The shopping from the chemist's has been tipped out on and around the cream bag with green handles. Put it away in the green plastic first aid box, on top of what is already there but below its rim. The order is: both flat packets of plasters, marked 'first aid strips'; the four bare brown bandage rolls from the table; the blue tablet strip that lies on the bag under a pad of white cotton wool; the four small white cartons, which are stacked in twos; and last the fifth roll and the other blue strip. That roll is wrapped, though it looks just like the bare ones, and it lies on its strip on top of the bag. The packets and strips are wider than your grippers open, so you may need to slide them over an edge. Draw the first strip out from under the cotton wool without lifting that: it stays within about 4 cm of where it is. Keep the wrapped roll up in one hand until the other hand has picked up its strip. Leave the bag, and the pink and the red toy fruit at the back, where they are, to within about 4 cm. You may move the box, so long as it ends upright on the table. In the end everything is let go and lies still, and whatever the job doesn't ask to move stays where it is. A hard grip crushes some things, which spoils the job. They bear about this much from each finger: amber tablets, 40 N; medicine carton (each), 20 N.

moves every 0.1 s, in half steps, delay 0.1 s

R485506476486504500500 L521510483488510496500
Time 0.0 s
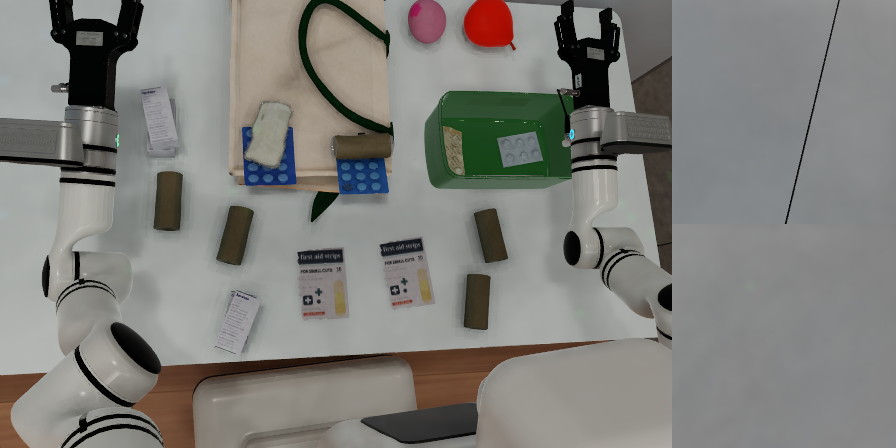C574 R626661365497490599598517505064e627627254 L468653350501478597597475493063e484631238

R471512451472506500500 L539522465475518492500
R469500433463508505500e660414513 L556540446465522491500e565556372
R471490423457510502500e633420503 L558544438463522491500e529534385
R462494416453508503500e599432500 L539538441466518495500
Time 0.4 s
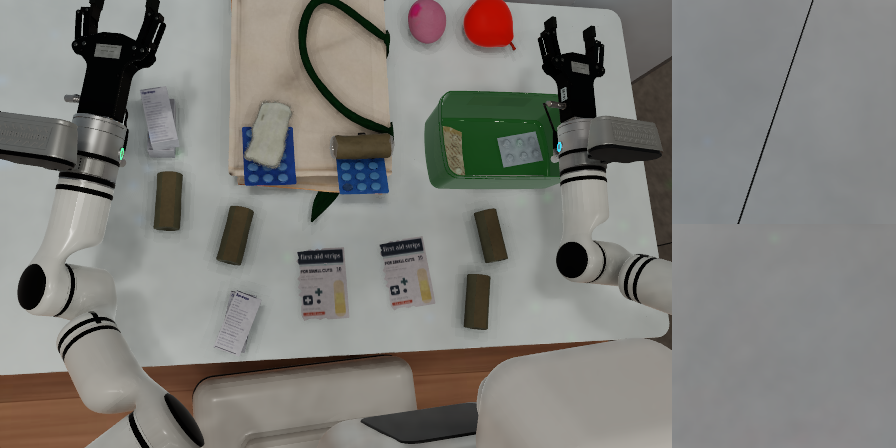C574 R621666359501503600599516499064e640620256 L477656345515492599593467483063e491637225

R460500415453508503500e566446502 L532540448468518495500
R465504424457508504500 L535534451470518496500
R469510437463508505500 L533532450470520496500e443490445
R470510441465508503495 L537530451470522496500e428482451
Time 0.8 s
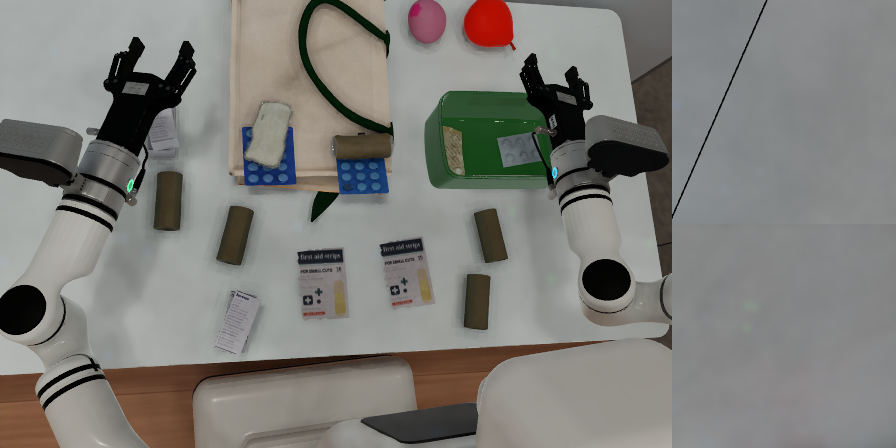C574 R613667343506534594598515488064e651611257 L488662335530513594587456478063e487639212

R464512440465508501495 L527530451470520498500
R464512440467506501500 L531528454472520498495
R458514439467504503500 L539528453472522496495
R461516438467502503500 L541528451470522496500e442474498
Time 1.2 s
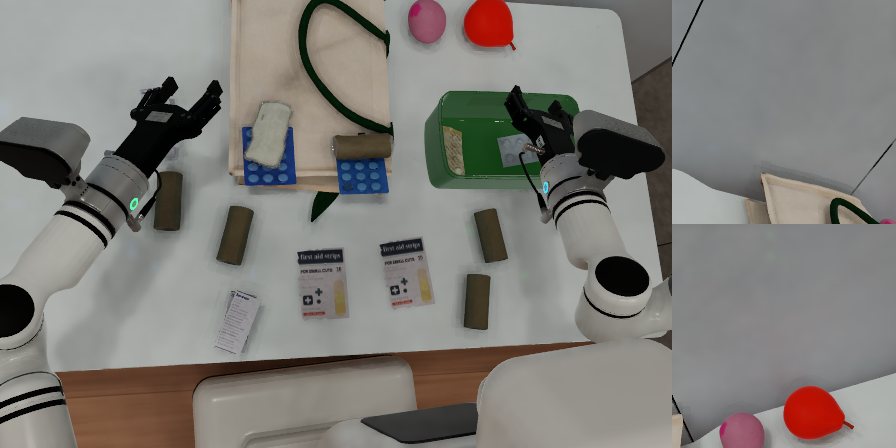C574 R607670331511556582597512479060e649609261 L496667325545530584580446476061e475635206

R461516438467500505500 L543528452470524496500e443472504
R465518436469496506500 L537526451474522500500
R467520437471494508500 L539524451474520500500
R471524435470490510495 L542524449475520503500
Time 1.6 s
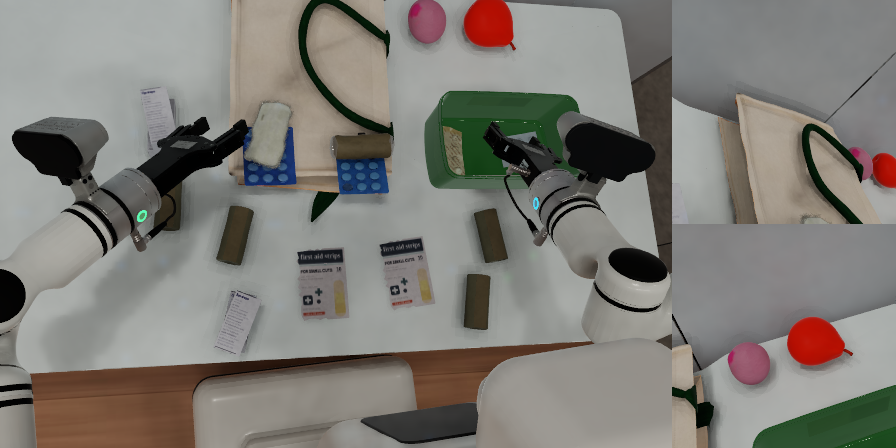C574 R600673318508573567597510477060e646608264 L506673315559544568574437476059e466631206

R477524438472486510495 L540526449475520506500
R483526439476484513495 L538526447477518509495
R485528439478482515500 L534524446478516511495
R489530440479478517500 L532524444480516513495
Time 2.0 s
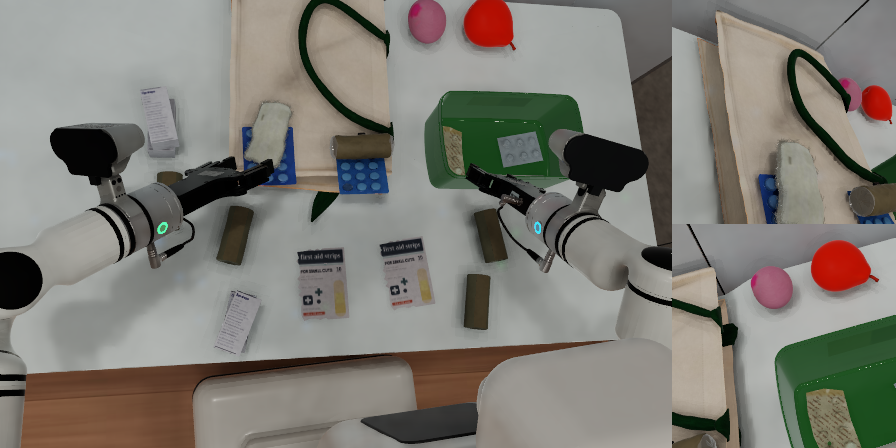C574 R593679305494585552598515486054e652605261 L514678304565557551573435479056e460627209

R492530442479476519500 L530524444481516518500
R496532441479478519500 L528524443481514519500
R498532443481478519500 L528524443483514520500
R498530447483480520495 L526522447487512520500
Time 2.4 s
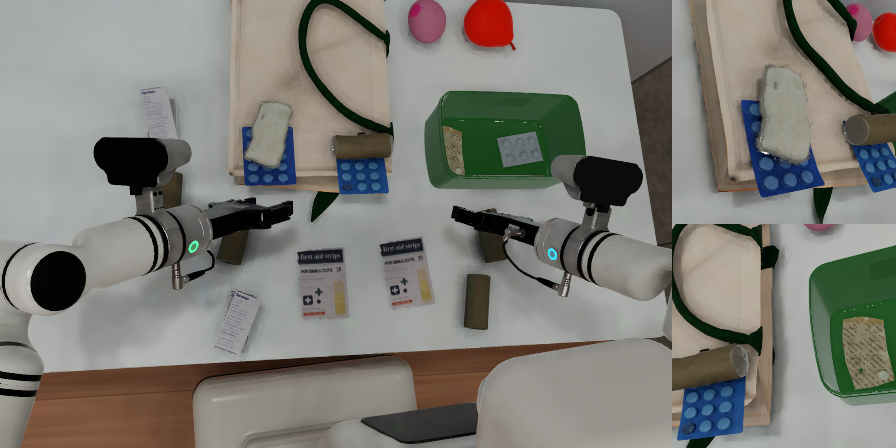C574 R589685292473589536596529502054e663598254 L521683292562570535578441482053e457625211

R500524460486484516495 L521518455490510517500
R500518470488488512500 L517514466490510513500
R502508486495494507500 L509510481495506509500
L508506485497504508495e509506507
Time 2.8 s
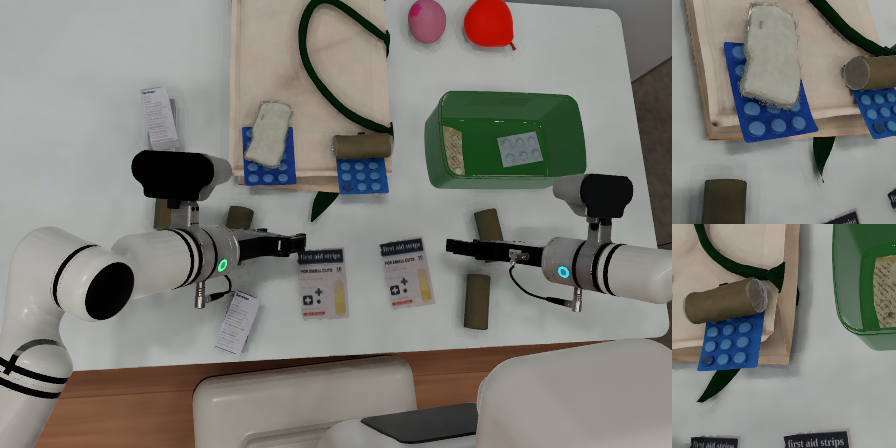C574 R588690284460588523591539510049e668592250 L525687284556579525583448481053e457625214

Re497494508 L509508481495504507495
Re497494508 L513506482495504505500
R501500504 L512506486495504503500
L510506485495504503500
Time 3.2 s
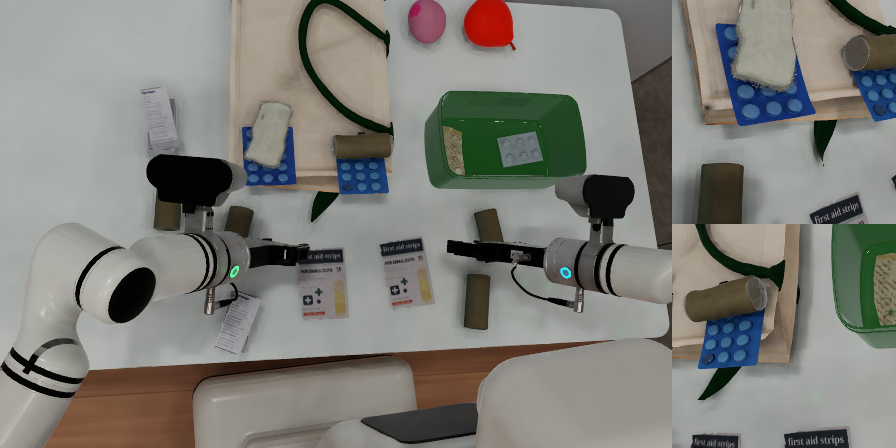C574 R588690284459588523591540510049e669590251 L527688280552583521585451481049e458625216

L508506487495504503500
L508504487497504506500
L508504487497502506500
L507502493
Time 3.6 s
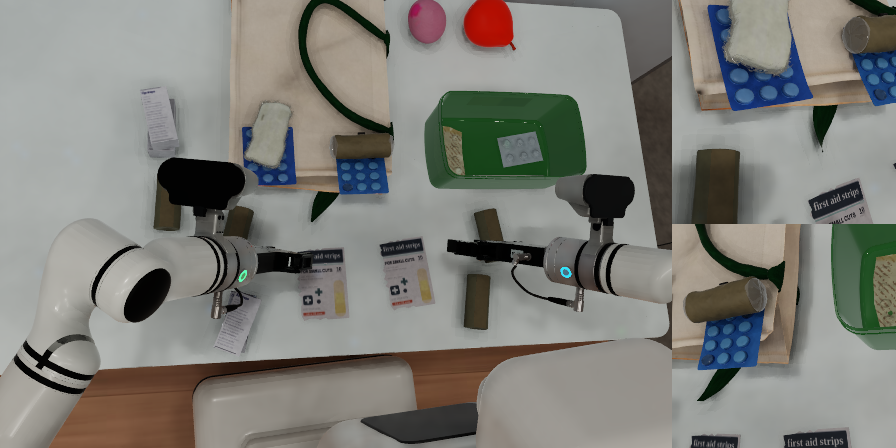C574 R588690284459588523591540510049e669590251 L528689278550585518586453481049e459626218

L502502498
hold
hold
R482516510498498488500
R467534521496494475500
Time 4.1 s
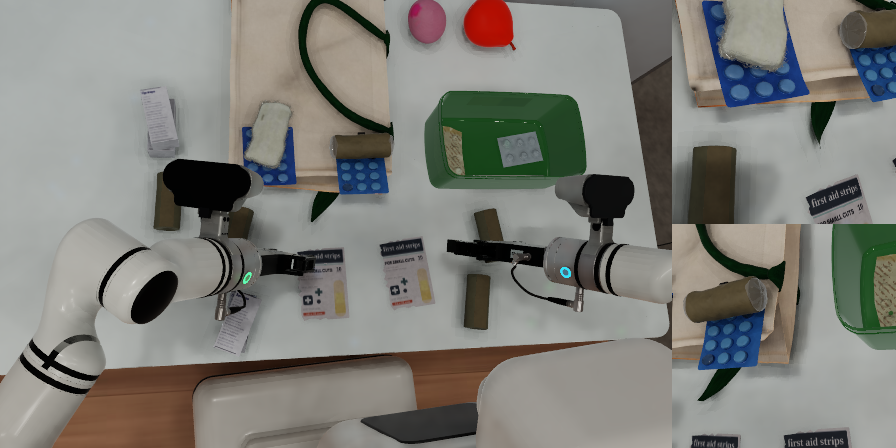C574 R589691284461589523592538509049e666591253 L528690277550585518586454481049e459626218

R446536525496490473500
R442536522494490473500
R447534517494492475500
R452528513495492479500
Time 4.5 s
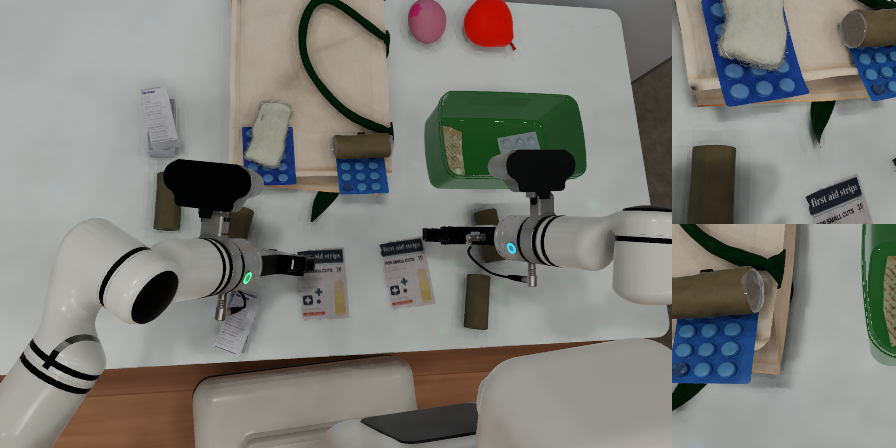C574 R582698290479596519598519512049e650597268 L528690277550585517586454481049e459626218

R460522508496492483500
R475512503497496492500
R482512501499498494500
R487514504497498492500
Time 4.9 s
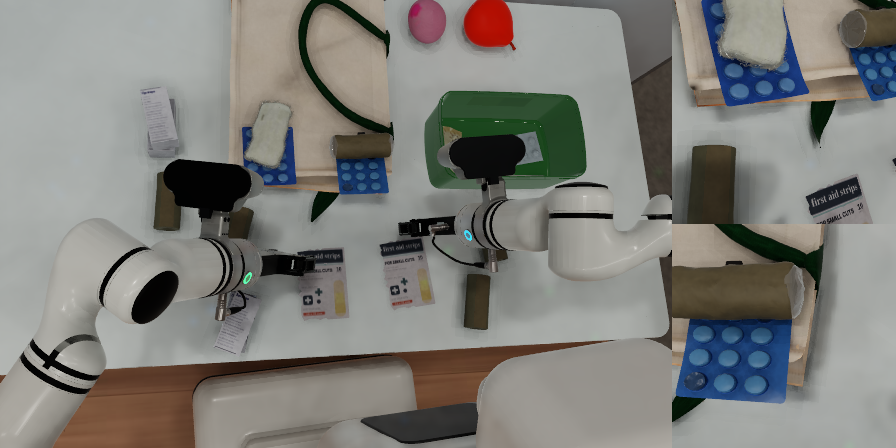C574 R576702293489598516599509515049e635599274 L528690277550585517586454481049e459626218

R482512501497496492500
R484510502497498493500
R484510500499496494500
R488510502499498494500
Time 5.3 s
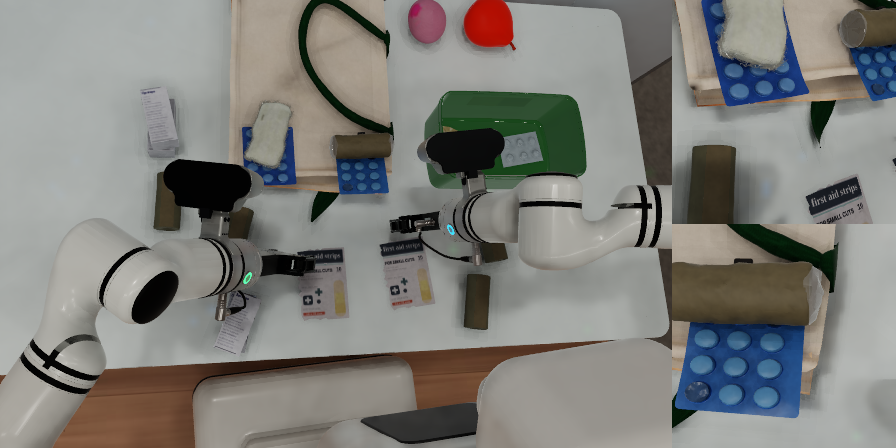C574 R574705294494599515599504516049e628600276 L528690277550585517586454481049e459626218

R486510500497498493500
R490508501499498494500
R490502497
R495500495
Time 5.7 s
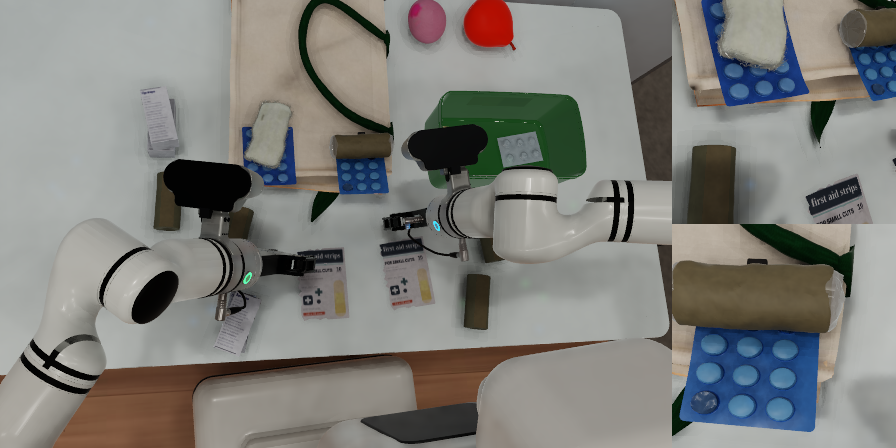C574 R572706295498599515599500517049e623601277 L528690277550585517586454481049e459626218

hold
R499502496
R499502496
hold
hold
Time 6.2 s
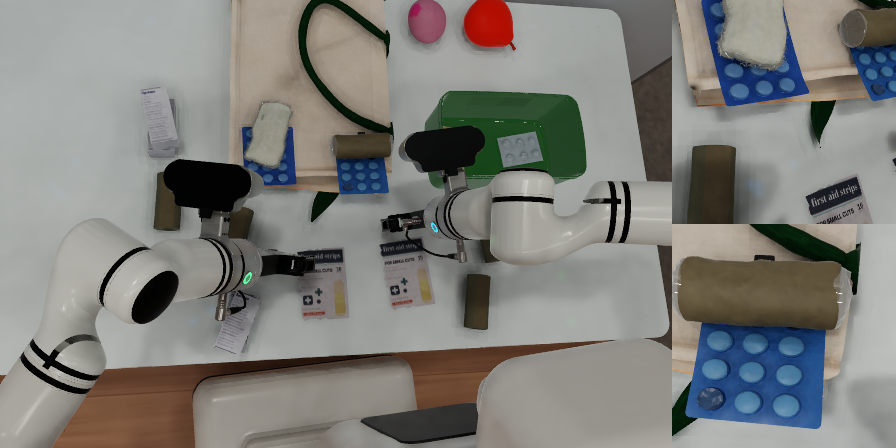C574 R572706295498599514598499517049e622601276 L528690277550585517586454481049e459626218

hold
R500510500
R500520500
R500522498
R498518498
R498512498
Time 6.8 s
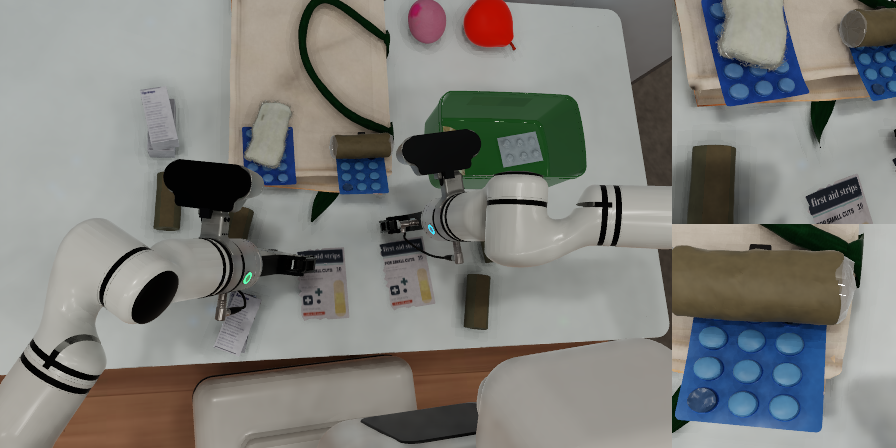C574 R572710295498599514599499517049e622603276 L528690277550585517586454481049e459626218

R498512500
R500514500
R500510500
R498508498
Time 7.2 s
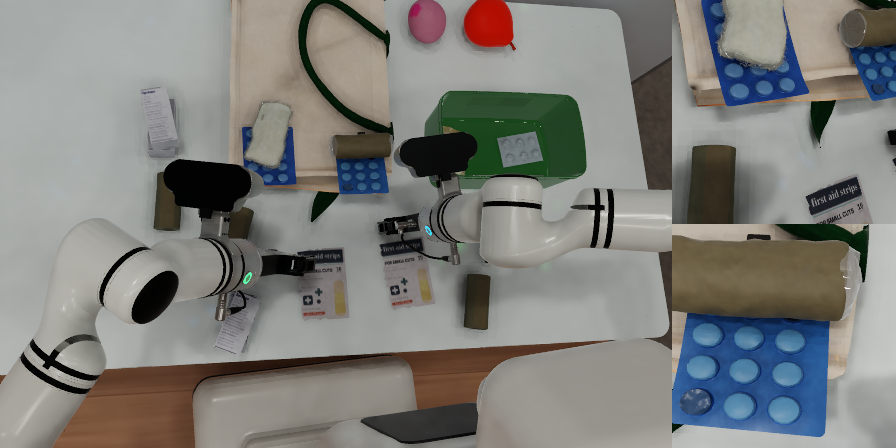C574 R572712295498599514598499517049e621604275 L528690277550585517586454481049e459626218

R498510498
R498508500
R498508500
R498508498
R498508500
R498508500
R498508498
R498508498
R498508500
R498508500
R498508498
R498508498
R498508500
R498508500
R498508500
R498508500
R498508498
R499504492
R502498488
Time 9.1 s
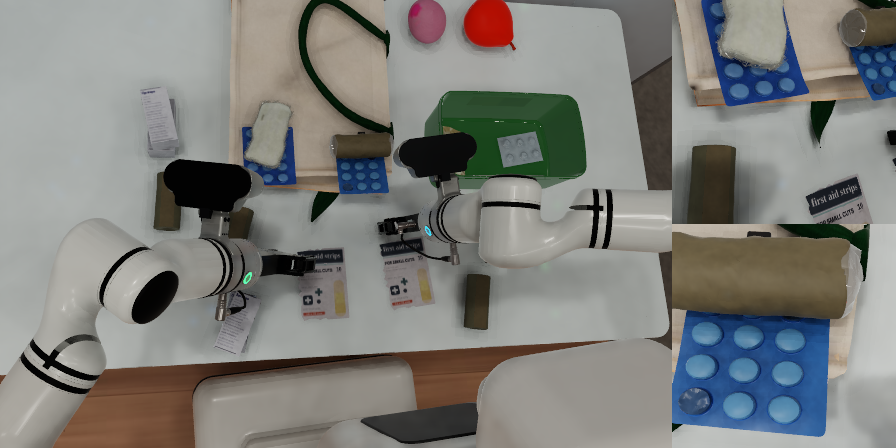C574 R572712295499599515598499517049e621604275 L528690277550585517586454481049e459626218

R504498472496502501500
R508500461496506501500
R512500461498506500500
R512500461498504500500
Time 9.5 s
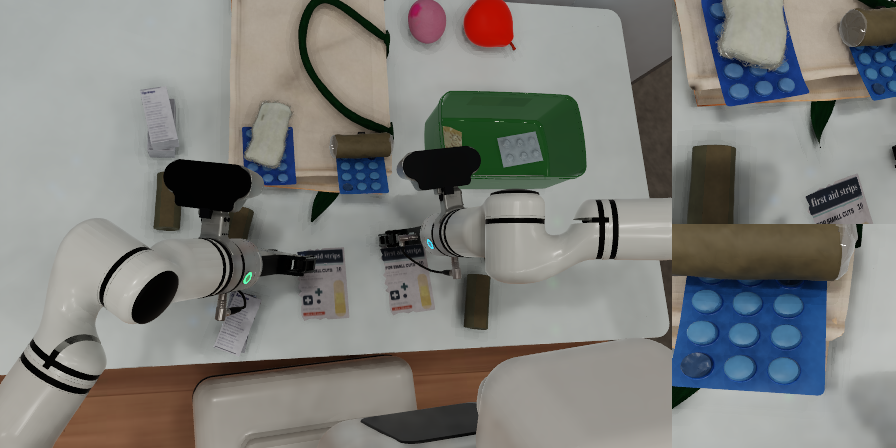C574 R572712289498599513599500515049e623605274 L528690277550585517586454481049e459626218

R512500461498506500500
R512500461498506498500
R510500461496504499500
R506500458496504499500
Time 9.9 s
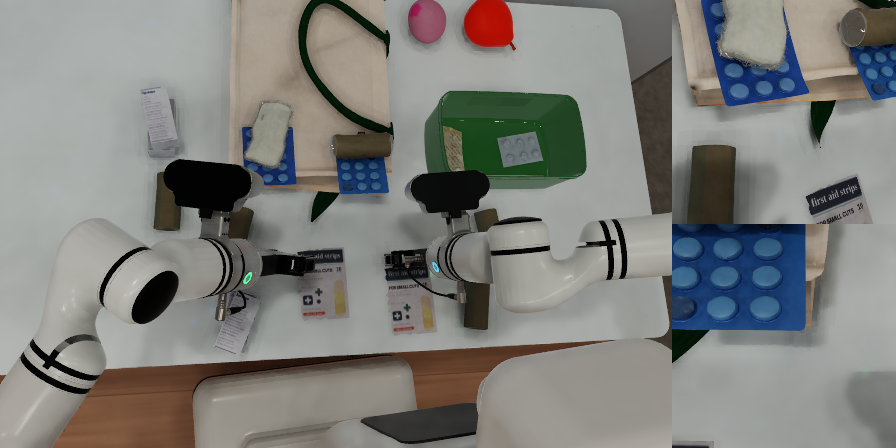C574 R575712281499599512599500510049e625607273 L528690277550585517586454481048e459626218

R510500459498506500500
R508502459498504500500
R506502456496504499500
R506500458496504499500
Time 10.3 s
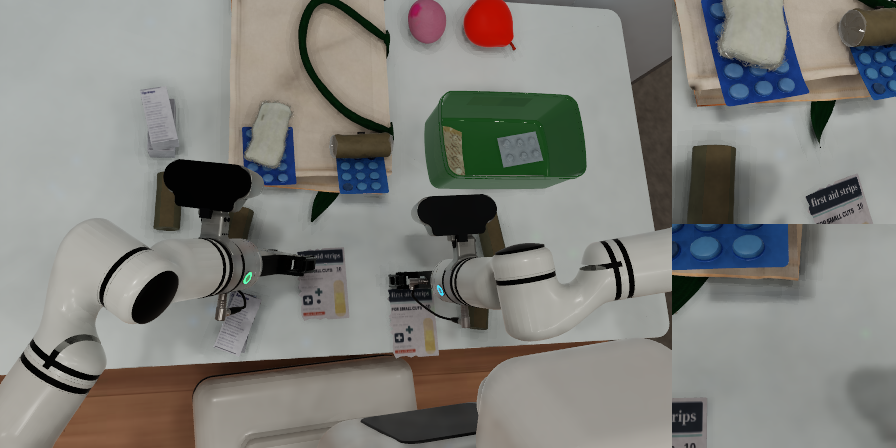C574 R576712273500600510600499506049e626609272 L528690277550585517586454481048e459626218

R505500468
R501500478
R509472481495506505500
R519446479488512510500
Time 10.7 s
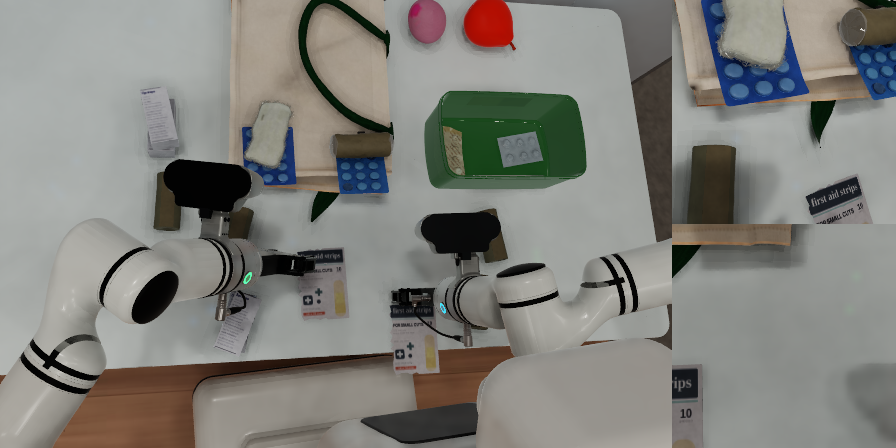C574 R577711266499600508600500504049e628610271 L528690277550585517586454481048e459626218

R525454492493512507500
R537468483489518508495
R539468465480524513495
R554468461478528515500
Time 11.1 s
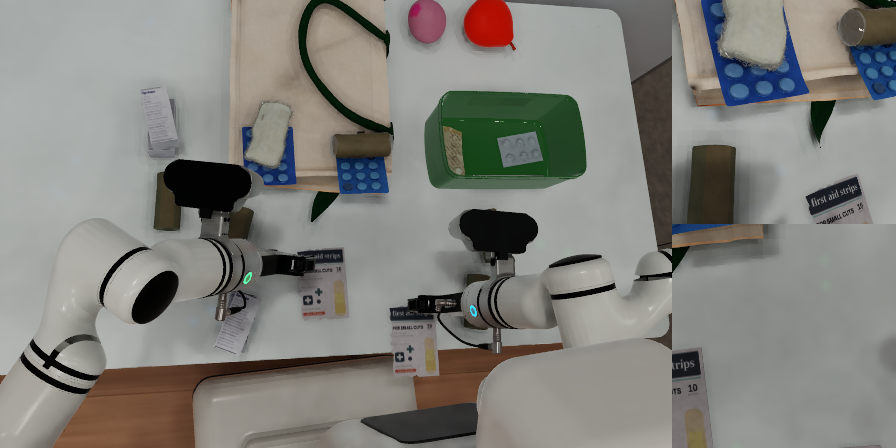C574 R582701260490599497599510491046e642604268 L528690277550585517586454481048e459626218

R554468461480528515500
R554468459480528515500
R552466461477528517500
R554468461477530517500
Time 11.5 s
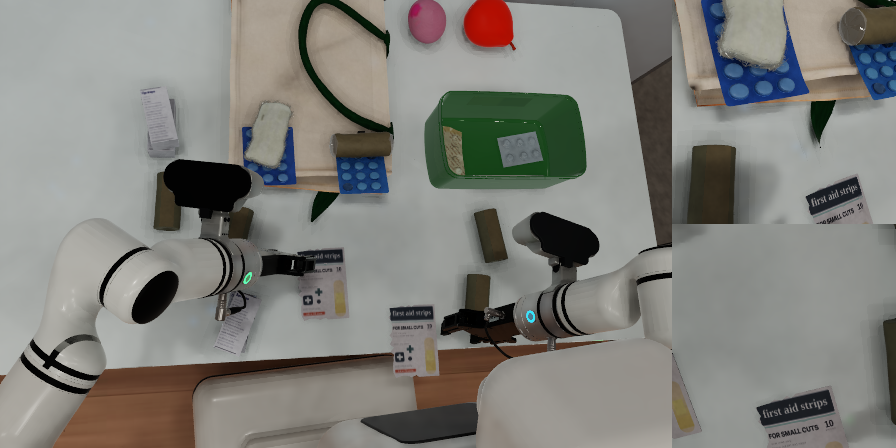C574 R589695252478596486595518475045e658597260 L528690277550585517586454481048e459626218

R554468463480532515500
R548476462485530518500
R541482466491530523500
R535496469498530526500
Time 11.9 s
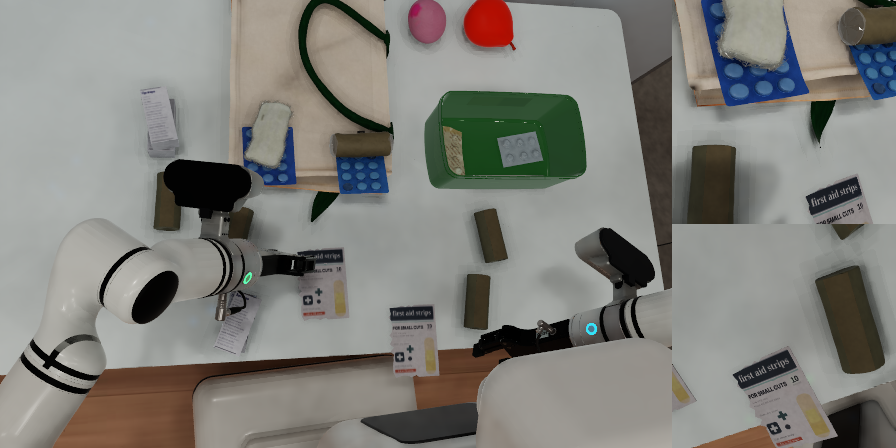C574 R596689243460589480585528456045e673586244 L528690277550585517586454481048e459626218

R528508474504530525500
R513518480511526524500
R502526484517524525500
R490532486519520525500
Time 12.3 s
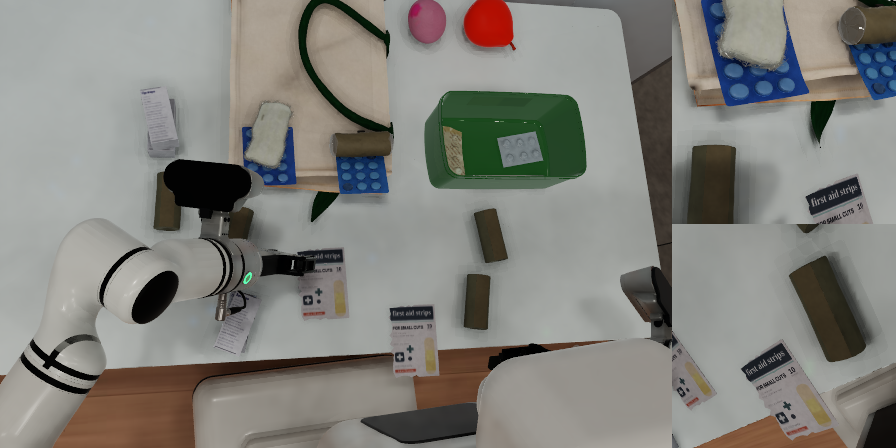C574 R600691240441581494572548450045e678584222 L528690277550585517586454481048e459626219

R482536483519518525500
R473536488523516525495 L512516512496492514500
R469536491523516524495 L525532524494486527500
R466536497525514524500 L542530532495488532500
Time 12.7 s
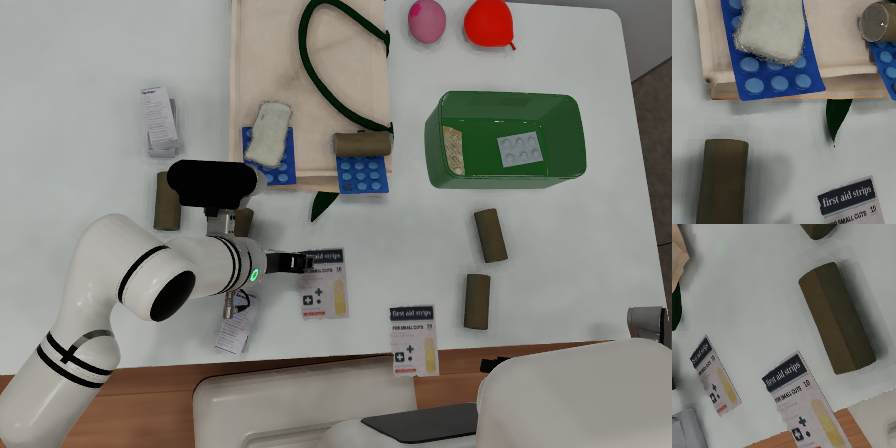C574 R598699239428568515558570458041e669600196 L529694279539590517592462489048e464627224

R465536501527512524500 L542530534495486532500
R473520502514510516500 L531516521499494518500
R473514504512510516500 L528512516500496516500
R483520508520506513500 L518522519495490521500
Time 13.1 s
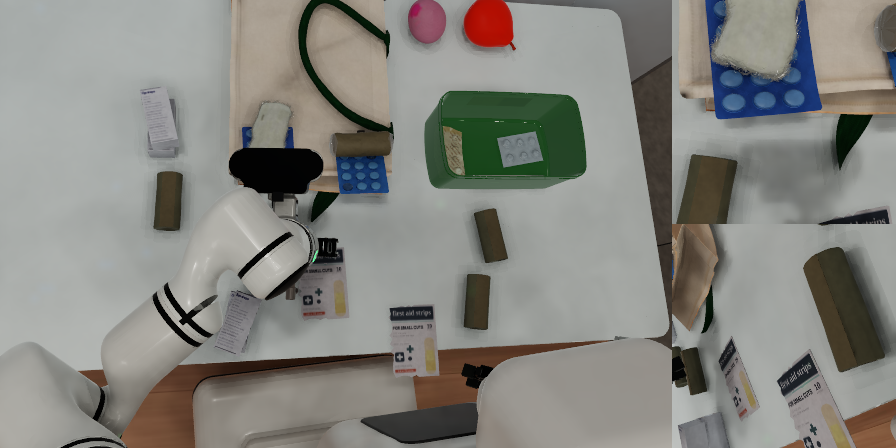C574 R594704239423557527548581466041e658611187 L534698284523596517597477497048e476630236

R482524501516508514500 L530518518497494520500
R483510506510504512500 L521508511499498510500e524482542
R487508508507504507500 L515506506499498508500e514478540
R491508509511504506500 L504508515500494512500
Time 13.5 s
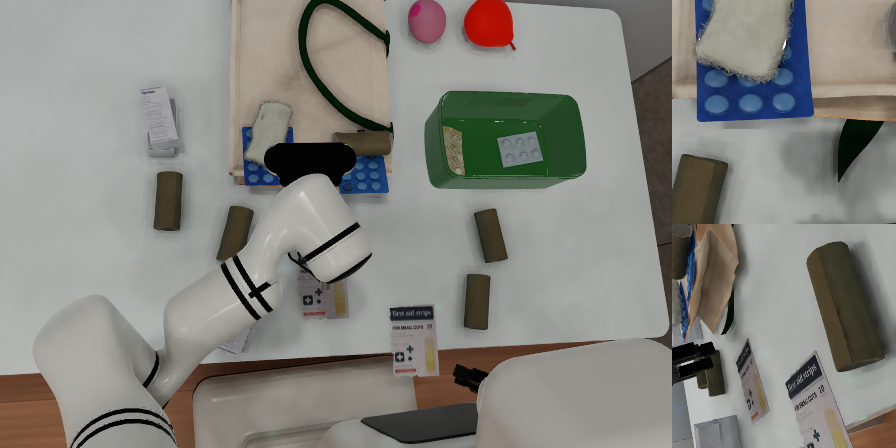C574 R591708239420548535541587473041e650620188 L538702286512598515599488503048e485629244

R491510505509504507500 L508508513500496512500
R489508505507502507500 L513508508499498510500
R491508507509502507500 L511508508497498508500e521478533
R493508505509502507500 L511508508497496508500e519472537
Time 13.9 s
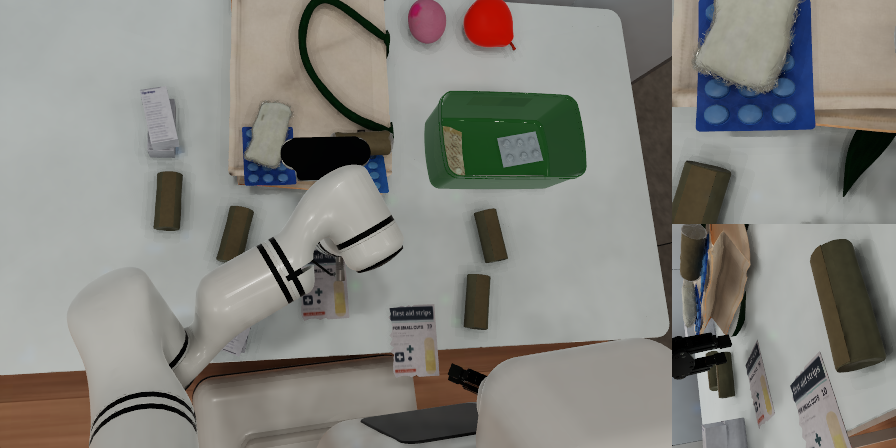C574 R590710239418543539537590479041e646625193 L539704288504599514600495506048e491626249

R491508507507502507500 L508506513501496508500
R491504507503502505500 L507502509
R493500507 L506500501
R499498504 Le499490510
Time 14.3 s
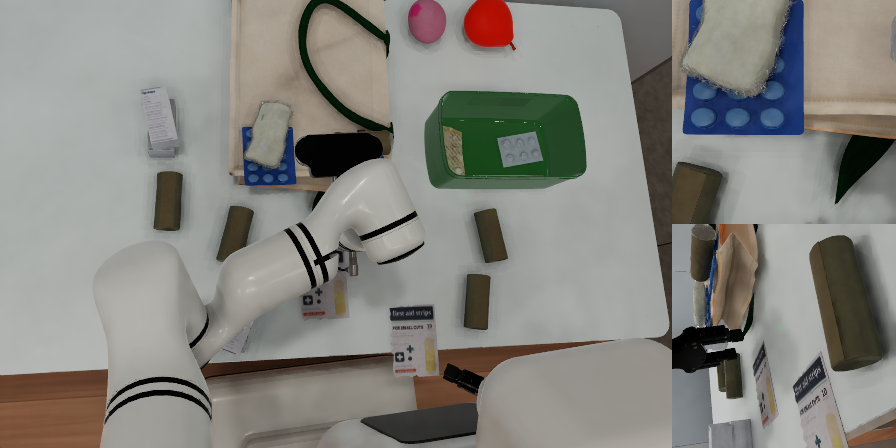C574 R589711240417538542533593482041e643630199 L541705289499599514600499509048e494623254

Le499490510
L497498506
L497498504
hold
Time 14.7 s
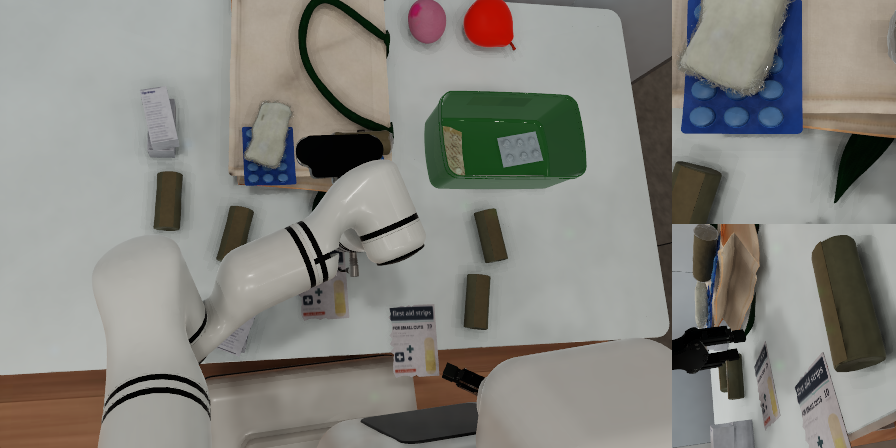C574 R589711240417538542533593482041e642630199 L541705289499599514600500508048e494622254

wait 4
R487504506500500498494
R474508512500500498494
R466508511500500500492
R462506511500500502495
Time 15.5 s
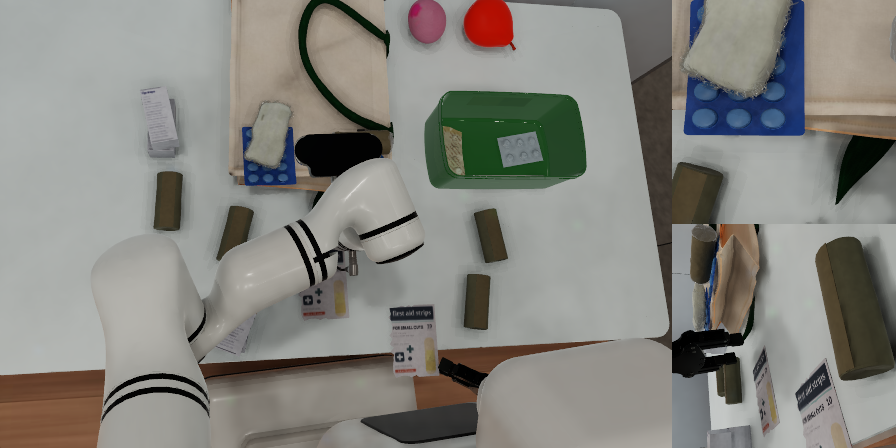C574 R586712242418539542534592482035e642630198 L541705289499599514600500509048e494622255

R469504508502500502467
R479506505500500500469
R487504504500500500481
R496504501500500500493
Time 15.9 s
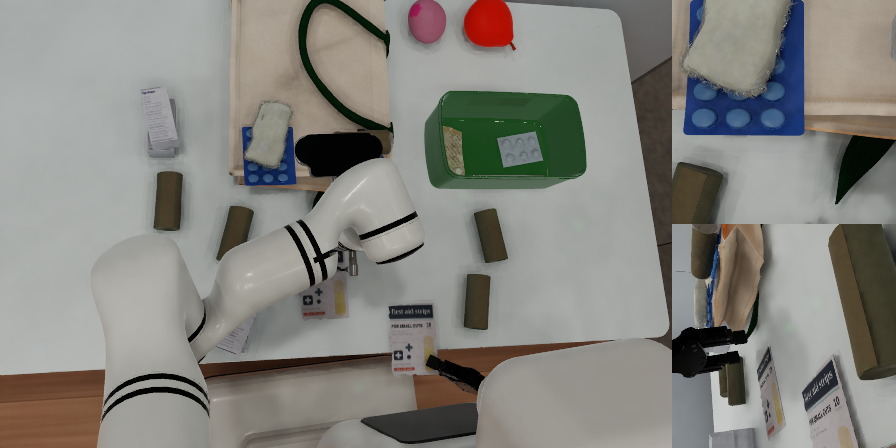C574 R581712244418537543533593483008e639631198 L541705289499599514600500509048e494622255

R498506498498498500493
R498506498498498498493
R514460500
R532416501
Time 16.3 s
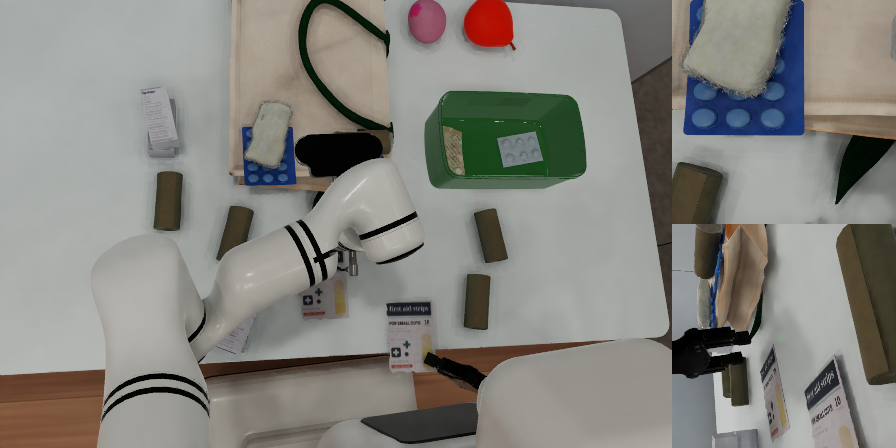C574 R580710245417537542533593483007e640630197 L541705289499599514600500509048e494622255

R533438497501500496495
R518488488
R501500494
R498498500
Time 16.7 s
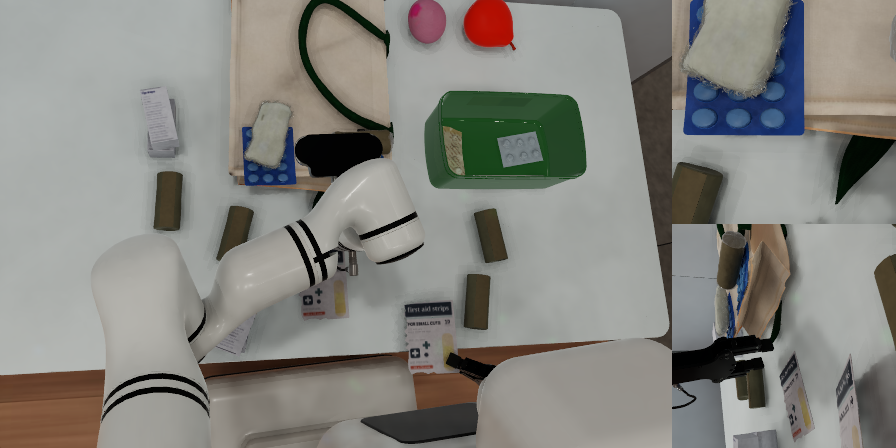C574 R585702245418539543534592482002e646622187 L541705289499599514600500509048e494622255

R496498497
R496498499
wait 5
R516480516495502495499
R531462535489506490499
R545454539488506484499
R532474519492502487499 Le497482518
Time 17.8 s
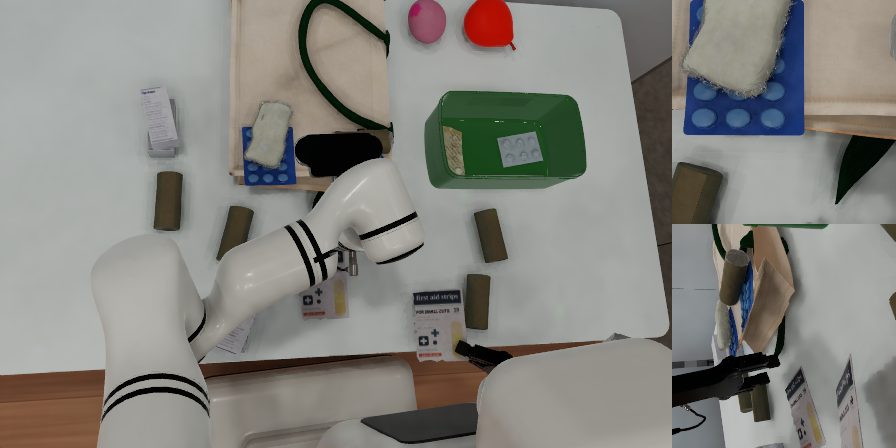C574 R588696250420543542536590476002e650617185 L541705289499599514600500509048e494622255

R531474521492502487499 Le497480520
R536466529486506488499 L499498506
R545454539488504484499
R533474521492500487499 L501502496
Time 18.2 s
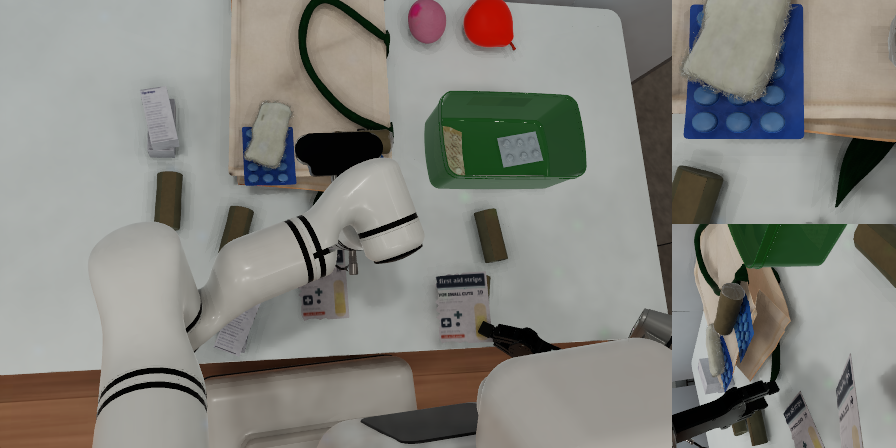C574 R594689256426553541541585466002e658607184 L541705290499599515600500508048e493620257

R531474523494500487499 Le497482518
R536464531488504488499e546446531 Le497478520
R542454543488504484499 L499498506
R530472527494500487499
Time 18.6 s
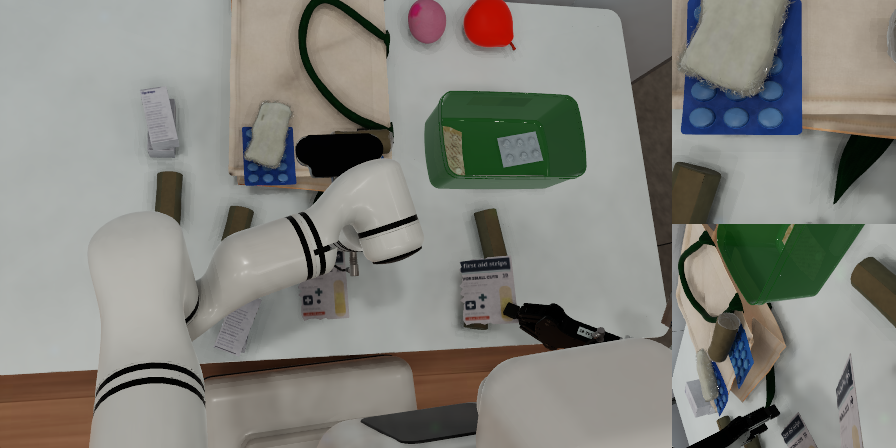C574 R600681263431561539545578457002e668597189 L541705289499599514600499508048e492618258

R531472525494500487499
R536464533488504486499
R544454543488502482499 Le500484514
R532470527494500487499 Le500482514
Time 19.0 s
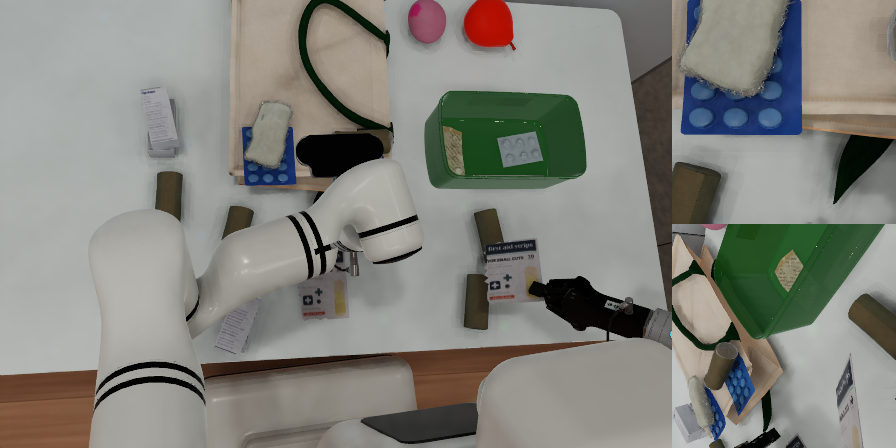C574 R606674269437569535549571449002e676584200 L541705289499599514600499509048e492617259

R532470529494500487499e512444544 L497498504
R533460535488504488499
R542452544488502484499
R528470528492500489499
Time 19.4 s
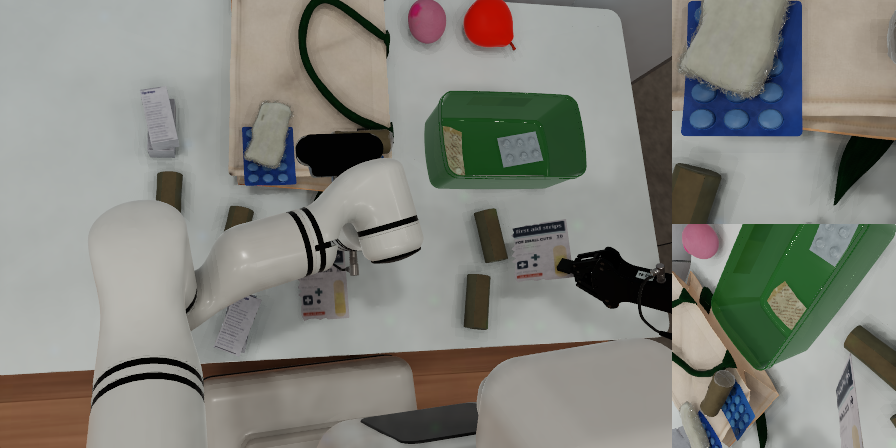C574 R612667275444577531552562442002e679570211 L541705289499599514600500508048e492616260

R530468531494500487499
R535460535488506486499 Le502484512
R543452549488504482499 Le502484512
R527468534494502489499 L501496504
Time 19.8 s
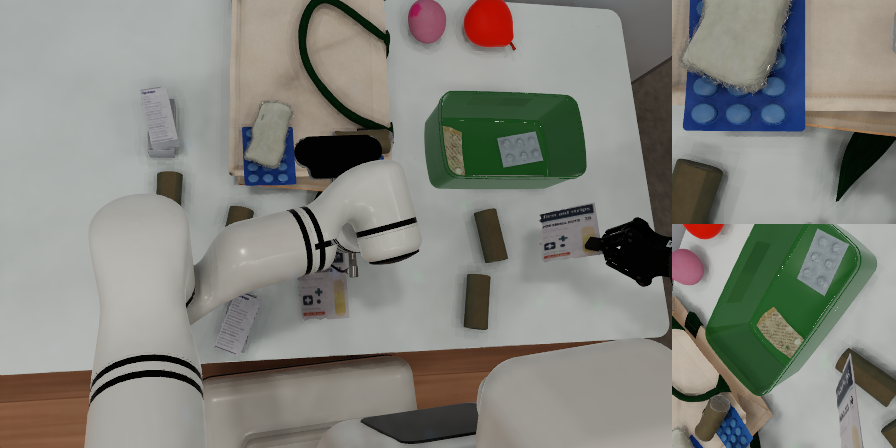C574 R618660282451583526555552435002e677558220 L541706289499599514600500509048e492615261

R523470540496506487499
R525468548490512482499
R522466574497514475499
R511474578502516474499e485494561
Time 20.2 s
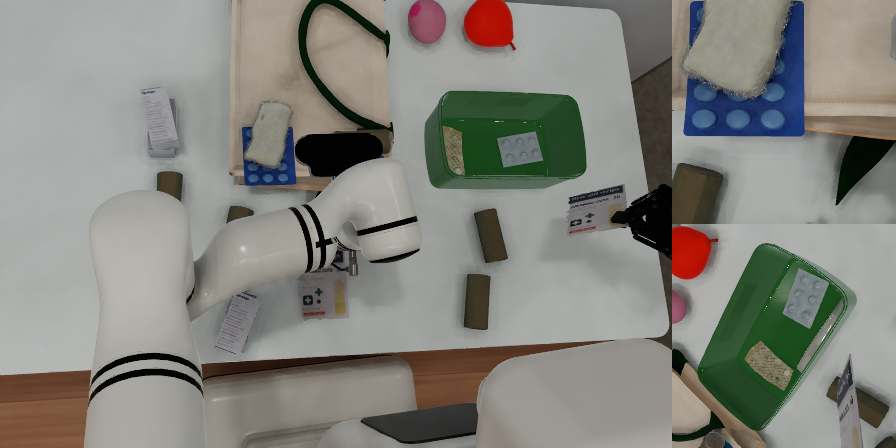C574 R625654291465591523552539424002e674552230 L541705289499599514600499509048e492614262

R493486578506514473499e486512571
R481502574508518475499 Le503488508
R468512568512516475499 Le503486510
R460518567514516476499
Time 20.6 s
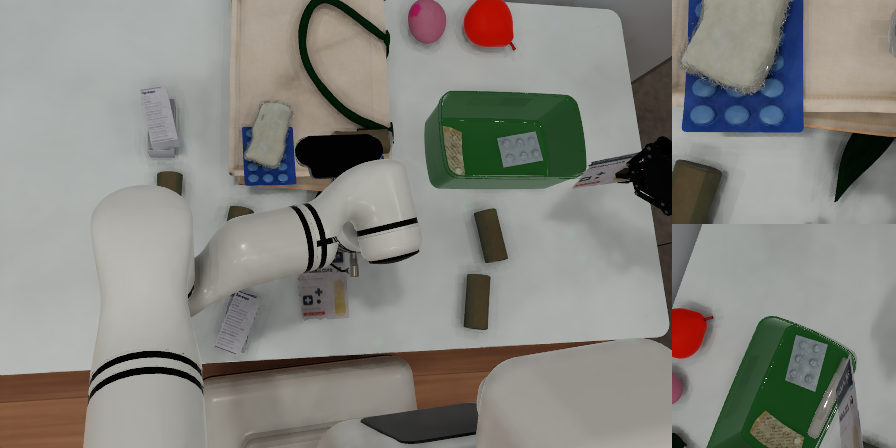C574 R626654304486595529544532416002e670554243 L541705289499599514600500509048e492613262

R455524562514516476499
R451528560512516475499
R452532556511518477499
R452534554511520477499
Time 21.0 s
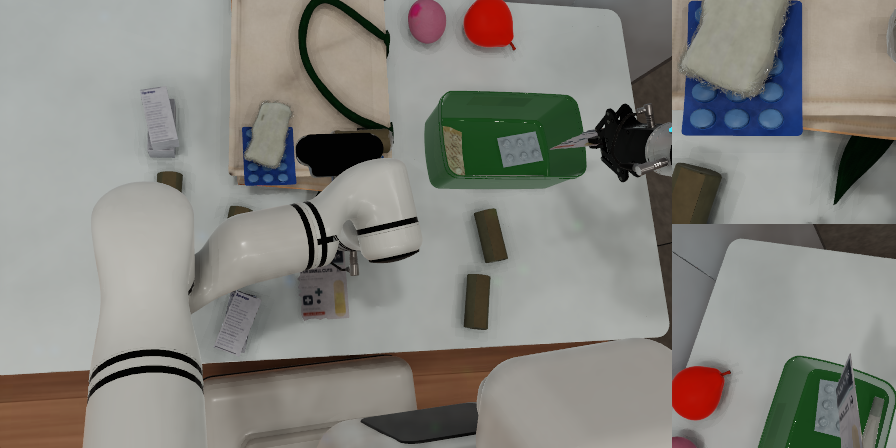C574 R620660318512592538533533411002e655566266 L541705289499599514600500509048e492612263

R452536552509520477499
R450534551509520477499
R456544542509516479499
R461554533507514483499 Le503490507
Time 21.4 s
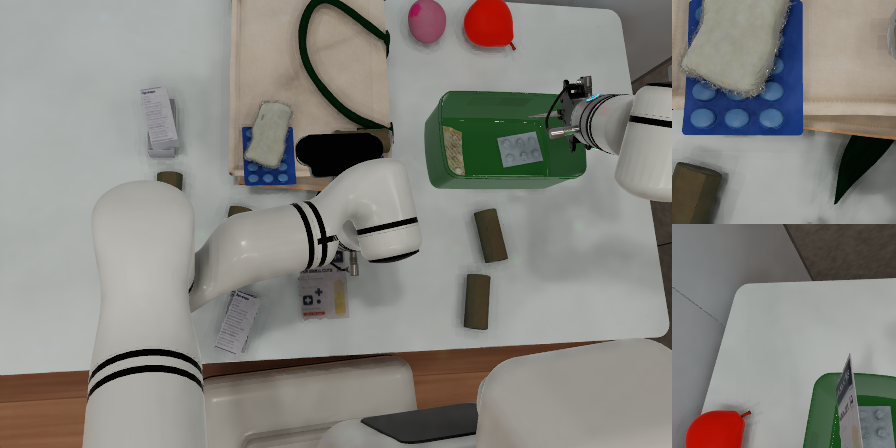C574 R615666328531586541524535409002e636576279 L541705289499599514600500509048e492612263

R473566516503510490499 Le503488508
R479570507
R488576496
R495572495
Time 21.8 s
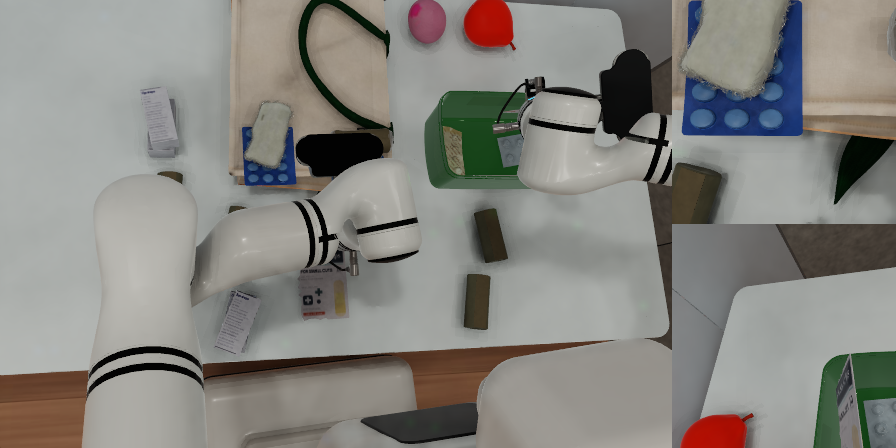C574 R611678332539582542521536409002e622587281 L541705289499599514600499509048e492611264

R497546493
R497538495 L498516500
R498540500 L500528500
R499542496 L501530496
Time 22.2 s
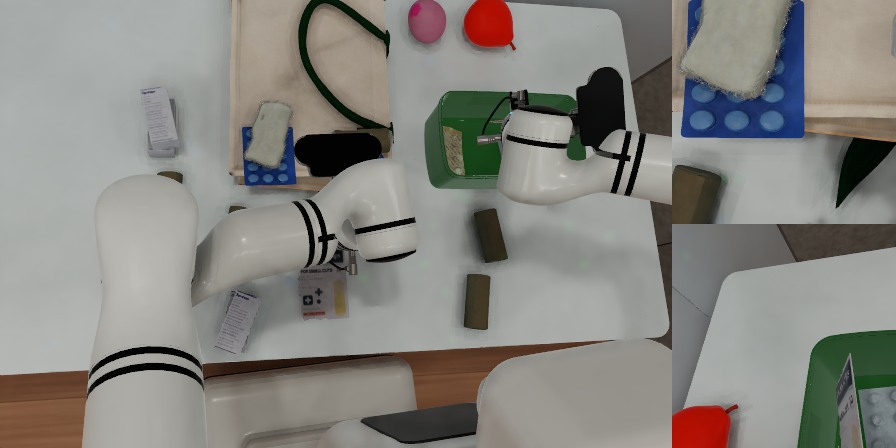C574 R611688332539582542521536409002e620593280 L540707290499599514600500509048e492611264

R497532495 L503522494
R498526498 L501514496
R498522498 L502510498
R498520498 L502508498e507494505
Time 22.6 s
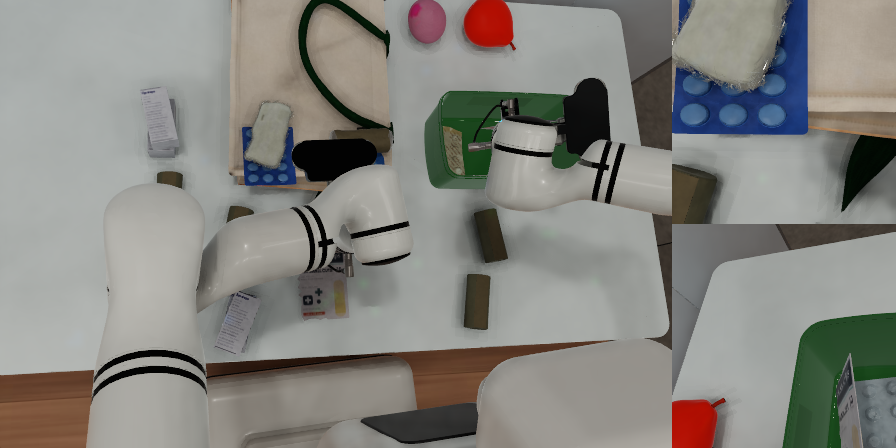C574 R611694332539582542521536409002e618597278 L540711290499599514600500509048e493613263

R498518498 L501508496e507492507
R498518498 L500504500
R498514498 L500504502
R500504498498500498518 L500506502
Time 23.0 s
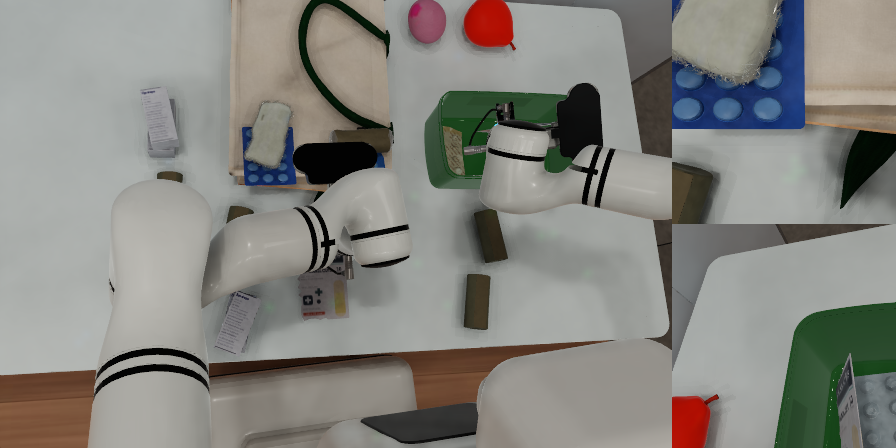C574 R611697332539582542521536409002e617599278 L541712289499599514600500508048e493612263

R500494498500500498518 L500510502
R498494498500500500514 L500510502
L500508502
L500508502
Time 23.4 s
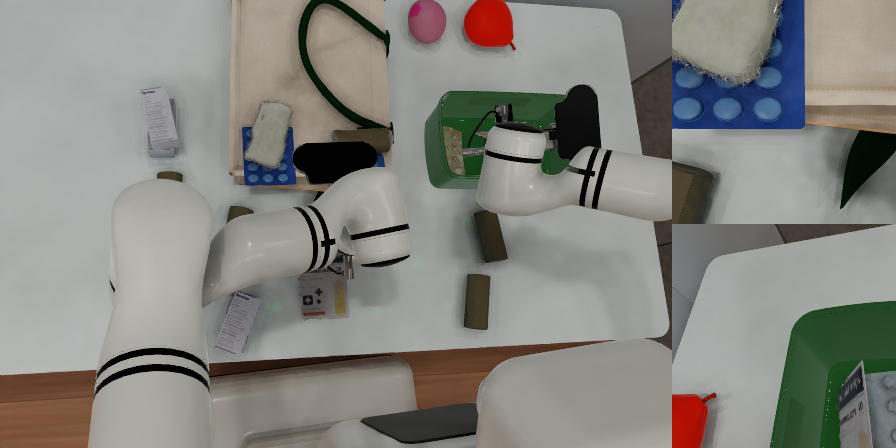C574 R611697331539582541522536409018e616599278 L541712289499599514600500509048e493612263

L500508502
L500508502
L500508502
L500508502
L500508502
L500508502
L500508502
L500508502
L500508502
L500508502
R491474493 L500506498
R482446483 L499502494
R482432483 L499498492
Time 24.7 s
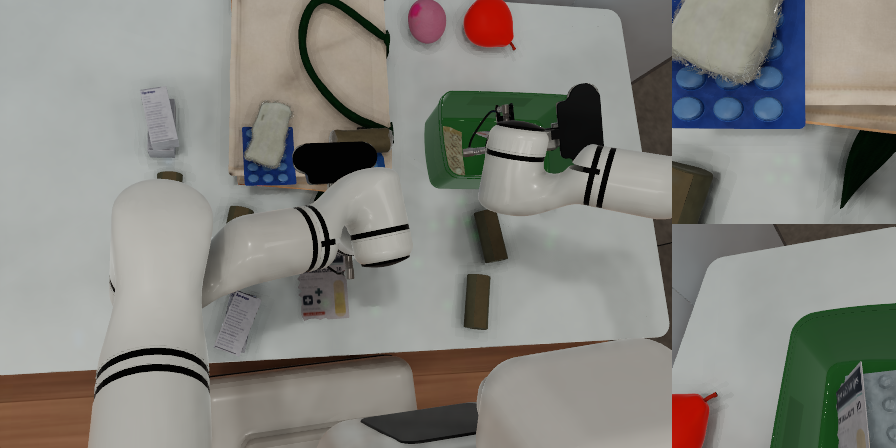C574 R609693329539582541521535409018e617597278 L541712289499599514600500509048e493612263

R493454491 L499500492
R482468481498492512500 L501500478498502502500
R469468461492484525500 L501502464
R470472455492482529500 L504502456496502501500
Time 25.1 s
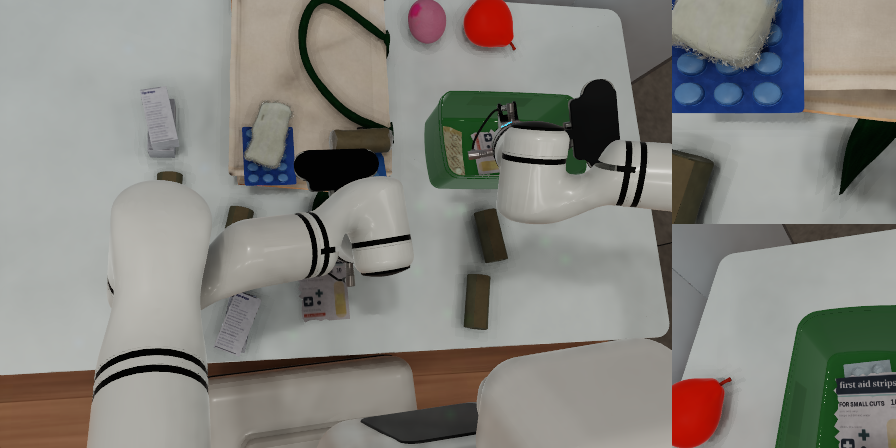C574 R602684323528587541525535410018e624590280 L541711285499599514600500508048e493612263

R476478458494482529500 L505502454
R472486458492480529506 L504502456496502499500
R472486458492482529506 L505502454
R470486455492482529505 L502502456496502499500
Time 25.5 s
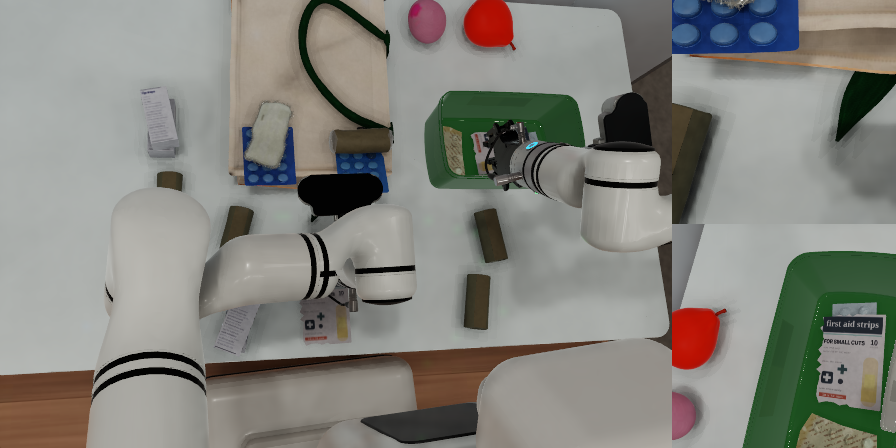C574 R595680315506592539530536411021e638585277 L542711277499599512600500507048e492614262

R468486453491482531500 L505502454
R471488451491482531500 L504502456496502499500
R471490449494482529500 L505502454e504502499
R470494445496482528500 L503500466e504500501
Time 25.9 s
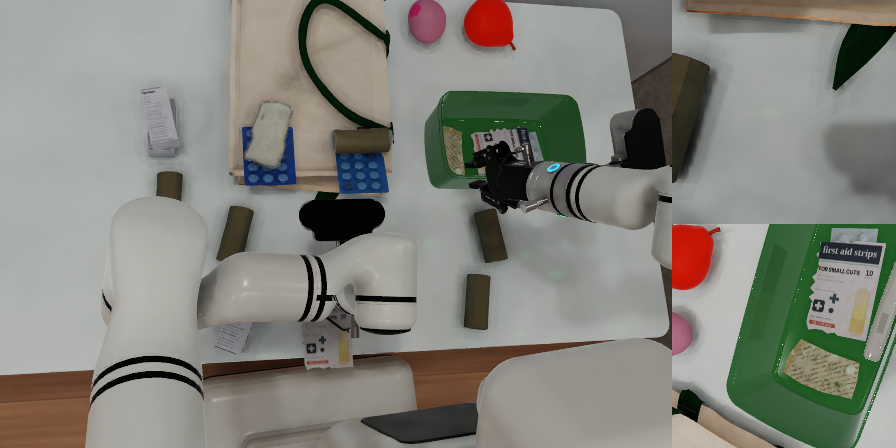C574 R587677305479592532535538414024e652582270 L543712269500600509600500506048e492615261

R468496443498480528500 L501500476
R475502448499484524506 L490476499498502502500
R482506455501488518506 L480450515496502501500
R484508457502488514500 L473438532498502500500
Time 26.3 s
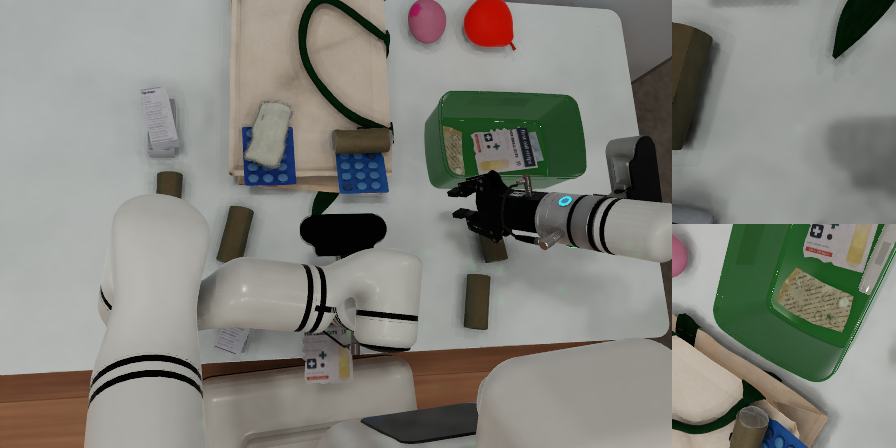C574 R580676295459587528539544419028e662584261 L542708265500600507600500505048e491614261

R483512453504488515500 L462448537496502499500
R483514453508488515500 L454456540494502501500
R484516455506490513500 L458464536496500501500
R481520449508492513500 L459470534496500499500
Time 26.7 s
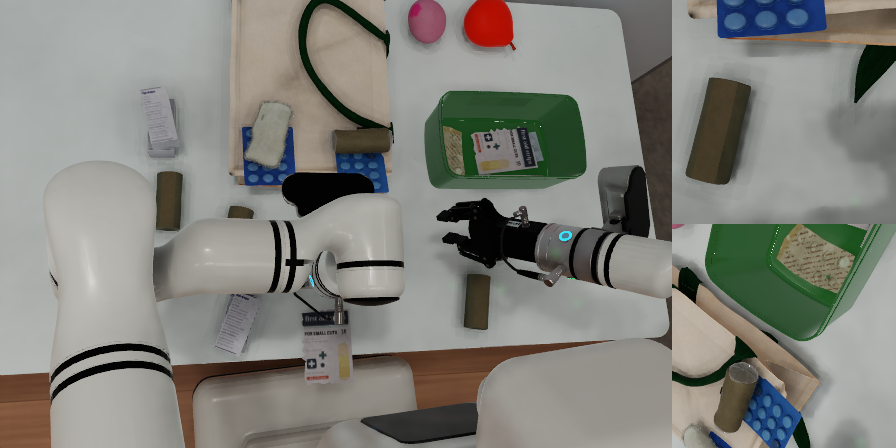C574 R576678287448581528542552426030e667590252 L535698271500600504600500502048e483606265

R480526441514490514500 L452472536496502499500
R480534430514490514500 L444478540496500501500e455482491
R482536431516492512500 L442484540e457488488
R483536433518492513500 L439492534
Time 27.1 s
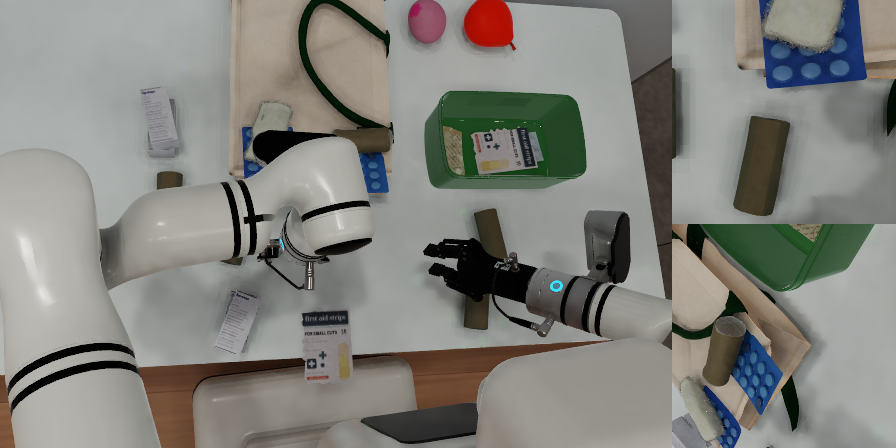C574 R573683276439572532543564437030e671602234 L526693279500600501600500499048e475601265

R481536433518492513500 L437496533498498500500
R483536435519494511505 L439500534498498500505
R481534435516494512505 L439502534500498500505
R481532437518492513505 L441504532
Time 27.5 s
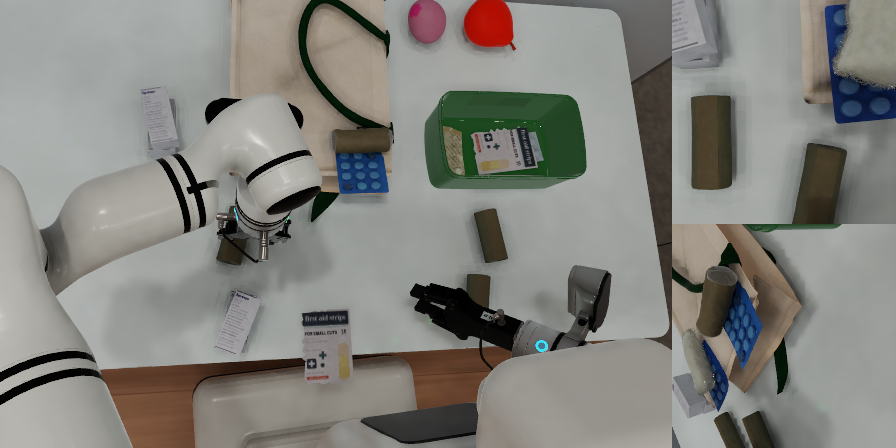C574 R570690264431562537542576451032e668611210 L513693285499600500600501499050e468598262

R483532437518492513500 L439508532
R481532437518494513500 L439508532
R479532436518494513500e426528423 L439508532
R477532438518492513500 L439508532
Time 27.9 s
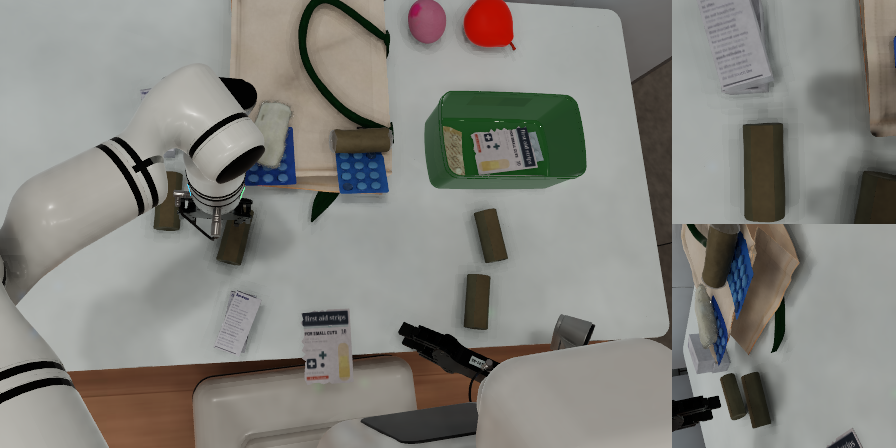C574 R568697251424551541540586467036e658615193 L501694292499600500600501498052e462597259

R473530437518492513500 L441508532
R479516465509496509500 L465504519
R473516478505498507500 L471504516e495508493
R470522482509498505500 L469504520e497510493
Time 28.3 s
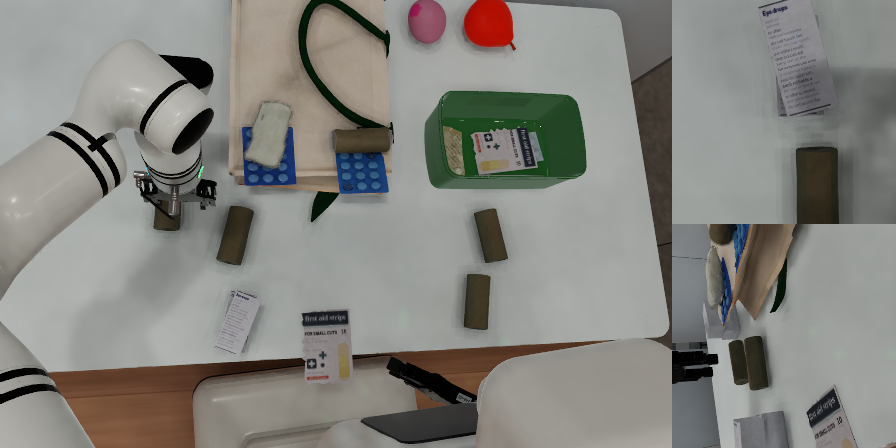C574 R564702241419542542536591479036e647621186 L491696297499600500600501499052e460596257

R469526479505498505500 L461508517
R477510491503498507500 L483504508
R480508499
R480512501 L506500501
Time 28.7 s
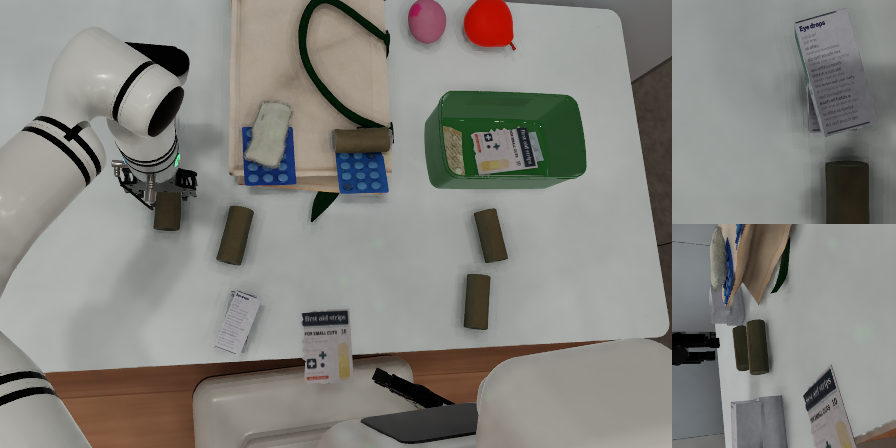C574 R560707238418538542534592483036e640626188 L485697300499600500600501499052e459597257

R478510501 L504500501
R482508501 L504500501
R484508502
R484508502
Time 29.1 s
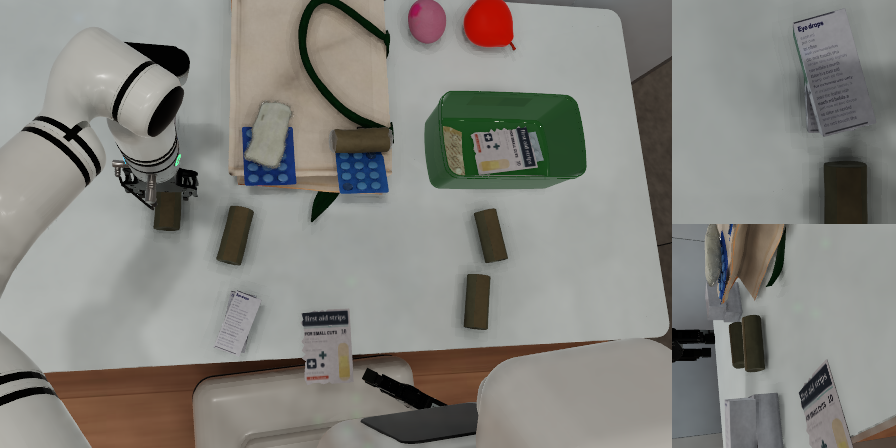C574 R557709238418538542534592483036e637628189 L485697300499600500600501500052e459597257

R484508500
R486506500
R490502501
R494500501
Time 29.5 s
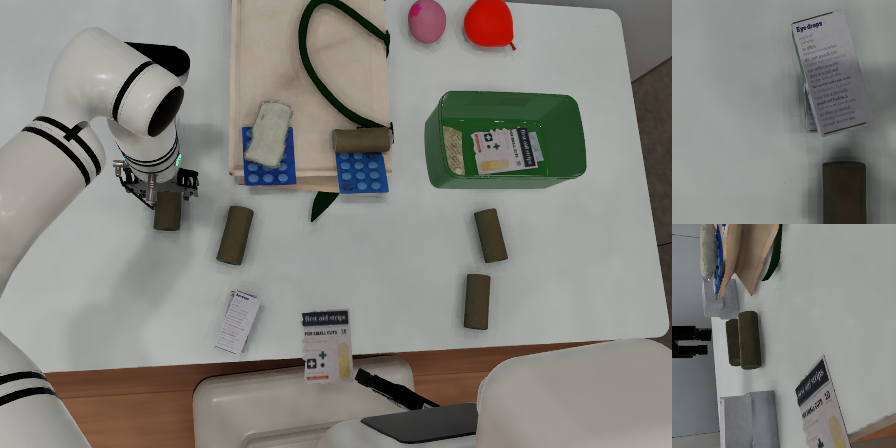C574 R555711238418538542534593483036e635629191 L485697300499600500600501500052e459597256

hold
hold
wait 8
R489502506
R478506513
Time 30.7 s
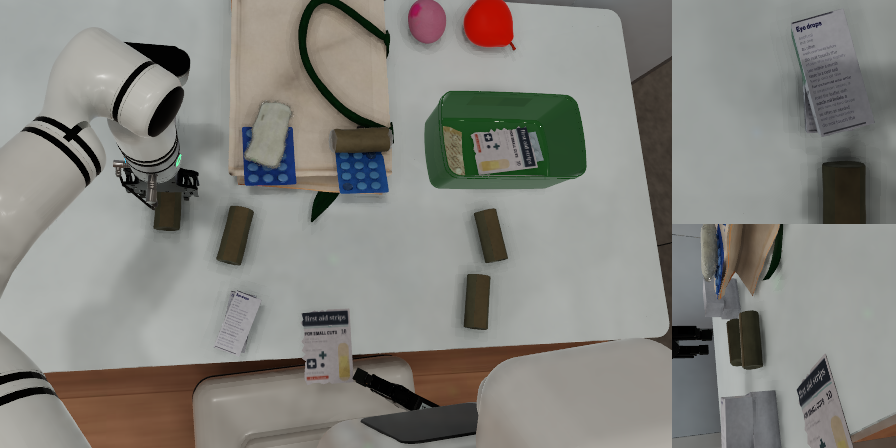C574 R554711238417538542534593483036e634630191 L485697300499600500600501500052e459597256

R469506516500500500494
R469506516500500500494
R476506511500500500466
R483506508500500500469
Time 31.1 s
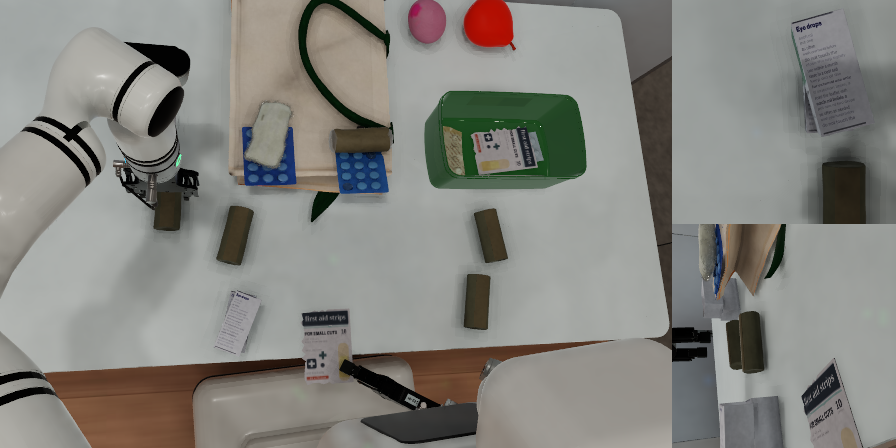C574 R549712241418538542533593483025e631631193 L485697300499600500600501500052e459597256

R492504503500500500482
R498506500498500498493
R502508498498500498493
R505508497498500498493
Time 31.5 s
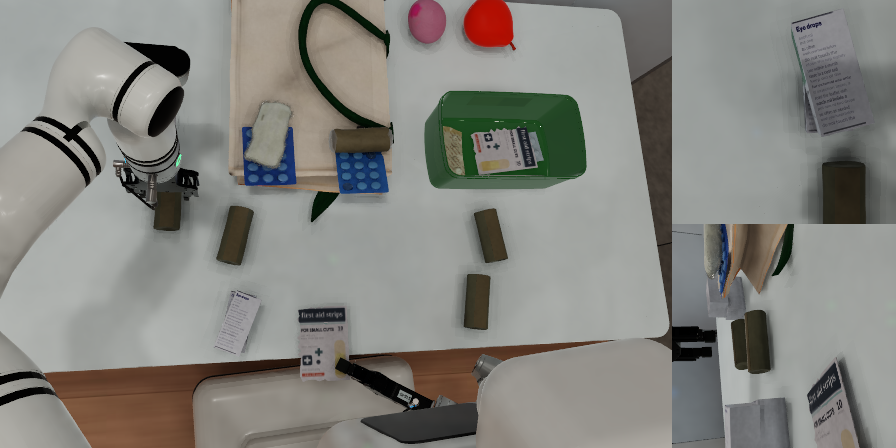C574 R547711243417536543532593484008e631632193 L485697300499600500600501500052e459597256

R520462499
R536416503
R535444499
R522492489
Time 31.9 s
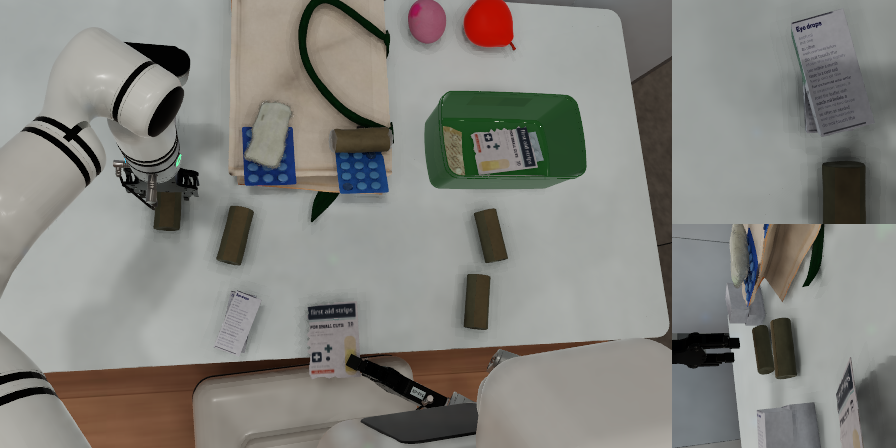C574 R550701244417537543532593483002e637627188 L485697300500600500600500500052e459597256

R503502492
R498496498
hold
hold
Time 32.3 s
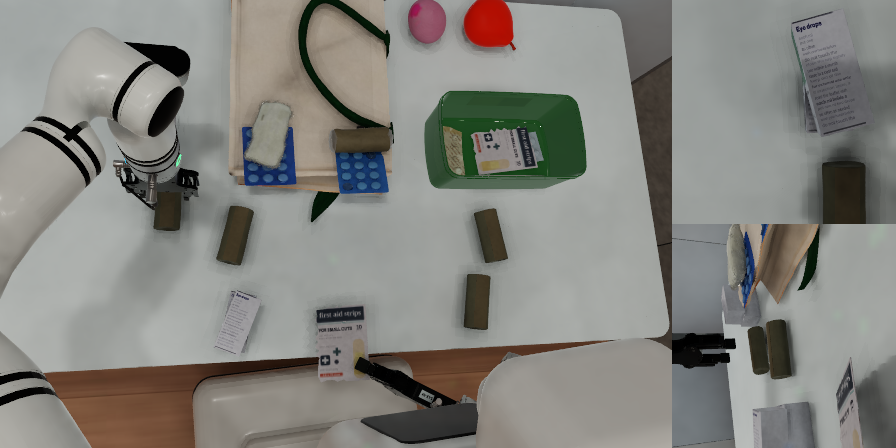C574 R551701243418538542534592483002e641625187 L485697300500600500600500500052e459597256

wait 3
R520472529492500497499
R542444561485498494499
R558432577487494490499
R562440574488494488499
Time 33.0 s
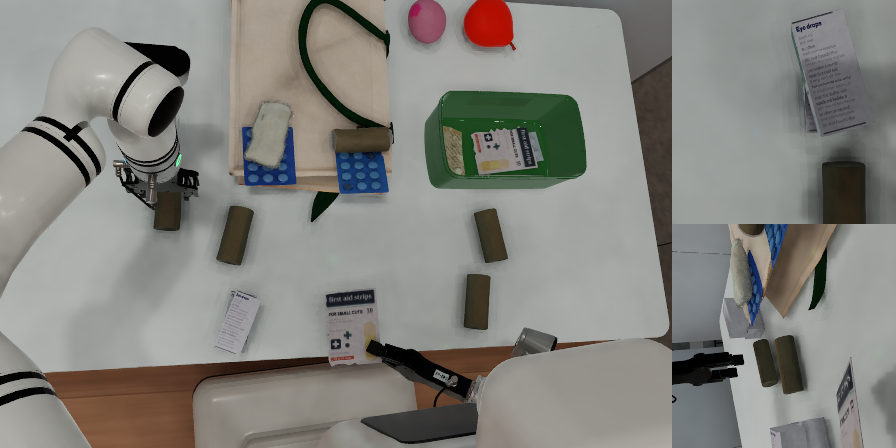C574 R555693251418542539534590474002e651620193 L485697300500600500600500500052e459597256

R560438575488494488499
R558438577488492488499
R557436579488492488499
R557434579488494488499
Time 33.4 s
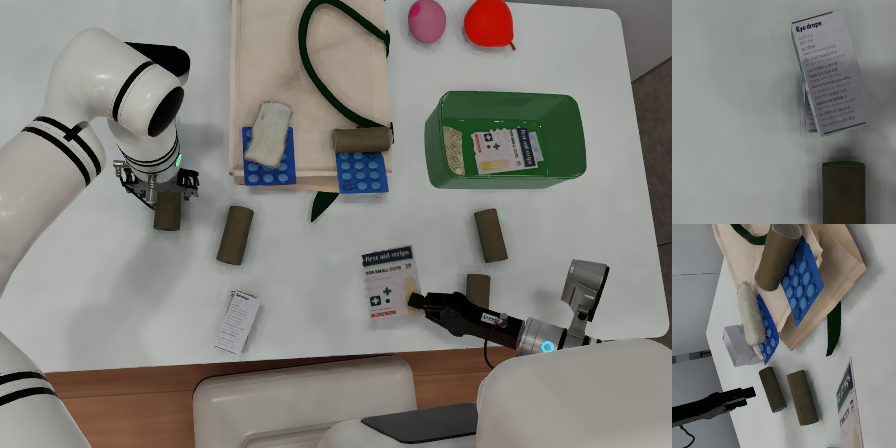C574 R566680266420551531539585464002e670607216 L485697300500600500600500500052e459597256

R556436577488494488499
R552440576490494488499
R545450569494498489499
R537458564496502487499
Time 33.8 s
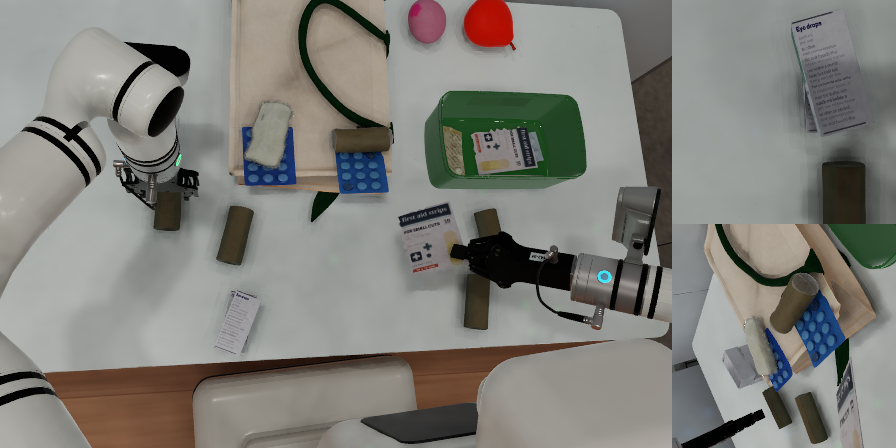C574 R575668280422558523545577456002e675584239 L485697300500600500600500500052e459597256

R534468561494510483499
R533470567497516481499
R529476567499520478499
R527482567500522474499
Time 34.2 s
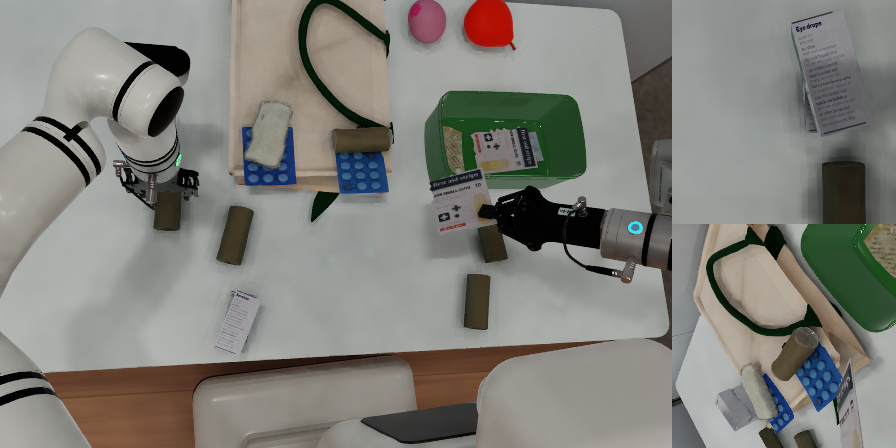C574 R583663291432569526549569446002e671568248 L485697300500600500600500500052e459597256

R519486563502524474499
R513486563506524475499
R509492552504524474499
R503496547503524476499
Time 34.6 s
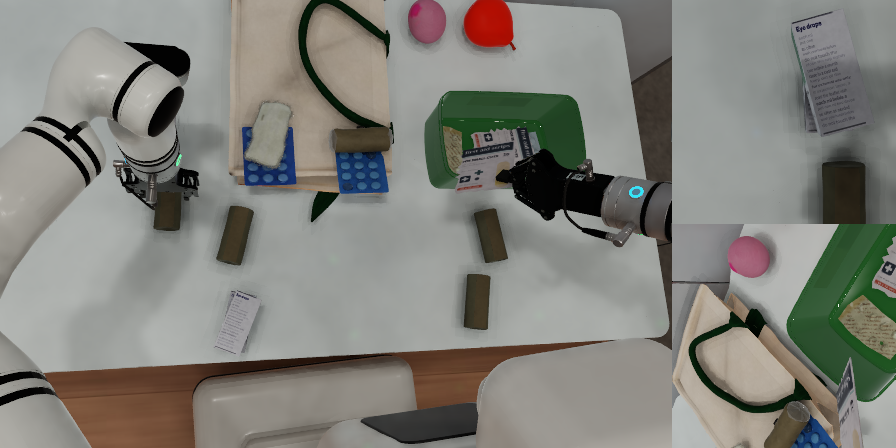C574 R590662303453580537549558435002e661555259 L485697300500600500600500500052e459597256

R500500544503524476499
R500506538501524476499e399472558
R499508536502524474499e389476555
R494504540504520474499
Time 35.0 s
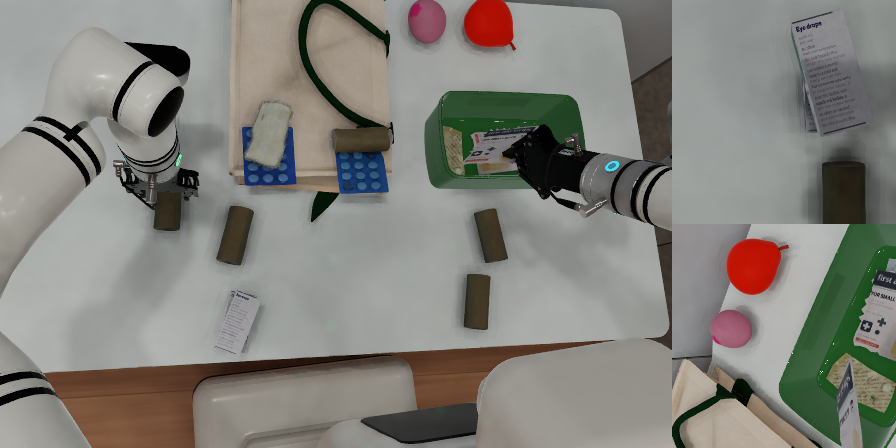C574 R593664311477587544544550425002e644550269 L485697300500600500600500500052e459597256

R499512534501522476499
R503514533500526474499
R501512533500526474499
R499512532502524474499
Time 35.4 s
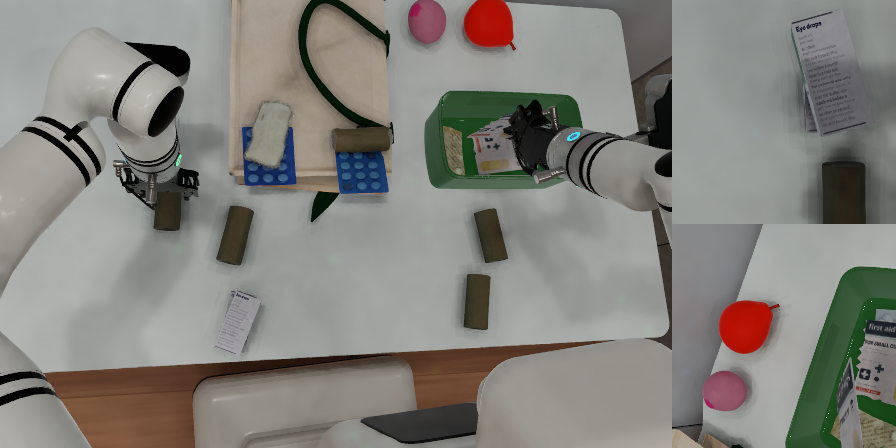C574 R595665320502588547537543418002e624550276 L485697300500600500600500500052e459597256

R506516531502526474499
R504518529499526476499
R506530529499526476499
R504540527501526476499
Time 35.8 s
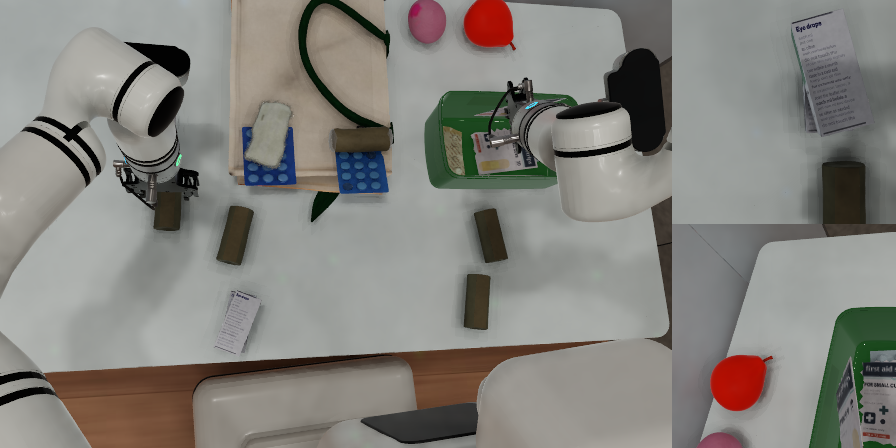C574 R598668329530584545527538411002e604558279 L485697300500600500600500500052e459597256

R500560512498518484499
R498574500497510490499
R501578492497504495499
R497576490
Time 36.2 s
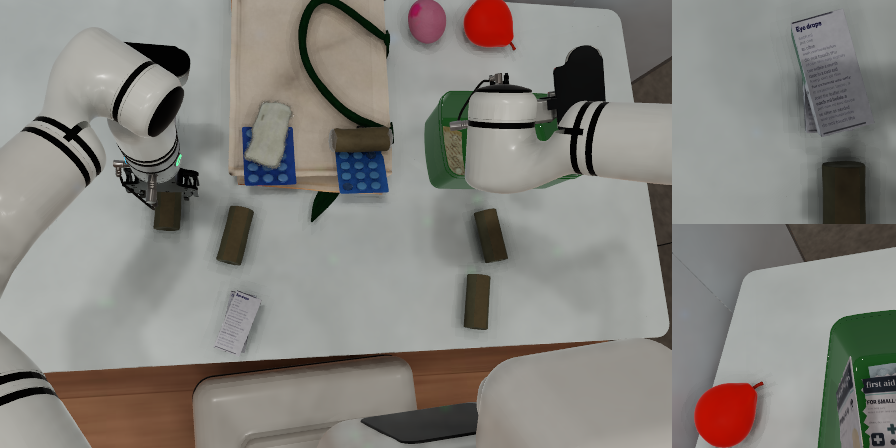C574 R599678332541581542521536409002e595572279 L485697300500600500600500500052e459597256

R497548492
R497540493
R498540500
R497542495
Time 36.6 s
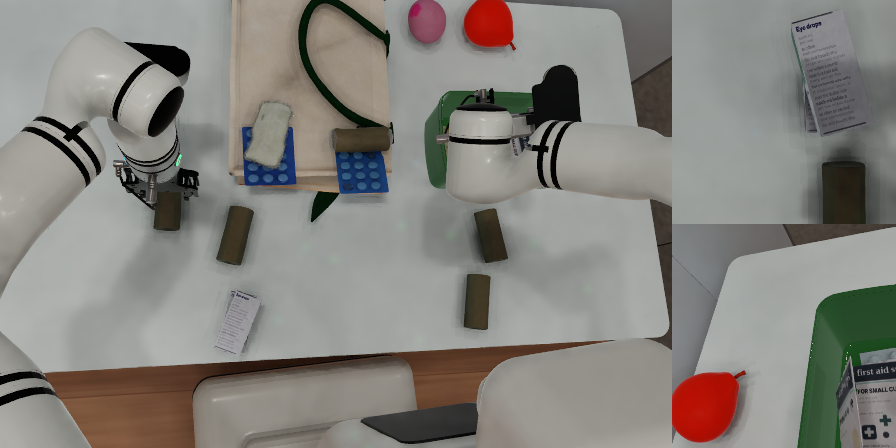C574 R599688331541581542521536409002e593581278 L485697300500600500600500500052e459597256

R495534493
R497526495
R498522498
R498520498
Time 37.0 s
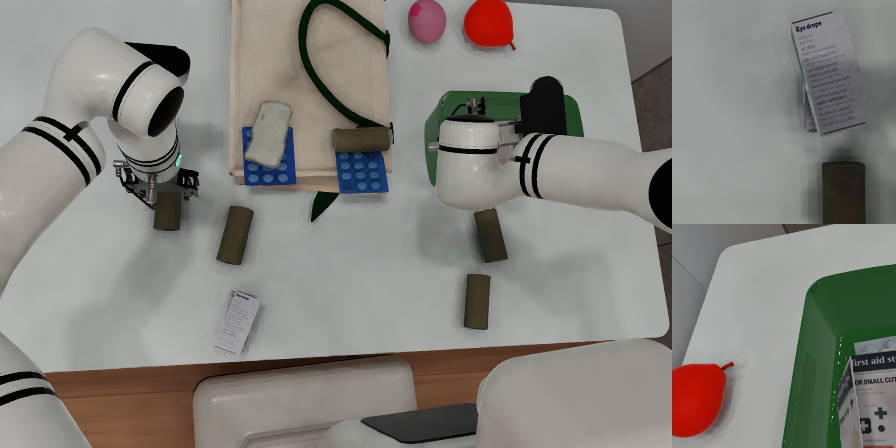C574 R599694331541581541521535409002e592587277 L485697300500600500600500500052e459597256

R499520496
R497518495
R496514497
R496504497500498500518
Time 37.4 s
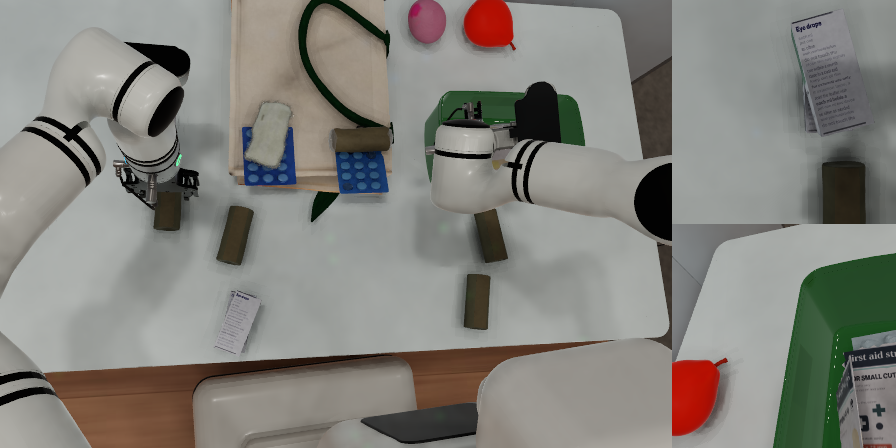C574 R599697331541581541521535409002e592590276 L485697300500600500600500500052e459597256

R498494498500498500518
R498494500500500500515
R499494506e508504501
Re506506501
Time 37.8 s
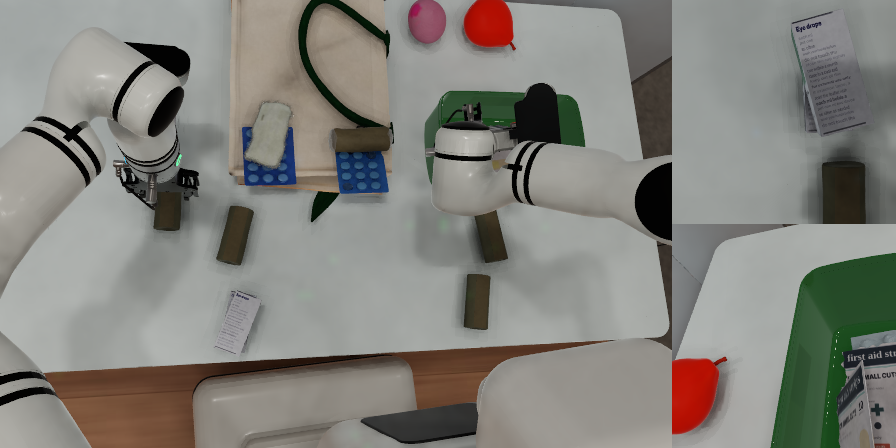C574 R599697331541581541522535409019e592590276 L485697300500600500600500500052e459597256

hold
hold
hold
hold
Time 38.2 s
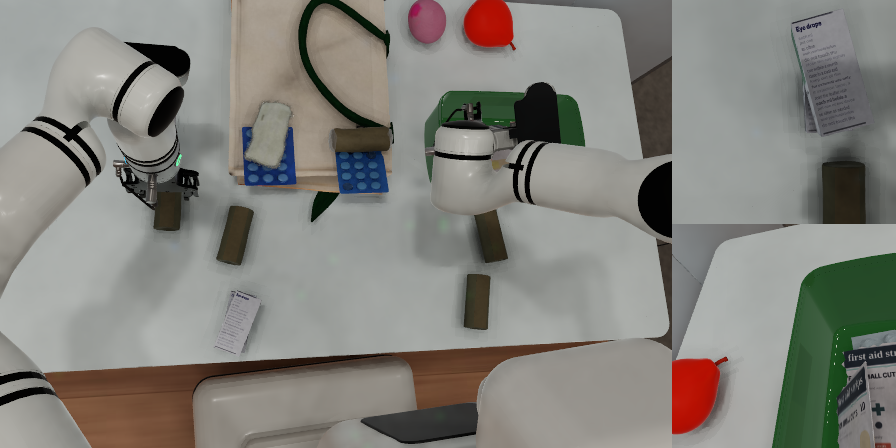C574 R599697331541581541522535409019e593590276 L485697300500600500600500500052e459597256

hold
R484460486
R472418472
R483420477494484499500
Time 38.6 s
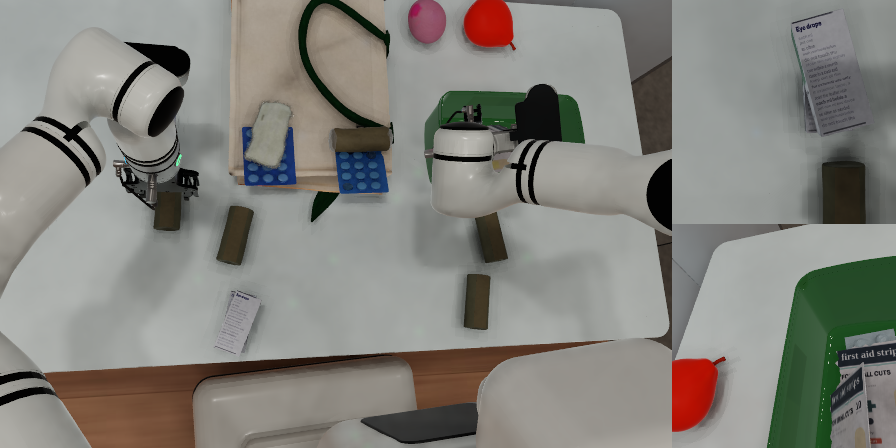C574 R597693328541582540521535409019e593586277 L485697300500600500600500500052e459597256

R502442484490470499500
R509466481486466498506
R507476483486466500506
R507484479486468500507e549462509
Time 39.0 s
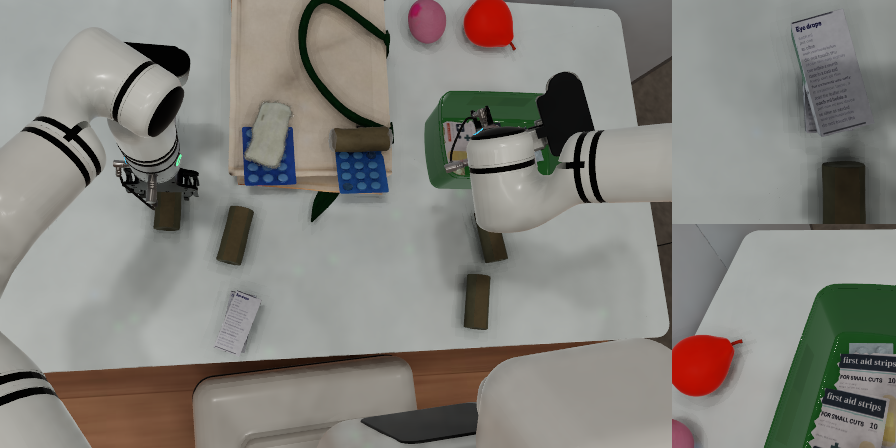C574 R596683322534585541540526412022e598571280 L485697300500600500600500500052e459597256

R509486479486468500500e549468507
R512488475484468500505
R512488475486468500500
R509490477486468500505
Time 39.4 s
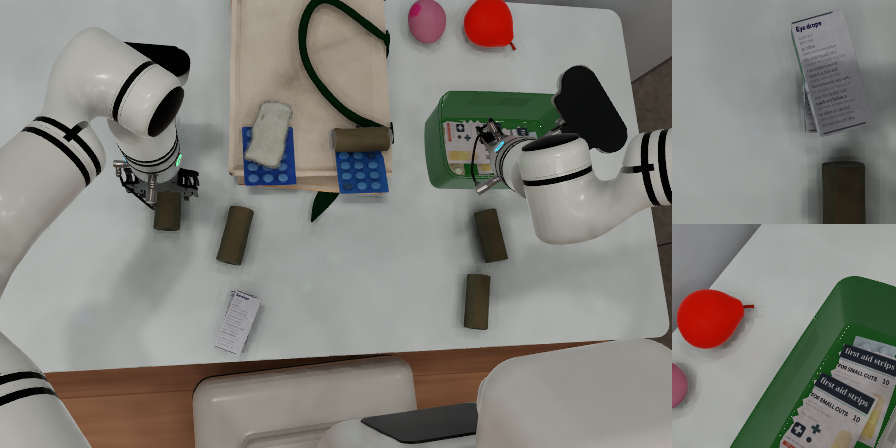C574 R597680317524589538561517423029e607563281 L485697300500600500600500500052e459597256

R510492475484468500500
R510492475486468500505
R512494473488468500500
R512500471488468500506
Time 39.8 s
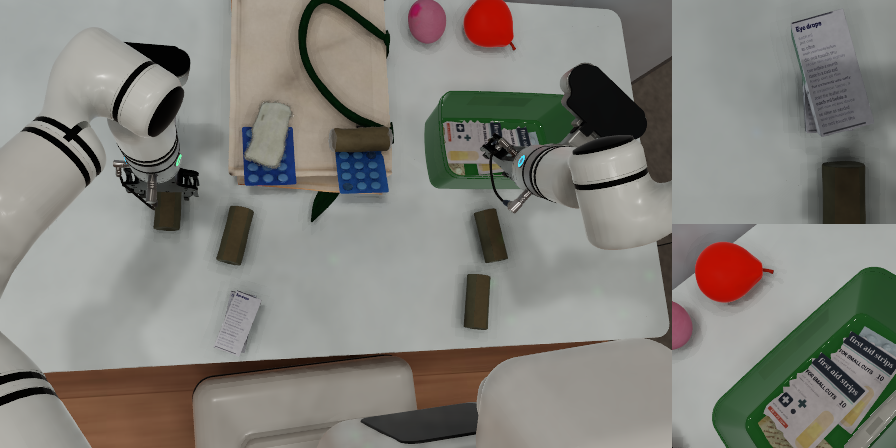C574 R599679311515593533581508442035e615557280 L485697300500600500600500500052e459597256

R512502471486468498500
R513506469488466498506
R513510469490468501500e539498496
R517518466490466499506
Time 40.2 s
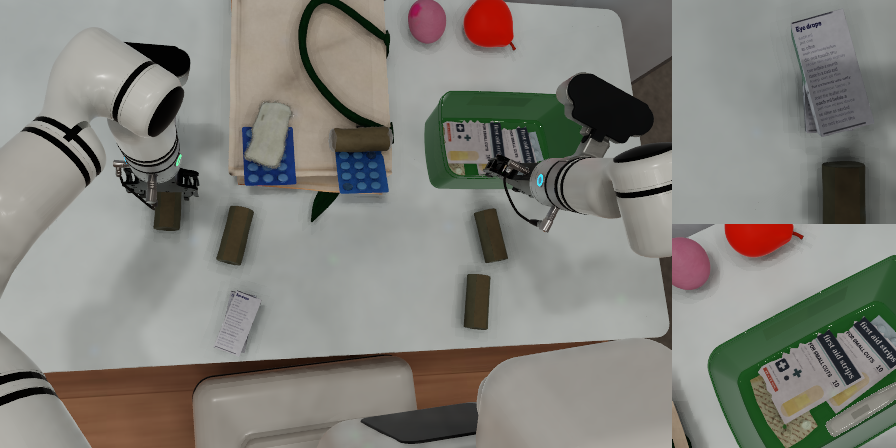C574 R601680306509595528592503461041e621555279 L485697300500600500600500500052e459597256

R517522466490466499500
R518532462492464499506
R519536464494466501500
R522540463494468501506
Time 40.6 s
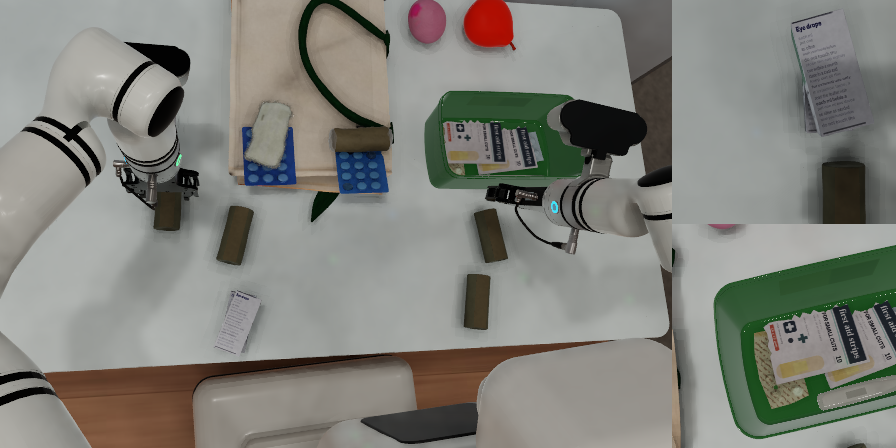C574 R604685299503597525599500486047e627558279 L485697300500600500600500500052e459597256

R517536468496472499505
R514532472496478499500
R507520481496488499500
R507516483498490500500
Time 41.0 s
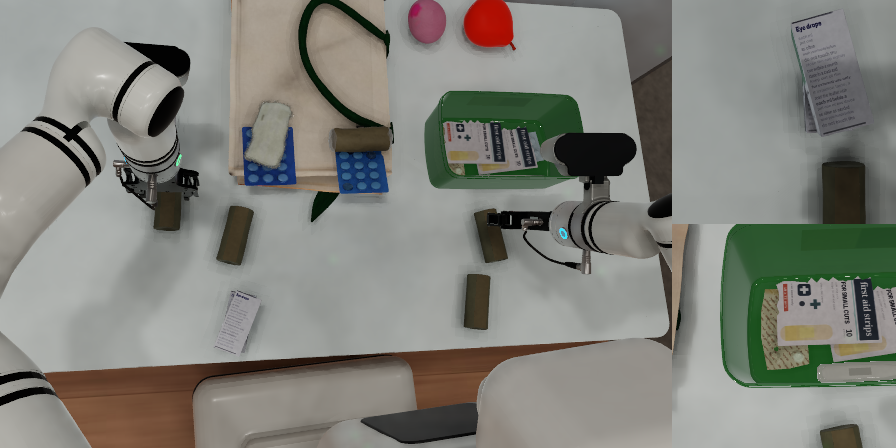C574 R607691294500597523600499504052e633563279 L485697300500600500600500500052e459597256

R504516484498488500500
R507516483498488500500
R504514486498490502500
R506514487498492500500
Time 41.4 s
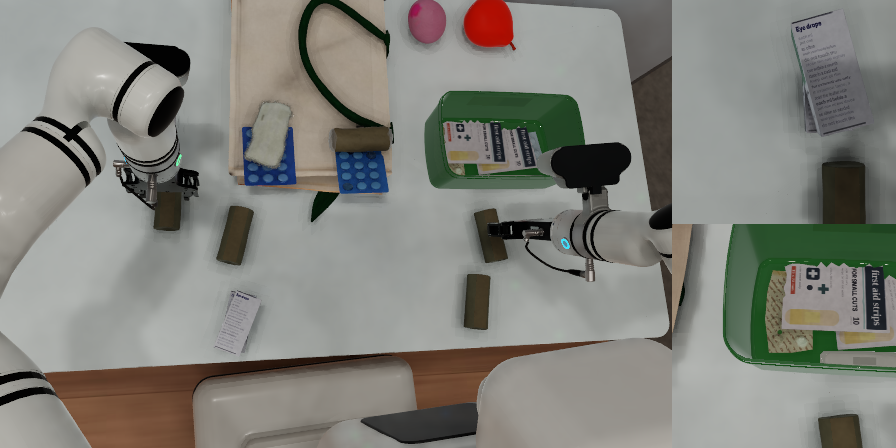C574 R608694292498598522599499513052e635566279 L485697300500600500600500500052e459597256

R508512489498492500500
R506512489498490500500
R503510490498494500500
R501506494
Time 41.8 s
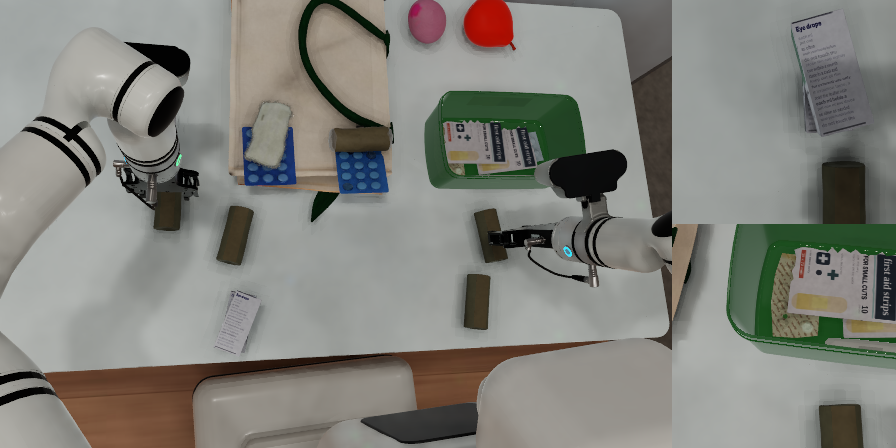C574 R609696290497598521598499518052e637567278 L485697300500600500600500500052e459597256

R499502496
R499502496
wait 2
Re530514490
Re553528479
R513502496e563534473
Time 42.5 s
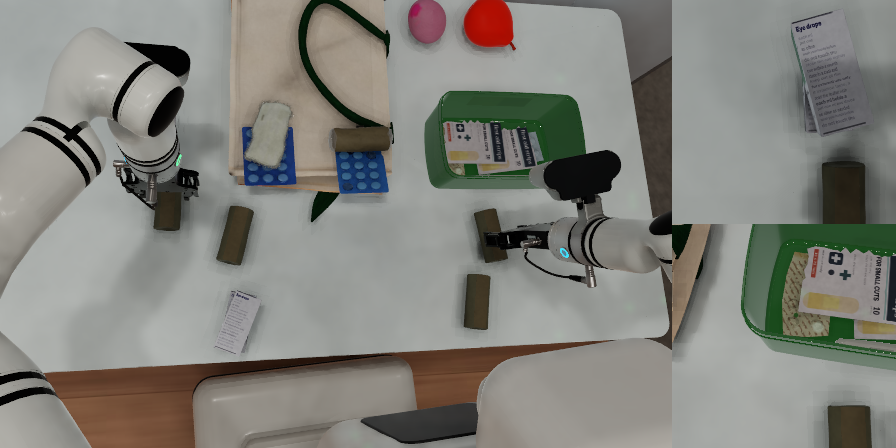C574 R608697290496598521598500521052e640570277 L485697300500600500600500500052e459597256

R510502497e561540468
R509502495e564546463
R513502494498506500500e565552457
R513500496e563558453
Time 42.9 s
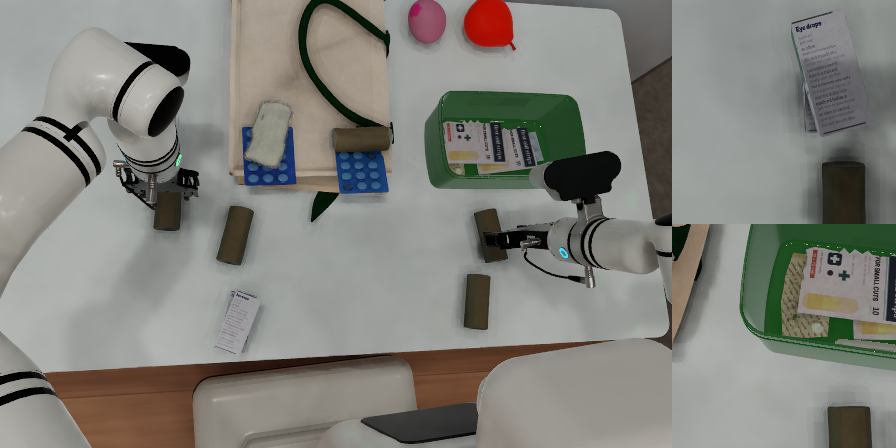C574 R608697290496598521598500521052e649577273 L485697300500600500600500500052e459597256

R513498496e558562448
R513500496e552568445
R509500495e545572442
R508500497e537576439
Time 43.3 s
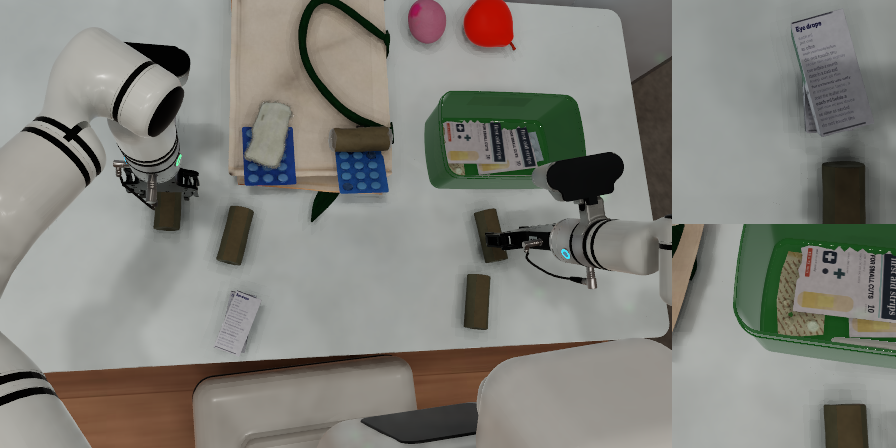C574 R608697290496598521598500520052e657586266 L485697300500600500600500500052e459597256

R510500497e531576438
R510498499e523578437
R510496501e515580436
R510500499e508568443
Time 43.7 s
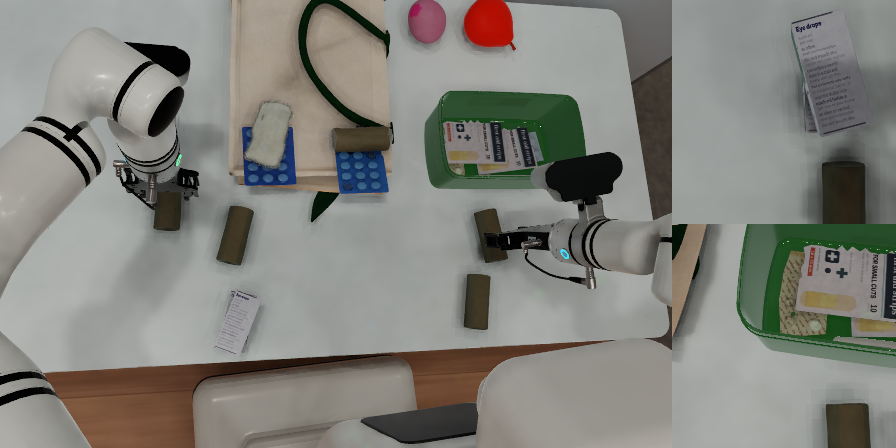C574 R608697290496598521598500520052e661596258 L485697300500600500600500500052e459597256

R510500497
R509496505
R509496507
R505498505
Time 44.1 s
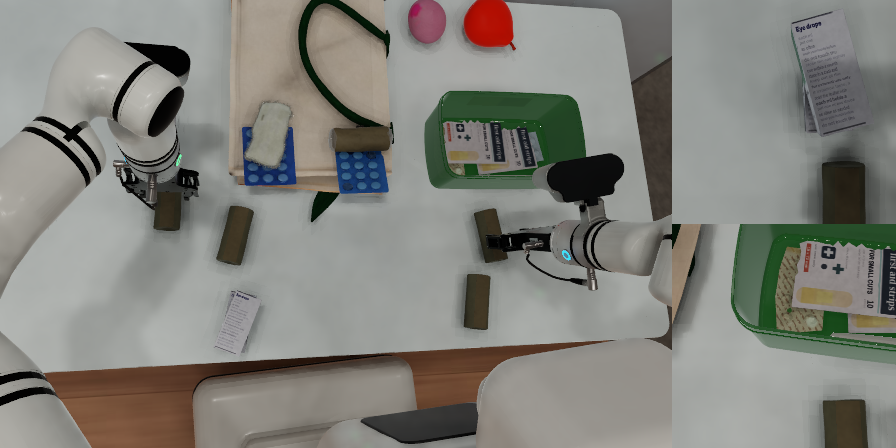C574 R609697289496598521598500519052e662602253 L485697300500600500600500500052e459597256

R504498501
R504498503
hold
hold
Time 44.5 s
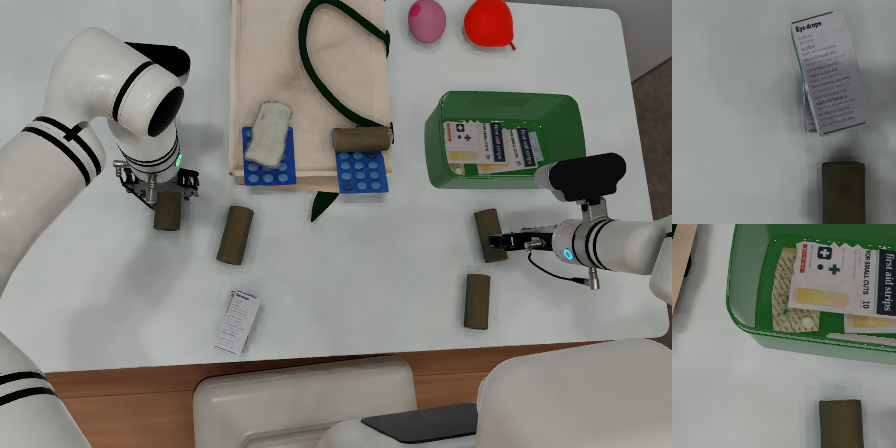C574 R609697289496598520598500519052e662604251 L485697300500600500600500500052e459597256

hold
hold
R499522506
R499546510
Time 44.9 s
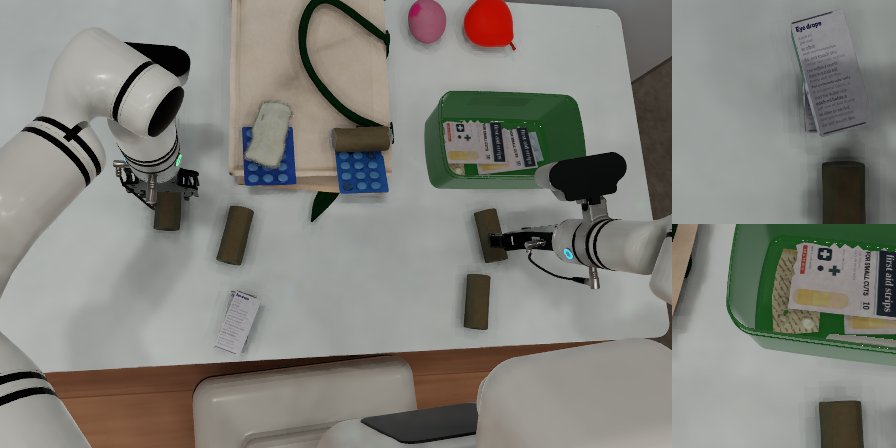C574 R610698290496598521598499519052e662605251 L485697300500600500600500500052e459597256

R497558510
R493558509
R493542507500500502460
R493526503500500502460
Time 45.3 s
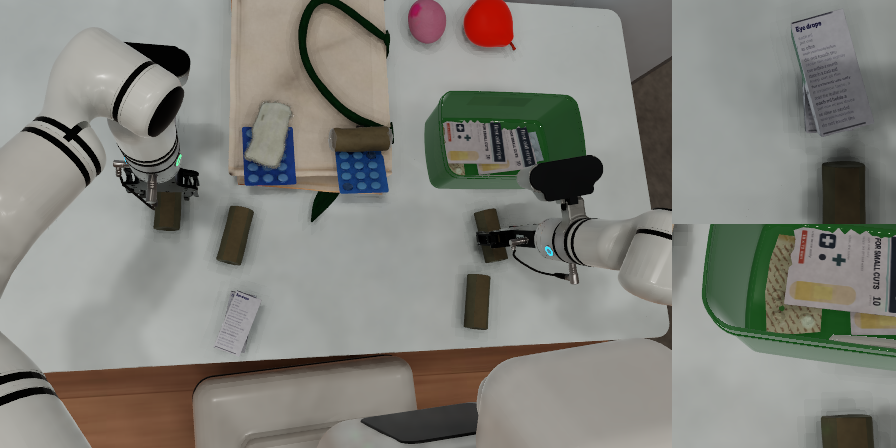C574 R610708292497598521598499519047e659609250 L485697300500600500600500500052e459597256

R498510502500500500460
R500504498500500500472
R500502498500500500472
R501502496498500500472
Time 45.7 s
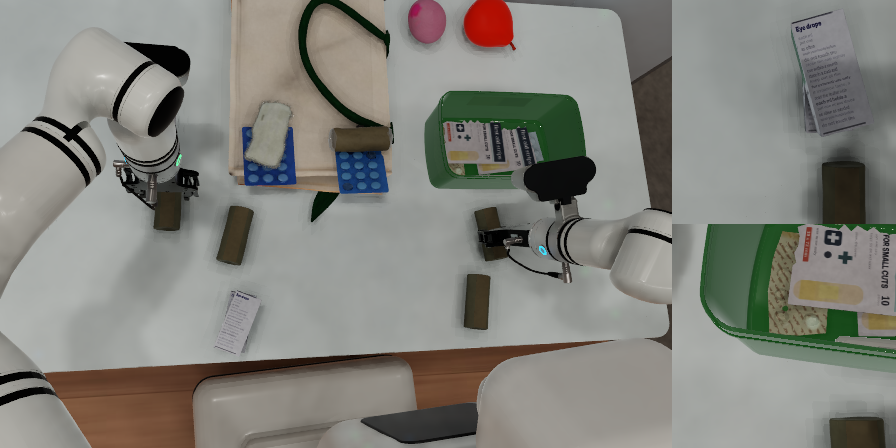C574 R609710293496598521598500519029e658610250 L485697300500600500600500500052e459597256

R501454496
R501406496
R505428509
R511478506
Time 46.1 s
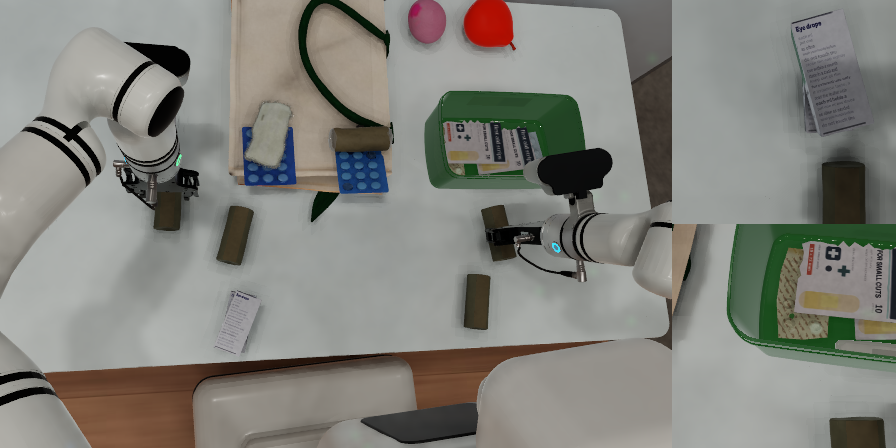C574 R608700292495598520598501519029e660606252 L485697300500600500600500500052e459597256

R506498501
hold
hold
R512452502501510492490
R524406503502520484490
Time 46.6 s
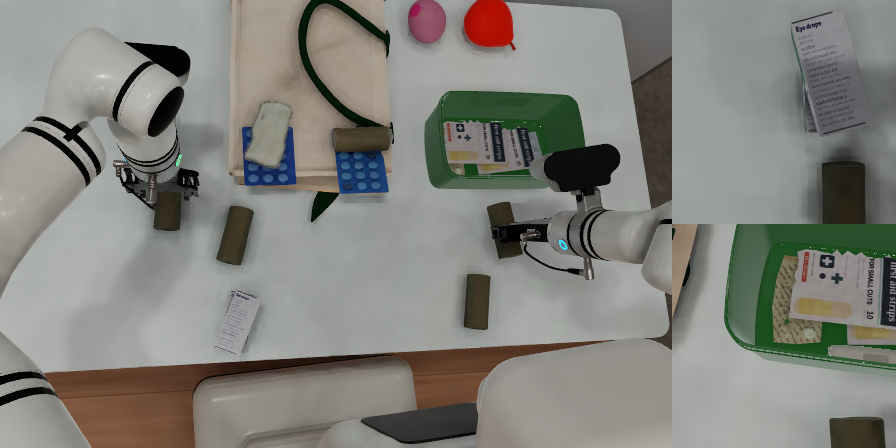C574 R609697292498598520599499517029e660604254 L485697300500600500600500500052e459597256

R527396526505516480490
R528408540503514480490
R522438556503510482490
R519466565502504486490
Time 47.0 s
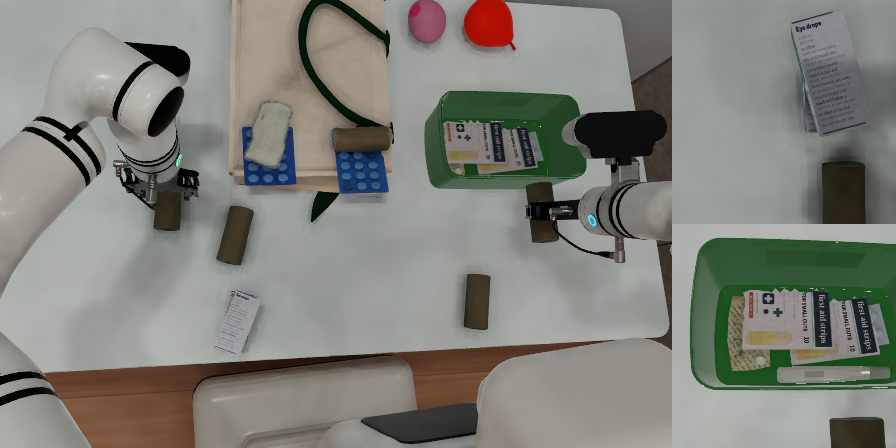C574 R615679297512597521599486504029e656596263 L485697300500600500600500500052e459597256

R514486569502502488490
R510494570501502490490
R506502570501500492490
R504506571501500494490
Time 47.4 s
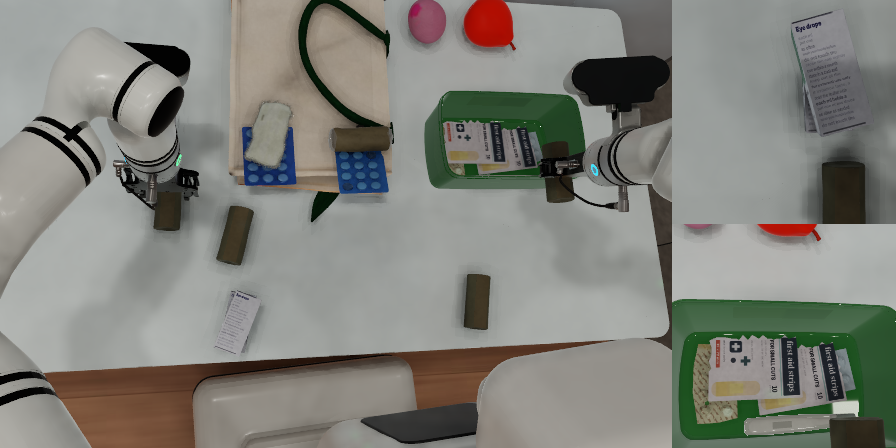C574 R619676311521595521597477503029e650592269 L485697300500600500600500500052e459597256

R506510570501498492490
R506510570501498492490
R508526558501500494490
R511540548503500496490
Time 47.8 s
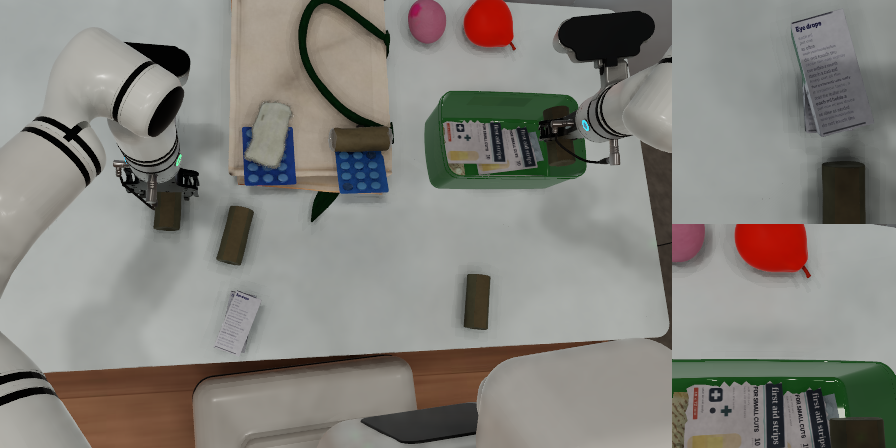C574 R622678325527594522596472503029e643593274 L485697300500600500600500500052e459597256

R513556524
R513564510
R516572498
R516570498
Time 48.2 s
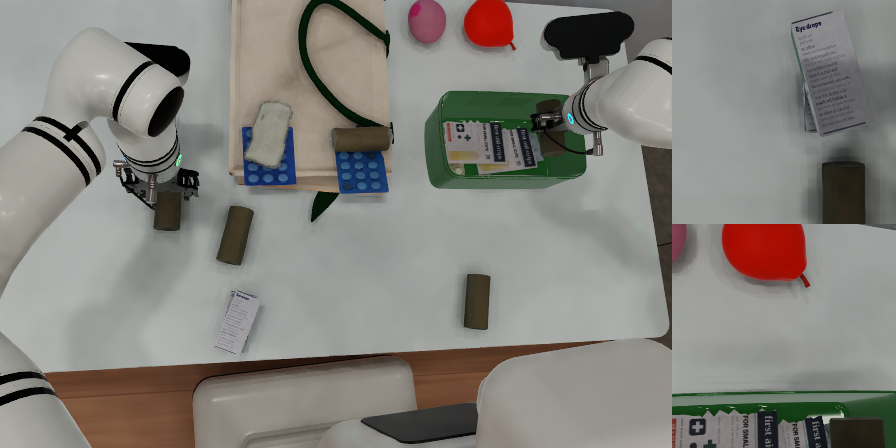C574 R625689330528593523595470503029e639597274 L485697300500600500600500500052e459597256

R508544497
R507536497
R508538501
R510540497
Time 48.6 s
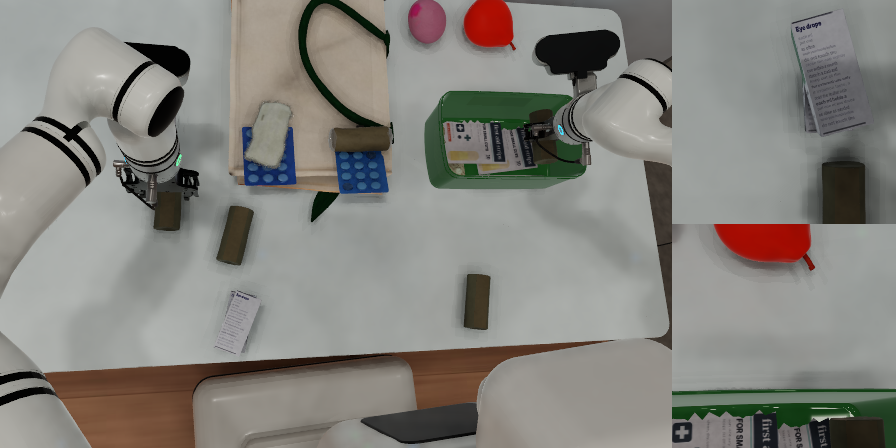C574 R628698330528593523596471503029e638602272 L485697300500600500600500500052e459597256

R505530497
R502524498
R504522499
R504520499
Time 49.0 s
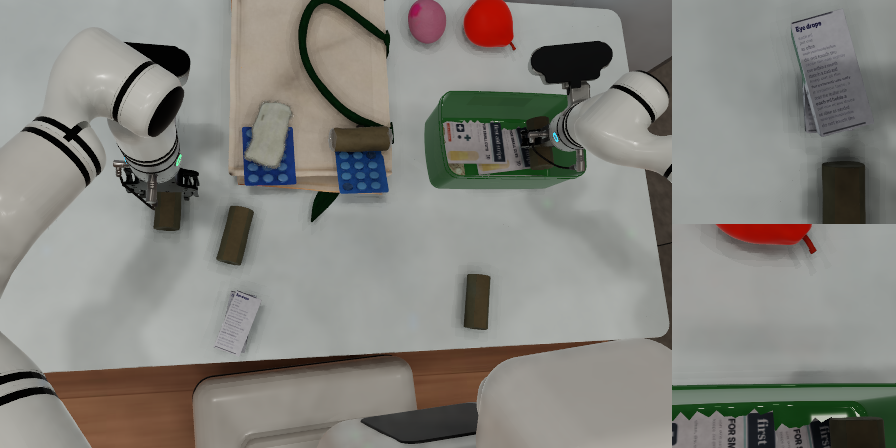C574 R630704330528593523596471503029e637605271 L485697300500600500600500500052e459597256

R502518498
R502516498
R500512498
R500504498500500500515
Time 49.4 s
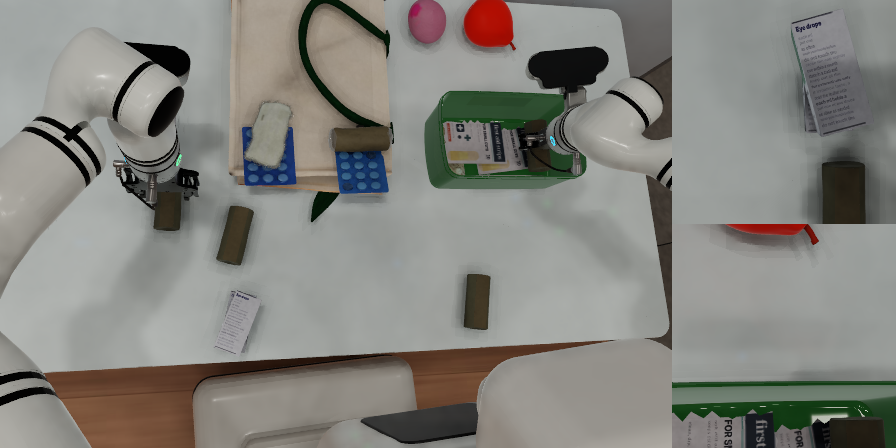C574 R630707330528593522596471503029e636606270 L485697300500600500600500500052e459597256

R496496499500500500515
R498496500500500500513
hold
hold
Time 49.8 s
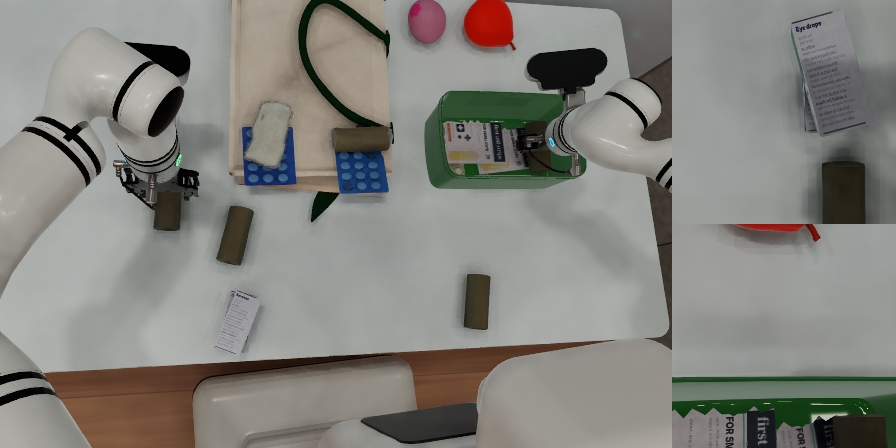C574 R630707330528593522596471503043e636606270 L485697300500600500600500500052e459597256

hold
hold
R486454500
R472410500
R467390503
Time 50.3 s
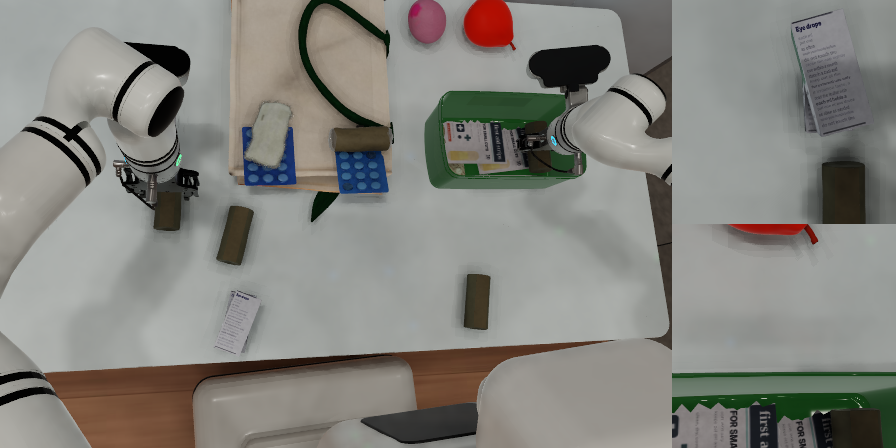C574 R628702329528594522596471503043e637604271 L485697300500600500600500500052e459597256

R472390498500498500500
R470406473495498507500
R468420455492498513500
R476456440492500511505
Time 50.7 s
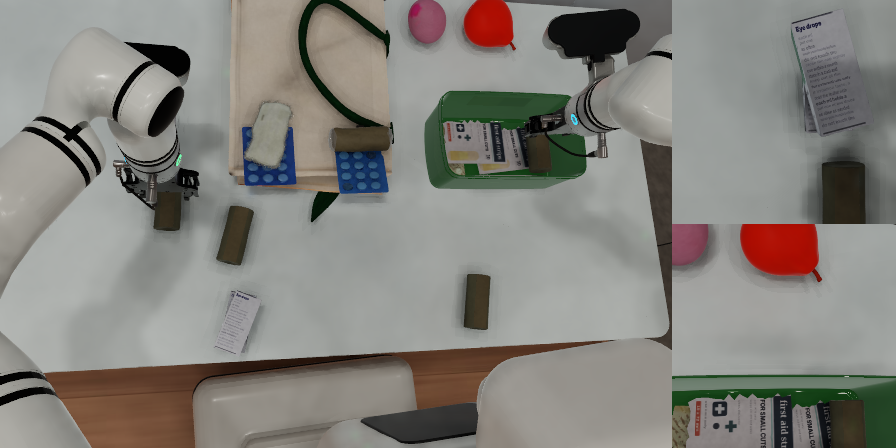C574 R620681325523595520597475505043e642594274 L485697300500600500600500500052e459597256

R483482439495502509505
R483502433493502509500
R485510437495504507500
R485518435495504507500
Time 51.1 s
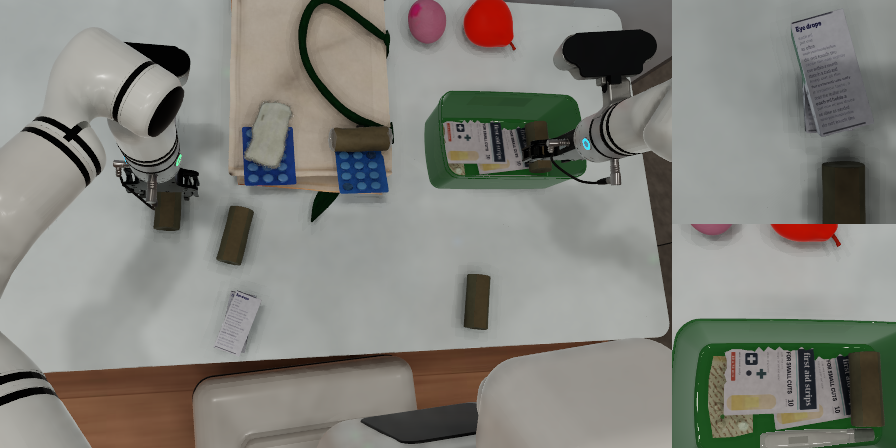C574 R615678313517597516598483504047e647593271 L485697300500600500600500500052e459597256

R483522435495504507500
R485526435495506505500
R485528437495506505500
R481528435495504507505
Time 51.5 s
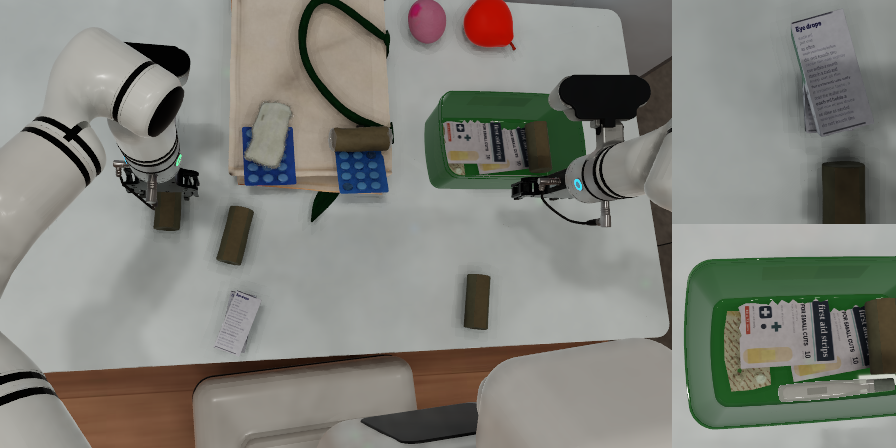C574 R612682300513598513599487500047e651597267 L485697300500600500600500500052e459597256

R481528435495504507505
R481528435495506507500
R481528437495506507500
R481528435495504505500
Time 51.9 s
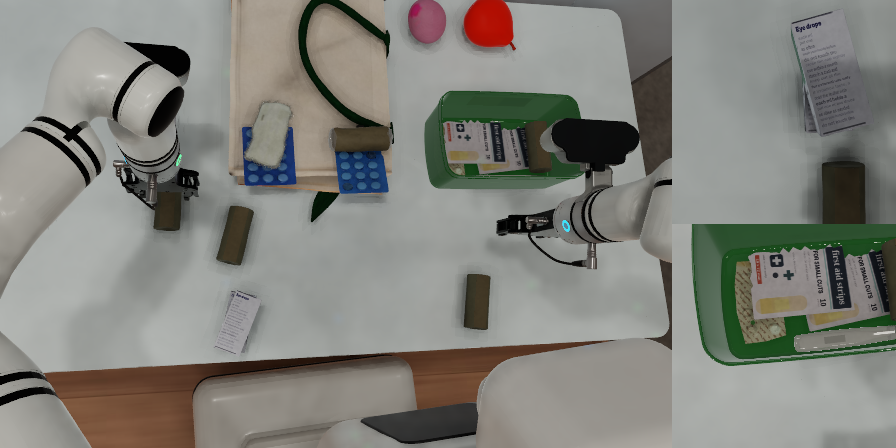C574 R608687288508599509600492496051e653602263 L485697300500600500600500500052e459597256

R481528435495504505500
R480526441495504507500
R483522449495504507500
R486518460497504506500
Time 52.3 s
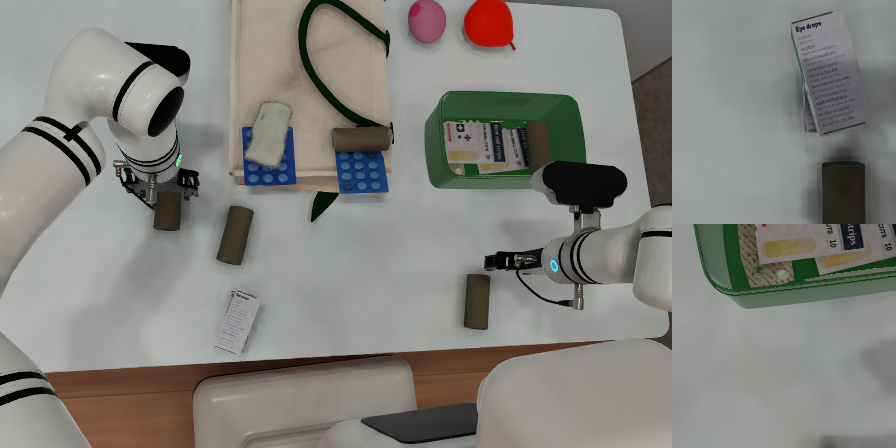C574 R606692276505600506600496492052e654607258 L485697300500600500600500500052e459597256

R489510476
R491508480498502502505
R491508480498502502505
R491510478
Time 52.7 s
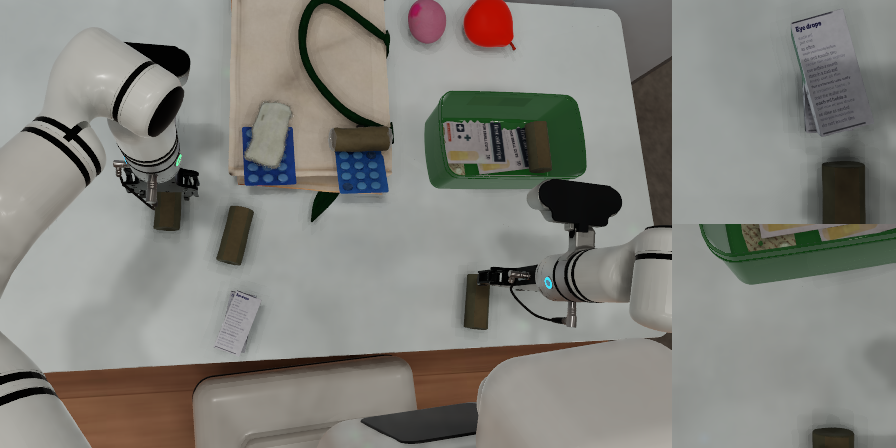C574 R604694271503600505599497490054e654610256 L485697300500600500600500500052e459597256

R492508483499502504500
R494506483
R494506483
R496506485
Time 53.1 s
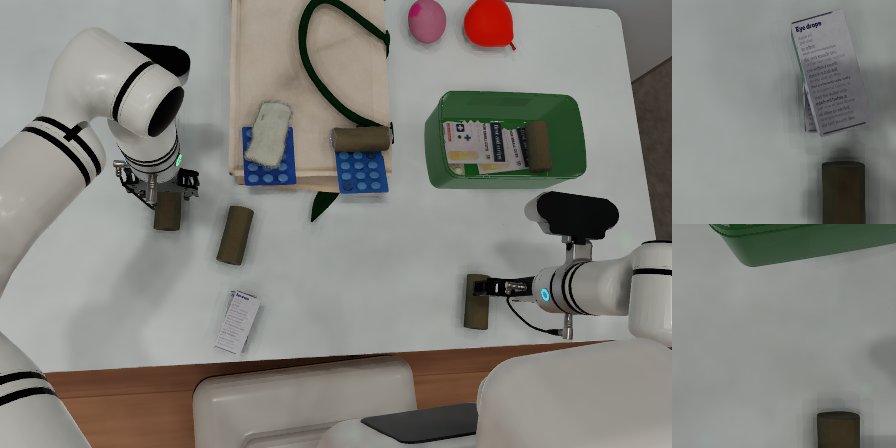C574 R603696268502600505599499489056e654612254 L485697300500600500600500500052e459597256

R494506485498500502500
R495504491
R497502495
R496502497
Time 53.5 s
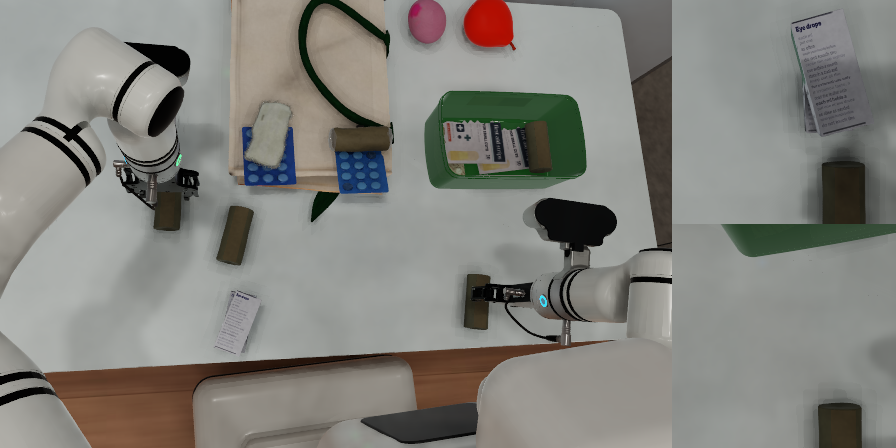C574 R602697266501600504599499489056e654613253 L485697300500600500600500500052e459597256

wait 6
R500524500
R500548500500502500500
R500558500
R498558502
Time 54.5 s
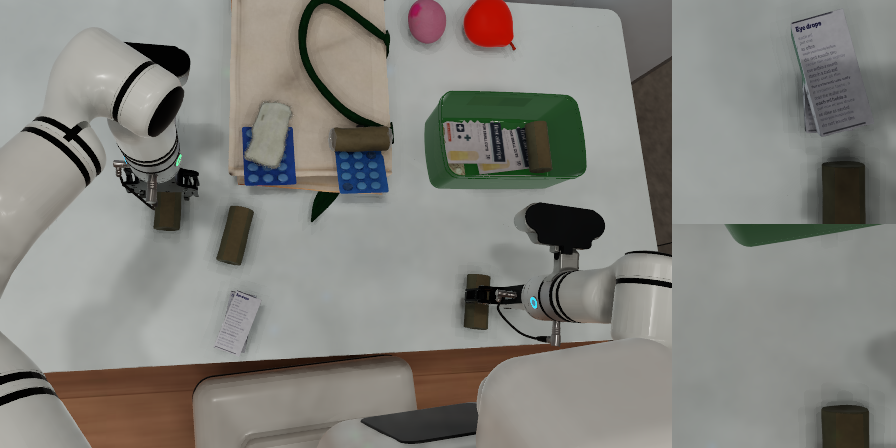C574 R602703265501600504599499489056e654615251 L485697300500600500600500500052e459597256

R498540502500502500460
R498522502500502500460
R498510502500500502460
R500504502500500500472
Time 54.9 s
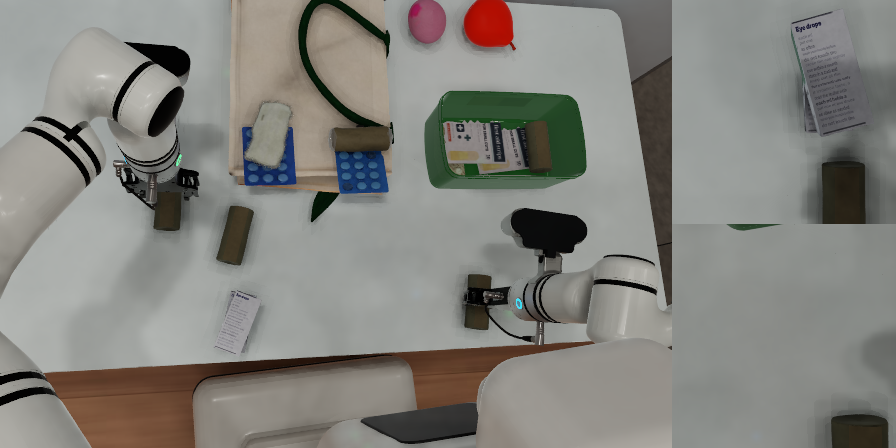C574 R602710266501600503599499488029e653618249 L485697300500600500600500500052e459597256

R500502502502500500472
R502500502502500500472
R502452502
R500404500
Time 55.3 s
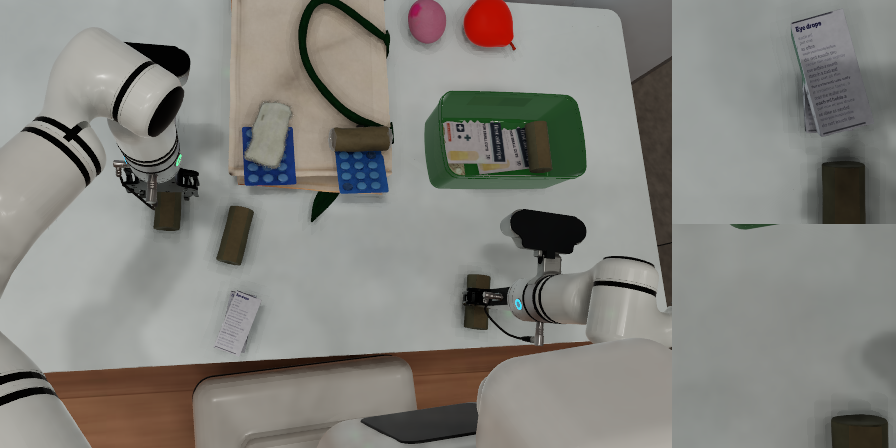C574 R602709265501600503599500488029e653617249 L485697300500600500600500500052e459597256

R503432505
R507480505
R506498503
R504498503
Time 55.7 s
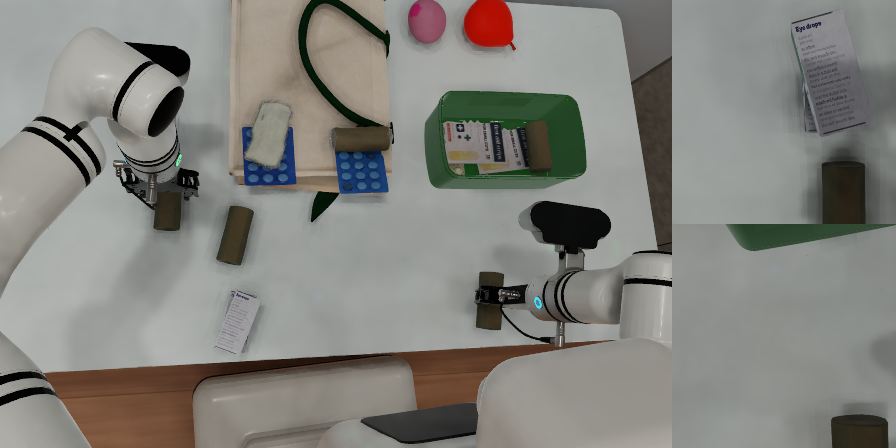C574 R602699265501600504599500488029e654614252 L485697300500600500600500500052e459597256

R503498505
R503498505
hold
hold
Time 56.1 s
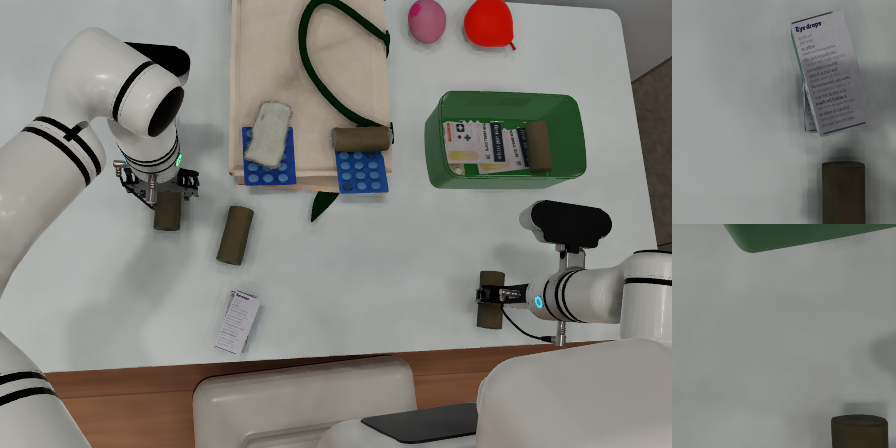C574 R602698266501600504599500488029e655612253 L485697300500600500600500500052e459597256

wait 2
R509472538502494500490
R520444574502488500490
R529434593506488499490
R528436585507490497490
R524448574504492499490
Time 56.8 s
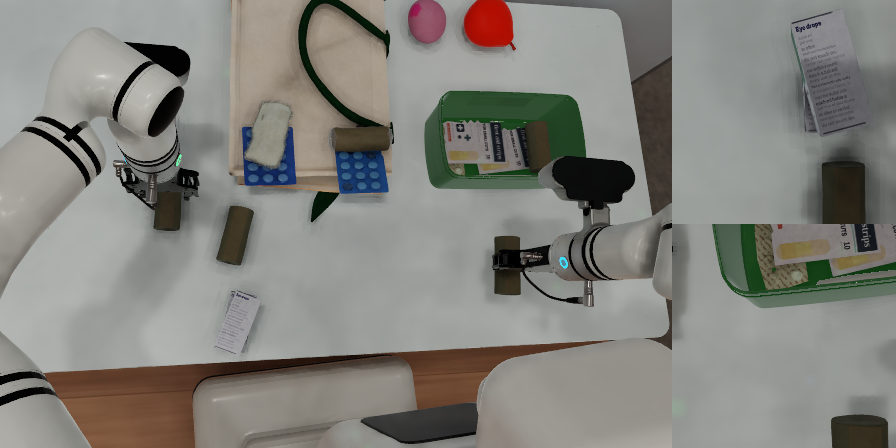C574 R605688279500600506600500496029e657604257 L485697300500600500600500500052e459597256

R521458566504494499490
R522466560504496499490
R519468561504494501490
R519474565504496501490
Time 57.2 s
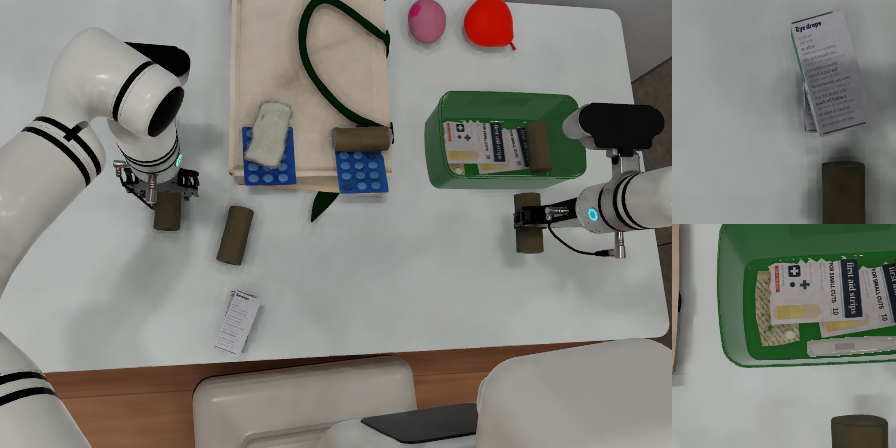C574 R609679292500600509600500503029e658596261 L485697300500600500600500500052e459597256

R521480566504498499490
R521486566504498499490
R521492568504498501490
R520498570506500501490
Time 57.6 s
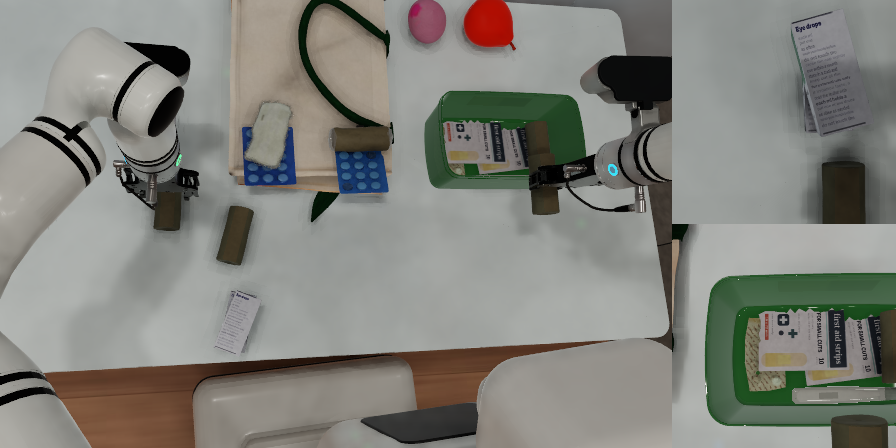C574 R613676306500599511600499506029e657592264 L485697300500600500600500500052e459597256

R521504568506502501490
R519508565
R517510565504502503490
R513522561506502503490
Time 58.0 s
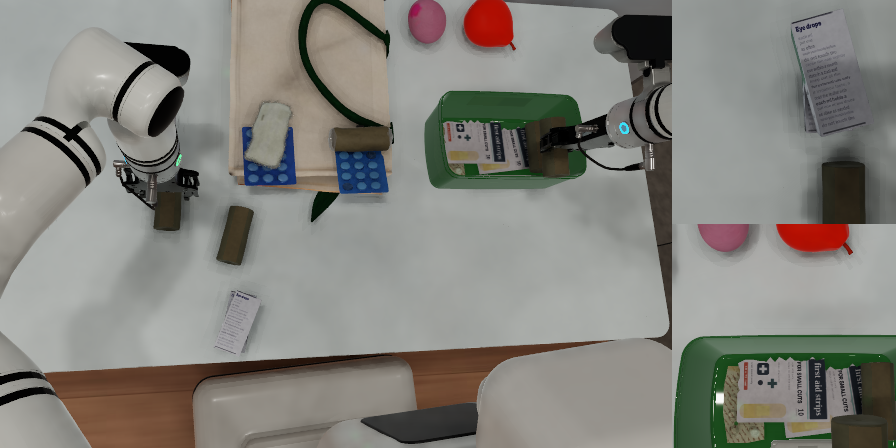C574 R619677320500599515600499506029e655591266 L485697300500600500600500500052e459597256

R512534554
R505554533
R498566516502500500490
R494574501
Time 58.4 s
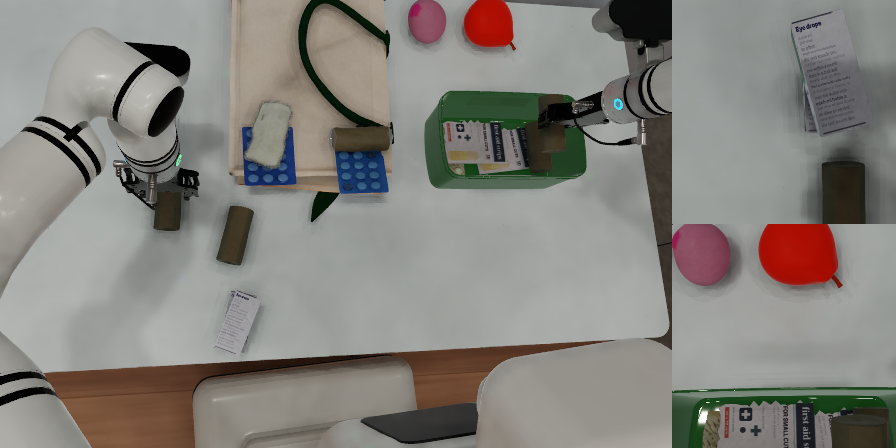C574 R621684330500598518600499506029e650595268 L485697300500600500600500500052e459597256

R497572495
R495548493
R495540495
R498542500
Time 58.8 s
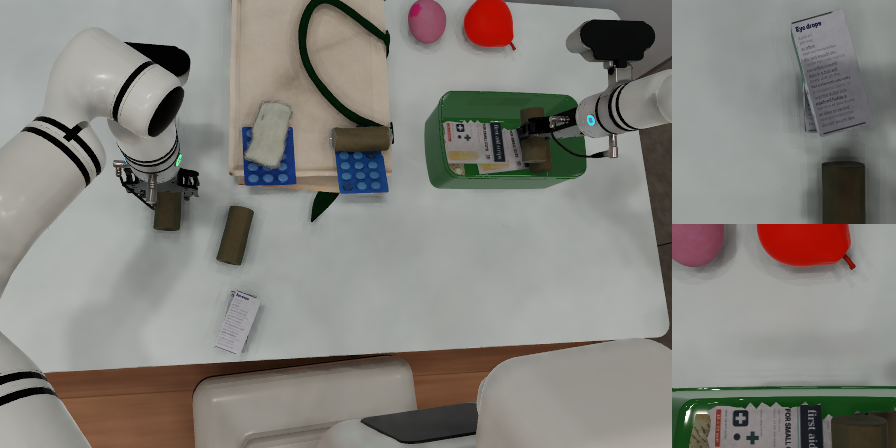C574 R621695330500598518600499506029e647601268 L485697300500600500600500500052e459597256

R499544496
R497534495
R499526496
R501522496
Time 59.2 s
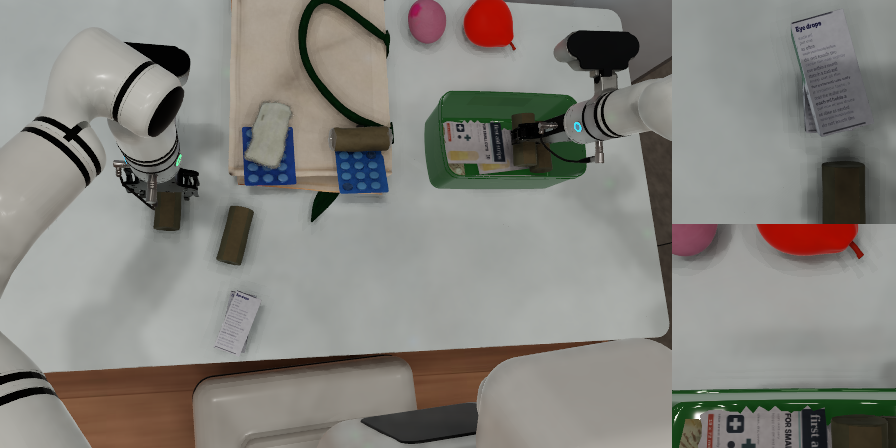C574 R621702330499598518600500506029e644604268 L485697300500600500600500500052e459597256

R503522496
R503520496
R503518496
R501516496
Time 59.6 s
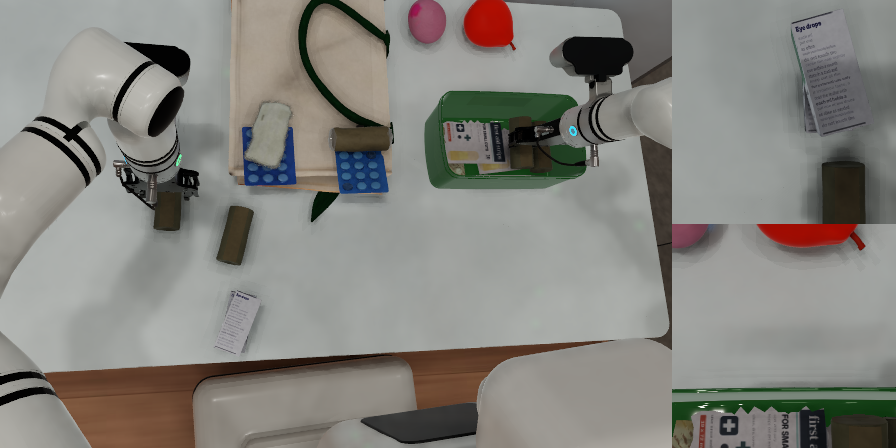C574 R622705330499598518600500506029e643605267 L485697300500600500600500500052e459597256

R500506498498500500515
R498498498498500500515
R498496498500500500513
hold
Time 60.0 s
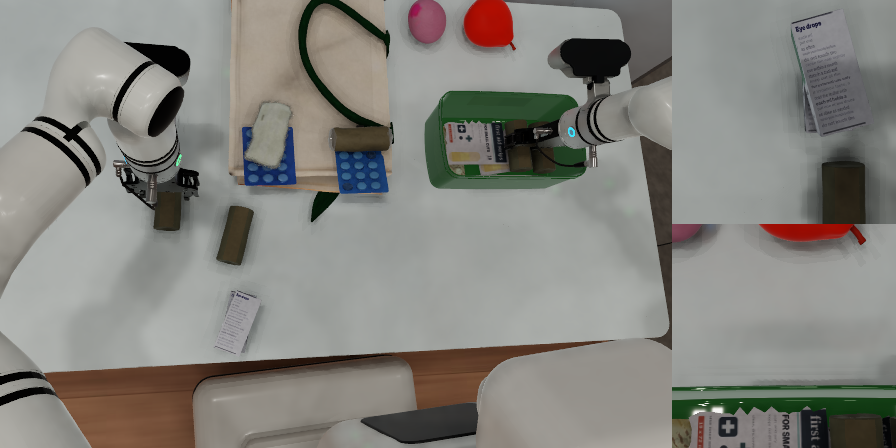C574 R622706330499598517600500506041e643606268 L485697300500600500600500500052e459597256

R504502499
R504502501
hold
hold
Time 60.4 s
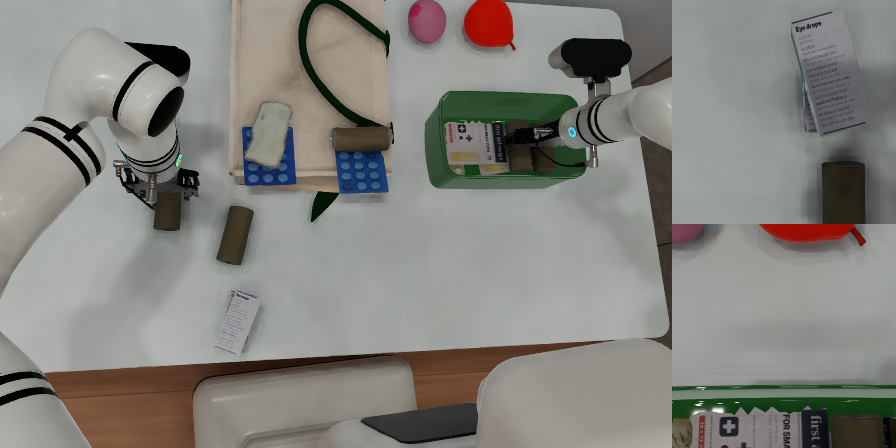C574 R622706330500598517600499506043e643605267 L485697300500600500600500500052e459597256

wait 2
R498454500
R500408498
R504396503502508500500
R508410499500518500500
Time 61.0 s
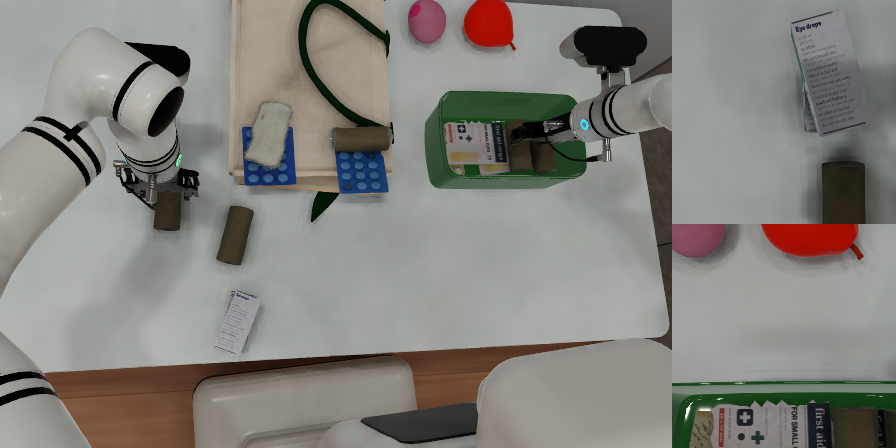C574 R621695329499599517600500504043e647601268 L485697300500600500600500500052e459597256

R499444492498526500500
R495468491498534500500
R492486487498534502500
R490490486498534502500
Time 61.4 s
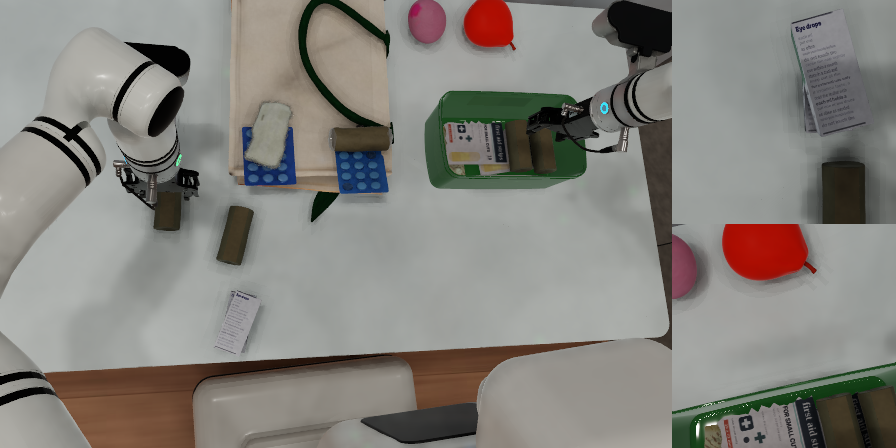C574 R620685327502599516598501482043e649596269 L485697300500600500600500500052e459597256

R490494484496534501500
R486494486496532501500
R486496486498534502500
R486498486498534502500
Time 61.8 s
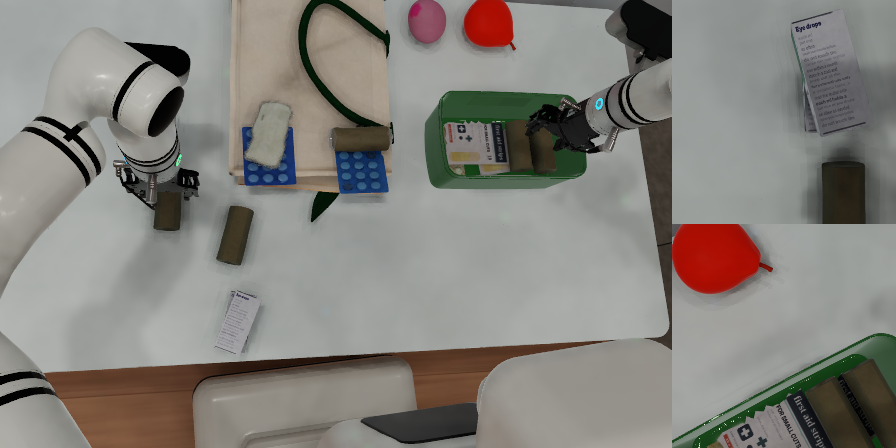C574 R619684324504599512590502456043e647596270 L485697300500600500600500500052e459597256

R488498486498534502500
R486498486498534502500
R486498484495534503500
R486498484495534503500
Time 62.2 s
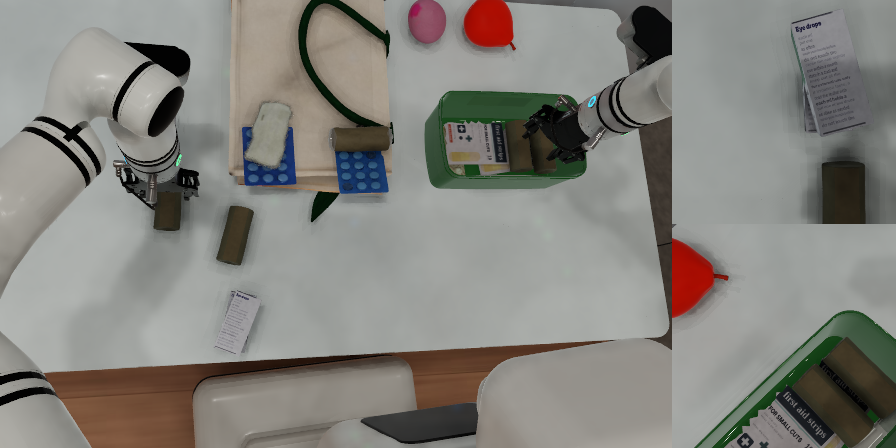C574 R617683321506599509575502434043e645597271 L485697300500600500600500500052e459597256

R488500484498534502495
R486500484498534502495
R484500484495534503500
R484500484495534503500
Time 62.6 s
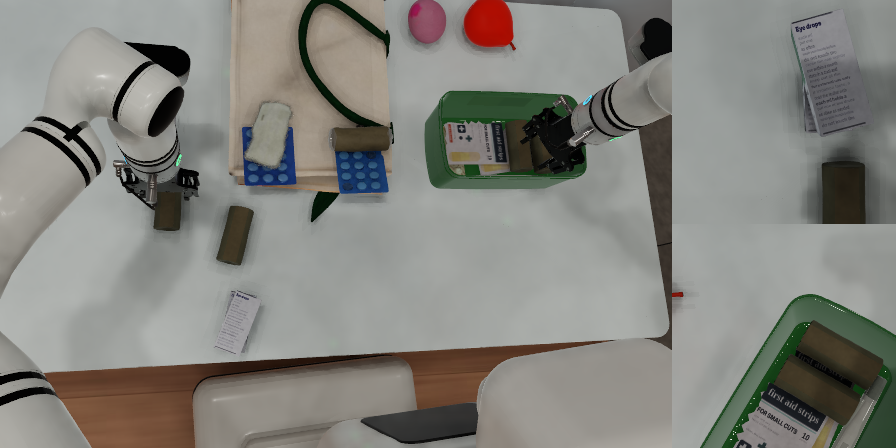C574 R614683318506600505552502414039e643599271 L485697300500600500600500500052e459597256

R484502484497534504500
R484504482497534504500
R484506482497532504500
R486508482497526504500
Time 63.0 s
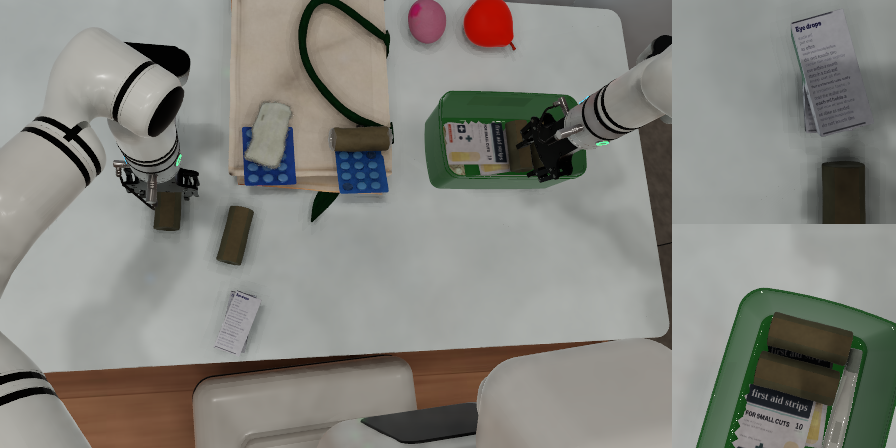C574 R612684315504600503531501405039e642600271 L485697300500600500600500500052e459597256

R488508486497520504500
R492506487497518504495
R492506489497518504495
R492506487497518504500
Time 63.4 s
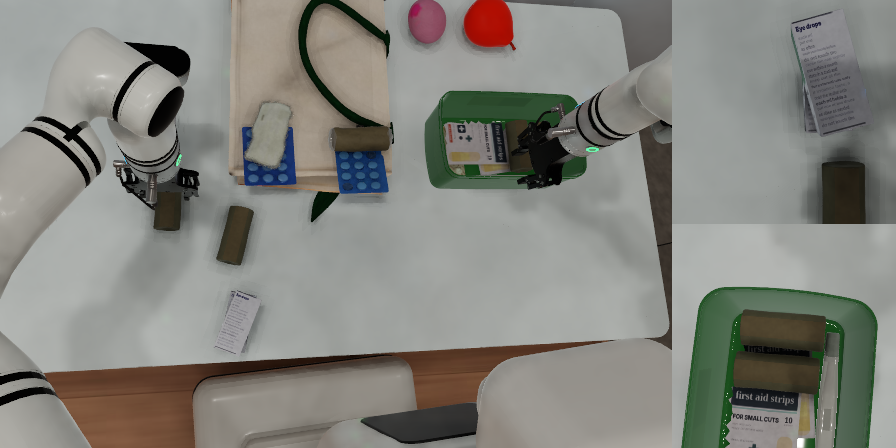C574 R610685312502600501515500401037e641602271 L485697300500600500600500500052e459597256

R490506488497518504500
R495504493498510502500
R498502498
hold
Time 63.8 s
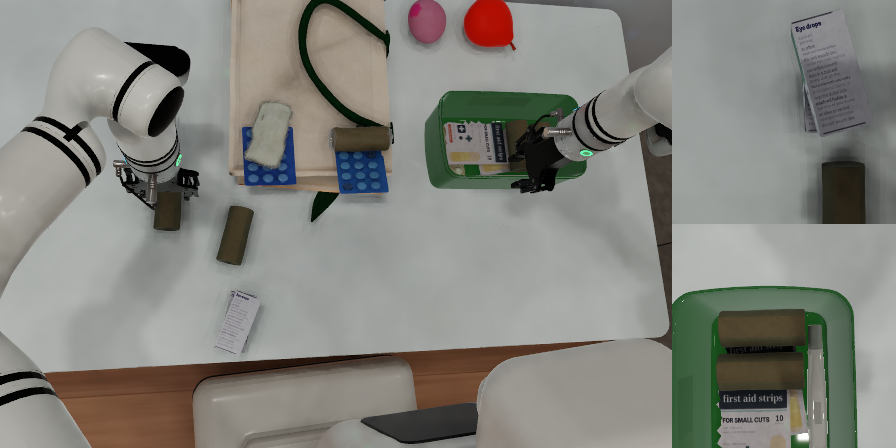C574 R608686311500600499506499400035e641603270 L485697300500600500600500500052e460598256

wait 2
R498516498 L500524502
R498530498500502500500 L500548502
R498538498 L503560496
R498538498 L505562495
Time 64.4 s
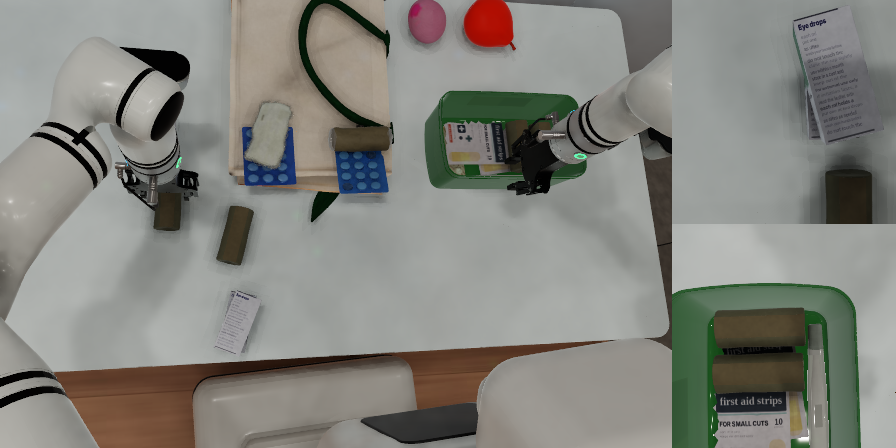C574 R608689311500600499505499400035e640605269 L485702300500600501600500500052e461600257

R498528498500500500466 L503544496498500500460
R500520498500500500466 L503528494498500500460
R500510500500500500478 L502512498500500500460
L502504498500502500472
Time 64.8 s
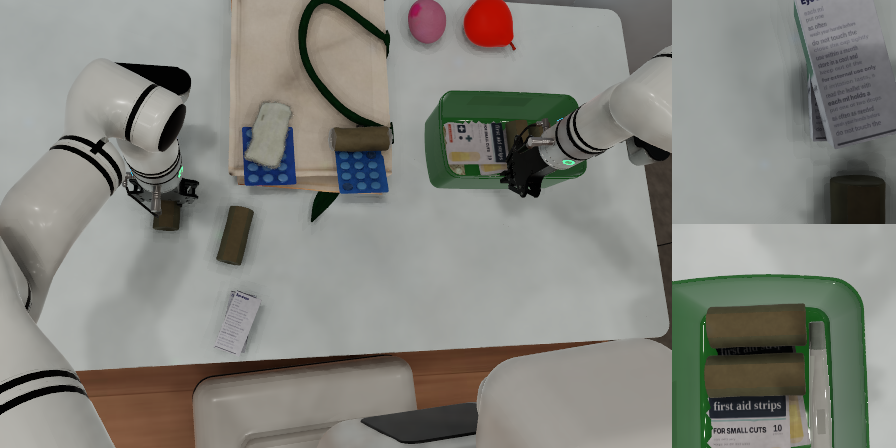C574 R608694311500600499505499400003e639607269 L485710300499600500600501500029e465605257

L502502498500502500472
L502502500500500500472
R500494500 L502484500
R500486500 L502468498
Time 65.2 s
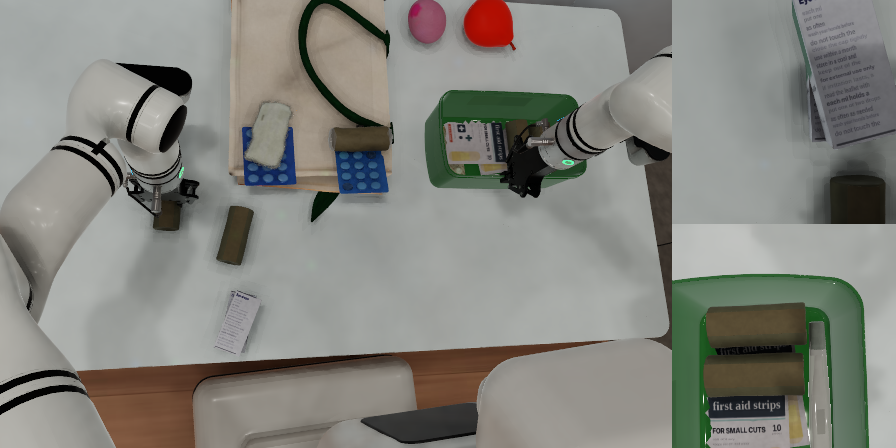C574 R608694311500600499505499400003e639607269 L486710300500600500600500500029e464604257

R502482498 L498462502
R502482500 L495468505
R502486500 L497474504
R501488504 L497478504
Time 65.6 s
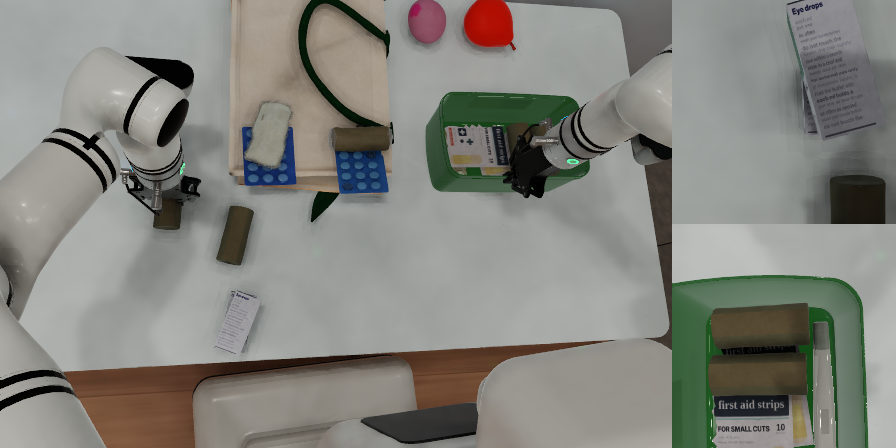C574 R608691310500600499505499400002e640606269 L486704299499600499600501499029e462601257

R501488504 L497480504
R501488504 L497480504
R501488504 L499480504
R501490504 L497482504
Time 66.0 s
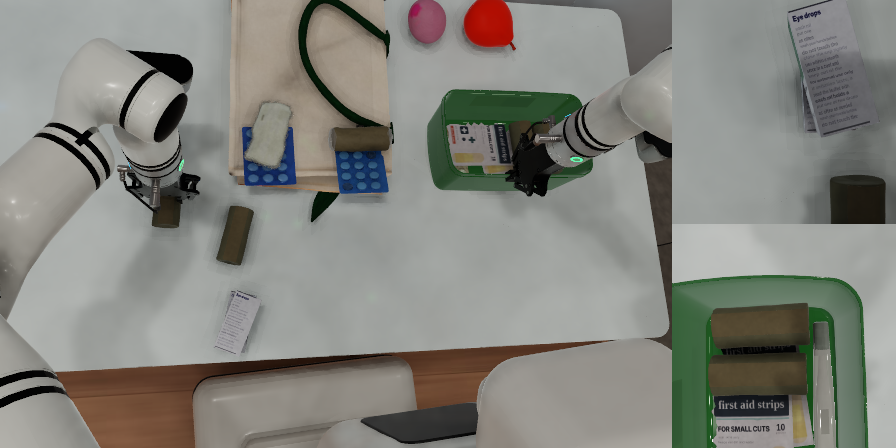C574 R608690310500600499505499400002e640605269 L486700299499600499600501499029e461600257

R501492504 L499486504
R501494504 L497492504
R499496504 L499496504
R499496504 L500496502
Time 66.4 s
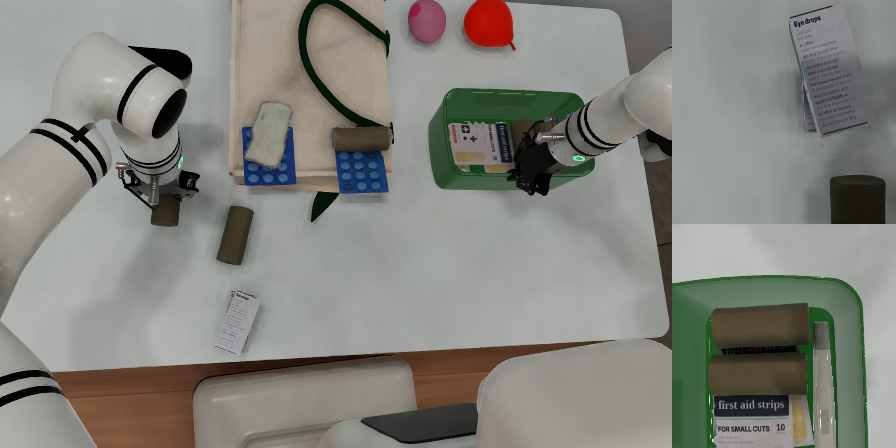C574 R608689310500600499505499400002e640605269 L486699299499600499600501499029e460599257

R499498504 L500496502
L500496502
hold
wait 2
R498500471500498500499
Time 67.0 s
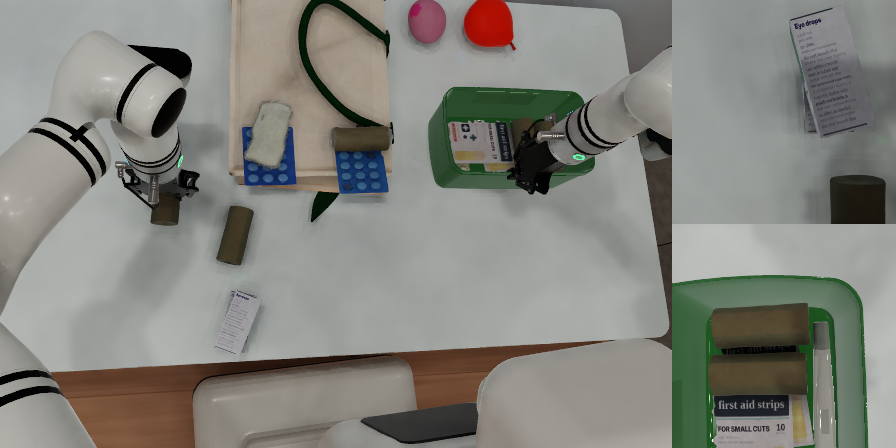C574 R608689310500600499505499400002e641605269 L486698300499600500600501500029e460598257

R496500441
R499502423498494498499
R501502425500494498499
R496502427
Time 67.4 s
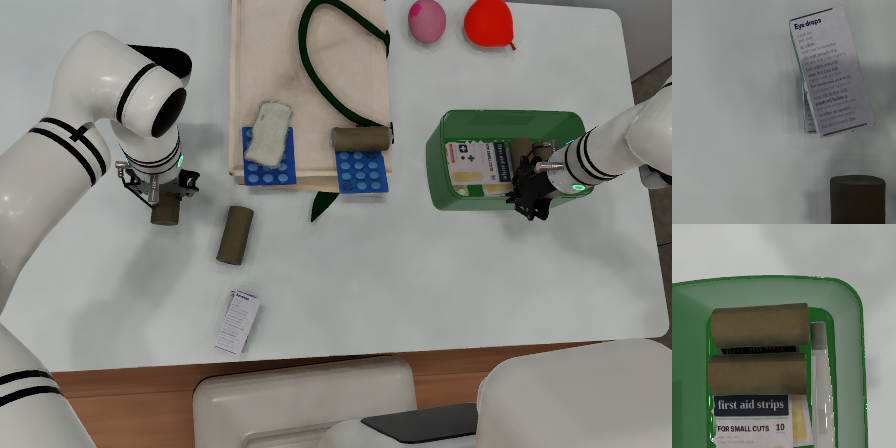C574 R606688299500600500507500400002e645607265 L486698300499600500600501500029e460598257

R499504425498496500499
R494504426498494500499
R492502426500494500499
R482502429500494500499
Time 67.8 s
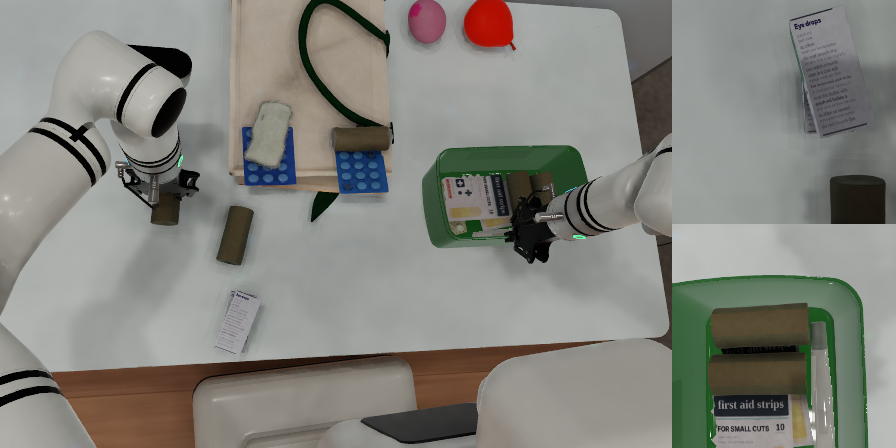C574 R605688285500600500509500400002e649611259 L486698300499600500600501500029e460598257

R474502430498494500499
R463502434500494500499
R457502437500494502499
R446500444500492502499
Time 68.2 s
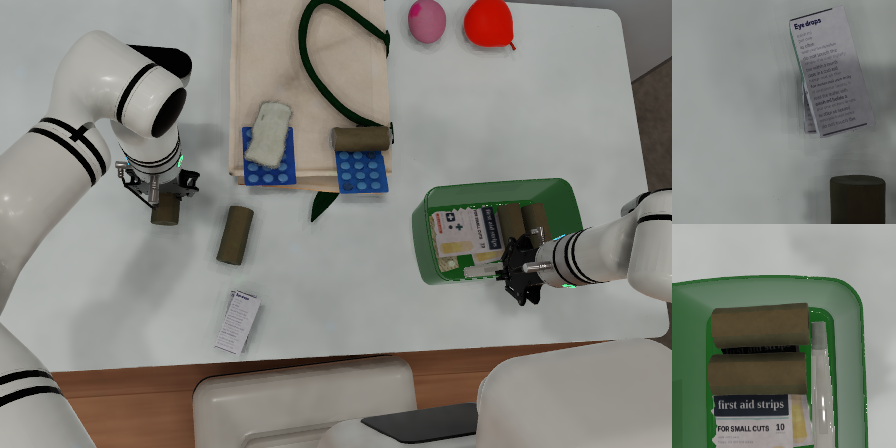C574 R600688272501600500512500401002e647616257 L486698300499600500600501500029e460598257

R440500451498492502499
R431500460500492502499
R428500465500494502499
R424498469500492502499e429504528
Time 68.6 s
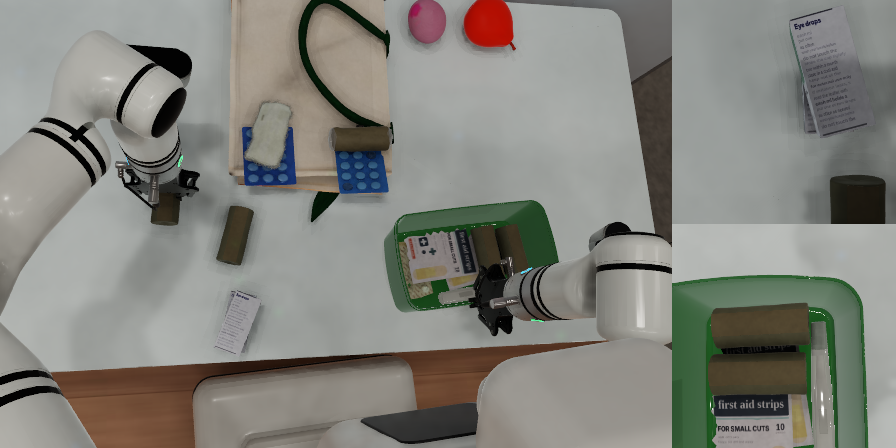C574 R589689263501600500515500401002e637620258 L486698300499600500600501500029e460598257

R425498473500492502499e429494532
R424498479500492502499
R427500477500494500499
R452500481
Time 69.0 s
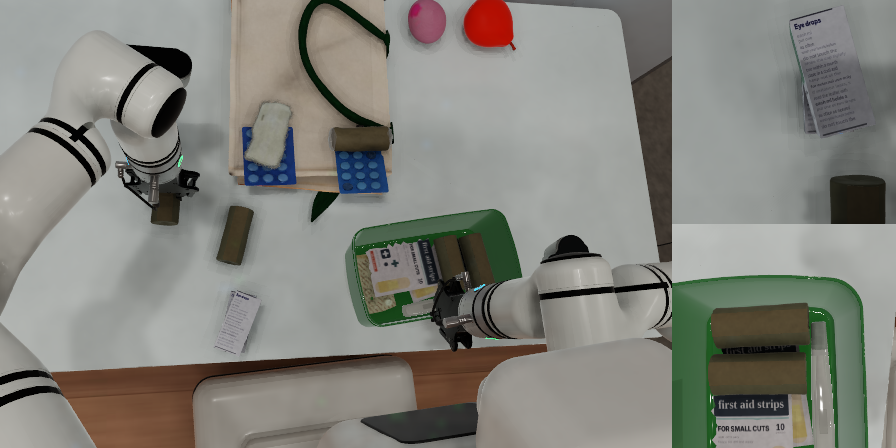C574 R573689258501600500518500402002e622620264 L486698300499600500600501500029e460598257

R458500484e460478523
R462502486500496500499e461470529
R457498490500492502499
R473500492
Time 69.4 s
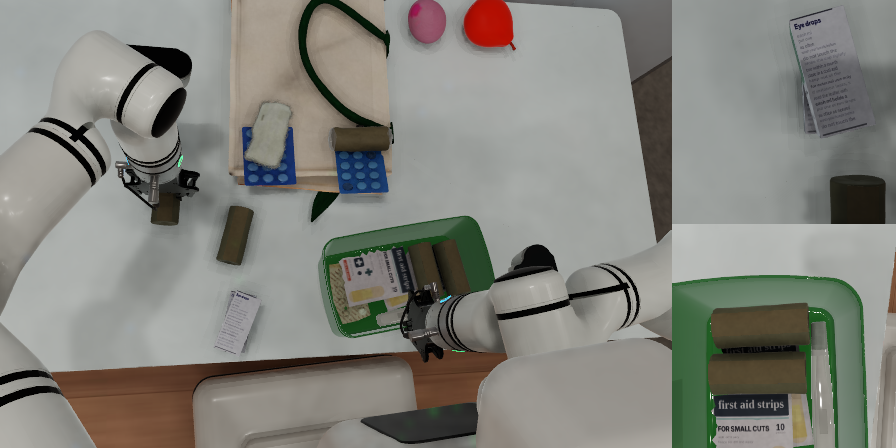C574 R566689255500600500521500402002e614618266 L486698300499600500600501500029e460598257

R481510491
R489516492e488486510
R491518495e490482515
R492514501
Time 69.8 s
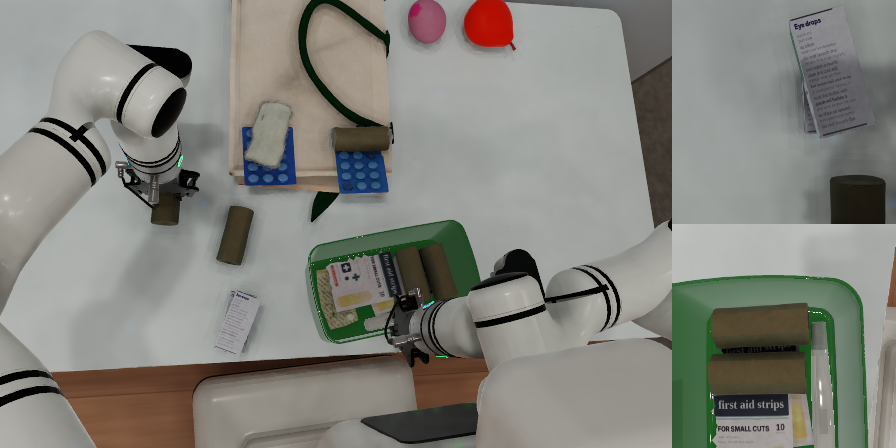C574 R563691254500600499522499402002e611616267 L486698300499600500600501500029e460598257

R494514501
R494514497
R493514495e491488509
R495512493e490484513
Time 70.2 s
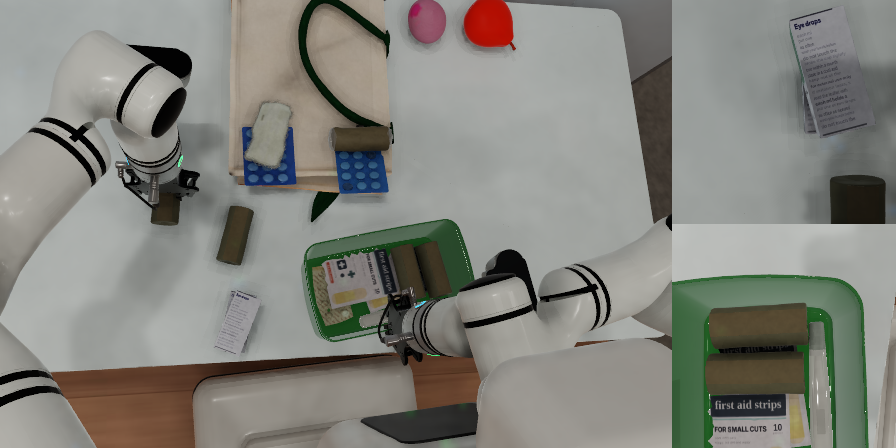C574 R562693254500600500522500402003e610615268 L486698300499600500600501500029e460598257

R496504497
R496504497
R496504497
R496504497
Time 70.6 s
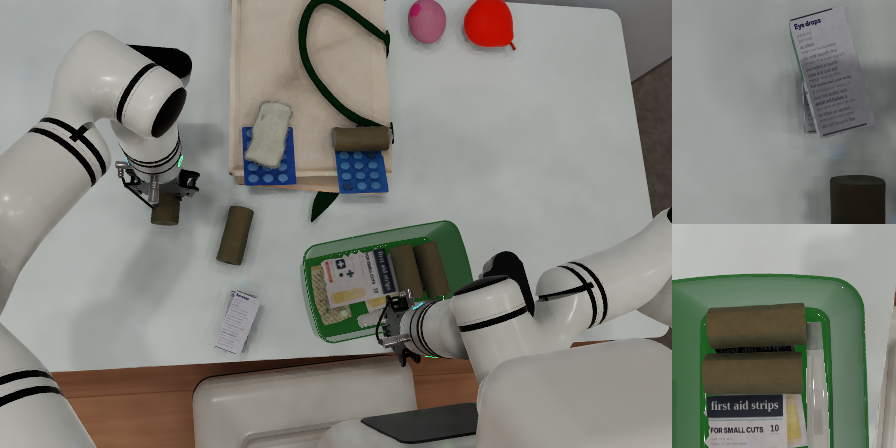C574 R562694254501600500522500402003e609613270 L486698300499600500600501500029e460598257

R496504497
R496504497
R496504497
R496504497
R496504497
R496504497
R496504497
R496504497
R496504497
R496504497500498500524
R496502497500498500524
R500470500500496500518
R503442505500494500500
R508434511502492498500e492450529
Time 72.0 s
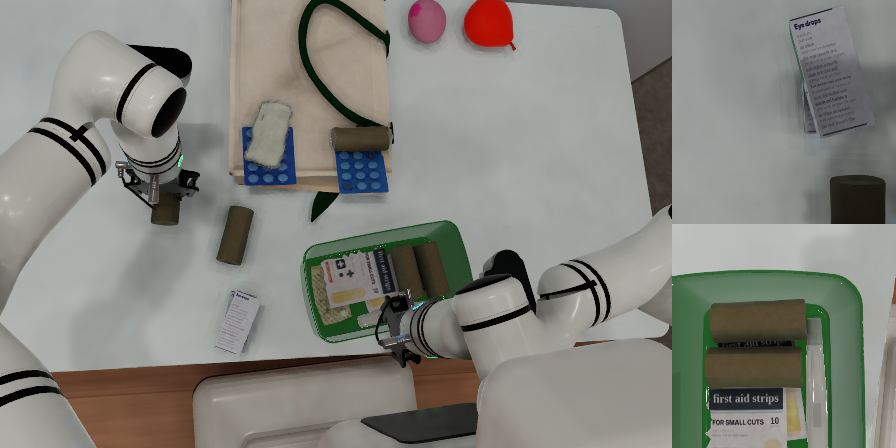C574 R561690254500600499523499403025e609611271 L486698300499600500600501500029e460598257

R516458529507478497500e502448531
R521476550509466495500
R524484558509466495500
R523486554507466497500
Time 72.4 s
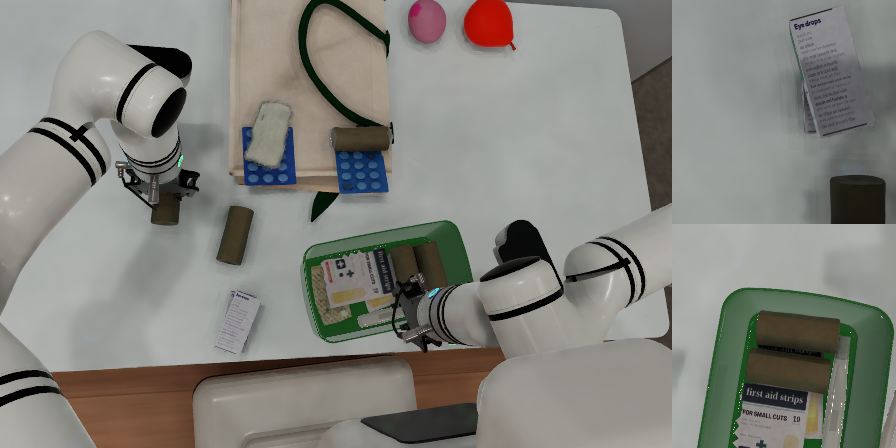C574 R564682260502600503541502409025e609603276 L486698300499600500600501500029e460598257

R519488547507472497500 L521482493502498500490
R517490539507476497500 L545464484502494498490
R515492533507476497500 L553456481502496498490
R511494522504486499500 L530472490
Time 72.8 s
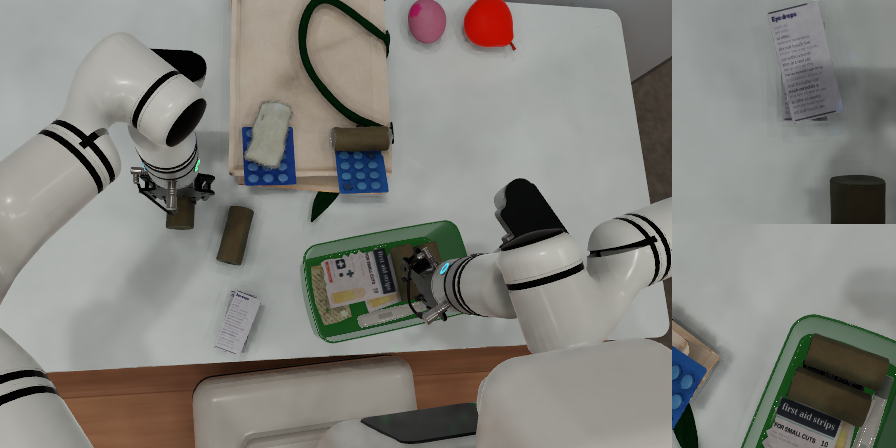C574 R567680269502600508560505420025e614598278 L492694297500600500600500503029e460597257

R511496522502486498500 L532472490502498502490
R512496528504480499500 L541462484502494502490
R517496533505480497500 L555454484504496501490
R513498522502488498500 L534470491
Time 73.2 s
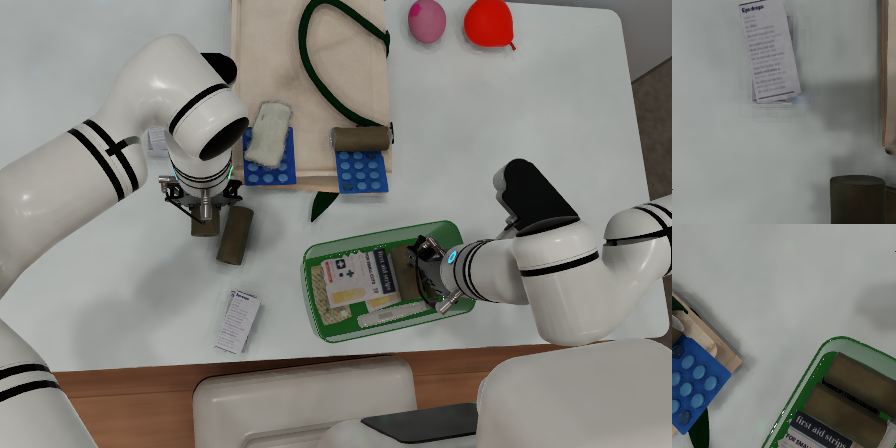C574 R569679274502599511570506429025e617595279 L500687294500600501600500507029e461594259

R512498526504484499496 L534472491502500500490
R515500533507474497500 L545464484502494500490
R515500533507480497500 L546466487
R517500537507476497500 L549470485502498498490
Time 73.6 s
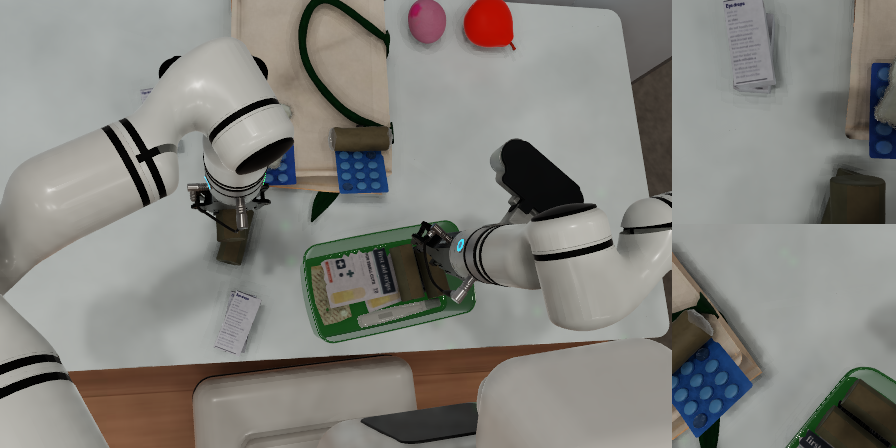C574 R571679280501599514580507441022e620592280 L508680291499600503599501511029e464592262

R520502545507468497500 L553470481500496500490
R525502552508466497500 L566472477500498500490e541508522
R527504552509468495500 L568476477500498498490e547512521
R525506550511468495500 L568486474500498498490
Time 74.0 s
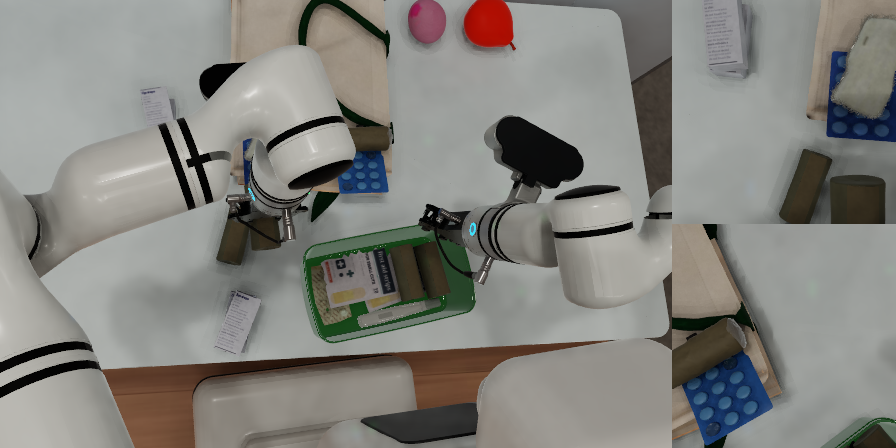C574 R574679288499598519592508463022e627589280 L519674288499600504599500516029e470591266

R523508550510466497500 L568490476
R523508548508466497495 L570498476500500500490
R525510550508468497495 L568504476
R525510552508468497495 L566510475498500502490
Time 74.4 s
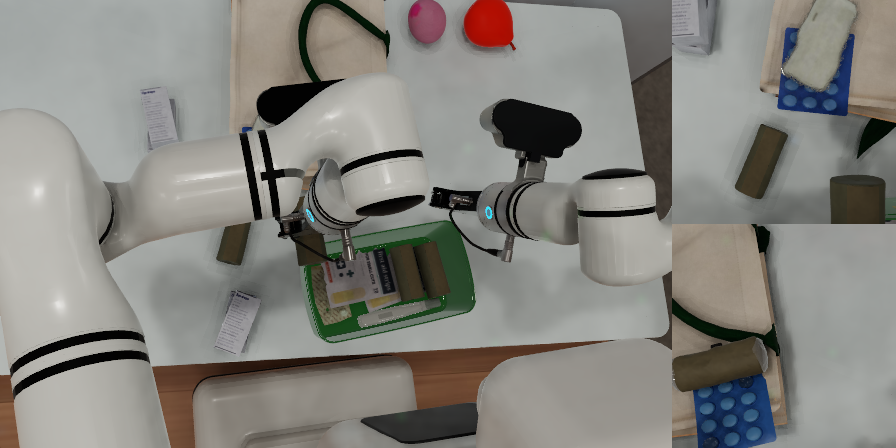C574 R578680298495597526599507490019e634587279 L532672283500600504598499519029e481592270

R525510550508468497500 L566514475496500499490
R525510550510468497500 L567518473
R527512548510468497500 L567520473498500500490
R527512548509466495500 L568520474
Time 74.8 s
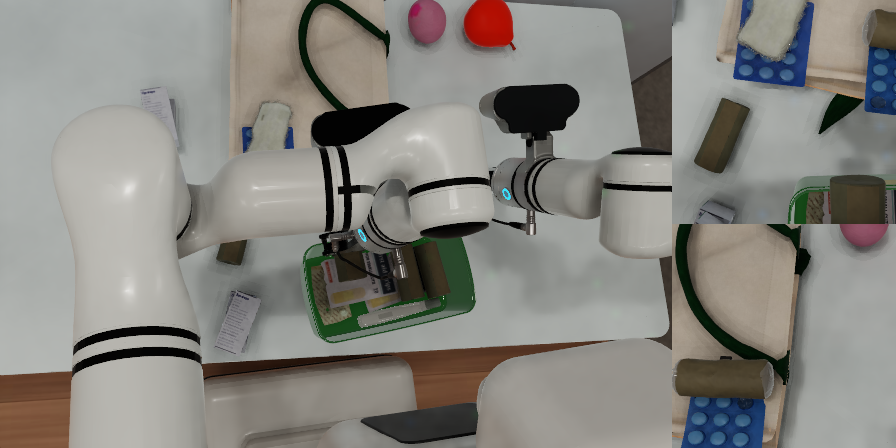C574 R582683308490595530598505517016e641584277 L545674279500600502598500521029e493594271

R525510550509466495500 L568520476498500500490
R523510550508468497500e526498488 L562530477
R525512548508468497500e524500487 L554540477498500502490
R518510527504484499500 L535554481
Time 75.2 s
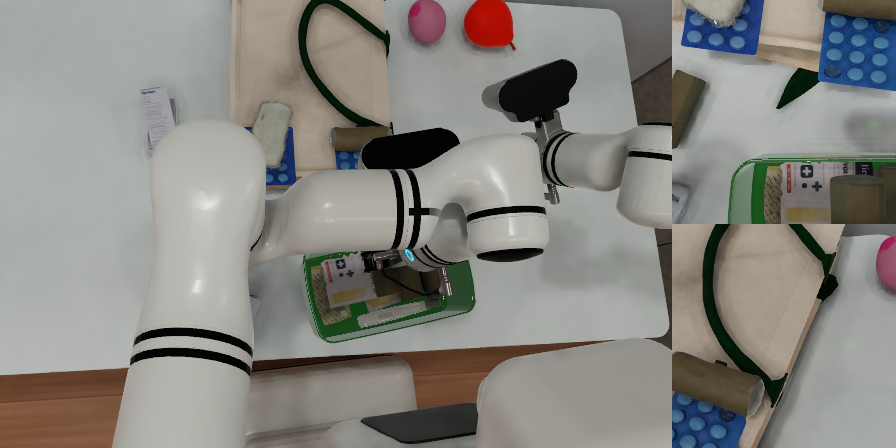C574 R586685318484593533590500544016e645583274 L558679275500600501598500522029e504597271

R509502507 L520566487
L507572493
L503570494
L501544494
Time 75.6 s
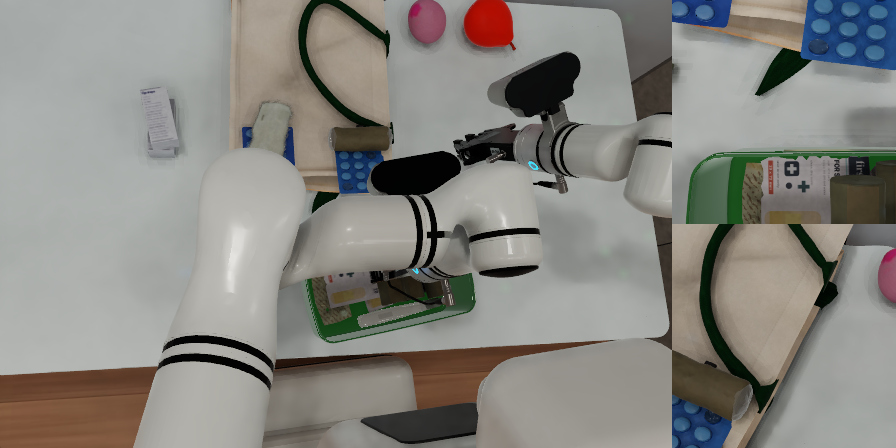C574 R587685320483593534588499547016e647583274 L561692273500600501598500522029e510603268

L501536494
L500540498e503506496
L499542496e505504497
L501528496
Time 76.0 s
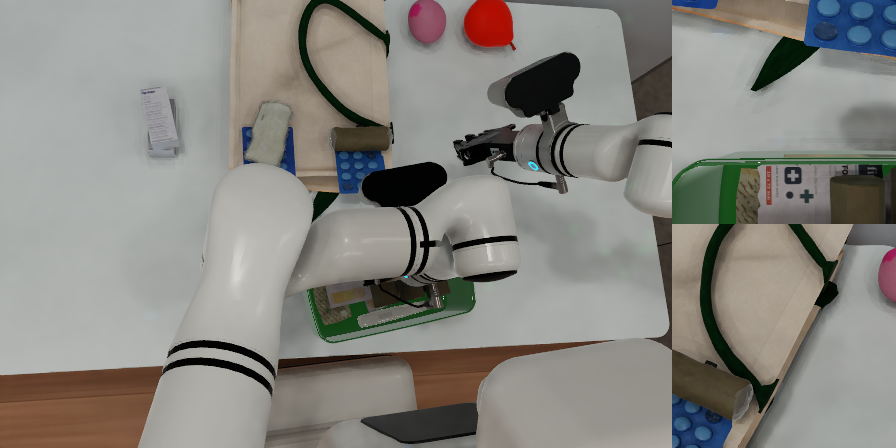C574 R587685320483593534588499547016e647583274 L561700273499600500598500522029e511606266

L505524497
L505522497
L505520497
L503518496e508492503
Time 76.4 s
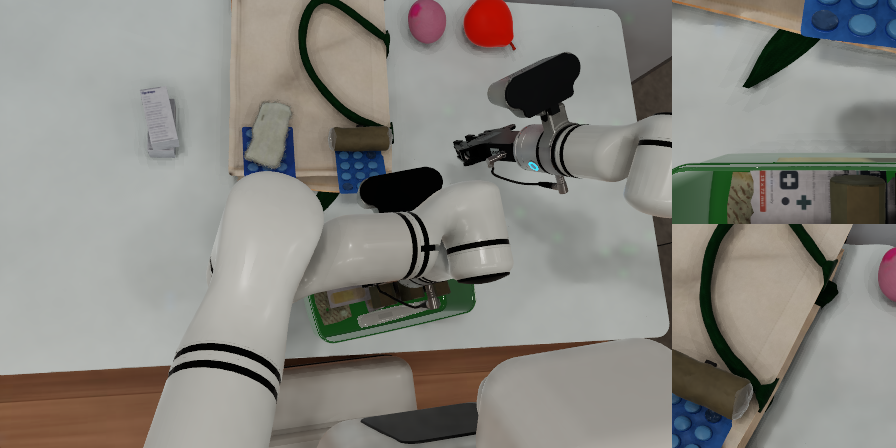C574 R587685320483593534588499547016e647583274 L562704273500600500598500522029e512607265

L502518498e510488503
L506510503
L501502504500500500515
L501496496498502500515
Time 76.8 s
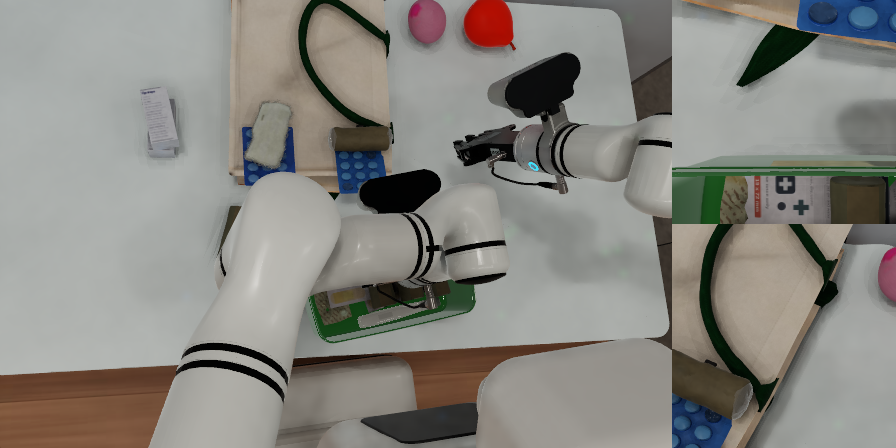C574 R587685320483593534588499547016e647583274 L563707273500600500597500522030e514606265

L498496498500502500513
hold
hold
hold
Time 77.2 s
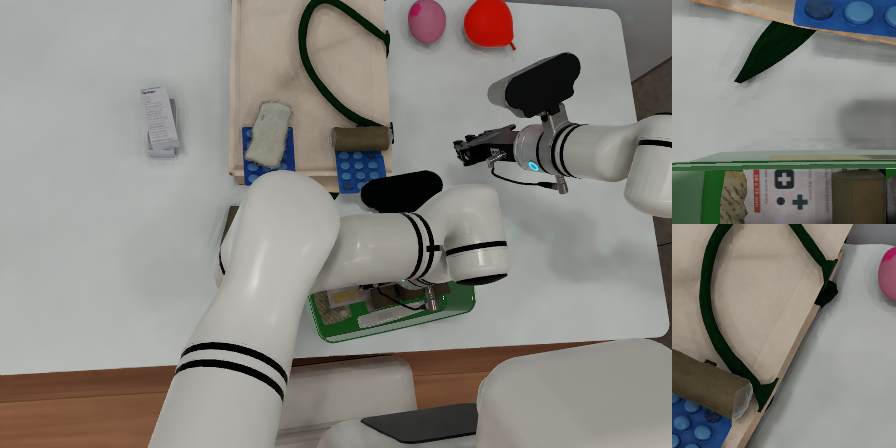C574 R587685320483593534588499547016e647583274 L563706272500600500598500521043e513605266

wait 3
L500454500
L500408500
L496388512
L486390516
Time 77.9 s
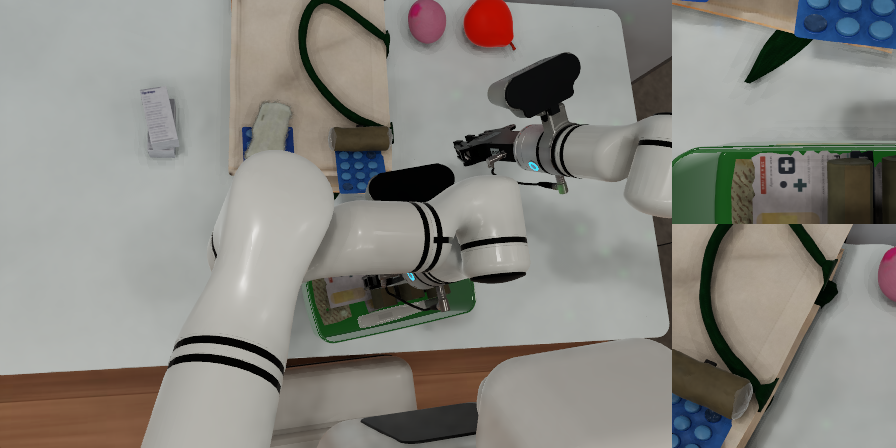C574 R587685320483593534588499547016e647583274 L563695272500600499598500521043e511600268

L460406527500502500500
L436418537
L428438540498500500505
L435452533498502498505
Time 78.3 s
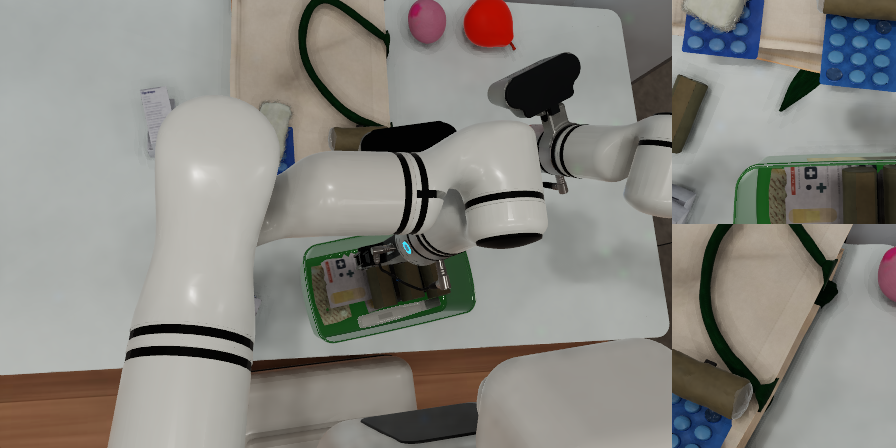C574 R587685320483593534588499547016e647583274 L554677277500600499598501519044e502589273

L437470527498504500505
L438482525498508500500
L436500521500510500500
L437514517500510498500
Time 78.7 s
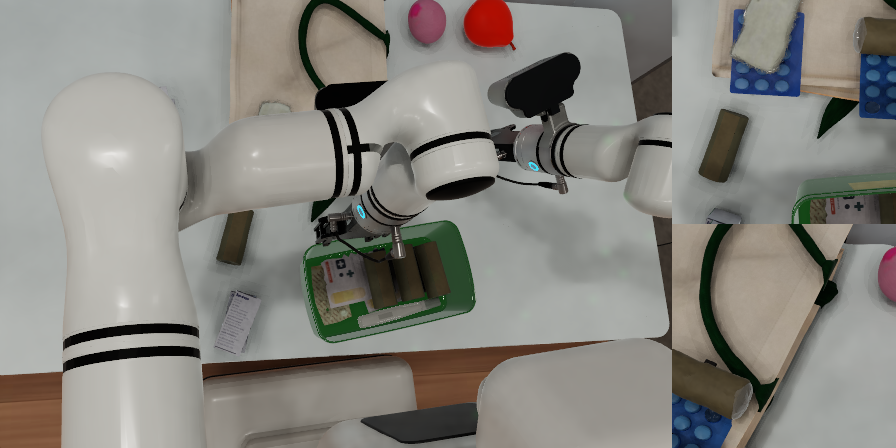C574 R587685320483593534588499547016e647583274 L541671282500600498599501513049e490586273

L439528513500512498500
L439536513500514500500
L446544508500514500500
L450548507500514500500
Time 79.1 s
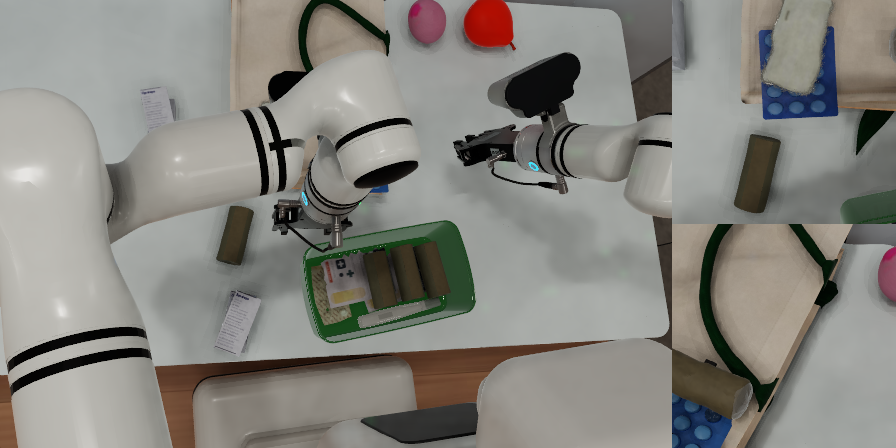C574 R587685320483593534588499547016e647583274 L529677285500600499600500502049e479588270

L451550505500514500505
L453548505500514500505
L455546504500512500500e471530478
L463538505500510500500e475528478
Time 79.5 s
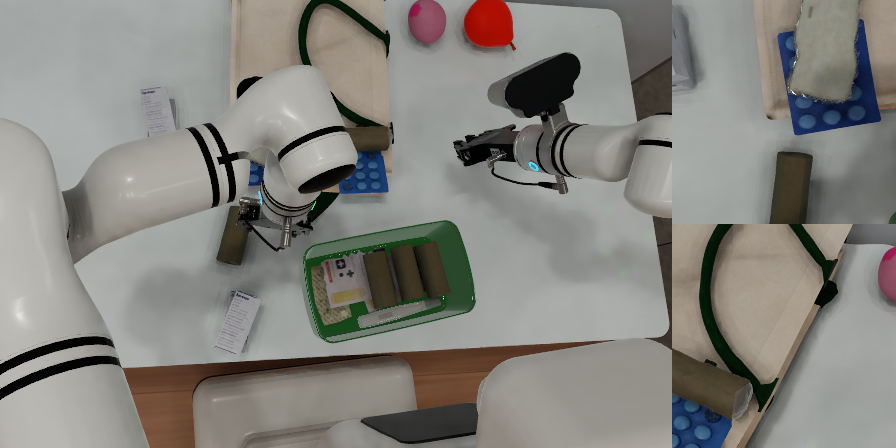C574 R587685320483593534588499547016e647583274 L519686287500600499600500490053e473592267

L471532502500508500500
L490518501
L490516499500504498500
L488516500
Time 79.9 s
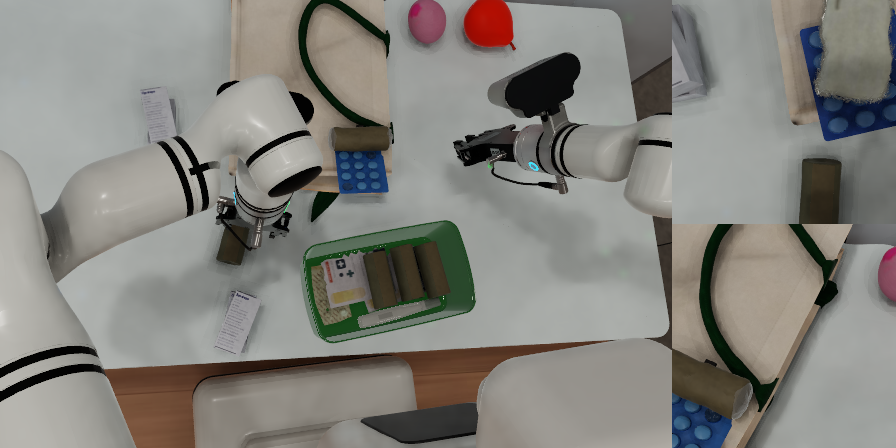C574 R587685320483593534588499547016e647583274 L514692288500600500599500484054e469596264

L484516500500504500500
L486514502
L490512501500504500500
L488512500
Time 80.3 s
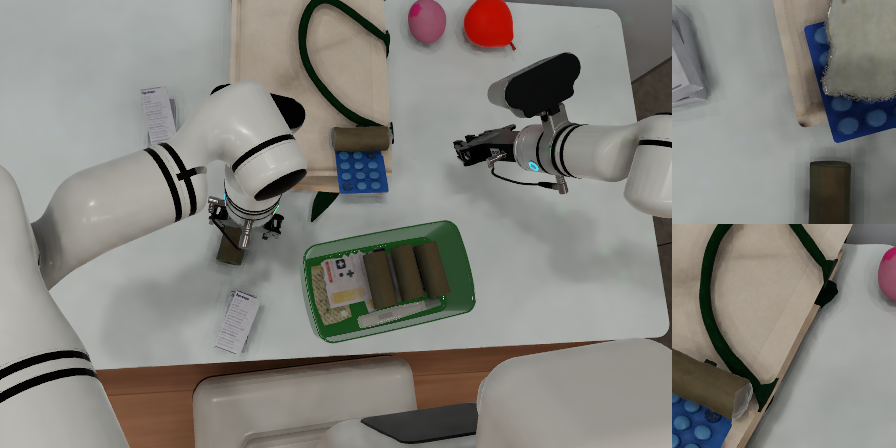C574 R587685320483593534588499547016e647583274 L512694288500600500598500482054e468597262

L490512503500504500500
L490510503
L494506499
hold
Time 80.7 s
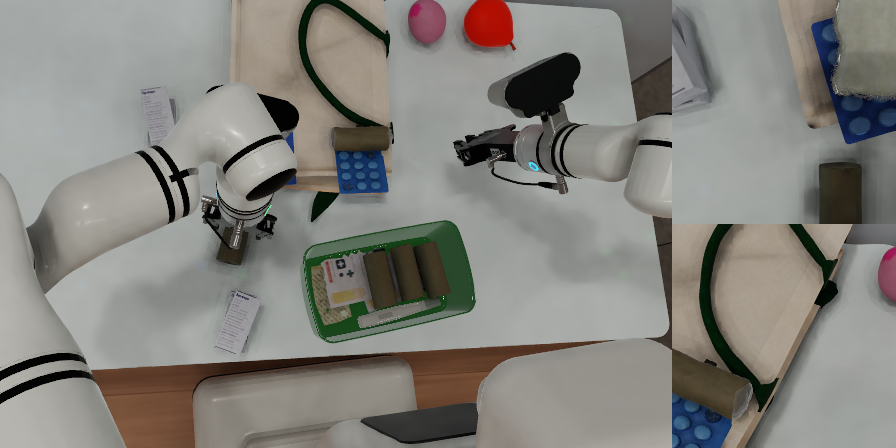C574 R587685320483593534588499547016e647583274 L510696288500600500598500480054e467598262

hold
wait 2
L500524500
L500548502500498500500
L503560496
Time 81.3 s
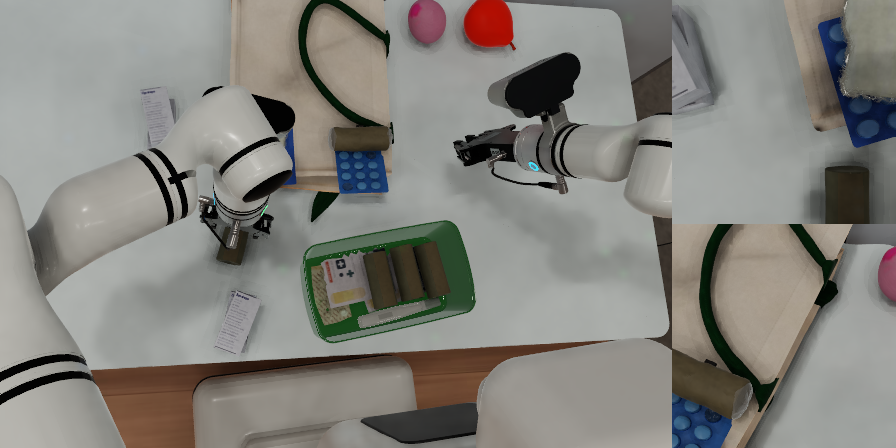C574 R587685320483593534588499547016e647583274 L509699289500600501598500480054e467599261

L507560495
L507544495498500500460
L507526495498500500460
L504512499500500498460
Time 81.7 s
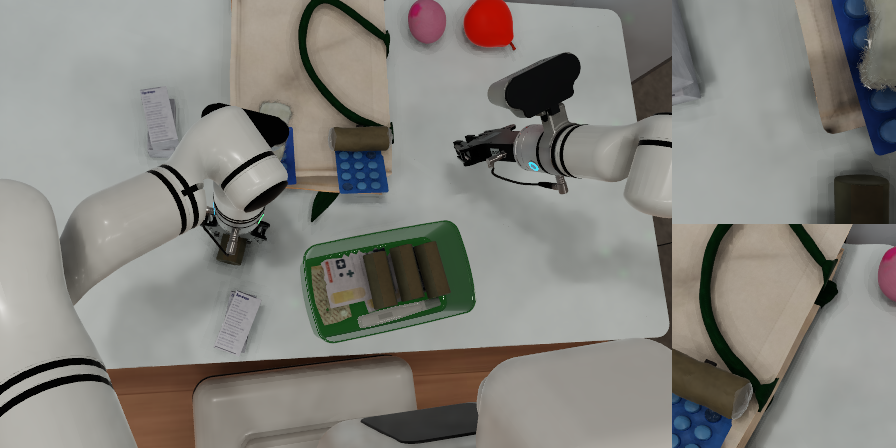C574 R587685320483593534588499547016e647583274 L509709289499600500598501481036e470605260

L504506499500500498472
L504502499500500500472
L504502499500500500472
L504454499
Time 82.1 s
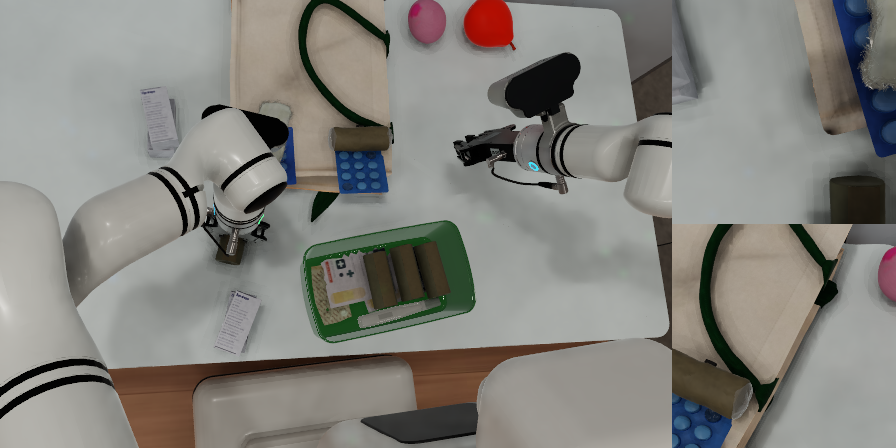C574 R587685320483593534588499547016e647583274 L509710289500600500598500481029e470604260

L504406499
L499428508
L493476509e492496497
L498498500e499510494
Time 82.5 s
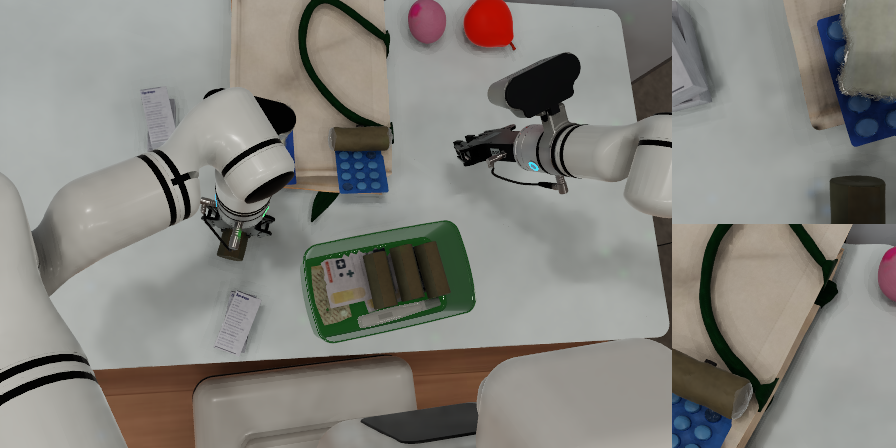C574 R587685320483593534588499547016e647583274 L509698289500600500598500481029e467599261

L504502499
L504500499
L504500499
hold
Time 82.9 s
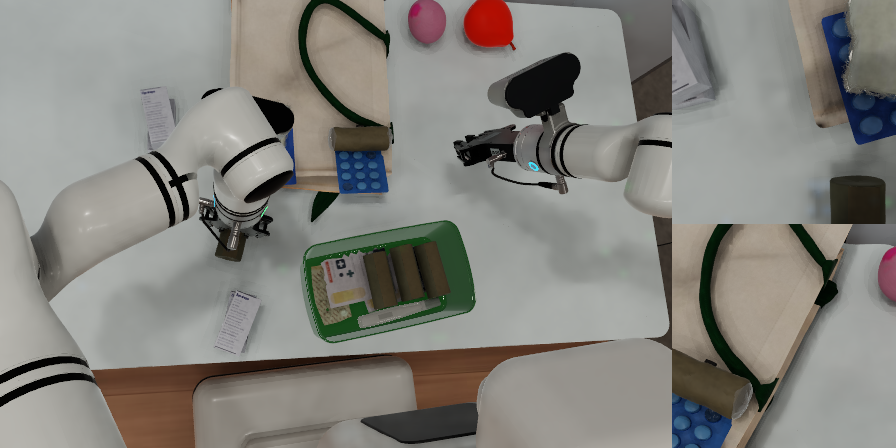C574 R587685320483593534588499547016e647583274 L509698288499600500598500481029e467600261

hold
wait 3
L528468486500494500490
L555434472500488500490
L569420470500492498490
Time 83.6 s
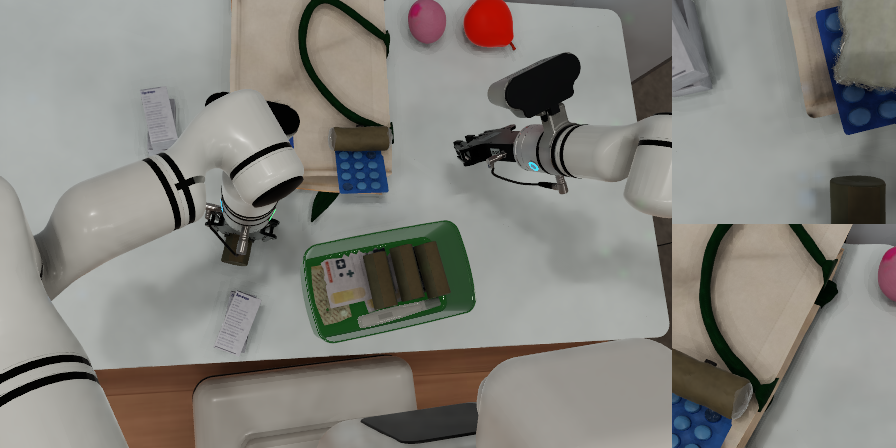C574 R587685320483593534588499547016e647583274 L513694286500600499599500485029e468599262

L563420471500492500490
L561434472500490502490
L560446474502490500490
L560462474500490500490e550500519
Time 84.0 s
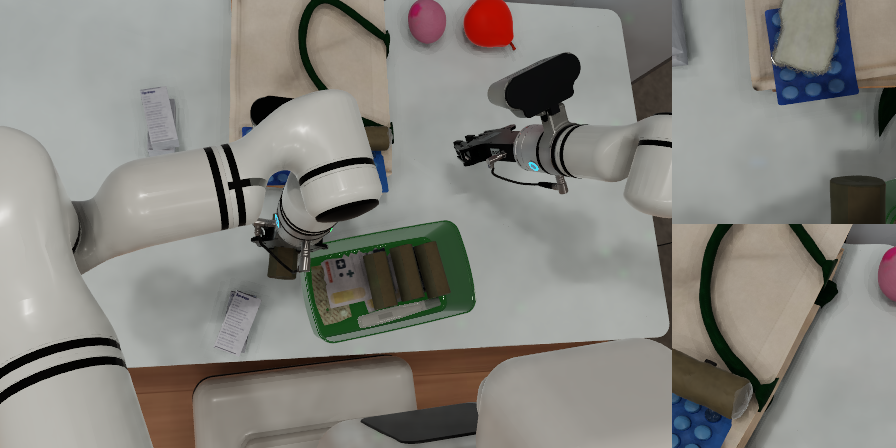C574 R587685320483593534588499547016e647583274 L526680279500600499600500495029e475594267

L560474476500490500490e554506516
L562490477500486500490
L566500479500484500490
L565510481500484500490
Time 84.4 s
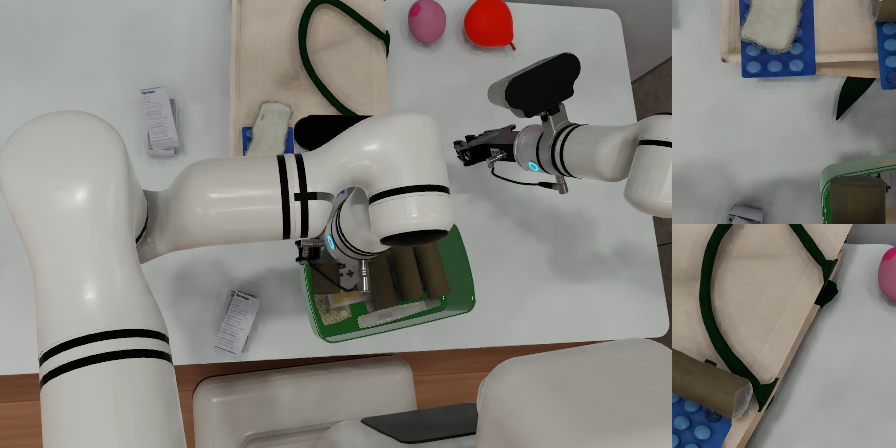C574 R587685320483593534588499547016e647583274 L538675275500600499600500507029e486595270

L563518481502484500490
L553534483502486500490
L547546485500488500490
L526556490500492500490
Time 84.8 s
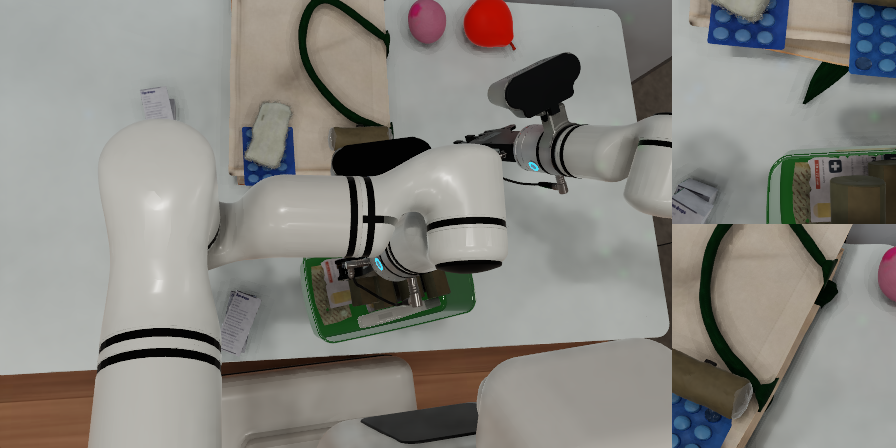C574 R587685320483593534588499547016e647583274 L550680272500600500598500520029e497599270

L513562494
L503568496
L501566496
L499540496
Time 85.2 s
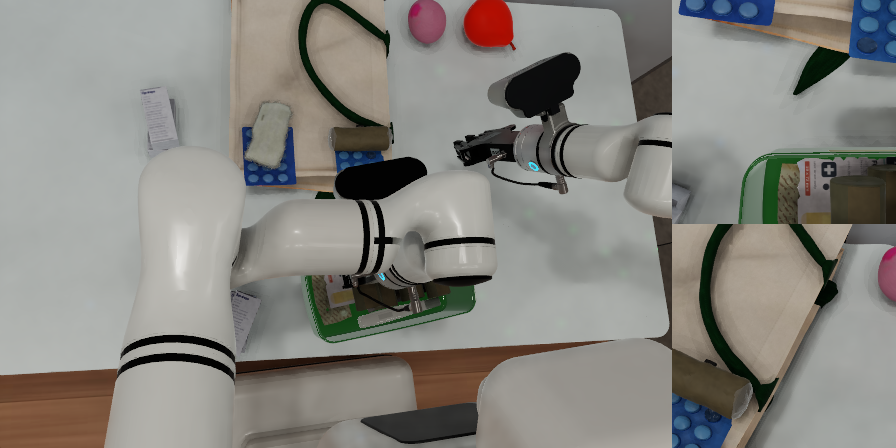C574 R587685320483593534588499547016e647583274 L553693271500600501598499522029e500605268

L499534496
L500540500
L498540498
L498528498
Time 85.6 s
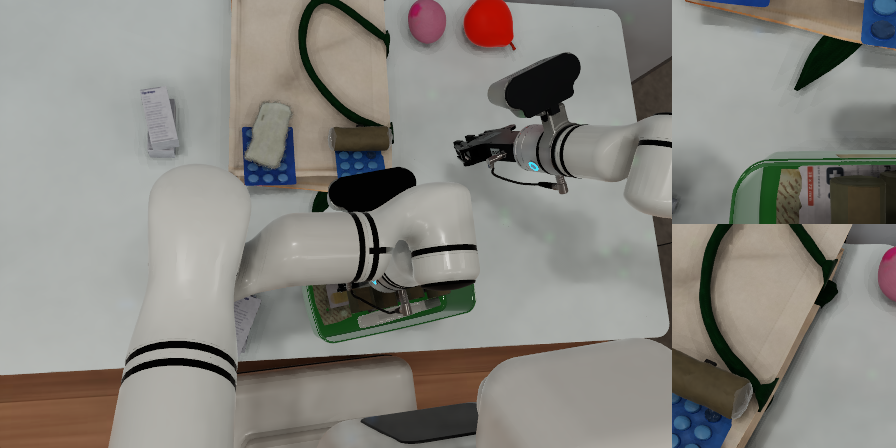C574 R587685320483593534588499547016e647583274 L553700271500600500598499522029e501608266

L500522498
L504520501e514494504
L504518499e514490504
L504514503
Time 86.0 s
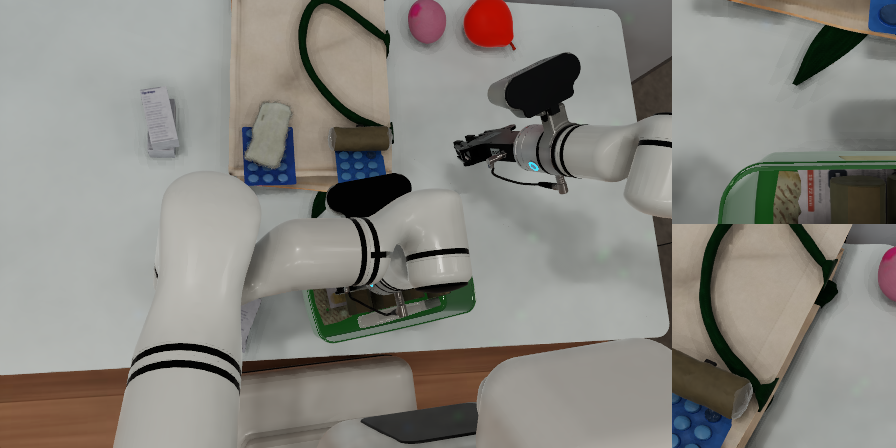C574 R587685320483593534588499547016e647583274 L553705271501600500598499522029e502609265

L502514502
L502512500
L502504500500502502515
L500496500500500502515
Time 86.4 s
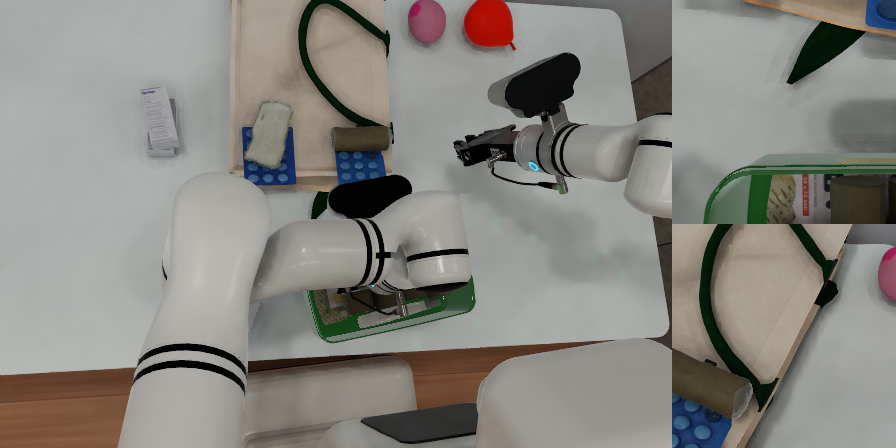C574 R587685320483593534588499547016e647583274 L554707271500600500598500522030e503609265

L498494500500500500513e503486508
Le501486508
L495500505
L497502504
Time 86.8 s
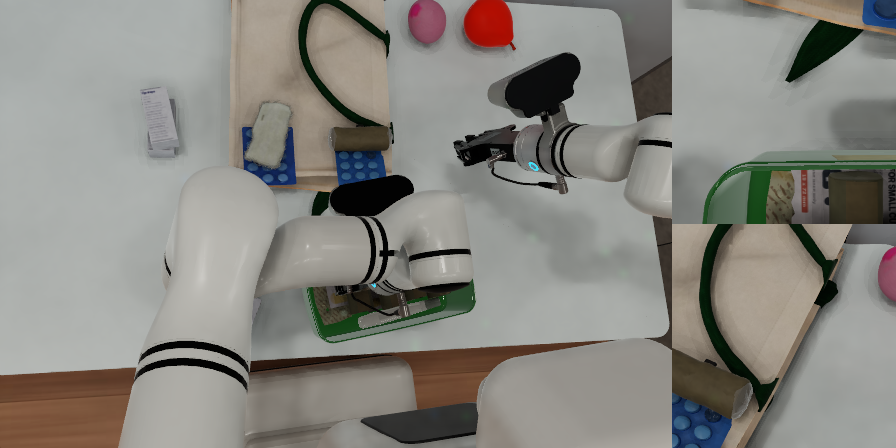C574 R587685320483593534588499547016e647583274 L554706271501600500598500522043e504608266

hold
hold
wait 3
L500470500
L500440500
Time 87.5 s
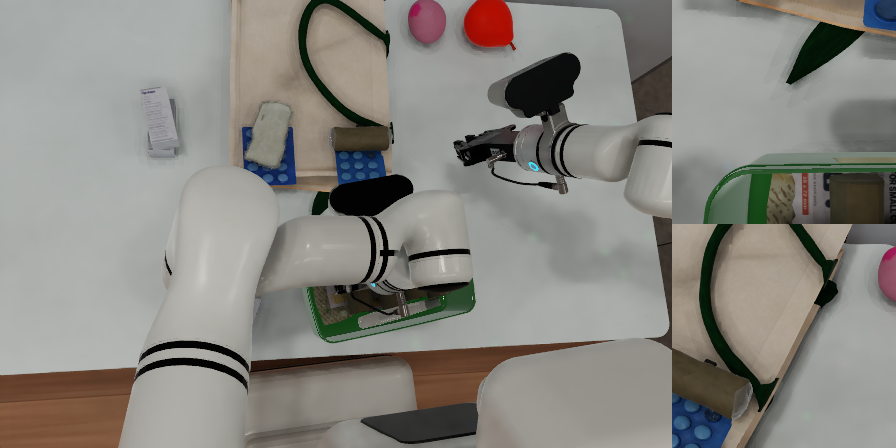C574 R587685320483593534588499547016e647583274 L554706271500600500598500522043e503607266

L501424504
L499450506
L493452509503500496500
L486438510501498492500
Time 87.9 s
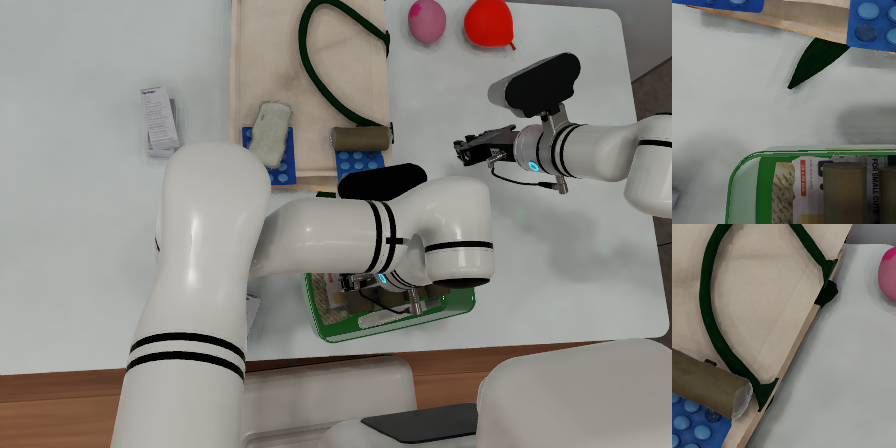C574 R587685320483593534588499547016e647583274 L554694271501600500598499521043e501601269

L484432516503496490500
L466452525507492481500
L453470532508490471500
R471496506502500502500 L438482539509486467500
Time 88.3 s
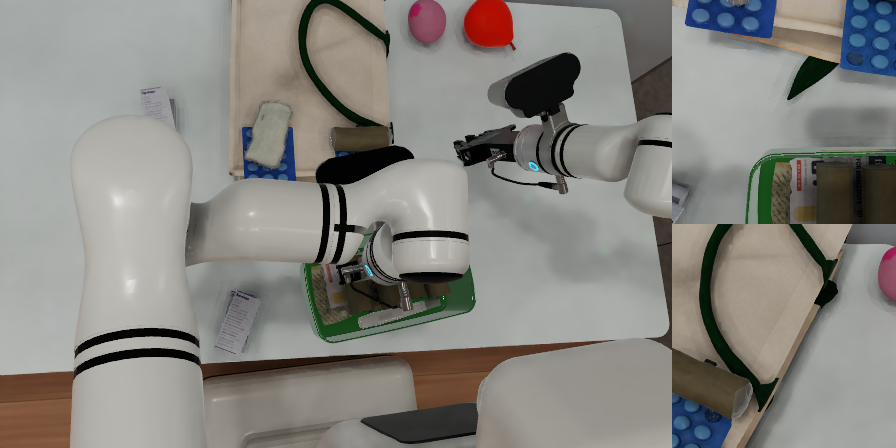C574 R587685320483593534588499547016e646583274 L550683273512599503597487523043e487597269

R442492512505498505500 L438484539509486465500
R421490513507494507500 L436486539511484465500
R424492511505494507500 L436488537511482467500
R424490511505496507500 L439494532511480467500e402520383
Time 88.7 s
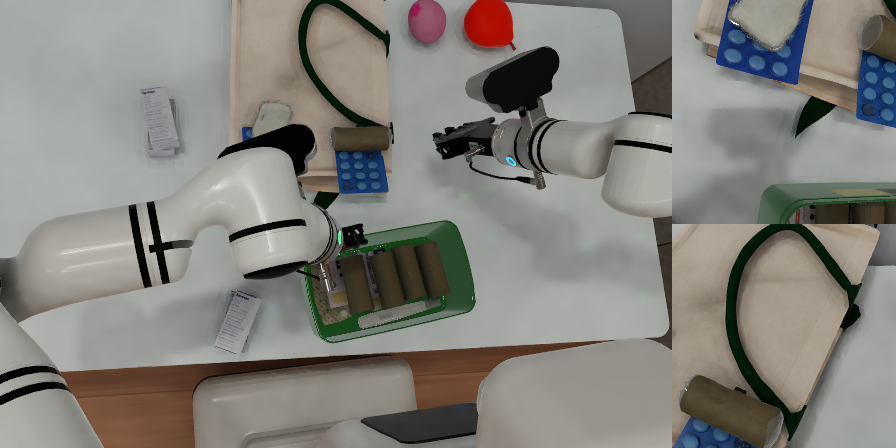C574 R577684322480591536588500548016e641585276 L540679281537592512588461527043e460598255

R422490511505496507500 L441500530511480469500e422522380
R422492509505494505500 L446508523511478469500
R424494511507494505500 L452508523512476471500
R422496509507494507500 L457512520514474474500
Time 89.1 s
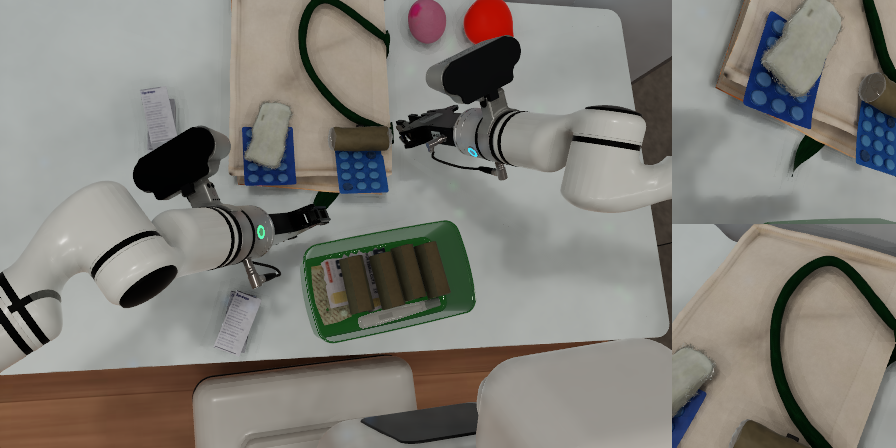C574 R563682325476588540587502550016e633588279 L531678287554580526573440531043e445602233

R422498509507494507500 L461514521516474474500
R422498509507492505500 L467520517516472474500
R420500509507492505500 L472524514514470474500
R420502509509492505500 L478526511514470476496
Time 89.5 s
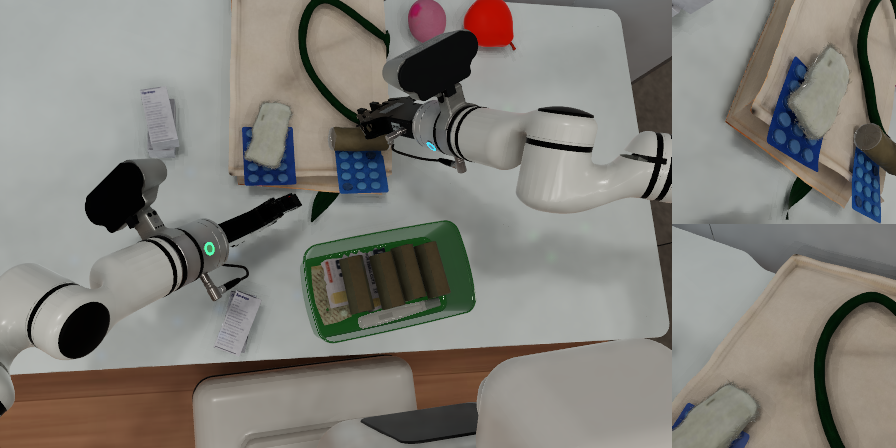C574 R549681329471585543585502553016e623591280 L524681292561564546557424531043e444608214

R420504507509492505500 L480526513514468476500
R421504505509492505500 L486526512514468474500
R421504505509492505500 L491528507512468473500
R421506505509490505500 L495526507514468474500
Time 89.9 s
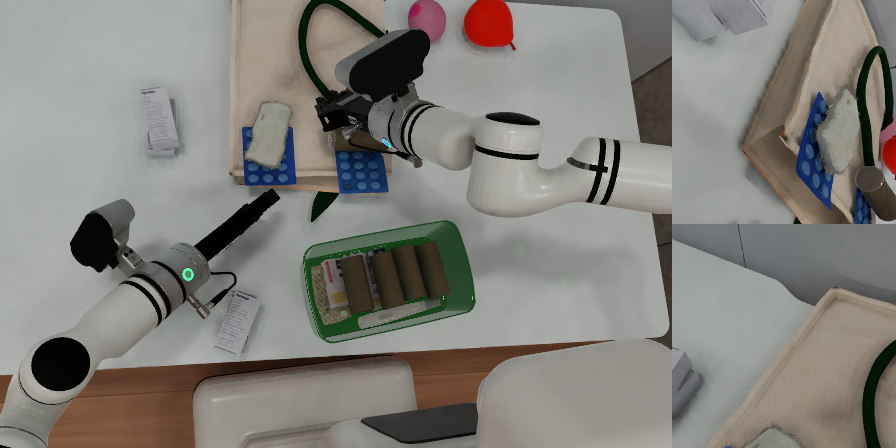C574 R535682331466581548582501557016e613595279 L518686295559549565540413529040e458622196

R424508505507492505500 L495522509516470476500
R449506501506494503500 L501512506509478481500
R466518495 L501510508508482485500
R476530499502498502500 L492512511512482488500
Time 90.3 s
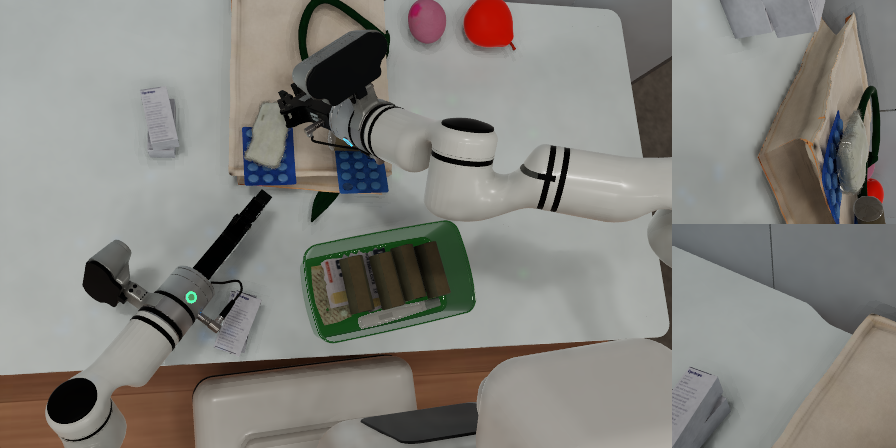C574 R523683333462577551580500560016e604598277 L517691297552535578524407526040e479632188

R480532497 L495514507508482485500
R483524493502496500500 L501504506508488489500e519508511
R491522495 L497504508507490491500e508506513
R495520495 L493508507505490493500
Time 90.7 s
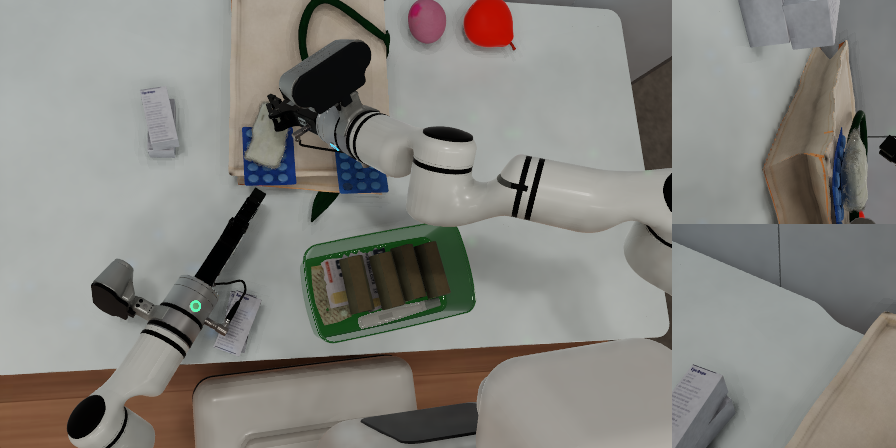C574 R520688334461576551579499561016e600602275 L516693298546526585515404522040e487635190

R499520496 L495506507507490493500
R497518495 L499502508507492493500
R497518495 L497504508505490493500
R496516497 L497504508507490493500e501506520
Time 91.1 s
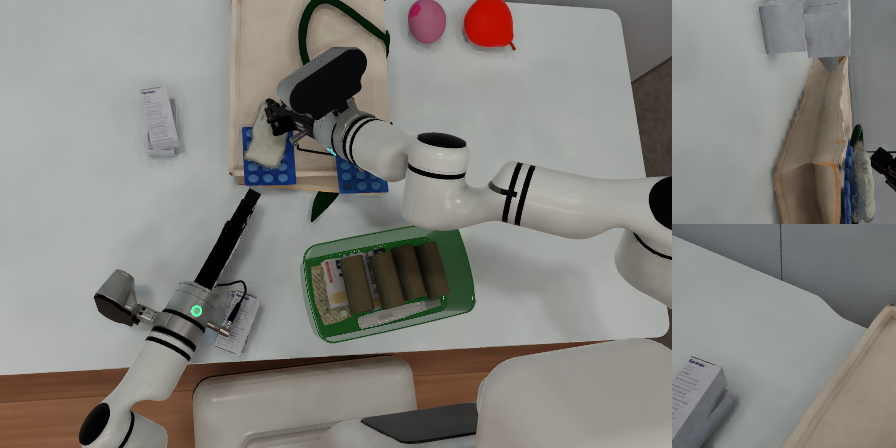C574 R520692334461576551579499561016e598604273 L514696299541521589510402519040e490637193

R499512496 L499502506505494495500e491504517
R499506496 L499498504
R499504496
R496502497
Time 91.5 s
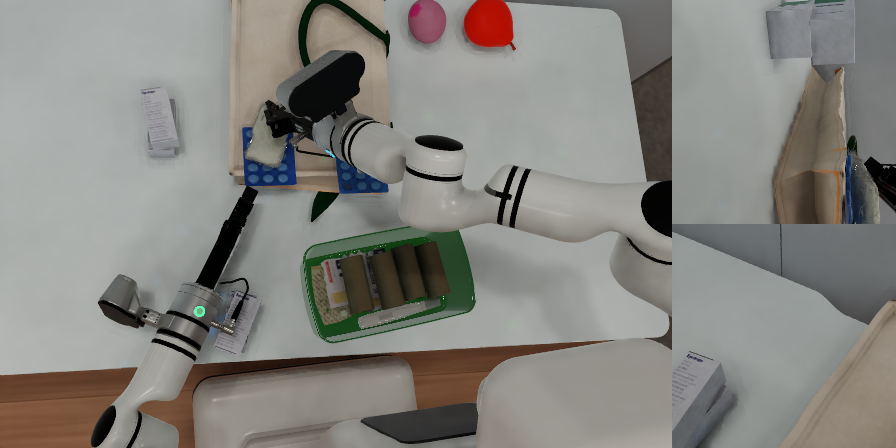C574 R520693333461576551579499561016e598605272 L514696300538518591507402517040e490637195

R498502498
hold
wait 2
L505502511
L511502522500498500500
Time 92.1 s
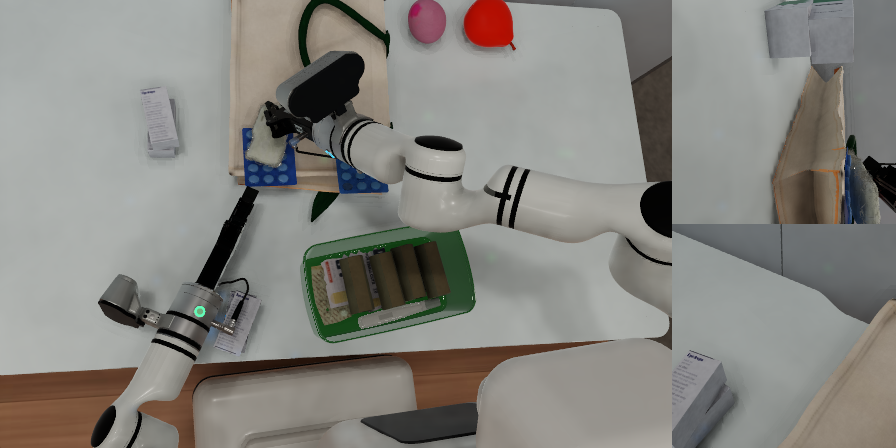C574 R520693333461576551579499561016e598605272 L514696300539518590507402517040e490637196

L512500528500496498494
L512500528502496498494
L509502523500498500463
L507498519500500498465e486500514
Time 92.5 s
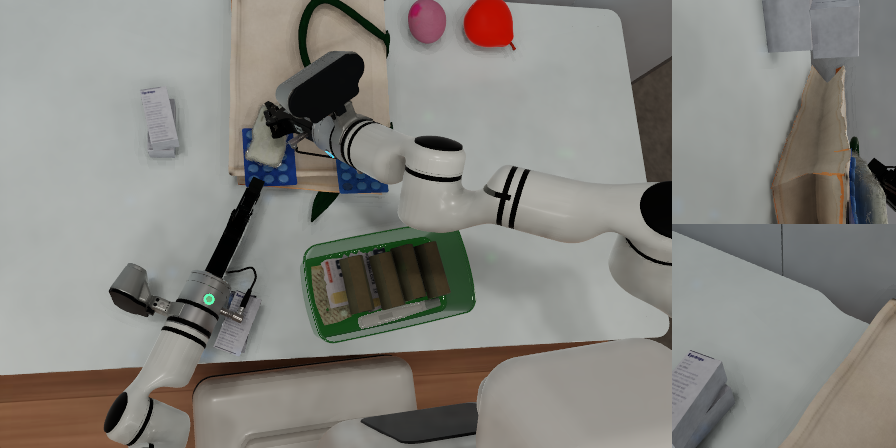C574 R520693333461576551579499561016e598605272 L517697304537518591507402517028e491638199

L503498510500500500479e485500508
L495502503
L496502499
L496502497
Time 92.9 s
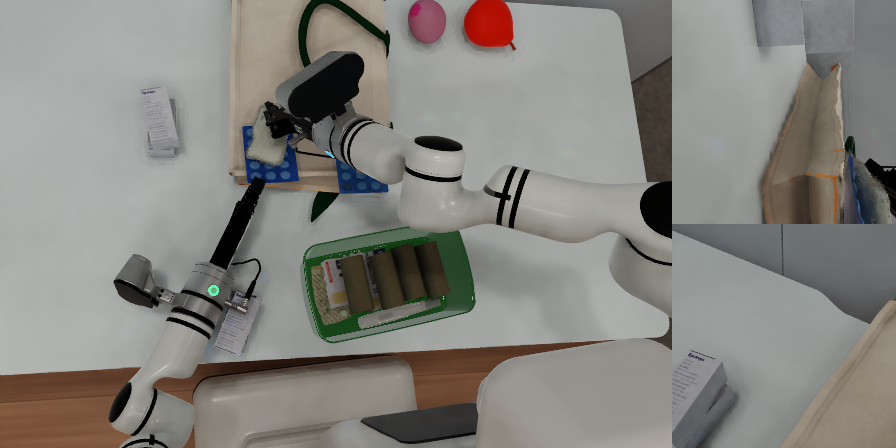C574 R520693333461576551579499561016e598605272 L518696306538517591506401516004e490638200

L496500497
Re493488505 L498496500
Re493488505 L497496492
R498498502 L496496485
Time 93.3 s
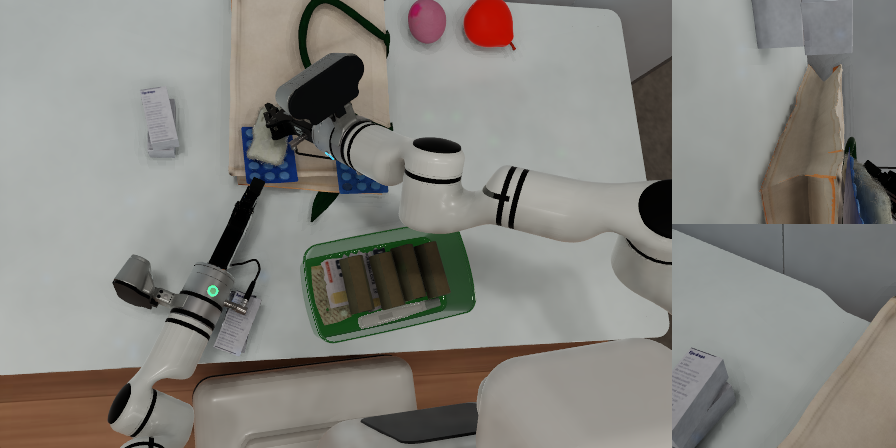C574 R520694333461576551579499562016e597604273 L517695306537518591507402516004e489638199

L496496483498498500497
L496496483e485492478
L494496483498500502497e483492479
R502502502 L488498486
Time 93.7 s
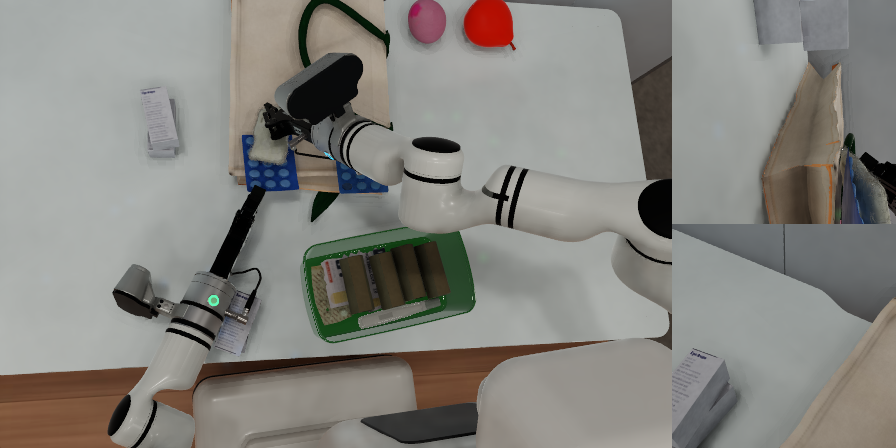C574 R520694333461576551579499562016e597604273 L517695303537519591507402517003e488637195

L494498489
L501498494
hold
hold
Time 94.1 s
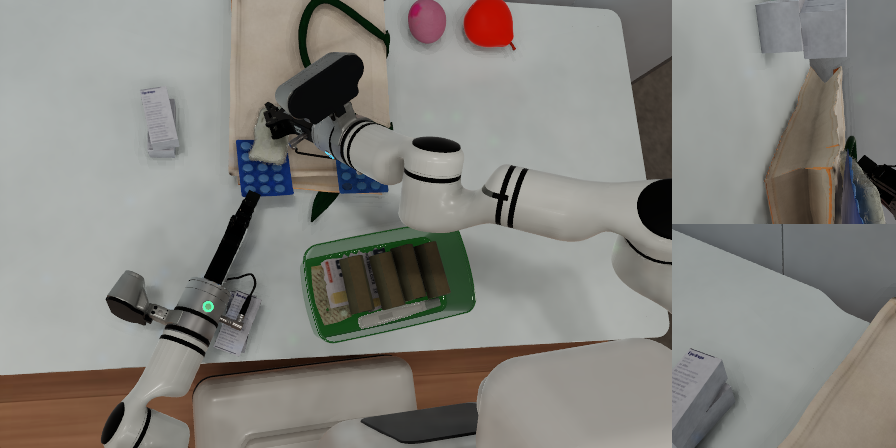C574 R520694333461576551579499561016e597604273 L516695301537519591507402518003e487636192

hold
L497494479496500501498
R500502500 L492492458494500501498
L483496449493498503498
L484498457493498503498
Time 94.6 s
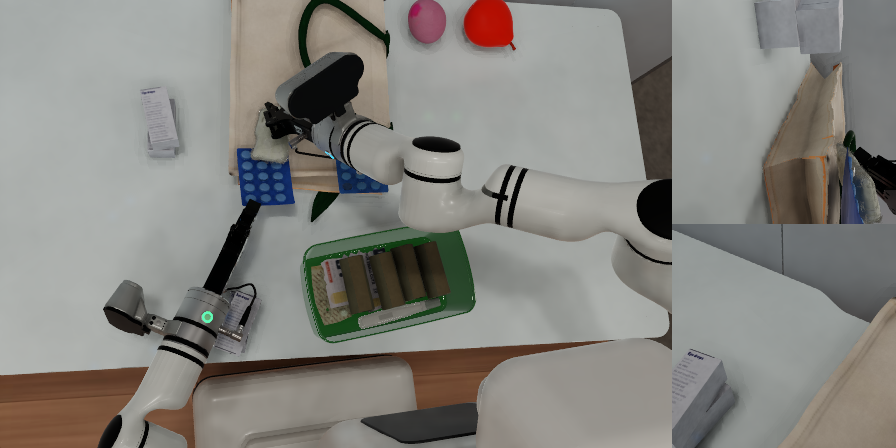C574 R520694333461576551579499561016e597604273 L515693296537522590508402520003e486634188

L489496466494500501498
L493498481
L494498485
L496496485498500502498
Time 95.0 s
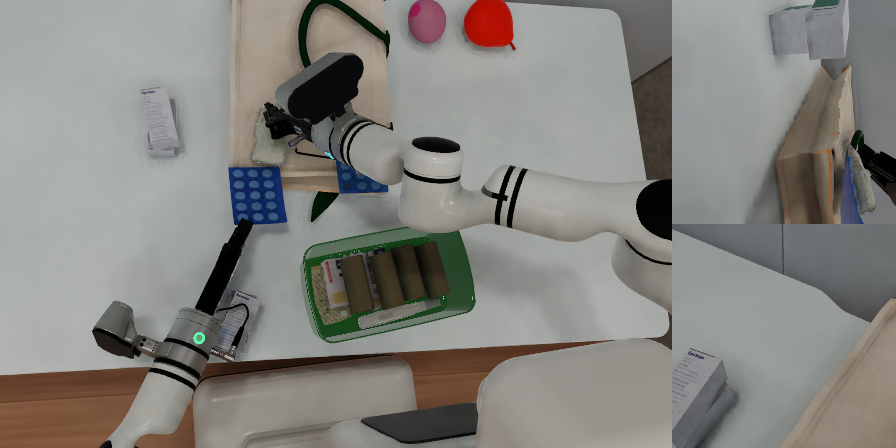C574 R520694333461576551579499561016e597604273 L513693290537525590509403524003e485631181

L496496483
L494498483
Re493490503 L496498483
Re493488503 L498496486498500502498
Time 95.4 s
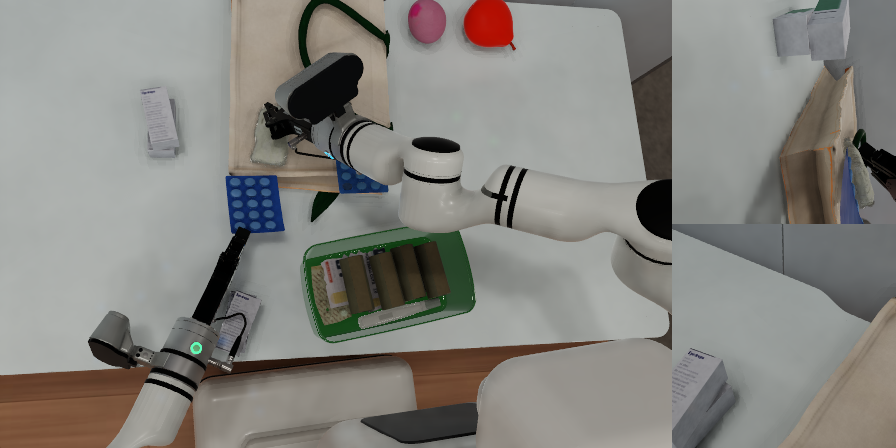C574 R520694333461576551579499561016e597604273 L513692287536527589509404525003e485630179

R498496502 L497494490
L497498493
hold
hold
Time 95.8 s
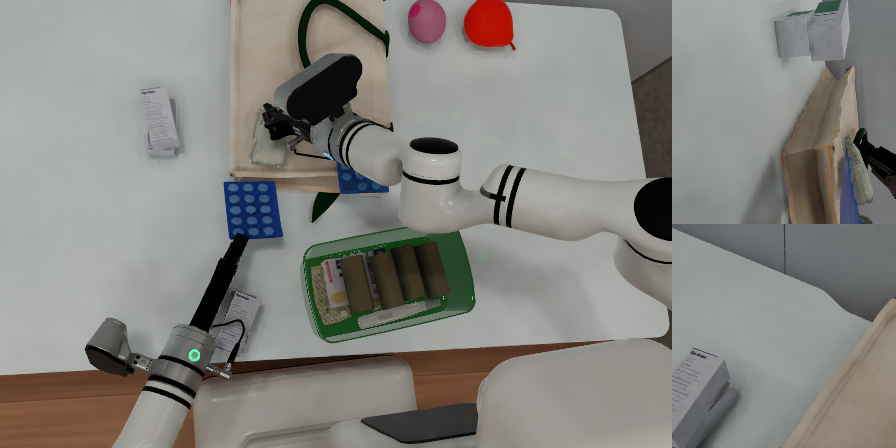C574 R520694333461576551579499562016e596603273 L512692285536528589510404526003e484628177

hold
hold
hold
hold
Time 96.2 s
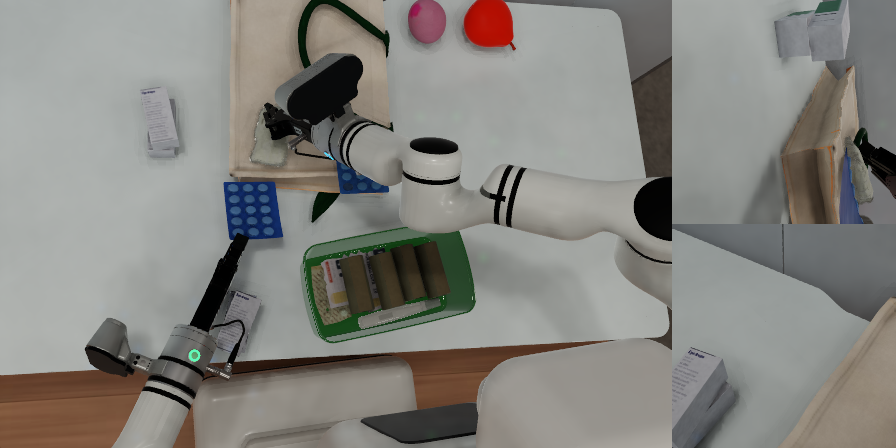C574 R520694333461576551579499561016e596602273 L512692285536528589510404526003e484628177

R500470500 L535470499498516502498
R500440500 L567442496496532501498
R521448505496504499500 L563438495499534506498
R546472505490506499500 L550454493497530508498
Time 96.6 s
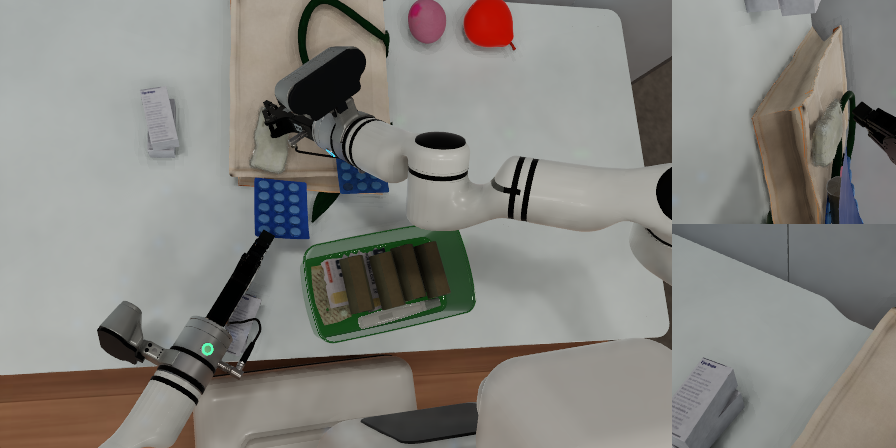C574 R520688332460577550579500562016e599598276 L522684285548529583513404526003e476625177

R550488501490506497500 L543464496497524506498
R557488500488508496505 L545466496499526508498
R563488495484508496505 L550468493497532508498
R571484498482510495508 L554468490499536508498
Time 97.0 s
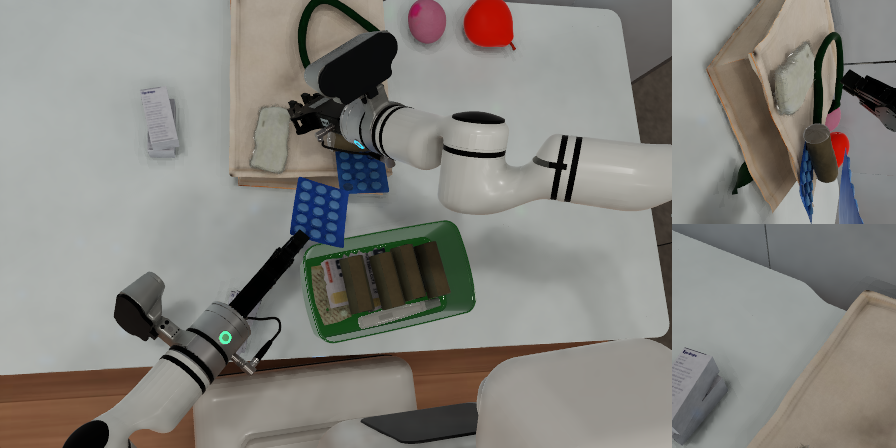C574 R531685330465583543581504558019e607591280 L534675283564533569522406525003e461620186

R573482498484512498506 L552474489501538510498
R571484496484510498508 L554478490501540510498
R574488494484508496506 L550482491500540512498
R572490494488510496508 L548488489500538512498
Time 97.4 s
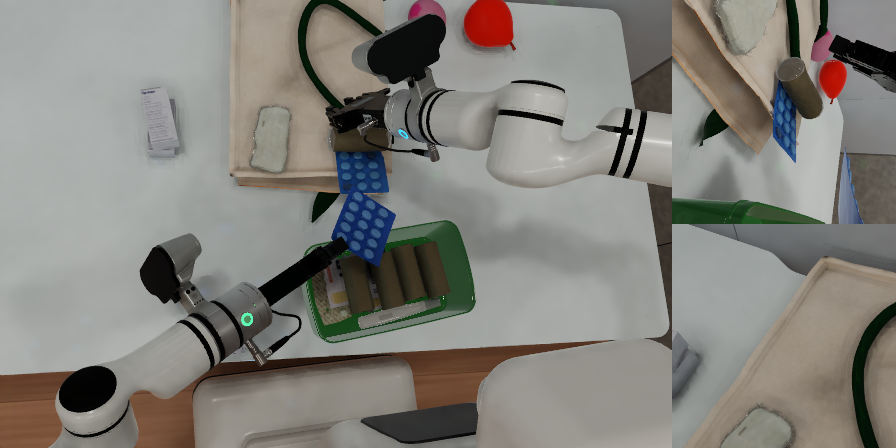C574 R543682328469588536584508553027e616585282 L544672280577538552532408521003e449614202

R572492494491508495505 L548490491501538510498
R572496492491506495508 L548492491501538510498
R572498492493506495506 L546492488501538510498
R572502490497506495508 L548498489501538508498
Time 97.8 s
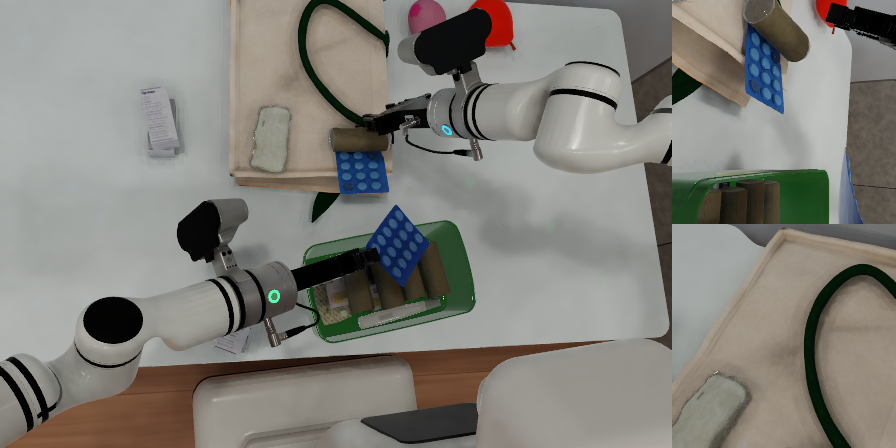C574 R557681326473591531587509549036e625581281 L554671276585545529543410513003e445607226

R572504490499504494505 L548504489501540508498
R572508490501502494508 L540526492501530506498
R570510490501502494506e549502485 L533544493501522504498
R566512487503502494508 L519556493500512502498
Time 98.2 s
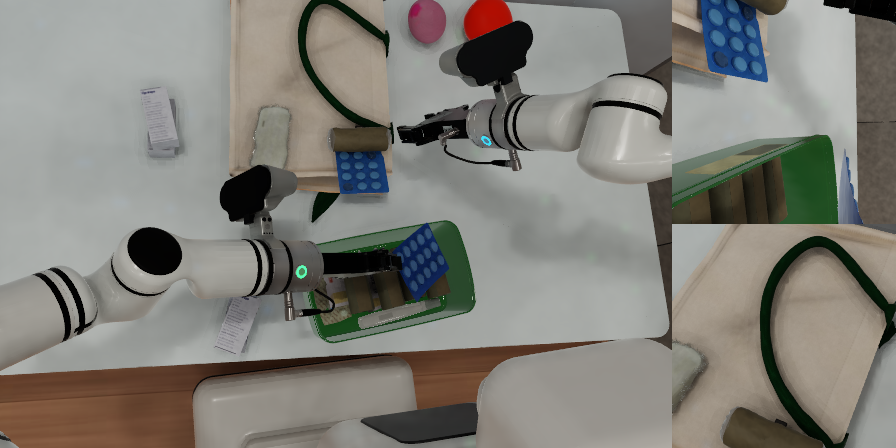C574 R570682324477592531588506547045e634579280 L561675274586550509550413503003e451604243

R558510490503502494506 L513546496
R546510490 L507538497
R535506495503500496506 L506526501
R531506494503500496505 L506516503
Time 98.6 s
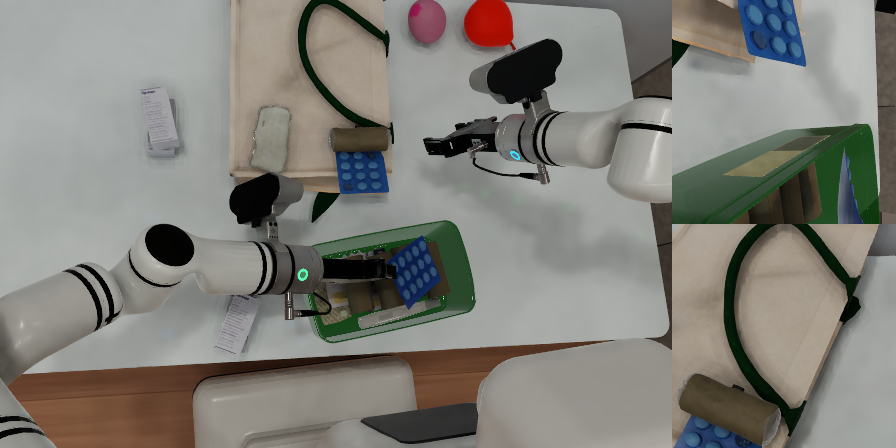C574 R581684322480593532588503547052e641579277 L562685273586551506551414501003e456611243

R525504496 L506510503
R523504497 L506508503
R517504496 L503506505
R517504496500500498500 L503506505
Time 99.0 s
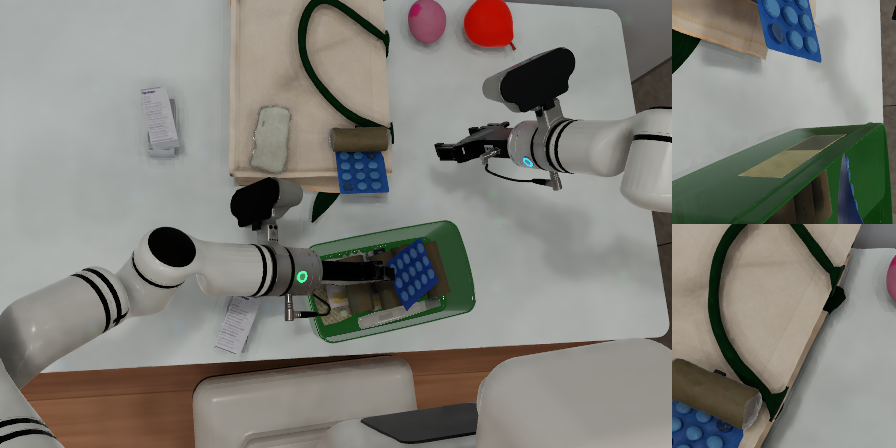C574 R585685321481593533589501547056e644579276 L563688273586550506550414501003e458613243

R517504496 L503506505
R510502499 L504498503500500498517
R504502501 L503490505500498498517
L501490504500498500513
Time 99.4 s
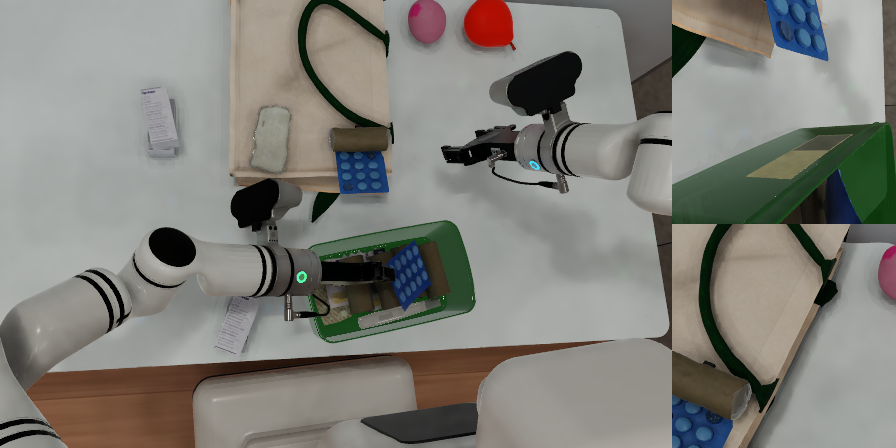C574 R587685320482593533589500546056e645579275 L563689272586550505550413501011e458614242

L499494506
L499498506
hold
hold
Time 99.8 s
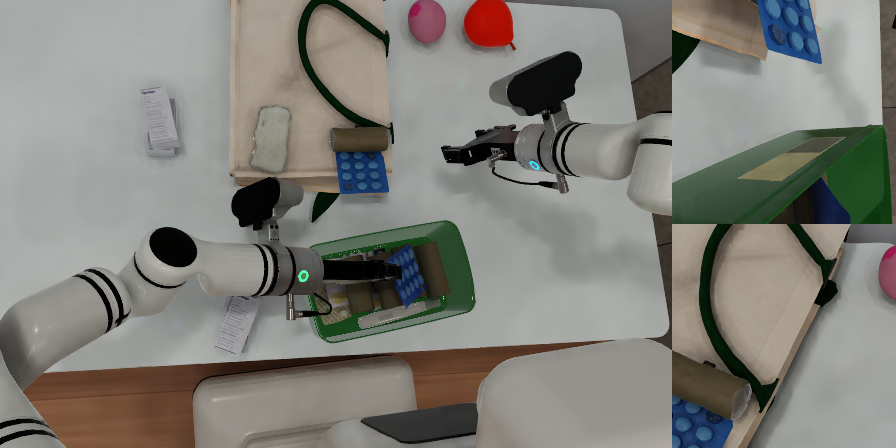C574 R587685320482593533589500546056e645579275 L563688273586550506550413501019e458613243

hold
L488502498501498506500
L480502497503496510500
L478502501504496513500
L486502502503498508500
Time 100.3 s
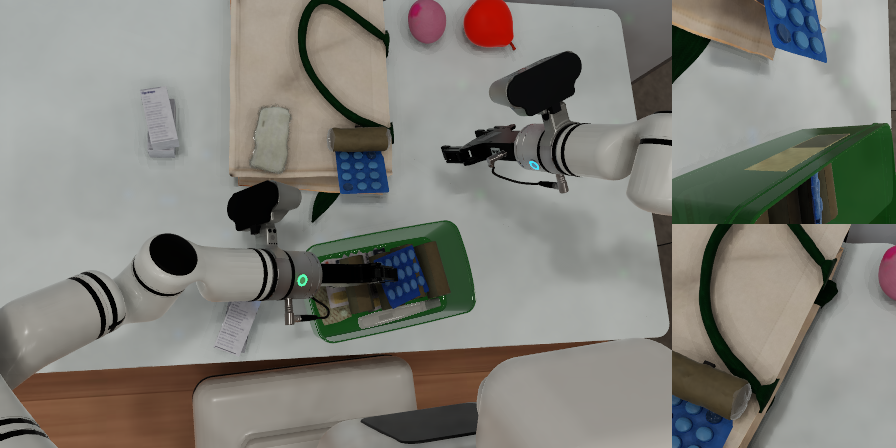C574 R587685320482593533589500547056e645579275 L561689272584554508554416502019e456611243

L488500502503500507500
L486502500501498508500
L486502500501498508500
L484502502503498508500
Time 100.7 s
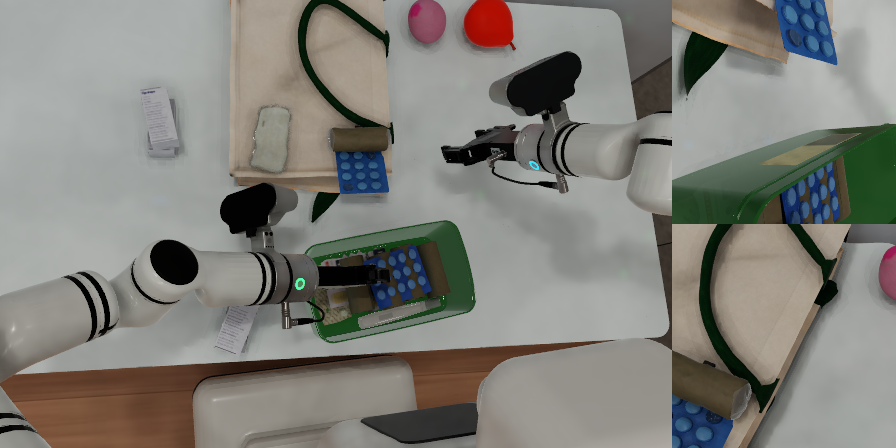C574 R587685320482593533589500547056e645579275 L558689272580559509559419502019e454606245

L488500500503498508500
L494500501
L499498504e499502496
hold
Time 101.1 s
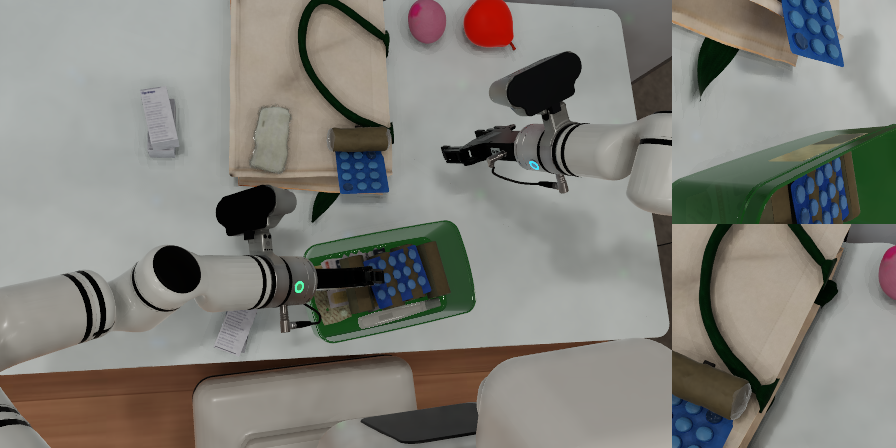C574 R587685320482593533589500547056e645579275 L557689272578562511562422503019e454604247

hold
hold
hold
hold
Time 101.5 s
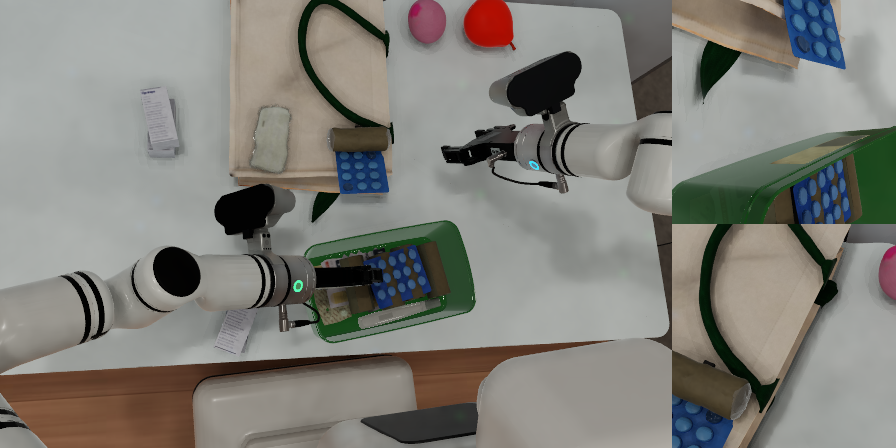C574 R587685320482593533589500547056e645579275 L556689272578562511562422502019e453604246

hold
hold
hold
hold
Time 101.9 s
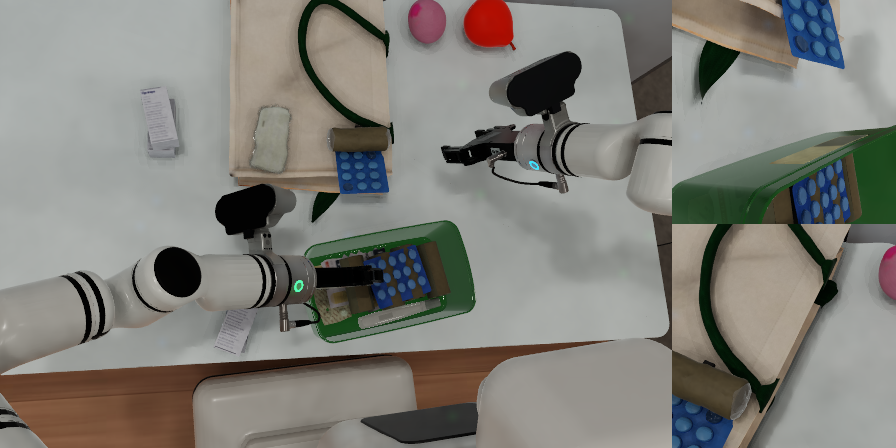C574 R587685320482593533589500547056e645579275 L557689272578562511562422502019e453605246

Le494522473
Le493540450
L495508495e496548441
L498502498e503550440
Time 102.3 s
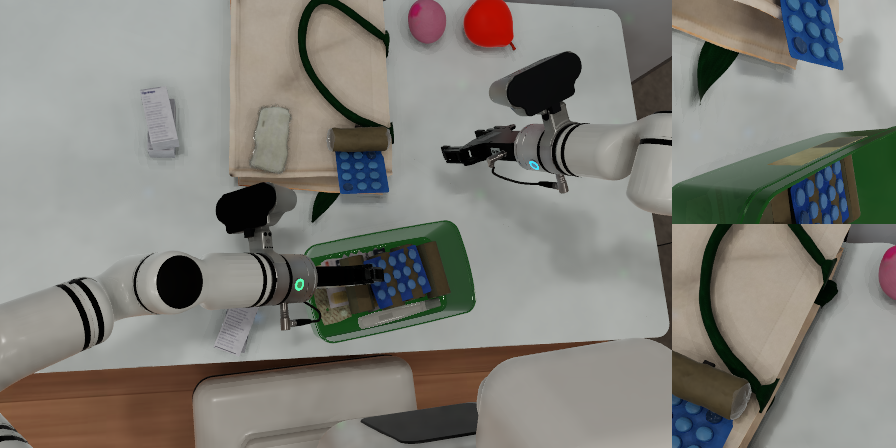C574 R587685320482593533589500547056e645579275 L557689272578562511562422501019e453609241

Le509556435
L496500501494494497500e516560430
L491504505494492499500e525560427
L485510508495492503500e533562428
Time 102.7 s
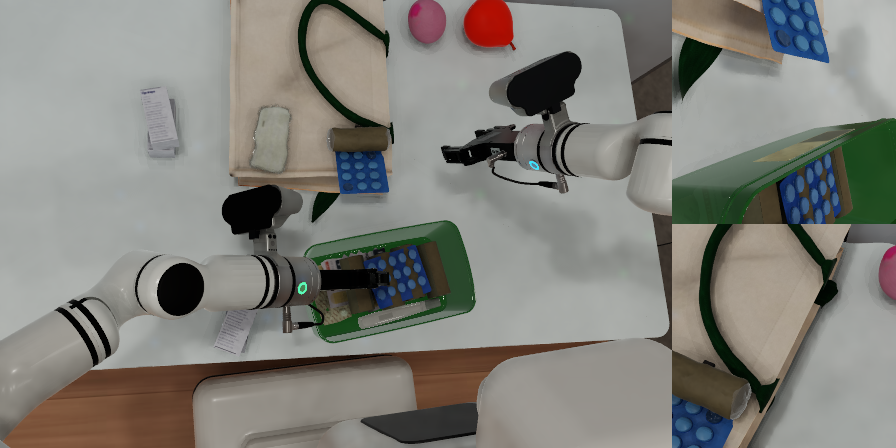C574 R587685320482593533589500547056e645579275 L558688271579560510561420499019e455617232

L485510508497494504500e543560429
L485510506497494504500e550558432
L485510506497494504500e558556438
L485510506497496504500e556548447
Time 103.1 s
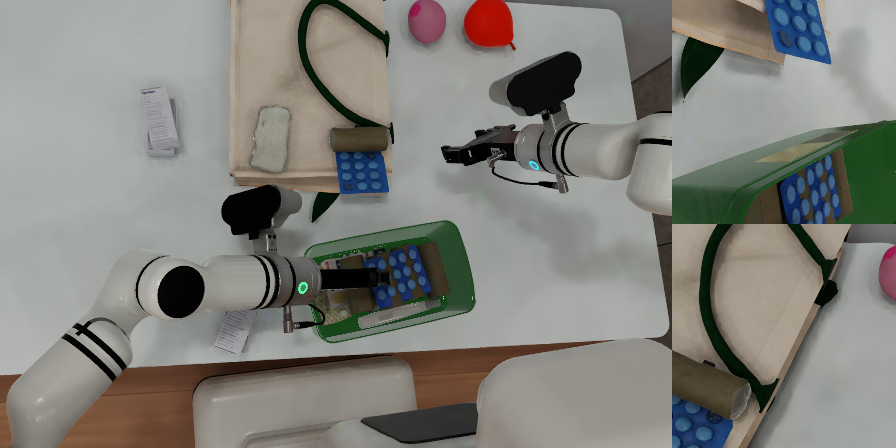C574 R587685320482593533589500547056e645579275 L558688271579560510561420500019e460626222

L485510504
L485508504497496504500
L485506506
L492502503
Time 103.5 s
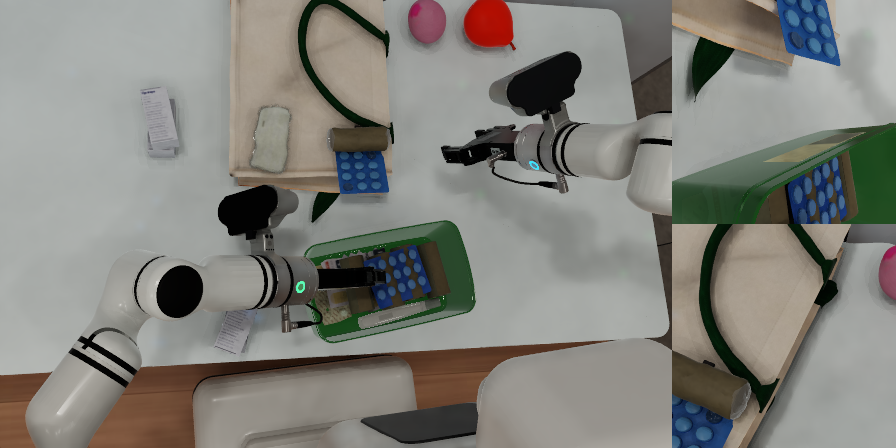C574 R587685320482593533589500547056e645579275 L557689272578561511561421501019e465630218

L496502501
hold
hold
hold
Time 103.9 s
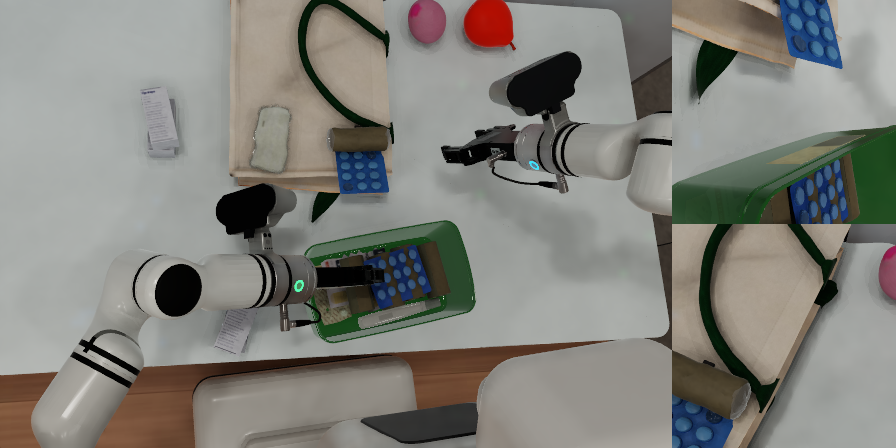C574 R587685320482593533589500547056e645579275 L557689272578562511562421502019e466631217

hold
hold
hold
L483476493499504510505
L467450487499508520505
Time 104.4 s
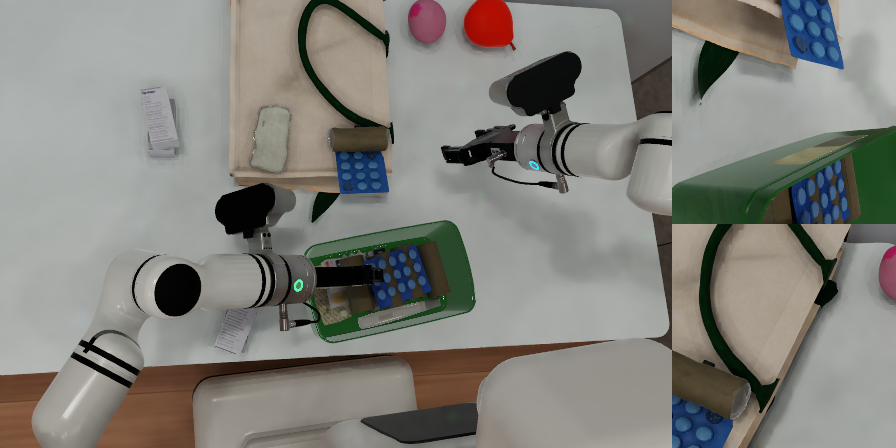C574 R587685320482593533589500547056e645579275 L556687271577563509563423504020e465629219

L451454489502514529509
L444472484501516535507
L441480485501516536510
L443482486501516535506
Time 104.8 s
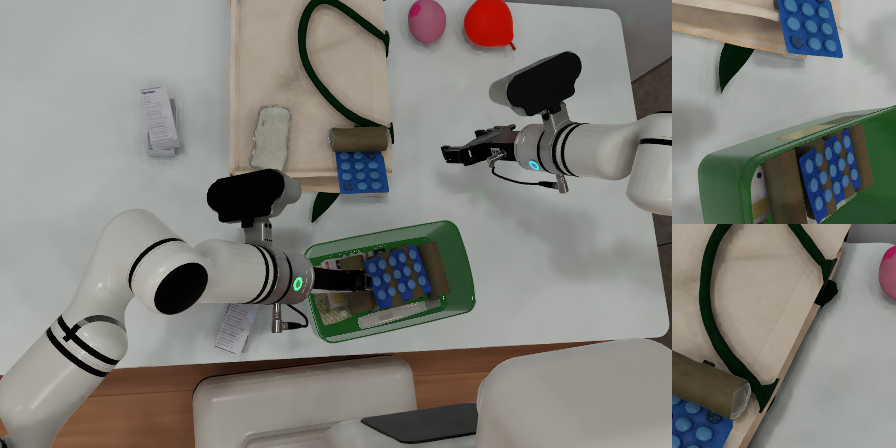C574 R587685320482593533589500547056e645579275 L547680267564577503577436499030e459624226

L441490487501516535508
L443496486503516535506
L443502486503516533508
L444508482501518533506
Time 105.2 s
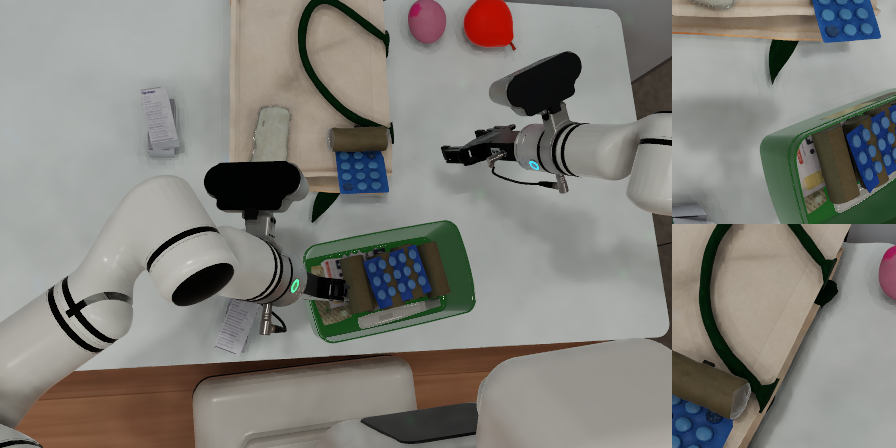C574 R587685320482593533589500547056e645579275 L535679263542591497590458489040e457616238

L442514483501518535508
L444516484501518533505
L449516487502516529507
L457514488503512525505
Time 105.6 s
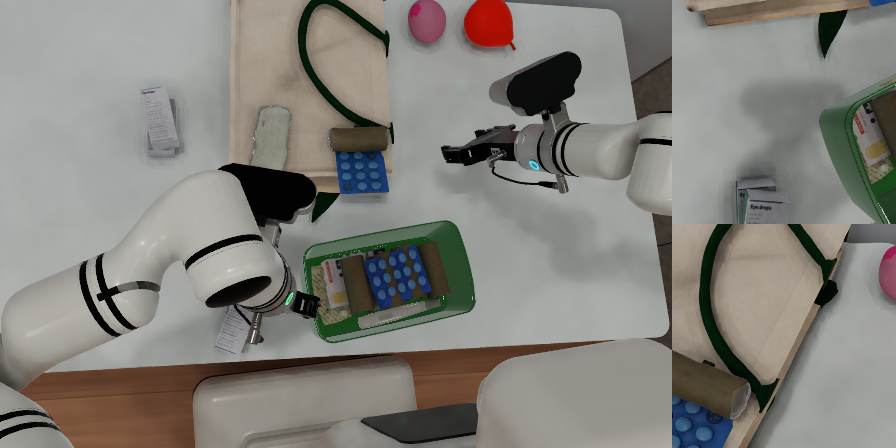C574 R587685320482593533589500547056e645579275 L525682260522597494595477479048e459612245

L465512489501510520500
L483506493500508512500
L486506496501506510505
L483508493501506510505
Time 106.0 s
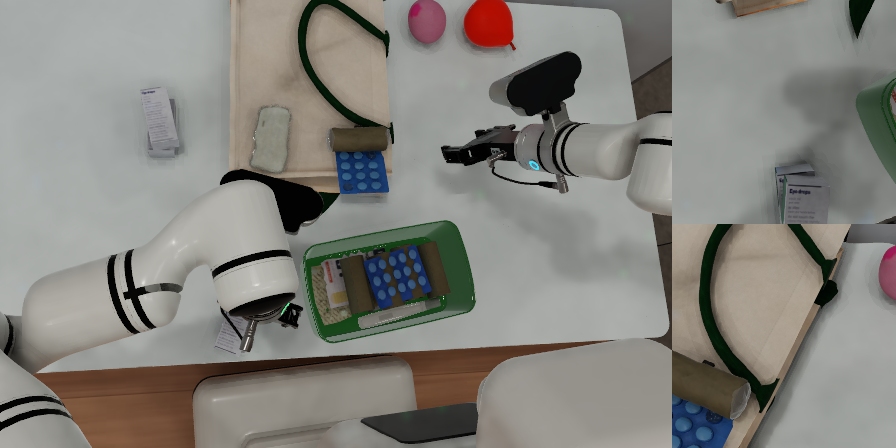C574 R587685320482593533589500547056e645579275 L518683259509599494596489473052e461611249

L483506493501504510500
L485504494501504508500
L487504494499506508500
L487506494499506508500
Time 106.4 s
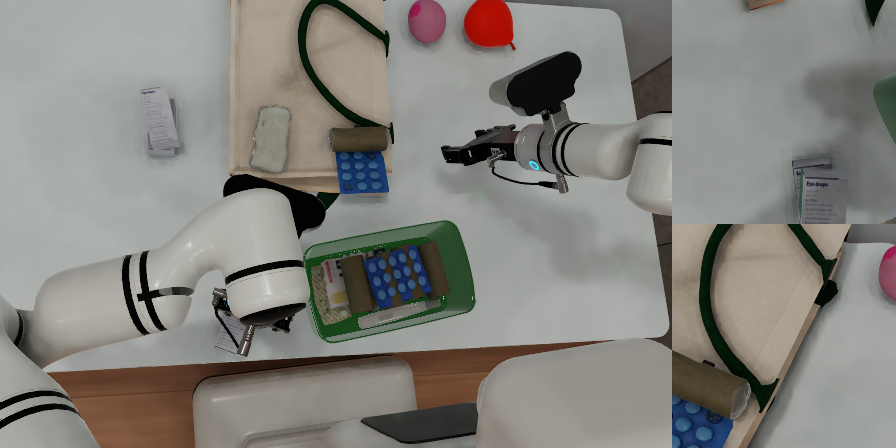C574 R587685320482593533588500547056e645579275 L515685258503600494595495470056e462610251

L487506494501504508500
L491504495501502506500
L496502497
hold
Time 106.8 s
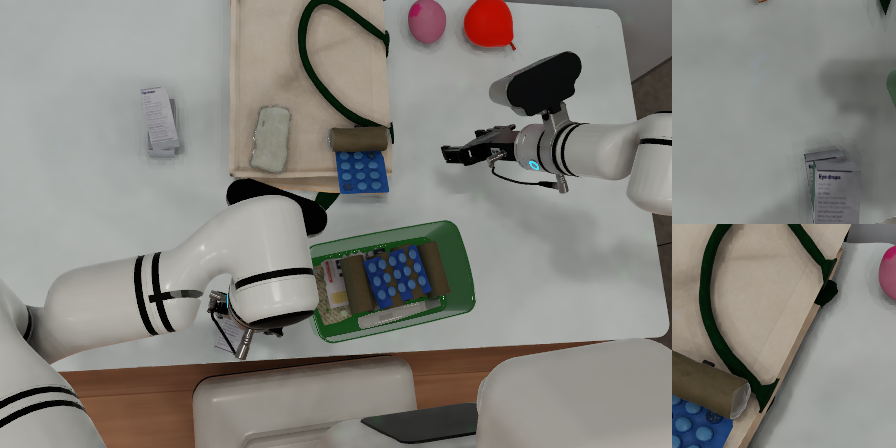C574 R587685320482593533589500547056e645579275 L513685257498600494595500468056e464611251

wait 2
L492524499500504502500
L488548500500508502500
L490558497
L495558495
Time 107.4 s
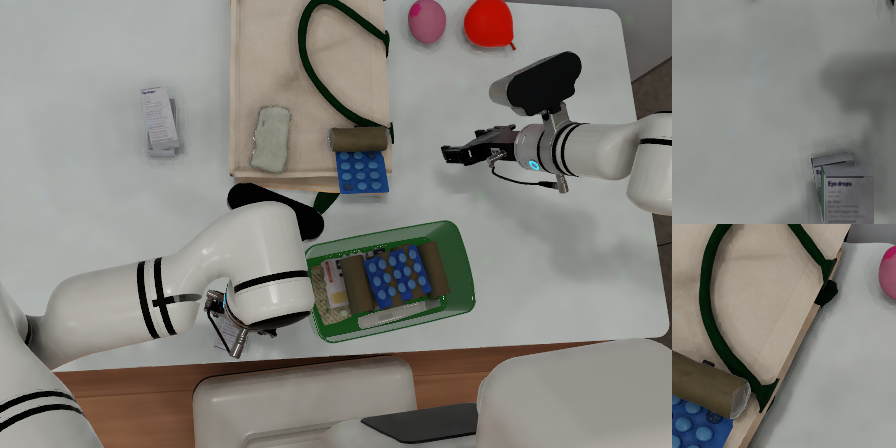C574 R587685320482593533589500547056e645579275 L511692257497600494594501465056e463612250

L499542494498500498495
L501526494498500498495
L500512498500498500490
L500504498500498500490
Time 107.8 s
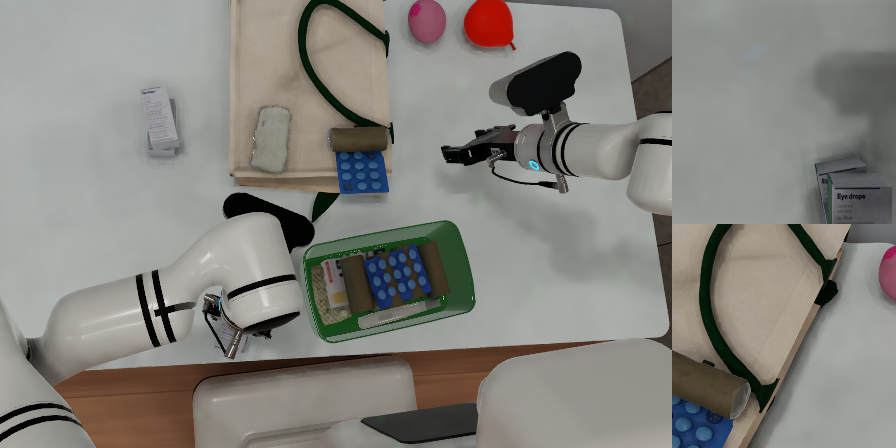C574 R587685320482593533588500547056e645579275 L511699257497600494593500464051e463615246

L500500498500500500490
L500500498500500500490
L500500498500500500490
L500500498498500500490
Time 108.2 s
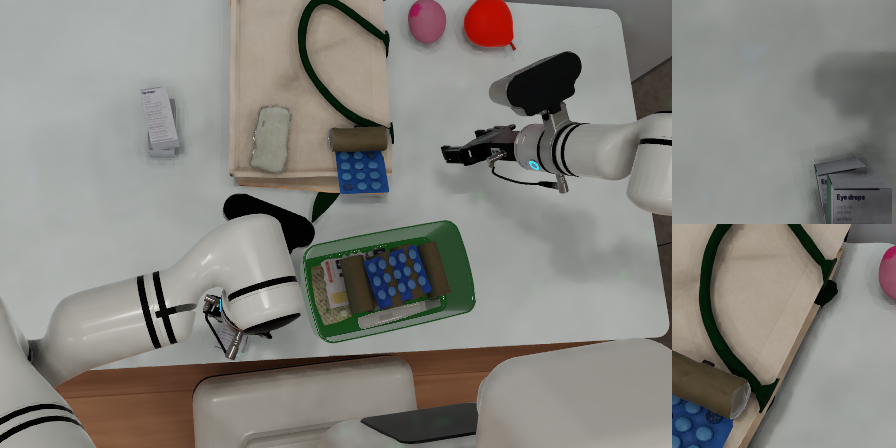C574 R587685320482593533588500547056e645579275 L511699257498600494594500465038e463615247

L500452498498500500490
L500404500500500500495
L497432508502502500495
L495480505502502502495
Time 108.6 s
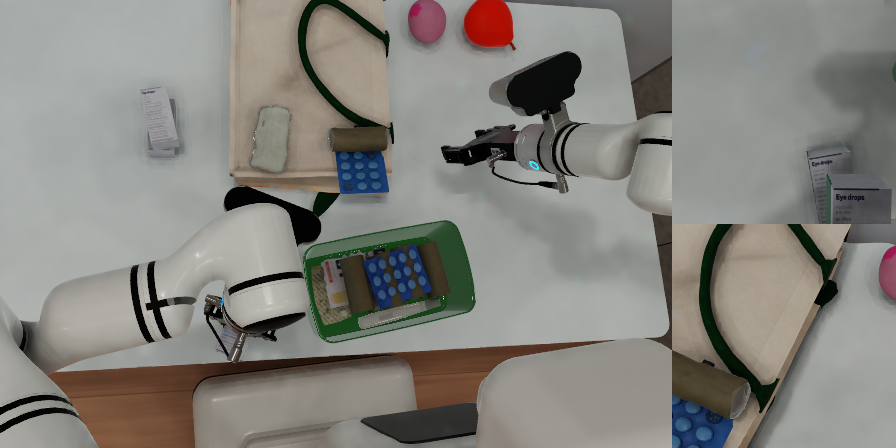C574 R587685320482593533588500547056e645579275 L512689256498600493594499465036e462612249

L498498502500500500505
hold
hold
hold
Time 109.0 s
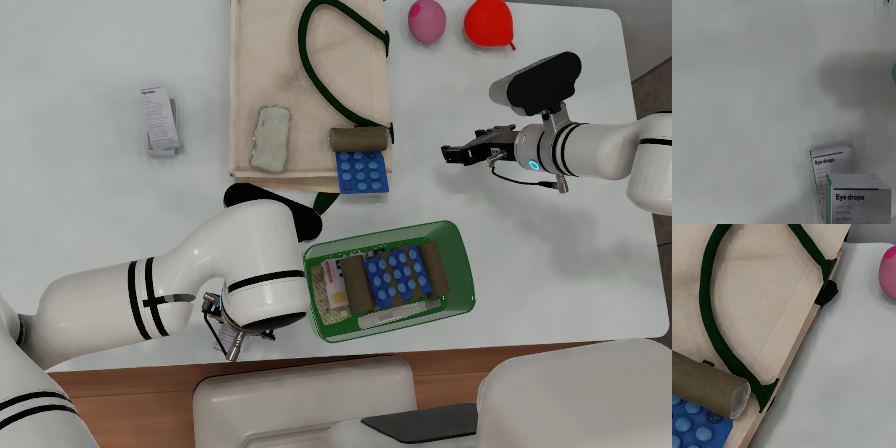C574 R587685320482593533588500547056e645579275 L511687256497600493594500465036e463611251

hold
R506498503500490498500 L521480509497492504500
R509496505500480498500 L544462518493484507500
R515492510498482498500 L561454523493484507500
R513492510500490500500 L541470512495492505500
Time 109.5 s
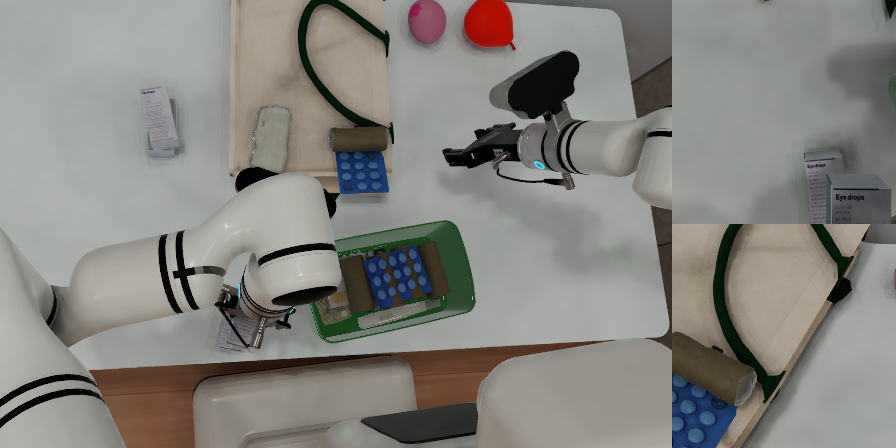C574 R588686320480593531583499556056e646578275 L516683259495599490596502474036e469610256

R512492512500484500500 L541472512495492505500
R519494509498472498500 L548464515495482509500
R517492510498486498500 L541472512497490504500
R515492510498486500500 L541480512499490506500e546466531
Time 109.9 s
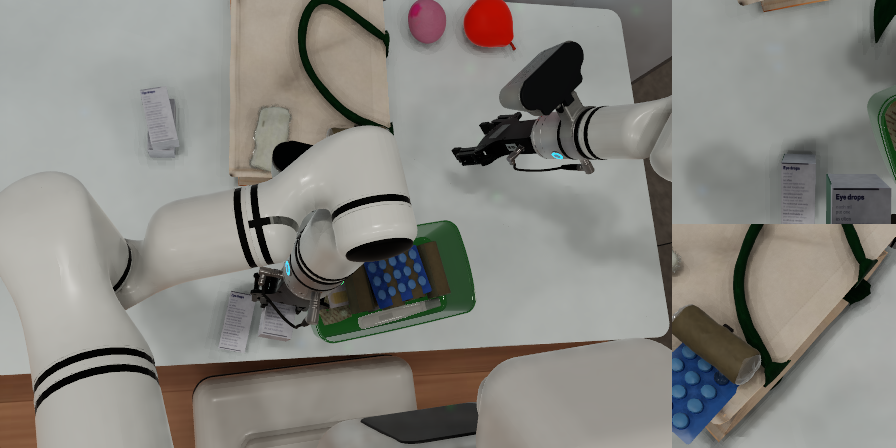C574 R591684322477594527573498568056e647576274 L524676262492599486598506483036e482606264

R517492510498472498500 L548480517499480510500e564458535
R525492512496474497500 L565482524503480510500
R525494508494472497500 L568492520504480513500
R521496507494470497500 L570502518506480513500
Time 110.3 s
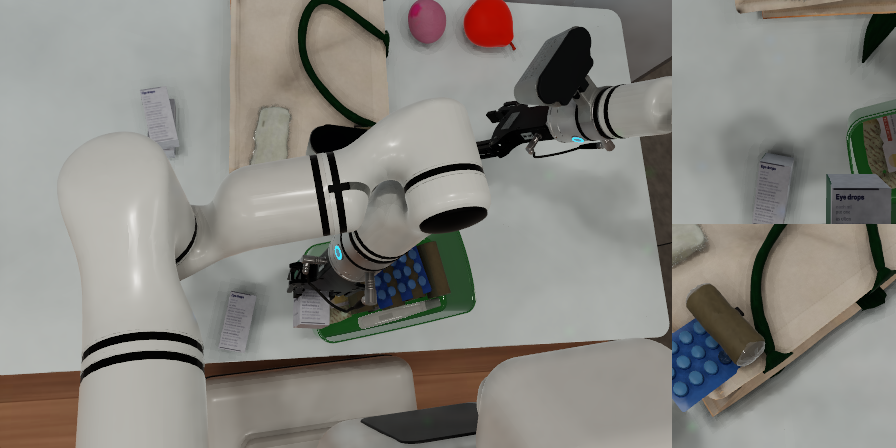C574 R594682324474594521557497582056e649577273 L534673265487598484599513499036e494600269

R521498505494470497500 L570510518510478514500
R510500499494484499500 L562524517510478514500
R503502496 L553538514508482513500e580484489
R497502495 L525554506507490509500e546496490
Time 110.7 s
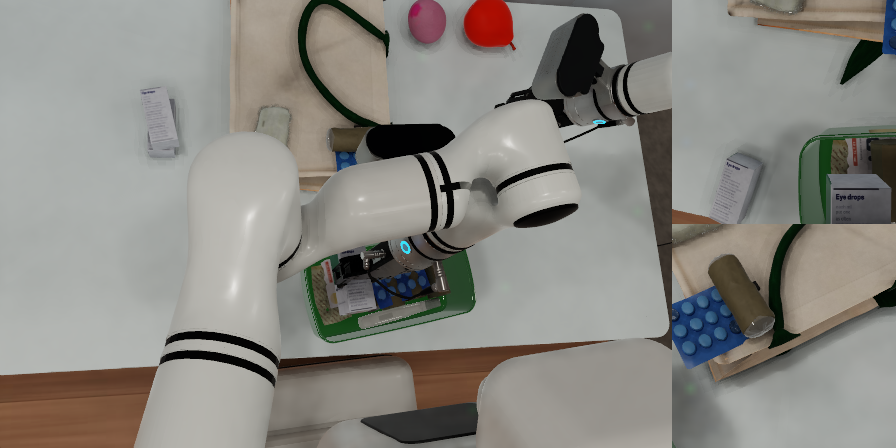C574 R597682325473595514543499590056e648580273 L547676270480597486596522517036e511598269

L506560499
L489566494
L483568493
L489542492
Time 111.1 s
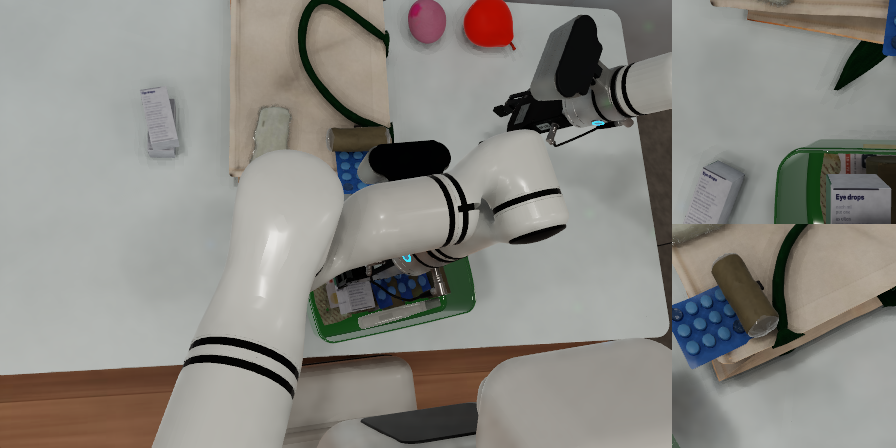C574 R597682325473595514543499590056e648580273 L548689270478597489595524520036e516600267

L491536493
L490540497e500502498
L489540494e500500500
L494524499
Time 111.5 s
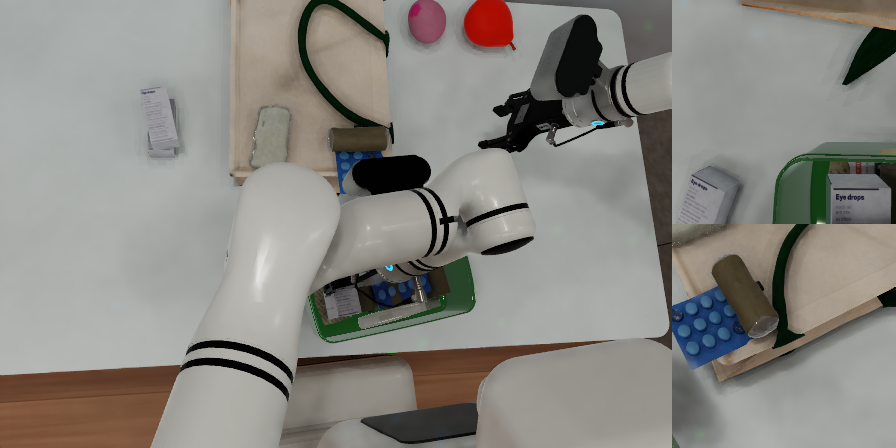C574 R597682325472595514543499590056e648580273 L546697269478597488595524520036e515604266

L494520501
L492520499
L494518497
L494518497
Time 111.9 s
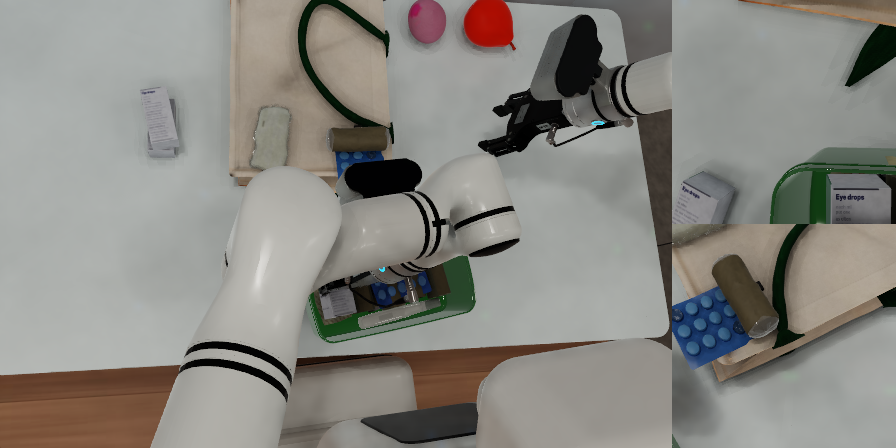C574 R597682325472595514543499590056e648580273 L545701269478597488595524521036e515604266

L494518497e506494501
L494514497e506490503
L499498504500498500514
L499492504502498502508
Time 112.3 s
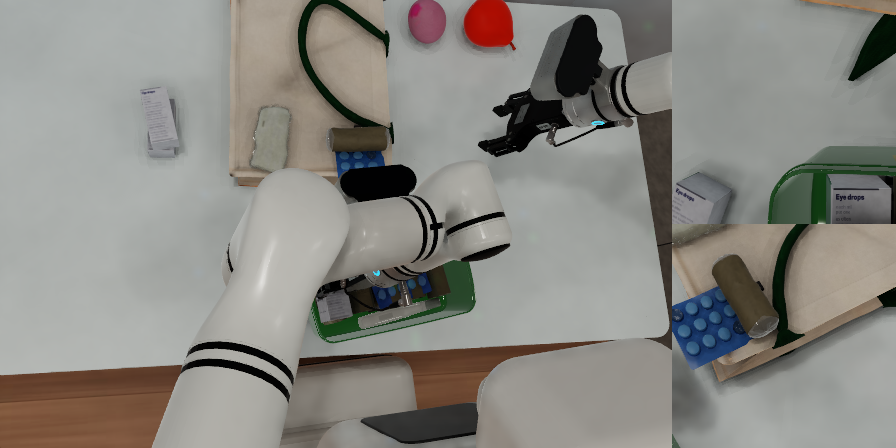C574 R597682325472595514543499590056e648580273 L544704268478597488595524520038e515604266

L499494504
hold
hold
hold
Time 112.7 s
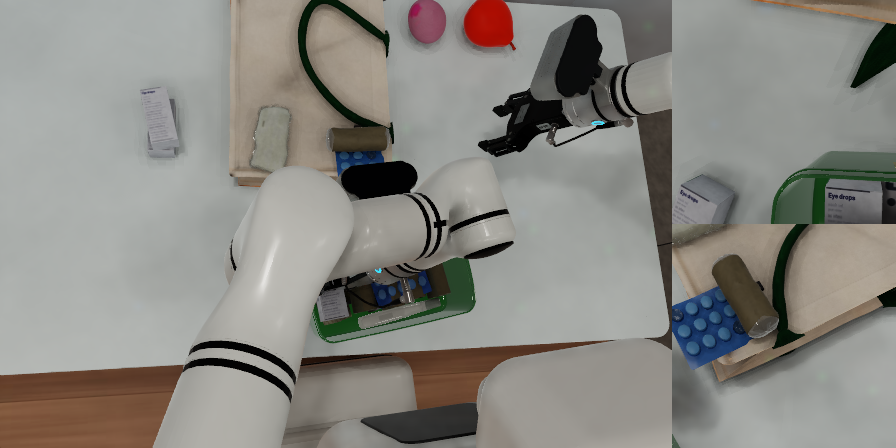C574 R597682325472595514543499590056e648580273 L544703269477597488595525521044e515602266

hold
L512454500
L522408503
L505390511497502493500
L480392509493504491500
L446418508490504488505
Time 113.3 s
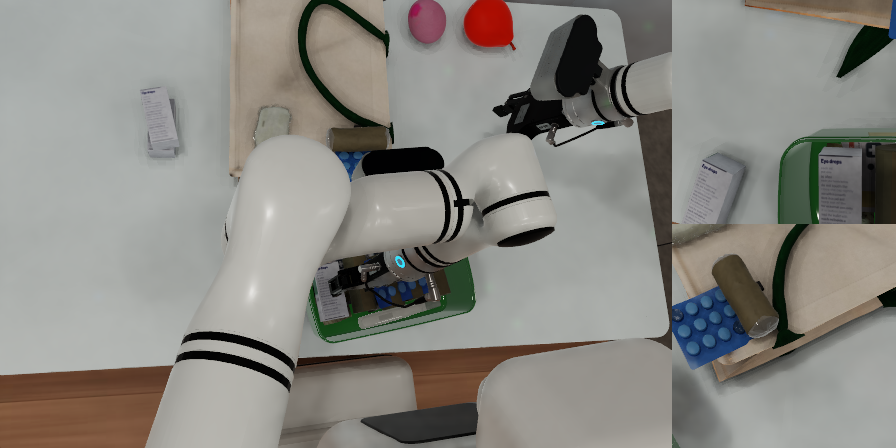C574 R597682325472595514543499590056e648580273 L546683268481597485596522518044e509595270

L429442502488506484505
L420474494492508485505
L425496489498510488500
L434518482504514488500
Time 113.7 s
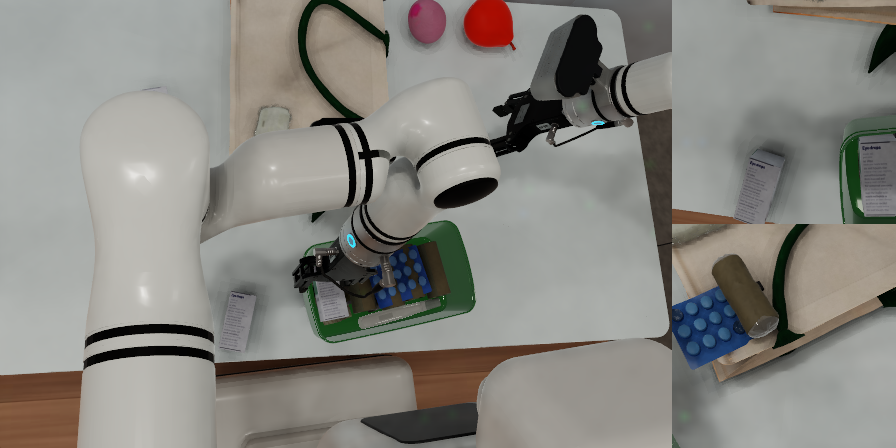C574 R597682325472595514543499590056e648580273 L534675267489597480599513509049e492591272

L436530483508518489500
L441540477509520491500
L445546478513518494500
L451544479511518494505
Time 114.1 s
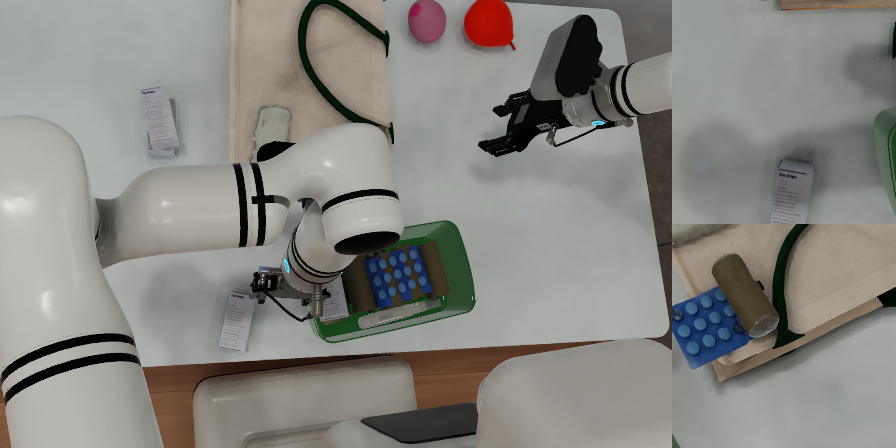C574 R597682325472595514543499590056e648580273 L523681263494599487600505495050e476594267

L458538482509514495505
L466532485509510495500
L481518489505506497500
L483514491504504499500
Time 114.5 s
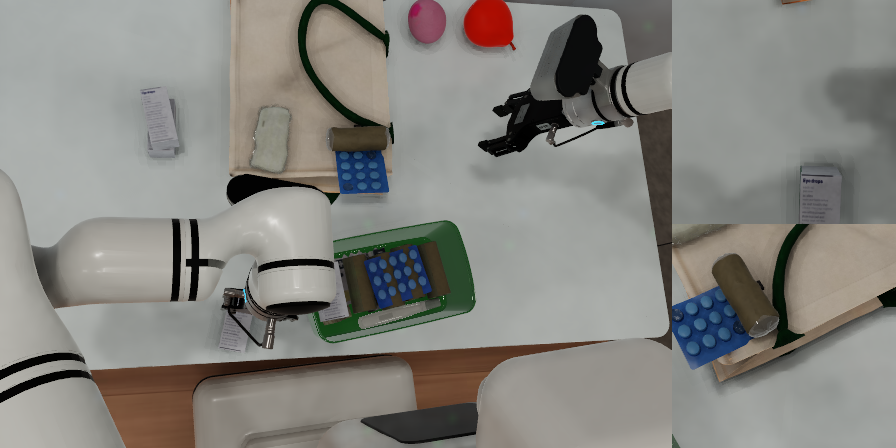C574 R597682325472595514543499590056e648580273 L516688260498600494599502486054e466597262

L483516493504506499500
L481516489502506498500
L485514494504504499500
L485512494502504500500
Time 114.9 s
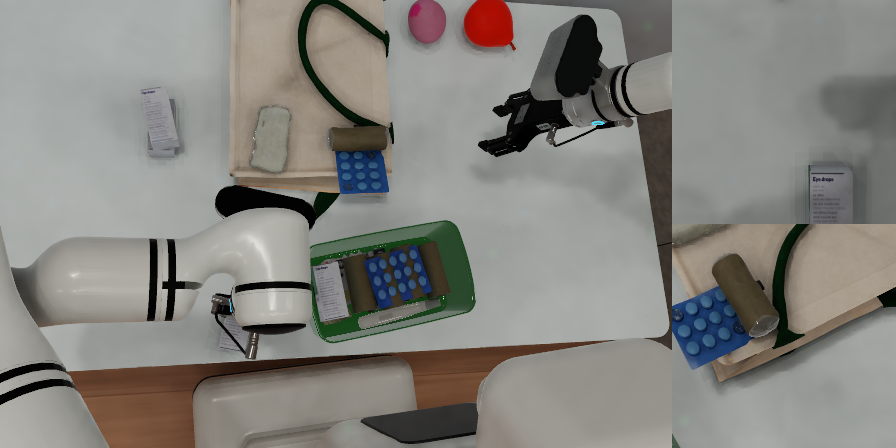C574 R597682325472595514543499590056e648580273 L514691258499600498598500481054e463598259

L487512494502504500500
L487512494502504498500
L487510492502504498500
L491506495
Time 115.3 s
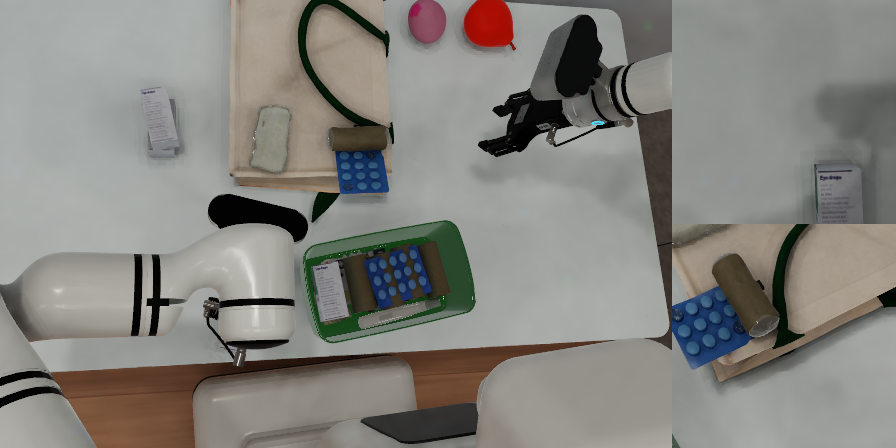C574 R597682325472595514543499590056e648580273 L512693258500600499598500478054e460599256

L494502497
L496502497
L496502497
hold
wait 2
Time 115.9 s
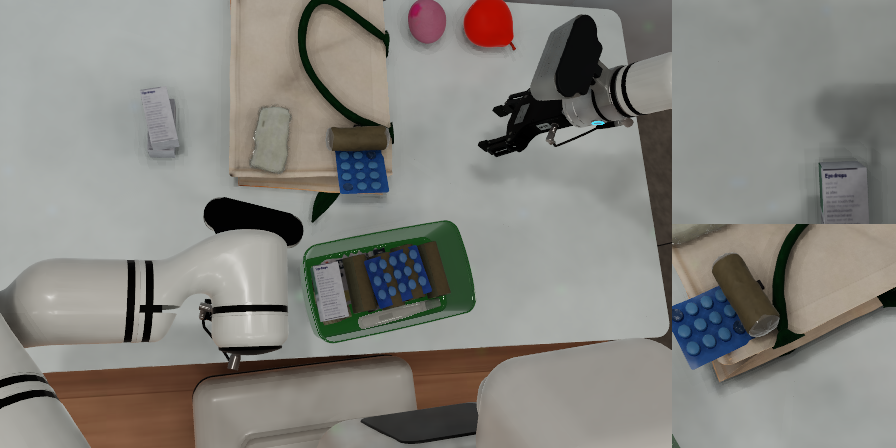C574 R597682325472595514543499590056e648580273 L511694257500600500598500478054e459599255

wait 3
L502524500500498500500
L504548501500494500500
L507558497
L507558495
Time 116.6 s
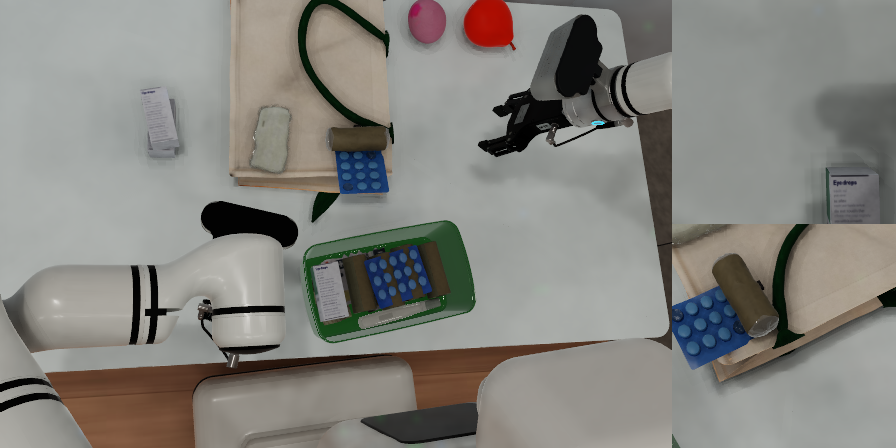C574 R597682325472595514543499590056e648580273 L510700258499600500598501480054e460602254

L505542495500498500495
L505526497500498500495
L506512499498500498490
L502504498498500498490e497510490
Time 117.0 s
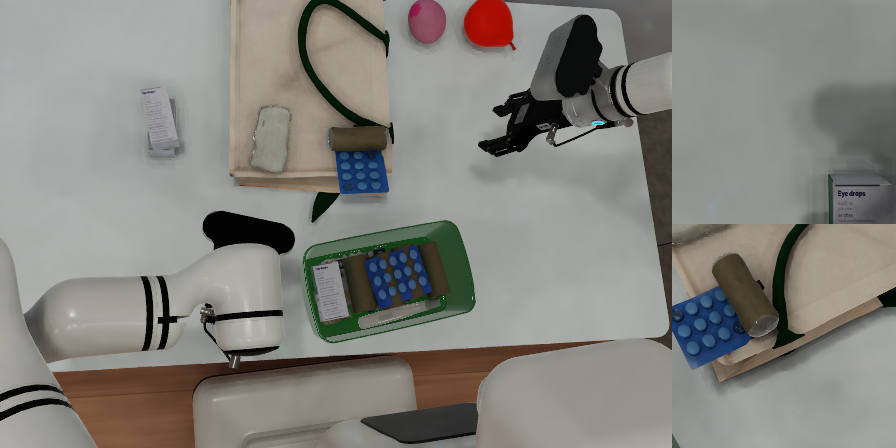C574 R597682325472595514543499590056e648580273 L511707257500600500598501481049e461607252

L502500498500498500490e499510492
L502500500500498500490
L506498501500500498490
L504498501500500500490
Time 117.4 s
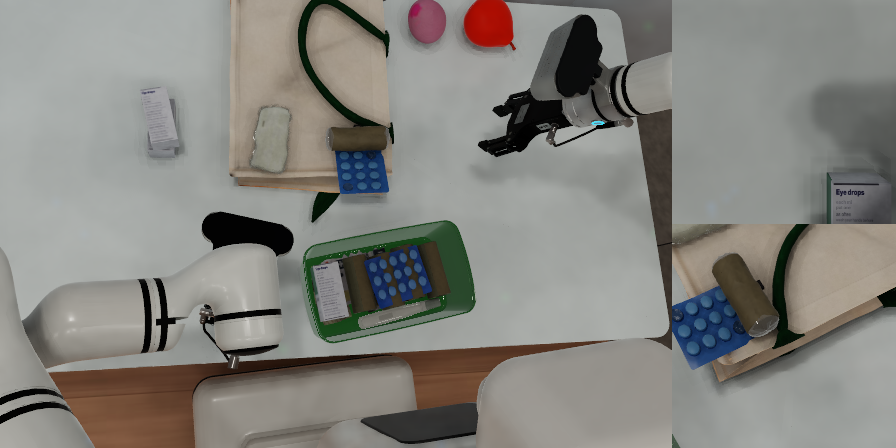C574 R597682325472595514543499590056e648580273 L511708257500600500598500481037e461608251

L502450502500500500490
L502404502500500500495
L495432507502500500495
L491480505502502502495
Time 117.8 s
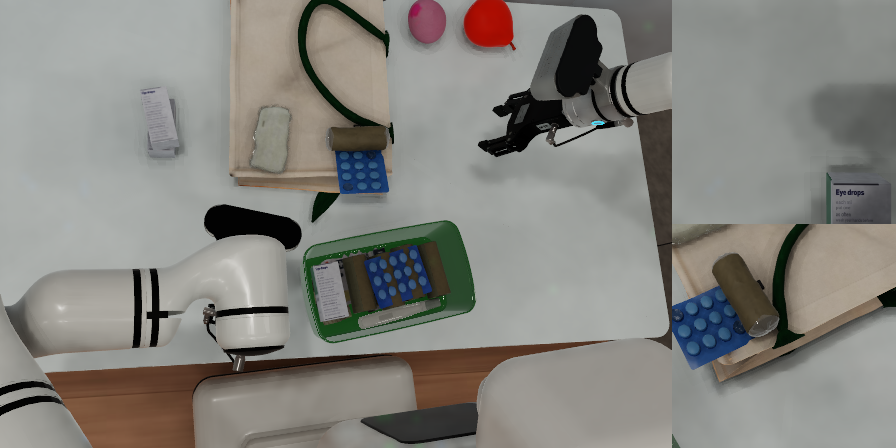C574 R597682325472595514543499590056e648580273 L512697257501600500598499481036e460603254

L494498499500500502505
hold
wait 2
L526464504502492500500
L551426509504482501500
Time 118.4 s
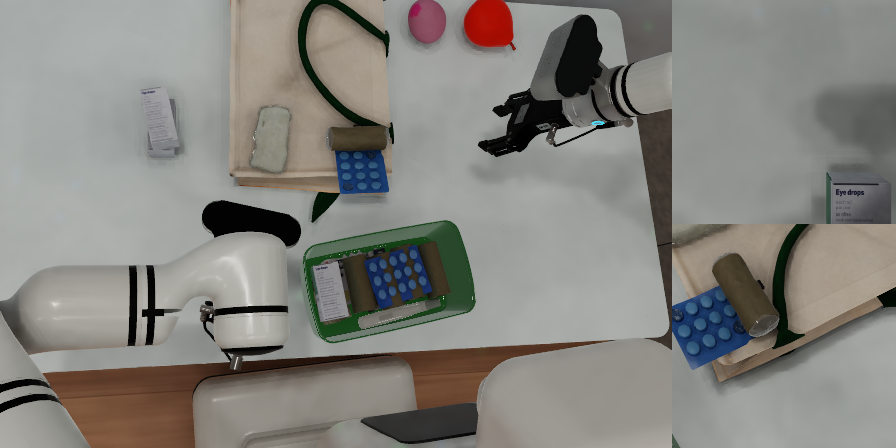C574 R597682325472595514543499590056e648580273 L512694257499600500599501483036e461601255

L574416519506482499500
L572422519504482501500
L570444518502484498500
L564466519500486498500
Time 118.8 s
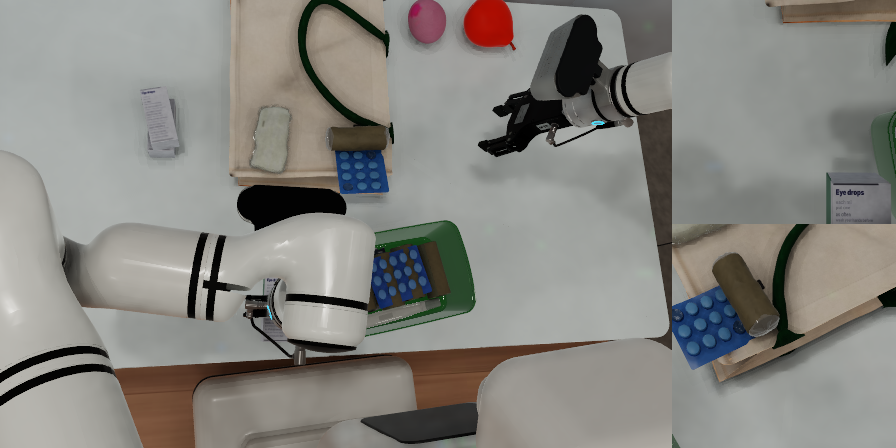C574 R597682325472595514543499590056e648580273 L524679260499600503600501500036e473598265

L562486521498484500500
L565496526498482500500
L565510524498482500500
L561520523496482497500
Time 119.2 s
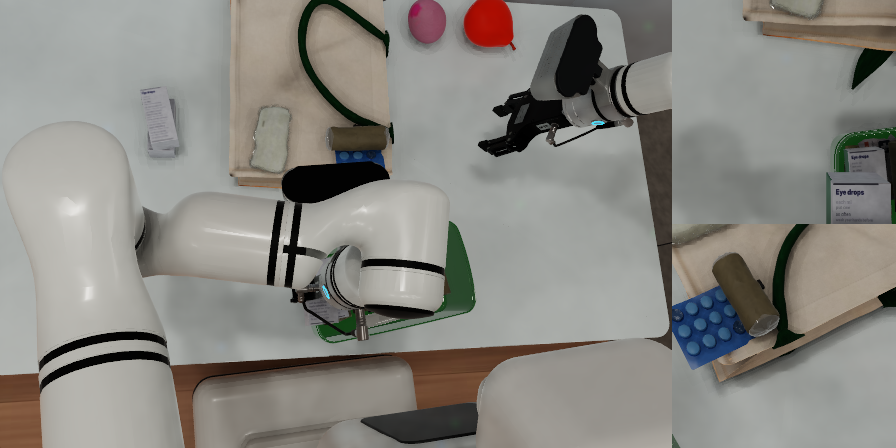C574 R597682325472595514543499590056e648580273 L536676266499600502599501513036e485598269

L544540515496488497500
L527554508498494500500
L512538498
L507534497
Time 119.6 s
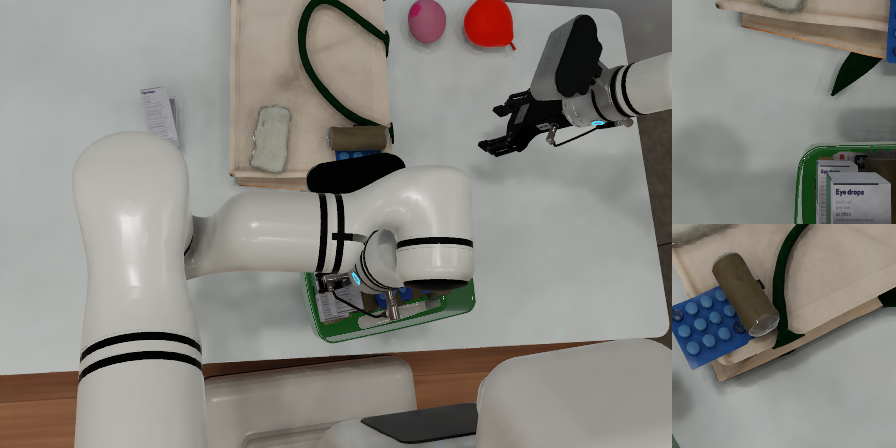C574 R597682325472595514543499590056e648580273 L544684269500600500598500521036e492601269

L502538498
L499540496
L501528496
L500522498
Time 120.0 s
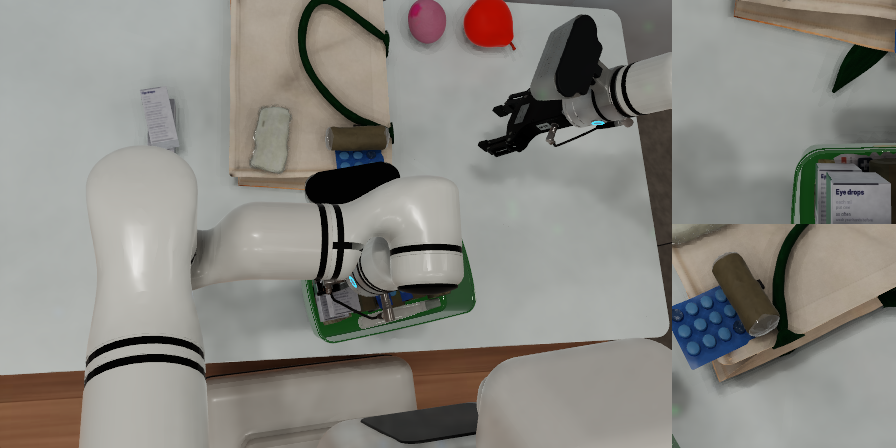C574 R597682325472595514543499590056e648580273 L544690269500600500598500521036e492604267

L502522498
L500520498
L500518498
L500516498
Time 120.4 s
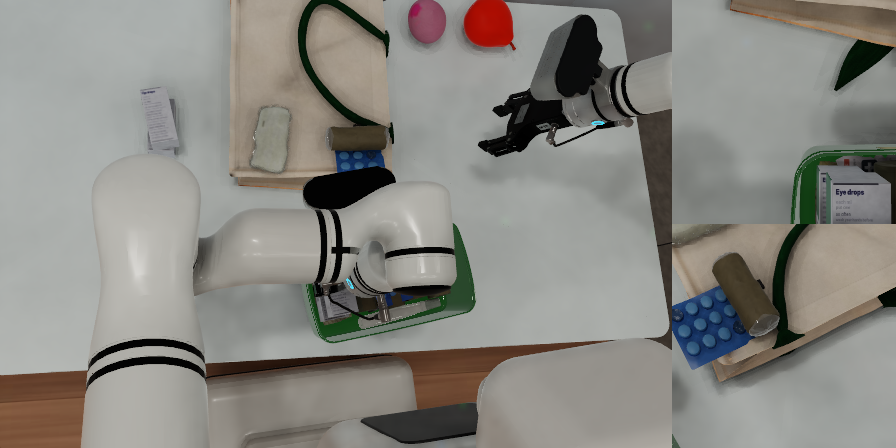C574 R597682325472595514543499590056e648580273 L545694269500600500598500521036e492606267

L500512498
L500504498500500500514
L500496498500500500508
L500496498
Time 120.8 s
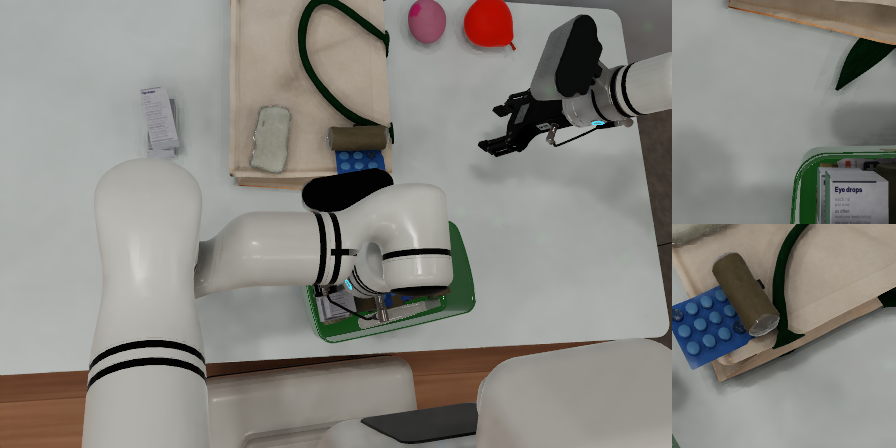C574 R597682325472595514543499590056e648580273 L545695269500600500598500521045e492607266

hold
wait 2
L495454505502498500500
L491410509504496501500
L467408536512490504500
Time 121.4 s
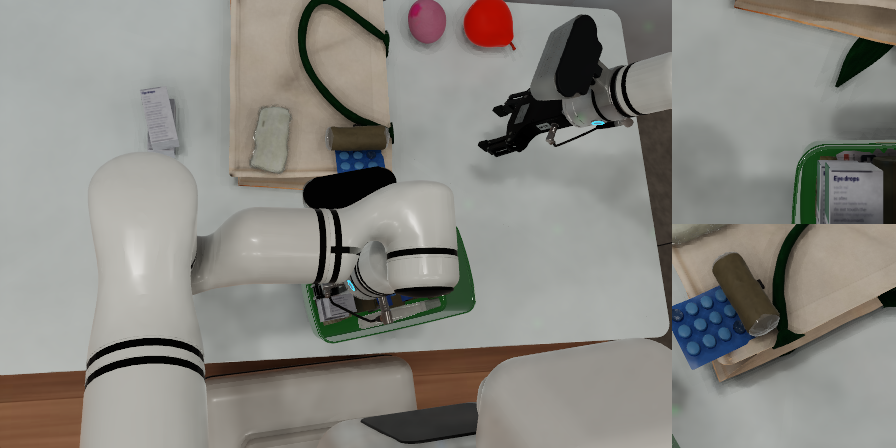C574 R597682325472595514543499590056e648580273 L544689268500600500597500523044e491605267

L444422554518484505500
L439444556517484507500
L447460547514488504500
L451474543510490503500
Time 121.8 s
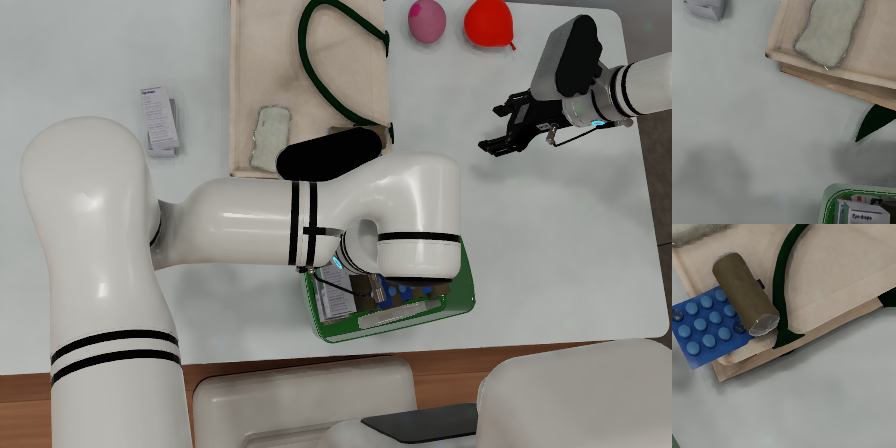C574 R597682325472595514543499590056e648580273 L535675277497599510595500532044e485596270

L449484547510490503500
L449494547508494503505
L448498549506496501505
L448506549
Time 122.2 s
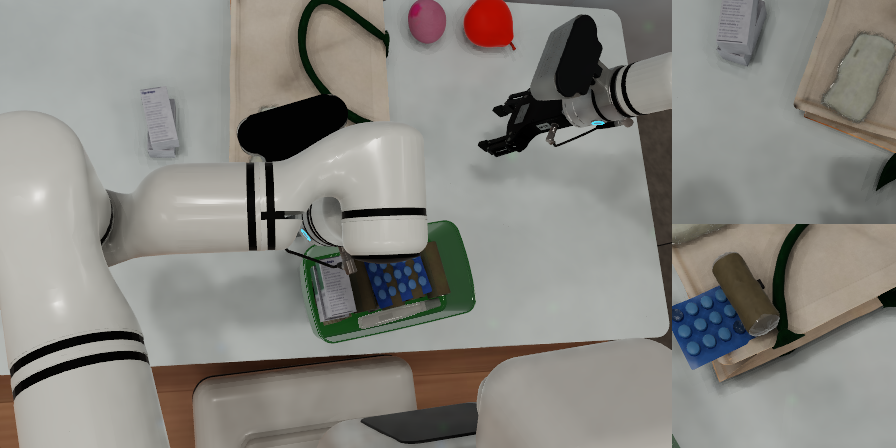C574 R597682325472595514543499590056e648580273 L525672286494599515593500536047e478593269

L446510549504498501500
L449514545
L449518545
L449520545500500500500
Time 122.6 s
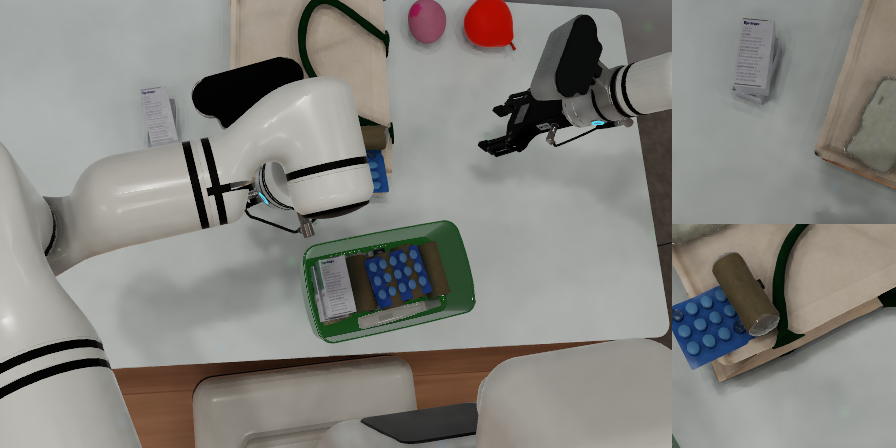C574 R597682325472595514543499590056e648580273 L514674297494598517593499536048e470592265

L447520545
L447518545502500502500
L449518543
L451520543502502500505
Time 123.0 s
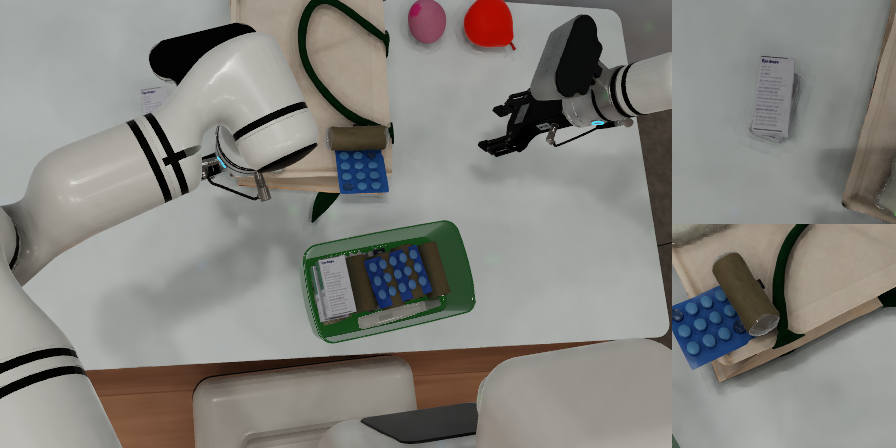C574 R597682325472595514543499590056e648580273 L505677305494598518594500534048e466592263

L449522543500502500505
L450520541
L452520541
L456518540502500500500
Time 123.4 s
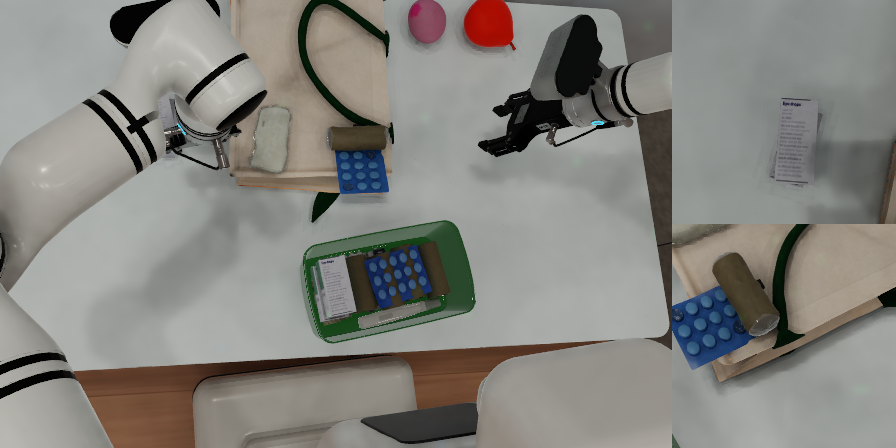C574 R597682325472595514543499590056e648580273 L495681315493598518595500532053e464592262

L465516533
L476514525
L488508512
L492506511
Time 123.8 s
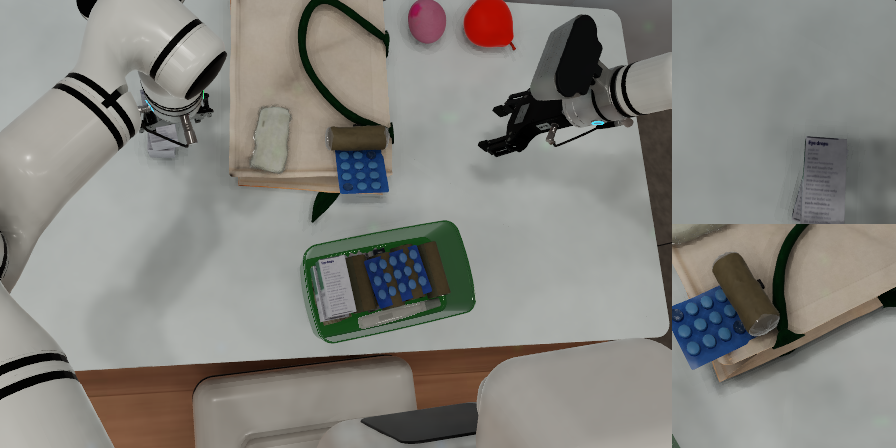C574 R597682325472595514543499590056e648580273 L488684321493598519595501533053e464593262

L490506515500504498500
L488506514
L492506511
L493508509
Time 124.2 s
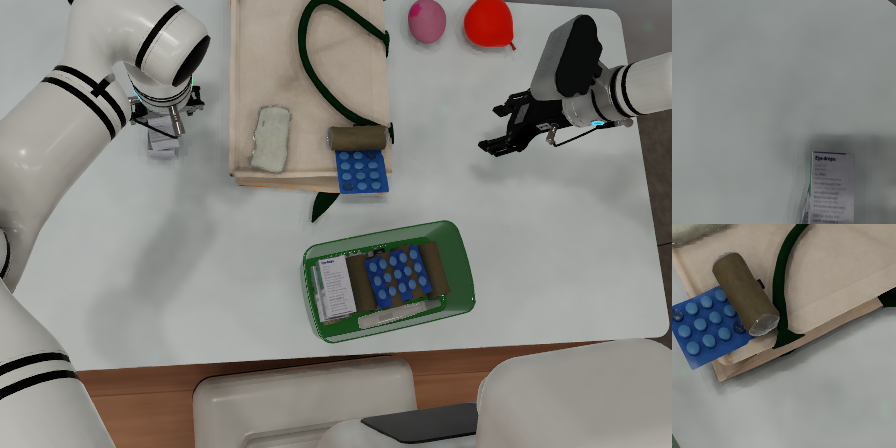C574 R597682325472595514543499590056e648580273 L485685323493598519595500531053e465593262

L494506511
L495506509
L497504510
L499504506
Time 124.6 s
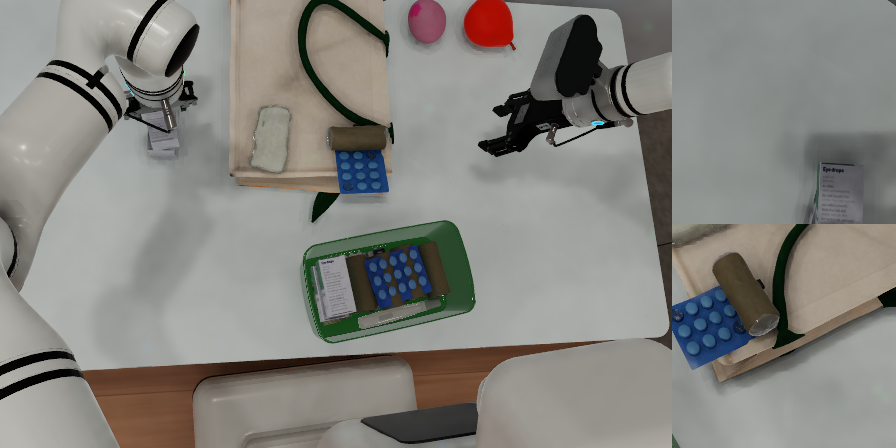C574 R597682325472595514543499590056e648580273 L483686325494598519595500531053e465593262

hold
L504502501
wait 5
L497524504500510502500
L495546507500518502500
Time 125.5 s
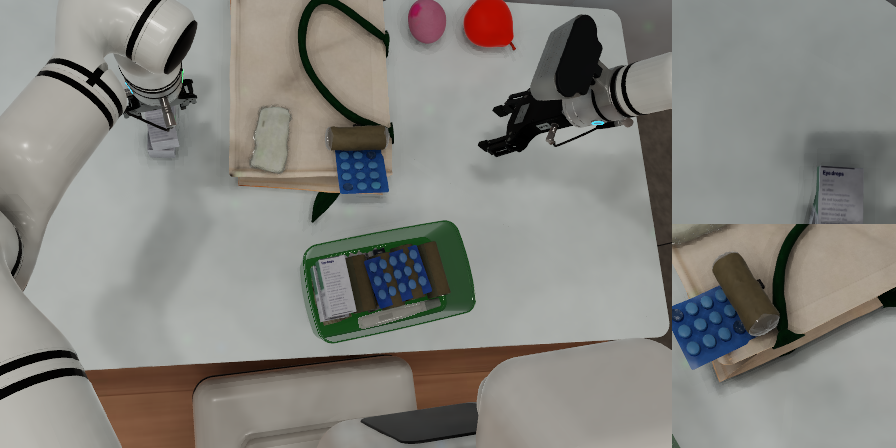C574 R597682325472595514543499590056e648580273 L483686326494598520596500530053e466594263

L495560505500512500500
L493562503
L496546499498500500495
L500528498498500502495
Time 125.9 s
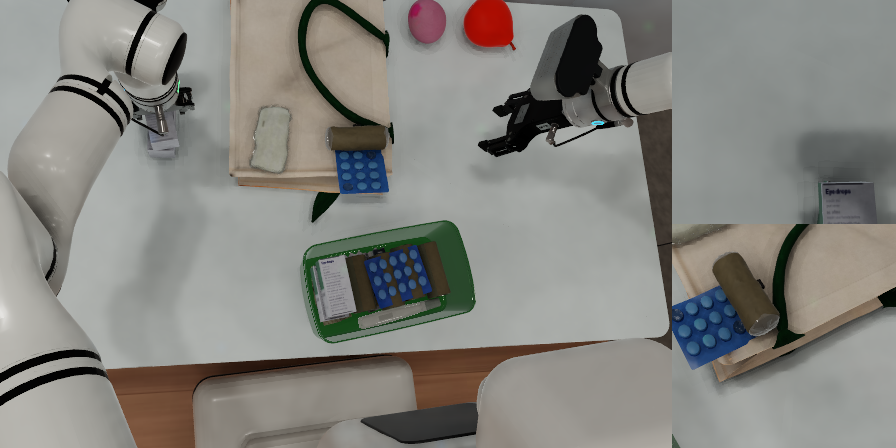C574 R597682325472595514543499590056e648580273 L482697328496598521597500523052e470599263

L502512500500502502490
L502504500500502500490
L496502499500500500490
L496502497500500502490
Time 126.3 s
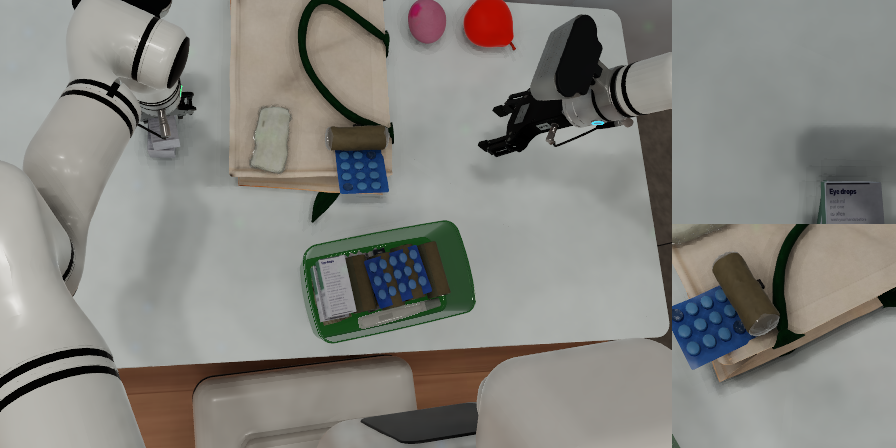C574 R597682325472595514543499590056e648580273 L483699329496598520597500522040e472601263

L496502497500500502490
L496502497500500500490
L496454497500500500495
L498404498500500500495
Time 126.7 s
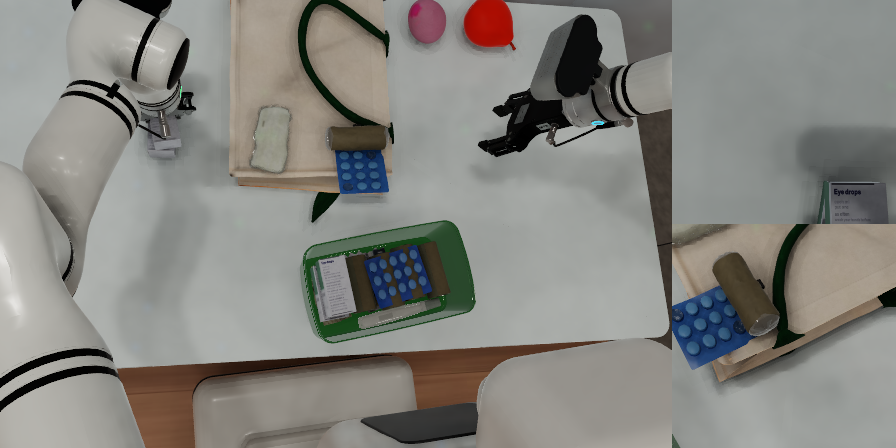C574 R597682325472595514543499590056e648580273 L483698328496598520597500522036e471600263

L491426509502500502495
L489472508502500502505
hold
hold
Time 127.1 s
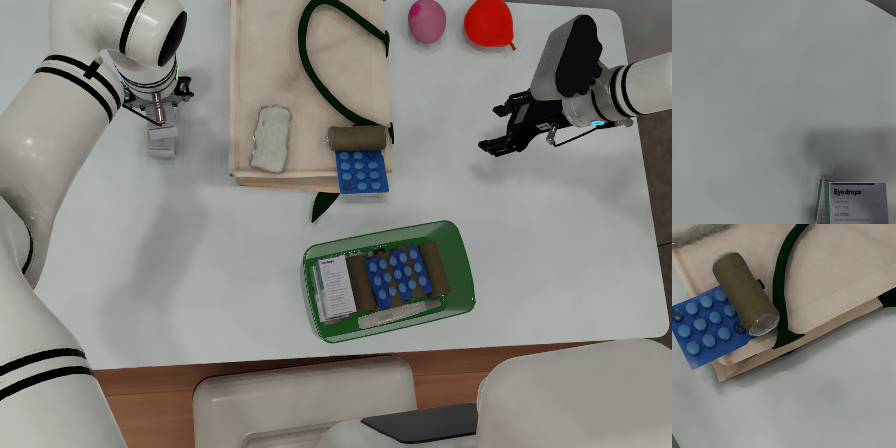C574 R597682325472595514543499590056e648580273 L482687328495598520597500522036e467594263

hold
L524492487
L548484473
L559482468
L553482469
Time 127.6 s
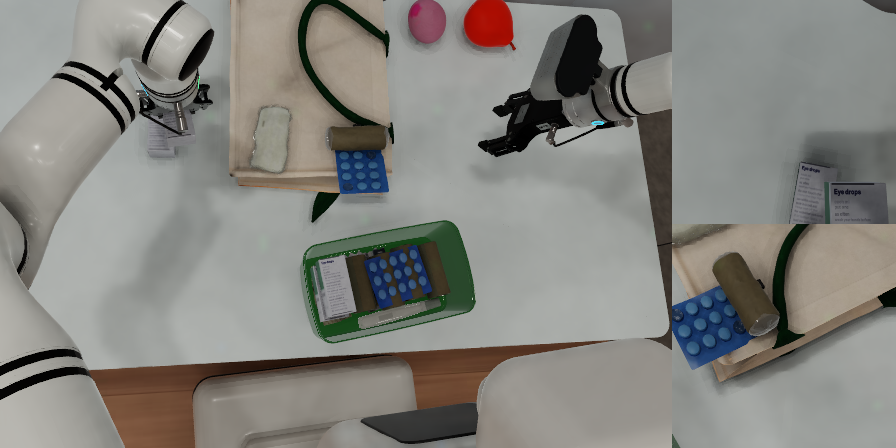C574 R597682325472595514543499590056e648580273 L490686325496598520597499523036e467594263

L555480470
L557480470
L557482470
L559482468498502500500
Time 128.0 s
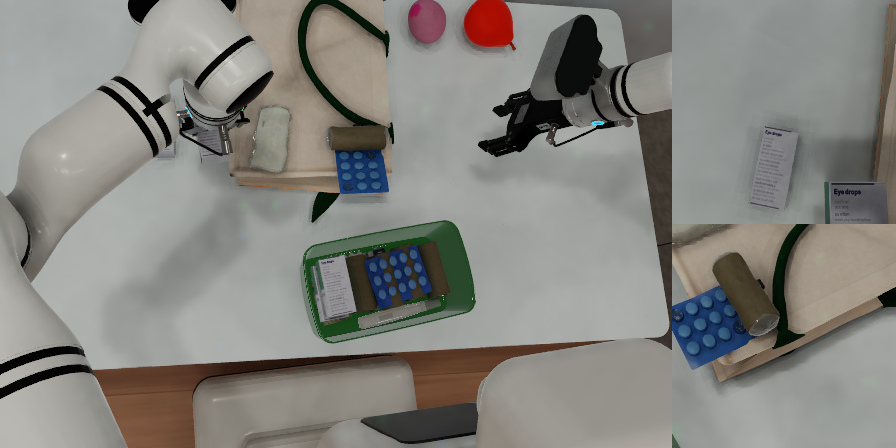C574 R597682325472595514543499590056e648580273 L501682318495598520597500523036e468592264

L561484466
L563484467
L565486467
L563488469
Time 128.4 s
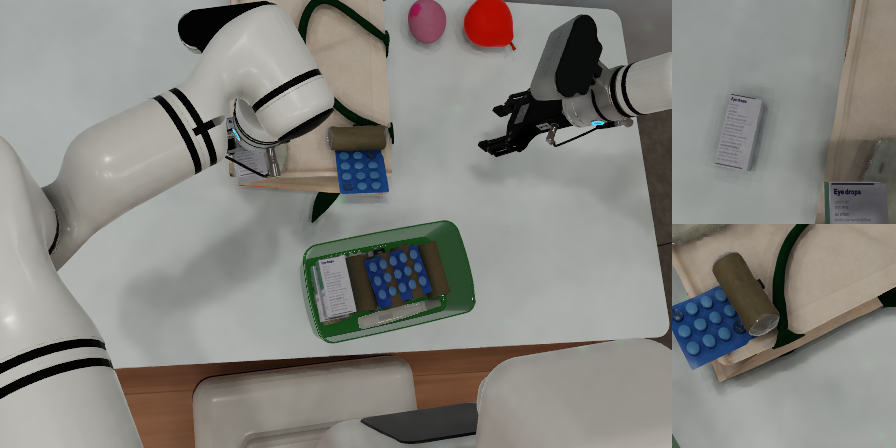C574 R597682325472595514543499590056e648580273 L513678311496598519597500524036e472592267

L565490469
L565492467
L566494465500504500500
L565496467
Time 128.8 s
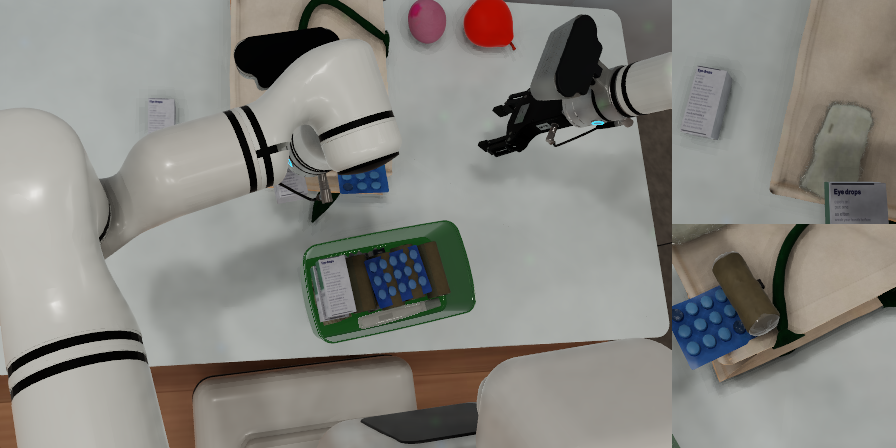C574 R597682325472595514543499590056e648580273 L526676304496598519597500523036e480592270

L565498467
L568498465498504502500
L568500465
L568500465
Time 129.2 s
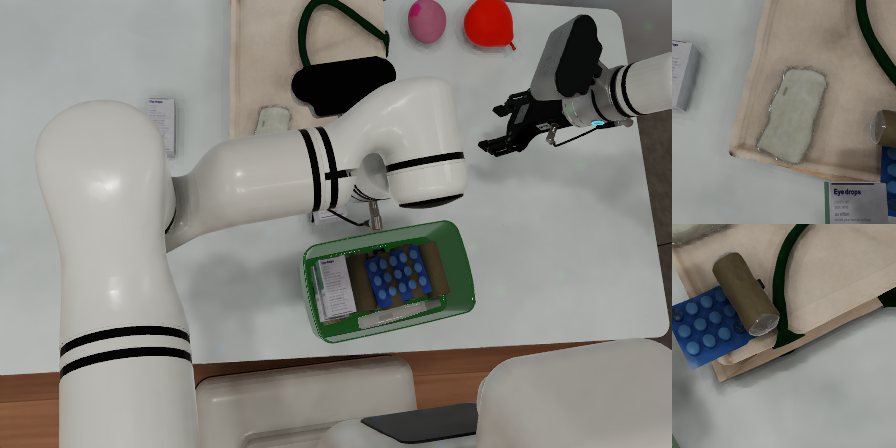C574 R597682325472595514543499590056e648580273 L538676298496598518597500523036e490593272

L568502465
L565502467
L566502465
L568500465
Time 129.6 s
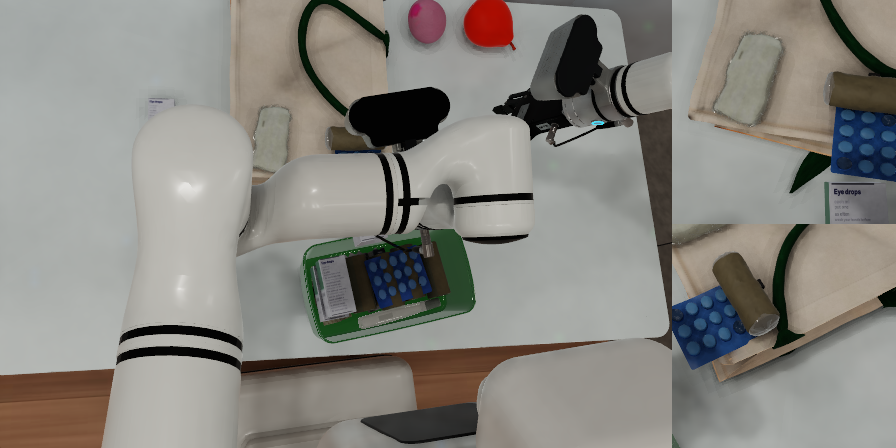C574 R597682325472595514543499590056e648580273 L551676291495598518597500522036e503593272

L568500465
L570500466
L568500465498502498500
L568500463
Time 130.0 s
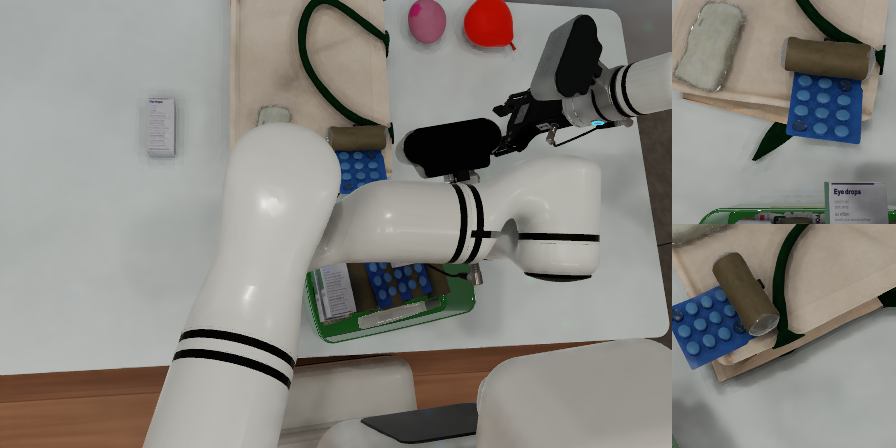C574 R597682325472595514543499590056e648580273 L564676285495598518598501522036e515593270

L566508465
L568514463
L548538473e550496477
L529556482e533502483
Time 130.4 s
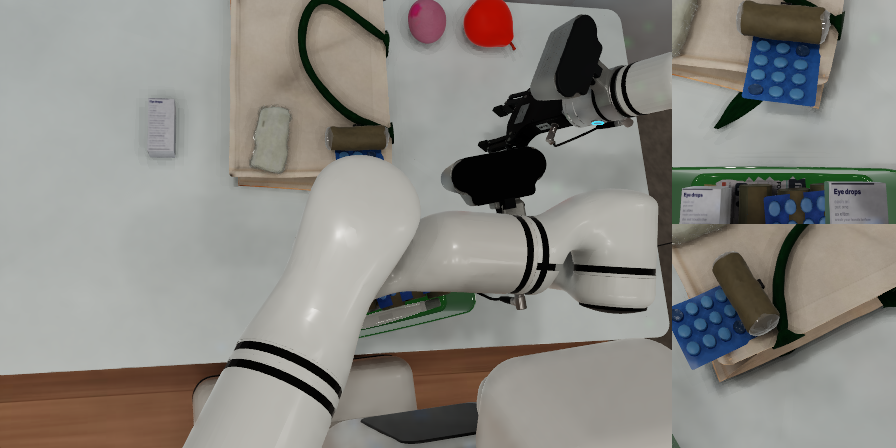C574 R597682325472595514543499590056e648580273 L576679279496598517598500522036e526594265

L511536494
L507532495
L502540498
L499542496
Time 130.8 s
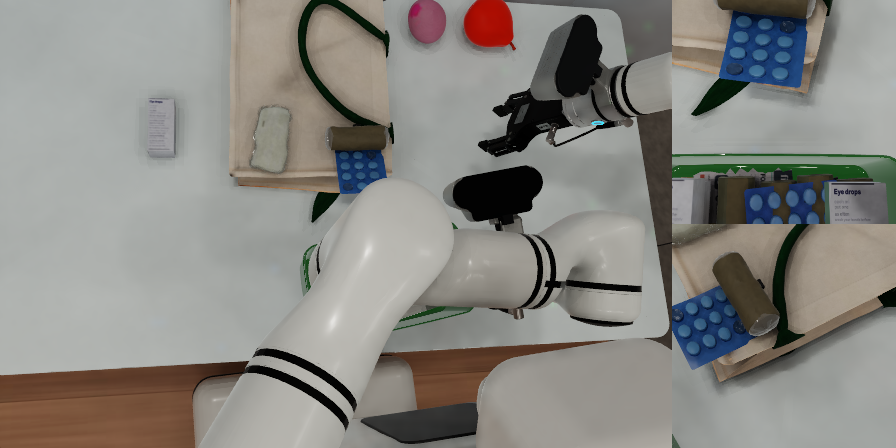C574 R597682325472595514543499590056e648580273 L579687277496598517598500522036e530594263

L500530498e509496495
L500524498e510488497
L504516503
L501514504
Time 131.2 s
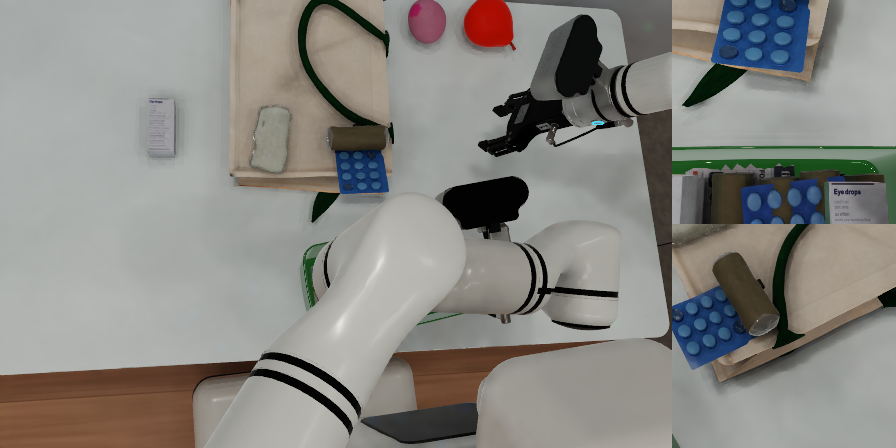C574 R597682325472595514543499590056e648580273 L579694277496598517598500522036e531596262

L500516500
L500516498
L500512500e510490497
L500504500500500500514e510480501
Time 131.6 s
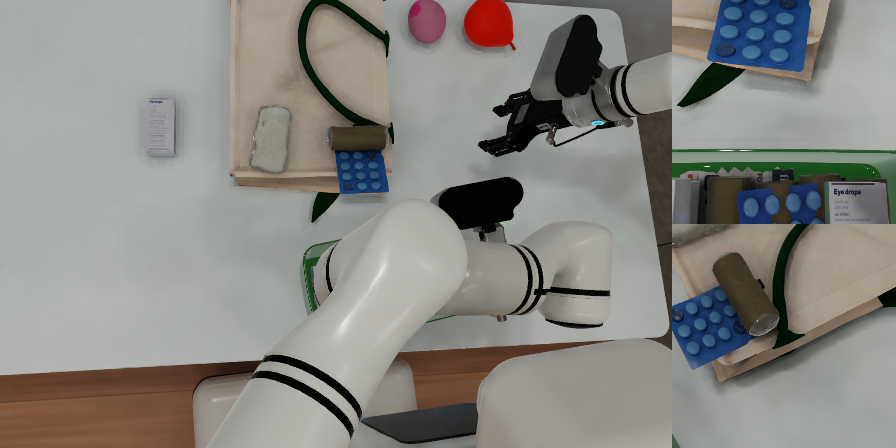C574 R597682325472595514543499590056e648580273 L578697276496599516598500521036e532596261

L504490503500498500508
L501492506
L500496502
hold
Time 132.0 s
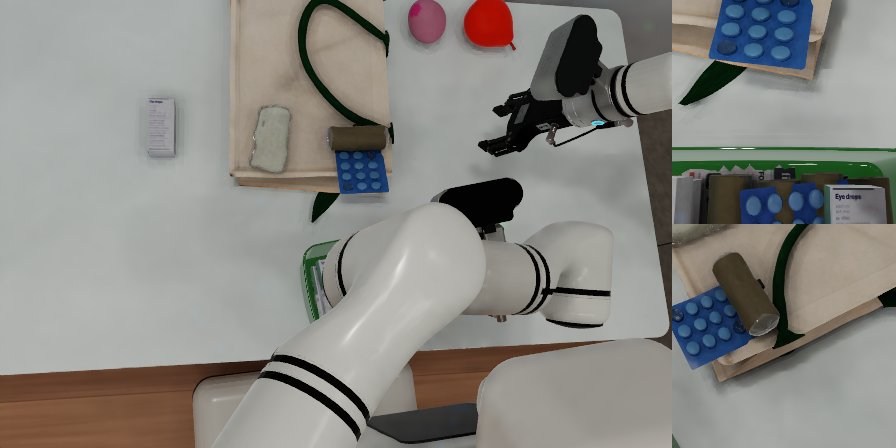C574 R597682325472595514543499590056e648580273 L579696277496599517598501522044e533593262

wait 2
L493456505
L484412510500502500500
L461428529
L444466536502502498500
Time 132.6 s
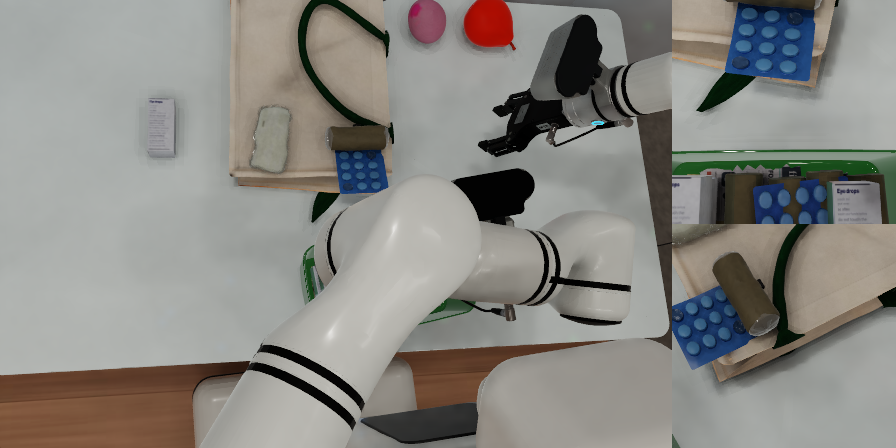C574 R597682325472595514543499590056e648580273 L576686277496599516598501521044e529588265

L432490535502504500500
L432492537
L432494535500502500500
L432494535500502500500
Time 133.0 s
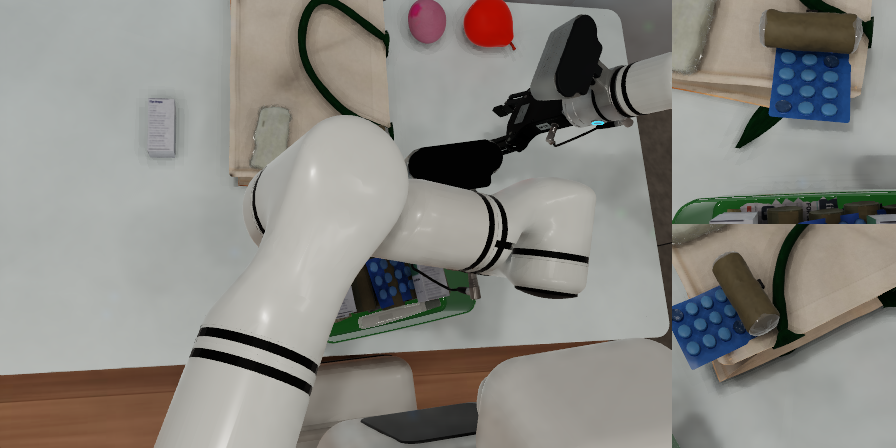C574 R597682325472595514543499590056e648580273 L564682283497599517598500518044e517584271

L430496534500502500500
L433496533500504500500
L431496532502502500504
L431496532502502500500
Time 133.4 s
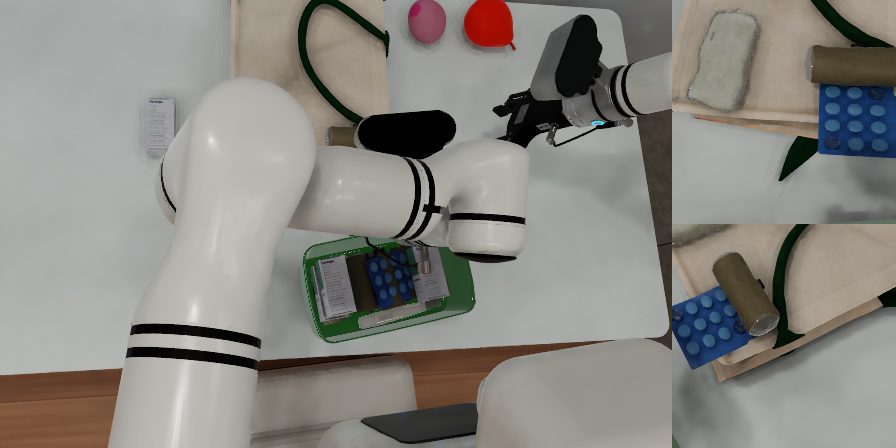C574 R597682325472595514543499590056e648580273 L551681289498599517599500514045e503582274

L431496532
L431494532500502500500
L431496530
L429498530500502500500
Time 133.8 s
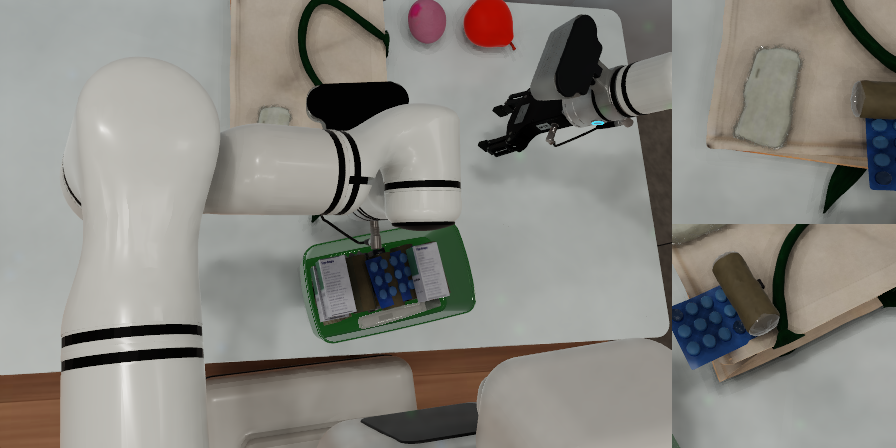C574 R597682325472595514543499590056e648580273 L538680295498598517599500511048e490580274

L431500530
L429500530500500500500
L431504530500502500500
L429508530
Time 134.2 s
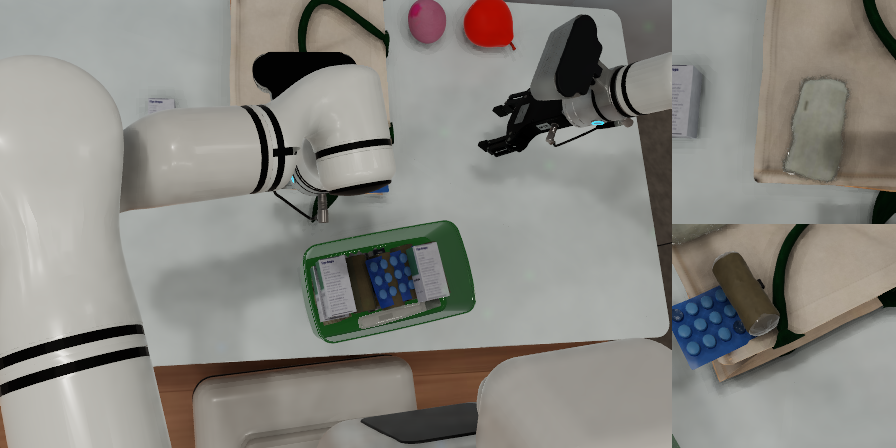C574 R597682325472595514543499590056e648580273 L525679302499598518600500508048e479579271

L431512530502500502505
L431514530502500502505
L435516531
L433518531502498500500
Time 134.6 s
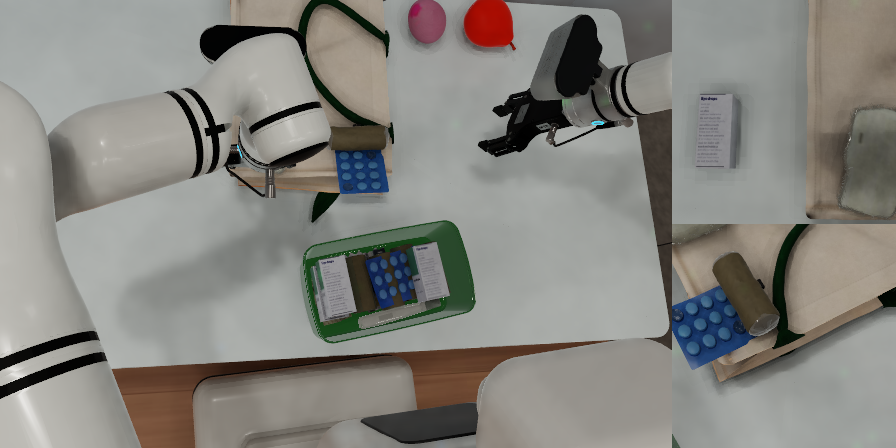C574 R597682325472595514543499590056e648580273 L513681308499598519600500505052e471579268

L435524529504500501500
L435526529
L437528529502500500500
L439528530
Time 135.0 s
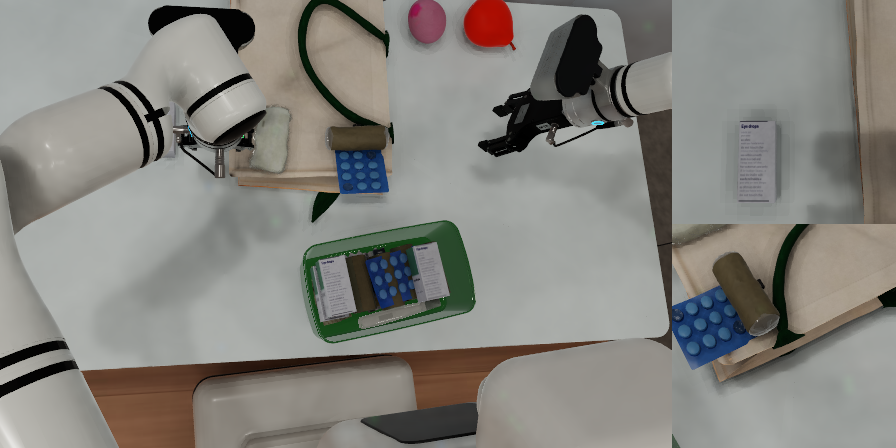C574 R597682325472595514543499590056e648580273 L500686315499598521600500504052e466581265

L446528526502498500500
L456524522
L471520516502500498500
L485512508
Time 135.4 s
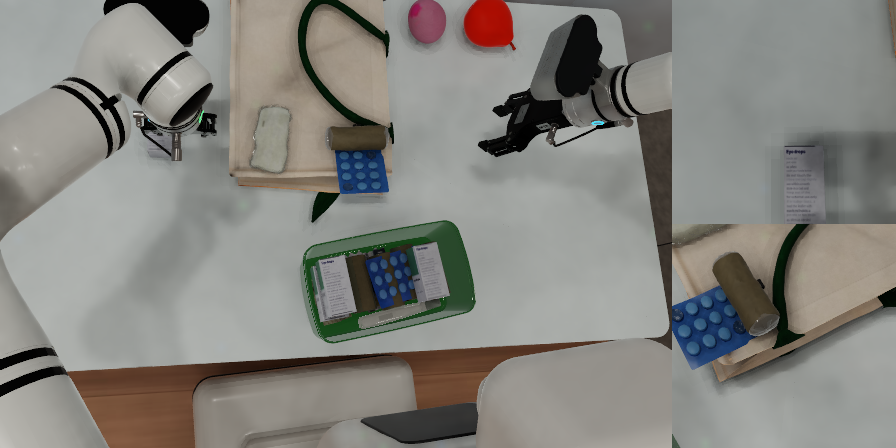C574 R597682325472595514543499590056e648580273 L489690321498597523600501504052e463585263

L487510506
L486510510
L484510510
L491510505
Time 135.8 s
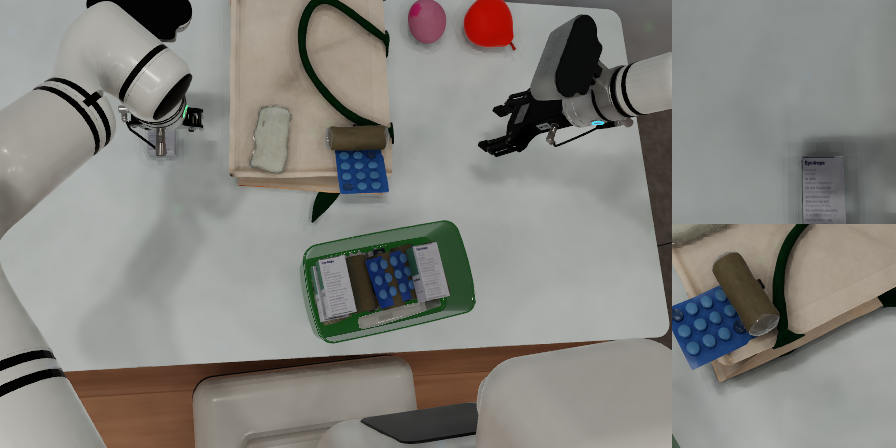C574 R597682325472595514543499590056e648580273 L486692323498597523600501504052e463586263

L493508505502500498500
L493508505
L489508506
L489506506
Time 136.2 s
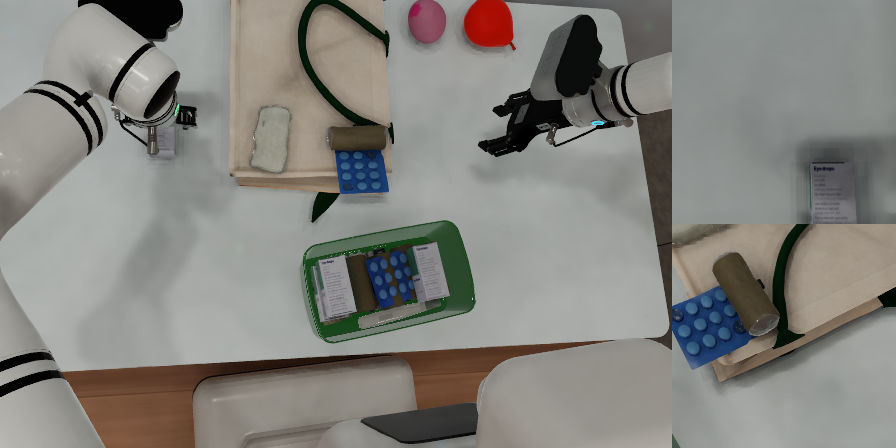C574 R597682325472595514543499590056e648580273 L483693324499597524600500504052e462588262

L497506504
hold
L504502499
hold
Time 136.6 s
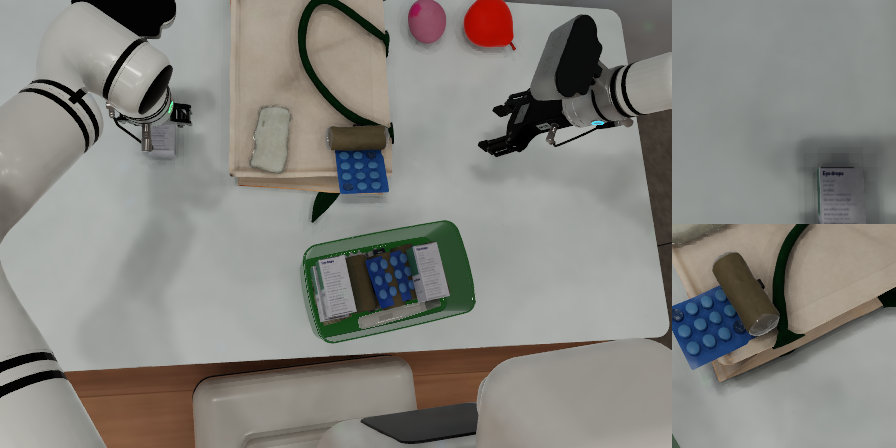C574 R597682325472595514543499590056e648580273 L482694324499597524600500504052e463588262

hold
hold
hold
L497524508500502500500
L496546514500504500500
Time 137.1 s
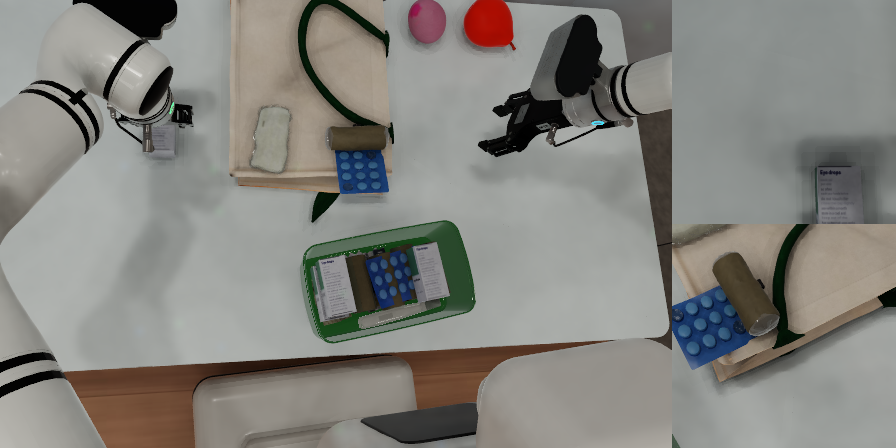C574 R597682325472595514543499590056e648580273 L482695325499597524600500504052e463589262

L503560508
L509562507
L510544503500500498495
L510528499498500498495
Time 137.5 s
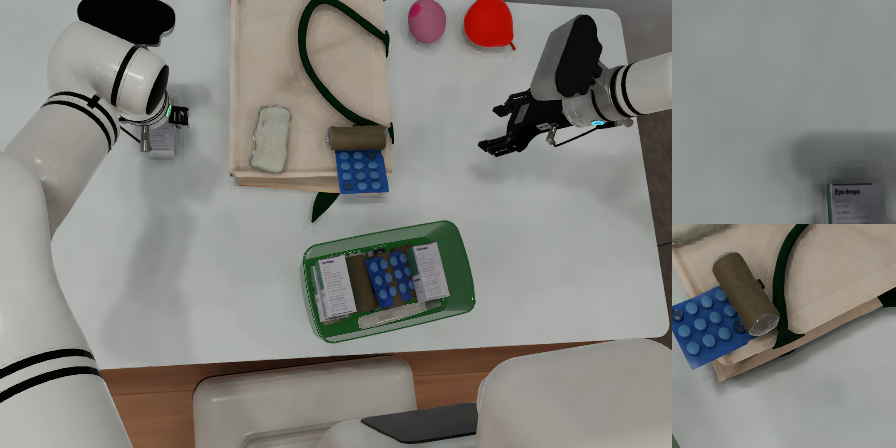C574 R597682325472595514543499590056e648580273 L481705328499597525600500503051e469597263

L504512501500502500490
L504504499500500500490
L502502498500502500490
L496502497500500502490
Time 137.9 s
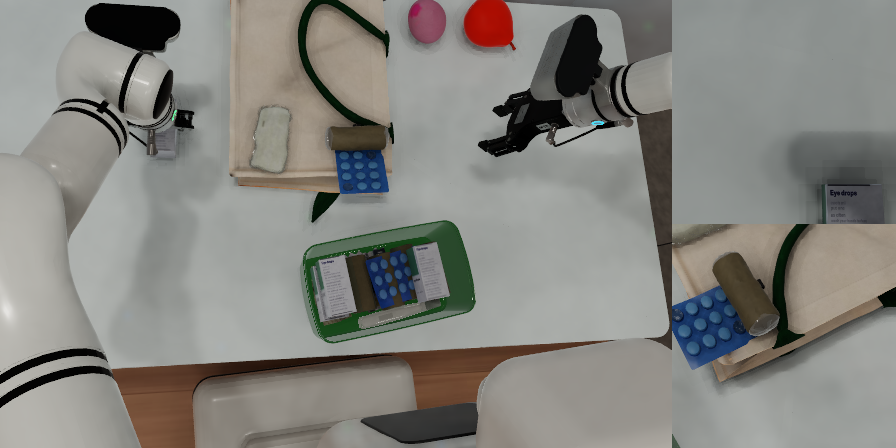C574 R597682325472595514543499590056e648580273 L482707328500597525600499502038e471599263

L498502498500500502490
L498500500498502502490
L498452500498500500495
L500404498500498500495
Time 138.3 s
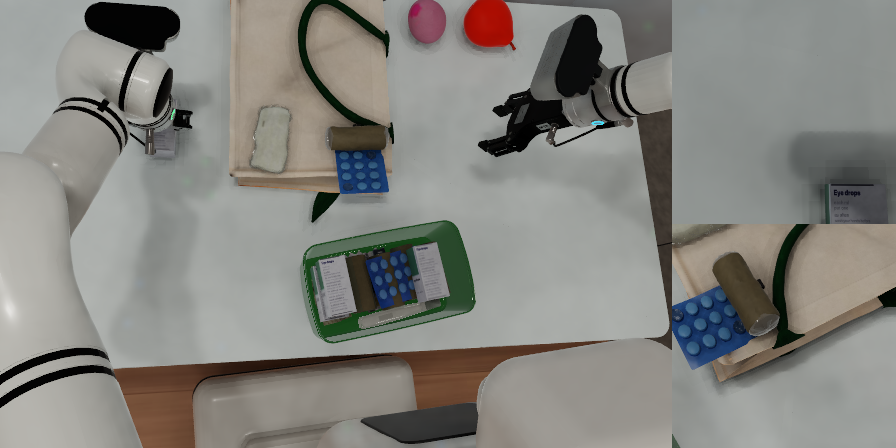C574 R597682325472595514543499590056e648580273 L483706327500597524600500502036e470598263

L491424509504502503495
L482472510501502504505
L494500499
hold
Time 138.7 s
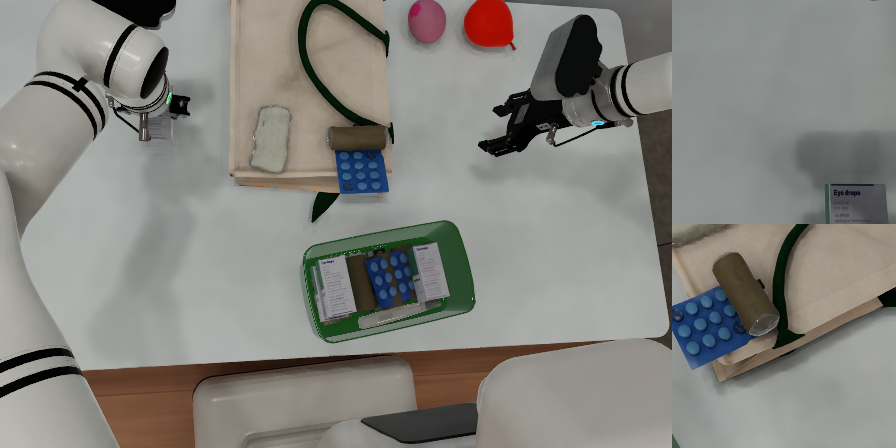C574 R597682325472595514543499590056e648580273 L482695328499597524600500502036e465591263

L504500499
hold
hold
hold
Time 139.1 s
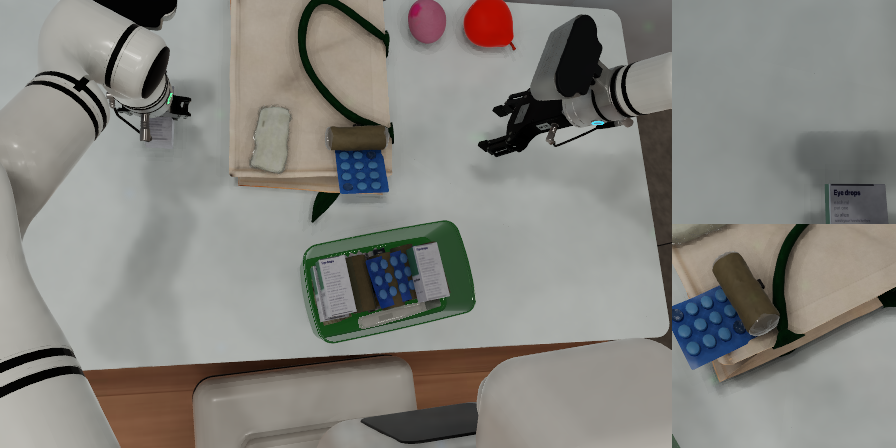C574 R597682325472595514543499590056e648580273 L482695328500597524600500502036e465590263

hold
L529472480506498499500
L560442460510496499500
L565430457510502501500
L554432465510502503500
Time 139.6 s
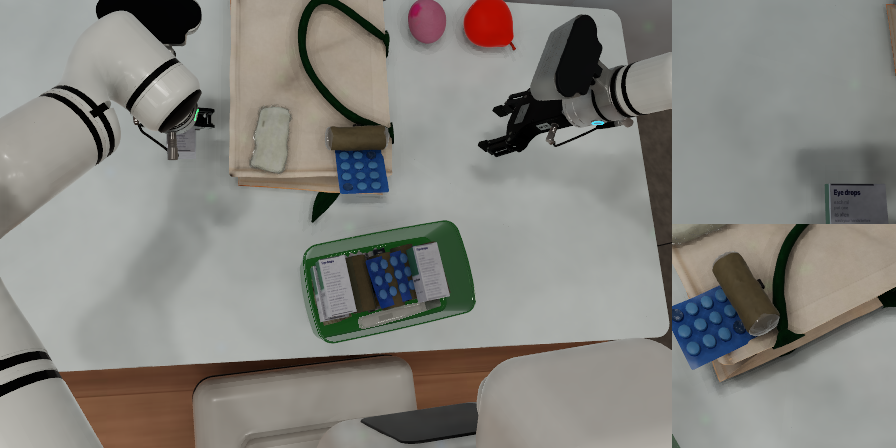C574 R597682325472595514543499590056e648580273 L491689322500596527600498505036e462584262

L547446468508500501500
L545456470506500501500
L545464470506500503500
L551468471504500501500
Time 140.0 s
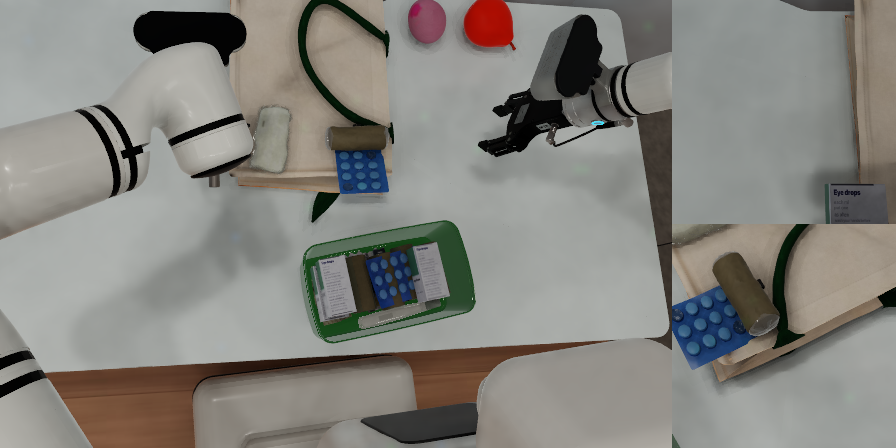C574 R597682325472595514543499590056e648580273 L502679314499595532600499507036e462577263

L555472472
L559478468502500500500
L561484466502498500500
L564488465
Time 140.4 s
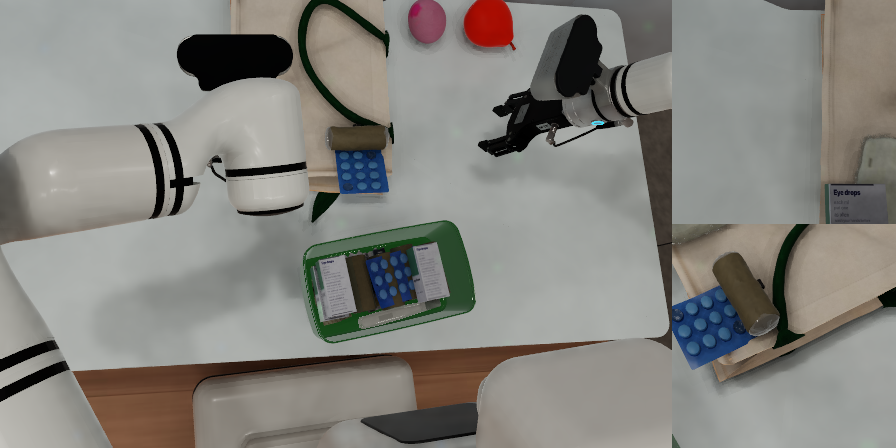C574 R597682325472595514543499590056e648580273 L512674308498594533600499510036e467575266

L566494465498500500500e544518520
L566498465496500499500e549522521
L564504461494498499500
L564504461
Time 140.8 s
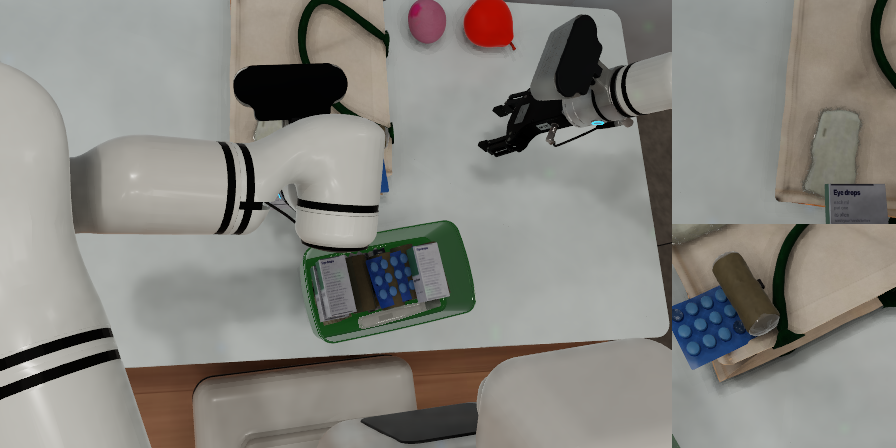C574 R597682325472595514543499590056e648580273 L524673301497595532599499512036e476577270

L566504461496498499500
L564506463494498499500
L564506463494498499500
L564506461496498499500
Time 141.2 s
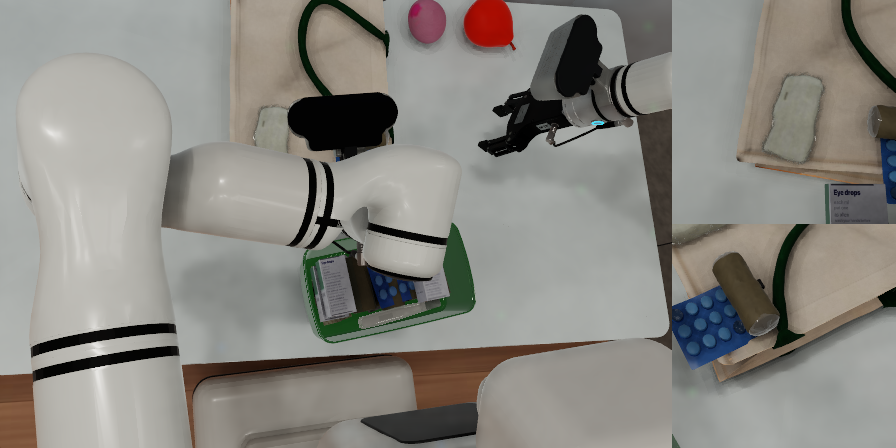C574 R597682325472595514543499590056e648580273 L536674294496596529599499515036e488580273

L567504459496498499500
L565504459494498499500
L564506461494498499500
L562506461494498499500
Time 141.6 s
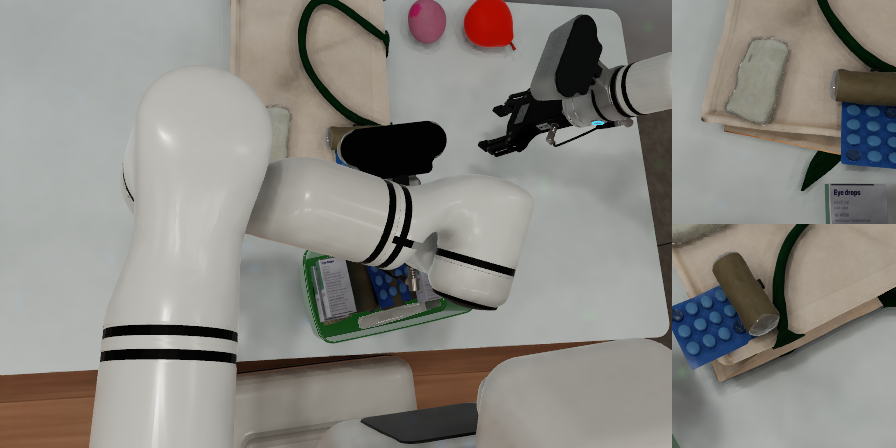C574 R597682325472595514543499590056e648580273 L548675287496597526598499518036e501582274

L563506459494498499500
L563506459
L560514460496498499500
L558522460494498499500
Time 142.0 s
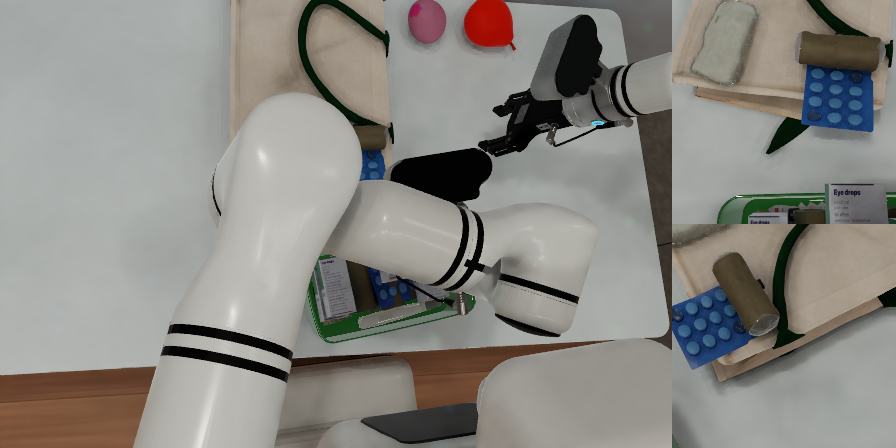C574 R597682325472595514543499590056e648580273 L560676280496597523598499521036e513584272

L540542472
L525556479
L508540489
L503536492
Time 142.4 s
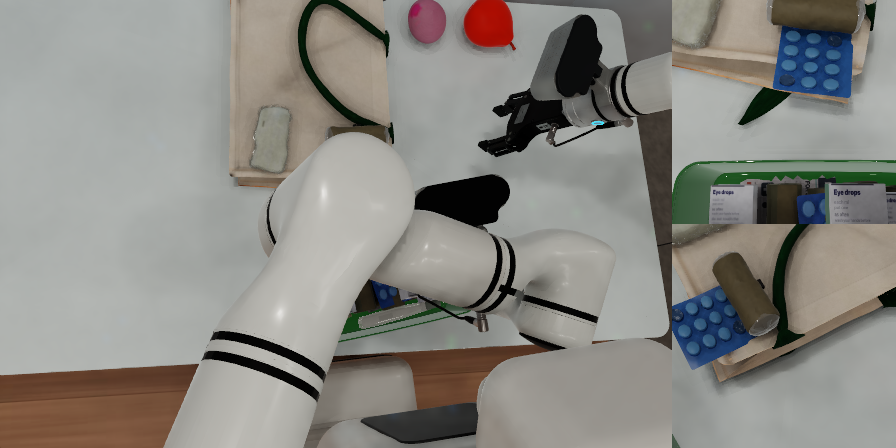C574 R597682325472595514543499590056e648580273 L567684275496598521598499521036e521589269

L500540500
L499540496
L499530494
L499524496e511498495
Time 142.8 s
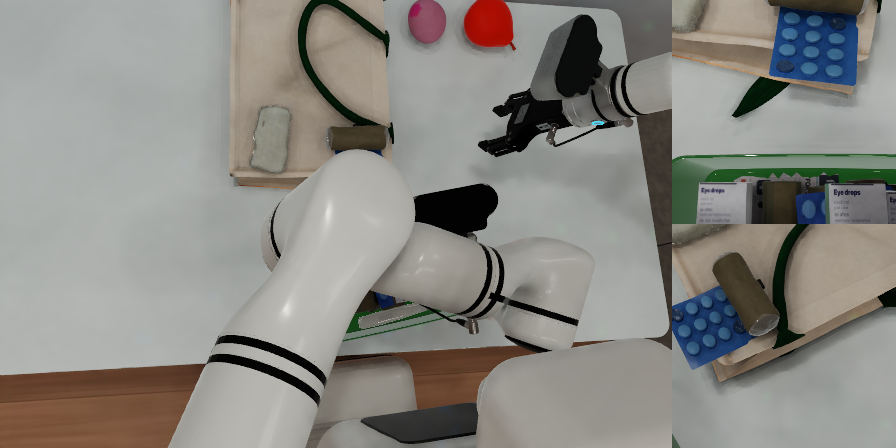C574 R597682325472595514543499590056e648580273 L568690275496598521598499522036e522593268

L500522498e512494498
L502516500
L500516500
L501516496
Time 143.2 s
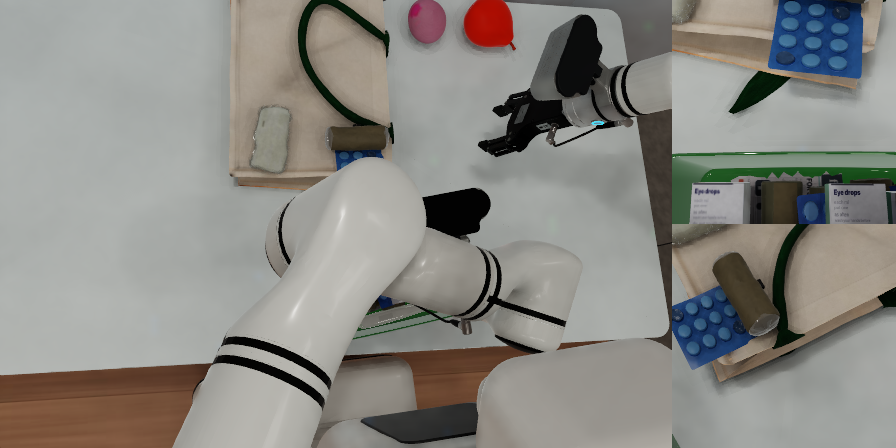C574 R597682325472595514543499590056e648580273 L568694275496598521598499522036e523593267

L498512498
L498504498500500502514
L498496500500500502508e508486501
L500496498e506486503
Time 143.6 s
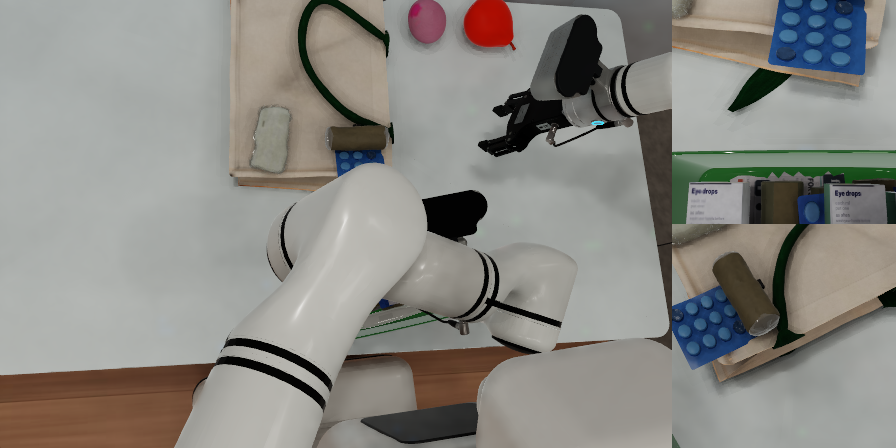C574 R597682325472595514543499590056e648580273 L568696275495598521598500522042e524594267

L502496502
hold
hold
hold
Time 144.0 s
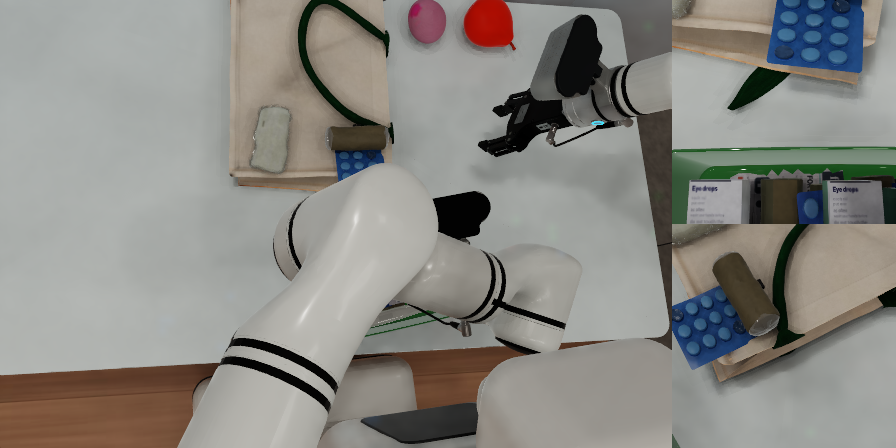C574 R597682325472595514543499590056e648580273 L568695274495598521598500521044e524591267

L493470503499498496500
L489442508499498492500
L488428516499498492500
L492456513
L478472525498498484500
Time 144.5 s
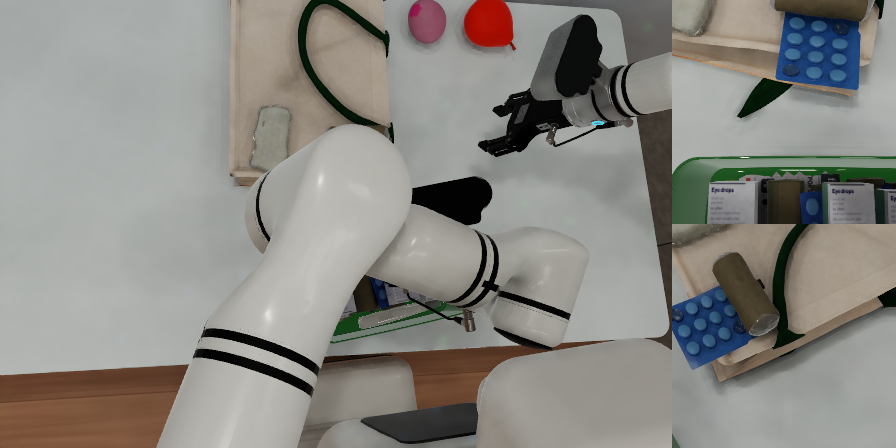C574 R597682325472595514543499590056e648580273 L566685276499598520597496522044e516586271

L461474533496500469500
L442474552495496465500
L438480552495494463500
L438482550495492463500
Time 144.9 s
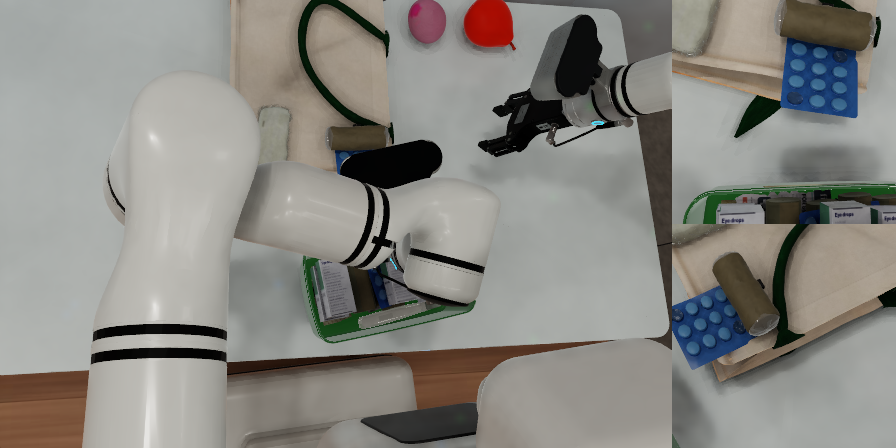C574 R597682325472595514543499590056e648580273 L560680282520597516595476521044e493584273

L441482548493492463500
R470500498503490496500 L442482548494492461500
R442498496505480493500 L443486546496490461500
R418496492507474493500 L447496543498488461500
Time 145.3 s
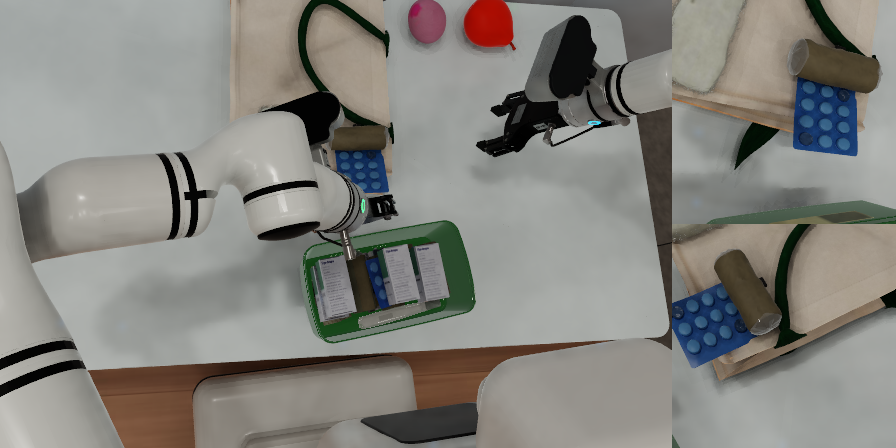C574 R594682325474596514539498592056e646580275 L550676291546588513585452521044e465586264

R420498493507474491500 L454502538498488461500
R423498491505474491496 L463514529500488462495
R421498491505474491500 L475524523500488462495
R422500493505476491495 L489542506500488462500
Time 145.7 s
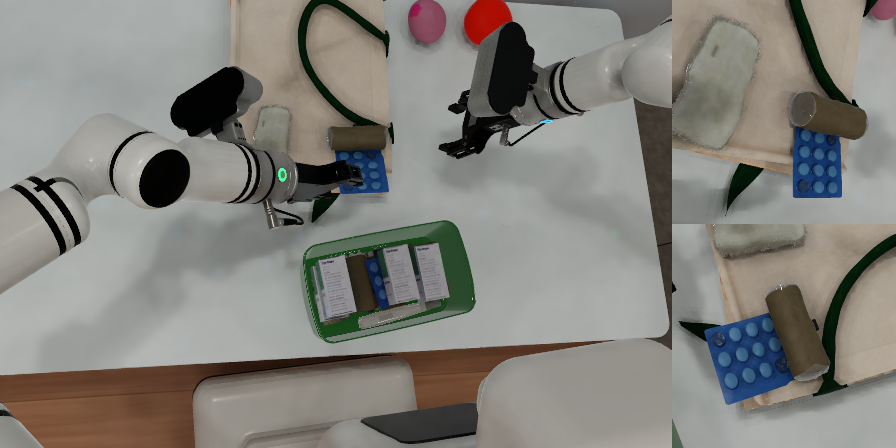C574 R579681323478597514522492597054e635579279 L542676300567572519569430521041e452598248

R423500491505476491500 L500546502506488460500
R428498492505476491500 L511552494507488465500
R439500491505480493500 L517546492506488471500
R451500493503484494500 L519536495505492477500
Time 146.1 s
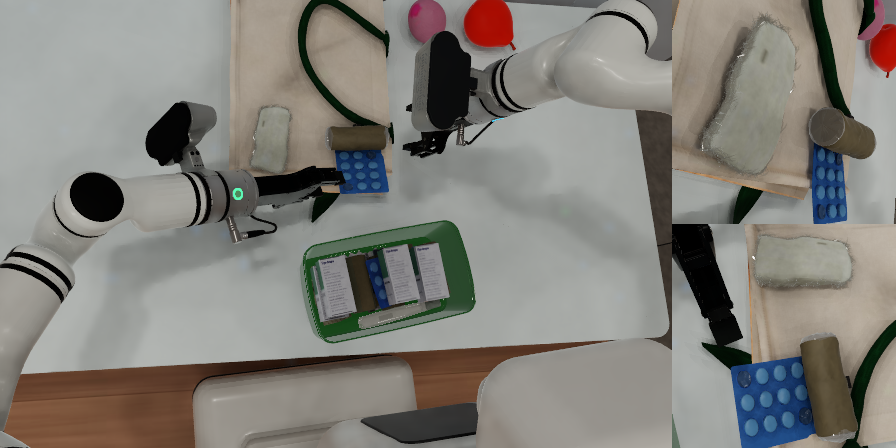C574 R565681322482597514506487599051e622579282 L541685302580553528549415518040e457618234

R473502494501490496500 L513518496500494484500
R479500495500494498500 L512512498502496488500
R476500497503494496500 L510514501506498489500
R474500496503492496500 L508518499504496488500
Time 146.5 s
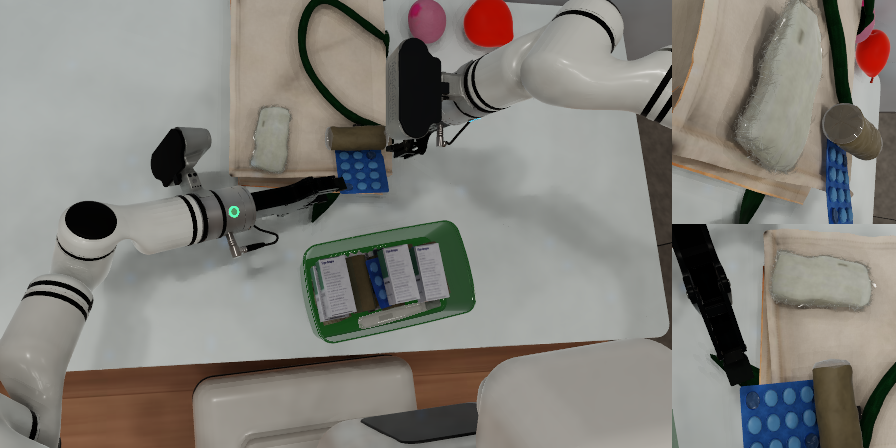C574 R559681322483598514499485599051e615580282 L542690302584543532540410516040e464626230

R480500497500492498500 L510512499504496488500
R484500498500494498500 L510508501503498490500
R482500497 L510508501503498492500
R482500495502494498500 L510506501503498490500
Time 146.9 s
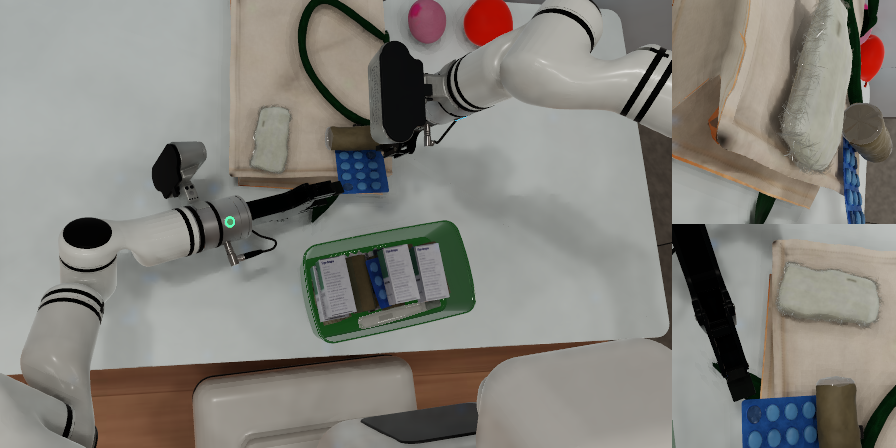C574 R556681321484598515495484599051e611580282 L543693302586537535534407514040e470629231

R484500498502494498500 L510508501503498490500
R490500499 L510502501
R496500499 L510496501
L504496503
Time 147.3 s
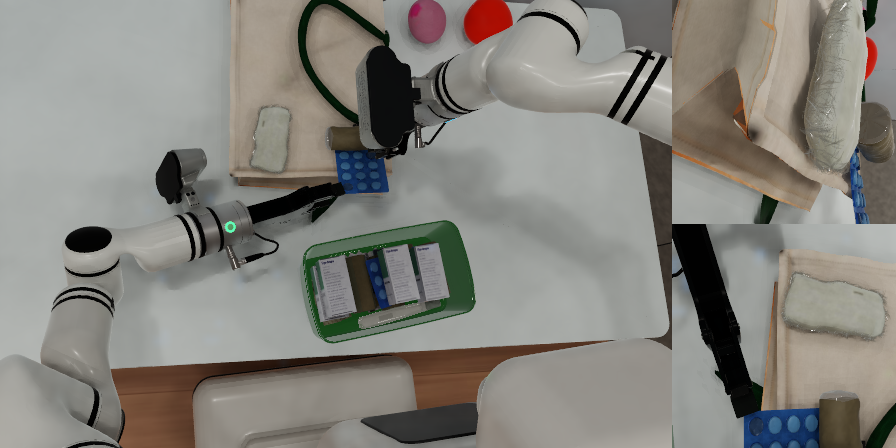C574 R553681321485598515492483598051e608580282 L544695302587533537530406513040e474631234

hold
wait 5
R496524501
R493548505500502500500
R492562503
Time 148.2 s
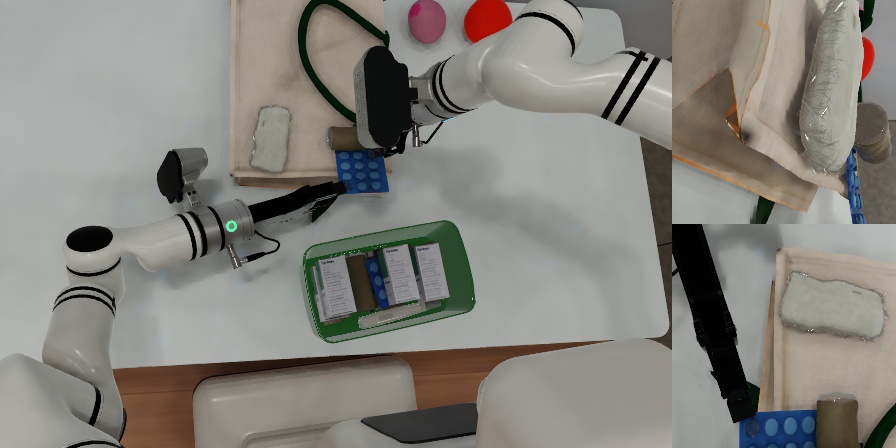C574 R553684322485598516492483598051e607582281 L544695302587532537530405513040e475631234

R492564501
R492546499498502500460
R493530495498502500460
R494514497498500500462
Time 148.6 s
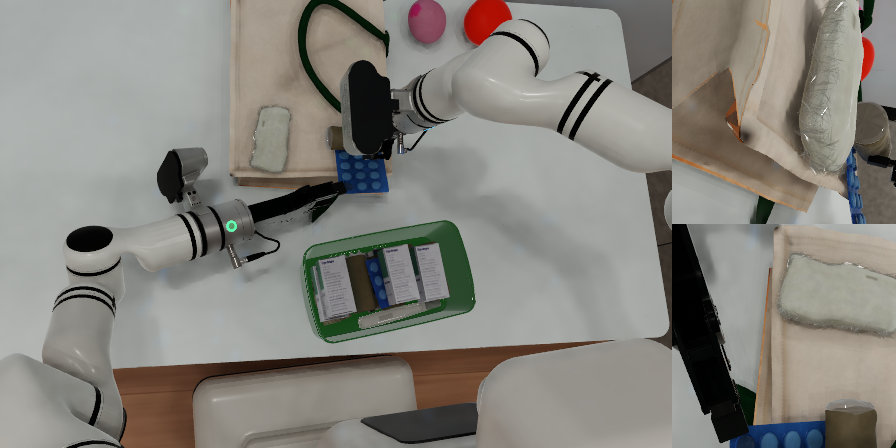C574 R552694323485598516493483598033e602590279 L544695302587532537530405513040e475631234

R498506498500500500474
R501502496500500500474
R500500498500500500474
R502454500
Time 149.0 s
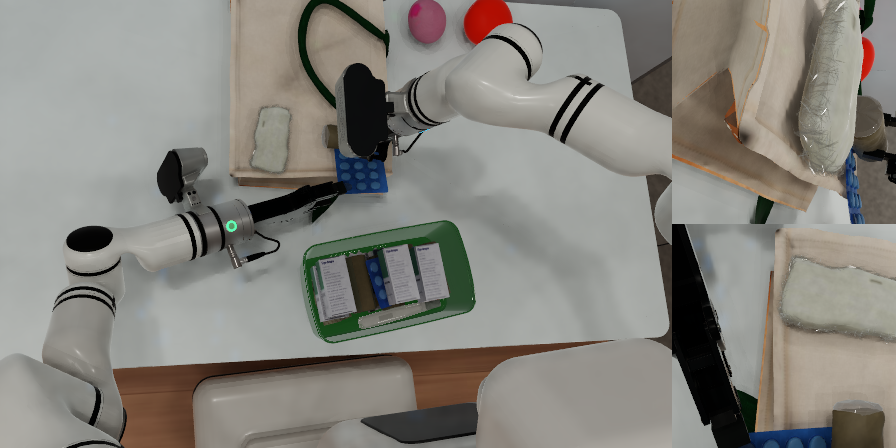C574 R551695323485598516493483598027e601590279 L544695302587532537530405513040e475631234

R502406498
R503424510
R506468515
R505496505
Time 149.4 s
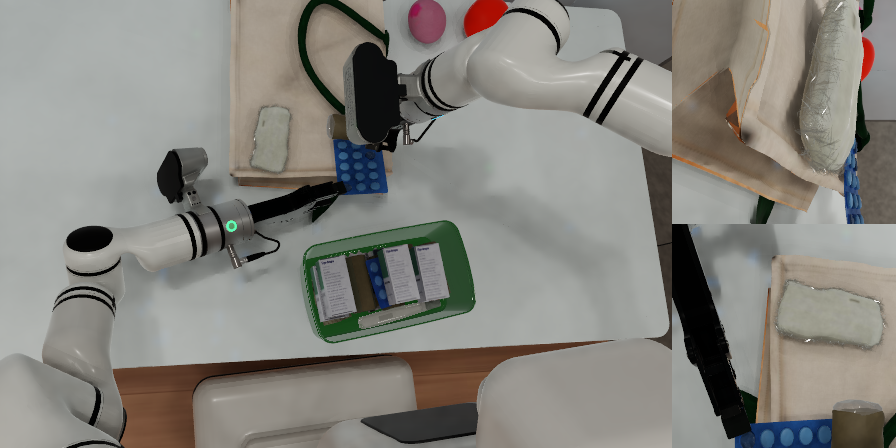C574 R551683322485598515493484598027e604583281 L544695302587532537530405513040e475631234

hold
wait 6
R512494486498514502490 L510504503
R526486473497530504490 L521506509
R534480475498534502490 L531506513500500500495
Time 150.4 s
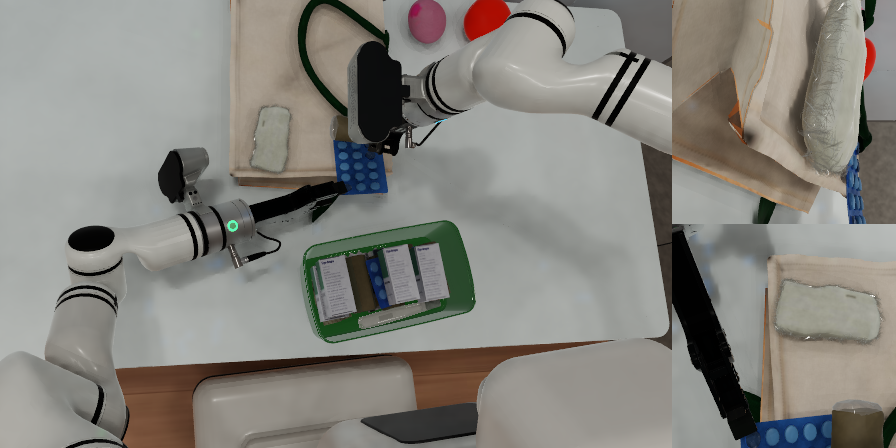C574 R552682320486598515502485599027e607581281 L545695303587533537530405513040e476631235

R535478479498532502490 L530508514500500500494
R532480476497532504490 L523506509500500500462
R534480475497534504490 L518502505500500500465
R536480475500534502490 L508500503500500500479
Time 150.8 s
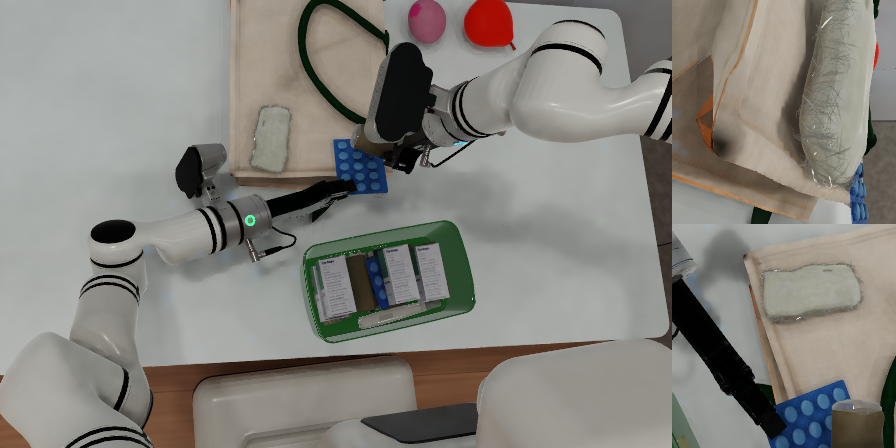C574 R559679314488598515528488595027e615574282 L550696305587532537530405513015e480631238

R534478475500532502490 L500502502500500502494
R530478474498532502490 L496498499500500502494
R530478476498534502490 L494496497498500502494
R530482476500530502490 L489482492
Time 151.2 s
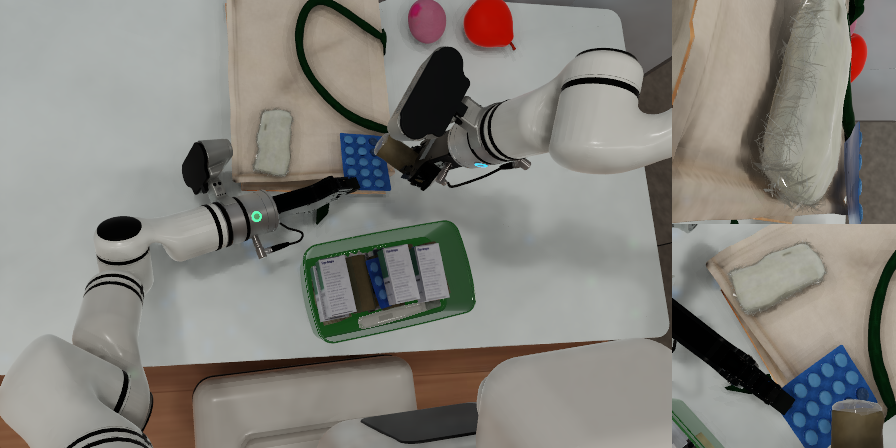C574 R565675308490598516552491585027e621568282 L552693306588530537528405512005e479631236

R527484480500524502490 L485470490
R520486487500518502490 L481468491
R511492495500510500490 L484486496
R511494494500508500490 L491488495
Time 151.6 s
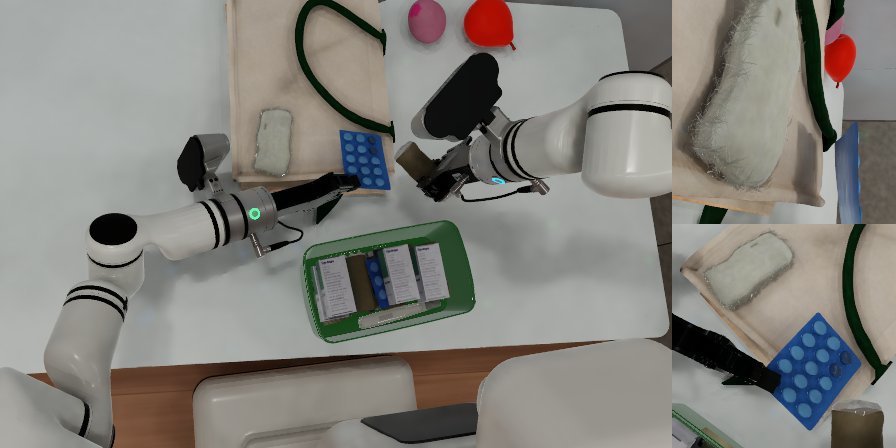C574 R570672304492598517566493575027e624564281 L551687305587531537528405513004e472631231

R509494491500512500490 L493486493
R509494493500510500490 L493484495
R507494495500506500490e512502500 L491490495
R509494495500506500490e512504498 L493492495e479490495
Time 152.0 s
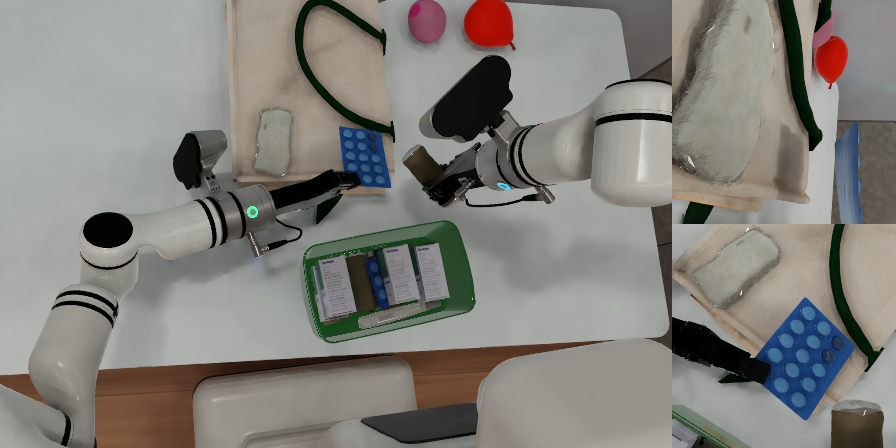C574 R572671302493598517571493570027e625563280 L550683304587532537529405513004e469630228

R509498493498508500490 L495492495e480490497
R509496495498508500490 L494488499
R505496495500506502490 L494488497
R503496496 L495498495
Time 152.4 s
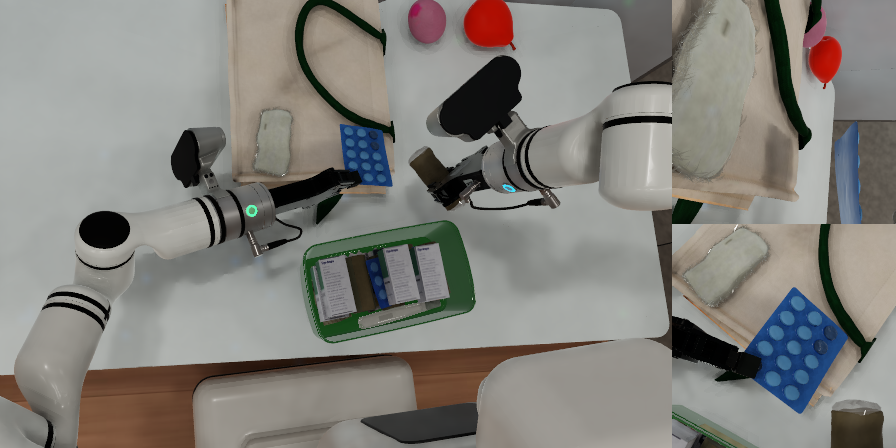C574 R573671301494598516575494566027e627563280 L549680304587532537529405513004e466628228

L497504495
L499506496
L499504496
L499504496
L496504497
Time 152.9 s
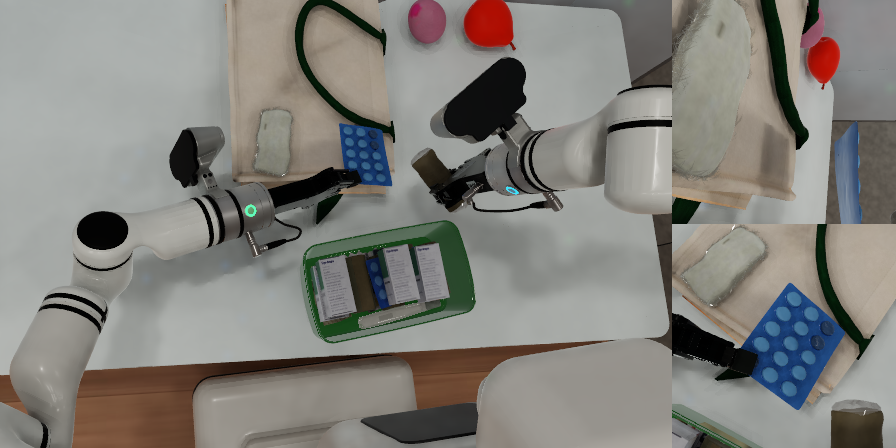C574 R574670300494598516575494566027e628563280 L549679304587532537529405513004e465628227

L498504500
hold
hold
hold
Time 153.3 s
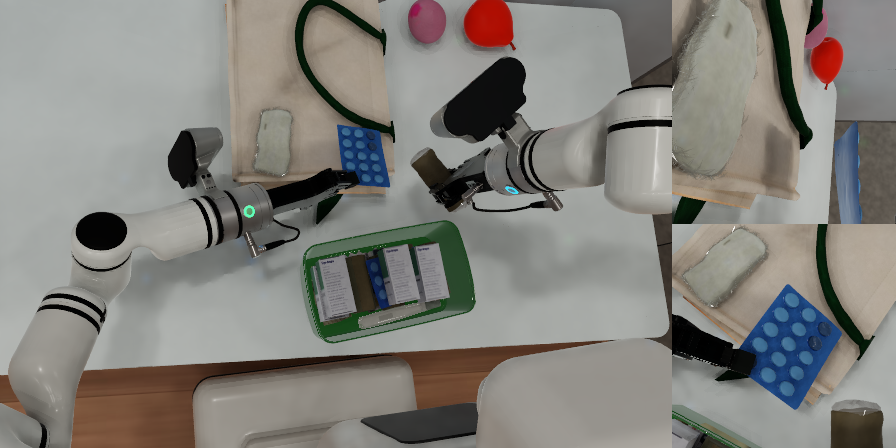C574 R574670300493598516575494566027e626563280 L549680304587532537529405513004e465628227

hold
R487508476510510501490
R474516454520520505490
R463518434518514503490
R463518436514514502490
R463518436504518501490
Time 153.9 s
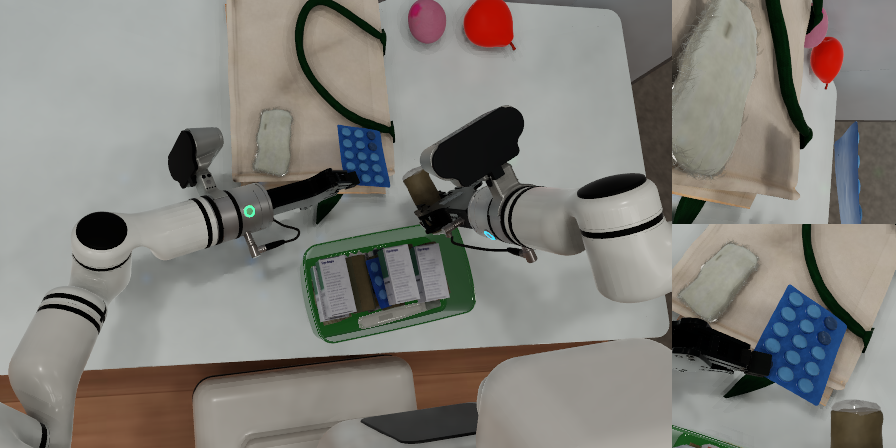C574 R568673291494595530587490548027e617565281 L549680304587532537530405513004e465628227

R463518432496520501490
R463514436488522502490
R467514435481524503490
R470524443479526503490
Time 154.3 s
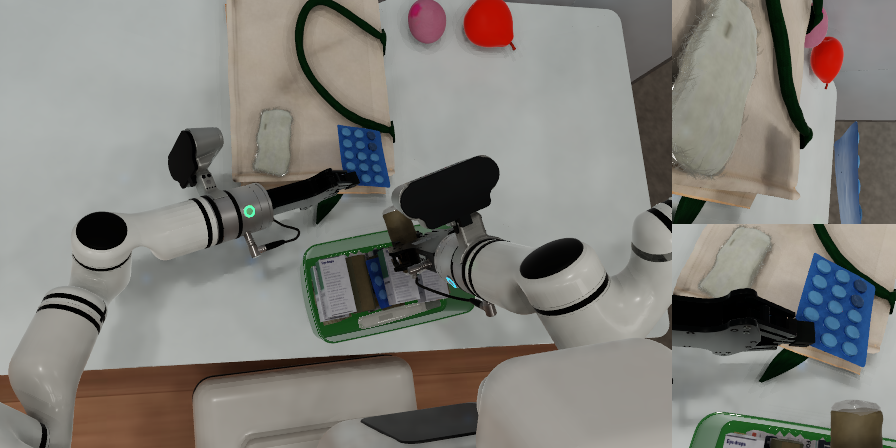C574 R562675280496597525593495535027e607570282 L549680304587532537530405513004e465628227

R472534445480522501490
R481552461486516502490
R492564475492506501490e490560497
R500544488
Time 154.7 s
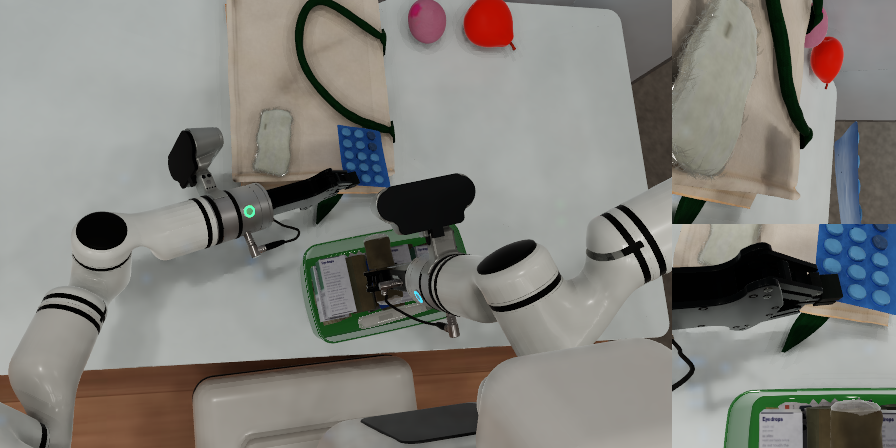C574 R557683272497599515598500522027e603577281 L549680304587532537530405513004e465628227

R497536490
R501540496
R501540494
R499530494
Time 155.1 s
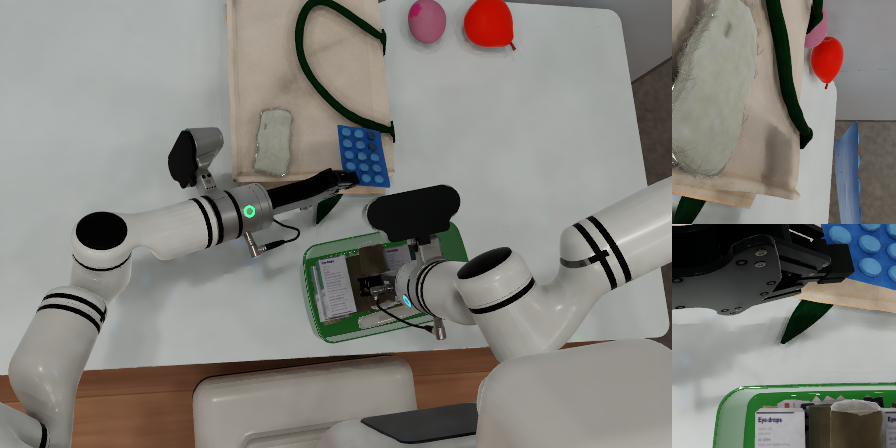C574 R557691271497599514598500522027e602584280 L549680304587532537530405513004e465628227

R499524496
R501522496
R501520496
R501518496
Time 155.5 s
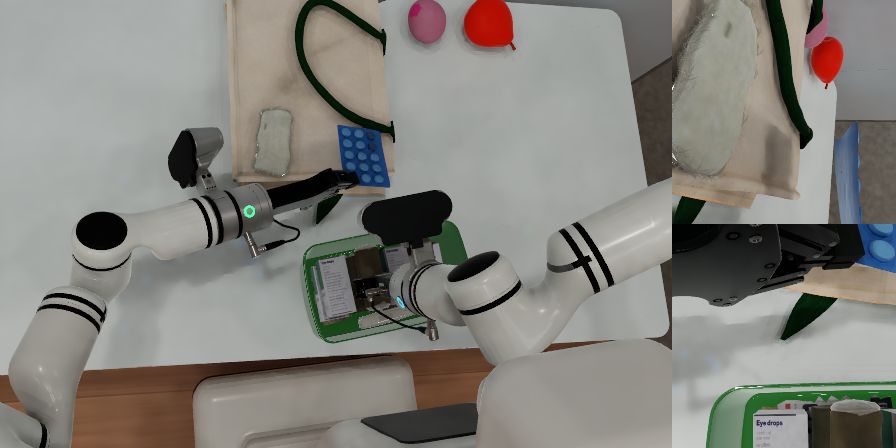C574 R556695271497599514598500522027e601587280 L549680304587532537530405513004e465628227

R500516498
R502512498
R500502498500500500514
R500496498500500500513
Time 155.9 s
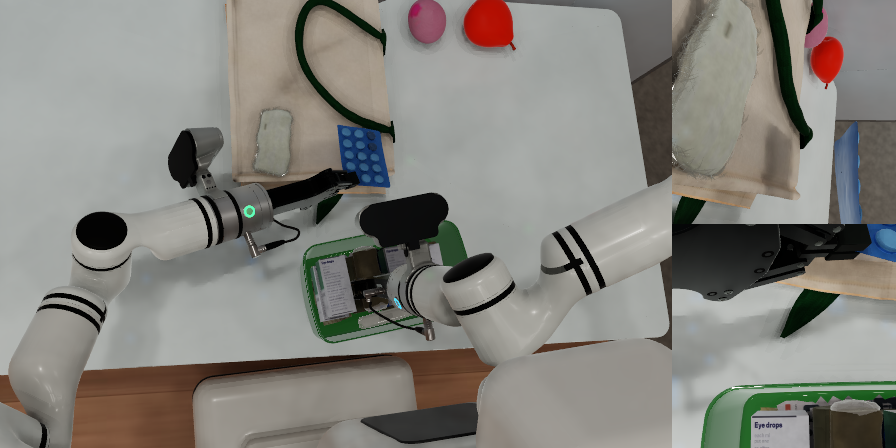C574 R556698271497599514598500521027e601589279 L549680304587532537530405513004e465628227

R500496498500500500511
hold
hold
hold
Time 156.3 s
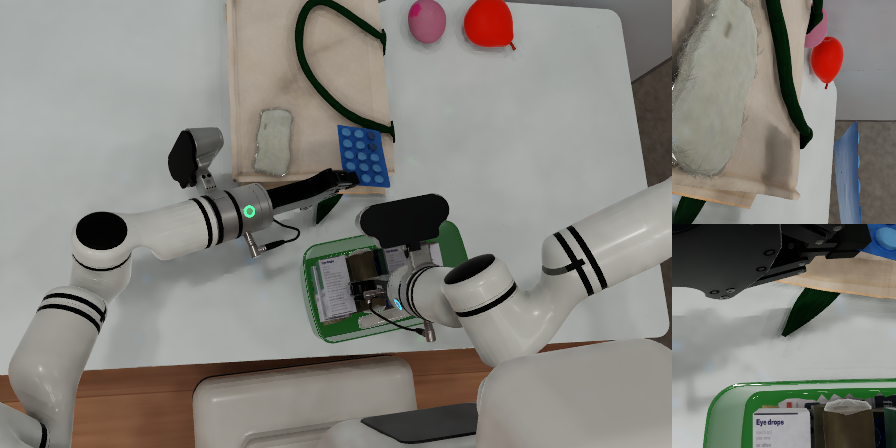C574 R556697270497599514598500521039e602588280 L549680304587532537530405513004e465628227

hold
R506470501
R508440503
R511428510
R509456509
R530474518
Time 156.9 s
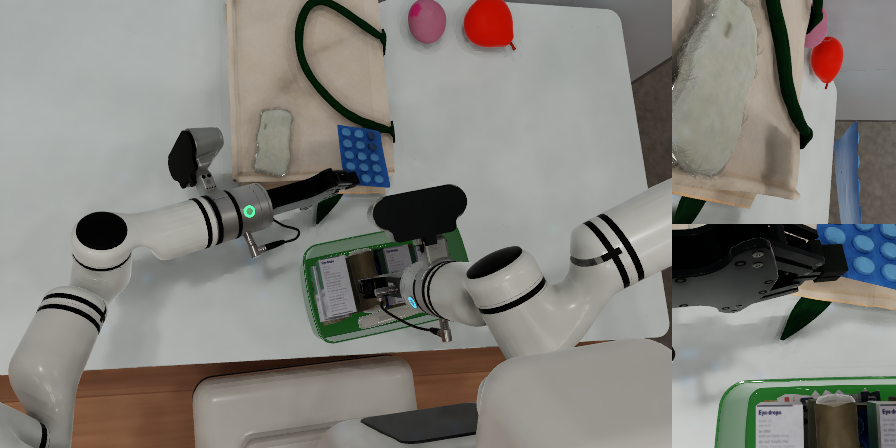C574 R557687270497599513598500521039e604582281 L549680304587532537530405513004e465628227

R551474524
R564478532
R566484534
R566488532 L508492473504516503497
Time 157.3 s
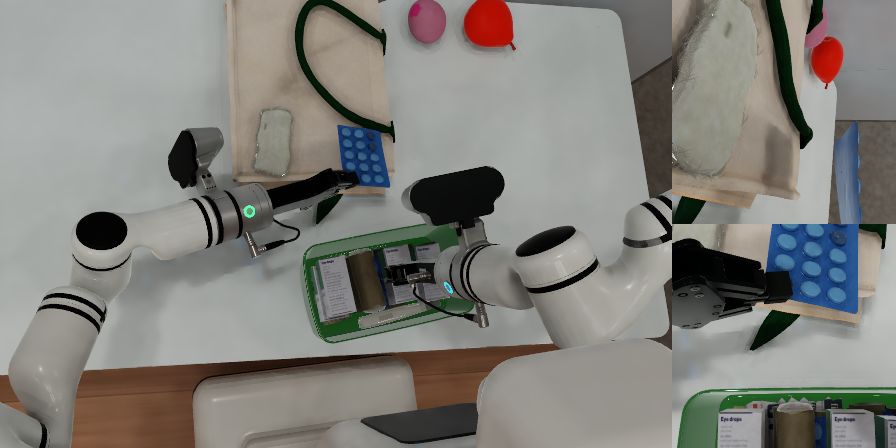C574 R567682275497599514597500522039e614576282 L549680304587532537530405513004e465628228

R564488532 L518482446506530503497
R564488532 L521478436507534505497
R566486532 L521480436507532505497
R568488530e574486480 L523484439503524505497
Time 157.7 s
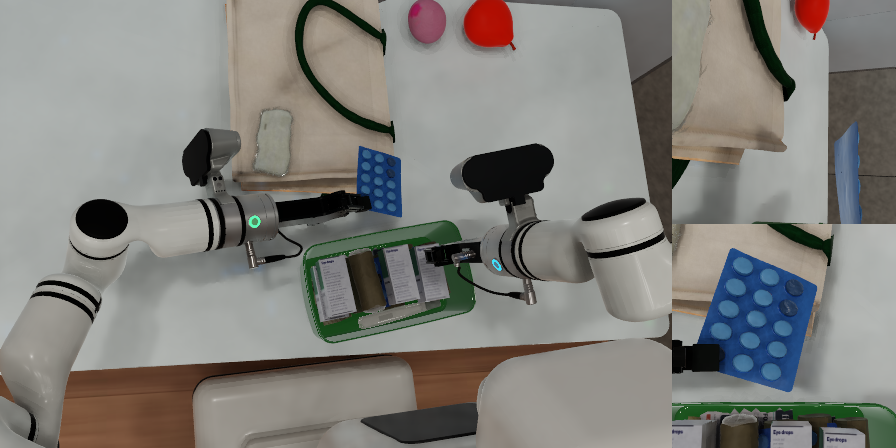C574 R579679281497599514597500523039e628572281 L553677293592533521533406504004e463625229

R568488530e572486476 L525486441501514504497
R567488528 L529490442501500504497
R566488530 L528496443499490506497
R566488530 L530500444495482505497
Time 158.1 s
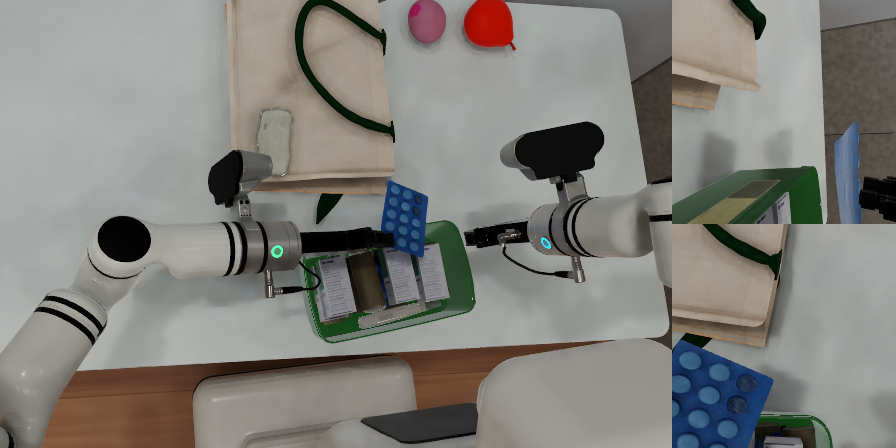C574 R591677286497599514597500523039e641567276 L560674280592536514536407500004e459624225

R568488530 L530500450495476505497
R542492520 L530506450495472505497
R519498509 L529508454497472504497e493498450
L516506476500482502498e498500471
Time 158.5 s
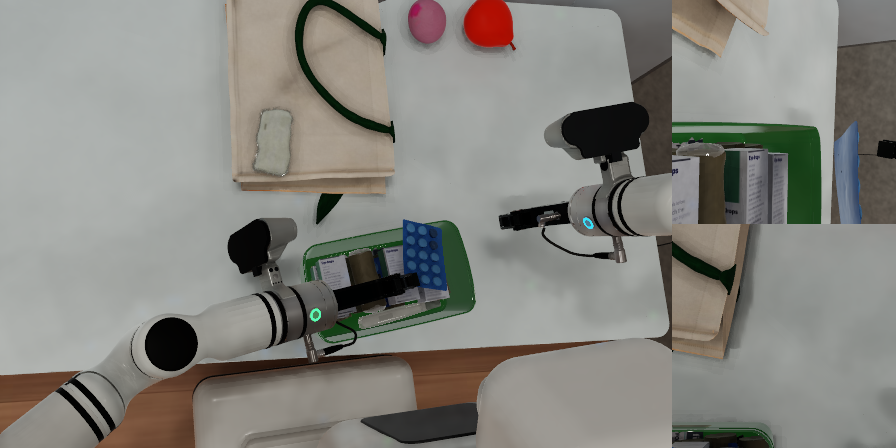C574 R601675291497599514598500522039e649563271 L567675268588540527538408511004e456624214

L505518495502492500497
L502534500
L505534497496494499497
L504520501496494497497
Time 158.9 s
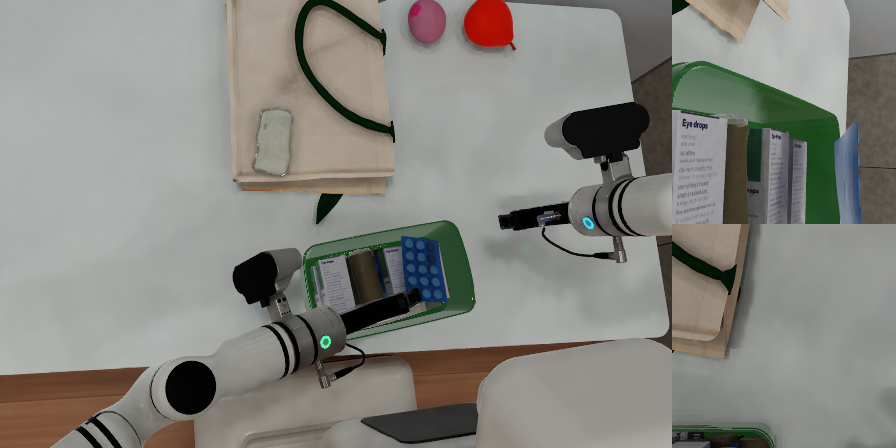C574 R601675291497599514598500522039e650563271 L569681265585541532539409513004e460626207

L502516500
L502516502
L501514504
L499512504
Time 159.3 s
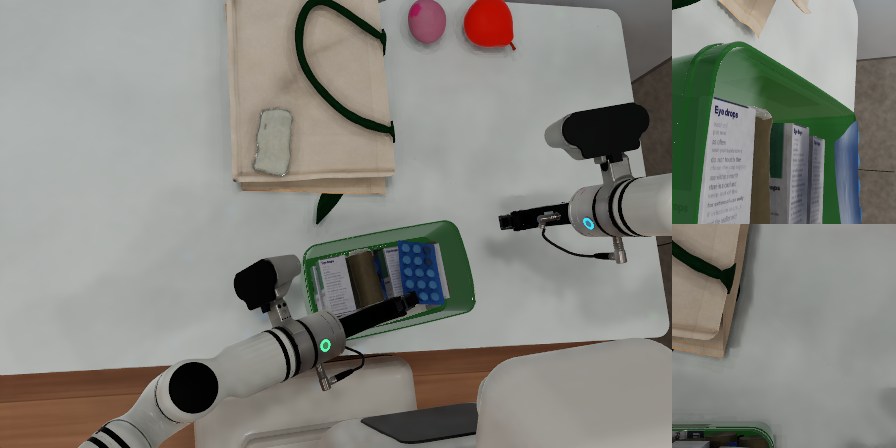C574 R602675291497599514598500522039e650563271 L569684265585541532539409513004e463629204

L499512506
L499508504
L499498504500498500516
L499492504500498500516
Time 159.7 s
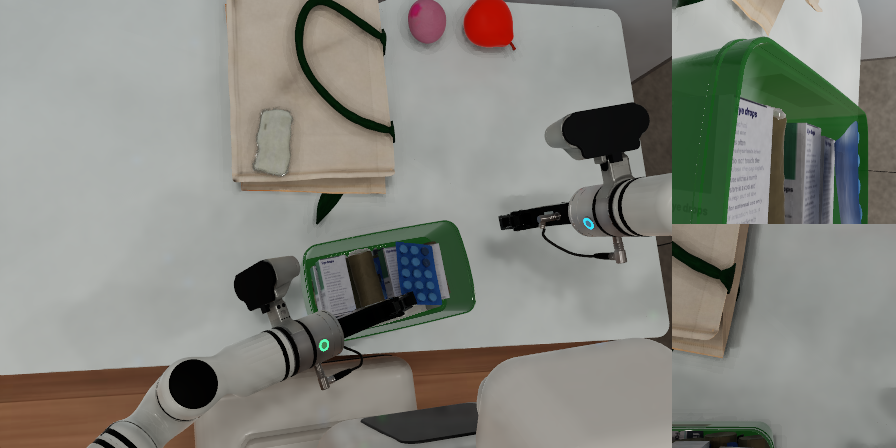C574 R602675291497599514598500521039e650563271 L569686265585541533538409514005e465630203

L498494502502500500513
hold
hold
L497500504
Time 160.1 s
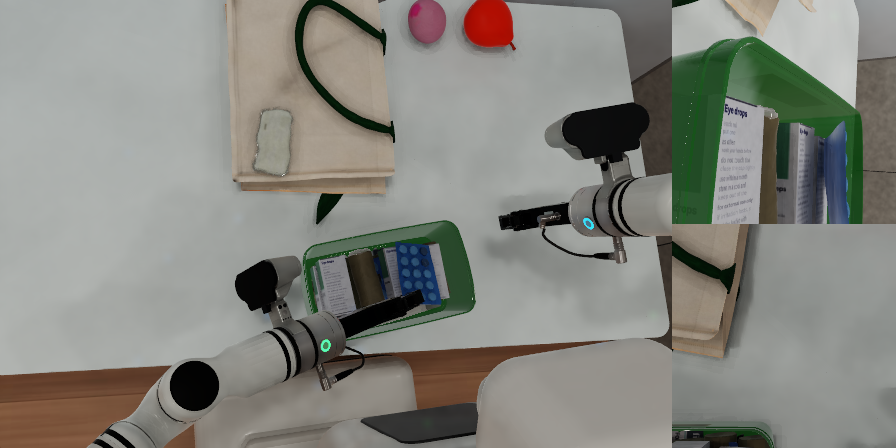C574 R602675291497599514598500521039e650563271 L570685265585540533538409513019e465630203

L497500504
L497500504
L497500504
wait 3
L481490493
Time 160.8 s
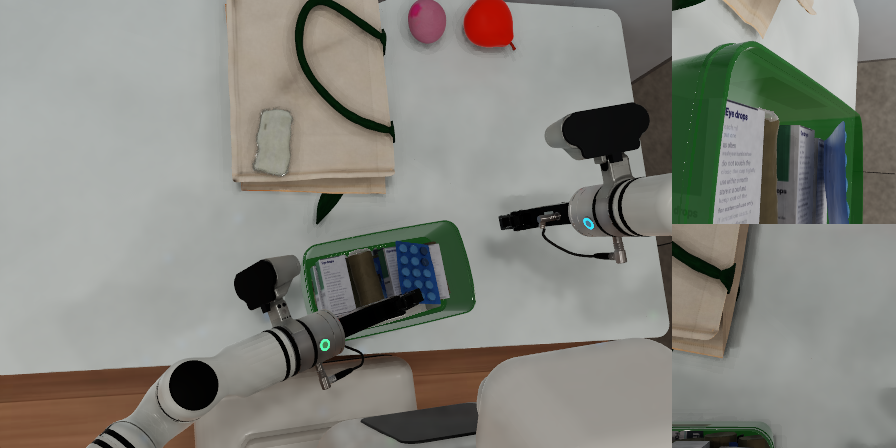C574 R602675291497599514598500521039e650563271 L569685265585540533538409513019e464629202

L462480486
L452460481
L453440479
L456428482
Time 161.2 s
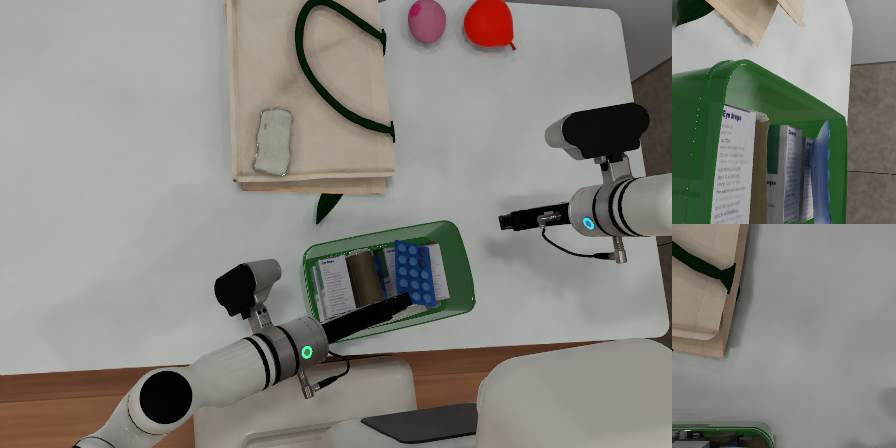C574 R602675291497599514598500521039e650563271 L563678263586540533537408513019e458624199

L458426482
L475458488
L491492495
hold
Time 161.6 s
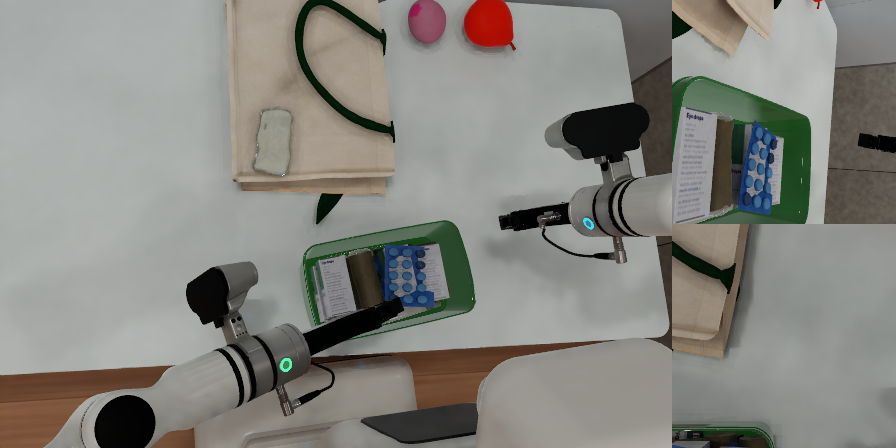C574 R602675291497599514598500521039e650563271 L556667261585540533538408513019e449614198

hold
L503500496
L503500496
L503500496
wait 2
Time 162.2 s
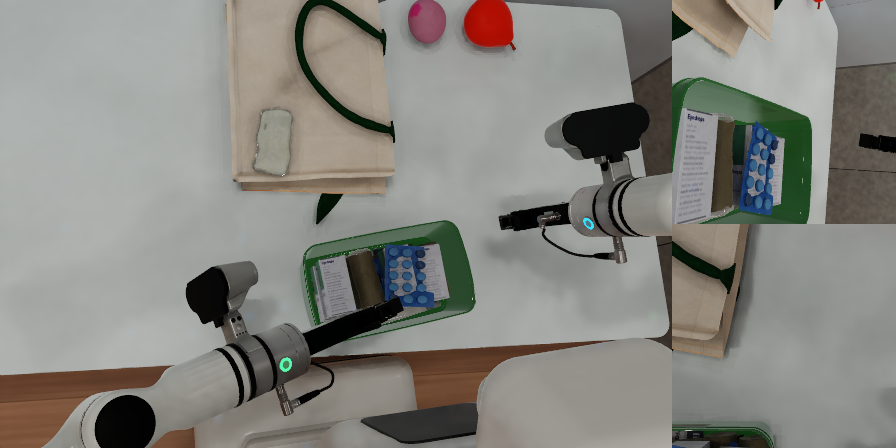C574 R602675291497599514598500521039e650563271 L556667261585540533538409513019e449614199

hold
hold
hold
hold
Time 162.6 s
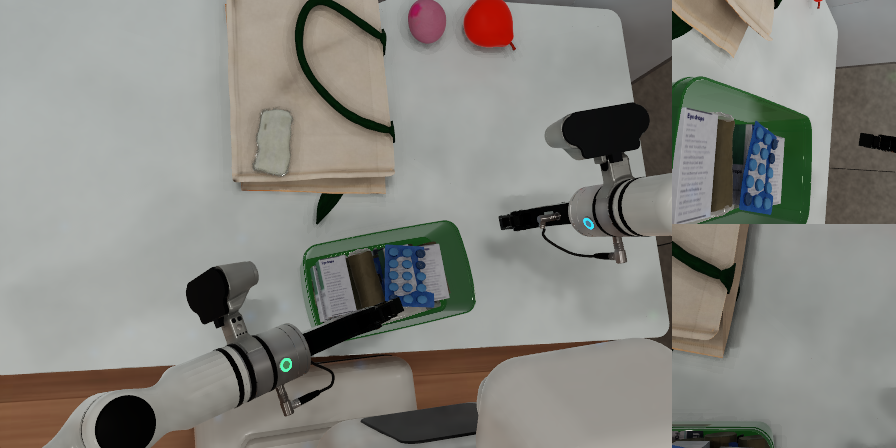C574 R602675291497599514598500521039e650563271 L556667260585540533538409513019e449614199

hold
hold
hold
hold
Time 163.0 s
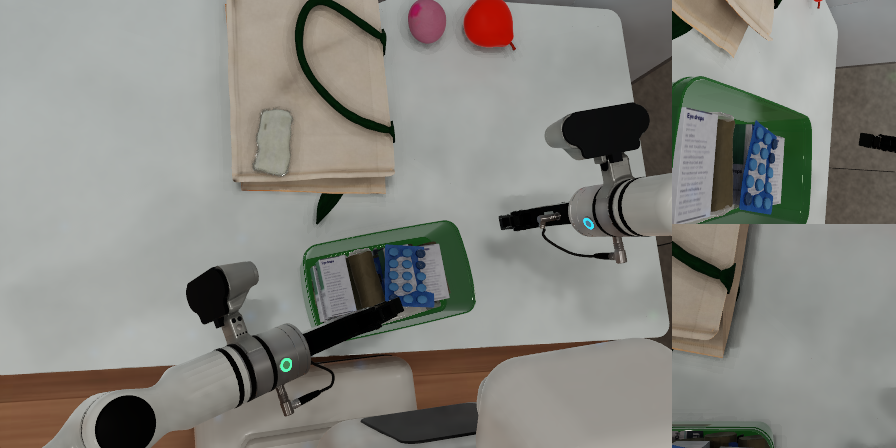C574 R602675291497599514598500521039e650563271 L556667260585540533538409513019e449614199

hold
hold
hold
hold
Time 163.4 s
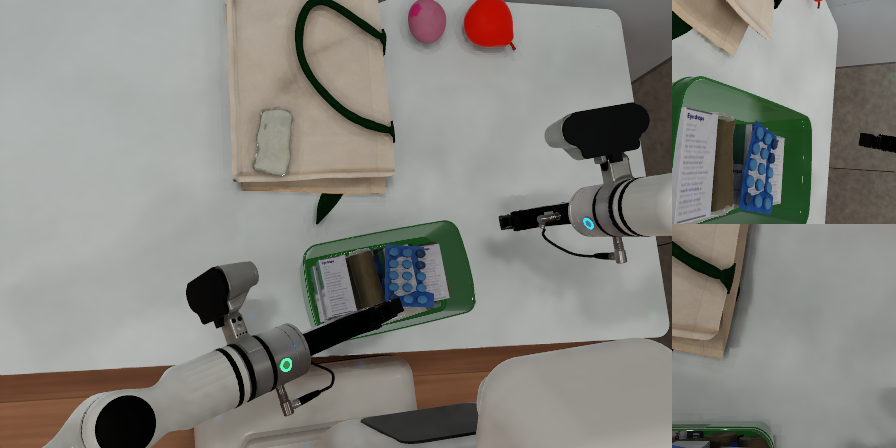C574 R602675291497599514598500521039e650563271 L556667260585540533538409513019e449614199

done
